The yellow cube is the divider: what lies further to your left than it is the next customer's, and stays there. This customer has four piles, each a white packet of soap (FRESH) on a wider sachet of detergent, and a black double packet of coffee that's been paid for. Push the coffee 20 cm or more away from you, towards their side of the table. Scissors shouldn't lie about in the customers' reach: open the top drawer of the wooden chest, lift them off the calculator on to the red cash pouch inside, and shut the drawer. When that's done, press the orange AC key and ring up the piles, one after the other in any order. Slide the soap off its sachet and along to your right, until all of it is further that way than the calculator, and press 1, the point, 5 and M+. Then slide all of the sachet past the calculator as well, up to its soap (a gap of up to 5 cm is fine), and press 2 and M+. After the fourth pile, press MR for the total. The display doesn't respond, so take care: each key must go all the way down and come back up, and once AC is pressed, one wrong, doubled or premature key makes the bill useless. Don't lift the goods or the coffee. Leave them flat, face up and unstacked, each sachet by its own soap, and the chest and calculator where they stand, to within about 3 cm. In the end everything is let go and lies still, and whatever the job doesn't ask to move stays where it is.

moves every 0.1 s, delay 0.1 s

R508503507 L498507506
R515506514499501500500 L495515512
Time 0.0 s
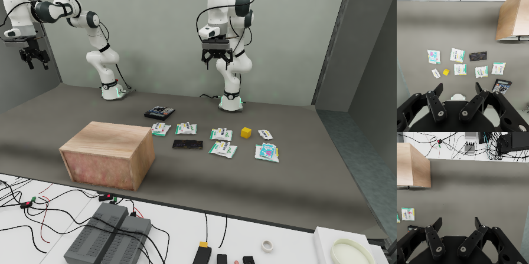C533 R282602555500600499401501514089e304547672 L528592529504599513401502516089e559540632

R530513519499504501500 L488531514499499500500
R542518523498506501500 L482543517497498501500
R558524527497508502494 L474558518496497501500
R567528530496509502495 L470569519496496501500
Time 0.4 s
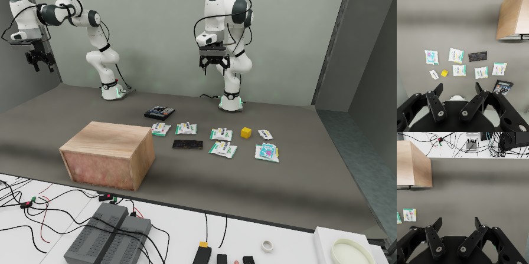C533 R292607557501600498402501518089e306545677 L523603530505599512401503516089e559540634

R573532532496510503492 L466578519496496502500
R575533533495510503500 L464583518496496502500
R575534532495510503494 L465583518496496502500
R574534531495510503500 L465582518497495502500
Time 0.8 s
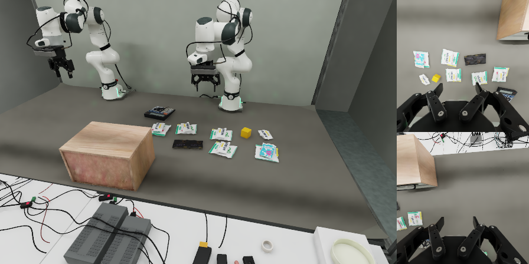C533 R317618563499600495404501528081e309542685 L512628533504600508401503514089e557540635

R572535529495510503495 L465581516497495502500
R572536526495510503500 L464582514497495502500
R572536526495510503495 L464583512497496502500
R572536526495510502500 L464584511497496501500
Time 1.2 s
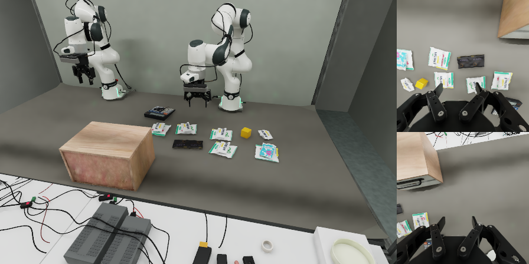C533 R338628569497600492406500535076e312541690 L502650537502600506401501511089e555541632

R571535529495510502494 L468584509497496501500
R570535530495511503500 L473584507496496500500
R569535533495511503494 L479579503496497500500
R569535534495511503500 L484573501496497500500
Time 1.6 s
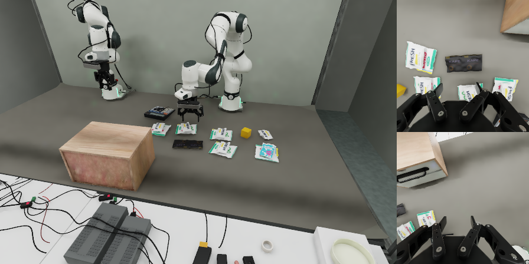C533 R365641580494599489411500546069e316541690 L491679540499600503400499508089e548547620

R568535537495511502494 L491556501497498499500
R567535539495511502500 L496541501497498499500
R566534542495511502494 L500520499497498499500
R565533545495511502500 L502506497497499499500
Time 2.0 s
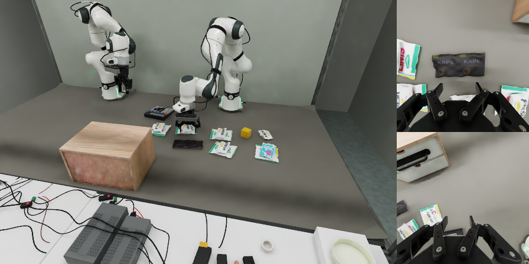C533 R384650591492599486416500554064e320541690 L488695542499600503400499506089e544552612

R564531548494511502494 L503497497497499499500
R563529549494510502500 L504495496497499499500
R562529552495510501494 L504495497497499498500
R561530554495510501500 L504495497497499498500
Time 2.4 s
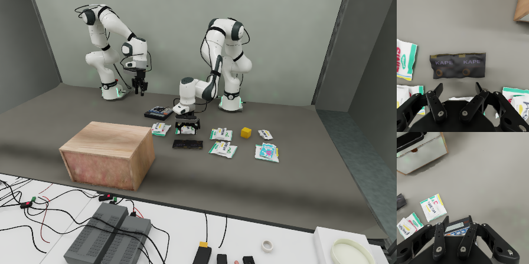C533 R406661611488598483423501563058e328544687 L488697542499600502400499506089e543553611

R560532554495510501495 L503495499
R560534553495510501500 L502495500
R557539552496510501495 L502495501
R554543551496511502500 L503497501
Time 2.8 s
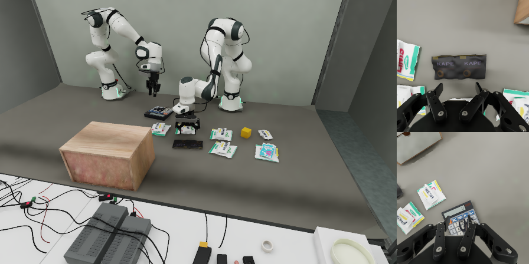C533 R423671630486597480429504570053e337547685 L488696541500600500400500505089e543553612

R545544546496510503494 L503499502
R539544541496510503500 L503500503
R525536533496508502500 L502501502
R513527526496506502500
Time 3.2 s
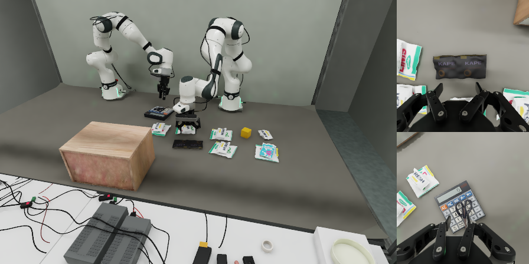C533 R435685646482596480435504576047e347553682 L489695541500600500400500505089e544553612

R505514512497504501500
R501503502497503501500
R501497495497502500500
R501495493497501500500
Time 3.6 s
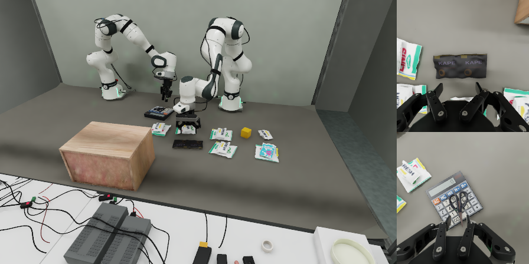C533 R436689651481596480437504578047e351556681 L489695541500600500400500505089e544553613

R501496494497501500500
R500496495497501500500
R500497496
R499497498
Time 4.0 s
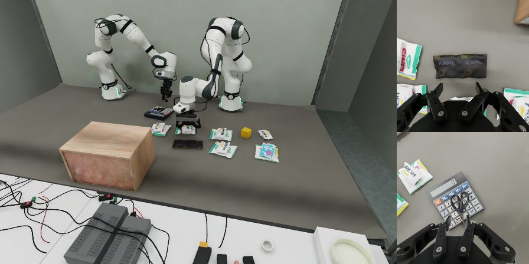C533 R436689650481596478438506578047e351556681 L489695541500600500400500505089e544553613

R499498499
R499498500
hold
hold
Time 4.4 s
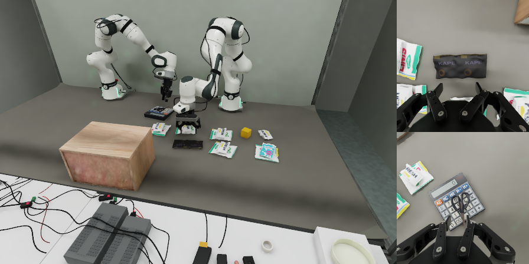C533 R436689649481596478438506578047e352556681 L489695541500600500400500505089e544553612

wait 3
R500508501500498501500 L496508488
R500517501500497501500 L493515477
R500527503501495501500 L491523466
R500536505501493501500 L490532460
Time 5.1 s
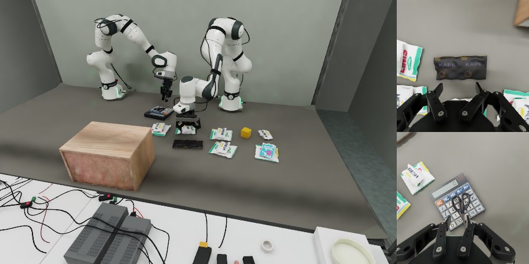C533 R436690649480595476436506577047e353557681 L489696538500600499400500505089e543554610

R501539505502493500500 L491539468
R502539505502494500500 L494542479
R502531505503496499500 L496541491
R502524504502498499500 L497538498
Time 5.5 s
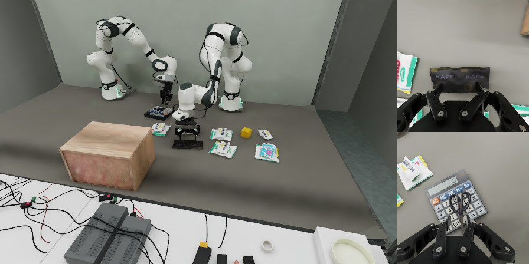C533 R435698649480595475432505573047e355559680 L488705531500600499400501504089e541560604

R502518503 L498533499
R501515502 L497530498
R501513502 L496527491
R500513502 L494528484
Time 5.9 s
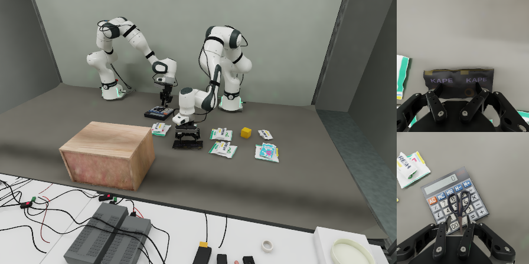C533 R435700649480595475431505572047e356561679 L488708531500600499400500504089e540563601

R499513503e505503502 L492527472
R499512503e504502503 L490527463
R499511504 L490528457
R499509506503500499500 L490527454503502499500
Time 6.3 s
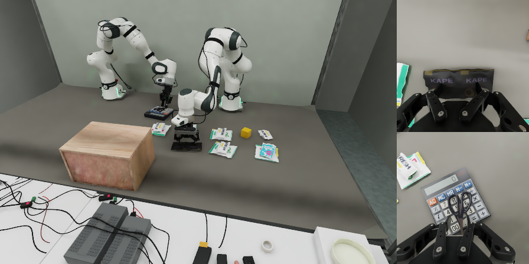C533 R434702648480594473431506572047e357561680 L486708523500600497400500503089e539567599

R500508507503500499500 L490528454503503500500
R500508507504500498500 L491528455503503500500
R500508507504500498500 L491528456503502500500
R500508507504500499500 L491528458504502500500
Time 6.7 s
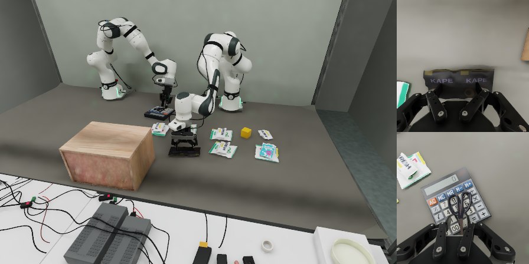C533 R435702648481595473431507572047e357561680 L484708510500600497400500504089e537574593

R499507506503500499500 L491528458504502500500
R499505505 L491528459504502501500
R500504503 L491528459502502501500
R500502501 L492528459
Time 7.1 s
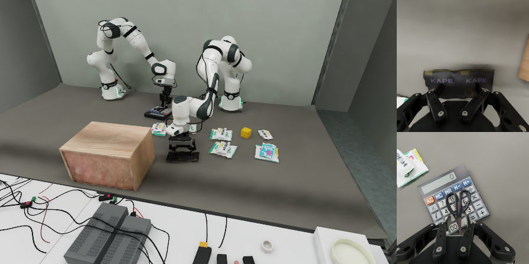C533 R434703650482595475431506572047e357561680 L482708498501600497400501504089e536582589

L492528460500502501500
L491528460498502501500
Re503500504 L491528460497502501500
Re503500505 L491528460496502501500
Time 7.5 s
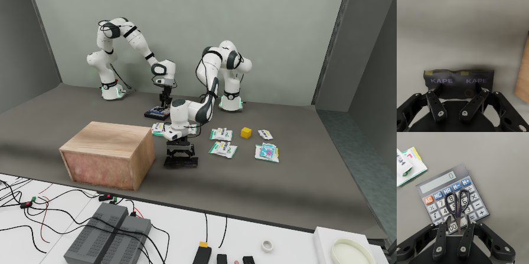C533 R434704650482595476431505572047e357561680 L481708488500600494400500503089e535590585

L491527461494503500500
L491526462492503500500
R502499502 L494523471492503500500
R501499501 L495519478492503500500
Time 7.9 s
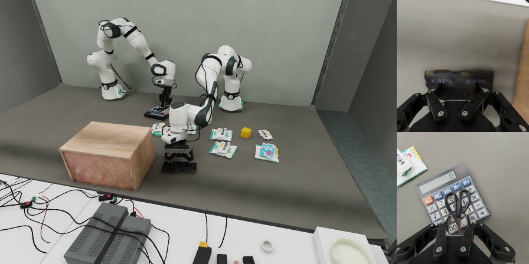C533 R434704650482595476431505572047e358561681 L479708475499599485400499503089e534598583

L500508494495503500500
R500498499 L504497508498502499500
R501498499 L508476521498505497500
R501498499 L510454531497507495500
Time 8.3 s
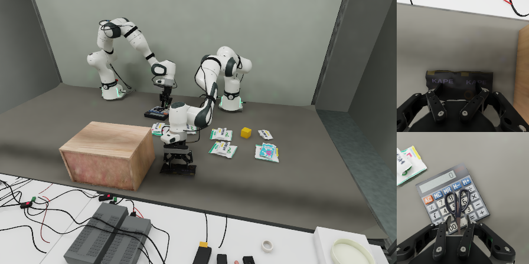C533 R434704650482595476431505572047e358561681 L479707472498598479400499505089e533595585

L512438544491516490492
L514431555486524485492
L505437567482530482485
L497447576481532480493
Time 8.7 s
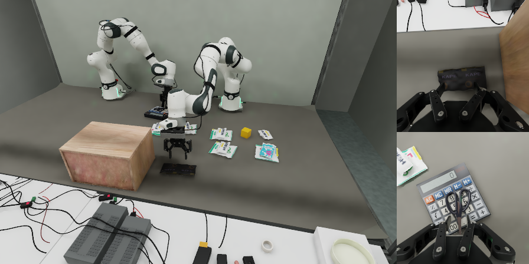C533 R435704650482595476431505572047e358561681 L478687479504593464404514525081e532578594

L481460583482531481487
L468469584483530482494
L458476581483531483488
L452479575482531482493
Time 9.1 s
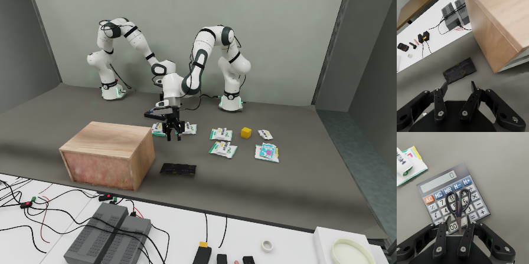C533 R435704650482595476431505572047e358561681 L468675500506581442422540549068e528561612

L439484560480532482487
L427488546479532482493
L421490535478532481486
L418490527477532480493
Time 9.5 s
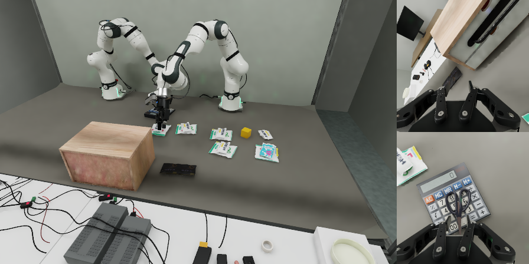C533 R435704650482595476431505572047e358561681 L446669519495567426452563561055e522558624

L412492516475532480486
Re502499505 L406495509475532480493
Re502499506 L408499500476530482488
L411503494477528483495
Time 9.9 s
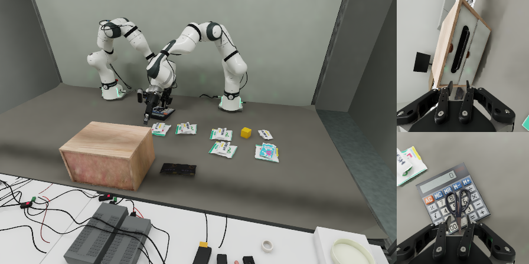C533 R434704650482595476431505573047e358561682 L421665526478551417486583554041e514562629

L433504492482521486494
L453505494486515489500
L472504495491509492500
L484502496494505495500
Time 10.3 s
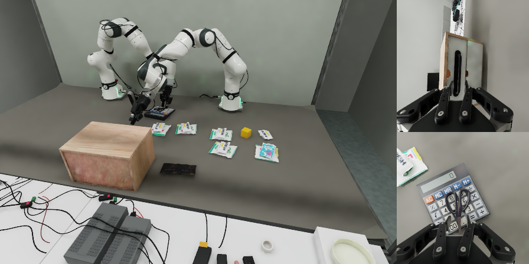C533 R434703650482595476431505572047e359561683 L406666526468542415503590543035e507570628

L490500496496503496500
L492500496497502497500
L493502497497501497500
L494503498498501497500
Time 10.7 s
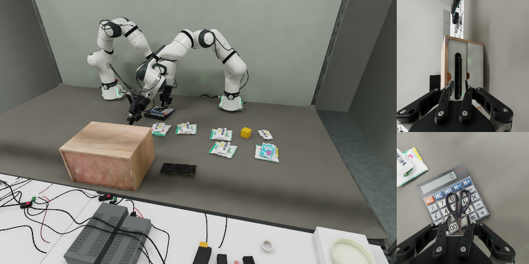C533 R434703649482595476431505572047e359561683 L405665525467541415505591542035e506571628

L494504498
L496504498
R499501501 L497503499
L499502499
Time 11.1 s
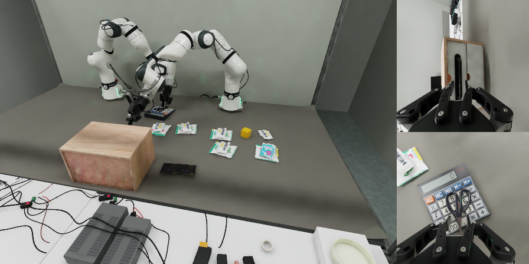C533 R434704649482595476431505572047e359561683 L403666525467540415508591540035e505572628

hold
L502499500
L503499500
L502499500
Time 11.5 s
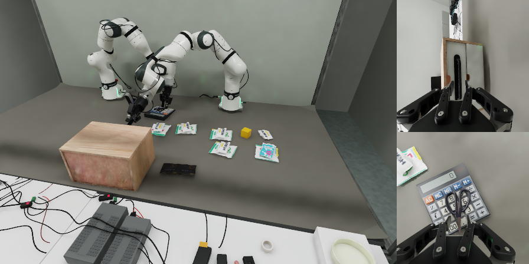C533 R434704650482595476431505572047e359561683 L403666525467540415508591540035e504573628

L502499501
L502499501
L502499501
L501499501
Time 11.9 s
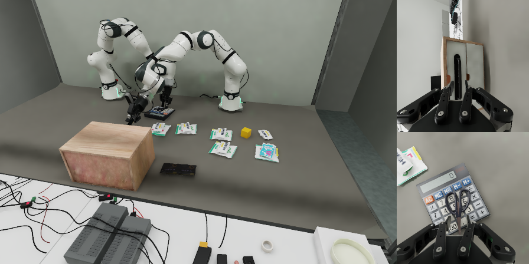C533 R434704650482595476431505572047e359561683 L403666525467540415508591540035e504573628

L501499501
L501499501
L501499501
L501499501
L501499501
L501499501
L501499501
R500500500500501500486 L494504493
R500500500500501500486 L487510485
R500500500500500500477 L483513474
R500500500500500500489 L480518464
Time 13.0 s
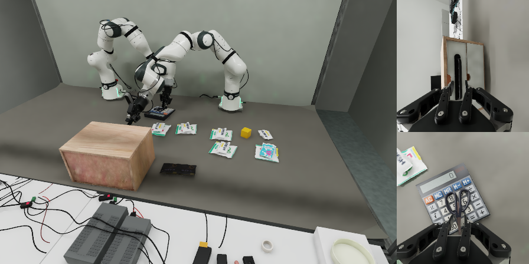C533 R434704650482595476431505572033e359561683 L402666523468540414508591540035e504575627

R500500500500500500481 L481522463
R500500500500500500490 L483525465
R500500500500500500477 L484523472
R500500500500500500484 L484520477
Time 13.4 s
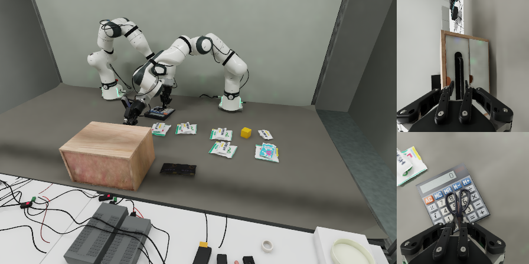C533 R434704650482595476431505572015e359561683 L400669513470540413508592539035e502581622

R500500500500500500485 L485515482
R500500500500500500485 L486512486
L492510491
L497509496
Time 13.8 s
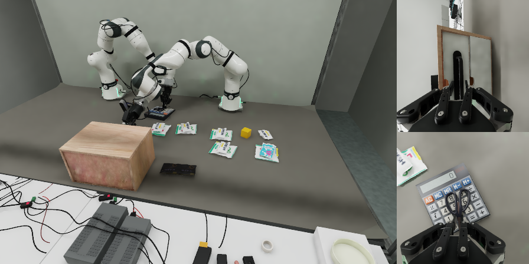C533 R434704650482595476431505572015e359561683 L399671510470539413508592539035e501585619

L498508498502502501466
L497508499502502501466
L497508499502502501467
L497504497501501502483
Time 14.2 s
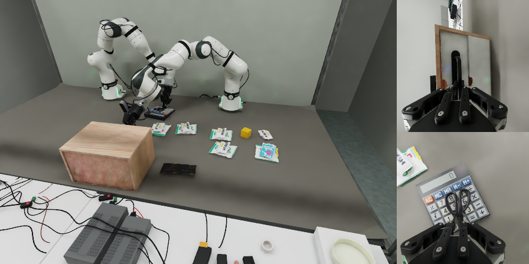C533 R434704650482595476431505572015e358561683 L399672510469541414508591540012e501586619

L497502496500501502488
L497502496500501502488
L497502496500501502488
L497502496
L497502496
L497502496
L497502496
L497502496
L497502496
L497502496
L497502496
L497502496
L497502496
L497502496
L497502496
L497502496
L497502496
R495491501 L497502496
R490482503 L497502496
R487471504 L500500499
R485463505500498501490 L504498501
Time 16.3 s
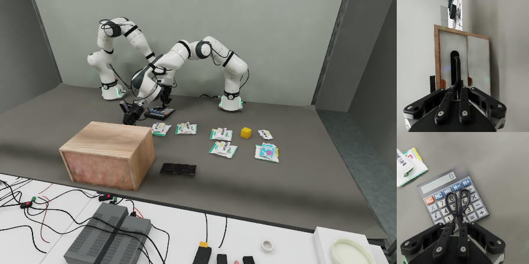C533 R433701650482595476431506572015e356558684 L399672510469541414508591540012e501586619

R480454506500491502490 L506498507
R476447506500486503490 L508498513
R462445496500479503490 L510498522
R448445486500474503490 L512498530
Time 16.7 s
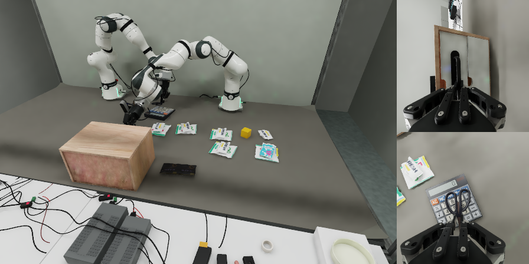C533 R429688650484595473423505564015e346551688 L399672511468540414508591540012e501584620

R433453473500473503490 L514498538
R424462465500474502490 L515497544
R419473459500474502490 L516497549
R418481457500474502490 L516497552
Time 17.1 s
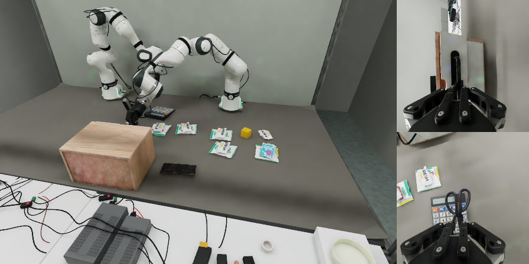C533 R410676640488595470409502541015e329543695 L401672521469540414508591540012e502579625

R420485455500474501490 L516497553
R424487454499474501490 L516497553
R429485449498473501490 L516497552
R433484445498473502490 L516497552
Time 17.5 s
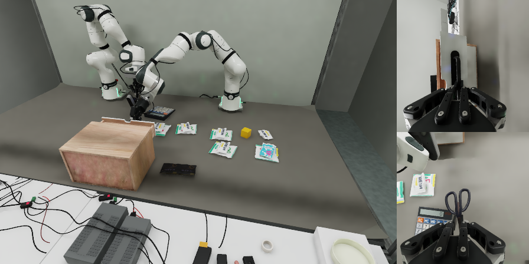C533 R389674627494595470402500520015e316539700 L403672533469540414508591540012e503573631

R443485433497472502490 L515498551
R452486422497471502490 L515498550
R457484418497471502490 L508501542
R472488437498478502490 L506500529
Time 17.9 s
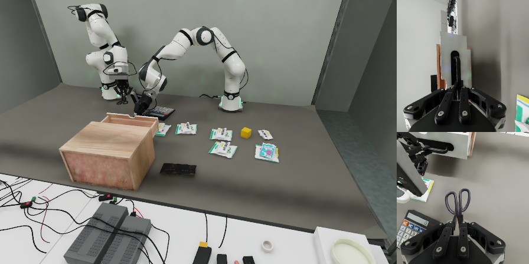C533 R368669605503595468401500489015e308539701 L406672548469540414508591540012e505567637

R475488437499479503490 L500503523
R487493452499484503490 L498503515
R489490441499481503490 L498503512
R494492448499485503490 L498502510
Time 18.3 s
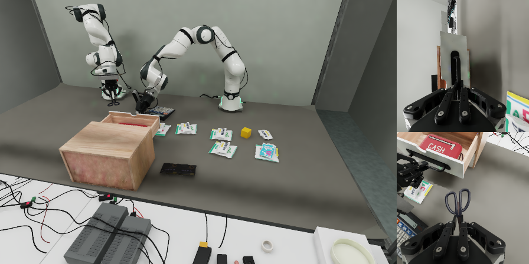C533 R360665592508595468404499473015e307539698 L406673551469539413508592539012e506566639

R491488435499481504490 L498502510
R493491443499484504490 L498502510
R494486427499480505490 L498502510
R495481413499476505490 L498502510
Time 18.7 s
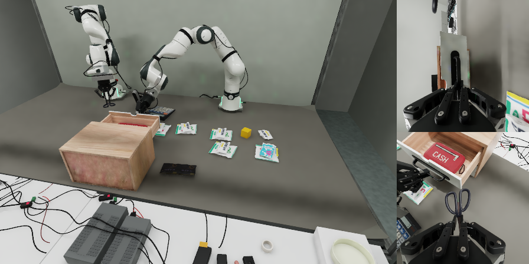C533 R355661577513594469411498455015e311541690 L406673552469539413507592539012e506566639

R510476401499471506490 L498502508
R524475393499469507490 L499502505
R545481397499468507490 L500502502
R562489403499467507490
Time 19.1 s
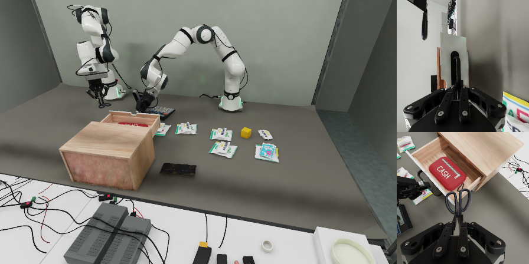C533 R358651553520594472427495431015e321546678 L406673554468540414507591540012e506566639

R578498415499468506490 L500501498
R586504425500469505490 L500501498
R586507440500472504490 L500501498
R582507450500475503490 L500501498
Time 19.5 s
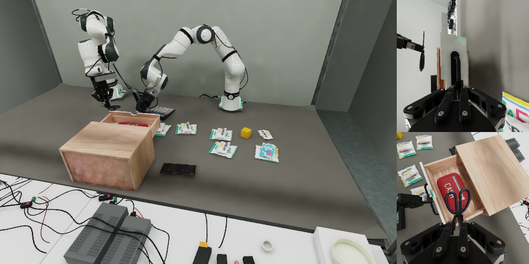C533 R377648536522595477449492414015e331555664 L406673555468540414507591540012e506566640

R565507467500481502490 L500501498
R548506480500485502490 L500501498
R527506488500491502490 L500501498
R513505492500494502490 L500501498
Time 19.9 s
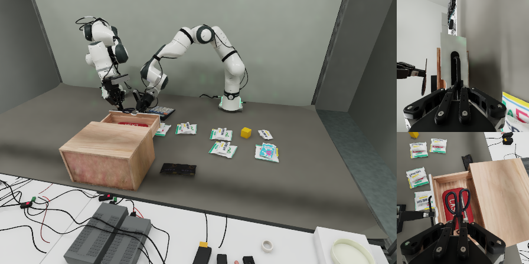C533 R398648529525595482466491406015e339567653 L406673555468540414507592540012e506566640

R504504493500496502490 L500501498
R501505494500497502490 L500501498
R501506495500498502490 L500501498
R502507495 L500501498
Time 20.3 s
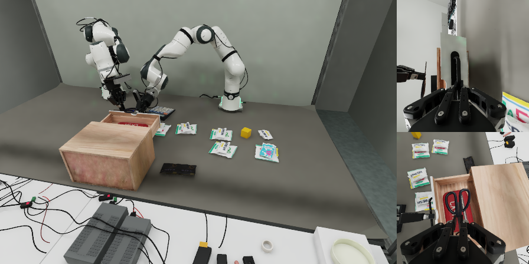C533 R398648528525595482468490406015e339569652 L406673555468540414507592540012e506566640

R502507495 L500501498
R502505495 L500501498
R500504496
R499501498
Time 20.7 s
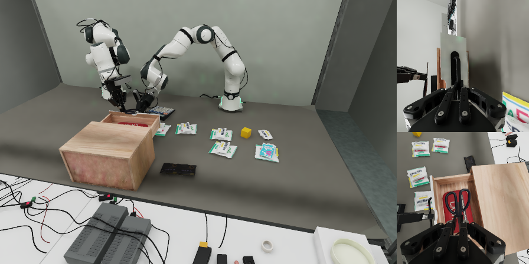C533 R399650527525595482469490405015e340570651 L406673554468540414507592540012e506566639

hold
R499498501
R499498502
R500499502
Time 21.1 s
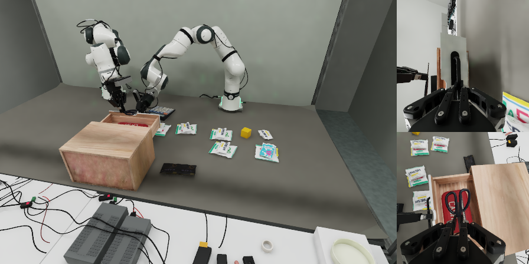C533 R399650526524595482469490405015e340571650 L406673554468540414507591540012e506566639

R499499502
R499499502
R499499502
R499499502
R500499502
R500499503
R500499502
R499499502
R499499502
R499500502
R499500502
R499501502
hold
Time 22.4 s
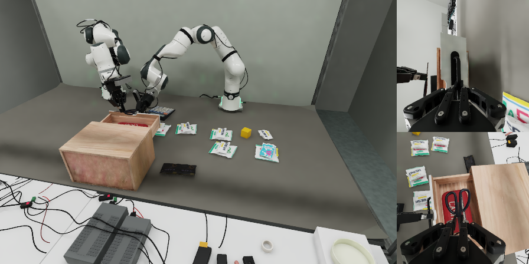C533 R399649527524595482469490405015e340571650 L406673554468540414507591540012e506566639

hold
hold
hold
hold
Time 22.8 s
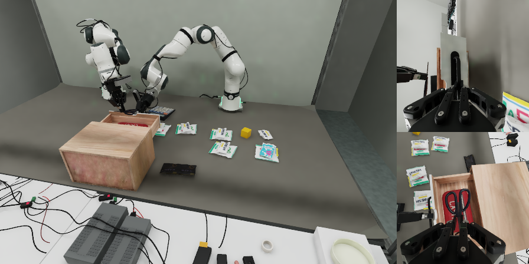C533 R399650527524595482469490405015e340571650 L405673554468540414507591540012e506566639

hold
R505506493501500500490
R510513488
R512525488502500501490
R514536487503500502490
R512545488504500502490
R509549489504499503490
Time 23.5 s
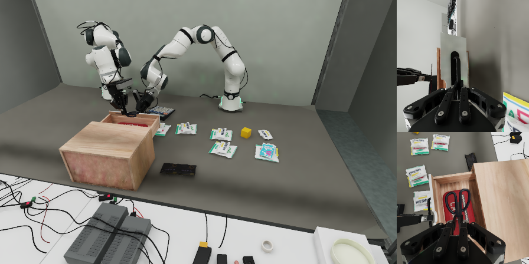C533 R401655527524596485469493405015e341574649 L405673554468540414507591540012e506566639

R506543490503499502490
R503535492
R502524492
R503517492
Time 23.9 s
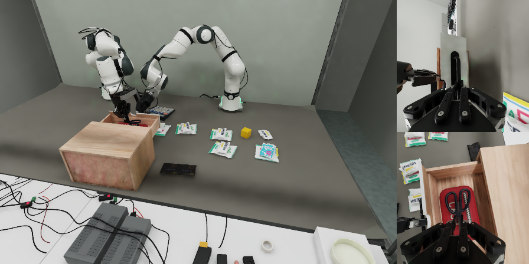C533 R402668528521597489469496405015e343580645 L405673554468540414507591540012e506566639

R503513492500500500490
R502512494
R501511495
R501509496
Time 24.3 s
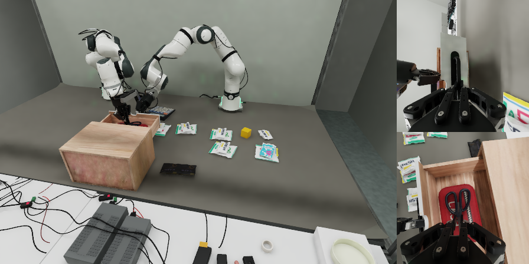C533 R402670528521597490469497405015e343581644 L405673554468540414507591540012e506566639

R501508495499500500516
R502507495499500500516
R502506495499500500516
R502506495499500500508
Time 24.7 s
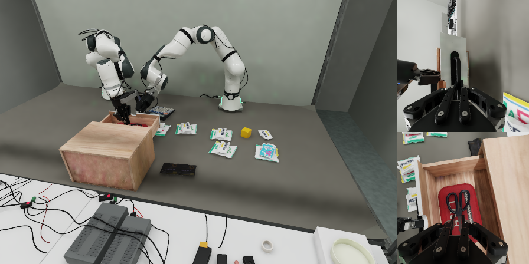C533 R402671528521597490469497405031e343581644 L405673554468540414507591540012e506566639

R501506495
R501506495
R501505496
R501504496
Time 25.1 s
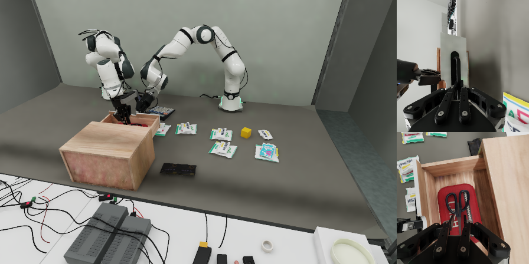C533 R402672527521597489469496405031e343582644 L405673554468540414507591540012e506566639

R501501497
R501499497
R501498498
R499496501
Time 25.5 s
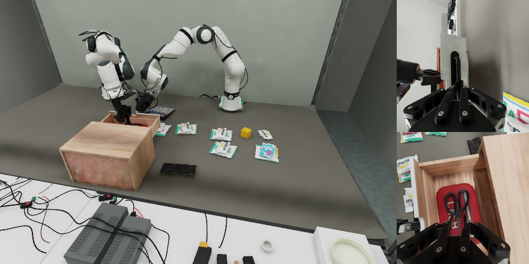C533 R402673527521597489469496405031e343583644 L405673554468540414507591540012e506566639

R497495506
R496490509
R495484511499499500500
R494468511498499499500 L497502498
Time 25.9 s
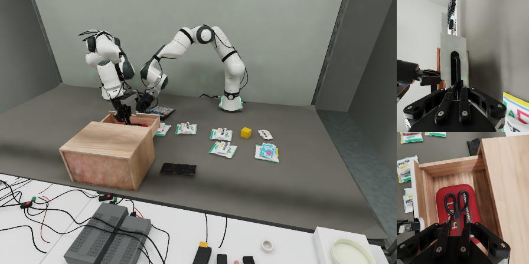C533 R402672526521597488469495405031e343582644 L405673554468540414507591540012e506566639

R493454513497499498500 L493505496
R487443519496500498500 L491506488
R481438524495500497500 L488506481
R463449535497504498500 L486505468
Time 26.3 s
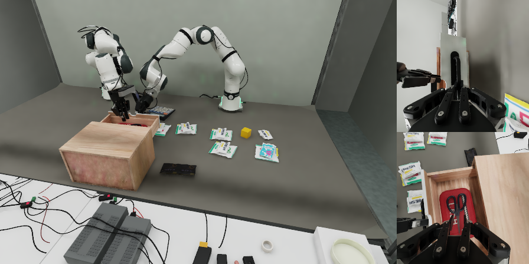C533 R401657525524596483468491406031e340574648 L404673551469539414506592539012e505568637

R447462544500507499500 L484504458
R429480552502510500500 L483504448
R418493557502513500500 L482504443502502500490
R415503565502514500493 L481505441502503500490
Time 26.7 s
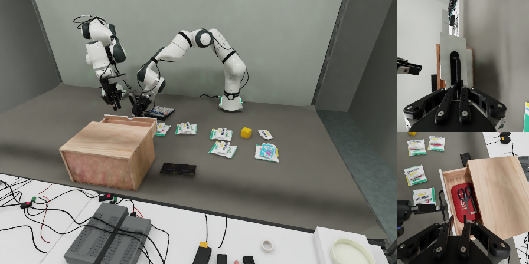C533 R385647531523595479461489409031e333560658 L402673537470539413506592539012e503573631

R417508574502515499493 L481505442
R429514586502516499491 L481505446
R440517594502516499500 L482505449
R460522603502515499495 L485504459
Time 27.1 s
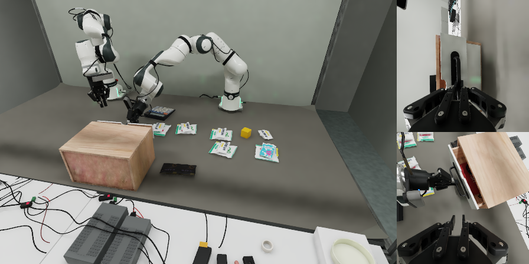C533 R362651546519595476446489416022e323549672 L400672519469541414507591541012e502580622

R475526608501514498500 L487504468
R489529609501514498495 L489504478
R496531609501513497500 L490504484
R504532605501513497495 L494502490
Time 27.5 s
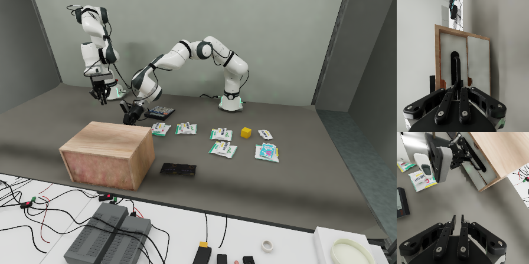C533 R356658568515596474435490424018e316542685 L399672510469540414507591540012e502585617

R509532601500514497500 L500500491
R500500500500500500500 L500500500500500500490
R500500500500500500500
R494493482 L501499501
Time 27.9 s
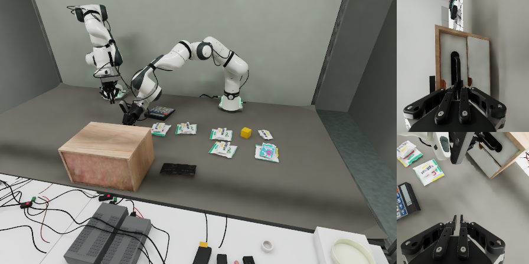C533 R359665587513595472428490431014e311540695 L398672509469541414507591541012e502586617

R495498489 L501499501
R497505500 L501498502
R499507506503498500500 L502497502
R498506508503498500500 L502496503
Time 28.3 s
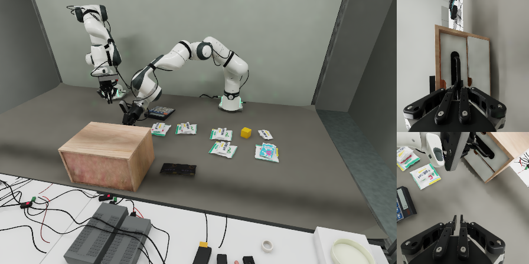C533 R358663582513595471428489432014e312540693 L398672509469541414507591541012e502586617

R498505508 L503496503
R499503507 L503495504
R500502506 L504494504
R501501505 L504494505
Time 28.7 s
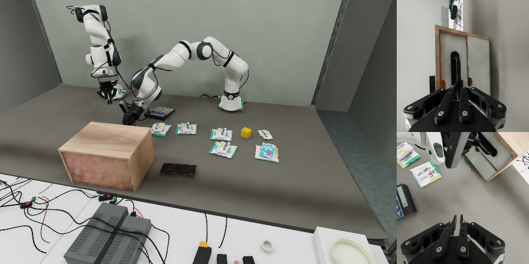C533 R358664583513596473429490430014e312540693 L398672509469541414507591541012e502586617

R501500504 L505493505
R500500503 L505493506
R499500503 L506492507
R499500502 L506492507
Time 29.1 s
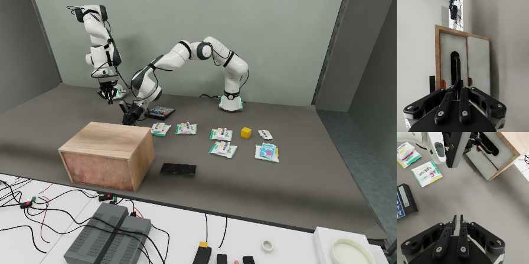C533 R358665584513596474429491430014e312540693 L398672509469541414507591541012e502586617

R499499502 L506492507
R500498501 L506492507
R500498500 L506492507
R500498500 L506492507
R504497511499502500486 L506492507500500500523
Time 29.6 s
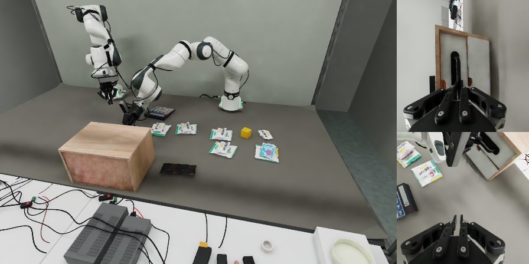C533 R358665584513596474429491430014e312540693 L398672509469541414507591541012e502586617

R508497521499503500486 L506492507500500500523
R518503534499506500486 L510489510500500500523
R526508544498509500500 L513485512500500500513
R541519550498512500500 L513480517
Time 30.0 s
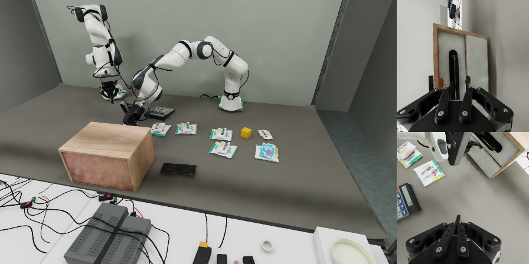C533 R362666591512596474426492433000e312540695 L401673511469542415508590542035e503584618

R552529553498514499500 L514477520
R564530551499514499500 L520477524500500501500
R571530548499515499500 L527478527503500501500
R575529542499514499500 L543482528513497498500
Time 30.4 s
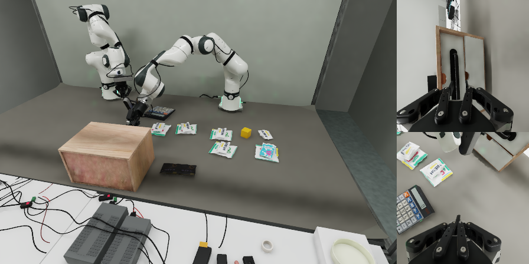C533 R376672606510596472419492443000e314539697 L405671516469544416509589544035e506577620

R578530538499514499500 L556486528523494495500
R580530532500514499500 L571488524531492492500
R582531527500514500500 L577486517533493491500
R560524513500510501500 L561485511526495494500
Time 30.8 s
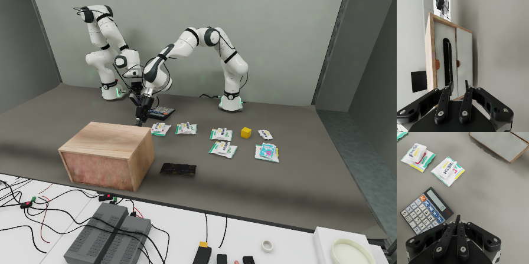C533 R400679623507595470410493456000e323541693 L423670525481568430511573568035e516564622

R562524509500510500500 L560487512526495494500
R541518500500507500500 L541491513519497496500
R551520504499509500500 L548495517524495494500
R538516502499506501500 L536495513518496495500
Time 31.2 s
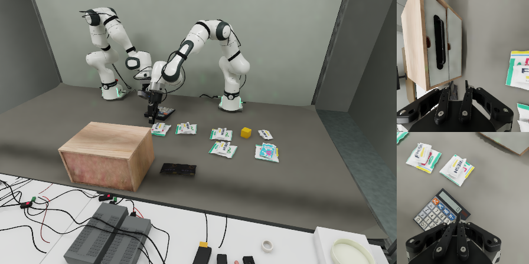C533 R414684627505596471407493463000e332545687 L439668529488585449510552585035e529555620

R548517507499508501500 L546494521517494496505
R556518510499509500500 L556492527516491498505
R552516512499509500500 L567498538515489499505
R545514513499507500500 L575500544513490500500
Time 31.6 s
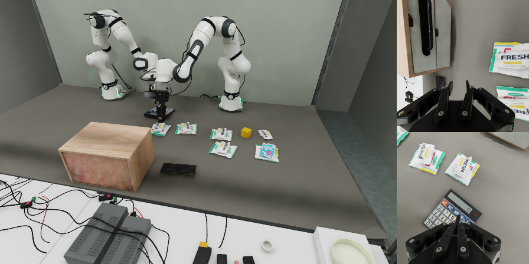C533 R426686632503596471405494470000e339548684 L453670537494594466505535594040e537550623

R529512507498505501500 L579505549512490500500
R517510500498503501500 L580508551512490500500
R509507496498502500500 L578510550511490501500
R506506494 L577511548511490502500
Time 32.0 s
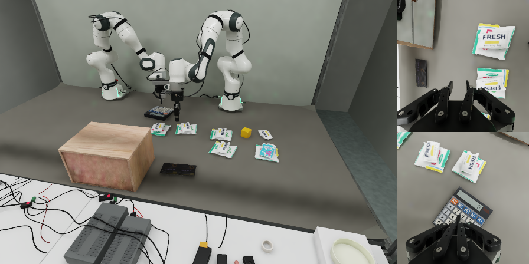C533 R432688636502596471404493472000e344551683 L477676553500598480496520598040e547543632

R505506494 L577511546510489502500
R505506494 L577510544510489502500
R504506495 L571506540509490502500
R504505496 L564504537508491502500
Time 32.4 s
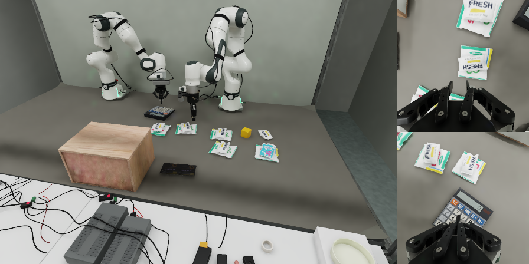C533 R433688634502595469404493473000e344551682 L502684570502600495485505599040e554539641

R503504498 L545501525505493503500
R502501500 L529500516503494503500
L512496503500496503500
R499498501 L501493494498498503500
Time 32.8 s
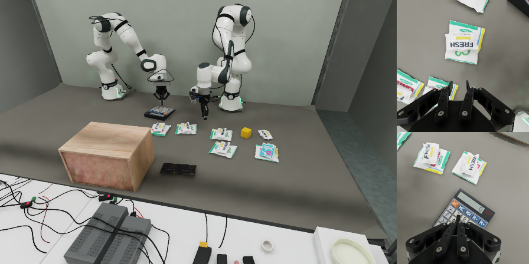C533 R434690634501595470404493474000e345552681 L514687580502600502479498598040e559538647

R499498501 L495491488497499503500
R498498501 L494489486497499503500
R498498500 L494489486497499503500
R498498500 L494489486497499503500
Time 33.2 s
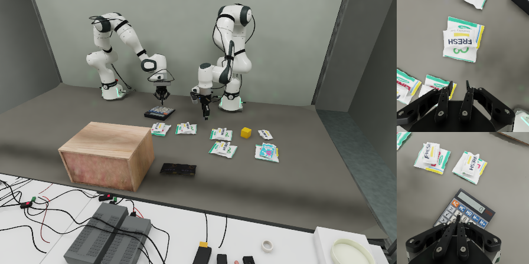C533 R434690634501595470404493474000e346552681 L515688581502600502479498598040e560537648

R498498500 L495490487498499502500
R498498500 L496492490
R498498501 L498495494
R498498501 L499499498
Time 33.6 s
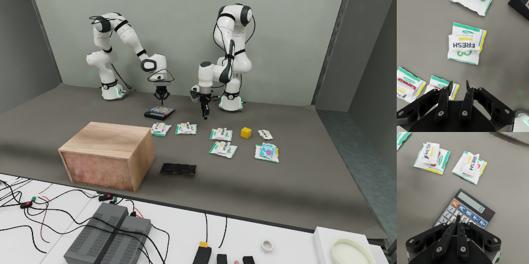C533 R434690634501595470404493474000e346552681 L514685578500600499478501597040e560537649

R498498501
R498498501 L501502502
R498499501 L501502502
R498499501
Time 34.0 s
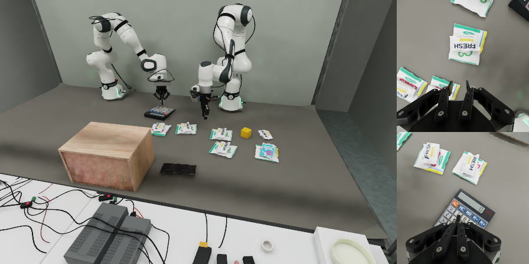C533 R434689634501595469404493474000e345552681 L514685578500600500478500597040e560537649

R498500501
R498500501
hold
hold
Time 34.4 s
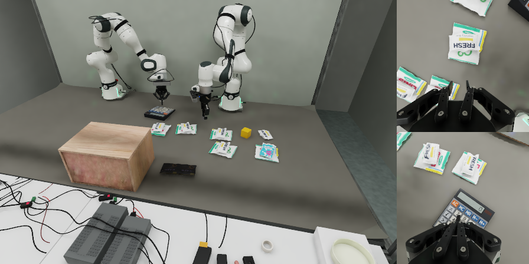C533 R433689634501595469404493474000e345552681 L514685578500600500478500597040e560537649

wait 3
R506503492
R511505485
R521509471
R530515459
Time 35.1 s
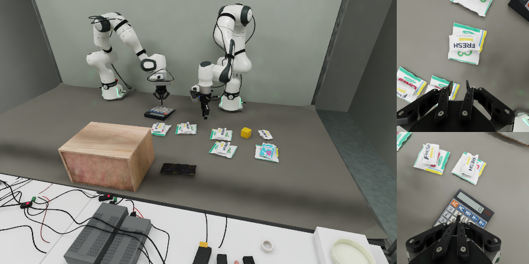C533 R434689633502595469404493474000e345552681 L514685578500600500478500597040e560537649

R533519457
R533524460
R526528472
R519530483
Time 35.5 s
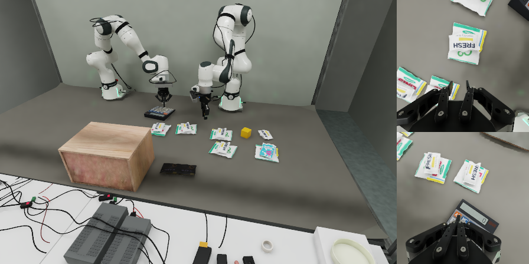C533 R441691622502595468403494475000e350557676 L514685578500600500478500597040e560537648

R512528490
R509526494
R509524494
R510523495
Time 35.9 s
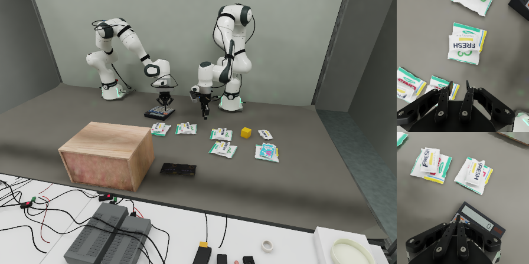C533 R441696621501595469404492474000e353561673 L514685578500600500478500597040e560537648

R510525495
R511526495
R511527495
R511528496
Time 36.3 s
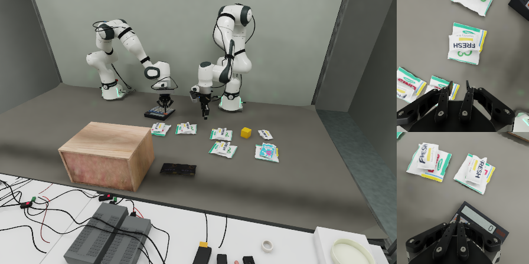C533 R441700621501595469404492474000e354563672 L514685578500600500478500597040e560537648

R511523496
R511518496
R510516496
R510516496
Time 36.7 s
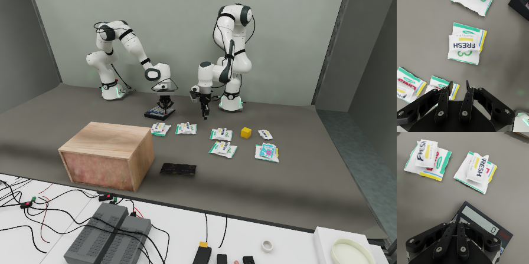C533 R441702621501595469404492474000e356564671 L514685578500600500478500597040e560537648

R509516496
R508516497
R506516498
R505516499
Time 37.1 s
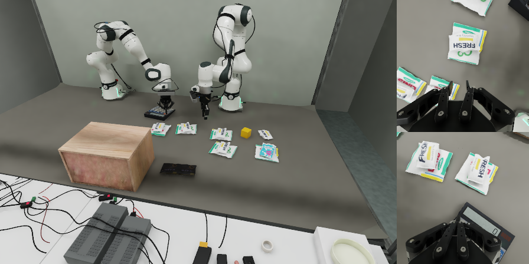C533 R443702620501595469404493474000e356565671 L514685578500600500478500597040e560537648

R500500500500500500500
hold
R499499501
hold
R499483501
R499468501
R495460500
R490455501
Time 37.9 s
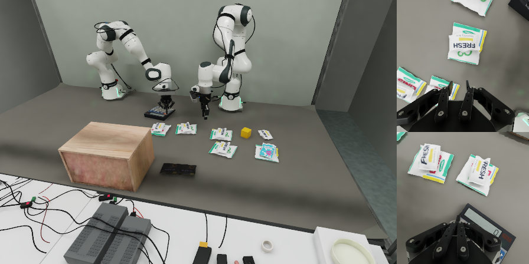C533 R444700619502595467404494474000e355564671 L514685578500600500478500597040e560537648

R490460496503493503514
R491468491505486504500
R489478482508475506511
R487485473509468507500
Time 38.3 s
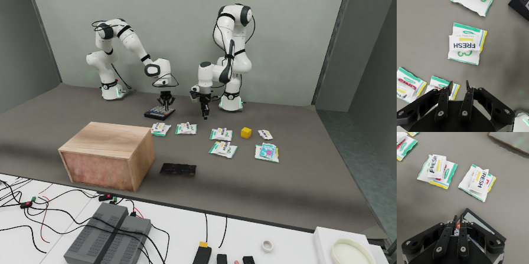C533 R444692615504595469408492463014e351562670 L514685578500600500478500597040e560537648

R484488462511462508505
R483490455511460508507
R484494450512458508515
R485496448513457507509
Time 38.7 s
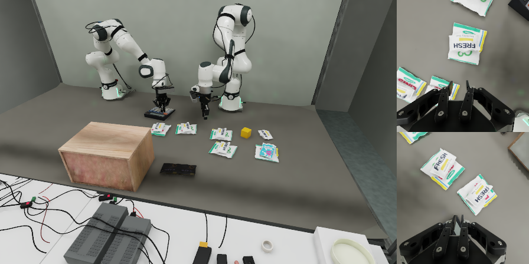C533 R438690601505597478430488429019e345564662 L514685578500600500478500597040e560537648

R486498450514457507516
R487499451514457506509
R488499456513460505514
R489499461513462504506
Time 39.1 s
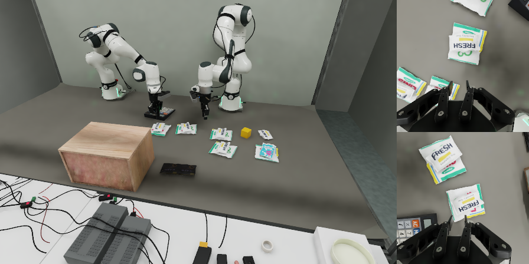C533 R430692582501599489468490406035e341572650 L514685578500600500478500597040e560537648

R489497475511471503507
R489494485510478501500
R495491497508487499500
R500488505506492499500
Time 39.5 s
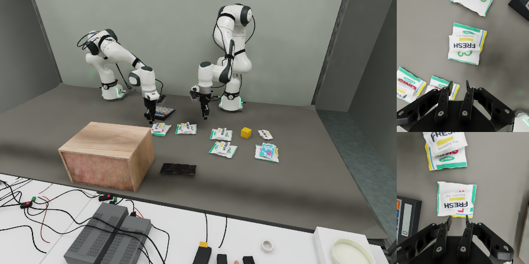C533 R425694573499600495490495401042e339579644 L514685578500600500478500597040e560537648

R503486509505495498500
R505486511505496498500
R504486510504497498500
R503487509504497498500
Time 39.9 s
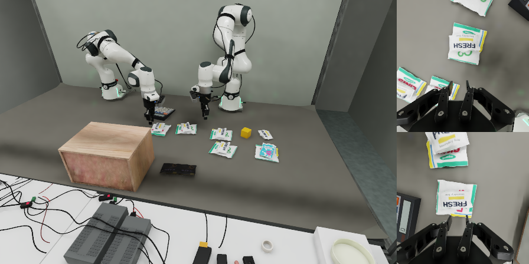C533 R425694573499600497493497400042e339580643 L514685578500600500478500597040e560537648

R502488507504498499500
R499490505503499499500
R498493503
R498496502
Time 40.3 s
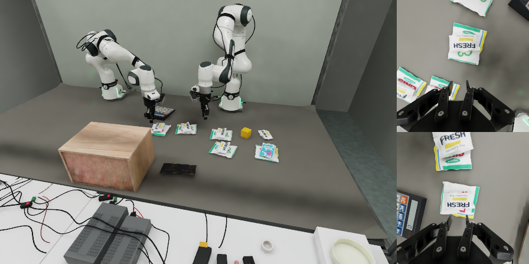C533 R426691575501600501495501400042e338579643 L514685578500600500478500597040e560537648

R498499502
R498500503
R498501503
R498501502
R498500502
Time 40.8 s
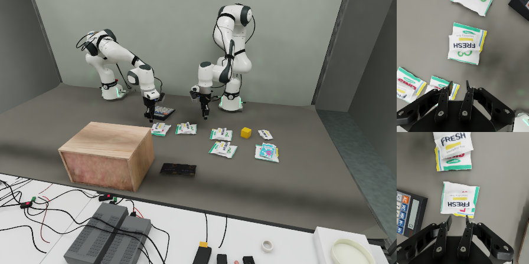C533 R426691575500600501495501400042e338579643 L514685578500600500478500597040e560537648

hold
hold
hold
hold
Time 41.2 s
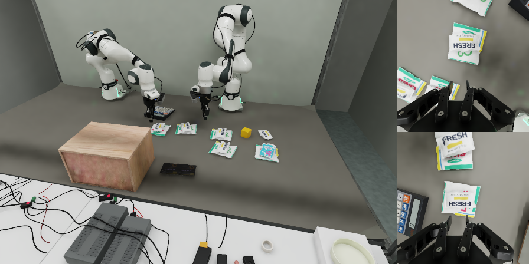C533 R426691576500600501496501400042e338578643 L514685578500600500478500597040e560537648

R500501498
R500501498
R501501498
R502501499
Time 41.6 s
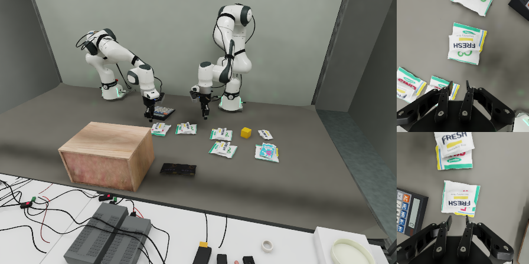C533 R425691575500600501495501400042e337578643 L514685578500600500478500597040e560537648

R502501499
hold
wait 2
R513502499499500499500
R526503499499500497500
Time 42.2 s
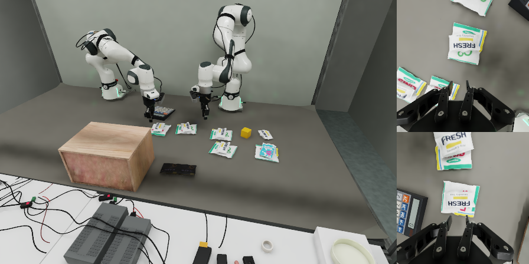C533 R425691575500600501495501400042e338578643 L514685578500600500478500597040e560537648

R537506498499500496500
R544509496500500495500
R548514493500500494500
R549518490500500494500
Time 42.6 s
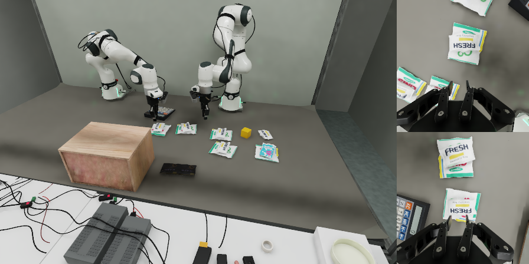C533 R435691577505600499496499400042e341581644 L514685578500600500478500597040e560537648

R549522489500500494500
R548524488500500494500
R535526489500501495500
R522527489
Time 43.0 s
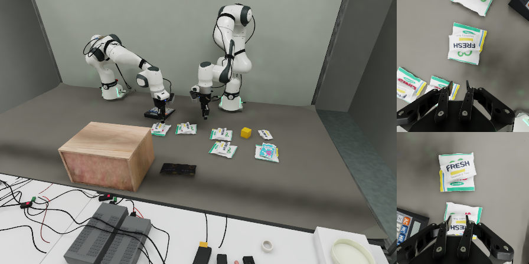C533 R448695577510599499496500400042e347589642 L514685578500600500478500597040e560537648

R511529489
R505529490
R504527491
R504525492
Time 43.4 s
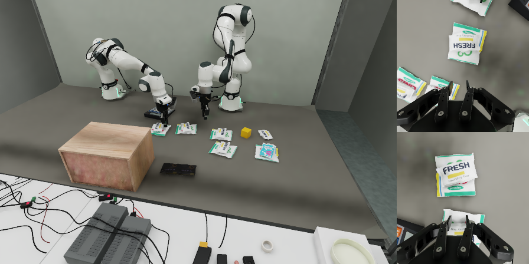C533 R449703576512599500495501400042e349595641 L514685578500600500478500597040e560537648

R504523493
R503522493
R502522494
R501522495
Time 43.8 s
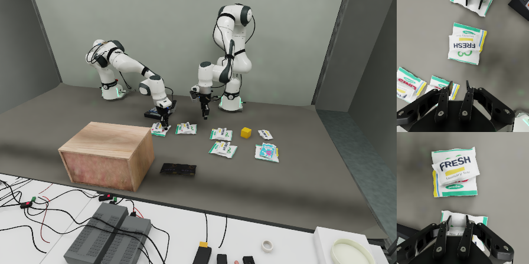C533 R450707576512599501495501400042e350597641 L514685578500600500478500597040e560537648

R500520495
R500519496
R500519496
R500519496
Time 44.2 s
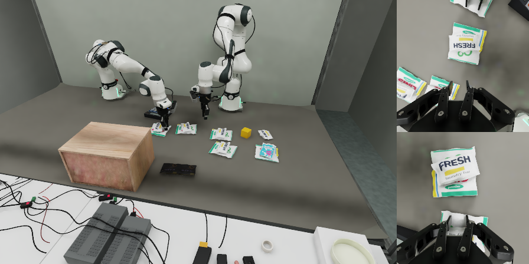C533 R450707576513599500495501400042e350597641 L514685578500600500478500597040e560537648

R500519496
R500519496
R500519496
R500518496
R495503497499499502500
R489487498499499503500
R483486498499498504500
R476487500499496505500
R467491503499493507500
R461496506499489508500
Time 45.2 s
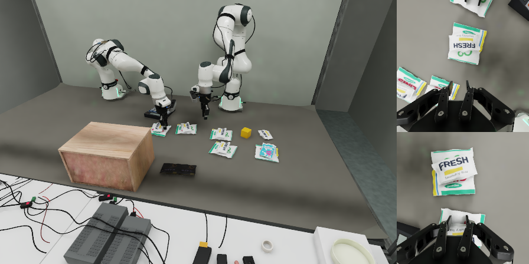C533 R447704575511599500495500400042e348594641 L514685578500600500478500597040e560537648

R458500506499487509500
R457501505500486510500
R458501504500487509500
R459501503499487507500
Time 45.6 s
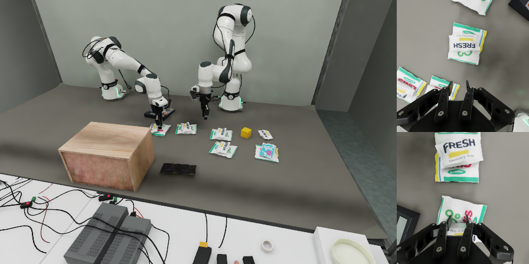C533 R436705576504600501505500400042e344590640 L514685578500600500478500597040e560537648

R460502502499488505500
R459502502499488504500
R457502500499489502500
R456501499499489501500
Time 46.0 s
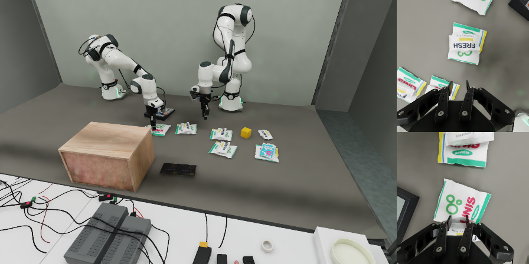C533 R425706576501600501513501401042e339586640 L514685578500600500478500597040e560537648

R450500497498489501500
R445499495498489501500
R440497493498491501500
R438496491498492501500
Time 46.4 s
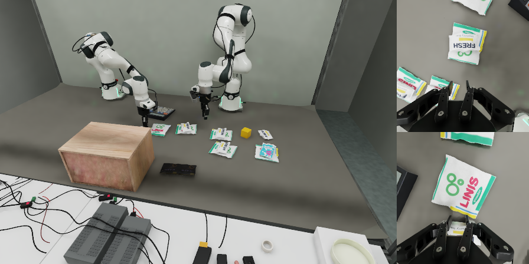C533 R411708573501600501519501402042e330581639 L514685578500600500478500597040e560537648

R437495490498494501500e468478506
R437495489498495501500e470479507
R438495489499497501500
R438496489499499501500
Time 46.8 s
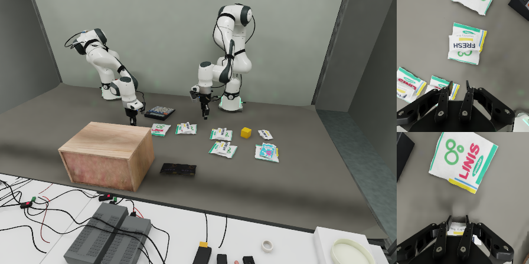C533 R391708569501600500520500402042e321576640 L514685578500600500478500597040e560537648

R439496489500502501500
R440496489500504500500
R441495490500506500500
R442495491500508500500
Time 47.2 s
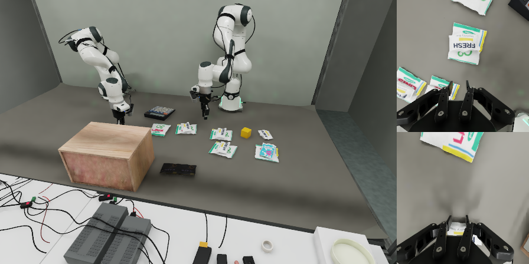C533 R372708564500600500513500401042e312573641 L514685578500600500478500597040e560537648

R442495493500511500500
R442494494500513500500
R444494496499517500500
R445495498499520500500
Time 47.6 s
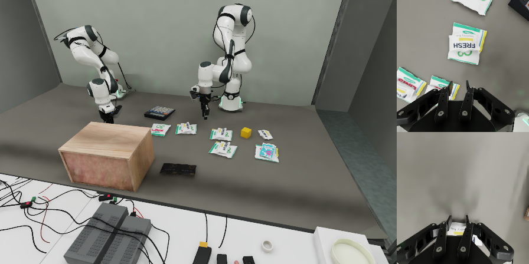C533 R353708560500600500498500400042e306570643 L514685578500600500478500597040e560537648

R456494500500518500500
R466493501500514500500
R485486503500507500500
R499480505500503500500
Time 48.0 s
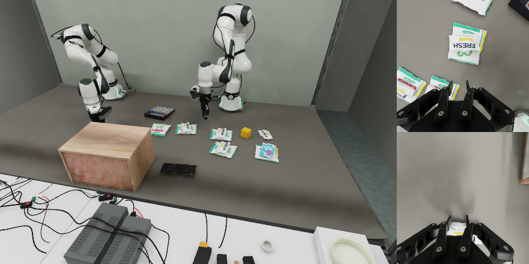C533 R339707559501600500480500402042e302567645 L514685578500600500478500597040e560537648

R514467510500503502500
R524456516500504504500
R534449528501510508494
R541447537501516512494
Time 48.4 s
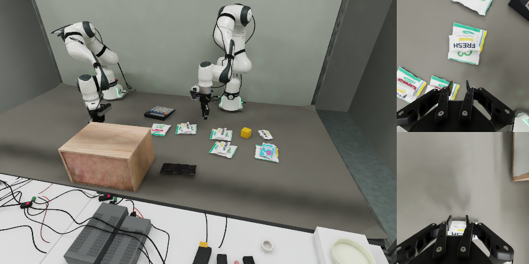C533 R343699561499600500474499403042e305563650 L514685578500600500478500597040e560537648

R554456548501518514490
R563465555501517514495
R573483555501517513491
R578497551501517513495
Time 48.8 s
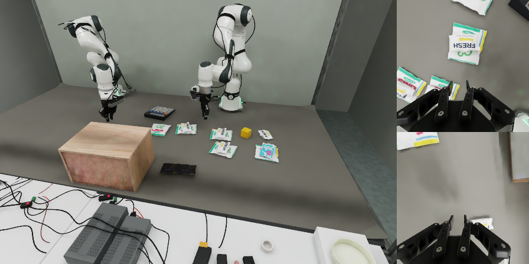C533 R359688574488599502457496410032e314556657 L514685578500600500478500597040e560537648

R577503552501518513491
R575504552500518513495
R574504550500518514491
R573504549500518513495
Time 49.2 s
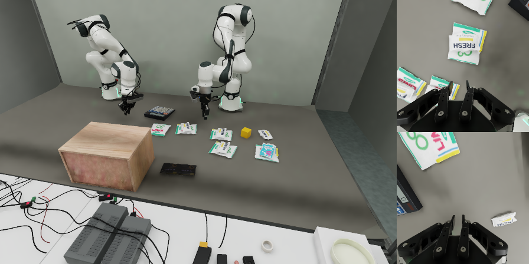C533 R384687596475597507438489422023e327556660 L514685578500600500478500597040e560537648

R574504549501518513491
R576504549501518513495
R578505551502519512491e556539489
R580505553502520512495
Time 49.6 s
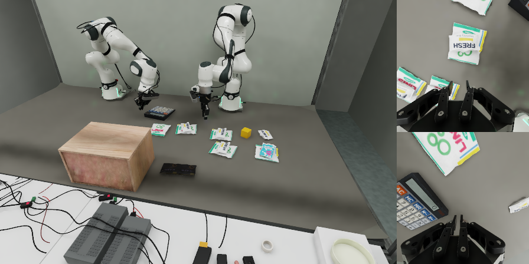C533 R404687615464593511426480436014e340562660 L514685578500600500478500597040e560537648

R579507553502520512491
R577508552502519513495
R571511549502518512492
R565513546503518511500
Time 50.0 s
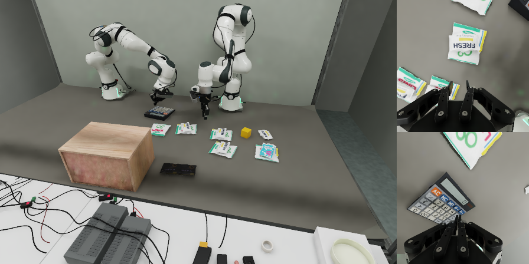C533 R426687634457588519418470452005e355572661 L514685578500600500478500597040e560537648

R548514538502514509495
R533514530502511507500
R518510516502507505500
R508505505502504503500
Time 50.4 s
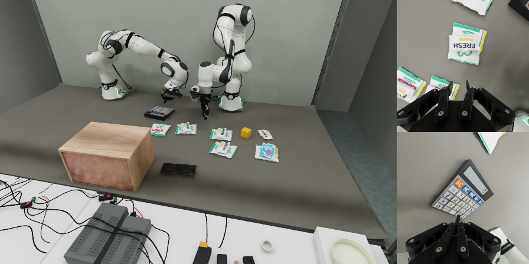C533 R437691647454585525415465462000e365582663 L514685578500600500478500597040e560537648

R504502498502502502500
R502500496
R502501497
R502502499
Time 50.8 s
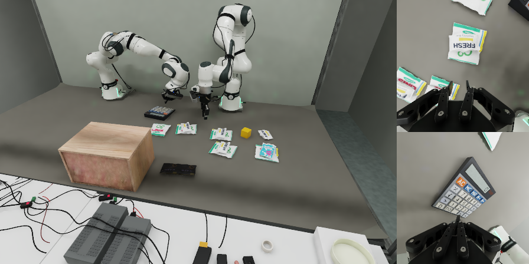C533 R438690647453584526414464463000e367584663 L514685578500600500478500597040e560537648

R503503499
R503503500
R503502501
R502500501
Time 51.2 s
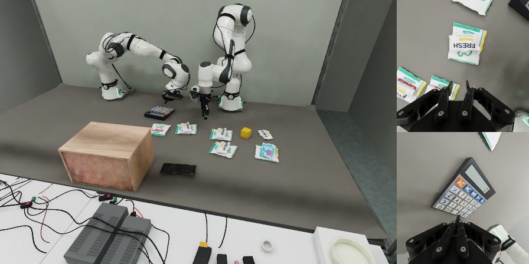C533 R438691646452584528415464463000e367586662 L514685578500600500478500597040e560537648

R501499501
R500498501
R499498500
R499499500
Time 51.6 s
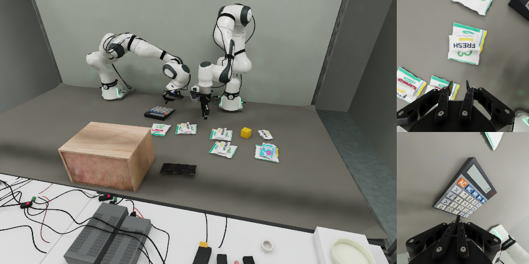C533 R439691647453584528415464463000e368587662 L514685578500600500478500597040e560537648

R498499499
R498499499
R498499499
R498499499
R498499499
R498499499
R498499499
R498499499
R498499499
R498499499
R498499500
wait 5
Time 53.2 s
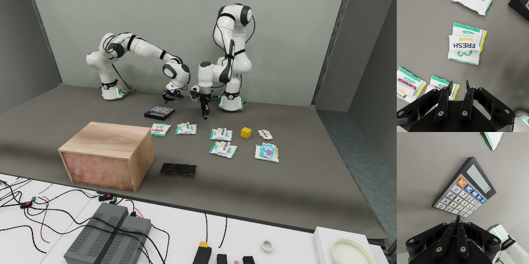C533 R438691647452583528415464462000e368586662 L514685578500600500478500597040e560537648

hold
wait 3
R500510498
R498519497
R499526497
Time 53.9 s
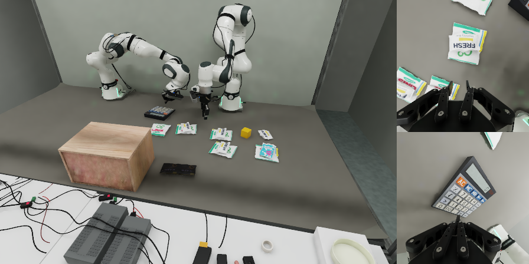C533 R438692647452583528415464462000e367586662 L514685578500600500478500597040e560537648

R499530497
R501529496
R502528496
R503524496
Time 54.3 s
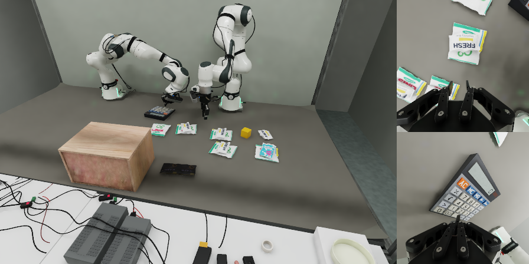C533 R437697647453583528415464462000e367587661 L514685578500600500478500597040e560537648

R503521496
R504519495
R504517495
R504517495
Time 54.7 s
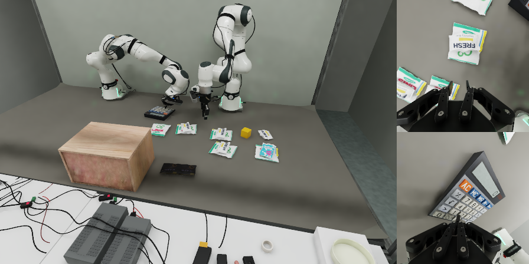C533 R436702647453583528415464462000e368590661 L514685578500600500478500597040e560537648

R504517495
R504518495
R504519495
R504516495
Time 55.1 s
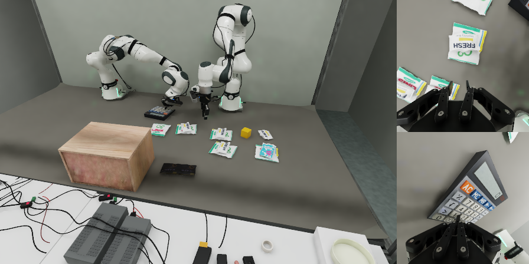C533 R436704647453583528414464462000e368590660 L514685578500600500478500597040e560537648

R505515496
R505514496
R505514496
R505514496
R505514496
R505514496
R505514496
R505491496
R505468496
R501465505
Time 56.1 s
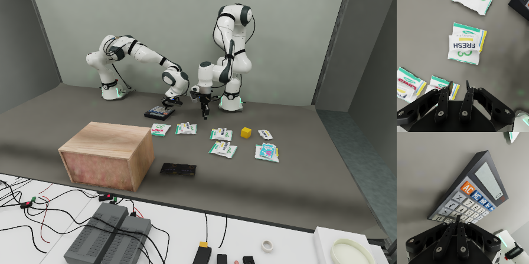C533 R437703647453584528414465462000e368590661 L514685578500600500478500597040e560537648

R496465515
R491479526
R485494533
R486508527
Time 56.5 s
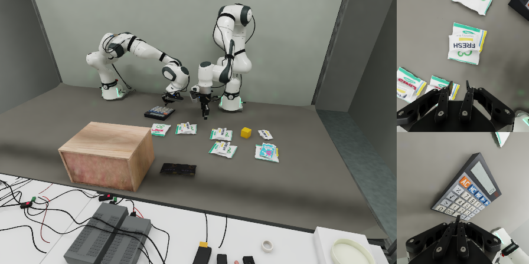C533 R436696650452584526416464460000e367585662 L514685578500600500478500597040e560537648

R490516519500504501500
R494517510500504500500
R497516505500504500500
R500513502500504500500
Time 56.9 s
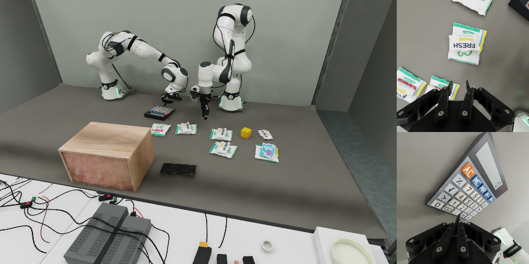C533 R433701654452584525416464460000e366584663 L514685578500600500478500597040e560537648

R501512502500504500500
R503512502500504500500
R503512502500504500500
R503512502500504501500
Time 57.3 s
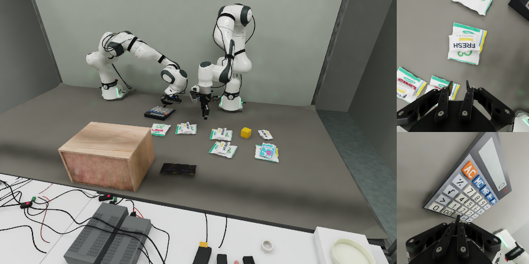C533 R433704654452584526416464460000e366584662 L514685578500600500478500597040e560537648

R503512502500503501500
R503513502500503501500
R503515501500503500500
R504514501499503500500
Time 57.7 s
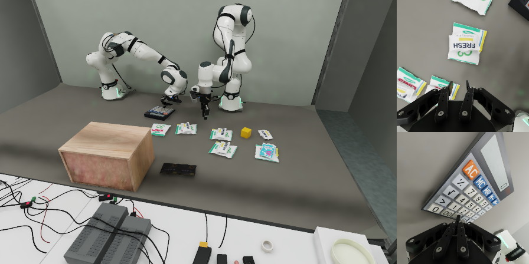C533 R433705655452584526416464460000e366584662 L514685578500600500478500597040e560537648

R504514501499503500500
R503514501499503500500
R504514501499503500500
R504514501499503500500
R504514501499503500500
R504514501499503500500
R504514501499503500500
R504491501499503500500
R504468501499503500500
R500463489499503500500
R496459477500503501500
R492471468501504501500
R491486463502503501500
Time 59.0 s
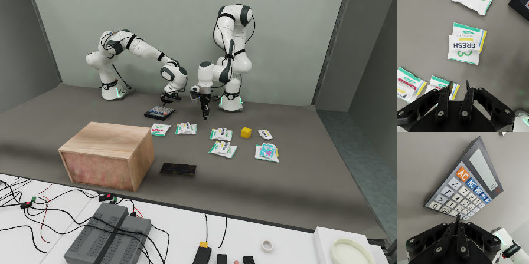C533 R432696649452584525415464462000e364582662 L514685578500600500478500597040e560537648

R494503473502502500500
R497515485
R502520496
R506522501
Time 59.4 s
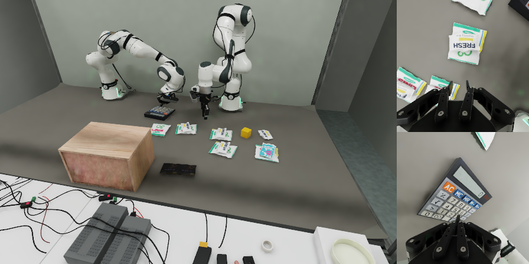C533 R429696642453584527415464462000e363582660 L514685578500600500478500597040e560537648

R507520500
R507516498
R507513497
R507511496
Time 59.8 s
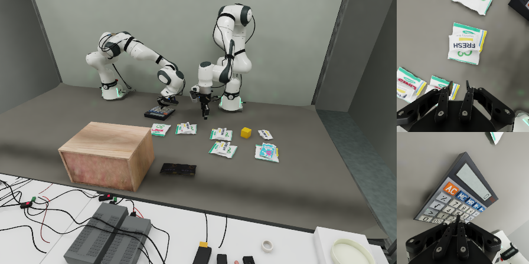C533 R429702644453584528415465462000e364584659 L514685578500600500478500597040e560537648

R507511495
R507512495
R507513495
R507515495
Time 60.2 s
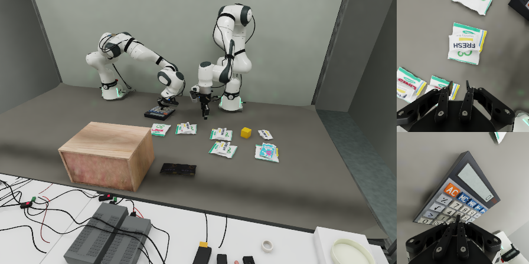C533 R429703644453584528415465462000e364585659 L514685578500600500478500597040e560537648

R507514495
R507514495
R507514495
R507514495
R507514495
R507514495
R507514495
R507514495
R507491495
R507468495
R495463493
R482462492
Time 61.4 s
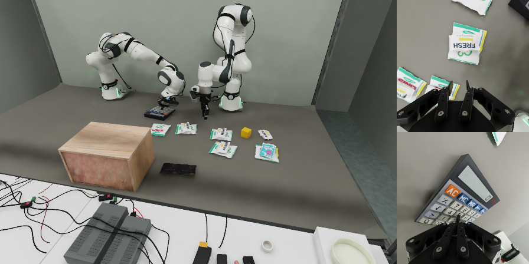C533 R430700642453584527414465462000e363583659 L514685578500600500478500597040e560537648

R460470490
R441479488
R438491490
R444498492
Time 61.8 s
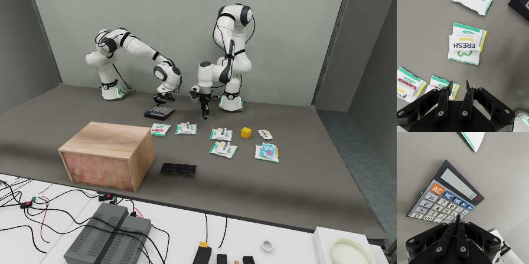C533 R421694638452584526415464462000e358577659 L514685578500600500478500597040e560537648

R464507499
R481513503
R494515505
R500515504
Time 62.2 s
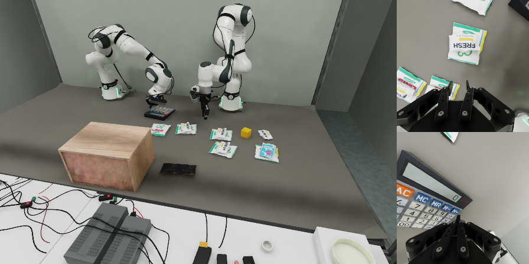C533 R409697636453584528415464462000e352571658 L514685578500600500478500597040e560537648

R502513501
R503513499
R503513497
R503513497
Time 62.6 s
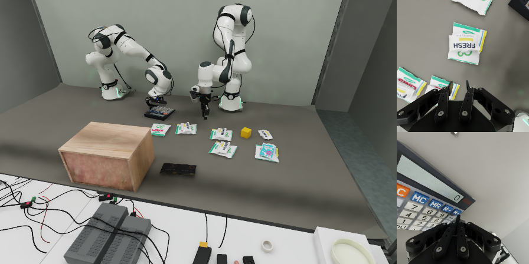C533 R409700637453584528414465462000e352572657 L514685578500600500478500597040e560537648

R503513497
R503513497
R503513497
R503514497
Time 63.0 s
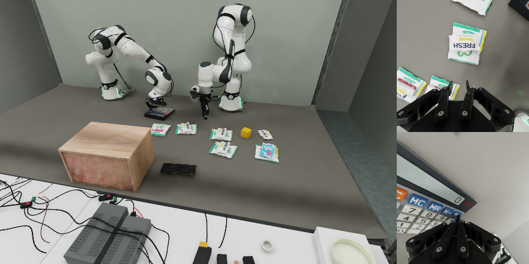C533 R409702637453584528414465462000e352573657 L514685578500600500478500597040e560537648

R503514497
R503514497
R503514497
R503514497
R503514497
R503514497
R503514497
R503514497
R503491497
R503468497
R503460495
R502455494
R504460488499495497514
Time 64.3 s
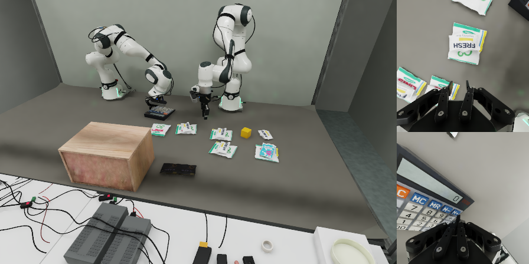C533 R409695635453584526415464462000e351570658 L514685578500600500478500597040e560537648

R506469483501490494505
R514481469501481488513
R521491455501474485500
R527498439500470482516
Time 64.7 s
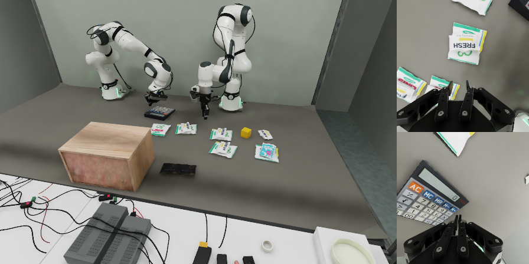C533 R412689628457588519419472447013e348567660 L514685578500600500478500597040e560537648

R529500429500469481510
R530502423500468480517
R530504420500468479510
R530509421501467479518
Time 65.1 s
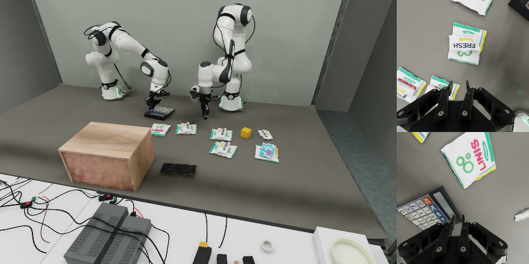C533 R419688606472596506438487422030e345568656 L514685578500600500478500597040e560537648

R530513423501466479510
R528517431501469481515
R526519438501473482507
R517517454501480487508
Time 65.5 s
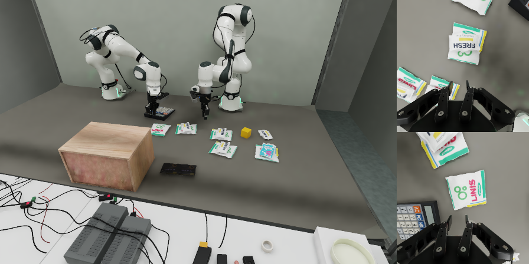C533 R425691586491600500467497406046e341574649 L514685578500600500478500597040e560537648

R509513467500486490500
R506507480500492494500
R506502490500497497500
R507499495
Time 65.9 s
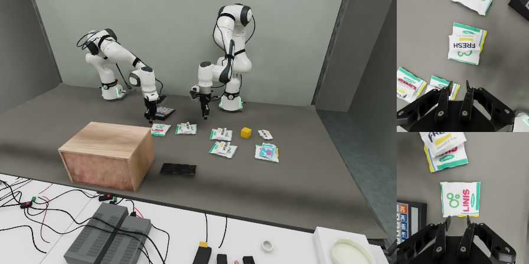C533 R425695578499600500479500402048e339578644 L514685578500600500478500597040e560537648

R508498496
R506499496
R505499495
R504500495
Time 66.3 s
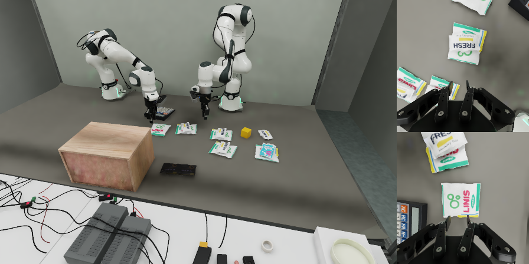C533 R426694578500600500479499402048e339578644 L514685578500600500478500597040e560537648

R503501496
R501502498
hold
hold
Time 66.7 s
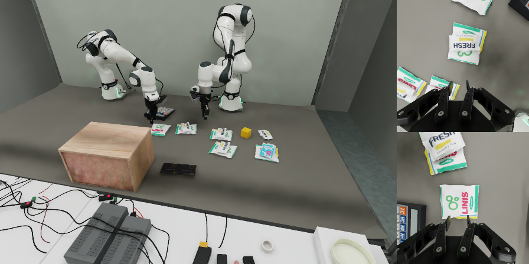C533 R427695577500600500479500402048e339580643 L514685578500600500478500597040e560537648

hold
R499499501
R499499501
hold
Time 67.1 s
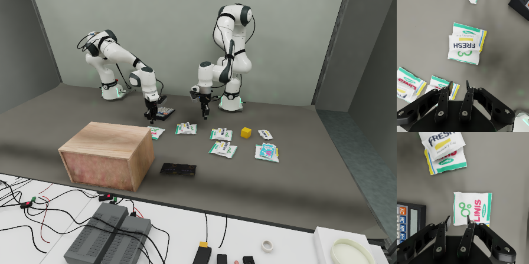C533 R427695577500600500479500402048e339580643 L514685578500600500478500597040e560537648

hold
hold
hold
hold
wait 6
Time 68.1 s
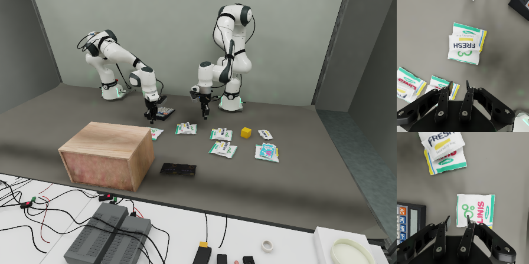C533 R427695577500600500478500402048e339580643 L514685578500600500478500597040e560537648

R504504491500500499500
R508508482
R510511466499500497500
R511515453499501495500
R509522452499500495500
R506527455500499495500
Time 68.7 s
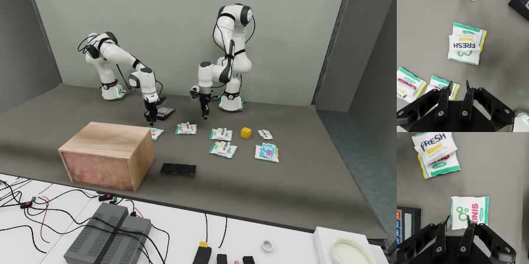C533 R428696568503600498476499403048e340585641 L514685578500600500478500597040e560537648

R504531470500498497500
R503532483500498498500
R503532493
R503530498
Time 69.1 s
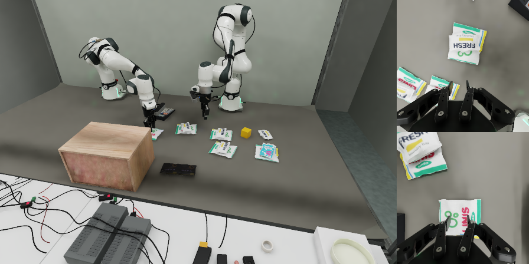C533 R427704563504600499475500403048e341592638 L514685578500600500478500597040e560537648

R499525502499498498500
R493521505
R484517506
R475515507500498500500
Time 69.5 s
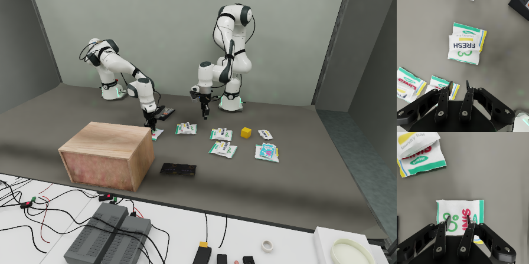C533 R428707563505600498476500403048e340593637 L514685578500600500478500597040e560537648

R461515506501498503500
R448515504502498505500
R442516503502497505500
R439516502502497505500
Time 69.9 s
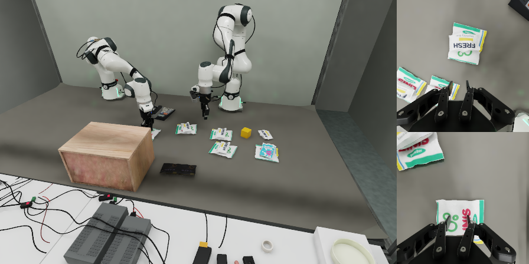C533 R419707562503600498476499403048e336590637 L514685578500600500478500597040e560537648

R439515503502496504500
R441515504502496503500
R443515504502496502500
R443515504501496501500
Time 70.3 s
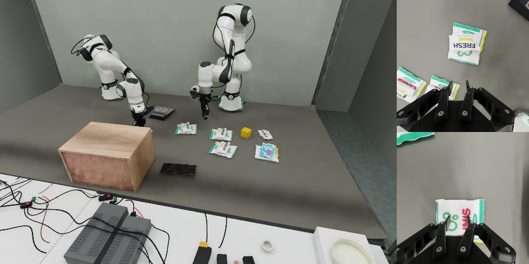C533 R407707560501600499476499403048e330586636 L514685578500600500478500597040e560537648

R444515504501496501500
R444514505501496501500
R444514505501496501500
R445514505501496501500
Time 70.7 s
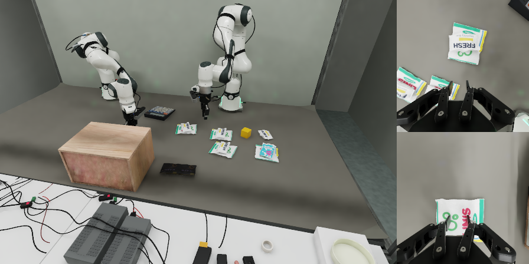C533 R392707558500600499478499403048e322581637 L514685578500600500478500597040e560537648

R446514505502496500500
R446514505502496500500
R447514505502496500500e481489505
R448514505502496500500e482490505
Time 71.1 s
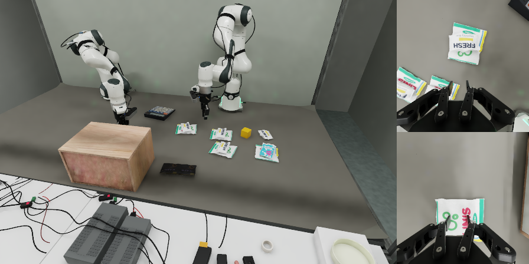C533 R380707557500600499479499402048e317578638 L514685578500600500478500597040e560537648

R449514505502497500500
R450514506502497499500
R454517503502498498500
R459519501503498498500
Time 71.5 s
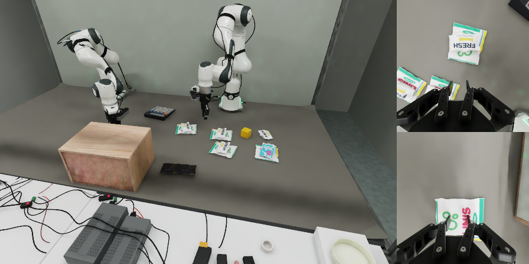C533 R365707554499600497482497402048e312575639 L514685578500600500478500597040e560537648

R471518503503499498500
R482518506503499498500
R490518508503499498500
R493518509503498498500
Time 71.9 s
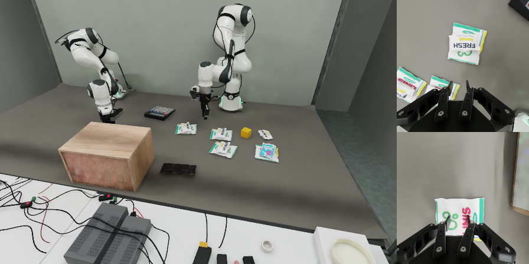C533 R360707553499600497482497402048e309575639 L514685578500600500478500597040e560537648

R494518509503498498500
R494518509503499498500
R494517509503499498500
R494517509503499498500
R494503514503499498500 L488505498
R495489519503499498500 L476511496
R502469524503502500500 L461515498
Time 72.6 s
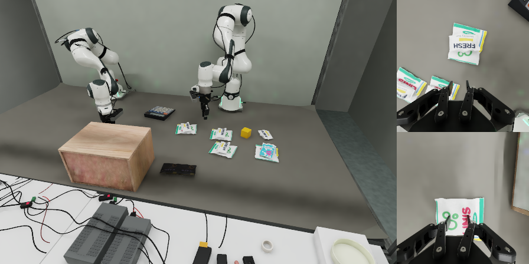C533 R359707553498600497482497402048e309574640 L513685578500600500478500597040e559537648

R510449527503504501500 L450520500
R521442537502512506492 L453519503
R529441546501520510492 L460517506
R541456561501523512487 L475513504
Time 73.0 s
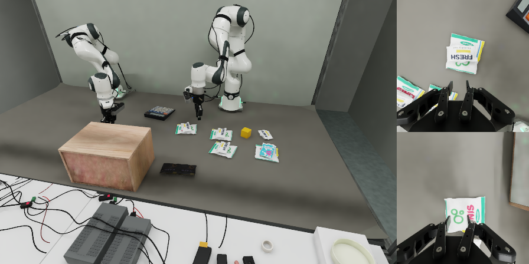C533 R362696559494600499475498403044e311567645 L502687578501600500478500597040e555538643

R552470571501522511494 L486510502
R562487572501522511489 L493507499
R566498569501523510493 L495506499
R566504568501524511488 L495506499
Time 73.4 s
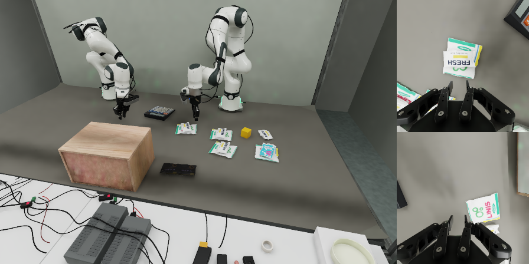C533 R380687582479598502452491413029e323560655 L499688579501600501478499597040e553539640

R564506568501524511494 L495506499
R563505568502524511489 L496506500
R565505568502524510494 L497505501
R566506568503525510489 L498503500
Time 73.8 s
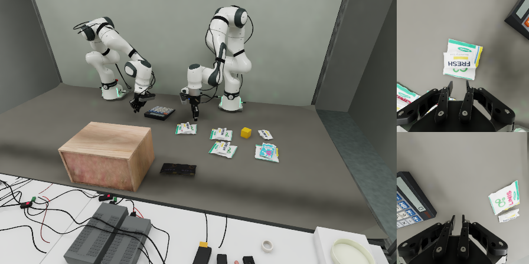C533 R398687605466594506435480427018e336561658 L497690579500600500478500597040e552539640

R567507569503525510494
R567509570504525510489
R567510571504525510494 L501499498
R562512568505523509490e551540503 L500499499
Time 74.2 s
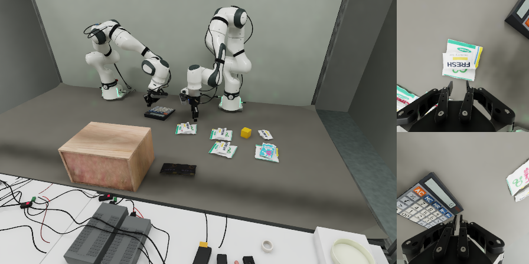C533 R413687625457590512423471443009e347566660 L497690579500600500478500597040e552540639

R558514564505522509495
R544514552505518507493
R532512543504514505500
R520509526505509502500
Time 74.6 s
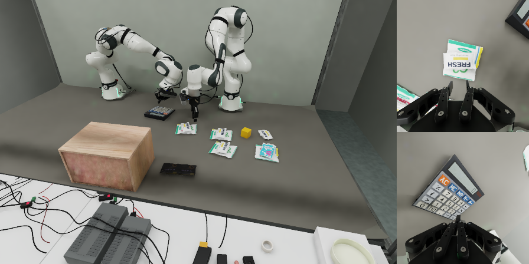C533 R427690646451585521417462460000e359574662 L497690579500600500478500597040e552540639

R512506513505506500500
R509503505505504499500
R508501503505504498500
R508502505505503498500
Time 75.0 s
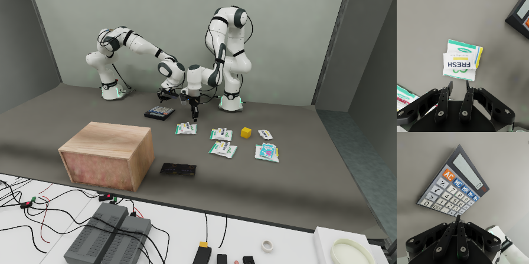C533 R428690648451584523416461462000e361576663 L497690579500600500478500597040e552540639

R508502506505503498500
R507503505504502499500
R505503502
R503503501
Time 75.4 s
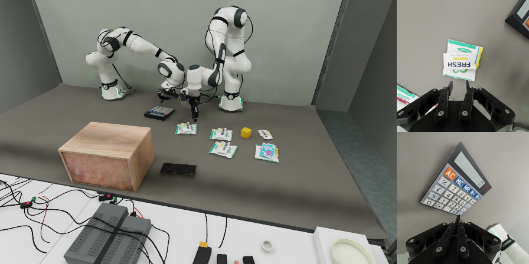C533 R430691649452584527415463464000e361577663 L497690579500600500478500597040e552540639

R502501500
hold
hold
R499498500
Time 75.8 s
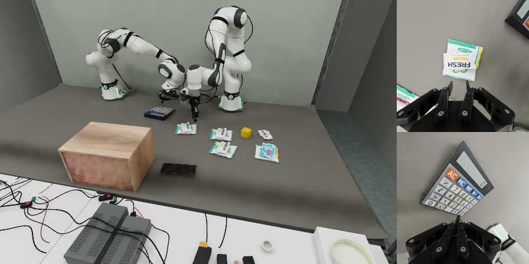C533 R430691650452583528414464463000e362579662 L497690579500600500478500597040e552540639

hold
R498499500
R498499500
R498499500
R502508497
R505518495
R506525495
R507530496
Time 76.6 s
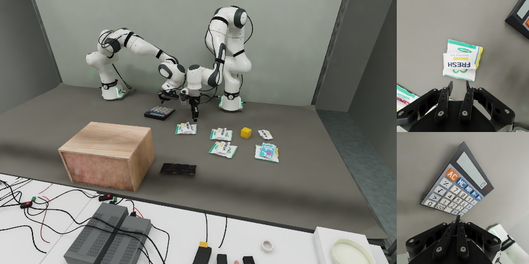C533 R430693649452583528415463463000e363580662 L497690579500600500478500597040e552540639

R507530497
R506528497
R506523496
R506519495
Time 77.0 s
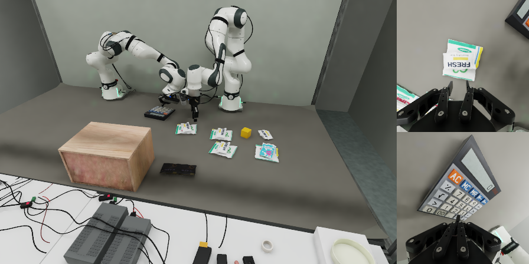C533 R430700650452582529415463463000e365583661 L497690579500600500478500597040e552540639

R506516494498499498500
R505515494498499498500
R505515494497498498500
R504515494497498499500
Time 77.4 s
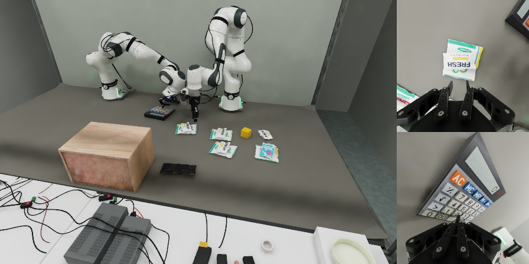C533 R431703650452583530414464463000e366585661 L497690579500600500478500597040e552540639

R504516495497498499500
R503517494497498499500
R503516494498498499500
R503515494498498499500
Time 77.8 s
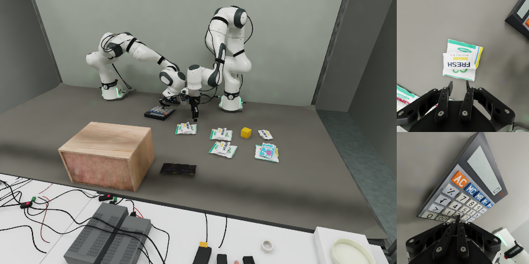C533 R431704650452583530414464463000e366585661 L497690579500600500478500597040e552540638

R503514494498498499500
R503514494497499499500
R503514494
R503514494
R503514494
R503514494
R503491494 L499511499
R503468494 L497522499500501500500
R491463488 L495531498
R476461484 L492538497
R452467475 L492539496
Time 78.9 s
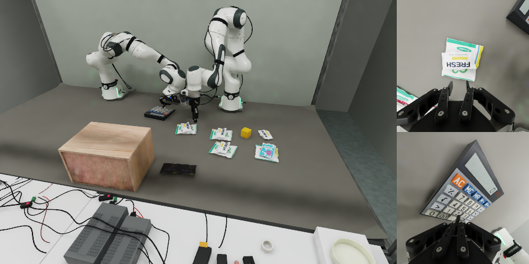C533 R432698647453584528414464463000e363582661 L497694579501600500479500598040e550541635

R431476470 L493537495
R427488472 L494532494
R432497476 L496528494
R454506487 L498525496
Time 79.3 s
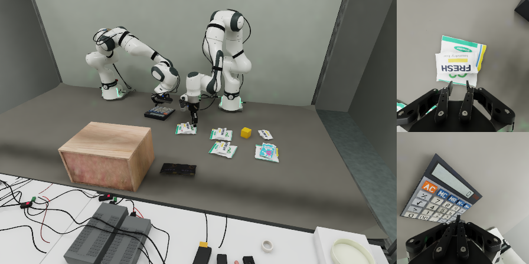C533 R417694638453583530414465464000e356575659 L496702579501600501479499598040e546544628

R473513497497497500500 L499523499
R487515502497497500500 L501523502
R494516503497497500500 L502523504
R496514501497497500500 L502519504
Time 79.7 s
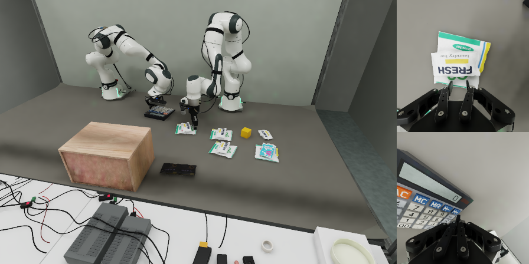C533 R409698636453583530414465463000e352572658 L496707580501600501479499598040e543546624

R497513499497498500500 L502516504
R497513498497498501500 L502515504
R497512498 L502515504
R498512498 L502515504
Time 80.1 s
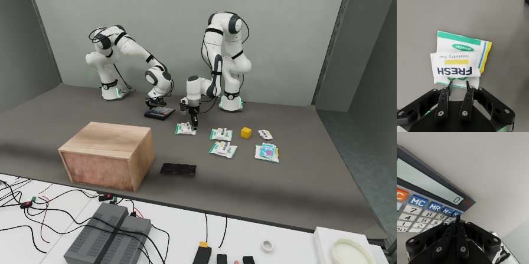C533 R409701637453583529414465463000e352573657 L496707579501600500479500598040e543547624

R499512498 L502515504
R499513498 L502515504
R499514498 L502515504
R499514498 L502515504
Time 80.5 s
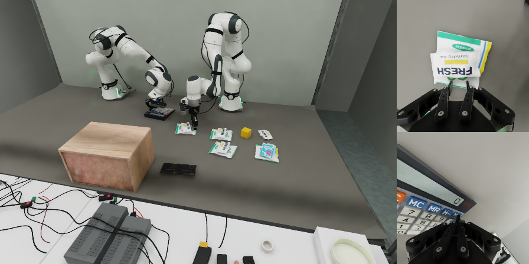C533 R408701637453583529414465462000e353573658 L496707579501600500479500598040e543547624

R499514498 L502515504
R499514498 L502515504
R499514498 L502515504
R499514498 L502515504
R499514498 L502515504
R499514498 L502515504
R499514498 L502515504
R499491498 L500504501
R499468498 L498493499500500501500
R494461498 L493489496
R488455499 L488486493
R481459494499494496514 L483492492500501501500
R473465490500488492505 L479500492
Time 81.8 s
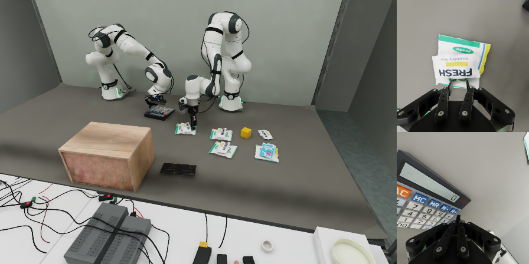C533 R408692634452584526415464461000e350569660 L493705578501600500481501598040e543547624

R463475478500479487512 L475504493501503501500
R457483466499472482500 L471507493501505501500
R448489453498469481513 L466509493502506500500
R441492446497468482507 L463511493502508500500
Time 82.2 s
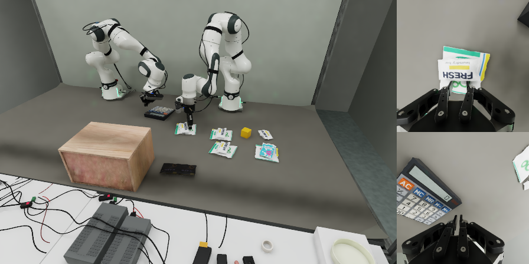C533 R401688623462591519422479441012e340560663 L486703576500600499483501599040e541548624

R439494443496467482514 L462513492502509500500
R442496443496465481508 L462515492501509500500
R447500442496464480516 L463516492501509500500
R450503441496464480509 L463517493501508500500
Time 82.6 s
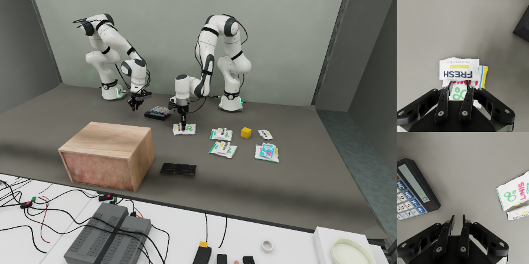C533 R385688602479597508443494418027e328554664 L476704573500600499490501600040e537551620

R456504443496467482514 L461517495501508500500
R462504446497470484506 L460517495501508500500
R471501461498477488507 L455516496501509500500
R480500474499484490500 L451514496501509500500
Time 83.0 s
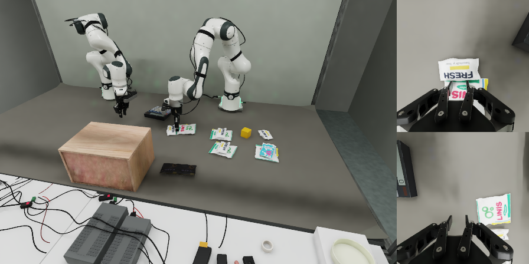C533 R370689583494600500472498404041e319553662 L465706572500600499497501600040e531555617

R492499489500491493500 L447513497501509500500
R499498498501495495500 L444513497501510500500
R505498503501498497500 L443513499501510500500
R507498504501499497500 L442513499501510499500
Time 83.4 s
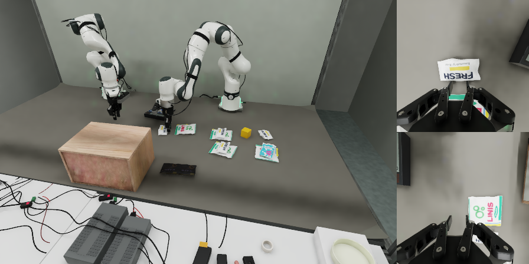C533 R366689579498600500480499402042e315553661 L450706572500600499505501600040e525560615

R507499504 L442513501501509499500
R506499504 L442514501502509500500
R505499504 L443513503502510500500
R505499504 L445513503501510500500
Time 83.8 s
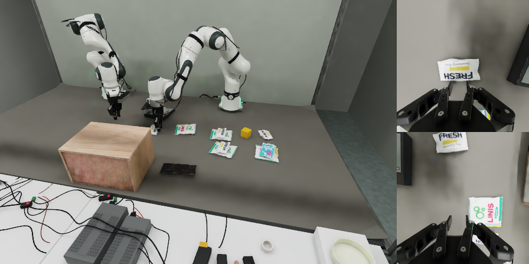C533 R366689579499600500480500402042e315553661 L434706573500600499512501599040e518567614

R504499503 L456510504501509500500
R502500502 L466507506501507500500
R500501502 L488497509501505500500
R500501502 L507488510501504500500
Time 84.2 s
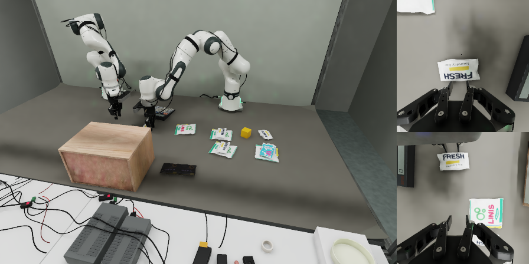C533 R367688579500600500480500402042e315553661 L423705574500600499517501598040e515571613

R500501502 L523476508501503500500
L535464507
R502501498 L552454507502501500500
R504501496 L565449508502500500500
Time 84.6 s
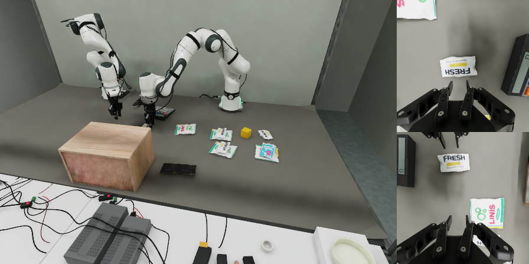C533 R367689580500600501480501402042e314553661 L427697574500600498518502598040e519565616

R510502494 L580457509502498500505
R516503493 L591466511502498500505
R531502490 L598481512503498500506
R543501488 L599492511502498501500
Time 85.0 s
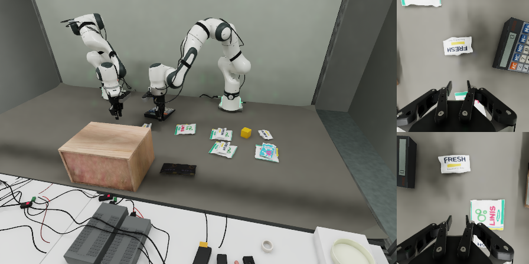C533 R370689580501600501481501402042e316554660 L449685573502600499516501599045e533552622

R559502486 L597503510502498503500
R568504486500501503500 L594511509501497503500
R567510487499501503500e534529474 L585516508501497503500
R562517487499502504500e536532474 L577519507500497503500
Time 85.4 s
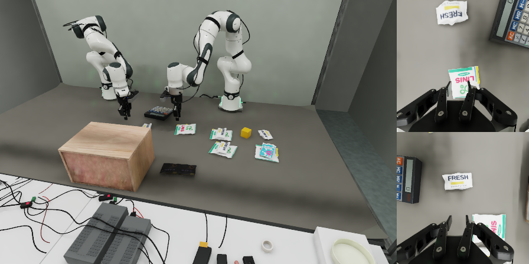C533 R390689579504600501482502402042e321559655 L477687574503600501512499599047e544544630

R542519492499502505500 L555520505500498504500
R525518497499502505500 L537522504500499504500
R509512495498502505500 L519515504500500503500
R498505493498502505500 L508509503500500503500
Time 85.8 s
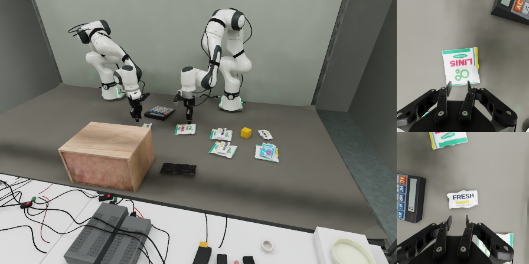C533 R403694581504600503481503402042e327564651 L491693575503600501510499599047e548542632

R494500490497502505500 L501504501500500503500
R494499489497501505500 L500503500499501503500
R495499491497501505500 L500503500500501503500
R495499492497501505500 L500503500
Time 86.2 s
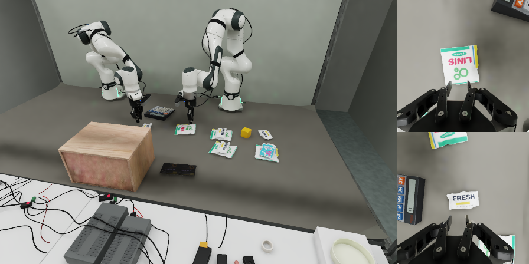C533 R402694580503600502481502402042e328565651 L491693575502600500510499599047e548542632

R497500494498501504500 L501503501
R499500496 L501502500
R500501498
hold
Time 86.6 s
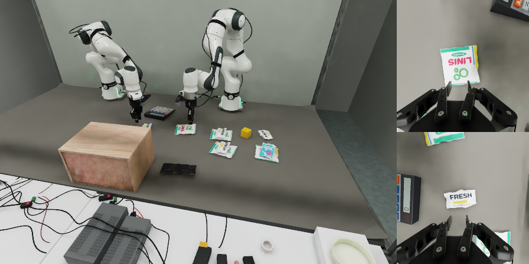C533 R402694579500600500480500402042e329565651 L492694576500600501511499599047e548542632

hold
hold
hold
hold
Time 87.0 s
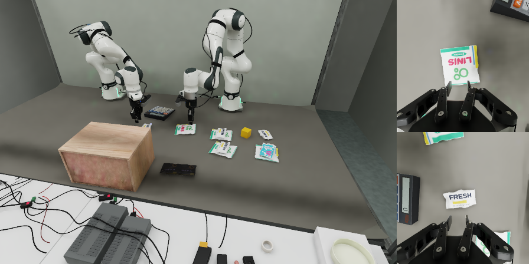C533 R401695578500600500480500402042e329565650 L492694576500600501511499599047e548542632

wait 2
R510503494
R521508489500498500500
R539510484500496500500
R553512482500494500500
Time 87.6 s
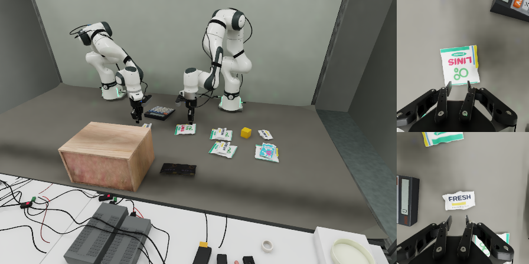C533 R405695577500600499482499402042e332569649 L492694576500600501511499599047e548542632

R564514482501493500500
R568514483501493500500
R558518486501494500500
R546522489500495499500
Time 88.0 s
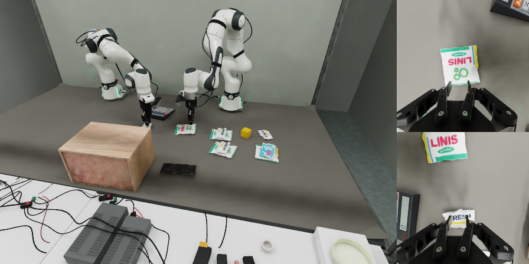C533 R421698574499600500488500401042e339577645 L492694576500600501511499599047e548542632

R524525495500497499500
R506526501
R490518505
R483509506
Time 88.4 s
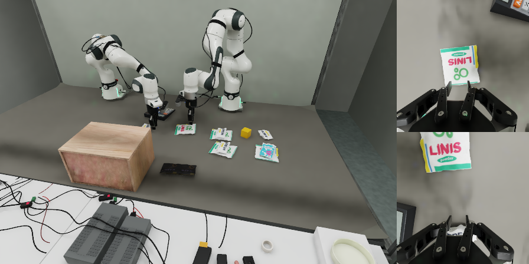C533 R429706574499600500490500400042e345586643 L492694576500600501511499599047e548542632

R478502507500502499500
R474499508500505499500
R470495507499509499500
R469492507499513499500
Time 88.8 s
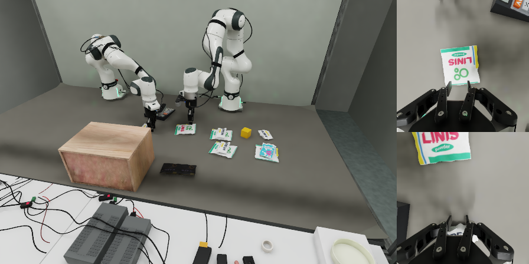C533 R424709574499600501486501401042e343586642 L492694575500600501511499599047e548542632

R465490510499516499500
R461488513500518499500
R453488520500518499500
R445489525501517499500
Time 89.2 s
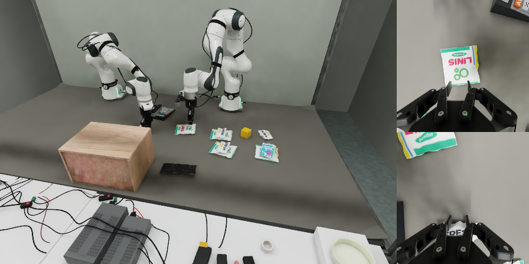C533 R416709573499600499472499404042e340581643 L492694575500600501511499599047e548542632

R439489532501513498500
R435489537501509498500
R434489540501504498500
R434489543501501499500
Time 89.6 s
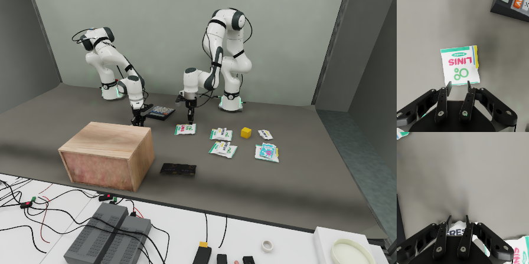C533 R399708578499600499461498408042e332571646 L492694575500600501511499599047e548542632

R435489543501497499500
R437489543501493498500
R437489541501489498500
R437489541501487498500
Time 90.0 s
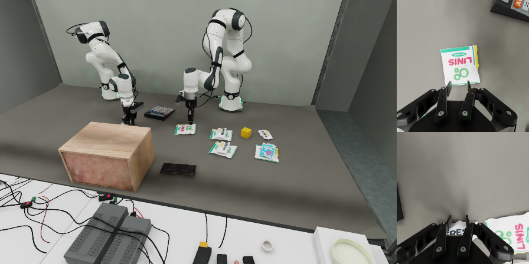C533 R381708587498600499466499406042e324562652 L492694575500600501511499599047e548542632

R437490539501484498500
R437490537500482498500
R437491534500479498500
R437491532500477498500
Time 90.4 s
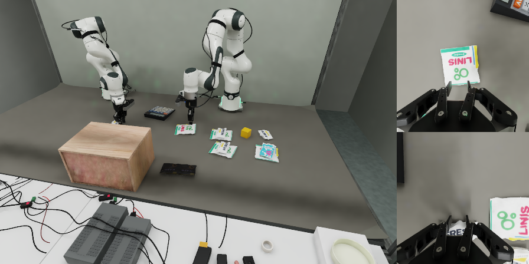C533 R363708594499600500482500402042e315556657 L492694575500600501511499599047e548542632

R436491527499474499500
R436492523499473499500
R436493517499472499500
R437495513499472499500
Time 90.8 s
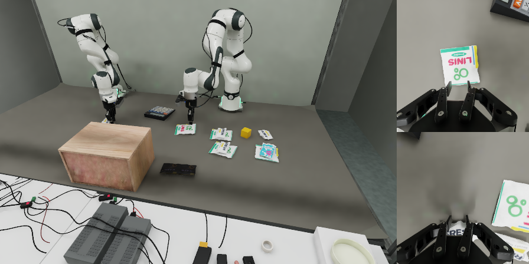C533 R344708598500600501509501400042e307553661 L492694576500600501511499599047e548542631

R438499502498473499500
R440502494498474500500
R439502488498477500500
R440503485499479499500
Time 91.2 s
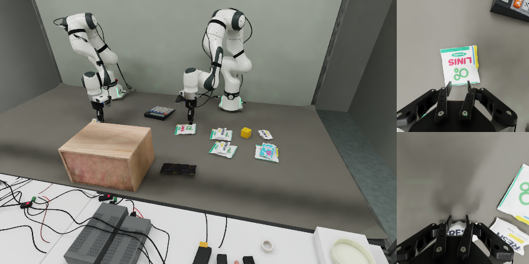C533 R327709596499600501531501405042e301552663 L492694575500600501511499599047e548542631

R440503480499484499500
R440504476499488499500
R442504473500495499500
R444504471500499499500
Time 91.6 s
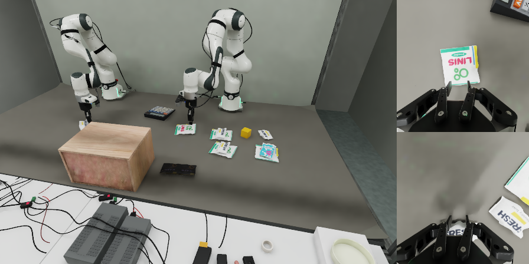C533 R306709589499600499545500411042e292554663 L492694575500600501511499599047e548542631

R447504470501508499500
R449504469501514498500
R453503472501521498500
R458502475500527497500e490513488
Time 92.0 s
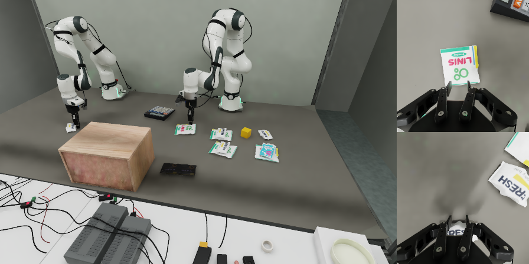C533 R289709579498600500535500406042e286557660 L492694575500600501511499599047e548542631

R465502480500530497500
R469502485500531498500
R472501488500531498500
R473500490500531498500
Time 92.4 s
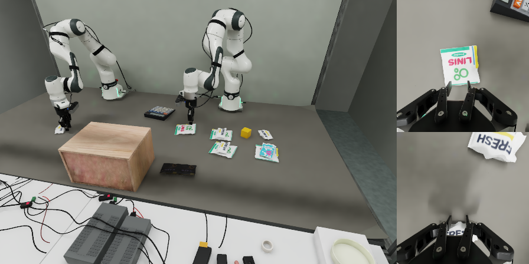C533 R276709573498600499505499400042e283560658 L492694575500600501511499599047e548542631

R478494497500526498500
R483489503501520498500
R497482509501513498500
R508476513501508498500
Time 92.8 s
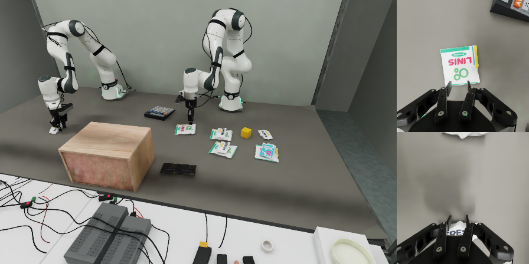C533 R270708572499600500484500401042e283560658 L492694575500600501511499599047e548542631

R520463516500506499500
R529451519500506500500
R543445527500510503500
R553443534500514506500
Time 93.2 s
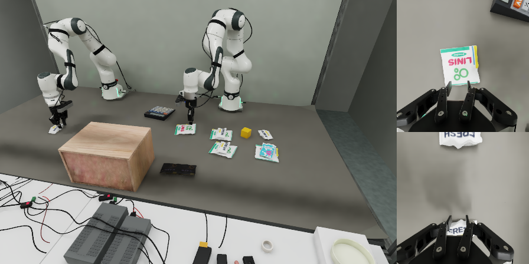C533 R274699572498600500478500402042e288556662 L492694575500600501511499599047e548542631

R567452542500515507493
R576462547500515508493
R580475550500515508490
R578485551500514509500
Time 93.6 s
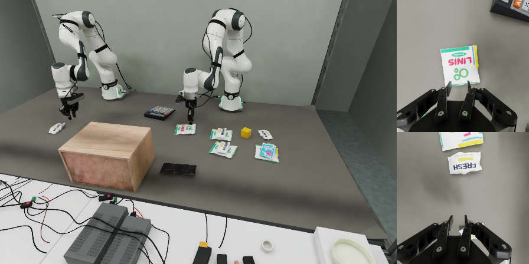C533 R297688580491600501464498407035e300548671 L492694575500600501511499599047e548542631

R576493547500514509494
R575498543500514510500
R578502538500514510493
R581505533499514509500
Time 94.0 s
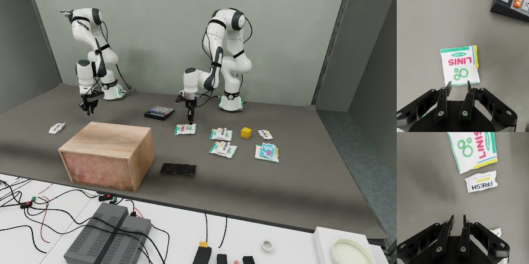C533 R319687591483598503452495412029e308545677 L492694575500600501511499599047e548542631

R582504534499514509493
R582505535500514508500
R582505536501515508494
R583504535501515508500
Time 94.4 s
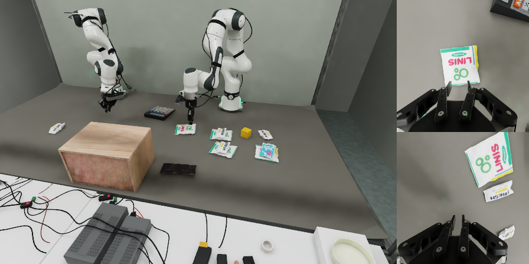C533 R348687604473596505439487422022e316545676 L492694575500600501511499599047e548542631

R557505523501510506500
R531505511501505503500
R508505501502503501500
R496504498
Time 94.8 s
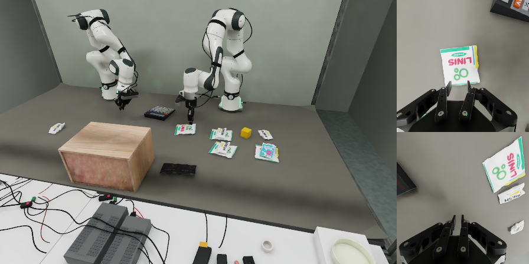C533 R364688610469595507434484427019e321547673 L492694575500600501511499599047e548542631

R494503498
R496502500
R498502501
R500501502
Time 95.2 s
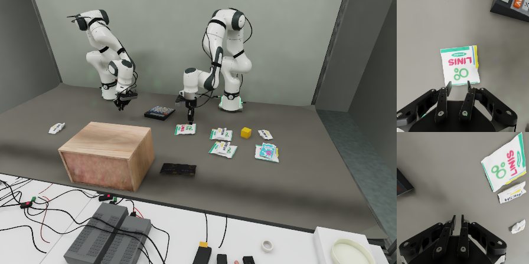C533 R362688609469595509433485428019e320548671 L492694575500600501511499599047e548542631

hold
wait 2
R527500512500503502500
R553500524500508505500
R577500533500512507493
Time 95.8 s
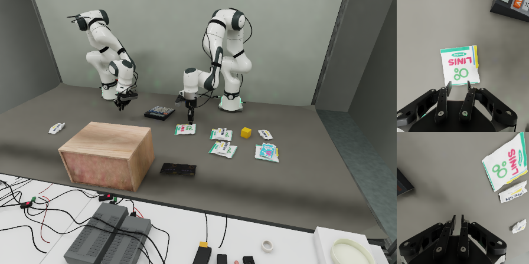C533 R366688612467594510431483430019e323549670 L492694575500600501511499599047e548542631

R591501537500513508493
R594503537501514508490
R592504534502515507500
R590506532502516507494
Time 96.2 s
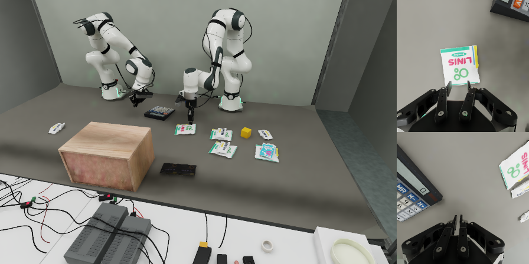C533 R392687624460591512425475439009e334556664 L492694575500600501511499599047e548542631

R590506532503517507500
R590507534503517507494
R590508536503517507500
R583509535503517507495
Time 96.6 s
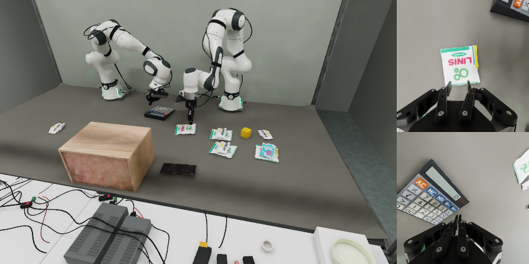C533 R417688634455588517419469450004e349569659 L492694575500600501511499599047e548542631

R576510535504516507500
R557509530504513505500
R540507526504510503500
R523504517503507501500
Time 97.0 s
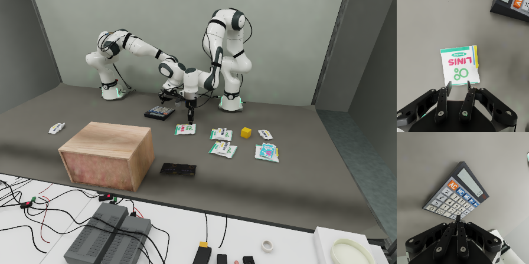C533 R435691644452585523416463459001e362583659 L492694575500600501511499599047e548542631

R512499510503506500500
R507495506502504500498
R505494506502503500499
R505495507502503499499
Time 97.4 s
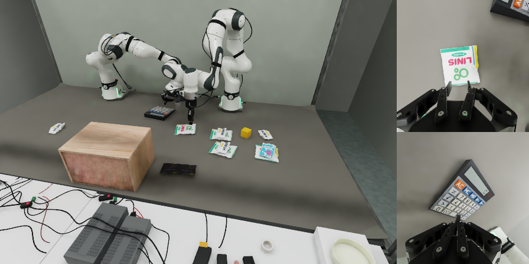C533 R436692645452584524416463461001e365587659 L492694575500600501511499599047e548542631

R505496509502503499498
R504497507
R502498504
R501498501
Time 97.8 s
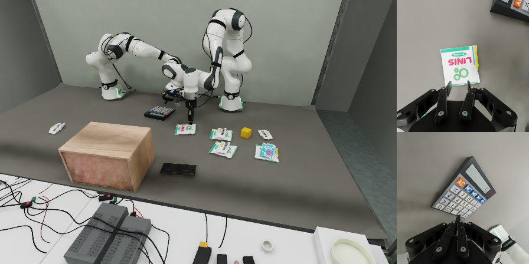C533 R438691647453584527415464463001e366587659 L492694575500600501511499599047e548542631

hold
hold
R499499499
hold
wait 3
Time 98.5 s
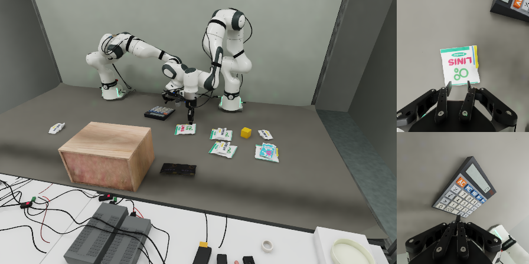C533 R438691647453584527414464463001e366587660 L492694575500600501511499599047e548542631

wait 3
R502510498
R506519495
R506525495
R506530497
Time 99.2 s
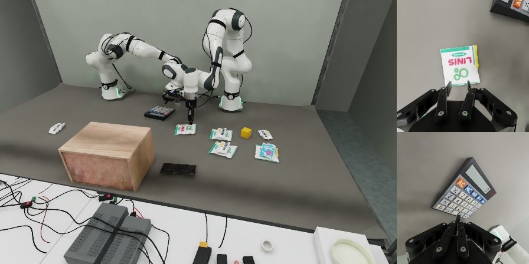C533 R438693646453584526414463464001e366587660 L492694575500600501511499599047e548542631

R507530498
R507528498
R507523497
R507519496
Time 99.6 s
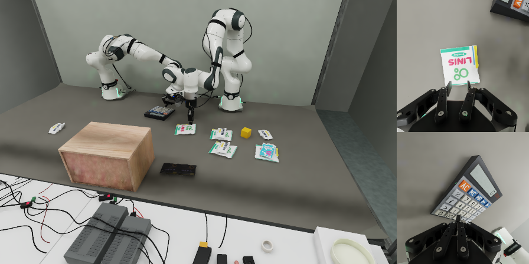C533 R438700647453584527414463464001e367590659 L492694575500600501511499599047e548542631

R507517496
R507516495
R507516495
R507516495
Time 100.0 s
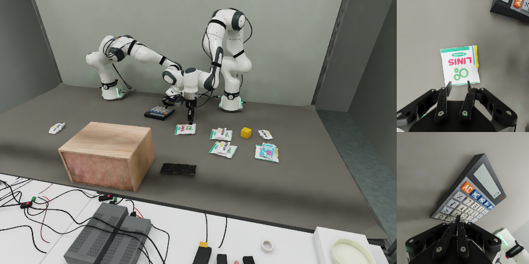C533 R438702647453584528414464464001e368591659 L492694575500600501511499599047e548542631

R507517495
R507517495
R507516495
R507515495
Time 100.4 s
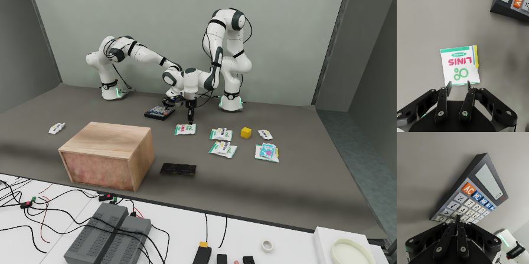C533 R438704647453584528414464464001e368593659 L492694575500600501511499599047e548542631

R507514495
R507514495
R506514495
R506514495
R505514495
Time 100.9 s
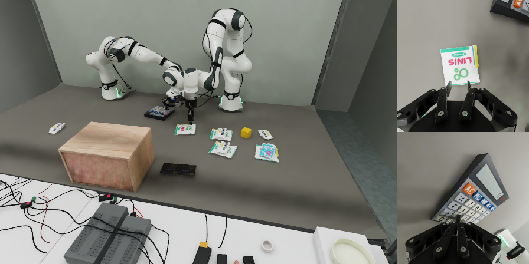C533 R438704647453584528414464464001e368592659 L492694575500600501511499599047e548542631

R505514495
R505491495
R505468495
R498465505
R489465516
R480479527
R472493534
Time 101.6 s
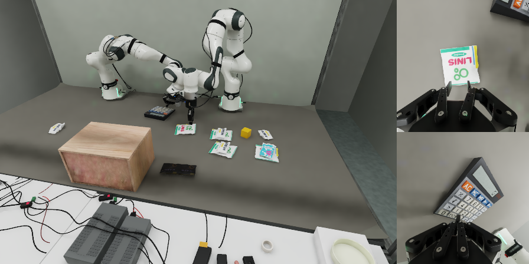C533 R439697648453584526414464463001e367588660 L492694575500600501511499599047e548542631

R476507527
R481514518
R488515509
R494514504
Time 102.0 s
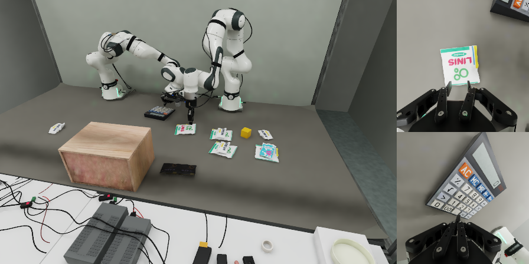C533 R433701655452584526415463462001e365584661 L492694575500600501511499599047e548542631

R497511501
R500510501
R501510501
R501511502
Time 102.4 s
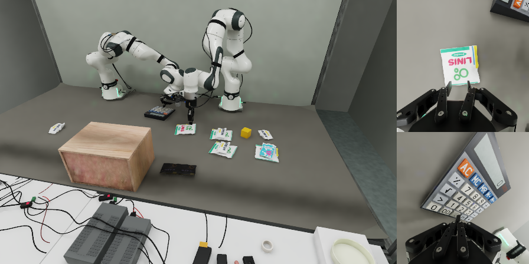C533 R432703655453584526415464463001e365584660 L492694575500600501511499599047e548542631

R501511501
R501511501
R501513501
R501514501
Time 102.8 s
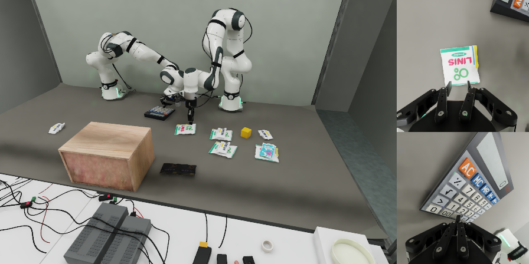C533 R432705655453584527415464463001e365584660 L492694575500600501511499599047e548542631

R501514501
R502514501
R501514501
R501514501
R501514501
R501514501
R501514501
R501514501
R501491501
R502469501
R499463488
R496459477
R493470467
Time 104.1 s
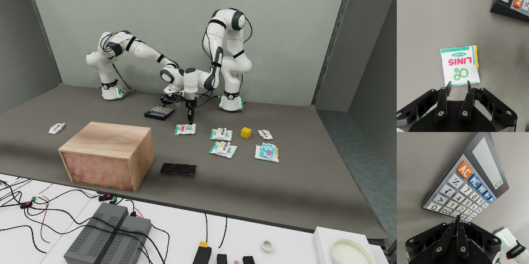C533 R432699652453584525414463464001e364583660 L492694575500600501511499599047e548542631

R491484461
R493501472503499500499
R496513484503499501499
R500518496503498501499
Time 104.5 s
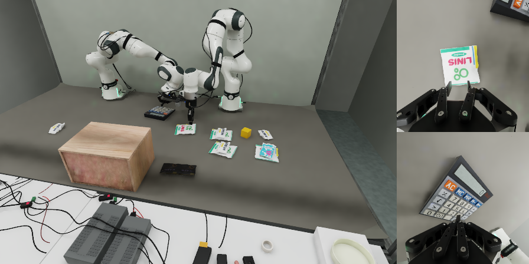C533 R430696642454585526414464465001e362582659 L492694575500600501511499599047e548542631

R503520501503498501499
R505518500
R506516497
R506513495
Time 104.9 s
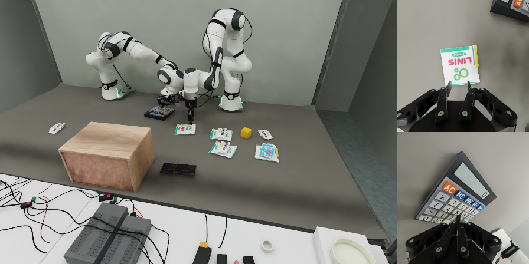C533 R429701644453583528414463464001e363585658 L492694575500600501511499599047e548542631

R505511494
R505511494
R505511494
R505513495
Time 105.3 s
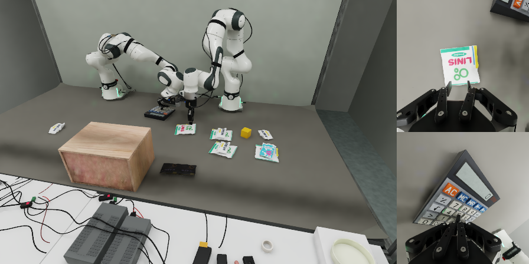C533 R429703644453583529414463465001e363586657 L492694575500600501511499599047e548542631

R505514495
R505514495
R505514495
R505514495
R505514495
R505514495
R505514495
R505514495
R505514495
R505491495 L493508501
R505468495 L485516502
R493464492 L478522502
R480461491 L471527501499501500500
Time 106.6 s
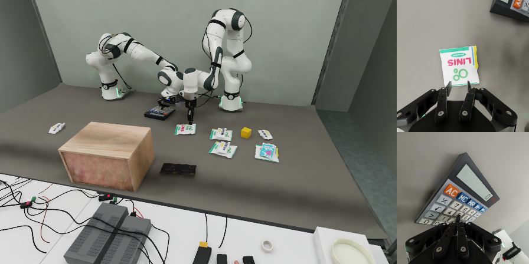C533 R430700643453584528414463465001e362584658 L490695577500600501511499599047e547543630

R458469488 L475528499
R439478487 L481527497
R436489489 L489526495
R442497492 L495524493
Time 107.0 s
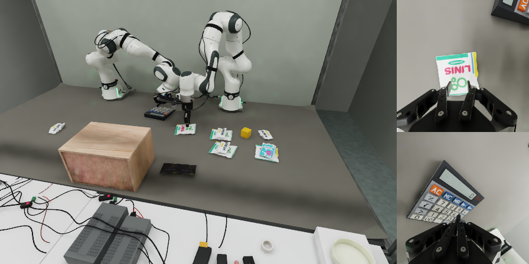C533 R419694637452584527415462464001e357577658 L485701578500600502511498599047e543546625

R461506499 L497523495
R479512505 L498523497
R492514507 L499523501
R498514506 L500523503
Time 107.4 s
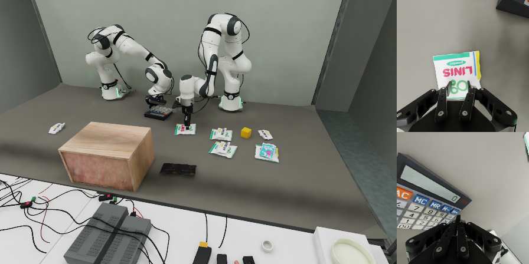C533 R409697636453583528414463464001e351572656 L485705577500600501511499599047e541548622

R500512503 L500521503
R501512500 L500520504
R502512499 L500520504
R502512499 L501519504
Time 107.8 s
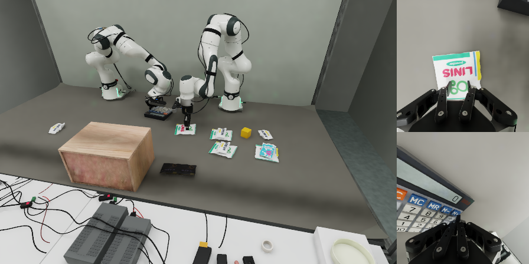C533 R408699637453583528414464464001e351573656 L485706577500600500511500599047e541549621

R502512498 L501519504
R502512498 L501519504
R503513498 L501519504
R503514498 L501519504
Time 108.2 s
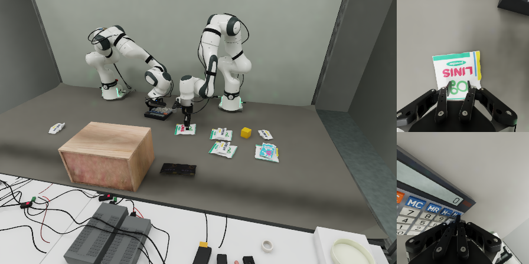C533 R408701637453583529414464464001e351573656 L485706577500600500511500599047e540549621

R503514498 L501519504
R503514498 L501519504
R503514498 L501519504
R503514498 L501519504
R503514498 L501519504
R503514498 L501519504
R503514498 L501519504
R503514498 L501519504
R503491498 L490519501
R503468498 L479519499500502500500
R497460498 L465519499
R490454499 L455520499501504500500
R480457494500491495514 L450520500501504499500
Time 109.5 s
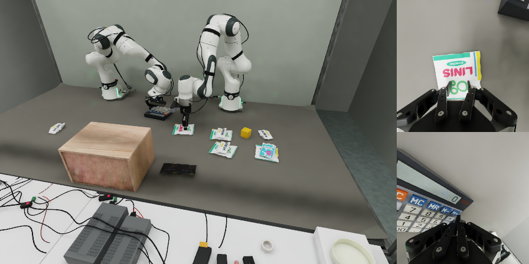C533 R408695635453584527414463464001e349570658 L479705577499600499512501599047e538550620

R470464488501484491505 L448520500501504499500
R456474474501475486513 L449520501501504498500
R446482462500469482500 L450521501502504498500
R435488450499466482515 L452521501501504498500
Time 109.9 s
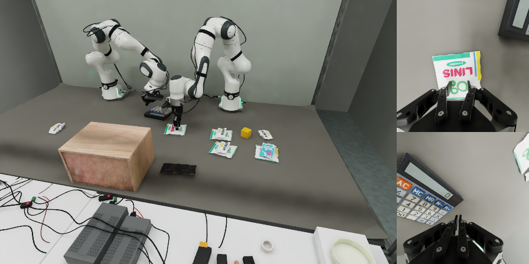C533 R401688628460589521418475448014e341561662 L465705576499600499516501599047e533554618

R428491444498466483508 L453521501501503498500
R428493442497465483516 L453522501501503498500
R432495443497464482509 L453522501501504498500
R437496442496463482517 L453522501501504498500
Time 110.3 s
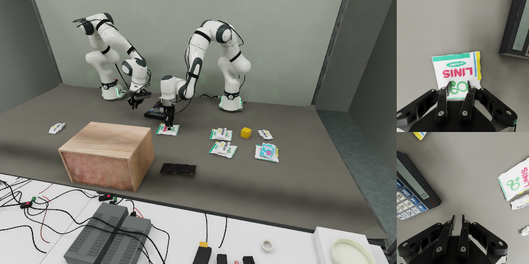C533 R384687611473595511432489427026e328553666 L453705576499600500518500598047e528558616

R440497441496463482509 L452523501500504499500
R447498442497465483515 L452523501500504499500
R454500442498467484507 L453523501500504498500
R464498455499475488509 L453523501500503498500
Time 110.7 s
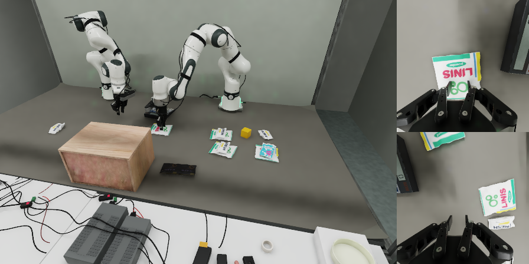C533 R365688591490599502460497408042e317549668 L440705576498600500522500598047e522563615

R473497466499481490500 L452524500500503498500
R487498481500488494500 L452524500500503498500
R498498491501492496500 L452524500500504498500
R506499497501495497500 L452524500500504498500
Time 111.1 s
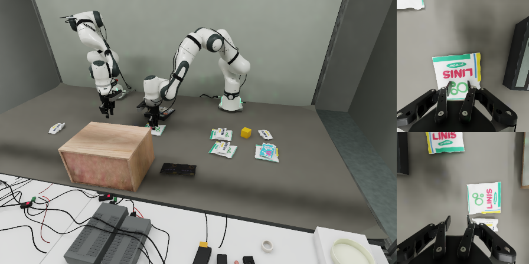C533 R352687581498600499476499403048e311549667 L426705575499600501525499597047e516570613

R511499498501496498500 L453524500499504499500
R511499498501496498500 L461520501499504499500
R510499498501497498500 L470517503499503498500
R509499498501497498500 L489504506499502498500
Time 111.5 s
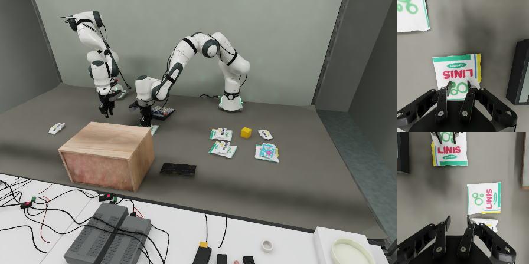C533 R353687581498600499477499403048e311549667 L415705576498600501527499596047e511576613

R509499498501497498500 L505492508
R507499497501498498500 L518472505
R505500497 L528453502
R504501496 L549445498
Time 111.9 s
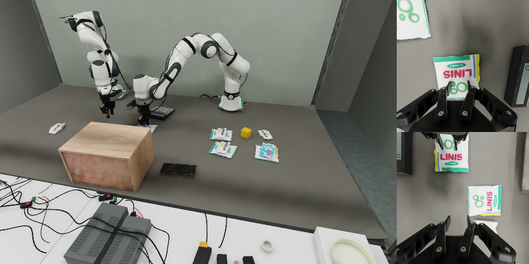C533 R355686580500600499480499402048e311550666 L414701576498600501527499596047e513573614

R504503496 L567444497499500498500
R509504496 L586459496
R514504496 L599473496501500498500
R527504495 L604488495
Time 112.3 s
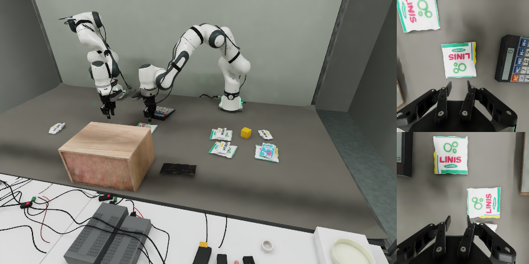C533 R357687579502600500480500402048e311551664 L432685572500600500526500597047e525560617

R539503495 L603496494501500501500
R555504493 L601500494
R566504492499501503500 L600501494500500502500
R573508491499501504500e532523474 L598499494499500501500
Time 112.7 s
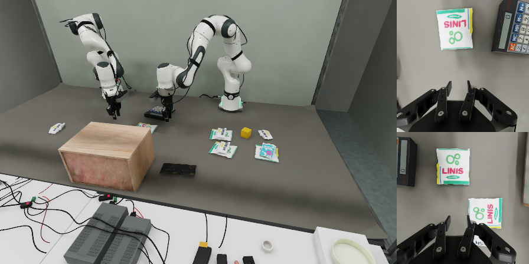C533 R372688578503600501481502402048e315555659 L462685568501600502524498597047e539549623

R575512490499501504500 L596498494498499501500
R567517490499501504500 L594496493
R559521490498501504500 L593496492
R540519494498502504500 L593496491498500502500
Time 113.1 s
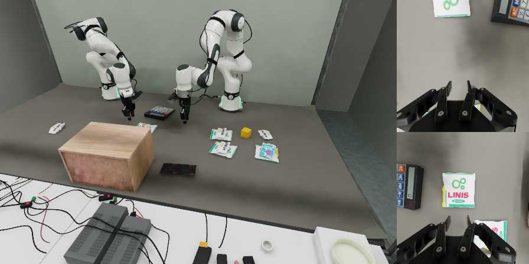C533 R393690579504600502482503402048e322560654 L487686565502600502523498597047e548543629

R524516499498502505500 L593496491
R508509499497502505500 L592496490498499502500
R499503497497502505500 L591497490498499502500
R494499495496502505500 L589501488498499502500
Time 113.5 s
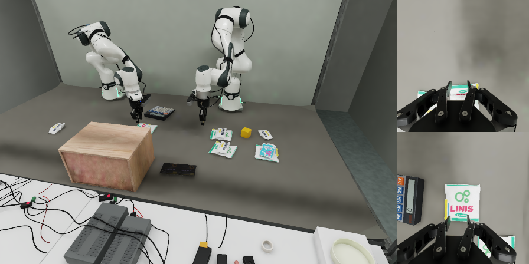C533 R403695580504600503481504402048e327566649 L515686561502600503521497598047e556540635

R493498495496501505500 L587505487497500502500
R493499496497501505500 L581510485497500502500
R493499497497501505500 L575514484
R495499498497501504500 L558510489
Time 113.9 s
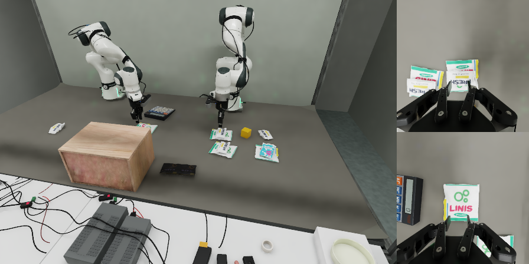C533 R402695579502600502481502402048e328566649 L546688557501600502518498598047e562539637

R497498499498501502500 L543507493
R498498500 L523506496
R498497500 L509505497
R497497500 L502504498
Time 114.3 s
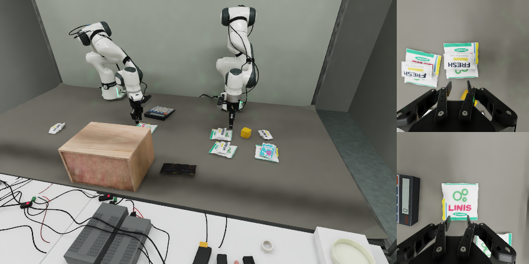C533 R402695579500600500480500402048e329566649 L556689556500600501518499598047e564539636

R498497500 L500504498
R498498501 L500504498
R499499502 L501504498
R499500503 L501504499
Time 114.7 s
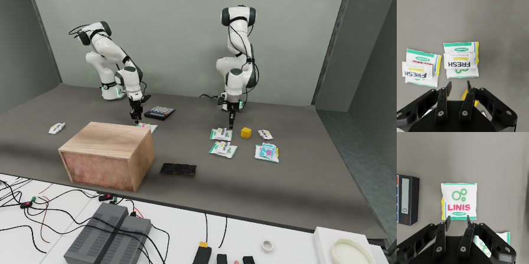C533 R402694578500600500480500402048e329566650 L557689556500600500520500598047e564539636

R499501503 L500503499
R499501503 L499501500
R499500502 L498500500
L498499500
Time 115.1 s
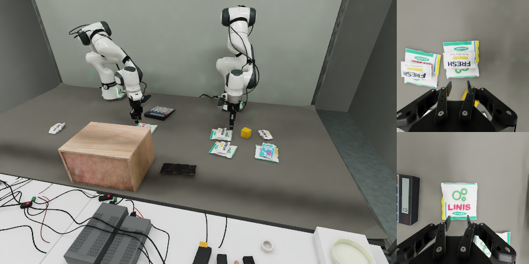C533 R402695578500600500480500402048e329566650 L557690556500600500520500598047e564539635

hold
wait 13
R510506495
R519511490
R531515486
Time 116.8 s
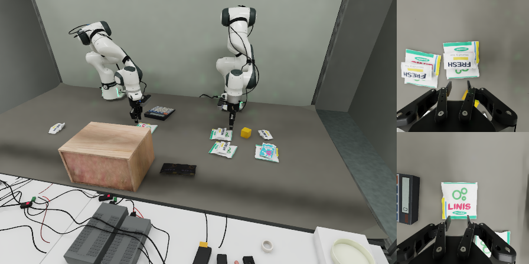C533 R402694578500600500480500402048e329566649 L557690555500600500520500598047e564539635

R542518482500501500500
R543525483
R540530484
R526534488
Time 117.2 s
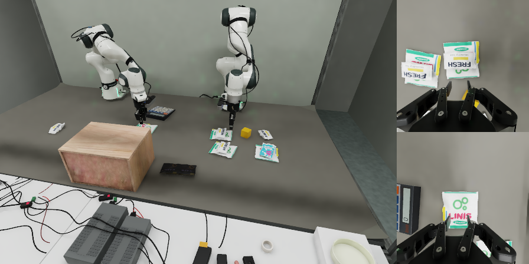C533 R412697577502600500480501402048e333571647 L557690555500600500520500598047e564539635

R513535492
R504534495
R500531495
R495524499
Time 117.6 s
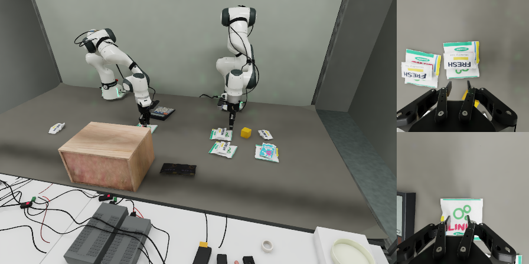C533 R415706578501600502480502402048e336577644 L557690555500600500520500598047e564539635

R491519504
R485515510
R479513516
R468513526
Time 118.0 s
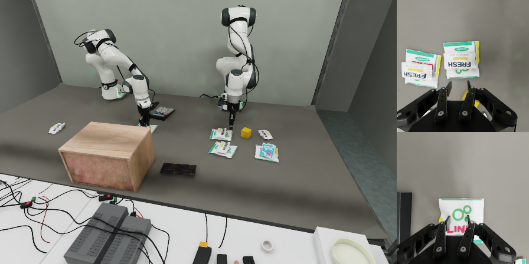C533 R414707578503600500480500402048e336576644 L557690555500600500520500598047e564539635

R459513533500501503500
R452514538501501503500
R447514540501501504500
R446513539501500504500
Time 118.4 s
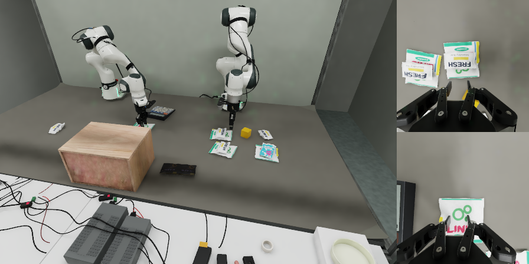C533 R407707583503600499479499402048e332571647 L557690555500600500520500598047e564539635

R447513538502500504500
R448513536502500503500
R449513535502500503500
R449512533
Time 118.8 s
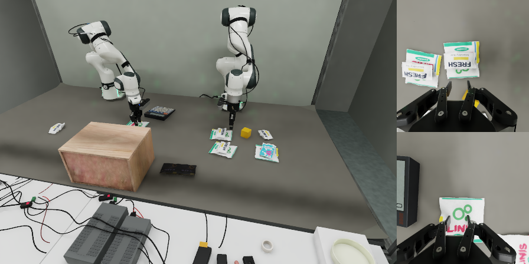C533 R394707591502600498478499402048e327563652 L557690555500600500520500598047e564539635

R449512532502499502500
R449511531502498502500
R449511530502497502500
R449511528502497502500
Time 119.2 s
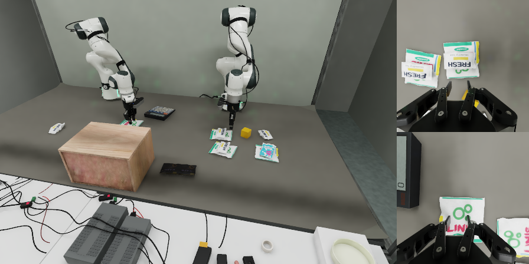C533 R383707596502600498477498403048e322558656 L557690555500600500520500598047e564539635

R449510527502497502500
R449510526502498502500
R449510525503498502500
R449510524503498502500
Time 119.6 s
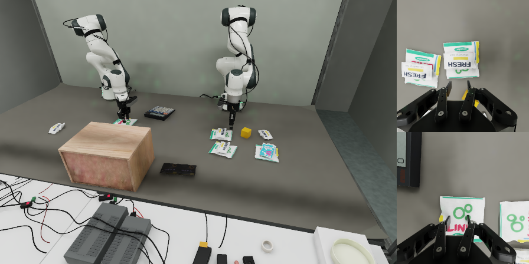C533 R369707601502600497478498403048e317554661 L557690555500600500520500598047e564539635

R450509522503498502500
R450509521503498502500
R451509521503498501500
R451509519503498501500
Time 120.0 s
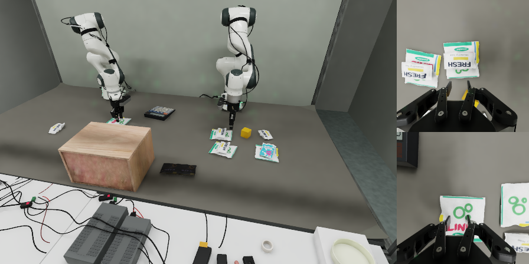C533 R356707603501600497478498402048e313551664 L557690555500600500520500598047e564539635

R451509519503498501500
R451509518503498501500
R452509517503499501500
R452509515503499500500
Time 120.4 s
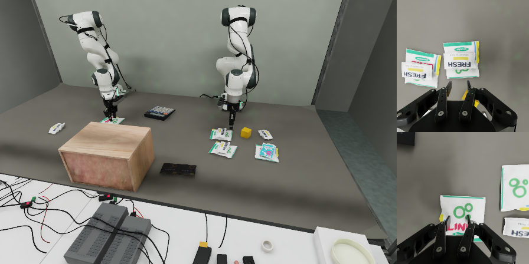C533 R343707605500600497479497402048e309549668 L557690555500600500520500598047e564539635

R451509514503499500500
R451510511503499500500
R452511509503499500500
R453513504504499500500
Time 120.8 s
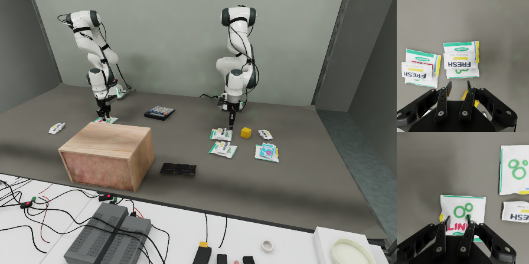C533 R331707605500600497480497402048e305548670 L557690555500600500520500598047e564539635

R454515499504499500500
R454516495504500500500
R454518492504500499500
R455519487504500499500
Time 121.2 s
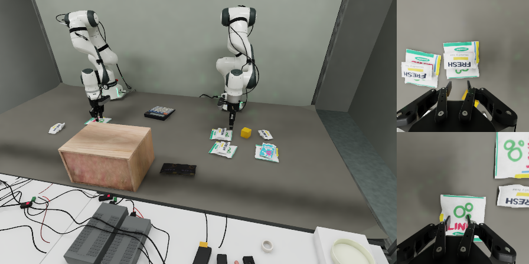C533 R318707603499600496480496402048e302548670 L557690556500600500520500598047e564539635

R458520482504499499500
R462520475505499498500
R466521470505499498500
R469521465505499498500
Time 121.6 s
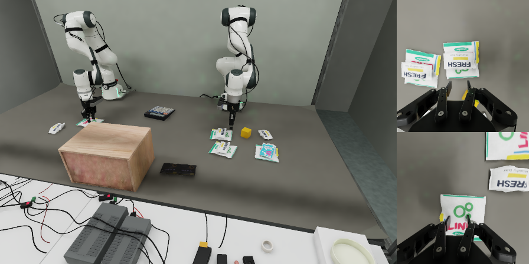C533 R308707598498600496480496402048e298549669 L556690556500600500520500598047e564539635

R473521461504499497500
R476522458504499497500
R479522456503499497500
R480522455503499497500
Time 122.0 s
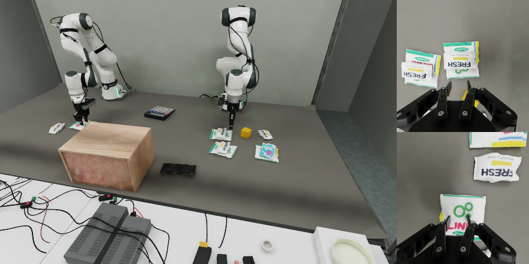C533 R298707587497600497481497402048e293553664 L556690556500600500520500598047e564539635

R482523454503499497500
R482522454503499496500
R483522454503499496500
R485519461503500496500e487529470
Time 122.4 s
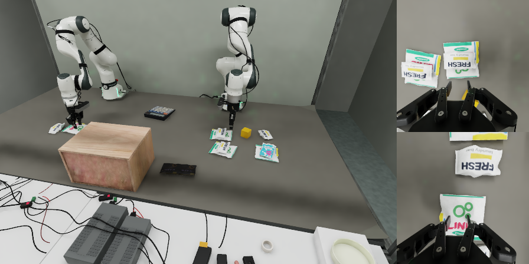C533 R293707575497600498481497402048e290557659 L557690556500600500520500598047e564539635

R487516469503500497500
R492516479502499497500
R497516487502499498500
R500516492502499498500
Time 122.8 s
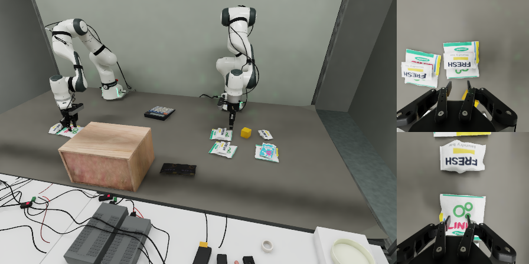C533 R289707569499600498480498402048e288560656 L557690556500600500520500598047e564539635

R501516494502499498500
R501516494502499498500
R501516494
R501516494
R501516494
R503501501
R505487507
R512467512502501500500
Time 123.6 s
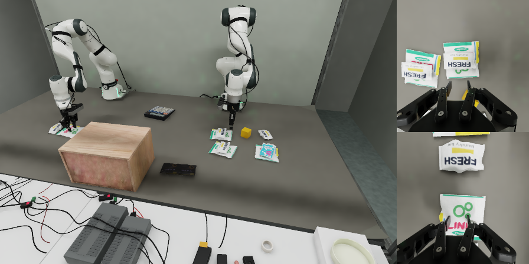C533 R289706569499600498480498402048e289559658 L557690556500600500520500598047e564539635

R519448517502503501500
R533441525501508505494
R544441533501513509494
R560456541501516510490
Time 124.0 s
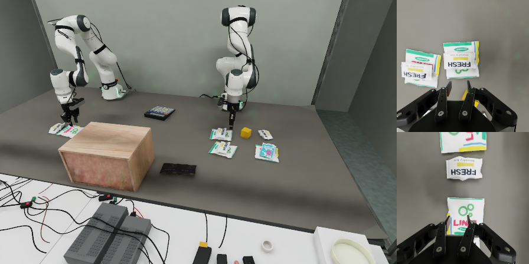C533 R296693573497600500474499403043e295552665 L557690556500600500520500598047e564539635

R573469546501516510495
R579483546500516510492
R579492545500516511500
R581500538500517512492
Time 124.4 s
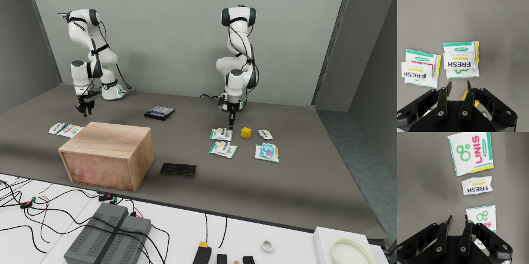C533 R320687587488599502458497409035e307546674 L557690556500600500520500598047e564539635

R583505530500517512495
R585505529499516512491
R586504530499516511495
R588504532500516510492
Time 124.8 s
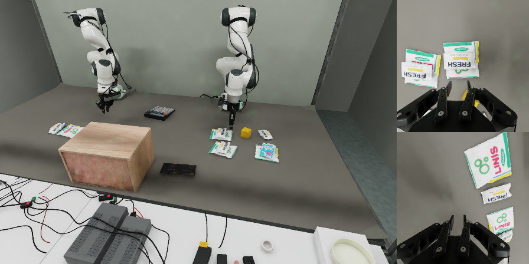C533 R342687600477597505445491417028e314545676 L557690556500600500520500598047e564539635

R589504532500516510500
R589504532500517510492
R591505533501517510495
R591506533501517510491
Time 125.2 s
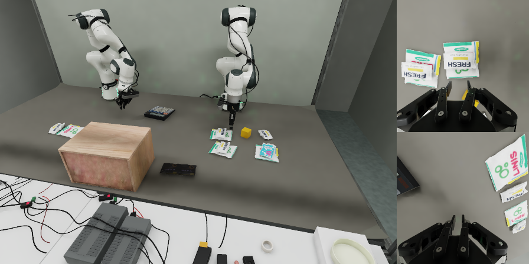C533 R370687616467594509431483430018e323548672 L557690556500600500520500598047e564539635

R593507533501517509495
R593508534502518509492
R594508535502518509500
R594509537503518509492e562552470
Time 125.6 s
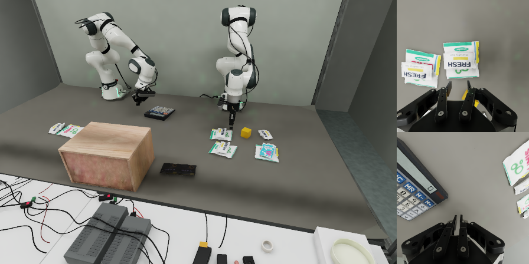C533 R395687629459590513423474442010e335556666 L557690556500600500520500598047e564539635

R595510539504519509495
R588512538504518509492
R581514536503518509500
R561515530503515507500
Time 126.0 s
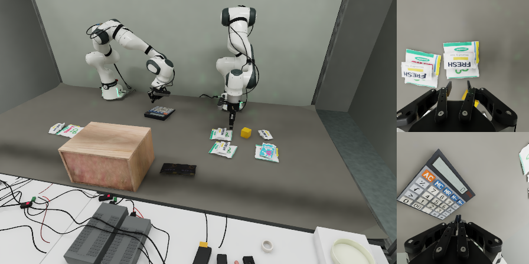C533 R419687643455587520417467455001e350567661 L557690556500600500520500598047e564539635

R544515525503512506500
R525512514503508504500
R514508505503505503500
R508504500503504502499
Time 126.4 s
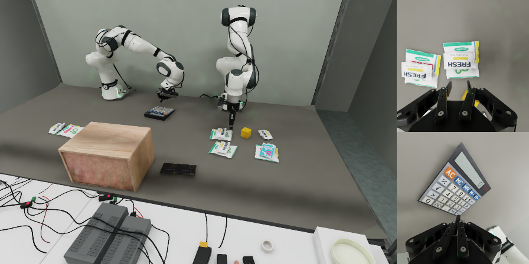C533 R428690650453585524415464461001e359576661 L557690556500600500520500598047e564539635

R506503499502504501499
R506503501502503501499
R506504502502503501499
R505504502
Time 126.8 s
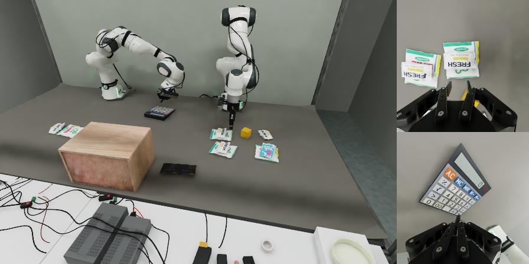C533 R429690649453584526415464462001e360577660 L557690556500600500520500598047e564539635

R505504501
R503503501
R502502501
R500500500
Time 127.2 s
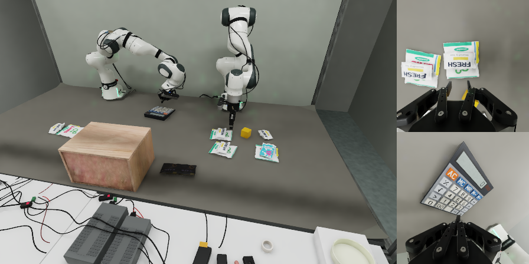C533 R430691650453584528415464463001e361579660 L557690556500600500520500598047e564539635

R499498500
R498498499
R498498500
R498498500
R498498500
R498498500
R498498500
R498498500
R498498500
R498498500
R498499500
R498499500
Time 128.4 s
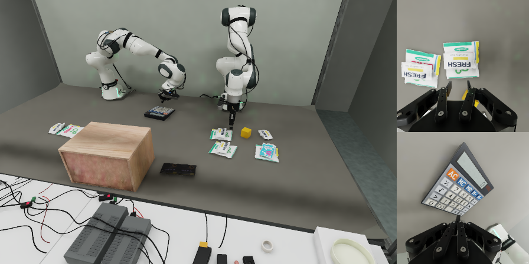C533 R431691649453584527414464463001e361579660 L557690556500600500520500598047e564539635

R498500500
R498501501
R498501501
hold
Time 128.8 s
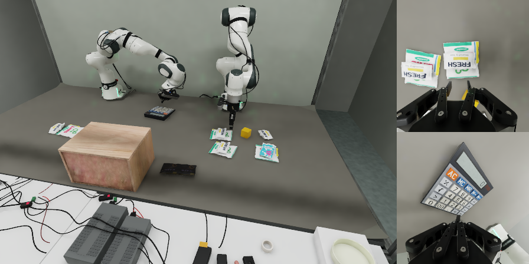C533 R430691650452584527415463463001e361579660 L557690556500600500520500598047e564539635

hold
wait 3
R505510497
R508520495
R507526495
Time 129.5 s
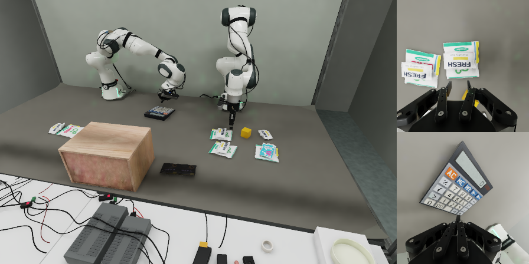C533 R430691649453584527414464463001e361579660 L557690556500600500520500598047e564539635

R507532496
R507532498
R507530498
R507525497
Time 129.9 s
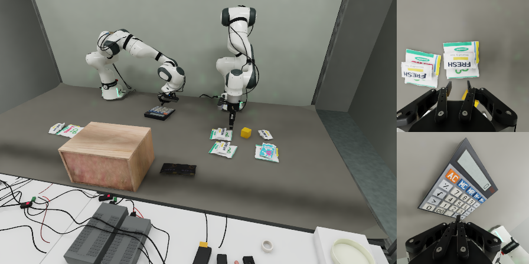C533 R430698650453583529414464464001e362582659 L557690556500600500520500598047e564539635

R507521496
R507519494
R507518494498497500499
R507518493498497500499
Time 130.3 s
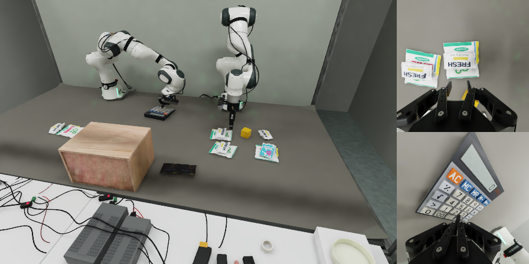C533 R430701650453583530414465464001e363584658 L557690556500600500520500598047e564539635

R507518493498497500499
R507519493498497500499
R507519493498497500499
R507517492498497501499
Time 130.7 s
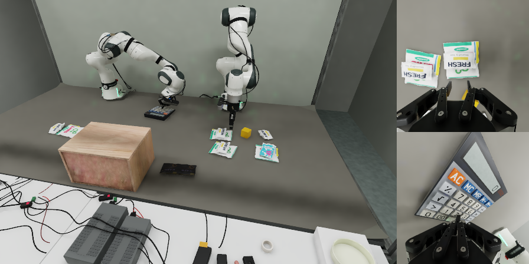C533 R430704650454583530413465464001e363584658 L557690556500600500520500598047e564539635

R507515492498497501499
R507514493498497501499
R507514493498497500499
R506514493498497500499
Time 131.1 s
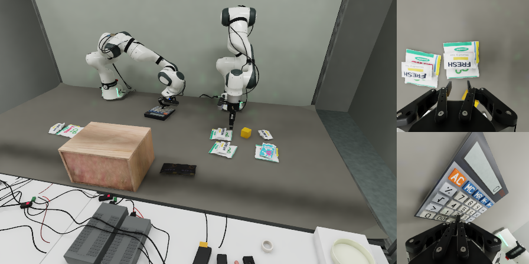C533 R430704650453583530414465464001e363585658 L557690556500600500520500598047e564539635

R506514493498497500499
R506514493
R506514493
R506514493
R506514493
R506491493 L498511500
R506468493 L496523501
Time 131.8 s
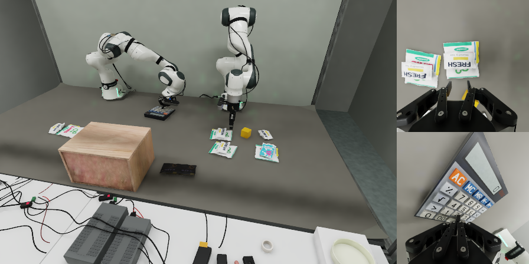C533 R430704650453583529414464464001e363584658 L557690555500600500520500598047e564539635

R494463486 L494532501
R480461482 L492539501
R457469472 L494540500
R437478467 L495538498
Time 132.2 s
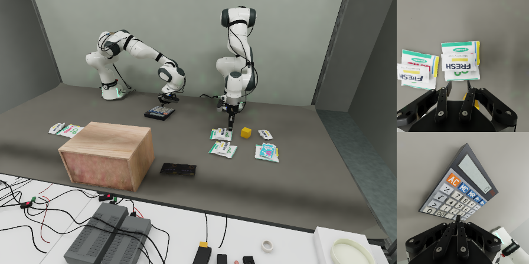C533 R428695645453584527414464464001e360580658 L555696557500600498520502598047e563541630

R433489469 L497533497
R439498473 L497529496
R460507485 L497526496
R479514495499497500499 L498525497
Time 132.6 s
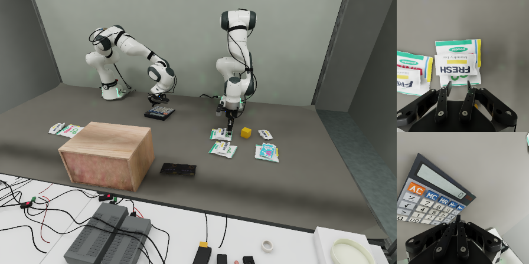C533 R413693636453583530414464465001e352573656 L555703558500600499520501598047e563543624

R492516500498496500499 L498526500
R499517500498496500499 L499527503
R501516498498496500499 L499522502
R502515496498497500499 L499518501
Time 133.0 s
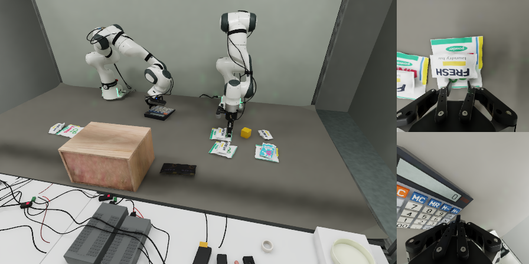C533 R409698637453583530414464464001e350573655 L555707558500600498520502598047e562545619

R502515495498497500499 L499516502
R502514494 L499515502
R502514495 L499515502
R502514495 L499515502
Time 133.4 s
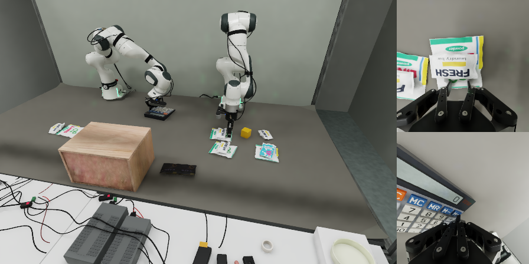C533 R408701637453583529414464464001e350574655 L555707558500600498520502598047e562545619

R502514495 L499515502
R502515495 L499514502
R502514495 L499514502
R502514495 L499514502
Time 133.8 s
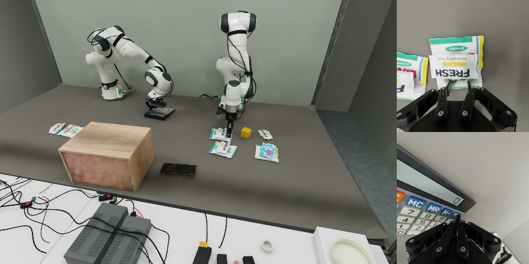C533 R408701637453583529414464463001e350573655 L555707558500600498520502598047e562545619

R502514495 L499514502
R502514495 L499514502
R502514495 L499514502
R502514495 L499514502
R502514495 L499514502
R502514495 L499514502
R502491495 L497502501503501500500
R502468495 L496490500503502500500
R497461495 L493484497503503500500
R492455496 L491478495503504500500
R484459491499492496514 L487480496502505499500
R476466487501487492500 L484483498502506499500
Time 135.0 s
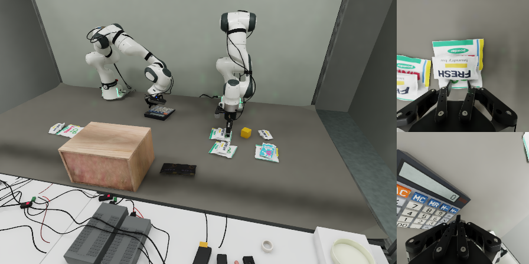C533 R408694635453584526415463463001e348570657 L553705557499600499522501598047e562545620

R467476475501477487511 L478490503501508499500
R461484463500471482500 L472494506502510500500
R452490450499467481504 L466501508502509500500
R446492442498466482506 L464506510502506500500
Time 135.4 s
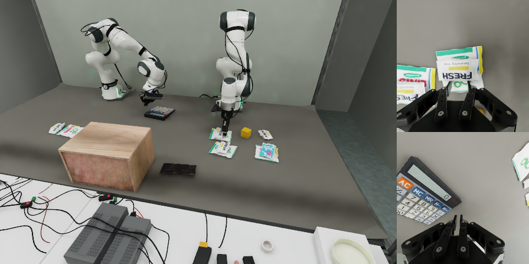C533 R400687624462591518421479442013e338560661 L545703557499600499531501595047e560544623

R444494439497465482514 L464509510502503499500
R446495438497464481508 L465511510
R451500437497463480516 L465513510502499499500
R455503436496462480509 L465513508
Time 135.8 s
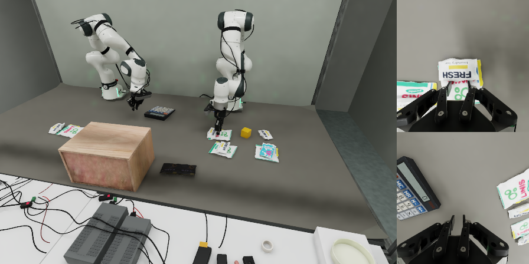C533 R384688604479597508442494419027e325554663 L535704561500600500533500594047e557544622

R461504438496464482514 L462513508501497500500
R466503440497467484506 L459512508501496500500
R474500454498475488507 L454511510501494500500
R482499465499481490500e484505490 L451509511501493500500
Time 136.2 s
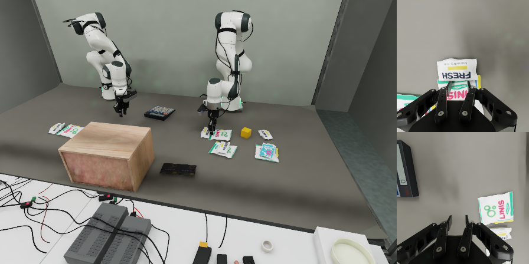C533 R369689585494600500470498404041e316553662 L524706565500600500529500596047e553545622

R494499481500489493500e491504494 L447508511501493500500
R501498490500493495500 L446507512501492500500
R506497495500496497500 L445507511501491500500
R508498497501497498500 L445507511501491499500
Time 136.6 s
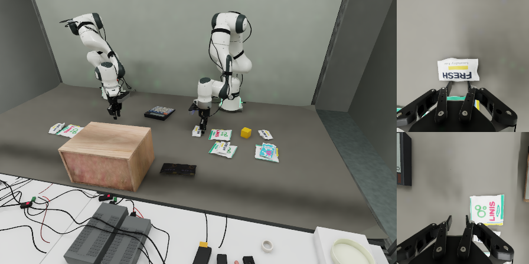C533 R365689580498600499478499402042e312553661 L511706569499600499522501598047e548546622

R508498497501498498500 L445507510501490499500
R508498497 L445507509502490498500
R508498497 L445507507502490498500
R508498497 L446508505502490498500
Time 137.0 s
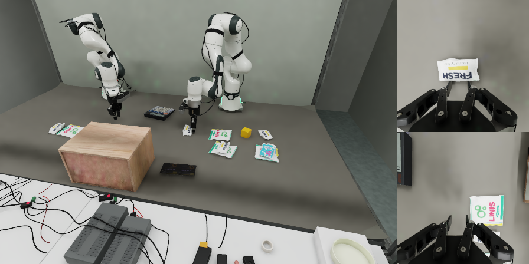C533 R365689580499600499478499402042e312553661 L494706573498600499512501599047e542548622

R507498497 L445508503502490498500
R506499497 L445509502502490498500
R504500498 L444509500502492497500
L443509499502493497500
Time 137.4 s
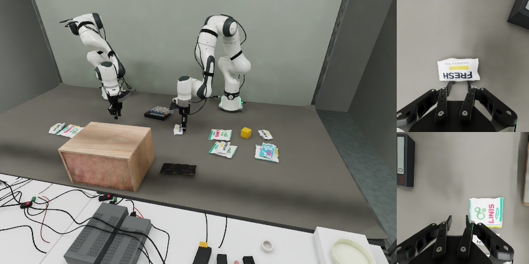C533 R367688580500600499480499402042e313553661 L476706575498600499500501600047e534551621

L442509497502495497500
L441509496501497497500
L442510494501500498500
L442510494501502498500
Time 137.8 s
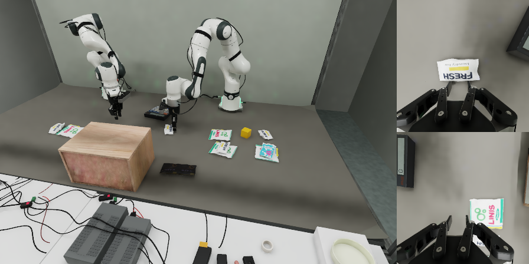C533 R368689580500600500480500402042e312554660 L459706575498600499496501600047e527556620

L442510494501505497500
L441510494501507497500
L439510496501510497500
L438510497501512498500
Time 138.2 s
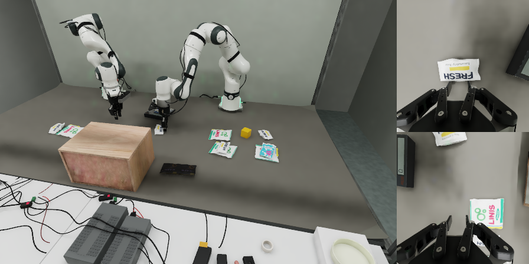C533 R368689580500600500480500402042e312554660 L443706573498600499502501600047e520562618

L440509499501513498500
L442509501502515498500
L454505503502514497500
L464501504502512497500
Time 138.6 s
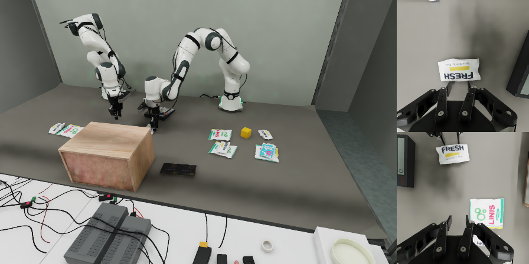C533 R368689580500600500480500402042e312554660 L427706573498600499513501599047e515568617

L487492507502508498500
L506483510501506498500
L523471509501504498500
L536458508502504497500
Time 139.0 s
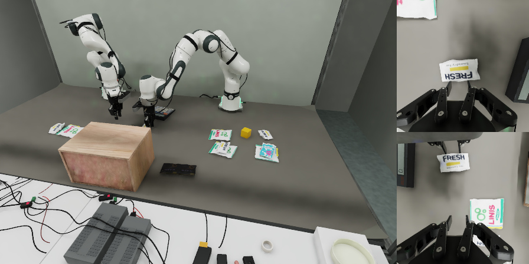C533 R368689580500600500480500402042e312554660 L423703574498600499517502599047e514568617

R501500499 L553449504502503497500
R503501498 L566444501502503498500
R509501496 L582453500503503498500
R515503494 L592463501503502498500
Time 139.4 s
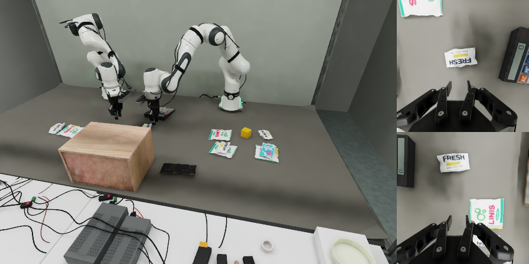C533 R368689579500600500480500402042e313554660 L437689570499600497518503598047e524558621

R530503492 L598477502504502499500
R543504490 L599487503504502500500
R560507489 L596494503503502501500
R570510487 L594497502503501501500
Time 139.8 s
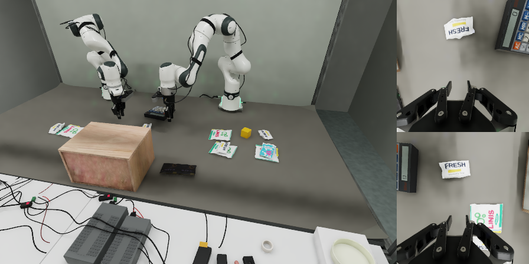C533 R375687579501600500481501402042e315555658 L462684567501600498519502598047e537548626

R570518488 L592497501502501502500
R564525487 L591495499502501502500
R546527492 L590494497502501502500
R530526497498502502500 L590494496501501503500
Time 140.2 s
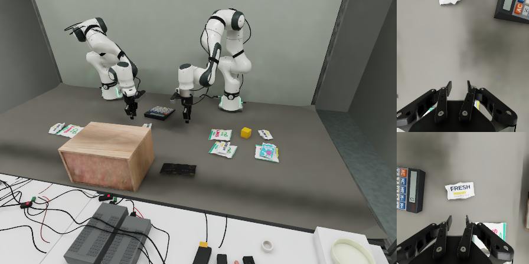C533 R398689579502600502481502402042e322562652 L494685565503600500518500598047e550542633

R513520497498502503500 L588495495501501503500
R503513495497502503500 L587496495501501503500
R499508492497501502500 L585505493501501503500
R498506491497501502500 L583514490501501503500
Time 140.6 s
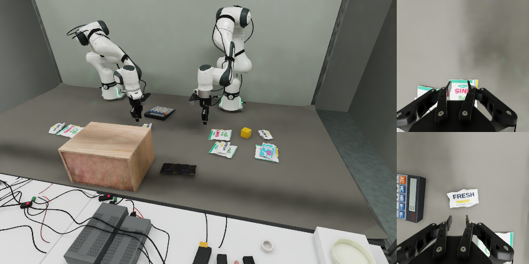C533 R402693581502600503481503402042e325565649 L522686561503600500518499598047e558539637

R499506492497501502500 L576519490500501503500
R499507493497501502500 L571520490
R500507494497501502500 L553518493
R502506496 L538517495
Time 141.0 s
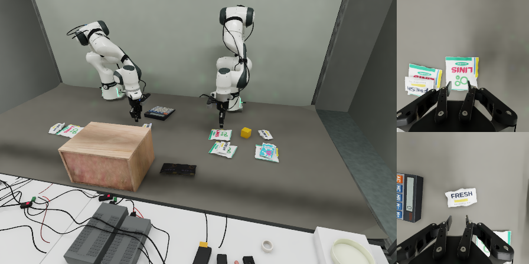C533 R401693579500600501480501402042e326565649 L546690559502600499518501598047e562539637

R503504498 L518513497
R503502498 L506510498
L499506498
L498504498
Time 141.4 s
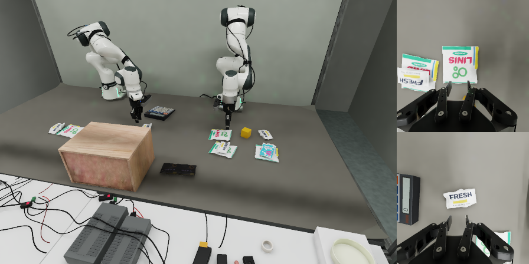C533 R402695579500600500480500402042e326566649 L551693559502600499518500598047e563539635

L498503498
L498503498
L498503498
L499503498
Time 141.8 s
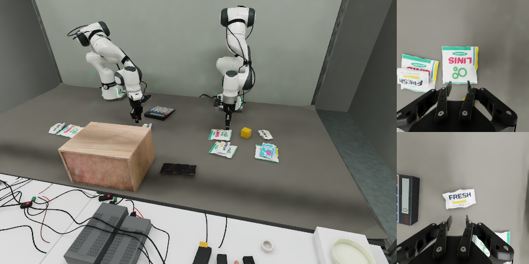C533 R402695578500600499480499402042e326566648 L551693559500600500519500598047e563540634

L499502497
L499501497
L499500497
hold
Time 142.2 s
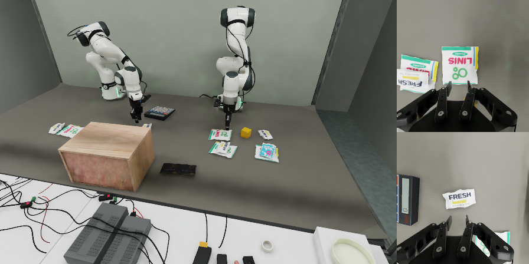C533 R402695578500600499480499402042e326566648 L551694558500600500519500598047e562540633

hold
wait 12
R510504495501499500500
R521509489501497500500
R543511484501494500500
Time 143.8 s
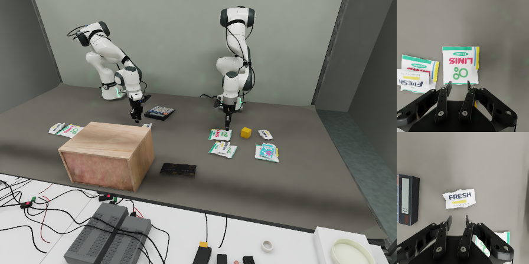C533 R403695578500600499480499402042e328568648 L551694558500600500519500598047e562540633

R561513480501490500500
R571517481501489500500
R573520482502488500500
R558526486502491501500
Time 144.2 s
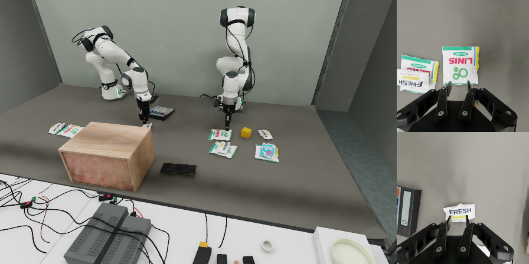C533 R417696576501600498488498401042e334575645 L551694558500600500519500598047e562540633

R542530488502493501500
R515529495501496501500
R495525502501497501500
R481517504501500501500
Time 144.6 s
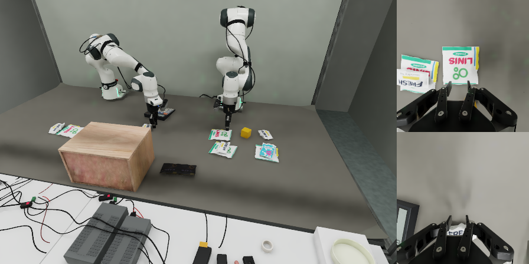C533 R429704575500600500494500400042e342585641 L551694558500600500519500598047e562540633

R475509504501502500500
R471504503500507500500
R468499502500512501500
R463495504500518501500
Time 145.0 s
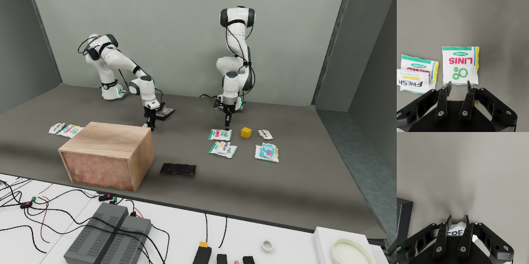C533 R423708575501600500489500401042e339585640 L551694558500600500519500598047e562540633

R460493507500521501500
R451492514500523501500
R444492520501524501500
R436492529502519500500
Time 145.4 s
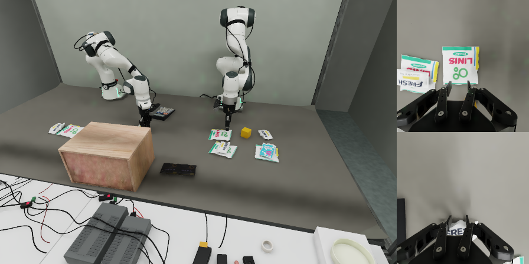C533 R414708574500600498471498404042e335580641 L551694558500600500519500598047e562540633

R432491534502514500500
R429491539502507500500
R428492542502503500500
R429492543502499500500
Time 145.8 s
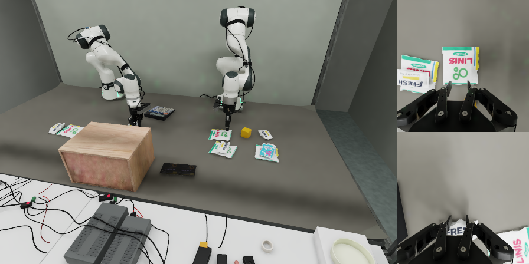C533 R393708582500600499459499409042e325568647 L551694558500600500519500598047e562540633

R430492544502496500500
R431491542501494500500
R432491540501493499500
R432491538501493499500
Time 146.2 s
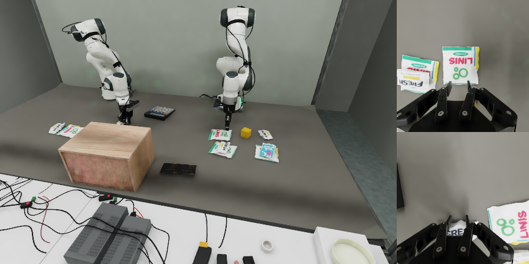C533 R372708591499600499464499407042e317559654 L551694558500600500519500598047e562540633

R432491536501493499500
R431491533501494500500
R431491531500495500500
R431491529500495500500
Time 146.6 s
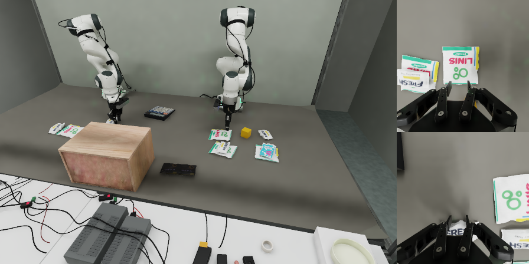C533 R352708600500600500471500404042e309553661 L551694558500600500519500598047e562540633

R431491527500495500500
R431491525500496500500
R430492523499496500500
R430492522499497500500
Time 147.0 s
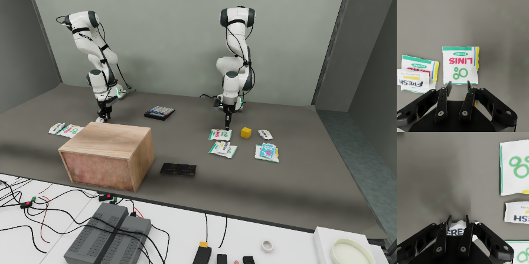C533 R330708607500600501475501403042e303549669 L551694558500600500519500598047e562540633

R430493521
R429493520499498500500
R429494519
R429495516498498500500
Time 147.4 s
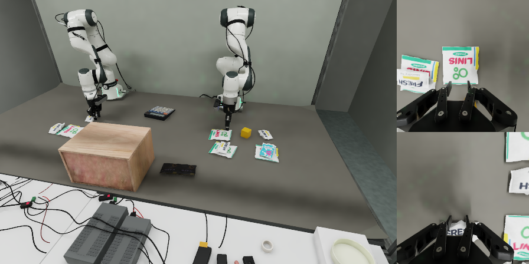C533 R309708613501600501478501402042e298546674 L551694558500600500519500598047e562540633

R429496514
R433494513499498501500
R436492513
R449487511
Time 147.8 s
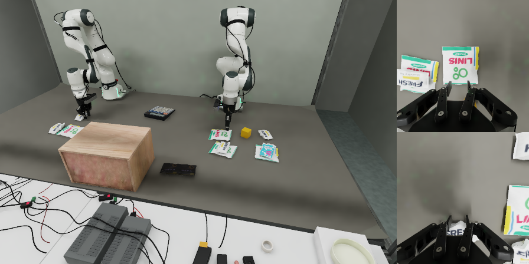C533 R289708617501600501480501402042e293545678 L551694558500600500519500598047e562540633

R460482511
R483473499
R501465489500501502500
R521456474500504505500
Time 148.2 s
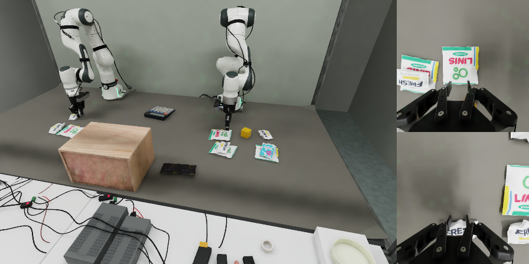C533 R280705618502600500479500402042e295544682 L551694558500600500519500598047e562540633

R532449462500507507500
R552455450500512509494
R569463443500515510494
R584474446501516510490
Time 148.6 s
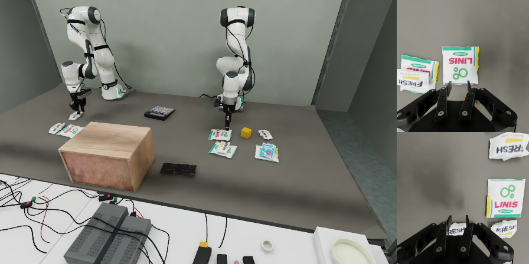C533 R293693606493600500470498405036e304542685 L551694558500600500519500598047e562540633

R591482451501516509500
R595491457501516507493
R596498460501517506500
R596503467502518506493e503523443
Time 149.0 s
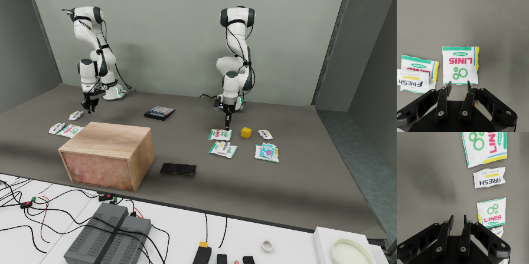C533 R317688596482598500458492410031e308543681 L551694558500600500519500598047e562540633

R596505472502519506495e510528439
R597506485503519507492
R598506495503519509500
R597505511503518509493
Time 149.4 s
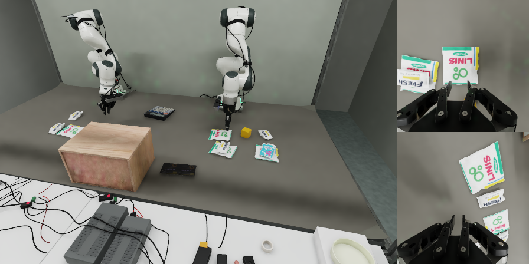C533 R351687593474596504441487420021e313549668 L551694558500600500519500598047e562540633

R596504522502518509500
R593503533502517509493
R590503541502517509500
R587502549502516509493
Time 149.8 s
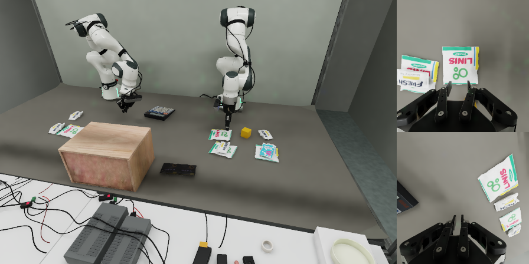C533 R378688603466594509430481432014e324556659 L551694558500600500519500598047e562540633

R585502556503517509500
R585503561504517508493
R585503565505518508500
R587504564505518508493e560543493
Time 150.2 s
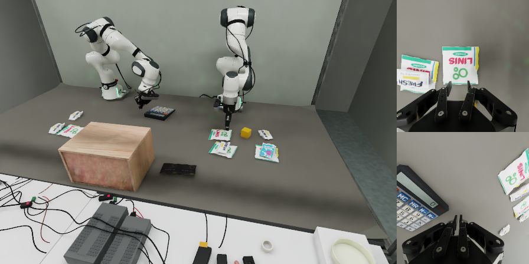C533 R402688621459590512423472443007e338564657 L551694558500600500519500598047e562540633

R589505563506518508500e565550496
R586507554506517508494
R582509546506517508500
R564511536506514507500
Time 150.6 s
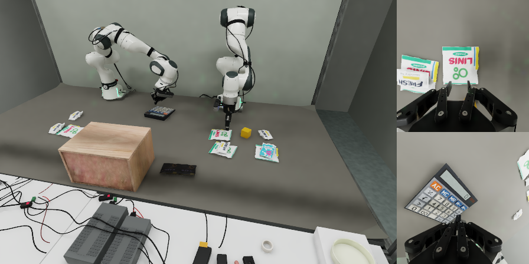C533 R423688638455587517418466454002e352573658 L551694558500600500519500598047e562540633

R548511528506512505500
R529509517506509503500
R515504510506506502500
R507499506506505501499
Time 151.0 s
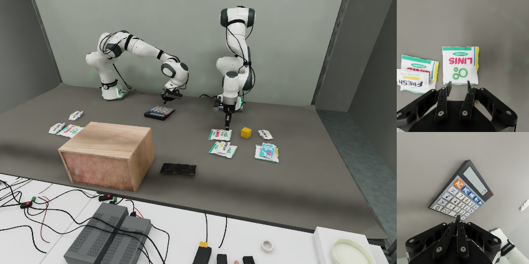C533 R437692645452585522416463461001e364585659 L551694558500600500519500598047e562540633

R504497506505504501499
R504496507505503501499
R504497509505503501499
R504499507504502500499
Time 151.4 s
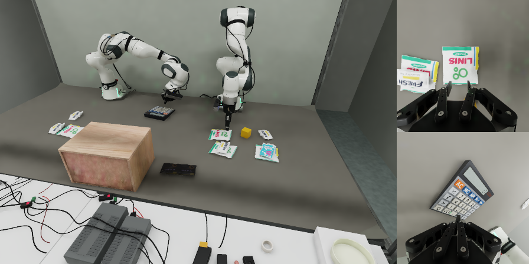C533 R437691646453584525415463463001e364586659 L551694558500600500519500598047e562540633

R503501505
R502502502
hold
hold
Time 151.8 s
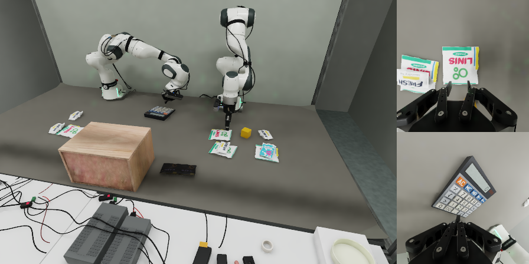C533 R438691647453584528414464463001e365587659 L551694558500600500519500598047e562540633

hold
hold
hold
R502509497
R505518495
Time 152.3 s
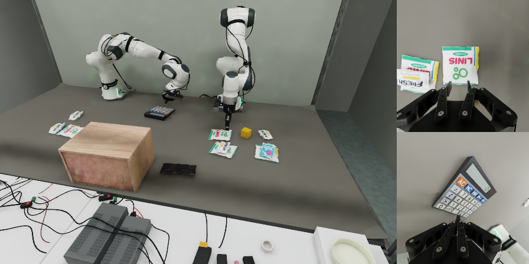C533 R438691647453584528414464463001e366588659 L551694558500600500519500598047e562540633

R506525495
R506529496
R505528497
R505525496
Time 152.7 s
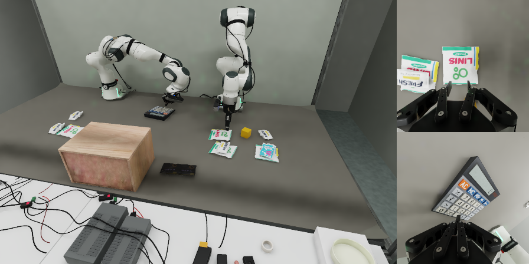C533 R438698647452583529415464463001e367592658 L551694558500600500519500598047e562540633

R504520495
R504516494
R503513494497498499499
R503513494497498499499
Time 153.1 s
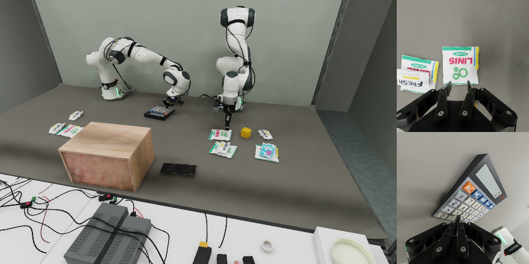C533 R439702647452583530414464463001e368595658 L551694558500600500519500598047e562540633

R503513494497498499499
R503514494497498499499
R503514493497498499499
R503516493497498499499
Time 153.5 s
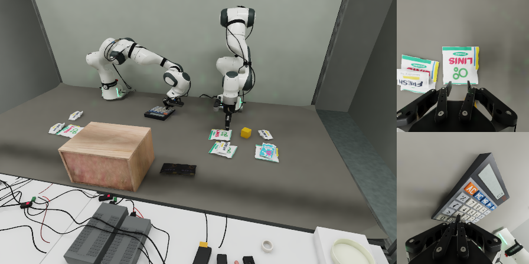C533 R439704647452582530414464463001e369596658 L551694558500600500519500598047e562540633

R503514493497498498499
R503514493497498498499
R503514493497498498499
R503514493497498498499
R503514493497498498499
R503514493497498498499
R503514493497498498499
R503514493497498498499
R503491493497498498499
R503468493497498498499
R495465503497498499499
R485464514497498499499
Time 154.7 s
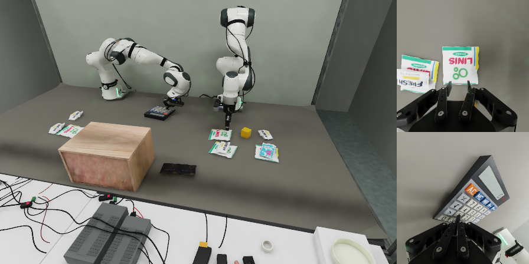C533 R440701646453583529414465463001e368594658 L551694558500600500519500598047e562540633

R474477524
R465491531
R469505525
R475512517
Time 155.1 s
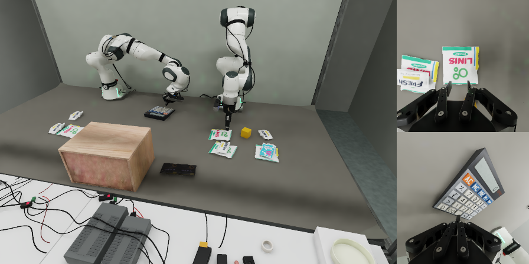C533 R436698652453584527415465461001e366588659 L551694558500600500519500598047e562540633

R482513510
R488512505
R492509503
R494509502
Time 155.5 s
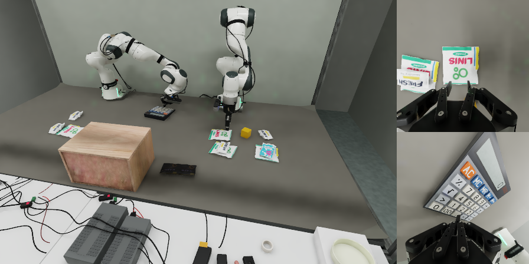C533 R433703654453584528415465461001e364586658 L551694558500600500519500598047e562540633

R496508502
R496509501
R496509501
R496510501
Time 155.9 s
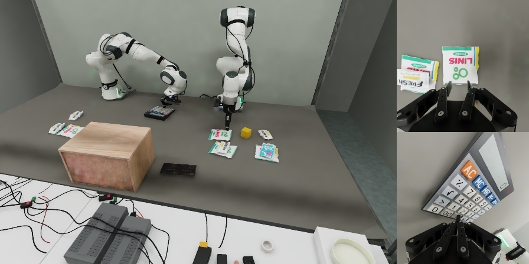C533 R433705654453584528415465461001e364587658 L551694558500600500519500598047e562540633

R496512501
R496514501
R496514501
R496514501
R496514501
R496514501
R496514501
R496514501
R496514501
R496514501
R496491501
R496469501
R494463489
R490458477
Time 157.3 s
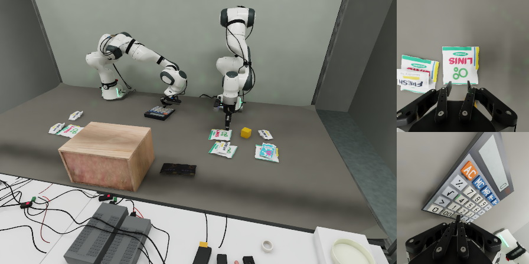C533 R433702654453584528415465461001e363586658 L551694558500600500519500598047e562540633

R487469467
R485482462
R487499473
R490511484
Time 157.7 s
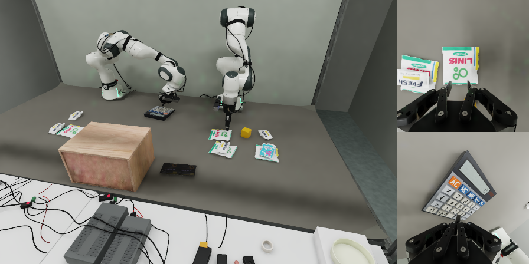C533 R431696643454584527414465463001e361584657 L551694558500600500519500598047e562540633

R494516495
R499518500
R501516500
R501513497
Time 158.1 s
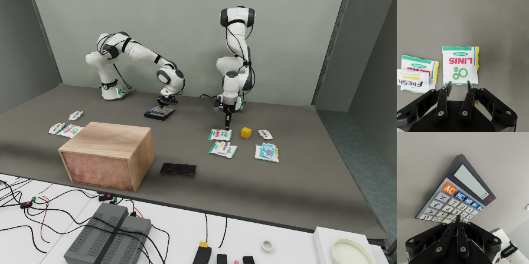C533 R429700643453583529414465463001e361586655 L551694558500600500519500598047e562540633

R501511496
R501509495
R501508495
R501510495
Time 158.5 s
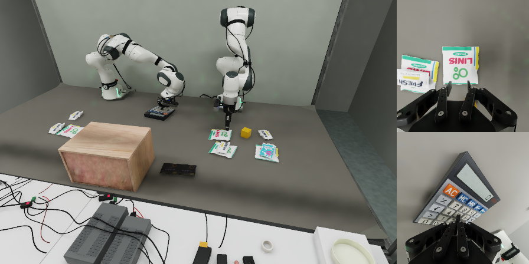C533 R429703643453583530414465463001e362588655 L551694558500600500519500598047e562540633

R501512495
R501514495
R501514495
R501514495
R501514495
R501514495
R501514495
R501514495
R501514495
R501514495
R501491495 L490511502
R501468495 L480522505500502500500
R489463493 L477530505
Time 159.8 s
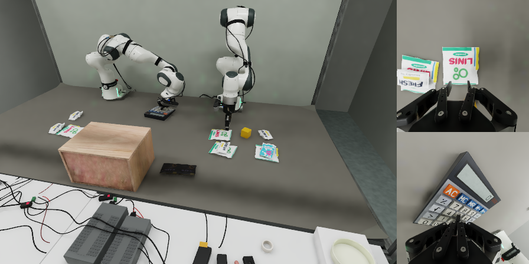C533 R430703643454584529414465463001e361587655 L549694558500600499520501598047e562540632

R476461491 L479536505501503500500
R454467488 L486536502
R434476487 L492533499
R431487490 L496530499
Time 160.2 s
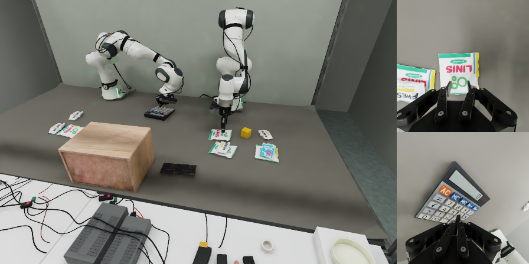C533 R424694638453584528414464463001e357581655 L545701561500600499523501597047e559542627

R436496494 L498527499
R455505501 L499526501
R473511507 L500526503
R486512509 L500522504
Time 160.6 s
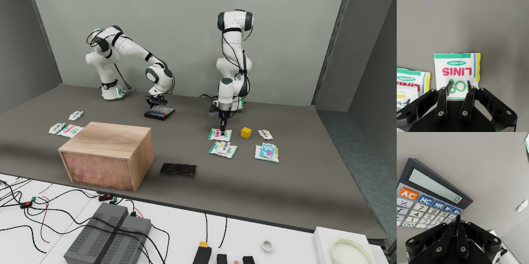C533 R410696634453583529414465464001e349574653 L545705561500600498522502598047e558544622

R492512507 L500520504
R494511503 L501519504503500500500
R495511501 L501519504503500500500
R495511499 L501519504503500500500
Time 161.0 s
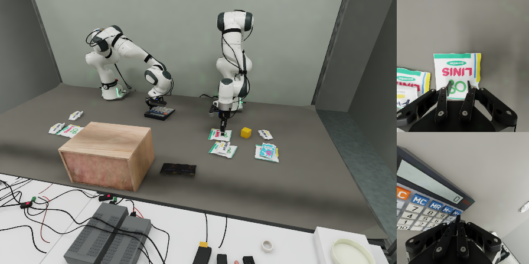C533 R409699636454584530414465463001e349574653 L545706561500600498521502598047e558544622

R495511499498499501499 L501519504503501499500
R495511499497499501499 L501519504503501499500
R496511499497498501499e504501503 L501519504503501499500
R496512499497498501499 L501519504503501499500
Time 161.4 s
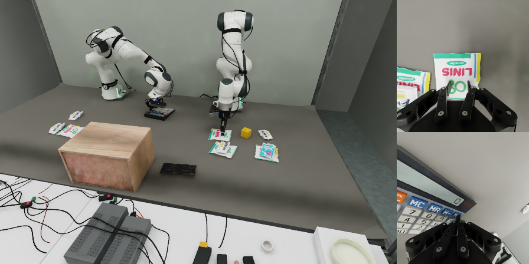C533 R409701636454583530414466463001e349575652 L545706561499600498521502598047e558544622

R496514499497498501499 L501519504503501499500
R496514499 L501519504503501499500
R496514499 L501519504503501499500
R496514499 L501519504503501499500
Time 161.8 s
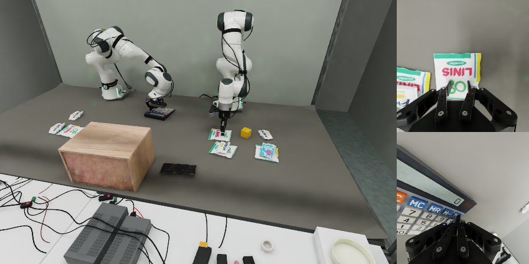C533 R409701636453583529414465463001e350575653 L545706561499600498521502598047e557544622

R496514499 L501519504503501499500
R496514499 L501519504503501499500
R496514499 L501519504503501499500
R496514499 L501519504503501499500
R496514499 L501519504503501499500
R496491499 L493513509503501499500
R496468499 L486507514503501499500
R490460499 L474508520503501499500
R484453500 L465508525503501499500
R474456495499493496514 L459511528503501499500
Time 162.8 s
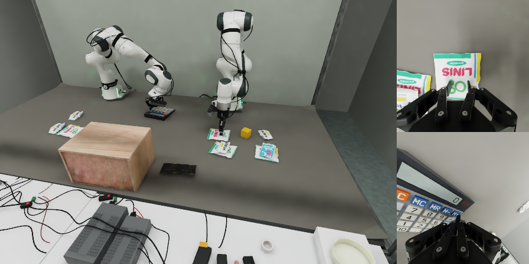C533 R409696635453584527415464463001e348572655 L539706562499600498521503598047e556544623

R464462490500486492505 L457512527503501499500
R450473477500477487514 L456514525503500499500
R441482465499471483500 L457515522503500499500
R430488454497469482515 L457516520503501498500
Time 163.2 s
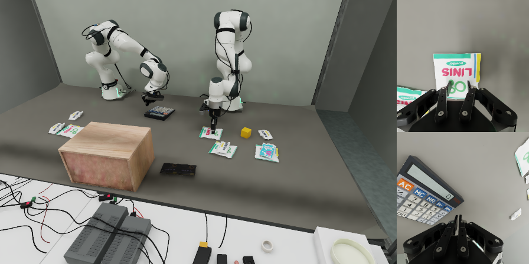C533 R402688627460589522419476447014e339563658 L526706567498600498520503598047e552544624

R423491448496468483508 L456517517503501498500
R422493447495467483516 L455518514503501498500
R425494448495466483509 L455519511503501498500
R429497448495465483517 L455519508503501497500
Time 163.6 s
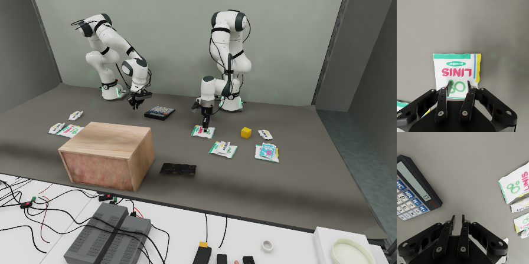C533 R383687607476596510436492423031e325554663 L513705572497600497520503598047e547545626

R433499448495465483509 L455519507504501497500
R441500448496467484515 L455519506504500497500
R448501449497470485507 L454520505504500497500
R458498463498477488509 L454520504503500496500
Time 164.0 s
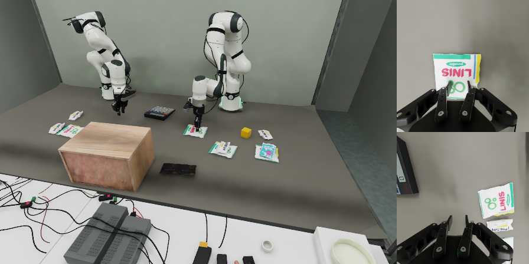C533 R364688587492600501466498406046e314551665 L500705573497600498520503598047e543546625

R468498475499483490500e484499500 L454520504503501496500
R482498491500490494500e492498503 L453521503503501496500
R492498500501495497500 L454521502503501496500
R499498505 L454522502503501496500
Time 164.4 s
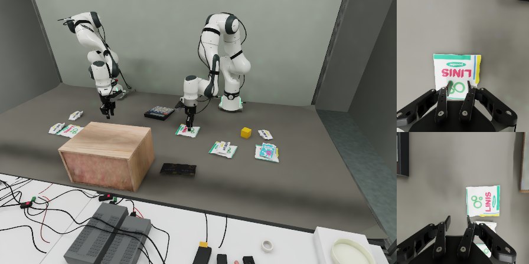C533 R354687579499600500479499402049e309551664 L486705574497600498520503598047e537549625

R502498506 L454522502503501496500
R501498506 L454522502503500497500
R501498506 L453522502502500497500
R501498506 L453523502502500496500
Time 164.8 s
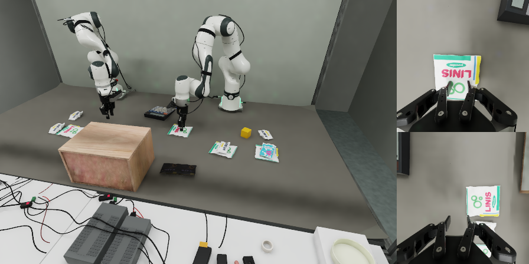C533 R354687579499600500480500402049e309551664 L473705574497600498519502598047e532552624

R501498506 L453523503502501496500
R501498505 L453523503502501496500
R500498505 L452524503502501496500
R499498505 L453524503502501496500
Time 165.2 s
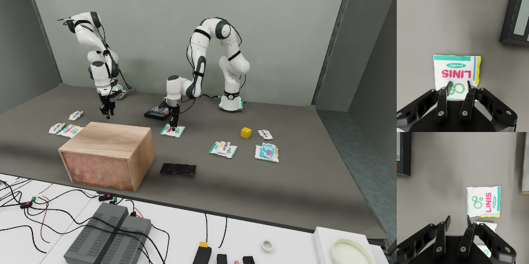C533 R355687579500600500480500402049e309551664 L459705574497600499519502598047e526555623

R498498504 L452524503502501496500
R497498503 L452525503502501496500
R497498502 L452525503502501496500
R497497502 L452525503501500496500
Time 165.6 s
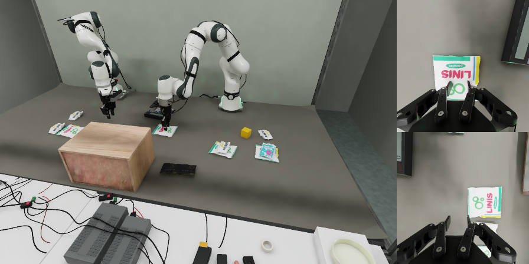C533 R355687580500600501480501402049e309551664 L446705575497600499519501598047e520560622

R498498501 L452526503501500496500
L452526503501501496500
L451526504501501496500
L451526503501501497500
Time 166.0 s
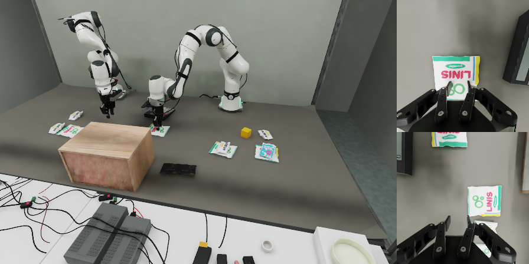C533 R355687580500600500480500402049e309550665 L434705575497600499518501598047e515564621

L451527504501501497500
L452526504501501496500
L453526504501501496500
L460523505501501496500
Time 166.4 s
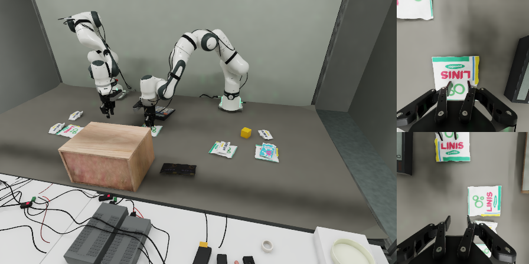C533 R355687580500600500480500402049e309550665 L419705575497600500518501598047e509571621

L467520506501501497500
L487508508501501497500
L504495511501501497500
L518476507500501496500
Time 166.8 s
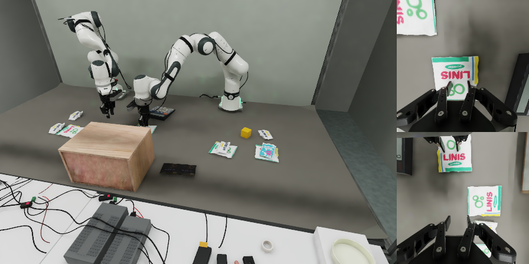C533 R355687580500600500480500402049e309550665 L412704576497600500518501598047e507574621

L527457503500501496500
R503502498 L545451494500502496500
R505503496 L559452486501503496500
R511504494 L577466478501504496500
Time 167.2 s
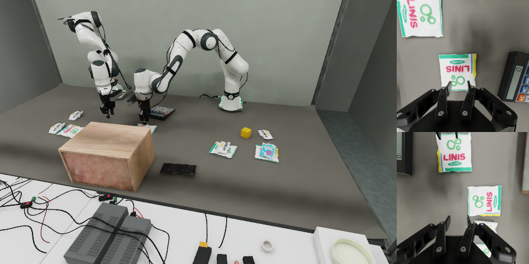C533 R355687580500600500480500402049e309550665 L418690573497600499517502598047e513566622

R517505492 L588481474502505497500
R531506490 L593495473502506497500
R543507488 L591503474502506498500
R560509486 L587506475502506499500
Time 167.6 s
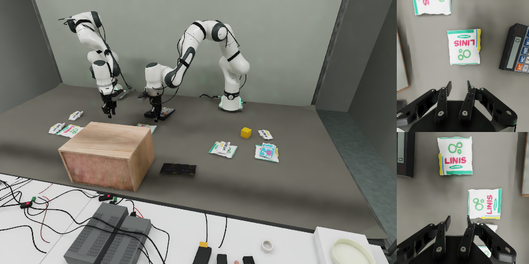C533 R360686580501600500481500402049e311551663 L444683561500600499519501598047e526555622

R571510484 L584507475502505500500
R578514483 L583506474501505500500
R580518483 L582505473501505501500
R572524483 L582505472501505501500
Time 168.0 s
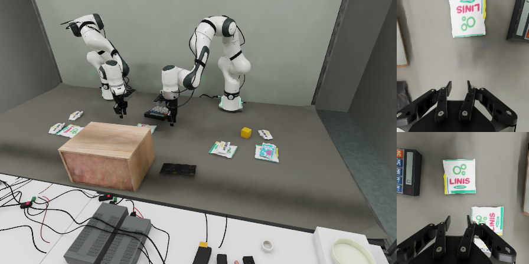C533 R383686580502600501481501402049e317557657 L470684551501600499522501597047e537550622

R563528484 L581504471502505501500
R544527489 L580504471502504502500
R530523494498502502500 L578503470502504502500
R514517493498502503500 L576507464502504502500
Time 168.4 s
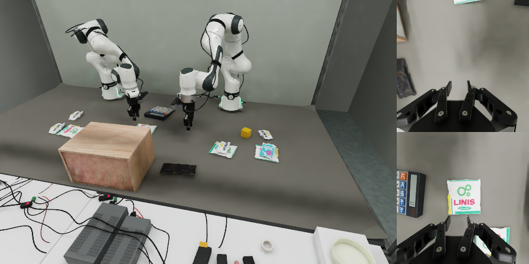C533 R401692581502600502481503402049e323563651 L497684540502600499525501597047e546547621

R504511491497502503500 L573511459502505502500
R499507489497502503500 L573512457502505502500
R498506489497501503500 L573513456501504502500
R498507490497501503500 L573515456501504502500
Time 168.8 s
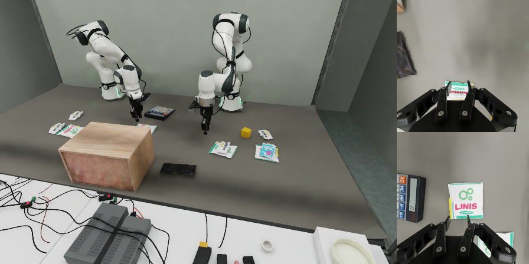C533 R402693581502600502481503402049e325565649 L523684528501600499528500596047e553547618

R498507491497501503500 L573517455502504501500
R500507493498501502500 L568520458502504501500
R501506495 L563522460502504501500
R502504497 L549521472502504502500
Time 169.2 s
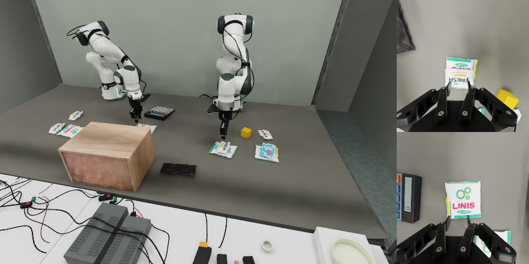C533 R401694579500600500480500402049e325566649 L547686518502600498529501596047e558549614

R501502498 L536518482502504502500
L518515490502503502500
L504512493502503502500
R499498501 L496510494502502502500
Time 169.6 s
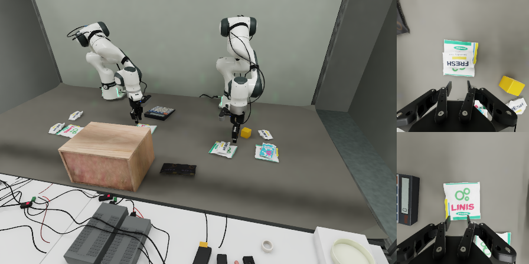C533 R402695578500600500480500402049e326567648 L558688515501600499530501595047e561550610

R499498501 L494510494502502502500
R499498501 L494511494502502502500
R499498501 L494511495502502502500
R499499501 L495511495502502501500
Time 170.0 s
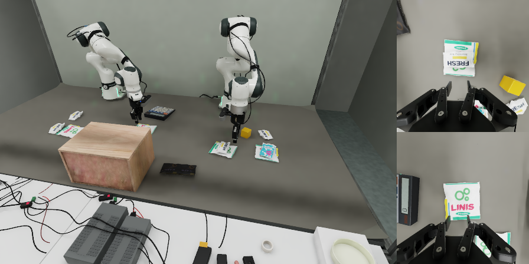C533 R402695578500600500480500402049e326567648 L557688514500600499531501595047e561551609

R499499501 L497508496
R499498501 L499505498
R499499501
R499499501 L502498501
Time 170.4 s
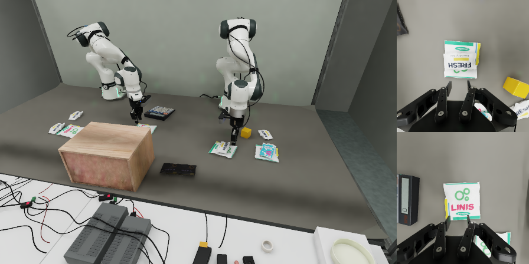C533 R402695578500600500480500402049e326567648 L556691513500600501532500595047e561553607

R499499501 L502496502
R499499501 L501496502
R499498501 L500497503
R499498501 L499497503
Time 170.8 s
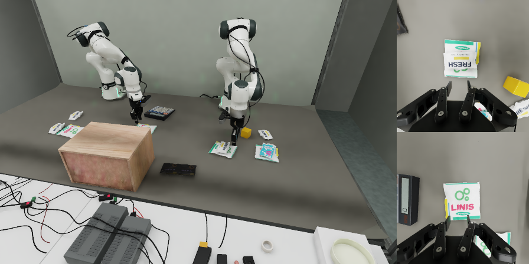C533 R402695578500600500480500402049e326567648 L557691513500600501532499595047e560553607

R499499501 L499497503
L499497503
L500497503
L500497503
L500498503
L500499503
L500500503
L500501502
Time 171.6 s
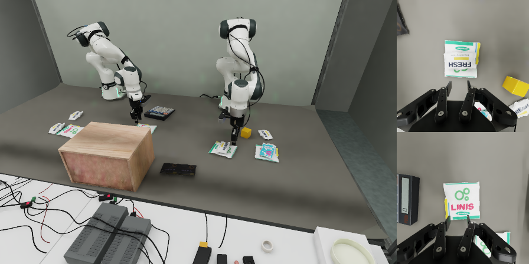C533 R402695578500600500480500402049e326567648 L557690513500600501532499595047e560552607

hold
hold
hold
hold
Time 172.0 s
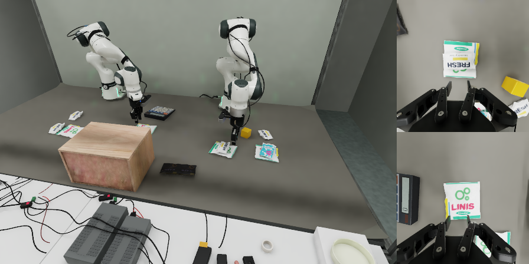C533 R401695578500600500480500402049e326567648 L557690514500600501532499595047e560552607

R509505493
R518511486
R531515479
R541521473500499500500
R542529475
R539536478
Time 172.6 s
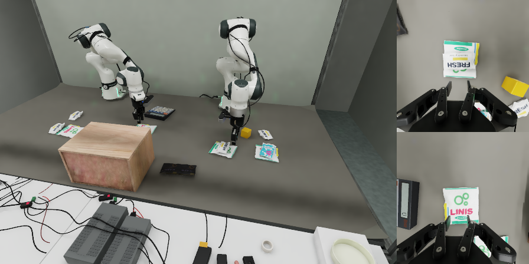C533 R407695576500600499482499402049e329570646 L557690514500600501532499595047e560552607

R526540486
R514541492
R502536499
R495529503
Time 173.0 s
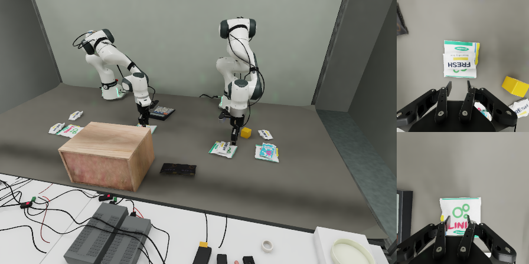C533 R414705575499600501482500402049e334578642 L557690513500600501532499595047e560552607

R492521507
R489515512
R481513523
R474513533
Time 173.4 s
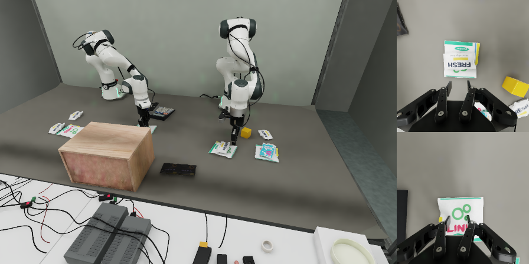C533 R413707576501600499482499402049e333577642 L556690513500600501532500595047e560552607

R466513541
R461513547
R456513548
R454513547
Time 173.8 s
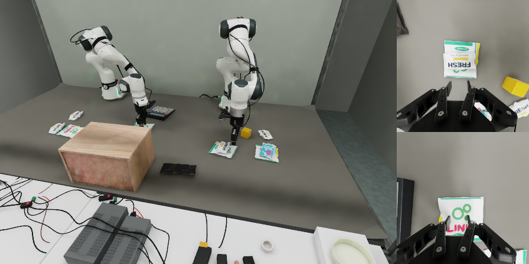C533 R407707583501600498482498402049e330572645 L556690513500600501532500595047e560552607

R453513544502501501500
R452512541503502501500
R452512538503502501500
R451511536
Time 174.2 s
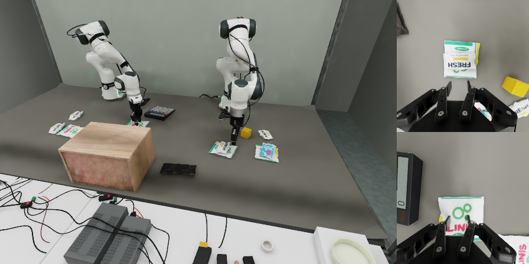C533 R393707593501600498481498402049e324563651 L556690513500600501532500595047e560552607

R451511533
R451511532
R450510529
R450510527
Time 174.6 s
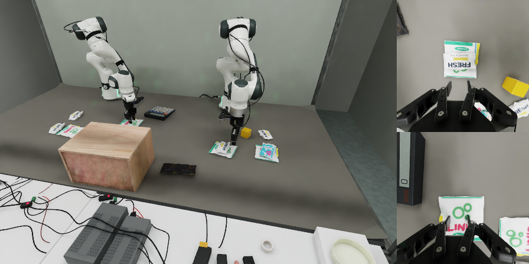C533 R381707599500600498479498402049e319558656 L556690513500600501532500595047e560552607

R449509525
R450509524
R450509522
R450509521
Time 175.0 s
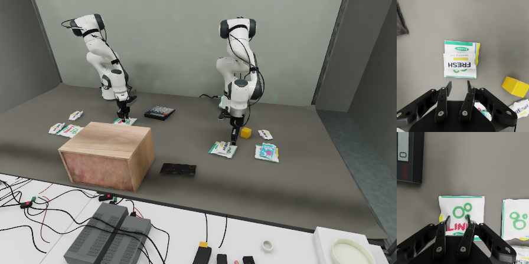C533 R369707603500600498479498402049e315554660 L556690513500600501532500595047e560552607

R451508520
R451508520
R451508520
R452508519503500499500
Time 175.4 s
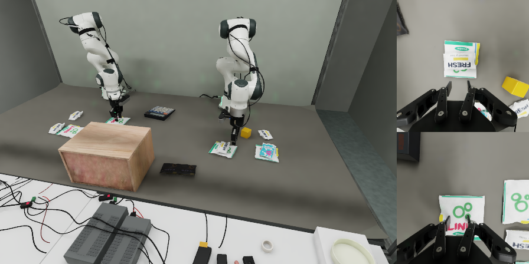C533 R353707605499600498480497402049e310550665 L557690513500600501532500595047e561552607

R452508519
R453507519503501499500
R453507520503501499500
R454507520503501499500
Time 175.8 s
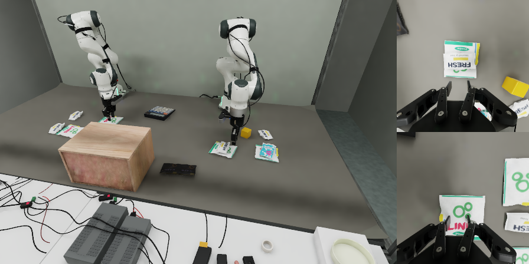C533 R339707608499600497479497402049e306548669 L557690513500600501532500595047e561552607

R454507520503500499500
R454507520503500499500
R454507520503500498500
R454507520503501498500
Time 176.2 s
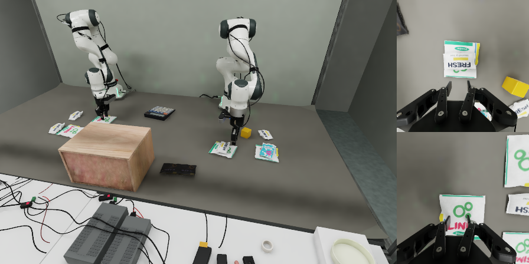C533 R326707610499600497480497402049e303546673 L557690513500600501532499595047e561552607

R454507520503501498500
R454507520503501499500
R455508519503501499500
R455508518502501498500
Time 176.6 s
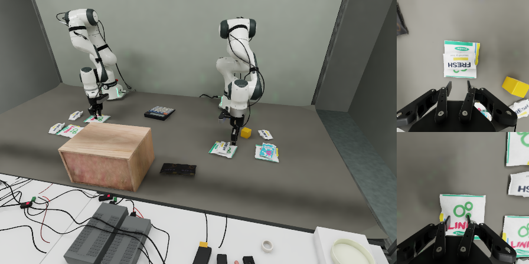C533 R312707613499600498479497402049e300545676 L557690513500600501532499595047e561552607

R458506517502501498500
R461503517502501498500
R469496513503500498500
R476488508
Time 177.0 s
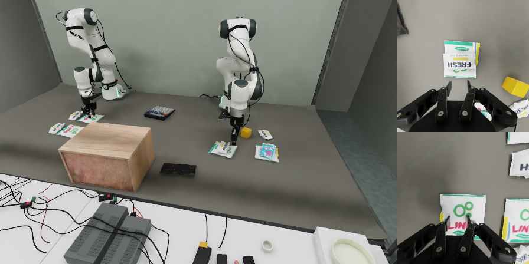C533 R300707616499600498478498402049e299544679 L557690513500600501532499595047e561552607

R495472492502501500500
R510458475501502502500
R539454454499507507493
R560455439499511510493
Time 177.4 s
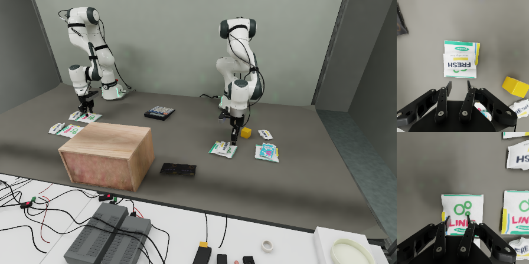C533 R300700614499600502475501403049e303543683 L557690513500600501532499595047e561552607

R554468449498511508494
R569476451499513508495
R579481454499515508495
R595488455500518508490
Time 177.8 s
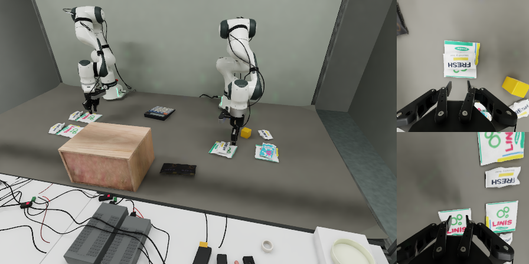C533 R317690603486599501462495408038e309542683 L557690513500600501532499595047e561552607

R610494456500519507494
R617501466501520506489e505532428
R618506475502521506494e516539424
R614509494502522508489
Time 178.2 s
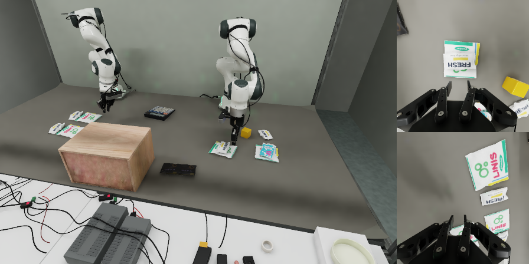C533 R349686597475597502446488417027e312547672 L557690513500600501532499595047e561552607

R611509509502523510494
R606510529502522510490
R601509543502521510494
R594509556502521510490
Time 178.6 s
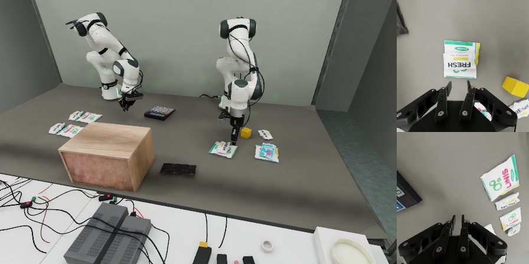C533 R377686605467594508432482429019e322554661 L557690513500600501532499595047e561552607

R590509565502521510495
R589510572503521509491
R590510574504521509495
R589512568504521509490
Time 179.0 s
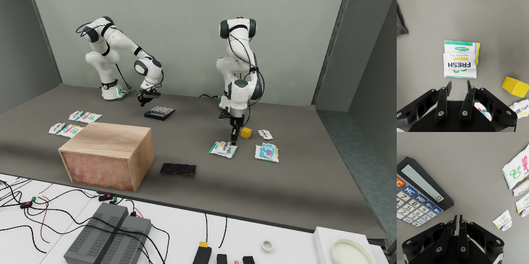C533 R404687629457589514422470446007e339563658 L557690513500600501532499595047e561552607

R589514560505521509495e568557494
R574516546505518507494
R560518535505515505500
R538516520505511503500
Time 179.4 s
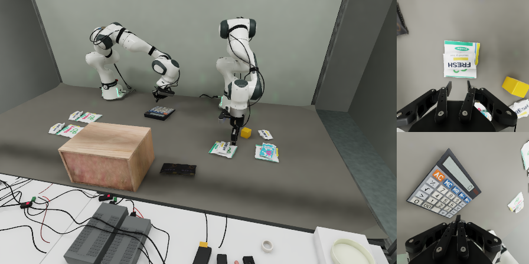C533 R423687646453586519417464457001e352572658 L557690513500600501532500595047e561552607

R522512509505508501500
R512508502505506500500
R508505501505505500500
R507504503505504500500
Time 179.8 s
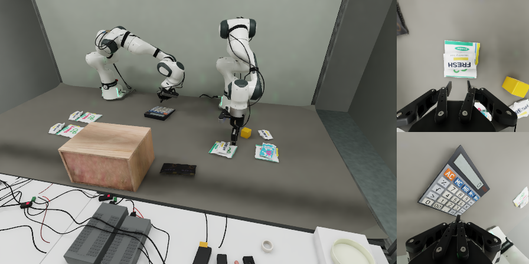C533 R428690649452585522416462461000e358577658 L557690513500600501532500595047e561552607

R508505505505503500500
R507506504504503500500
R506506502503502500500
R504505501
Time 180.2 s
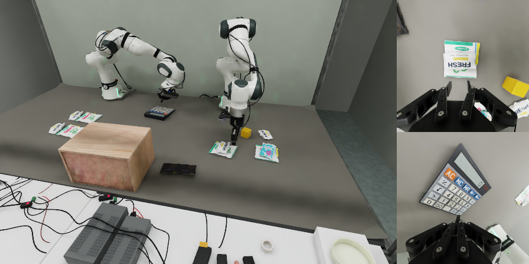C533 R430690649453584527414464463000e359579658 L557690513500600501532500595047e561552607

R502502501
hold
R500497500
R499497500
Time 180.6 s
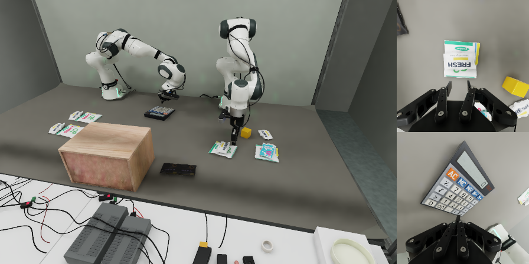C533 R431692650453583528414464463000e360581657 L557690513500600501532500595047e561552607

R498497499
R497498499
R497498498
R497498499
R498498499
R498498500
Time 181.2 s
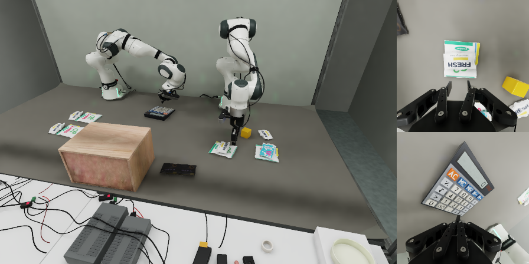C533 R431691649453584528414464463000e360581657 L557690513500600501532500595047e561552607

R498498500
R498499501
R498500501
R498501501
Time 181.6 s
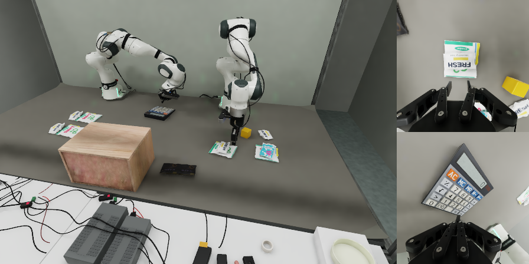C533 R431691649453584528414464463000e360581657 L557690513500600501532500595047e561552607

R498501501
hold
hold
hold
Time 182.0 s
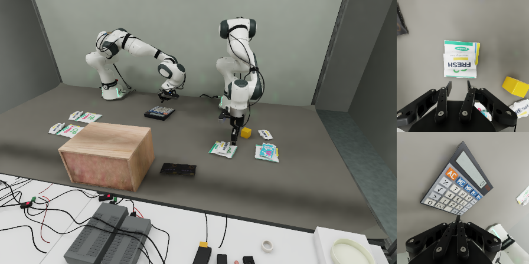C533 R430691650452583528415463463000e359580657 L557690513500600501532500595047e561552607

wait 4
R505510497
R508520495
R508526496
R507531498
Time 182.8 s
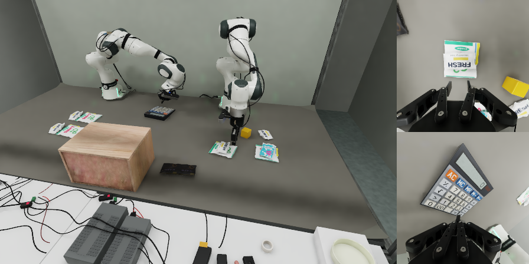C533 R430693649453584527414464463000e360581657 L557690513500600501532500595047e561552607

R507531499
R507528499
R507524497
R508520496
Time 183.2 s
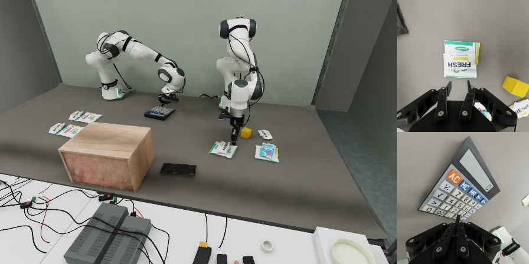C533 R430699650453583529414464464000e361584656 L557690513500600501532500595047e561552607

R508517495
R508516495
R508516495
R508517494
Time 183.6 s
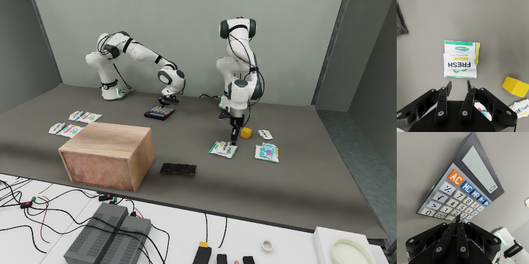C533 R430702650453583529414465464000e362585656 L557690513500600501532500595047e561552607

R508518494
R508518494
R507516494498498500500
R507514494498498500500
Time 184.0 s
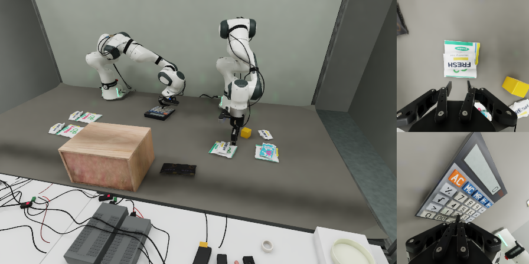C533 R430704650453583530414465464000e362586656 L557690513500600501532500595047e561552607

R507513494498497500500
R507512494498497500500
R507512494498498500500
R507512494498498501500
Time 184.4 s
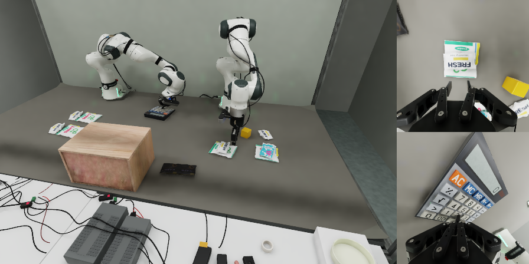C533 R430704650453584529414465463000e362587656 L557690513500600501532500595047e561552607

R506512494
R506512495
R505512495
R505512495
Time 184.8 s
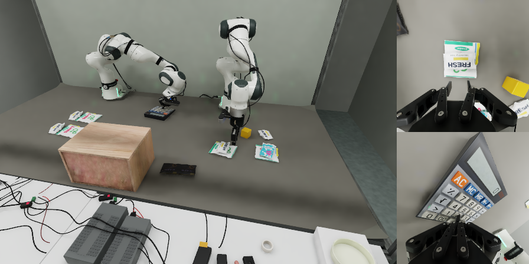C533 R431704650452583528415464462000e363587656 L557690513500600501532500595047e560553607

R504512495
R504512495
R504490495 L499511501
R504468496 L497523502
R492463490 L495531502
R477461486 L493535500
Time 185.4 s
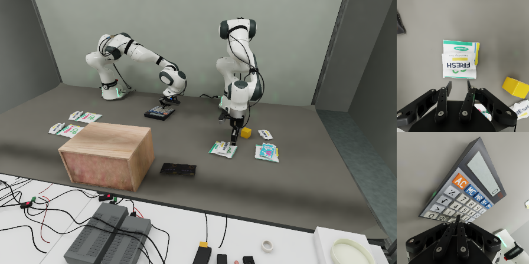C533 R432702649453584528414464463000e362587656 L557693514500600502532499595047e560553606

R452467477 L494532499
R431474471 L496528498
R428485474 L497522497
R434494479 L498518496
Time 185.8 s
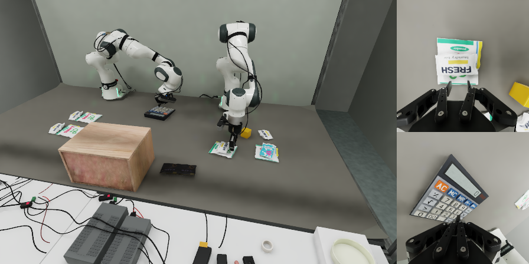C533 R420694638453584528414464463000e355579654 L555704515501600502533498594047e559558601

R456503492 L498516497
R475510501 L498515499
R488513506 L499516501
R494513506 L499517503
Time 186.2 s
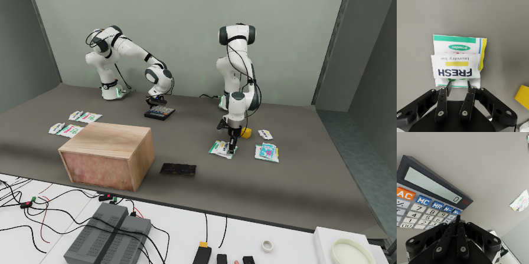C533 R410697635453583529414465463000e348575652 L555707515501600502533498594047e559560598

R496512504 L499516504
R497511502 L499515504
R497510500e504501502 L499514504
R498510500 L499514504
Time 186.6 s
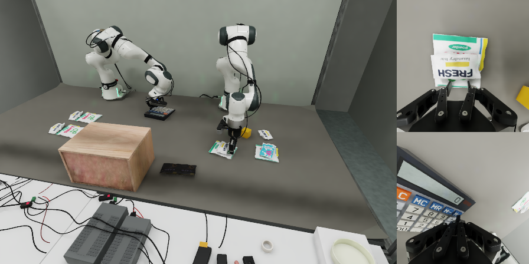C533 R409700636453584528414465463000e349575652 L555708514501600501533498594047e559560598

R498509501 L499514505
R499509502 L499514505
R499510502 L499514505
R499512502 L499514505
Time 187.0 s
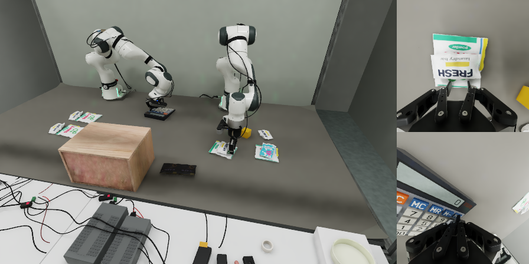C533 R409701636453584527415464463000e350575653 L555708514501600501533499594047e559560598

R499512502 L499514505
R499512502 L499514505
R499512502 L499514505
R499512502 L499514505
R499512502 L499514505
R499512502 L499514505
R499512502 L499514505
R499512502 L499514505
R499490502 L498502507
R499468502 L497490509
R494461502 L495482508
R488455503 L492476507
R480457497501494496514 L487477510
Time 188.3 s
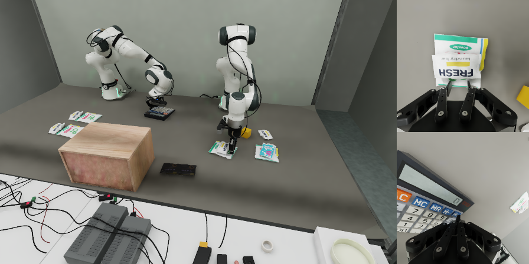C533 R409696634452584526415463463000e348573654 L555706514500600501532499595047e559560599

R472462492502488493500 L484479512500501500500
R462472480502480488512 L478485516500502500500
R456480469500473483500 L474489519500504500500
R447487456499470482505 L470492522500504500500
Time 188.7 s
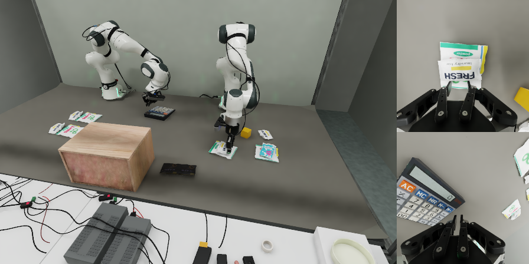C533 R404688627459589520419475447013e340564657 L549703514500600500534500594047e558558601

R440491448498469483506 L468493523500505500500
R437493444497468483514 L467495522500505500500
R439495443497466482508 L467497521499504500500
R445500442497465482516 L468501520499504499500
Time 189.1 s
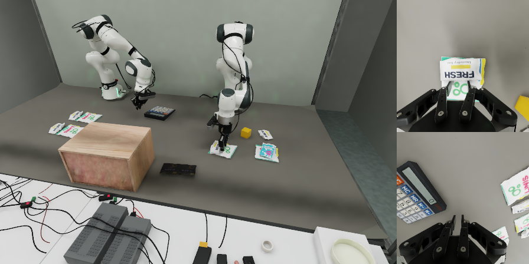C533 R389688607475596509437490423026e327556660 L539704518499600502539499592047e555558602

R450504442497465482509 L469504519499503499500
R457504445498467483514 L468505520498503500500
R462503447498470484506e470501494 L466505521498503500500
R469500459499477488507e476502495 L463502524498504500500
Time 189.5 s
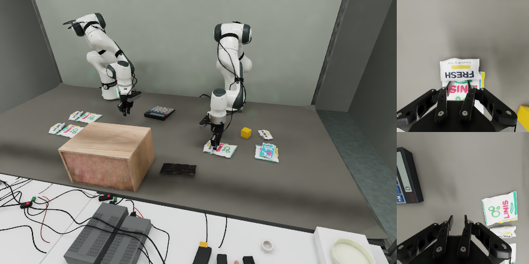C533 R376689589490600501463497407038e317554660 L530705522500600502542498591047e552558602

R476499471500484491500 L461498527498504500500
R487499487501492494500 L458495528498503500500
R495498496502497496500 L457493529498503500500
R501498502502499497500 L456492529
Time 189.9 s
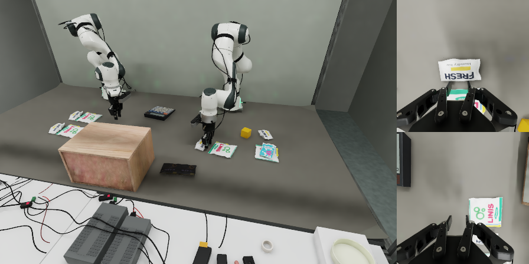C533 R366689579498600498480498402042e311554659 L516706528500600502546498589047e547558604

R505498504502500498500 L456492529
R505498504 L456494529
R505498504502501498500 L456497528
R505498504502501498500 L455500526
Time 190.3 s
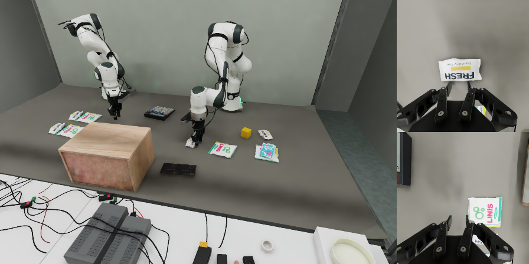C533 R366689579498600498481498402042e310554659 L501706535501600502546498589047e542558606

R505498504502501498500 L454503525
R503498503 L454503524
R501499502 L453503524
L453503523
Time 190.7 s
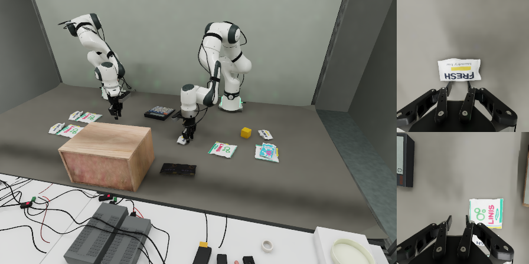C533 R368689579500600499480500402042e310554659 L487706543501600502547498589047e537558608

L453503523
L453503523499498501500
L453502524
L453502524499497500500
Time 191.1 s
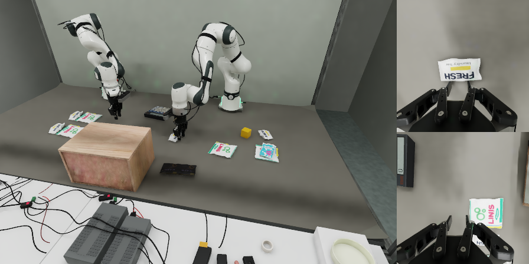C533 R367689579500600500480500402042e310554659 L474707549500600501546499589047e532559610

L453502524500497500500
L453502524500496499500
L453502524500496499500
L452502523500495499500
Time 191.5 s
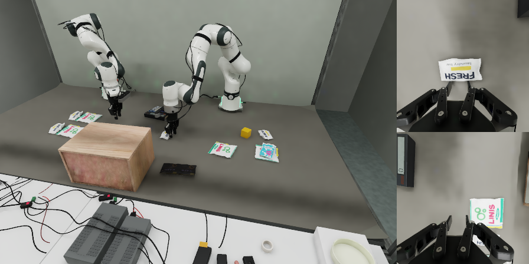C533 R367689580500600500480500402042e310554659 L458707557500600501542500591047e526562613

L452503523500495499500
L451503523500494499500
L451503522500493500500
L450503521500492500500
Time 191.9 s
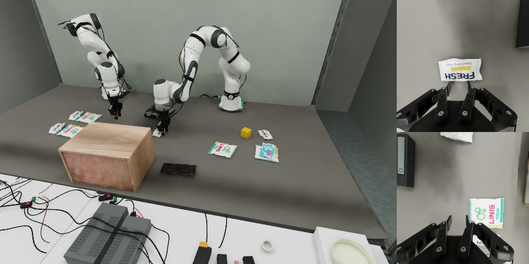C533 R367689580500600500480500402042e310554659 L446707563500600501537499593047e520565614

L450503520500491500500
L450503520500490499500
L450502520500489499500
L460497519500491499500
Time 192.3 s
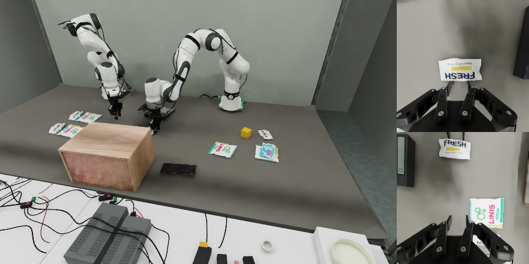C533 R367689580500600500480500402042e310554659 L430707570500600501527499596047e514569617

L470492519500493500500
L491485515499496500500
L508479512
L524467506
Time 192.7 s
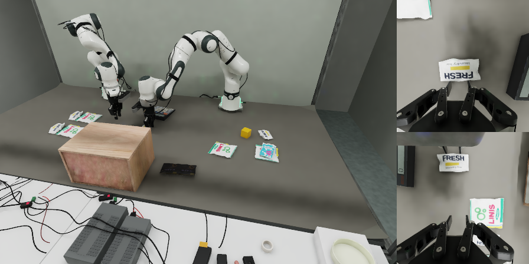C533 R367689580500600500480500402042e310554659 L422705574499600500521500598047e511570619

L536455502
R503500498 L550446493
R505501497 L561442487501502499500
R511502495 L575450480501503499500
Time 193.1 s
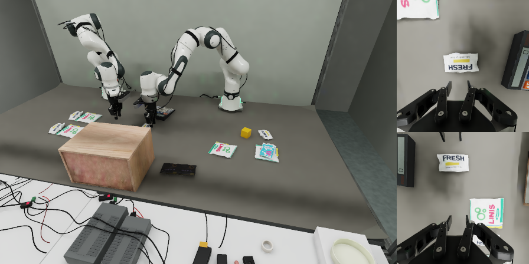C533 R367689580500600500480500402042e310554659 L430694570500600499520501598047e518563620

R517503494 L583460476501504500500
R530503492 L588475476502504501500
R540502490 L590485477502504501500
R555503489 L588492477502504502500
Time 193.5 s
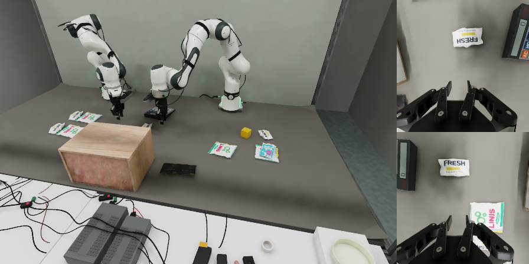C533 R373689579501600501481501402042e311556657 L451685560502600499522501598047e529554621

R565505487 L584495477502504503500
R565512487498501502500 L582495476501503504500
R561519488498501502500 L581495476501503504500
R543521493498502502500 L580494475500503504500
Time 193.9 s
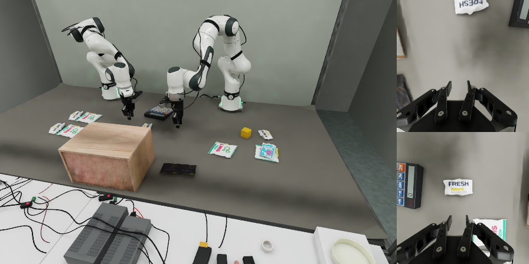C533 R395689579502600502481502402042e319562651 L480685547503600500525499597047e540549621

R527519498498502503500 L579493475500503504500
R511513497497502503500 L576496469500503504500
R501506495497501503500 L574500464500504504500
R497501493496501503500 L573502461500504504500
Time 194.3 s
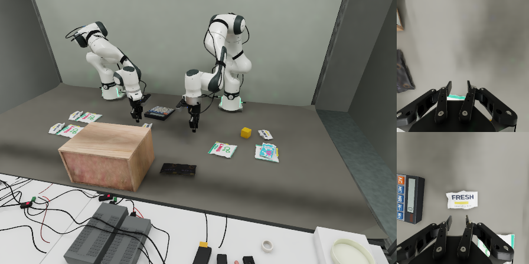C533 R403695580502600503481504402042e323567647 L505685535503600501527498596047e548548619

R496499492496501503500 L573505460500503504500
R496499493496501503500 L573509460500503504500
R496499493496501503500 L571512459500503504500
R497499495497501502500 L564517462499503504500
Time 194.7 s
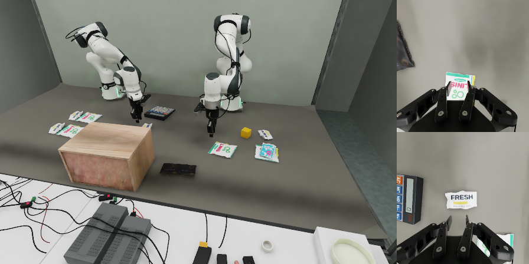C533 R402695579502600502481502402042e324567647 L528686525503600501529498596047e553548615

R498499497 L558520465499503503500
L543522478499503503500
L532522489499503503500
L514515495499502503500
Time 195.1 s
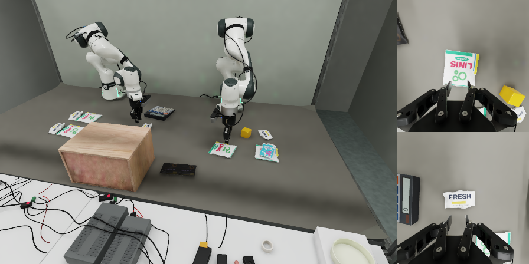C533 R402695578500600500480500402042e324568647 L550692516503600501531498595047e558552608

L503508498499502503500
L496502498499501503500
L494499498498501503500
L494499498498501503500
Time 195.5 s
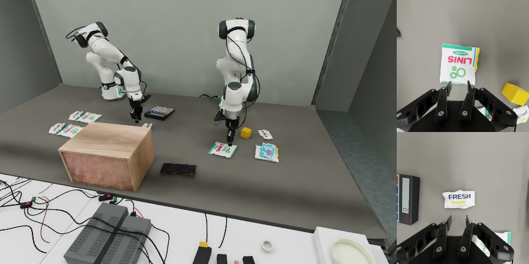C533 R402695578500600500480500402042e324568647 L552694516503600502531497595047e559553606

L495499499499501503500
L496499500499501503500
L497500501
hold
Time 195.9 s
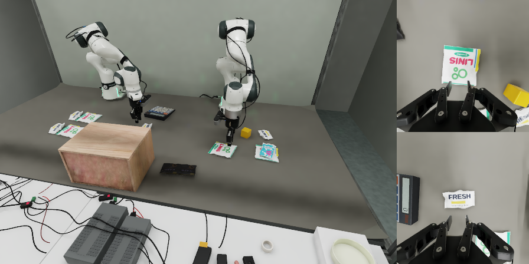C533 R402694578500600500480500402042e324567647 L550694515500600501532499595047e559553606

L500500502
L501500503
R500501502 L502500503
R500501502 L501500502
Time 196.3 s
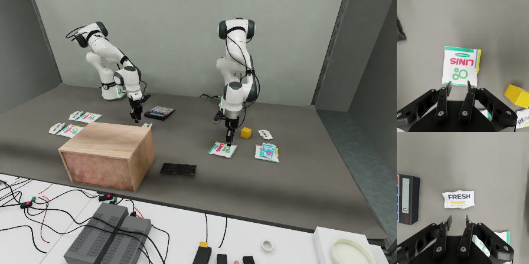C533 R402694578500600500480500402042e324567647 L550694515500600500532500595047e559553606

R500501502 L501499502
R500501502
hold
L500498501
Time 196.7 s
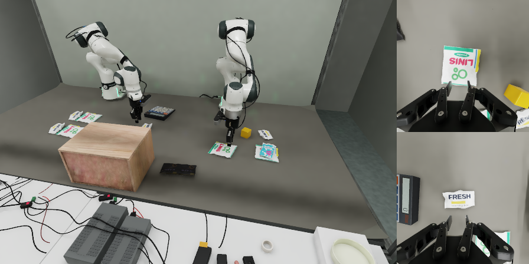C533 R402694578500600500480500402042e324567647 L551694516500600501532500595047e559553607

L500498501
L500498501
L500498501
hold
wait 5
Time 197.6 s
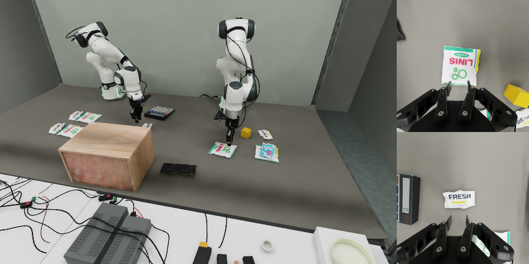C533 R402694578500600500480500402042e324567647 L551694516500600500532500595047e559553607

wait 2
R511504494
R521509488
R540511482500498500500
R556514478501497500500
R567517478502496500500
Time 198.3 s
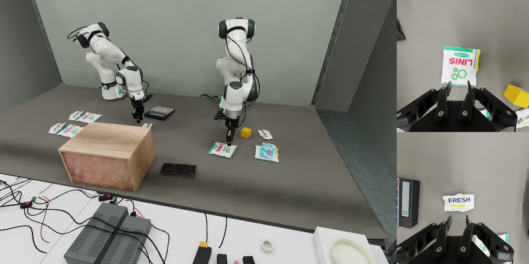C533 R408694577500600498482498402042e329571646 L551694516500600500532500595047e559553607

R571521478502497500500
R559528481502498500500
R546533484
R522536492
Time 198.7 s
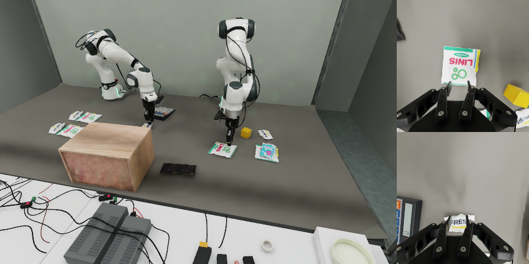C533 R427697574501600498485498401042e338580643 L551694516500600500532500595047e559553607

R503536498
R487527502
R480518503
R473511505501503500500
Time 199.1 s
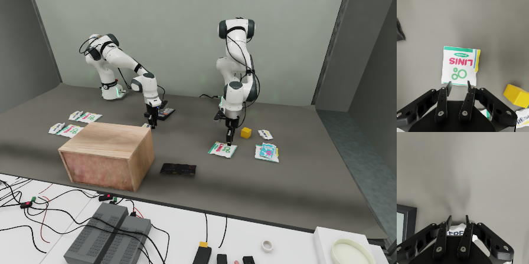C533 R428705575500600499485499401042e341585641 L551694516500600500532500595047e559553607

R467507507501506500500
R460502508501510500500
R454499509501513500500
R446498514501515500500
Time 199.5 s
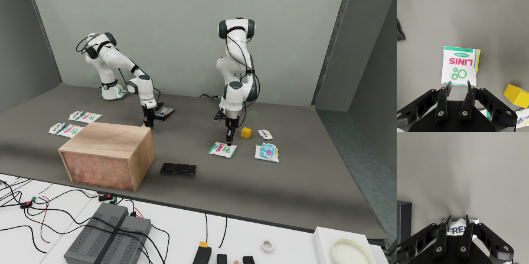C533 R421707575500600499478499402042e337583641 L551694516500600500532500595047e559553607

R440498518501517500500
R436498525501516500500
R435498529502514500500
R435497534502511500500
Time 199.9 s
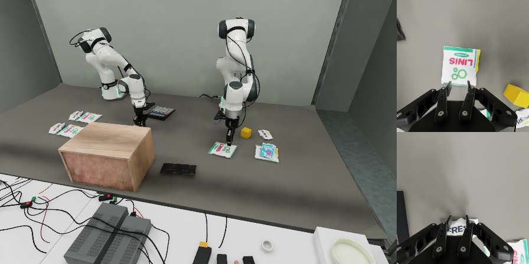C533 R402706578500600498462498408042e328573644 L551694516500600500532500595047e559553607

R437497536502509500500e475462527
R439497538502506499500
R440496539502503499500
R442496540502499499500
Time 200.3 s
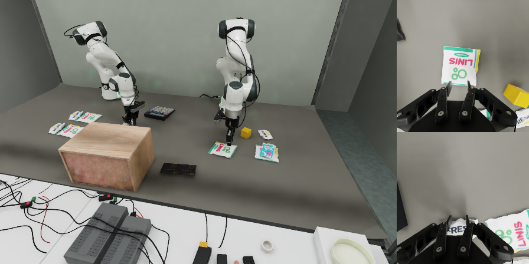C533 R384707586499600498454498411042e320563650 L551694516500600500532500595047e559553607

R442495539502495499500
R443496538502491499500
R445496538502488499500
R447496536502483499500
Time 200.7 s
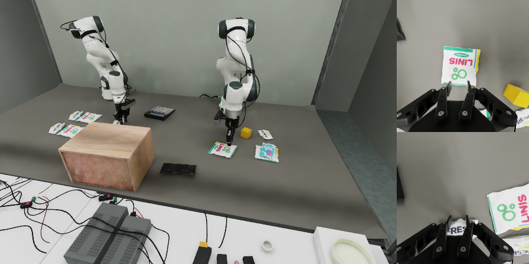C533 R365707595499600499459498409042e314556657 L551694516500600500532500595047e559553607

R450496534501480499500
R457495527501482499500
R464495522501486499500
R480488511501490499500
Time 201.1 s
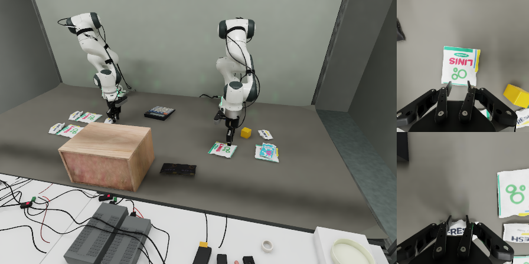C533 R350707604499600500475499403042e309551664 L551694516500600500532500595047e559553607

R493481502500494499500
R515468498500498500500
R531457498500502502500
R549456507501510508492
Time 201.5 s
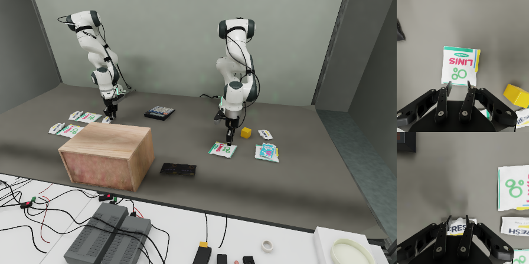C533 R350702604500600500475500403042e309548669 L551694516500600500532500595047e559553607

R562457513501518513492
R577466522501523515487
R588475528501524515494
R590485529501523515489
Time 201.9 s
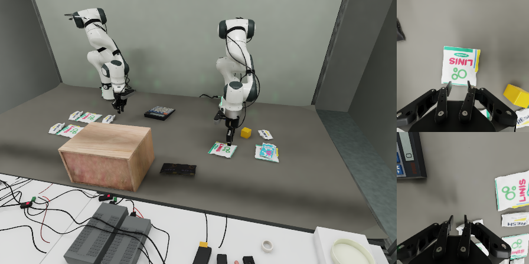C533 R368691612485599501455494411029e318546675 L551694516500600500532500595047e559553607

R589494527501523514494
R590502527503524513489
R591509527504525513494
R592512528505525513488
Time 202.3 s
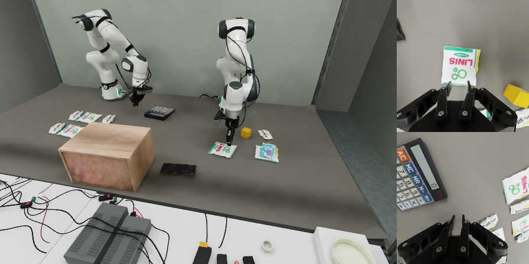C533 R392686624471596503436483425018e329551671 L551694516500600500532500595047e559553607

R594513529505525514494
R594514529505526514489
R593515530505526515495
R584516530506525514490e576580481
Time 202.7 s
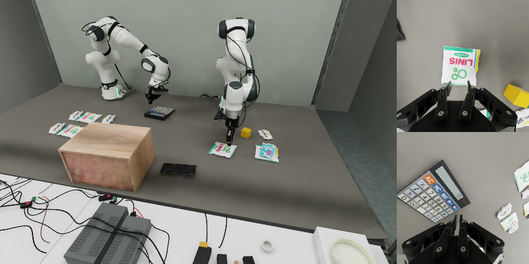C533 R417686635460591511422472444007e346564662 L551694516500600500532500595047e559553607

R576517531507524513495e572581491
R556516528507519509494
R538514525507515507500
R521510516507510504500
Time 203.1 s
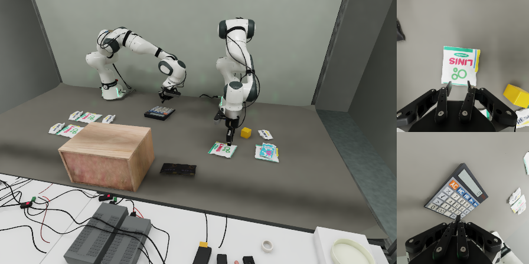C533 R434689644453586519417464459001e361579661 L551694516500600500532500595047e559553607

R510506508507507502500
R505504503506504501500
R503503503506503500500
R503503505506503500500
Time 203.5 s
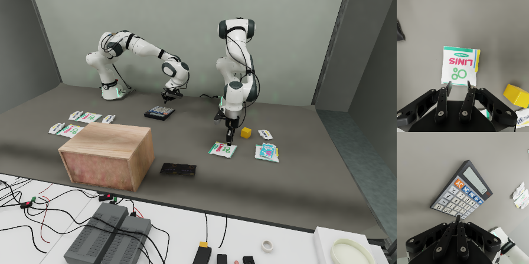C533 R437690645452585521415462463000e365584661 L551694516500600500532500595047e559553607

R503504506506503500500
R503504504506502500500
R502505502504501500500
R502504501503500500500
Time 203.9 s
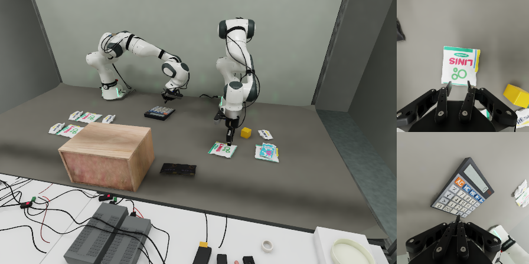C533 R437691646453584526414463464000e366585661 L551694516500600500532500595047e559553607

R501502501
R501499502
R501497501
R500496501
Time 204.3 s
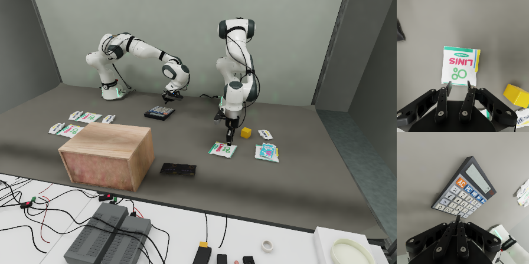C533 R438692647453584528414464463000e366587660 L551694516500600500532500595047e559553607

R499497500
R498499499
R497499499
R498499499
R498499500
R498499500
R498499500
R498499500
R498499500
R498499500
R498499500
hold
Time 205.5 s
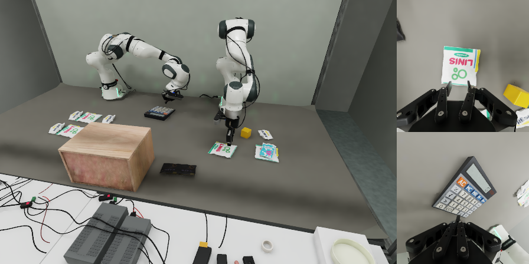C533 R438691647453584528414464463000e366587660 L551694516500600500532500595047e559553607

hold
hold
hold
R500501498
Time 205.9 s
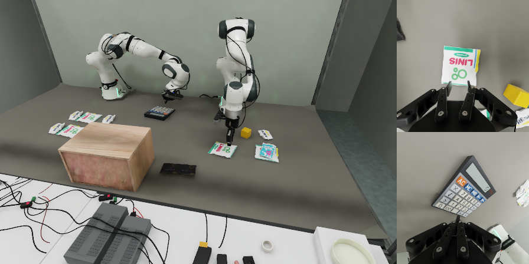C533 R438691647452584527415464462000e366586660 L551694516500600500532500595047e559553607

R500502498
R500502498
R501502499
R501502499
R501501499
R501501499
R505511497
R508520494
R508527495
R508531496
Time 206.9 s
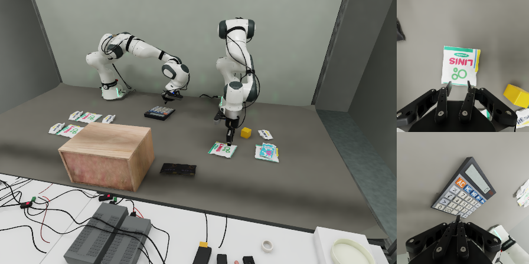C533 R437693646453584527414464463000e366587660 L551694516500600500532500595047e559553607

R508530497
R508527497
R508521497
R508517496
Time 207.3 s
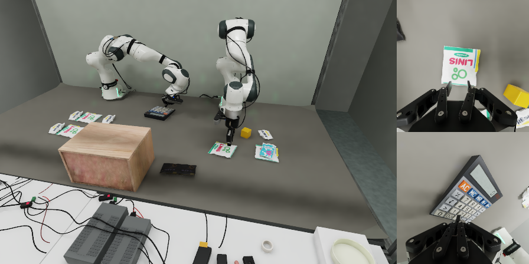C533 R437700646453583528414464463000e367591659 L551694516500600500532500595047e559553607

R508514496
R508514496
R508514496
R508514496
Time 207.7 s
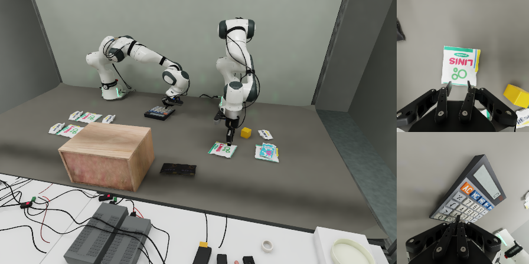C533 R437702646453584528414464463000e368592659 L551694516500600500532500595047e559553607

R507515496
R507515496
R507514496
R507513497
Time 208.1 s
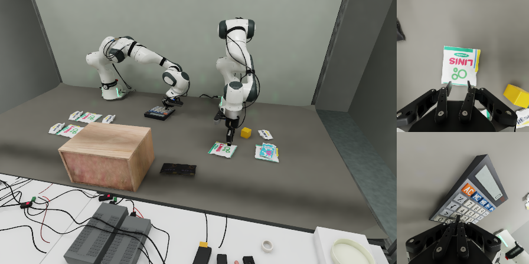C533 R437704646453583528414464463000e368593659 L551694516500600500532500595047e559553607

R507512497
R507512497
R507512497
R507512497
R507512497
R507512497
R507512497
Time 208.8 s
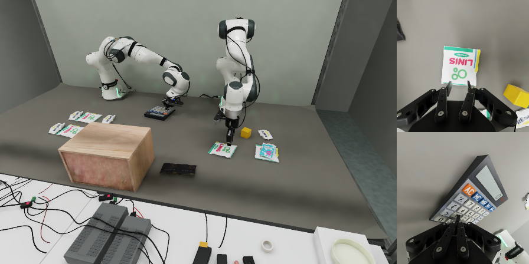C533 R438704646452583528415464463000e368593659 L551694516500600500532500595047e559553607

R506512497
R506490497
R506468497
R500465508
R491465520
R483478532
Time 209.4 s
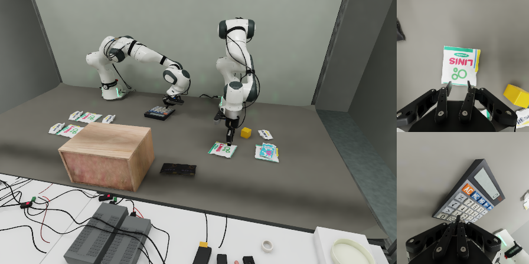C533 R439699646453584526414464462000e368591660 L551694516500600500532500595047e559553607

R475491540
R478505532
R483512522501503501500
R489513513501504500500
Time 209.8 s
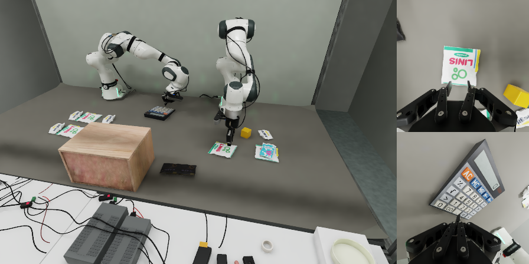C533 R434699654452584525416463460000e365585661 L551694516500600500532500595047e559553607

R495512508501504500500
R498509505501504500500
R500508504501504500500
R501508505501504500500
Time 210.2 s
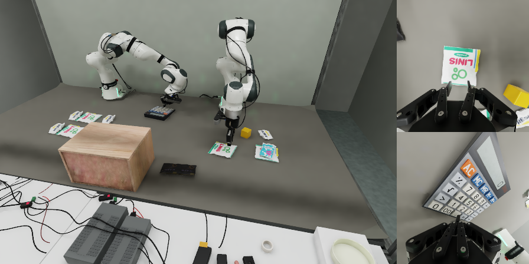C533 R433703655452584525416463460000e365585660 L551694516500600500532500595047e559553607

R502509505501503500500
R502509505501503500500
R502509505501503500500
R502510504501503500500
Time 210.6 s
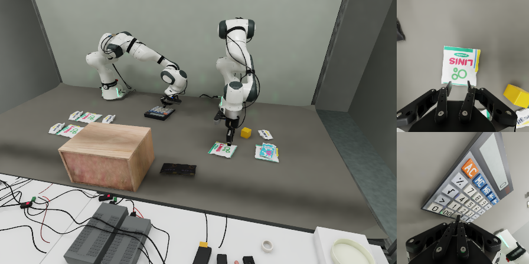C533 R433705655452584526416464461000e365585660 L551694516500600500532500595047e559553607

R502512504
R502512504
R502512504
R502512504
R502512504
R502512504
R502512504
R502512504
R502512504
R502490504
R502468504
R499462491
R495458478501503500500
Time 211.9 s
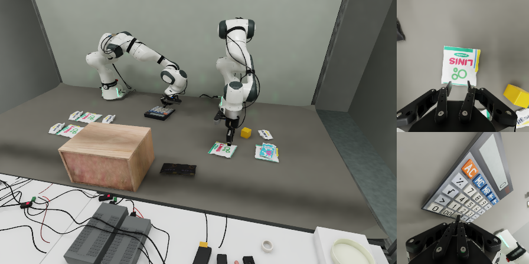C533 R433702654452584525415464461000e364585660 L551694516500600500532500595047e559553607

R492469467501503500500
R490482462502502500500
R493499474503502501500
R496511486503501501500
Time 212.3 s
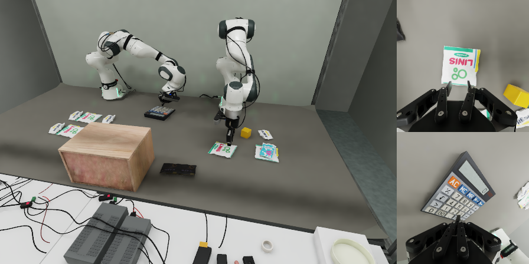C533 R430695643453585525414464463000e362583658 L551694516500600500532500595047e559553607

R501517498
R504519504
R506516503
R506513500
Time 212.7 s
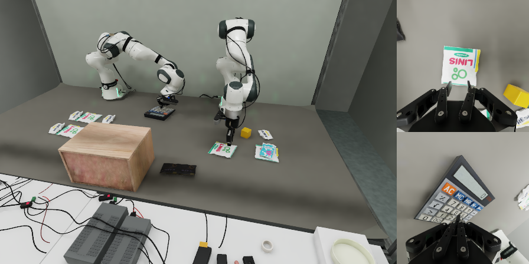C533 R429700643453584528415464463000e362585657 L551694516500600500532500595047e559553607

R506510498
R506508497
R506508497
R506509497
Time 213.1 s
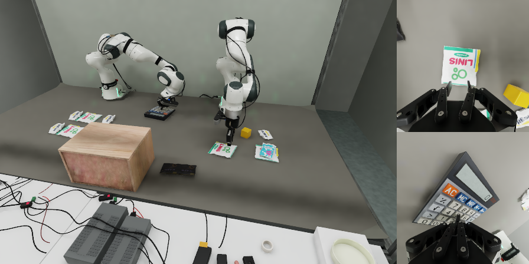C533 R429703643453583528414464463000e363586656 L551694516500600500532500595047e559553607

R506511497
R506512497
R506512497
R506512497
R506512497
R506512497
R506512497
R506512497
R506512497
R506512497
R506490497 L491511503500501500500
R506468497 L483523507
R495463495 L481530508500502500500
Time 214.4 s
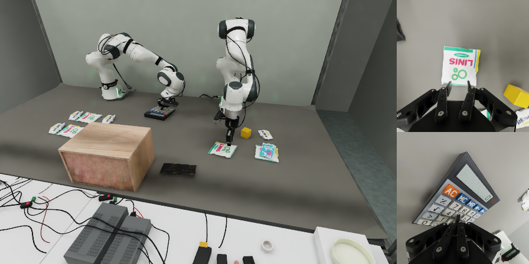C533 R429703643453584528414464463000e362586656 L550694516500600501532500595047e558553606

R482461493 L483534507
R460468491 L489531505
R441477490 L495526502
R438488492 L498521502
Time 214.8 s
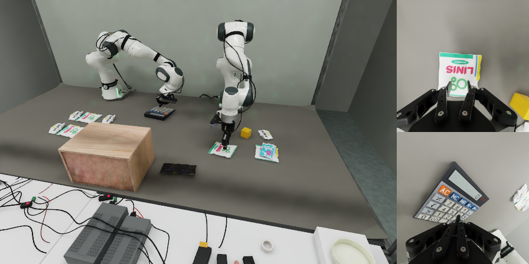C533 R423694638452584526415463463000e358580657 L545704518499600501535499594047e557556603

R444496495 L499519502
R463504501 L499518503
R481510507 L499522506
R494512509 L499521506
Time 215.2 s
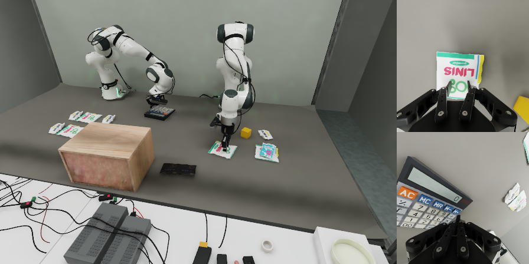C533 R410695634452583528415463463000e351573655 L545706518499600501535500594047e557558601

R499513508 L499520506
R501511504 L499519506
R502511501 L499519506
R502510500 L499519506
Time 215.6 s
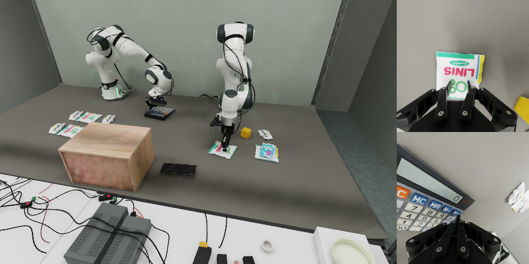C533 R409699637453584528414464463000e350573655 L545706518499600500535500594047e557558601

R502510499 L499519506
R502510499 L499519506
R502510499 L499519506
R503511499 L499519506
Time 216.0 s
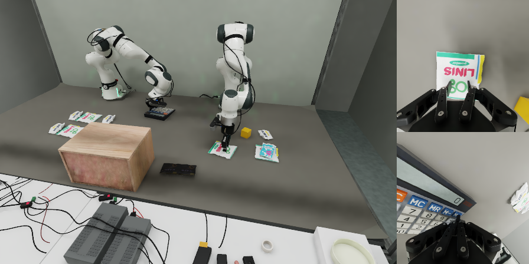C533 R409701637453584528414465463000e350574654 L545706518499600500535500594047e557558601

R503512499 L499519506
R503512500 L499519506
R503512500 L499519506
R503512500 L499519506
R503512500 L499519506
R503512500 L499519506
R503512500 L499519506
R503512500 L499519506
R503512500 L499519506
R503490500 L493513513
R503468500 L487506519
R496459500 L475506525500497499500
R489452500 L464506530501496499500
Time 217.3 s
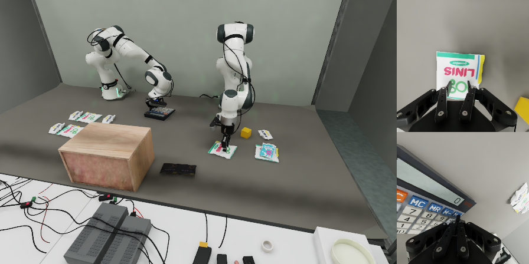C533 R409699636453584527415464462000e349572655 L544706519499600500535501594047e556558602

R477455493500492495514 L455507535501496499500
R466462488501485491506 L453508536501497499500
R450472475501477486515 L456508535501497499500
R439480463500472483500 L459509533501497498500
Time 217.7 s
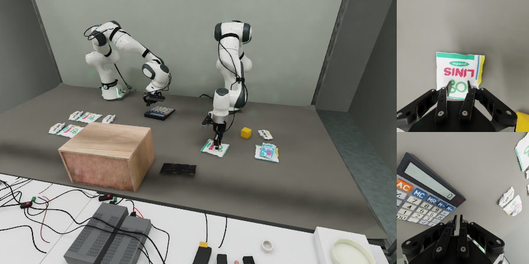C533 R405689632455586523417469454010e344565658 L532706523498600500532501595047e552557604

R428486452498469482516 L461509532501496498500
R423489448498469482509 L462510531501496498500
R423491447497468482516 L461510531501496498500
R426492447497467482509 L461510530501497499500
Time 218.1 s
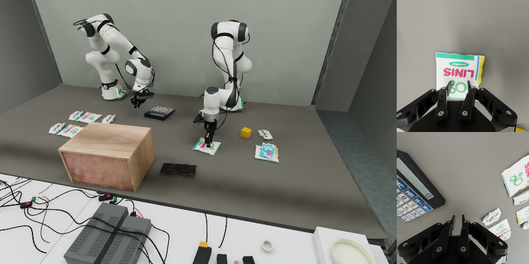C533 R384687613471595512432488428023e327553665 L518706529499600500529501596047e547556606

R430493446496467482516 L461511530501497499500
R433494445497467483509 L461512530501497499500
R442496444497469483515 L461512530501496498500
R450498443499472484508 L460513529501496498500
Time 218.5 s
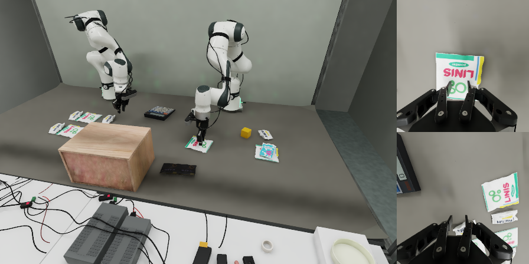C533 R365687596485599502456496410039e317548669 L508706533498600500528501596047e543556608

R461496455499479487509 L459514528501496498500
R470496466500484489500 L459514527501497498500
R485496481501491492500 L460515526501497498500
R496496490501496495500 L460515525501496498500
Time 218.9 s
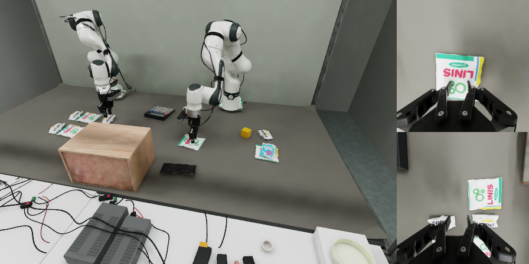C533 R347686581497600499479498402048e310548668 L494705540498600500525501597047e539556610

R506497496501499496500 L460516523501496498500
R511497498501500497500 L460516522501496498500
R511497498501500497500 L459517522501497497500
R510497498501500497500 L459517523501497497500
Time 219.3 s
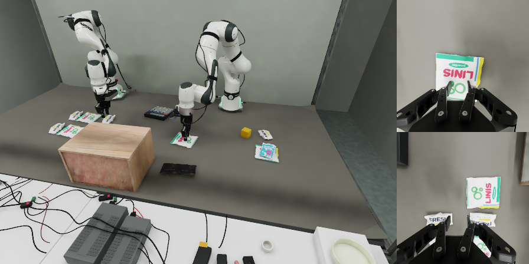C533 R346686581498600499480499402048e308548668 L483705545498600499522501597047e535557612

R509497498501500497500 L459517523502496497500
R509497498501500497500 L459517523502496497500
R508497497 L460517523502496497500
R505498497 L460518523501497497500
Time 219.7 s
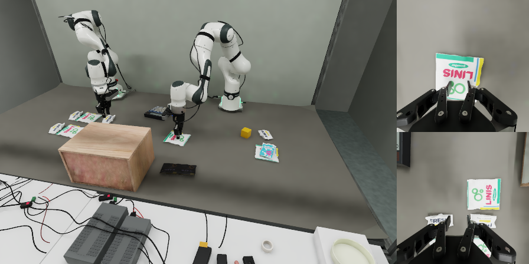C533 R348686581499600499480499402048e309548668 L470705551498600500519501598047e529559614

R502500498 L459518523501497497500
L459518523501496497500
R499502500 L459518523501496497500
L459518523501496497500
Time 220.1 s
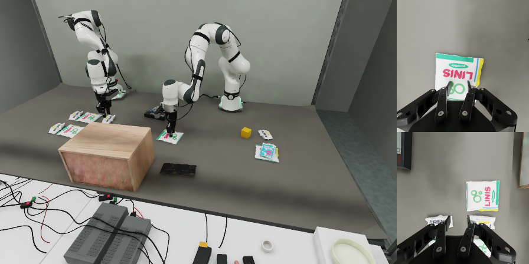C533 R349685580500600499480499402048e308549668 L459705556498600500517501598047e525561615

L459518523501497497500
L459518523501497497500
L459519523501497498500
L459519523501496498500
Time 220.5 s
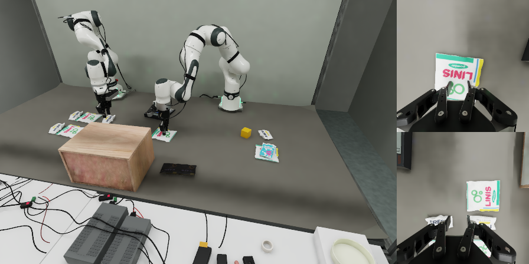C533 R349686580501600500480500402048e308549667 L445705562498600500515500599047e519564617

L459519522500496497500
L458519523500496497500
L457519523500496497500
L457520523500497497500
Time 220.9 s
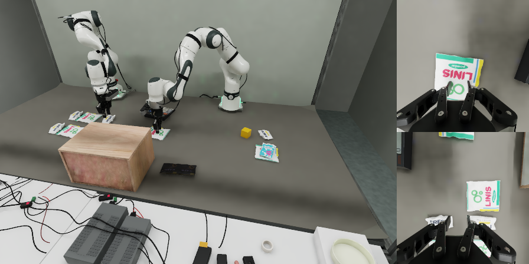C533 R349686580501600500480500402048e308549667 L435705567498600500512500599047e515567618

L458520522500497497500
L458520522500496497500
L458520522500496498500
L458519523500496498500
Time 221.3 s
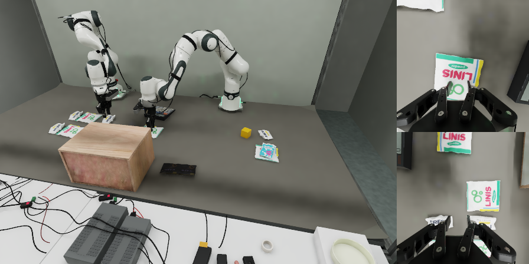C533 R349686580501600500480500402048e308549667 L421705573498600500509500600047e509572620

L465516522500497498500
L473512522500497498500
L490501519500498497500
L505490516500498497500
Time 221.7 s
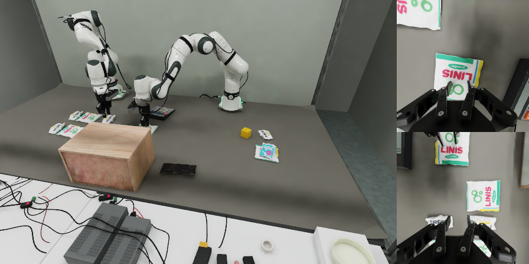C533 R349686580501600500480500402048e308549667 L413705577498600501507500600047e506575621

R501500499 L518470508500498497500
R504501497 L527450501499498498500
R511503495 L545440495499496498510
R518504494 L560437492499494498510
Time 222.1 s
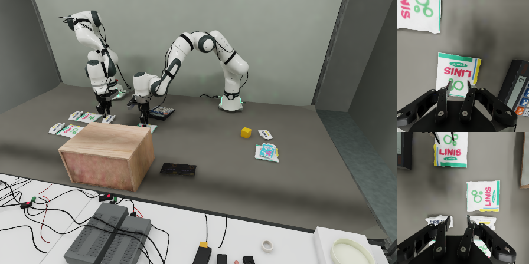C533 R349686580501600500480500402048e309549667 L415697577498600501506500600047e510570623

R534506492 L578446490500494498515
R548508490 L589456489500494498506
R565510488e520519471 L596467489500495498510
R577512486e525524466 L598472489500495499505
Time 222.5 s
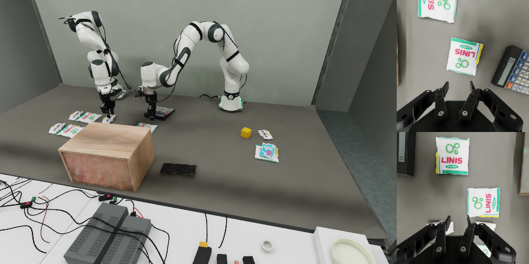C533 R361685579501600500481500402048e312551664 L436682571500600500499500600062e523556626

R584516486 L596475490500496500510
R586519485 L594476490500495501506
R579525486 L592476490500495502511
R570529486 L590475490500495502506
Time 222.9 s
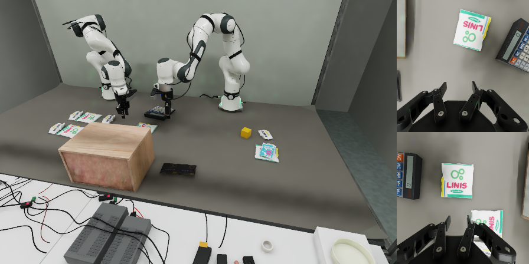C533 R387687579502600500482501402048e320557657 L463675564502600500495500600073e538546631

R551527492 L587477490500495503511
R536524497499502502500 L585479490500495503506
R518516497499502502500 L578484491501495503509
R506510495498502502500 L572488491501495503505
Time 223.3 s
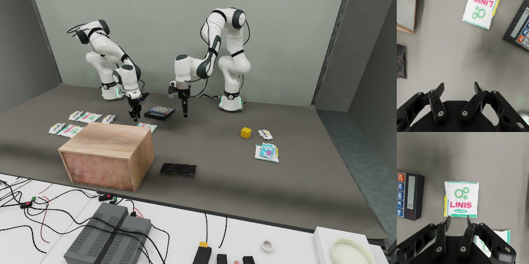C533 R402693580502600502482502402048e326564651 L490670558503600500489500599084e551541636

R499506493498502502500 L553496492500496503506
R497504493498502503500 L537502493500497503500
R498505494498502503500 L517504497500499503500
R499505495498502502500 L505503501
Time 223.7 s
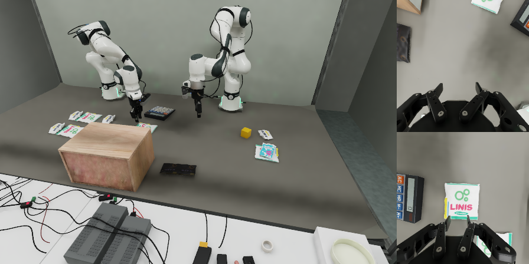C533 R401693579501600502481502402048e327565650 L505669554502600500486500599089e557539639

R500505496 L499501503
R501505498 L497500503
R502504498 L497500503
R502502499 L497500503
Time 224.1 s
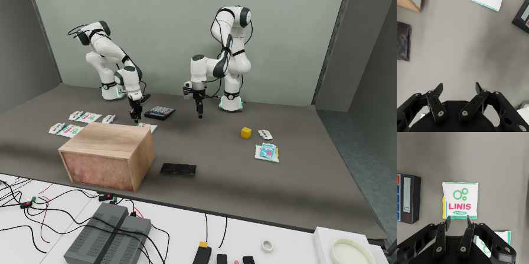C533 R401694579500600501480500402048e327566650 L505670554502600500486500599089e557539639

R502500499 L498500503
R501499499 L499499503
L500498502
L500498502
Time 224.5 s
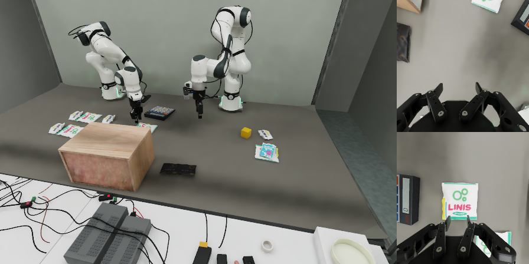C533 R402695578500600500479500402048e328566649 L505670554500600501486499599089e557539639

L500497502
L500498502
hold
hold
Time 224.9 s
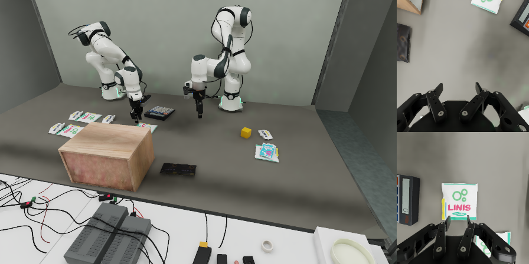C533 R402695578500600500479500402048e328566649 L505670555500600500486500599089e557539640

hold
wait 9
R507505495
R516510489
R528514486500501500500
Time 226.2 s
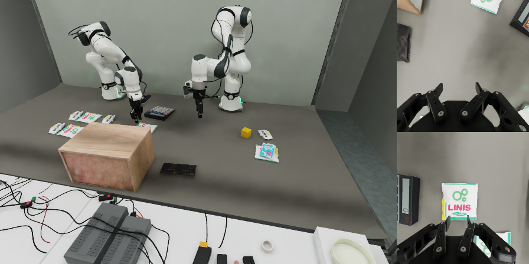C533 R402695578500600500480500402048e329567648 L505670555500600500486500599089e558539640

R540517483
R542522485500503501500
R539526487501503501500
R525529493
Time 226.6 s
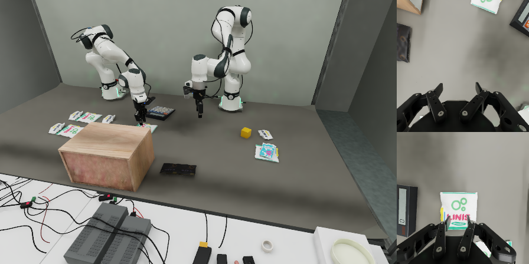C533 R412699576501600499478499402048e333572646 L505670555500600500486500599089e558539640

R513529497
R503528499
R500525499
R496519503
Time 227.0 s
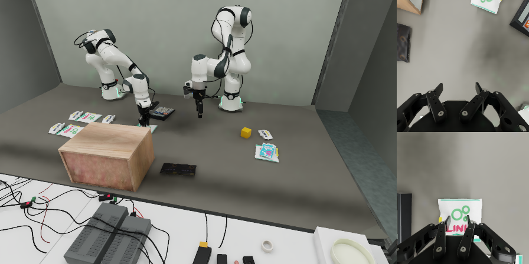C533 R414707577501600500478501403048e336577643 L505670555500600500486500599089e558539640

R491515508
R486514514
R480512520
R470512530501500502500
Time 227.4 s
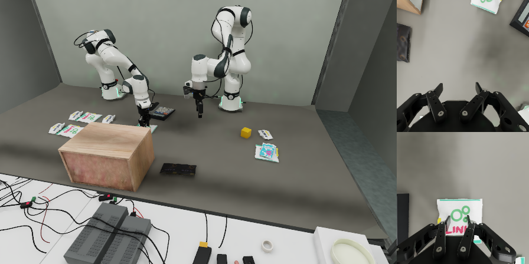C533 R414707577503600498478499403048e335576644 L505670555500600500486500599089e558539640

R461512538502499503500
R452513544503499504500
R447513547503499504500
R445513546503500504500
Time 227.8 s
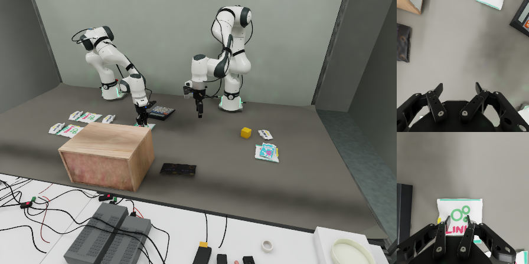C533 R407707582503600497479497402048e332571647 L505670555500600500486500599089e558539640

R445512545504500503500
R446512542504499503500
R447512540504499503500
R447512538504498503500
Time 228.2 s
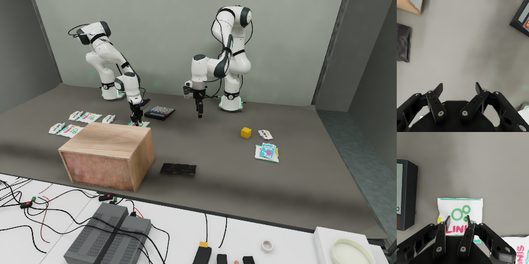C533 R395707589503600496479497402048e326564651 L505670555500600500486500599089e558539640

R447511537504497503500
R447511536504497503500
R447511535504497503500
R447511533504497503500
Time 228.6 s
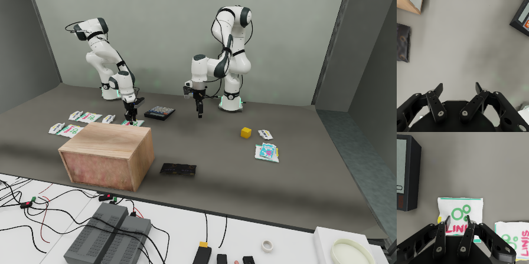C533 R384707595503600496479497402048e322559655 L505670555500600500486500599089e558539640

R448511533504497503500
R454514528504497503500
R460517524504497503500
R471517521505497503500
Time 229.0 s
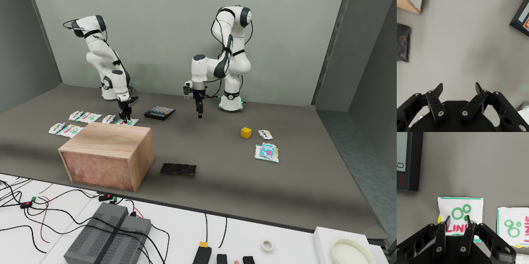C533 R373707598503600496481496402048e318556658 L505670555500600500486500599089e558539640

R478517518505498503500
R482517517505498503500
R483516517505498503500
R484516517505499503500
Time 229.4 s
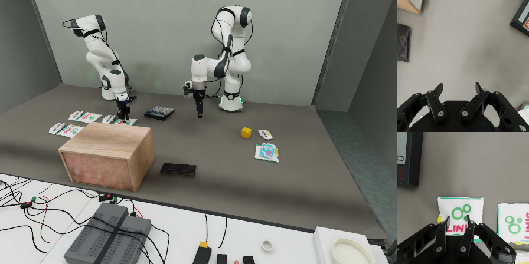C533 R372707599503600495481496402048e317555659 L505670555500600500486500599089e558539640

R484516517505499503500
R484516517505499503500
R484516516505499503500
R482503518505499503500
R481490519505499503500
R493471515505501504500
R508454510505504505500
R527450511503513510490
R540452515501522515490
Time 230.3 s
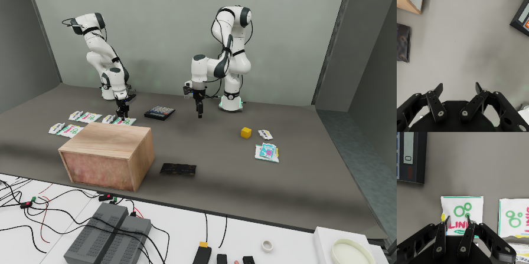C533 R371700602498600500477499403048e318552664 L505670555500600500486500599089e558539640

R556462529501529518482
R569472540501531518492
R575482546501530518485
R576491548501530517492
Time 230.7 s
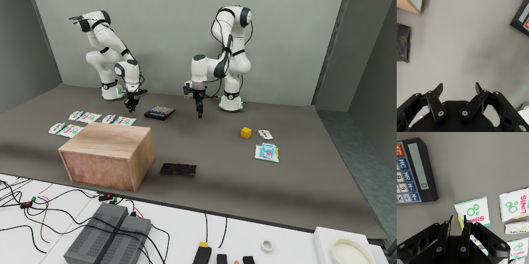C533 R388689613480598502450491414031e327551669 L505670555500600500486500599089e558539640

R577499548502531517485
R577506547503532517492
R577510547504532517485
R577511548505533517492
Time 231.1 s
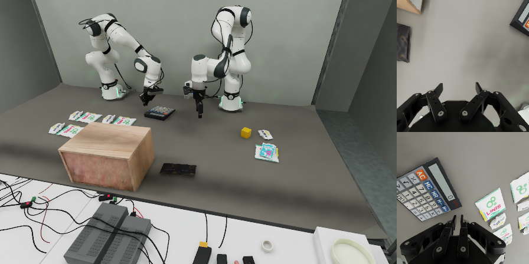C533 R408687630464593507429478433016e341558666 L505670555500600500486500599089e558539640

R571512547505532516486
R564511546505530515493
R547510539505523512492
R533507533505518509500
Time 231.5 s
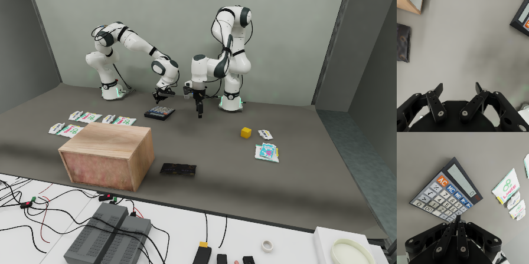C533 R426690644455587519417466456002e355571663 L505670555500600500486500599089e558539640

R519503521505511506500
R510499513505507503500
R506496507505505502500
R505495506504504501500
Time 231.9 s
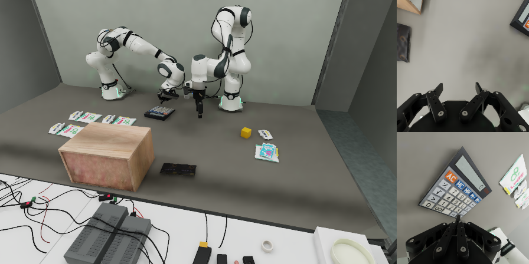C533 R429692648453585523415463462000e361577662 L505670555500600500486500599089e558539640

R505496507504503501500
R505497509504502501500
R504498507504502501500
R504500505
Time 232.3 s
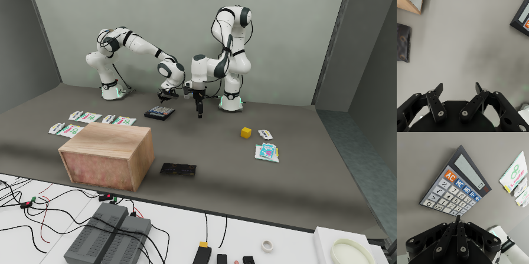C533 R429691649453584526415463463000e361577662 L505670555500600500486500599089e558539640

R503501502
R501502500
hold
hold
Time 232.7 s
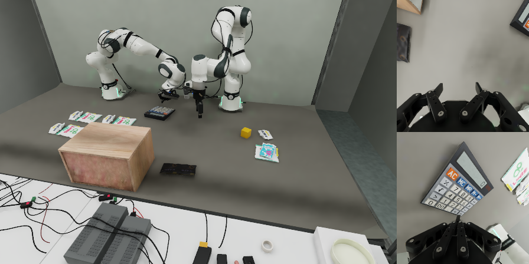C533 R430691650452583528415464463000e362579662 L505670555500600500486500599089e558539640

hold
R499498500
R499498500
hold
R499498500
R499498500
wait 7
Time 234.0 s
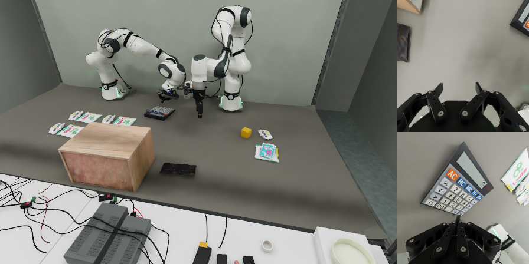C533 R431691649452583528414464463000e362579662 L505670555500600500486500599089e558539640

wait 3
R502511498
R505520496
R505527496
R507532497
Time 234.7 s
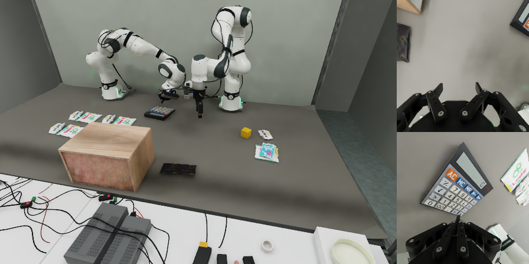C533 R430692649452583528415463463000e362579662 L505670555500600500486500599089e558539640

R508533497
R508531496
R508526495
R509522494
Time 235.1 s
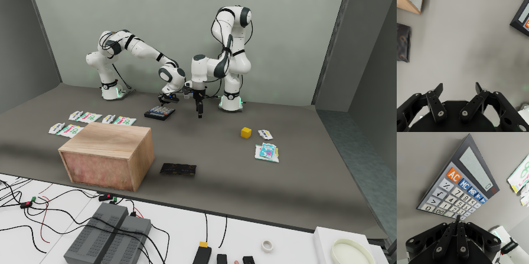C533 R430698650452583529415463463000e364582661 L505670555500600500486500599089e558539640

R509519493
R509518493
R509518493
R508519493
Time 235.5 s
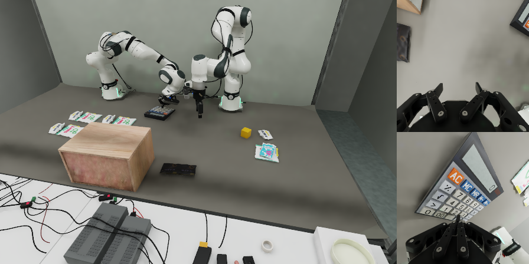C533 R430702650452583529415463463000e365584660 L505670555500600500486500599089e558539640

R508519493
R508519493
R508517492498499499500
R508515492498499499500
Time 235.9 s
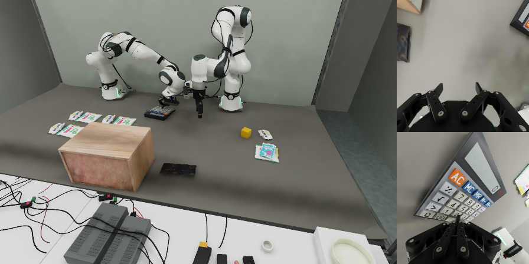C533 R430704650452583530415464463000e365585660 L505670555500600500486500599089e558539640

R508514492498499499500
R508513492497498498500
R508513492497498498500
R507512493
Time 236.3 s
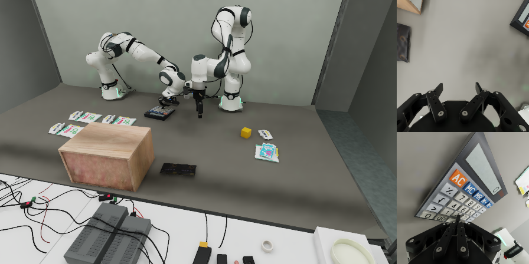C533 R430704650452583529415464463000e365585660 L505670555500600500486500599089e558539640

R506512494
R505512494
R504512495
R504512495
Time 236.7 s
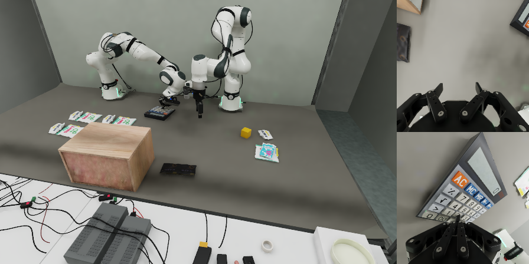C533 R431704649452583528415464462000e365585661 L505670555500600500486500599089e558539640

R503512495
R503490495
R503468495
R491463490
R475460486
R450465479
R429472473
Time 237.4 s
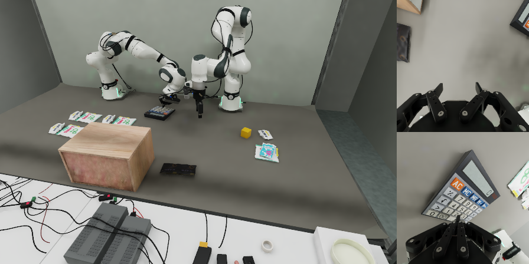C533 R431698645454585526414465463000e363582660 L505670555500600500486500599089e558539640

R425482476
R431491480
R451501492
R470508501
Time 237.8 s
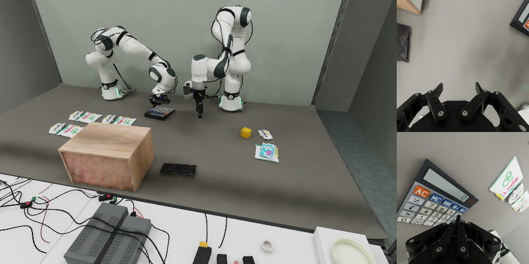C533 R415695635454584528414465463000e354574658 L505670555500600500486500599089e558539640

R483511507
R490511508
R492509506
R493508503
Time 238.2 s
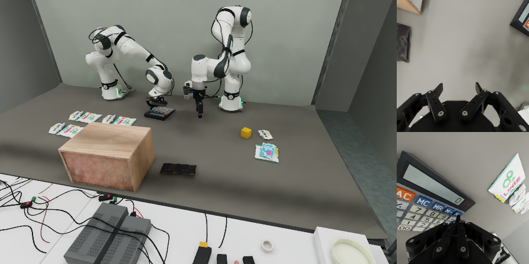C533 R410700636454584528414465462000e352573657 L505670555500600500486500599089e558539640

R493507502
R494507502
R494507502
R494508502
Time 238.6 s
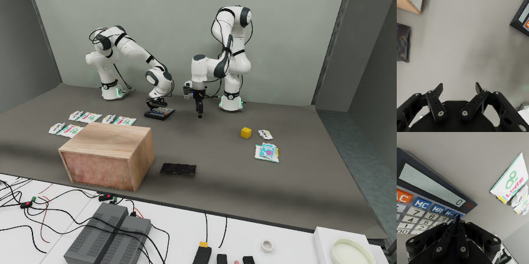C533 R410701636454584528414466462000e353574657 L505670555500600500486500599089e558539640

R494509502
R494512502
R494512502
R494512502
R494512502
R494512502
R494512502
R494512502
R494512502
R494512502
R494490503
R494469503
R502465500
R510462497
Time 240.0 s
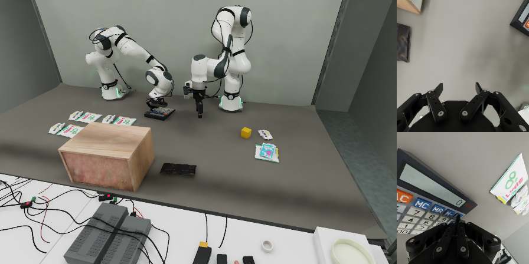C533 R410700635454584527414465462000e353574657 L505670555500600500486500599089e558539640

R524469494
R536478491
R537492492
R535504492502502502500
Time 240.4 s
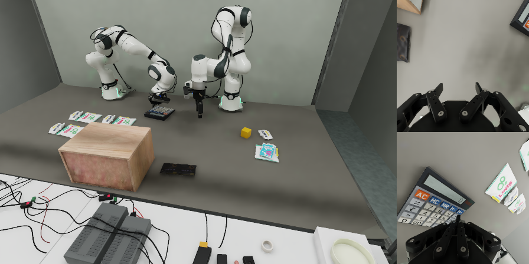C533 R419691632454585525414465462000e355575658 L505670555500600500486500599089e558539640

R522516495503502503500
R510521497502502503500
R502520499502502503500
R498516499
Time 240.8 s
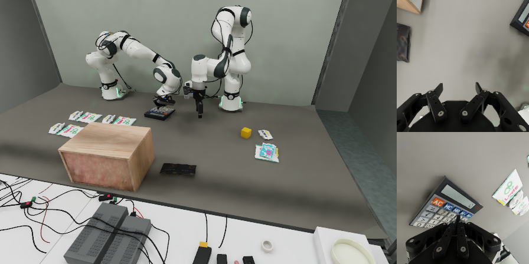C533 R425697631454585527414466462000e360583657 L505670555500600500486500599089e558539640

R498509499
R499505499
R499503499
R499504499
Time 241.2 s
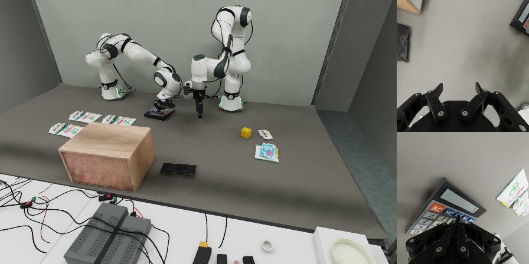C533 R425701631453584528414465462000e362586655 L505670555500600500486500599089e558539640

R499506499
R499508499
R499510499
R499513499
R499513499
R499513499
R499513499
R499513499
R499513499
R499513499
R499513499
R499513499
R499491499
R499469499
R493459502
R486451506
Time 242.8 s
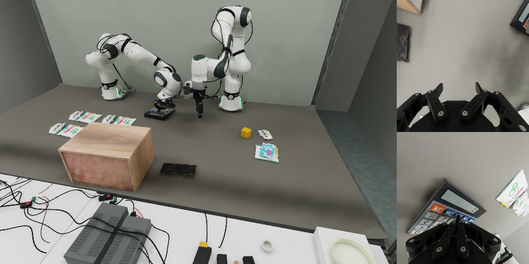C533 R425699630453584528414465462000e361585656 L505670555500600500486500599089e558539640

R476443508496503497514
R467438510494506493513
R455432505489512487539
R445428501485518482526
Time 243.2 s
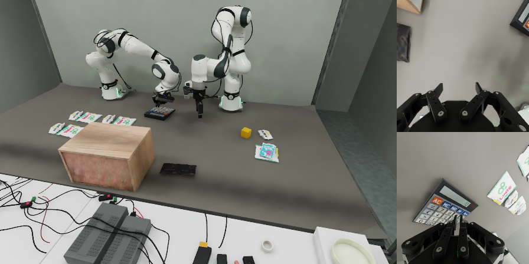C533 R424685627460589523411469466014e353572661 L505670555500600500486500599089e558539640

R437426496482521480540
R431427494480523479538
R433435494480521481540
R439443495482519483532
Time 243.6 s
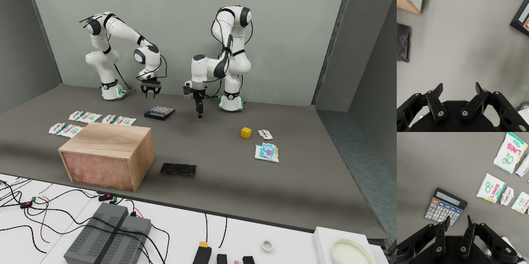C533 R412664619486598512401488488064e334551675 L505670555500600500486500599089e558539640

R454457499487514487525
R468468500491511491512
R481483504495507495506
R489494506498504497500
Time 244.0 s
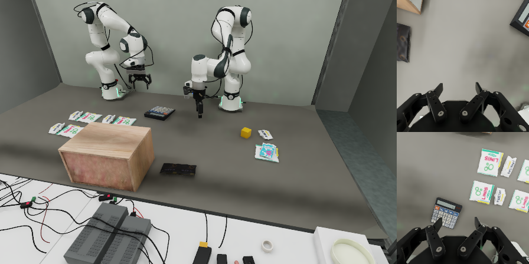C533 R402651615498600499400498500089e323541692 L505670555500600500486500599089e558539640

R493500508501503498500
R493502508502503498500
R493501508502503498500
R493500507501503499500
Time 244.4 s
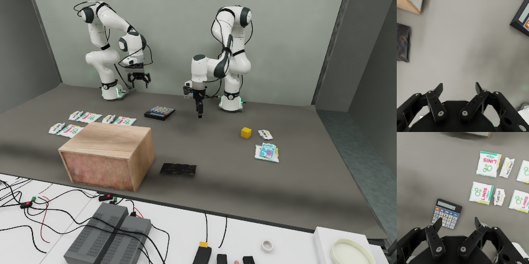C533 R402652615499600499400499501089e322541694 L505670555500600500486500599089e558539640

R493499506
R494498505
R496497505
R498497503
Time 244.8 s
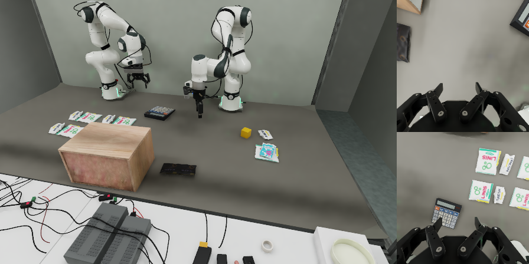C533 R401652617499600500400499503089e321541695 L505670555500600500486500599089e558539640

R499498502
hold
R502501500
R502502499
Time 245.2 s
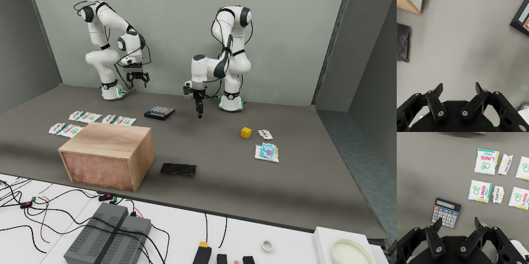C533 R400651617499600499400499503089e321540697 L505670555500600500486500599089e558539640

R502502499
R502502499
R502502499
R502502499
R502502499
R502502499
R501502499
R501501499
R501501498
hold
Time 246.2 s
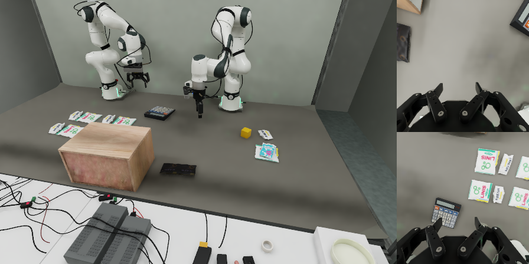C533 R400652617499600499400499503089e321540697 L505670555500600500486500599089e558539640

hold
R501499499
R501498499
R501498499
hold
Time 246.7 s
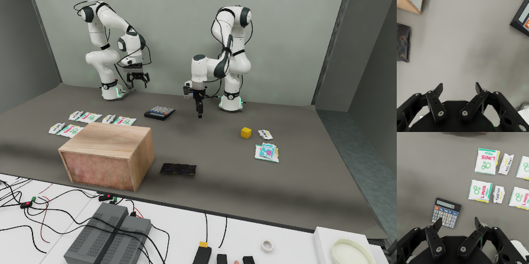C533 R400652617500600499400500503089e321540696 L505670555500600500486500599089e558539640

hold
hold
hold
hold
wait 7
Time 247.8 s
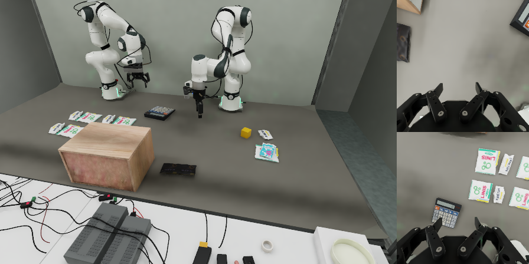C533 R401651617500600500400500503089e321540696 L505670555500600500486500599089e558539640

hold
hold
hold
hold
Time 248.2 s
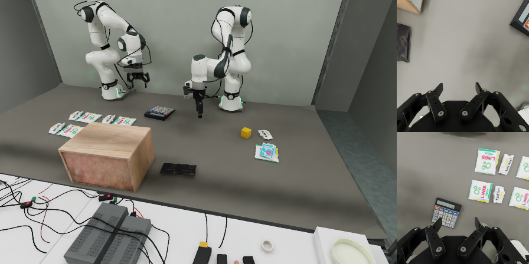C533 R401651617499600500400499503089e321540696 L505670555500600500486500599089e558539640

done
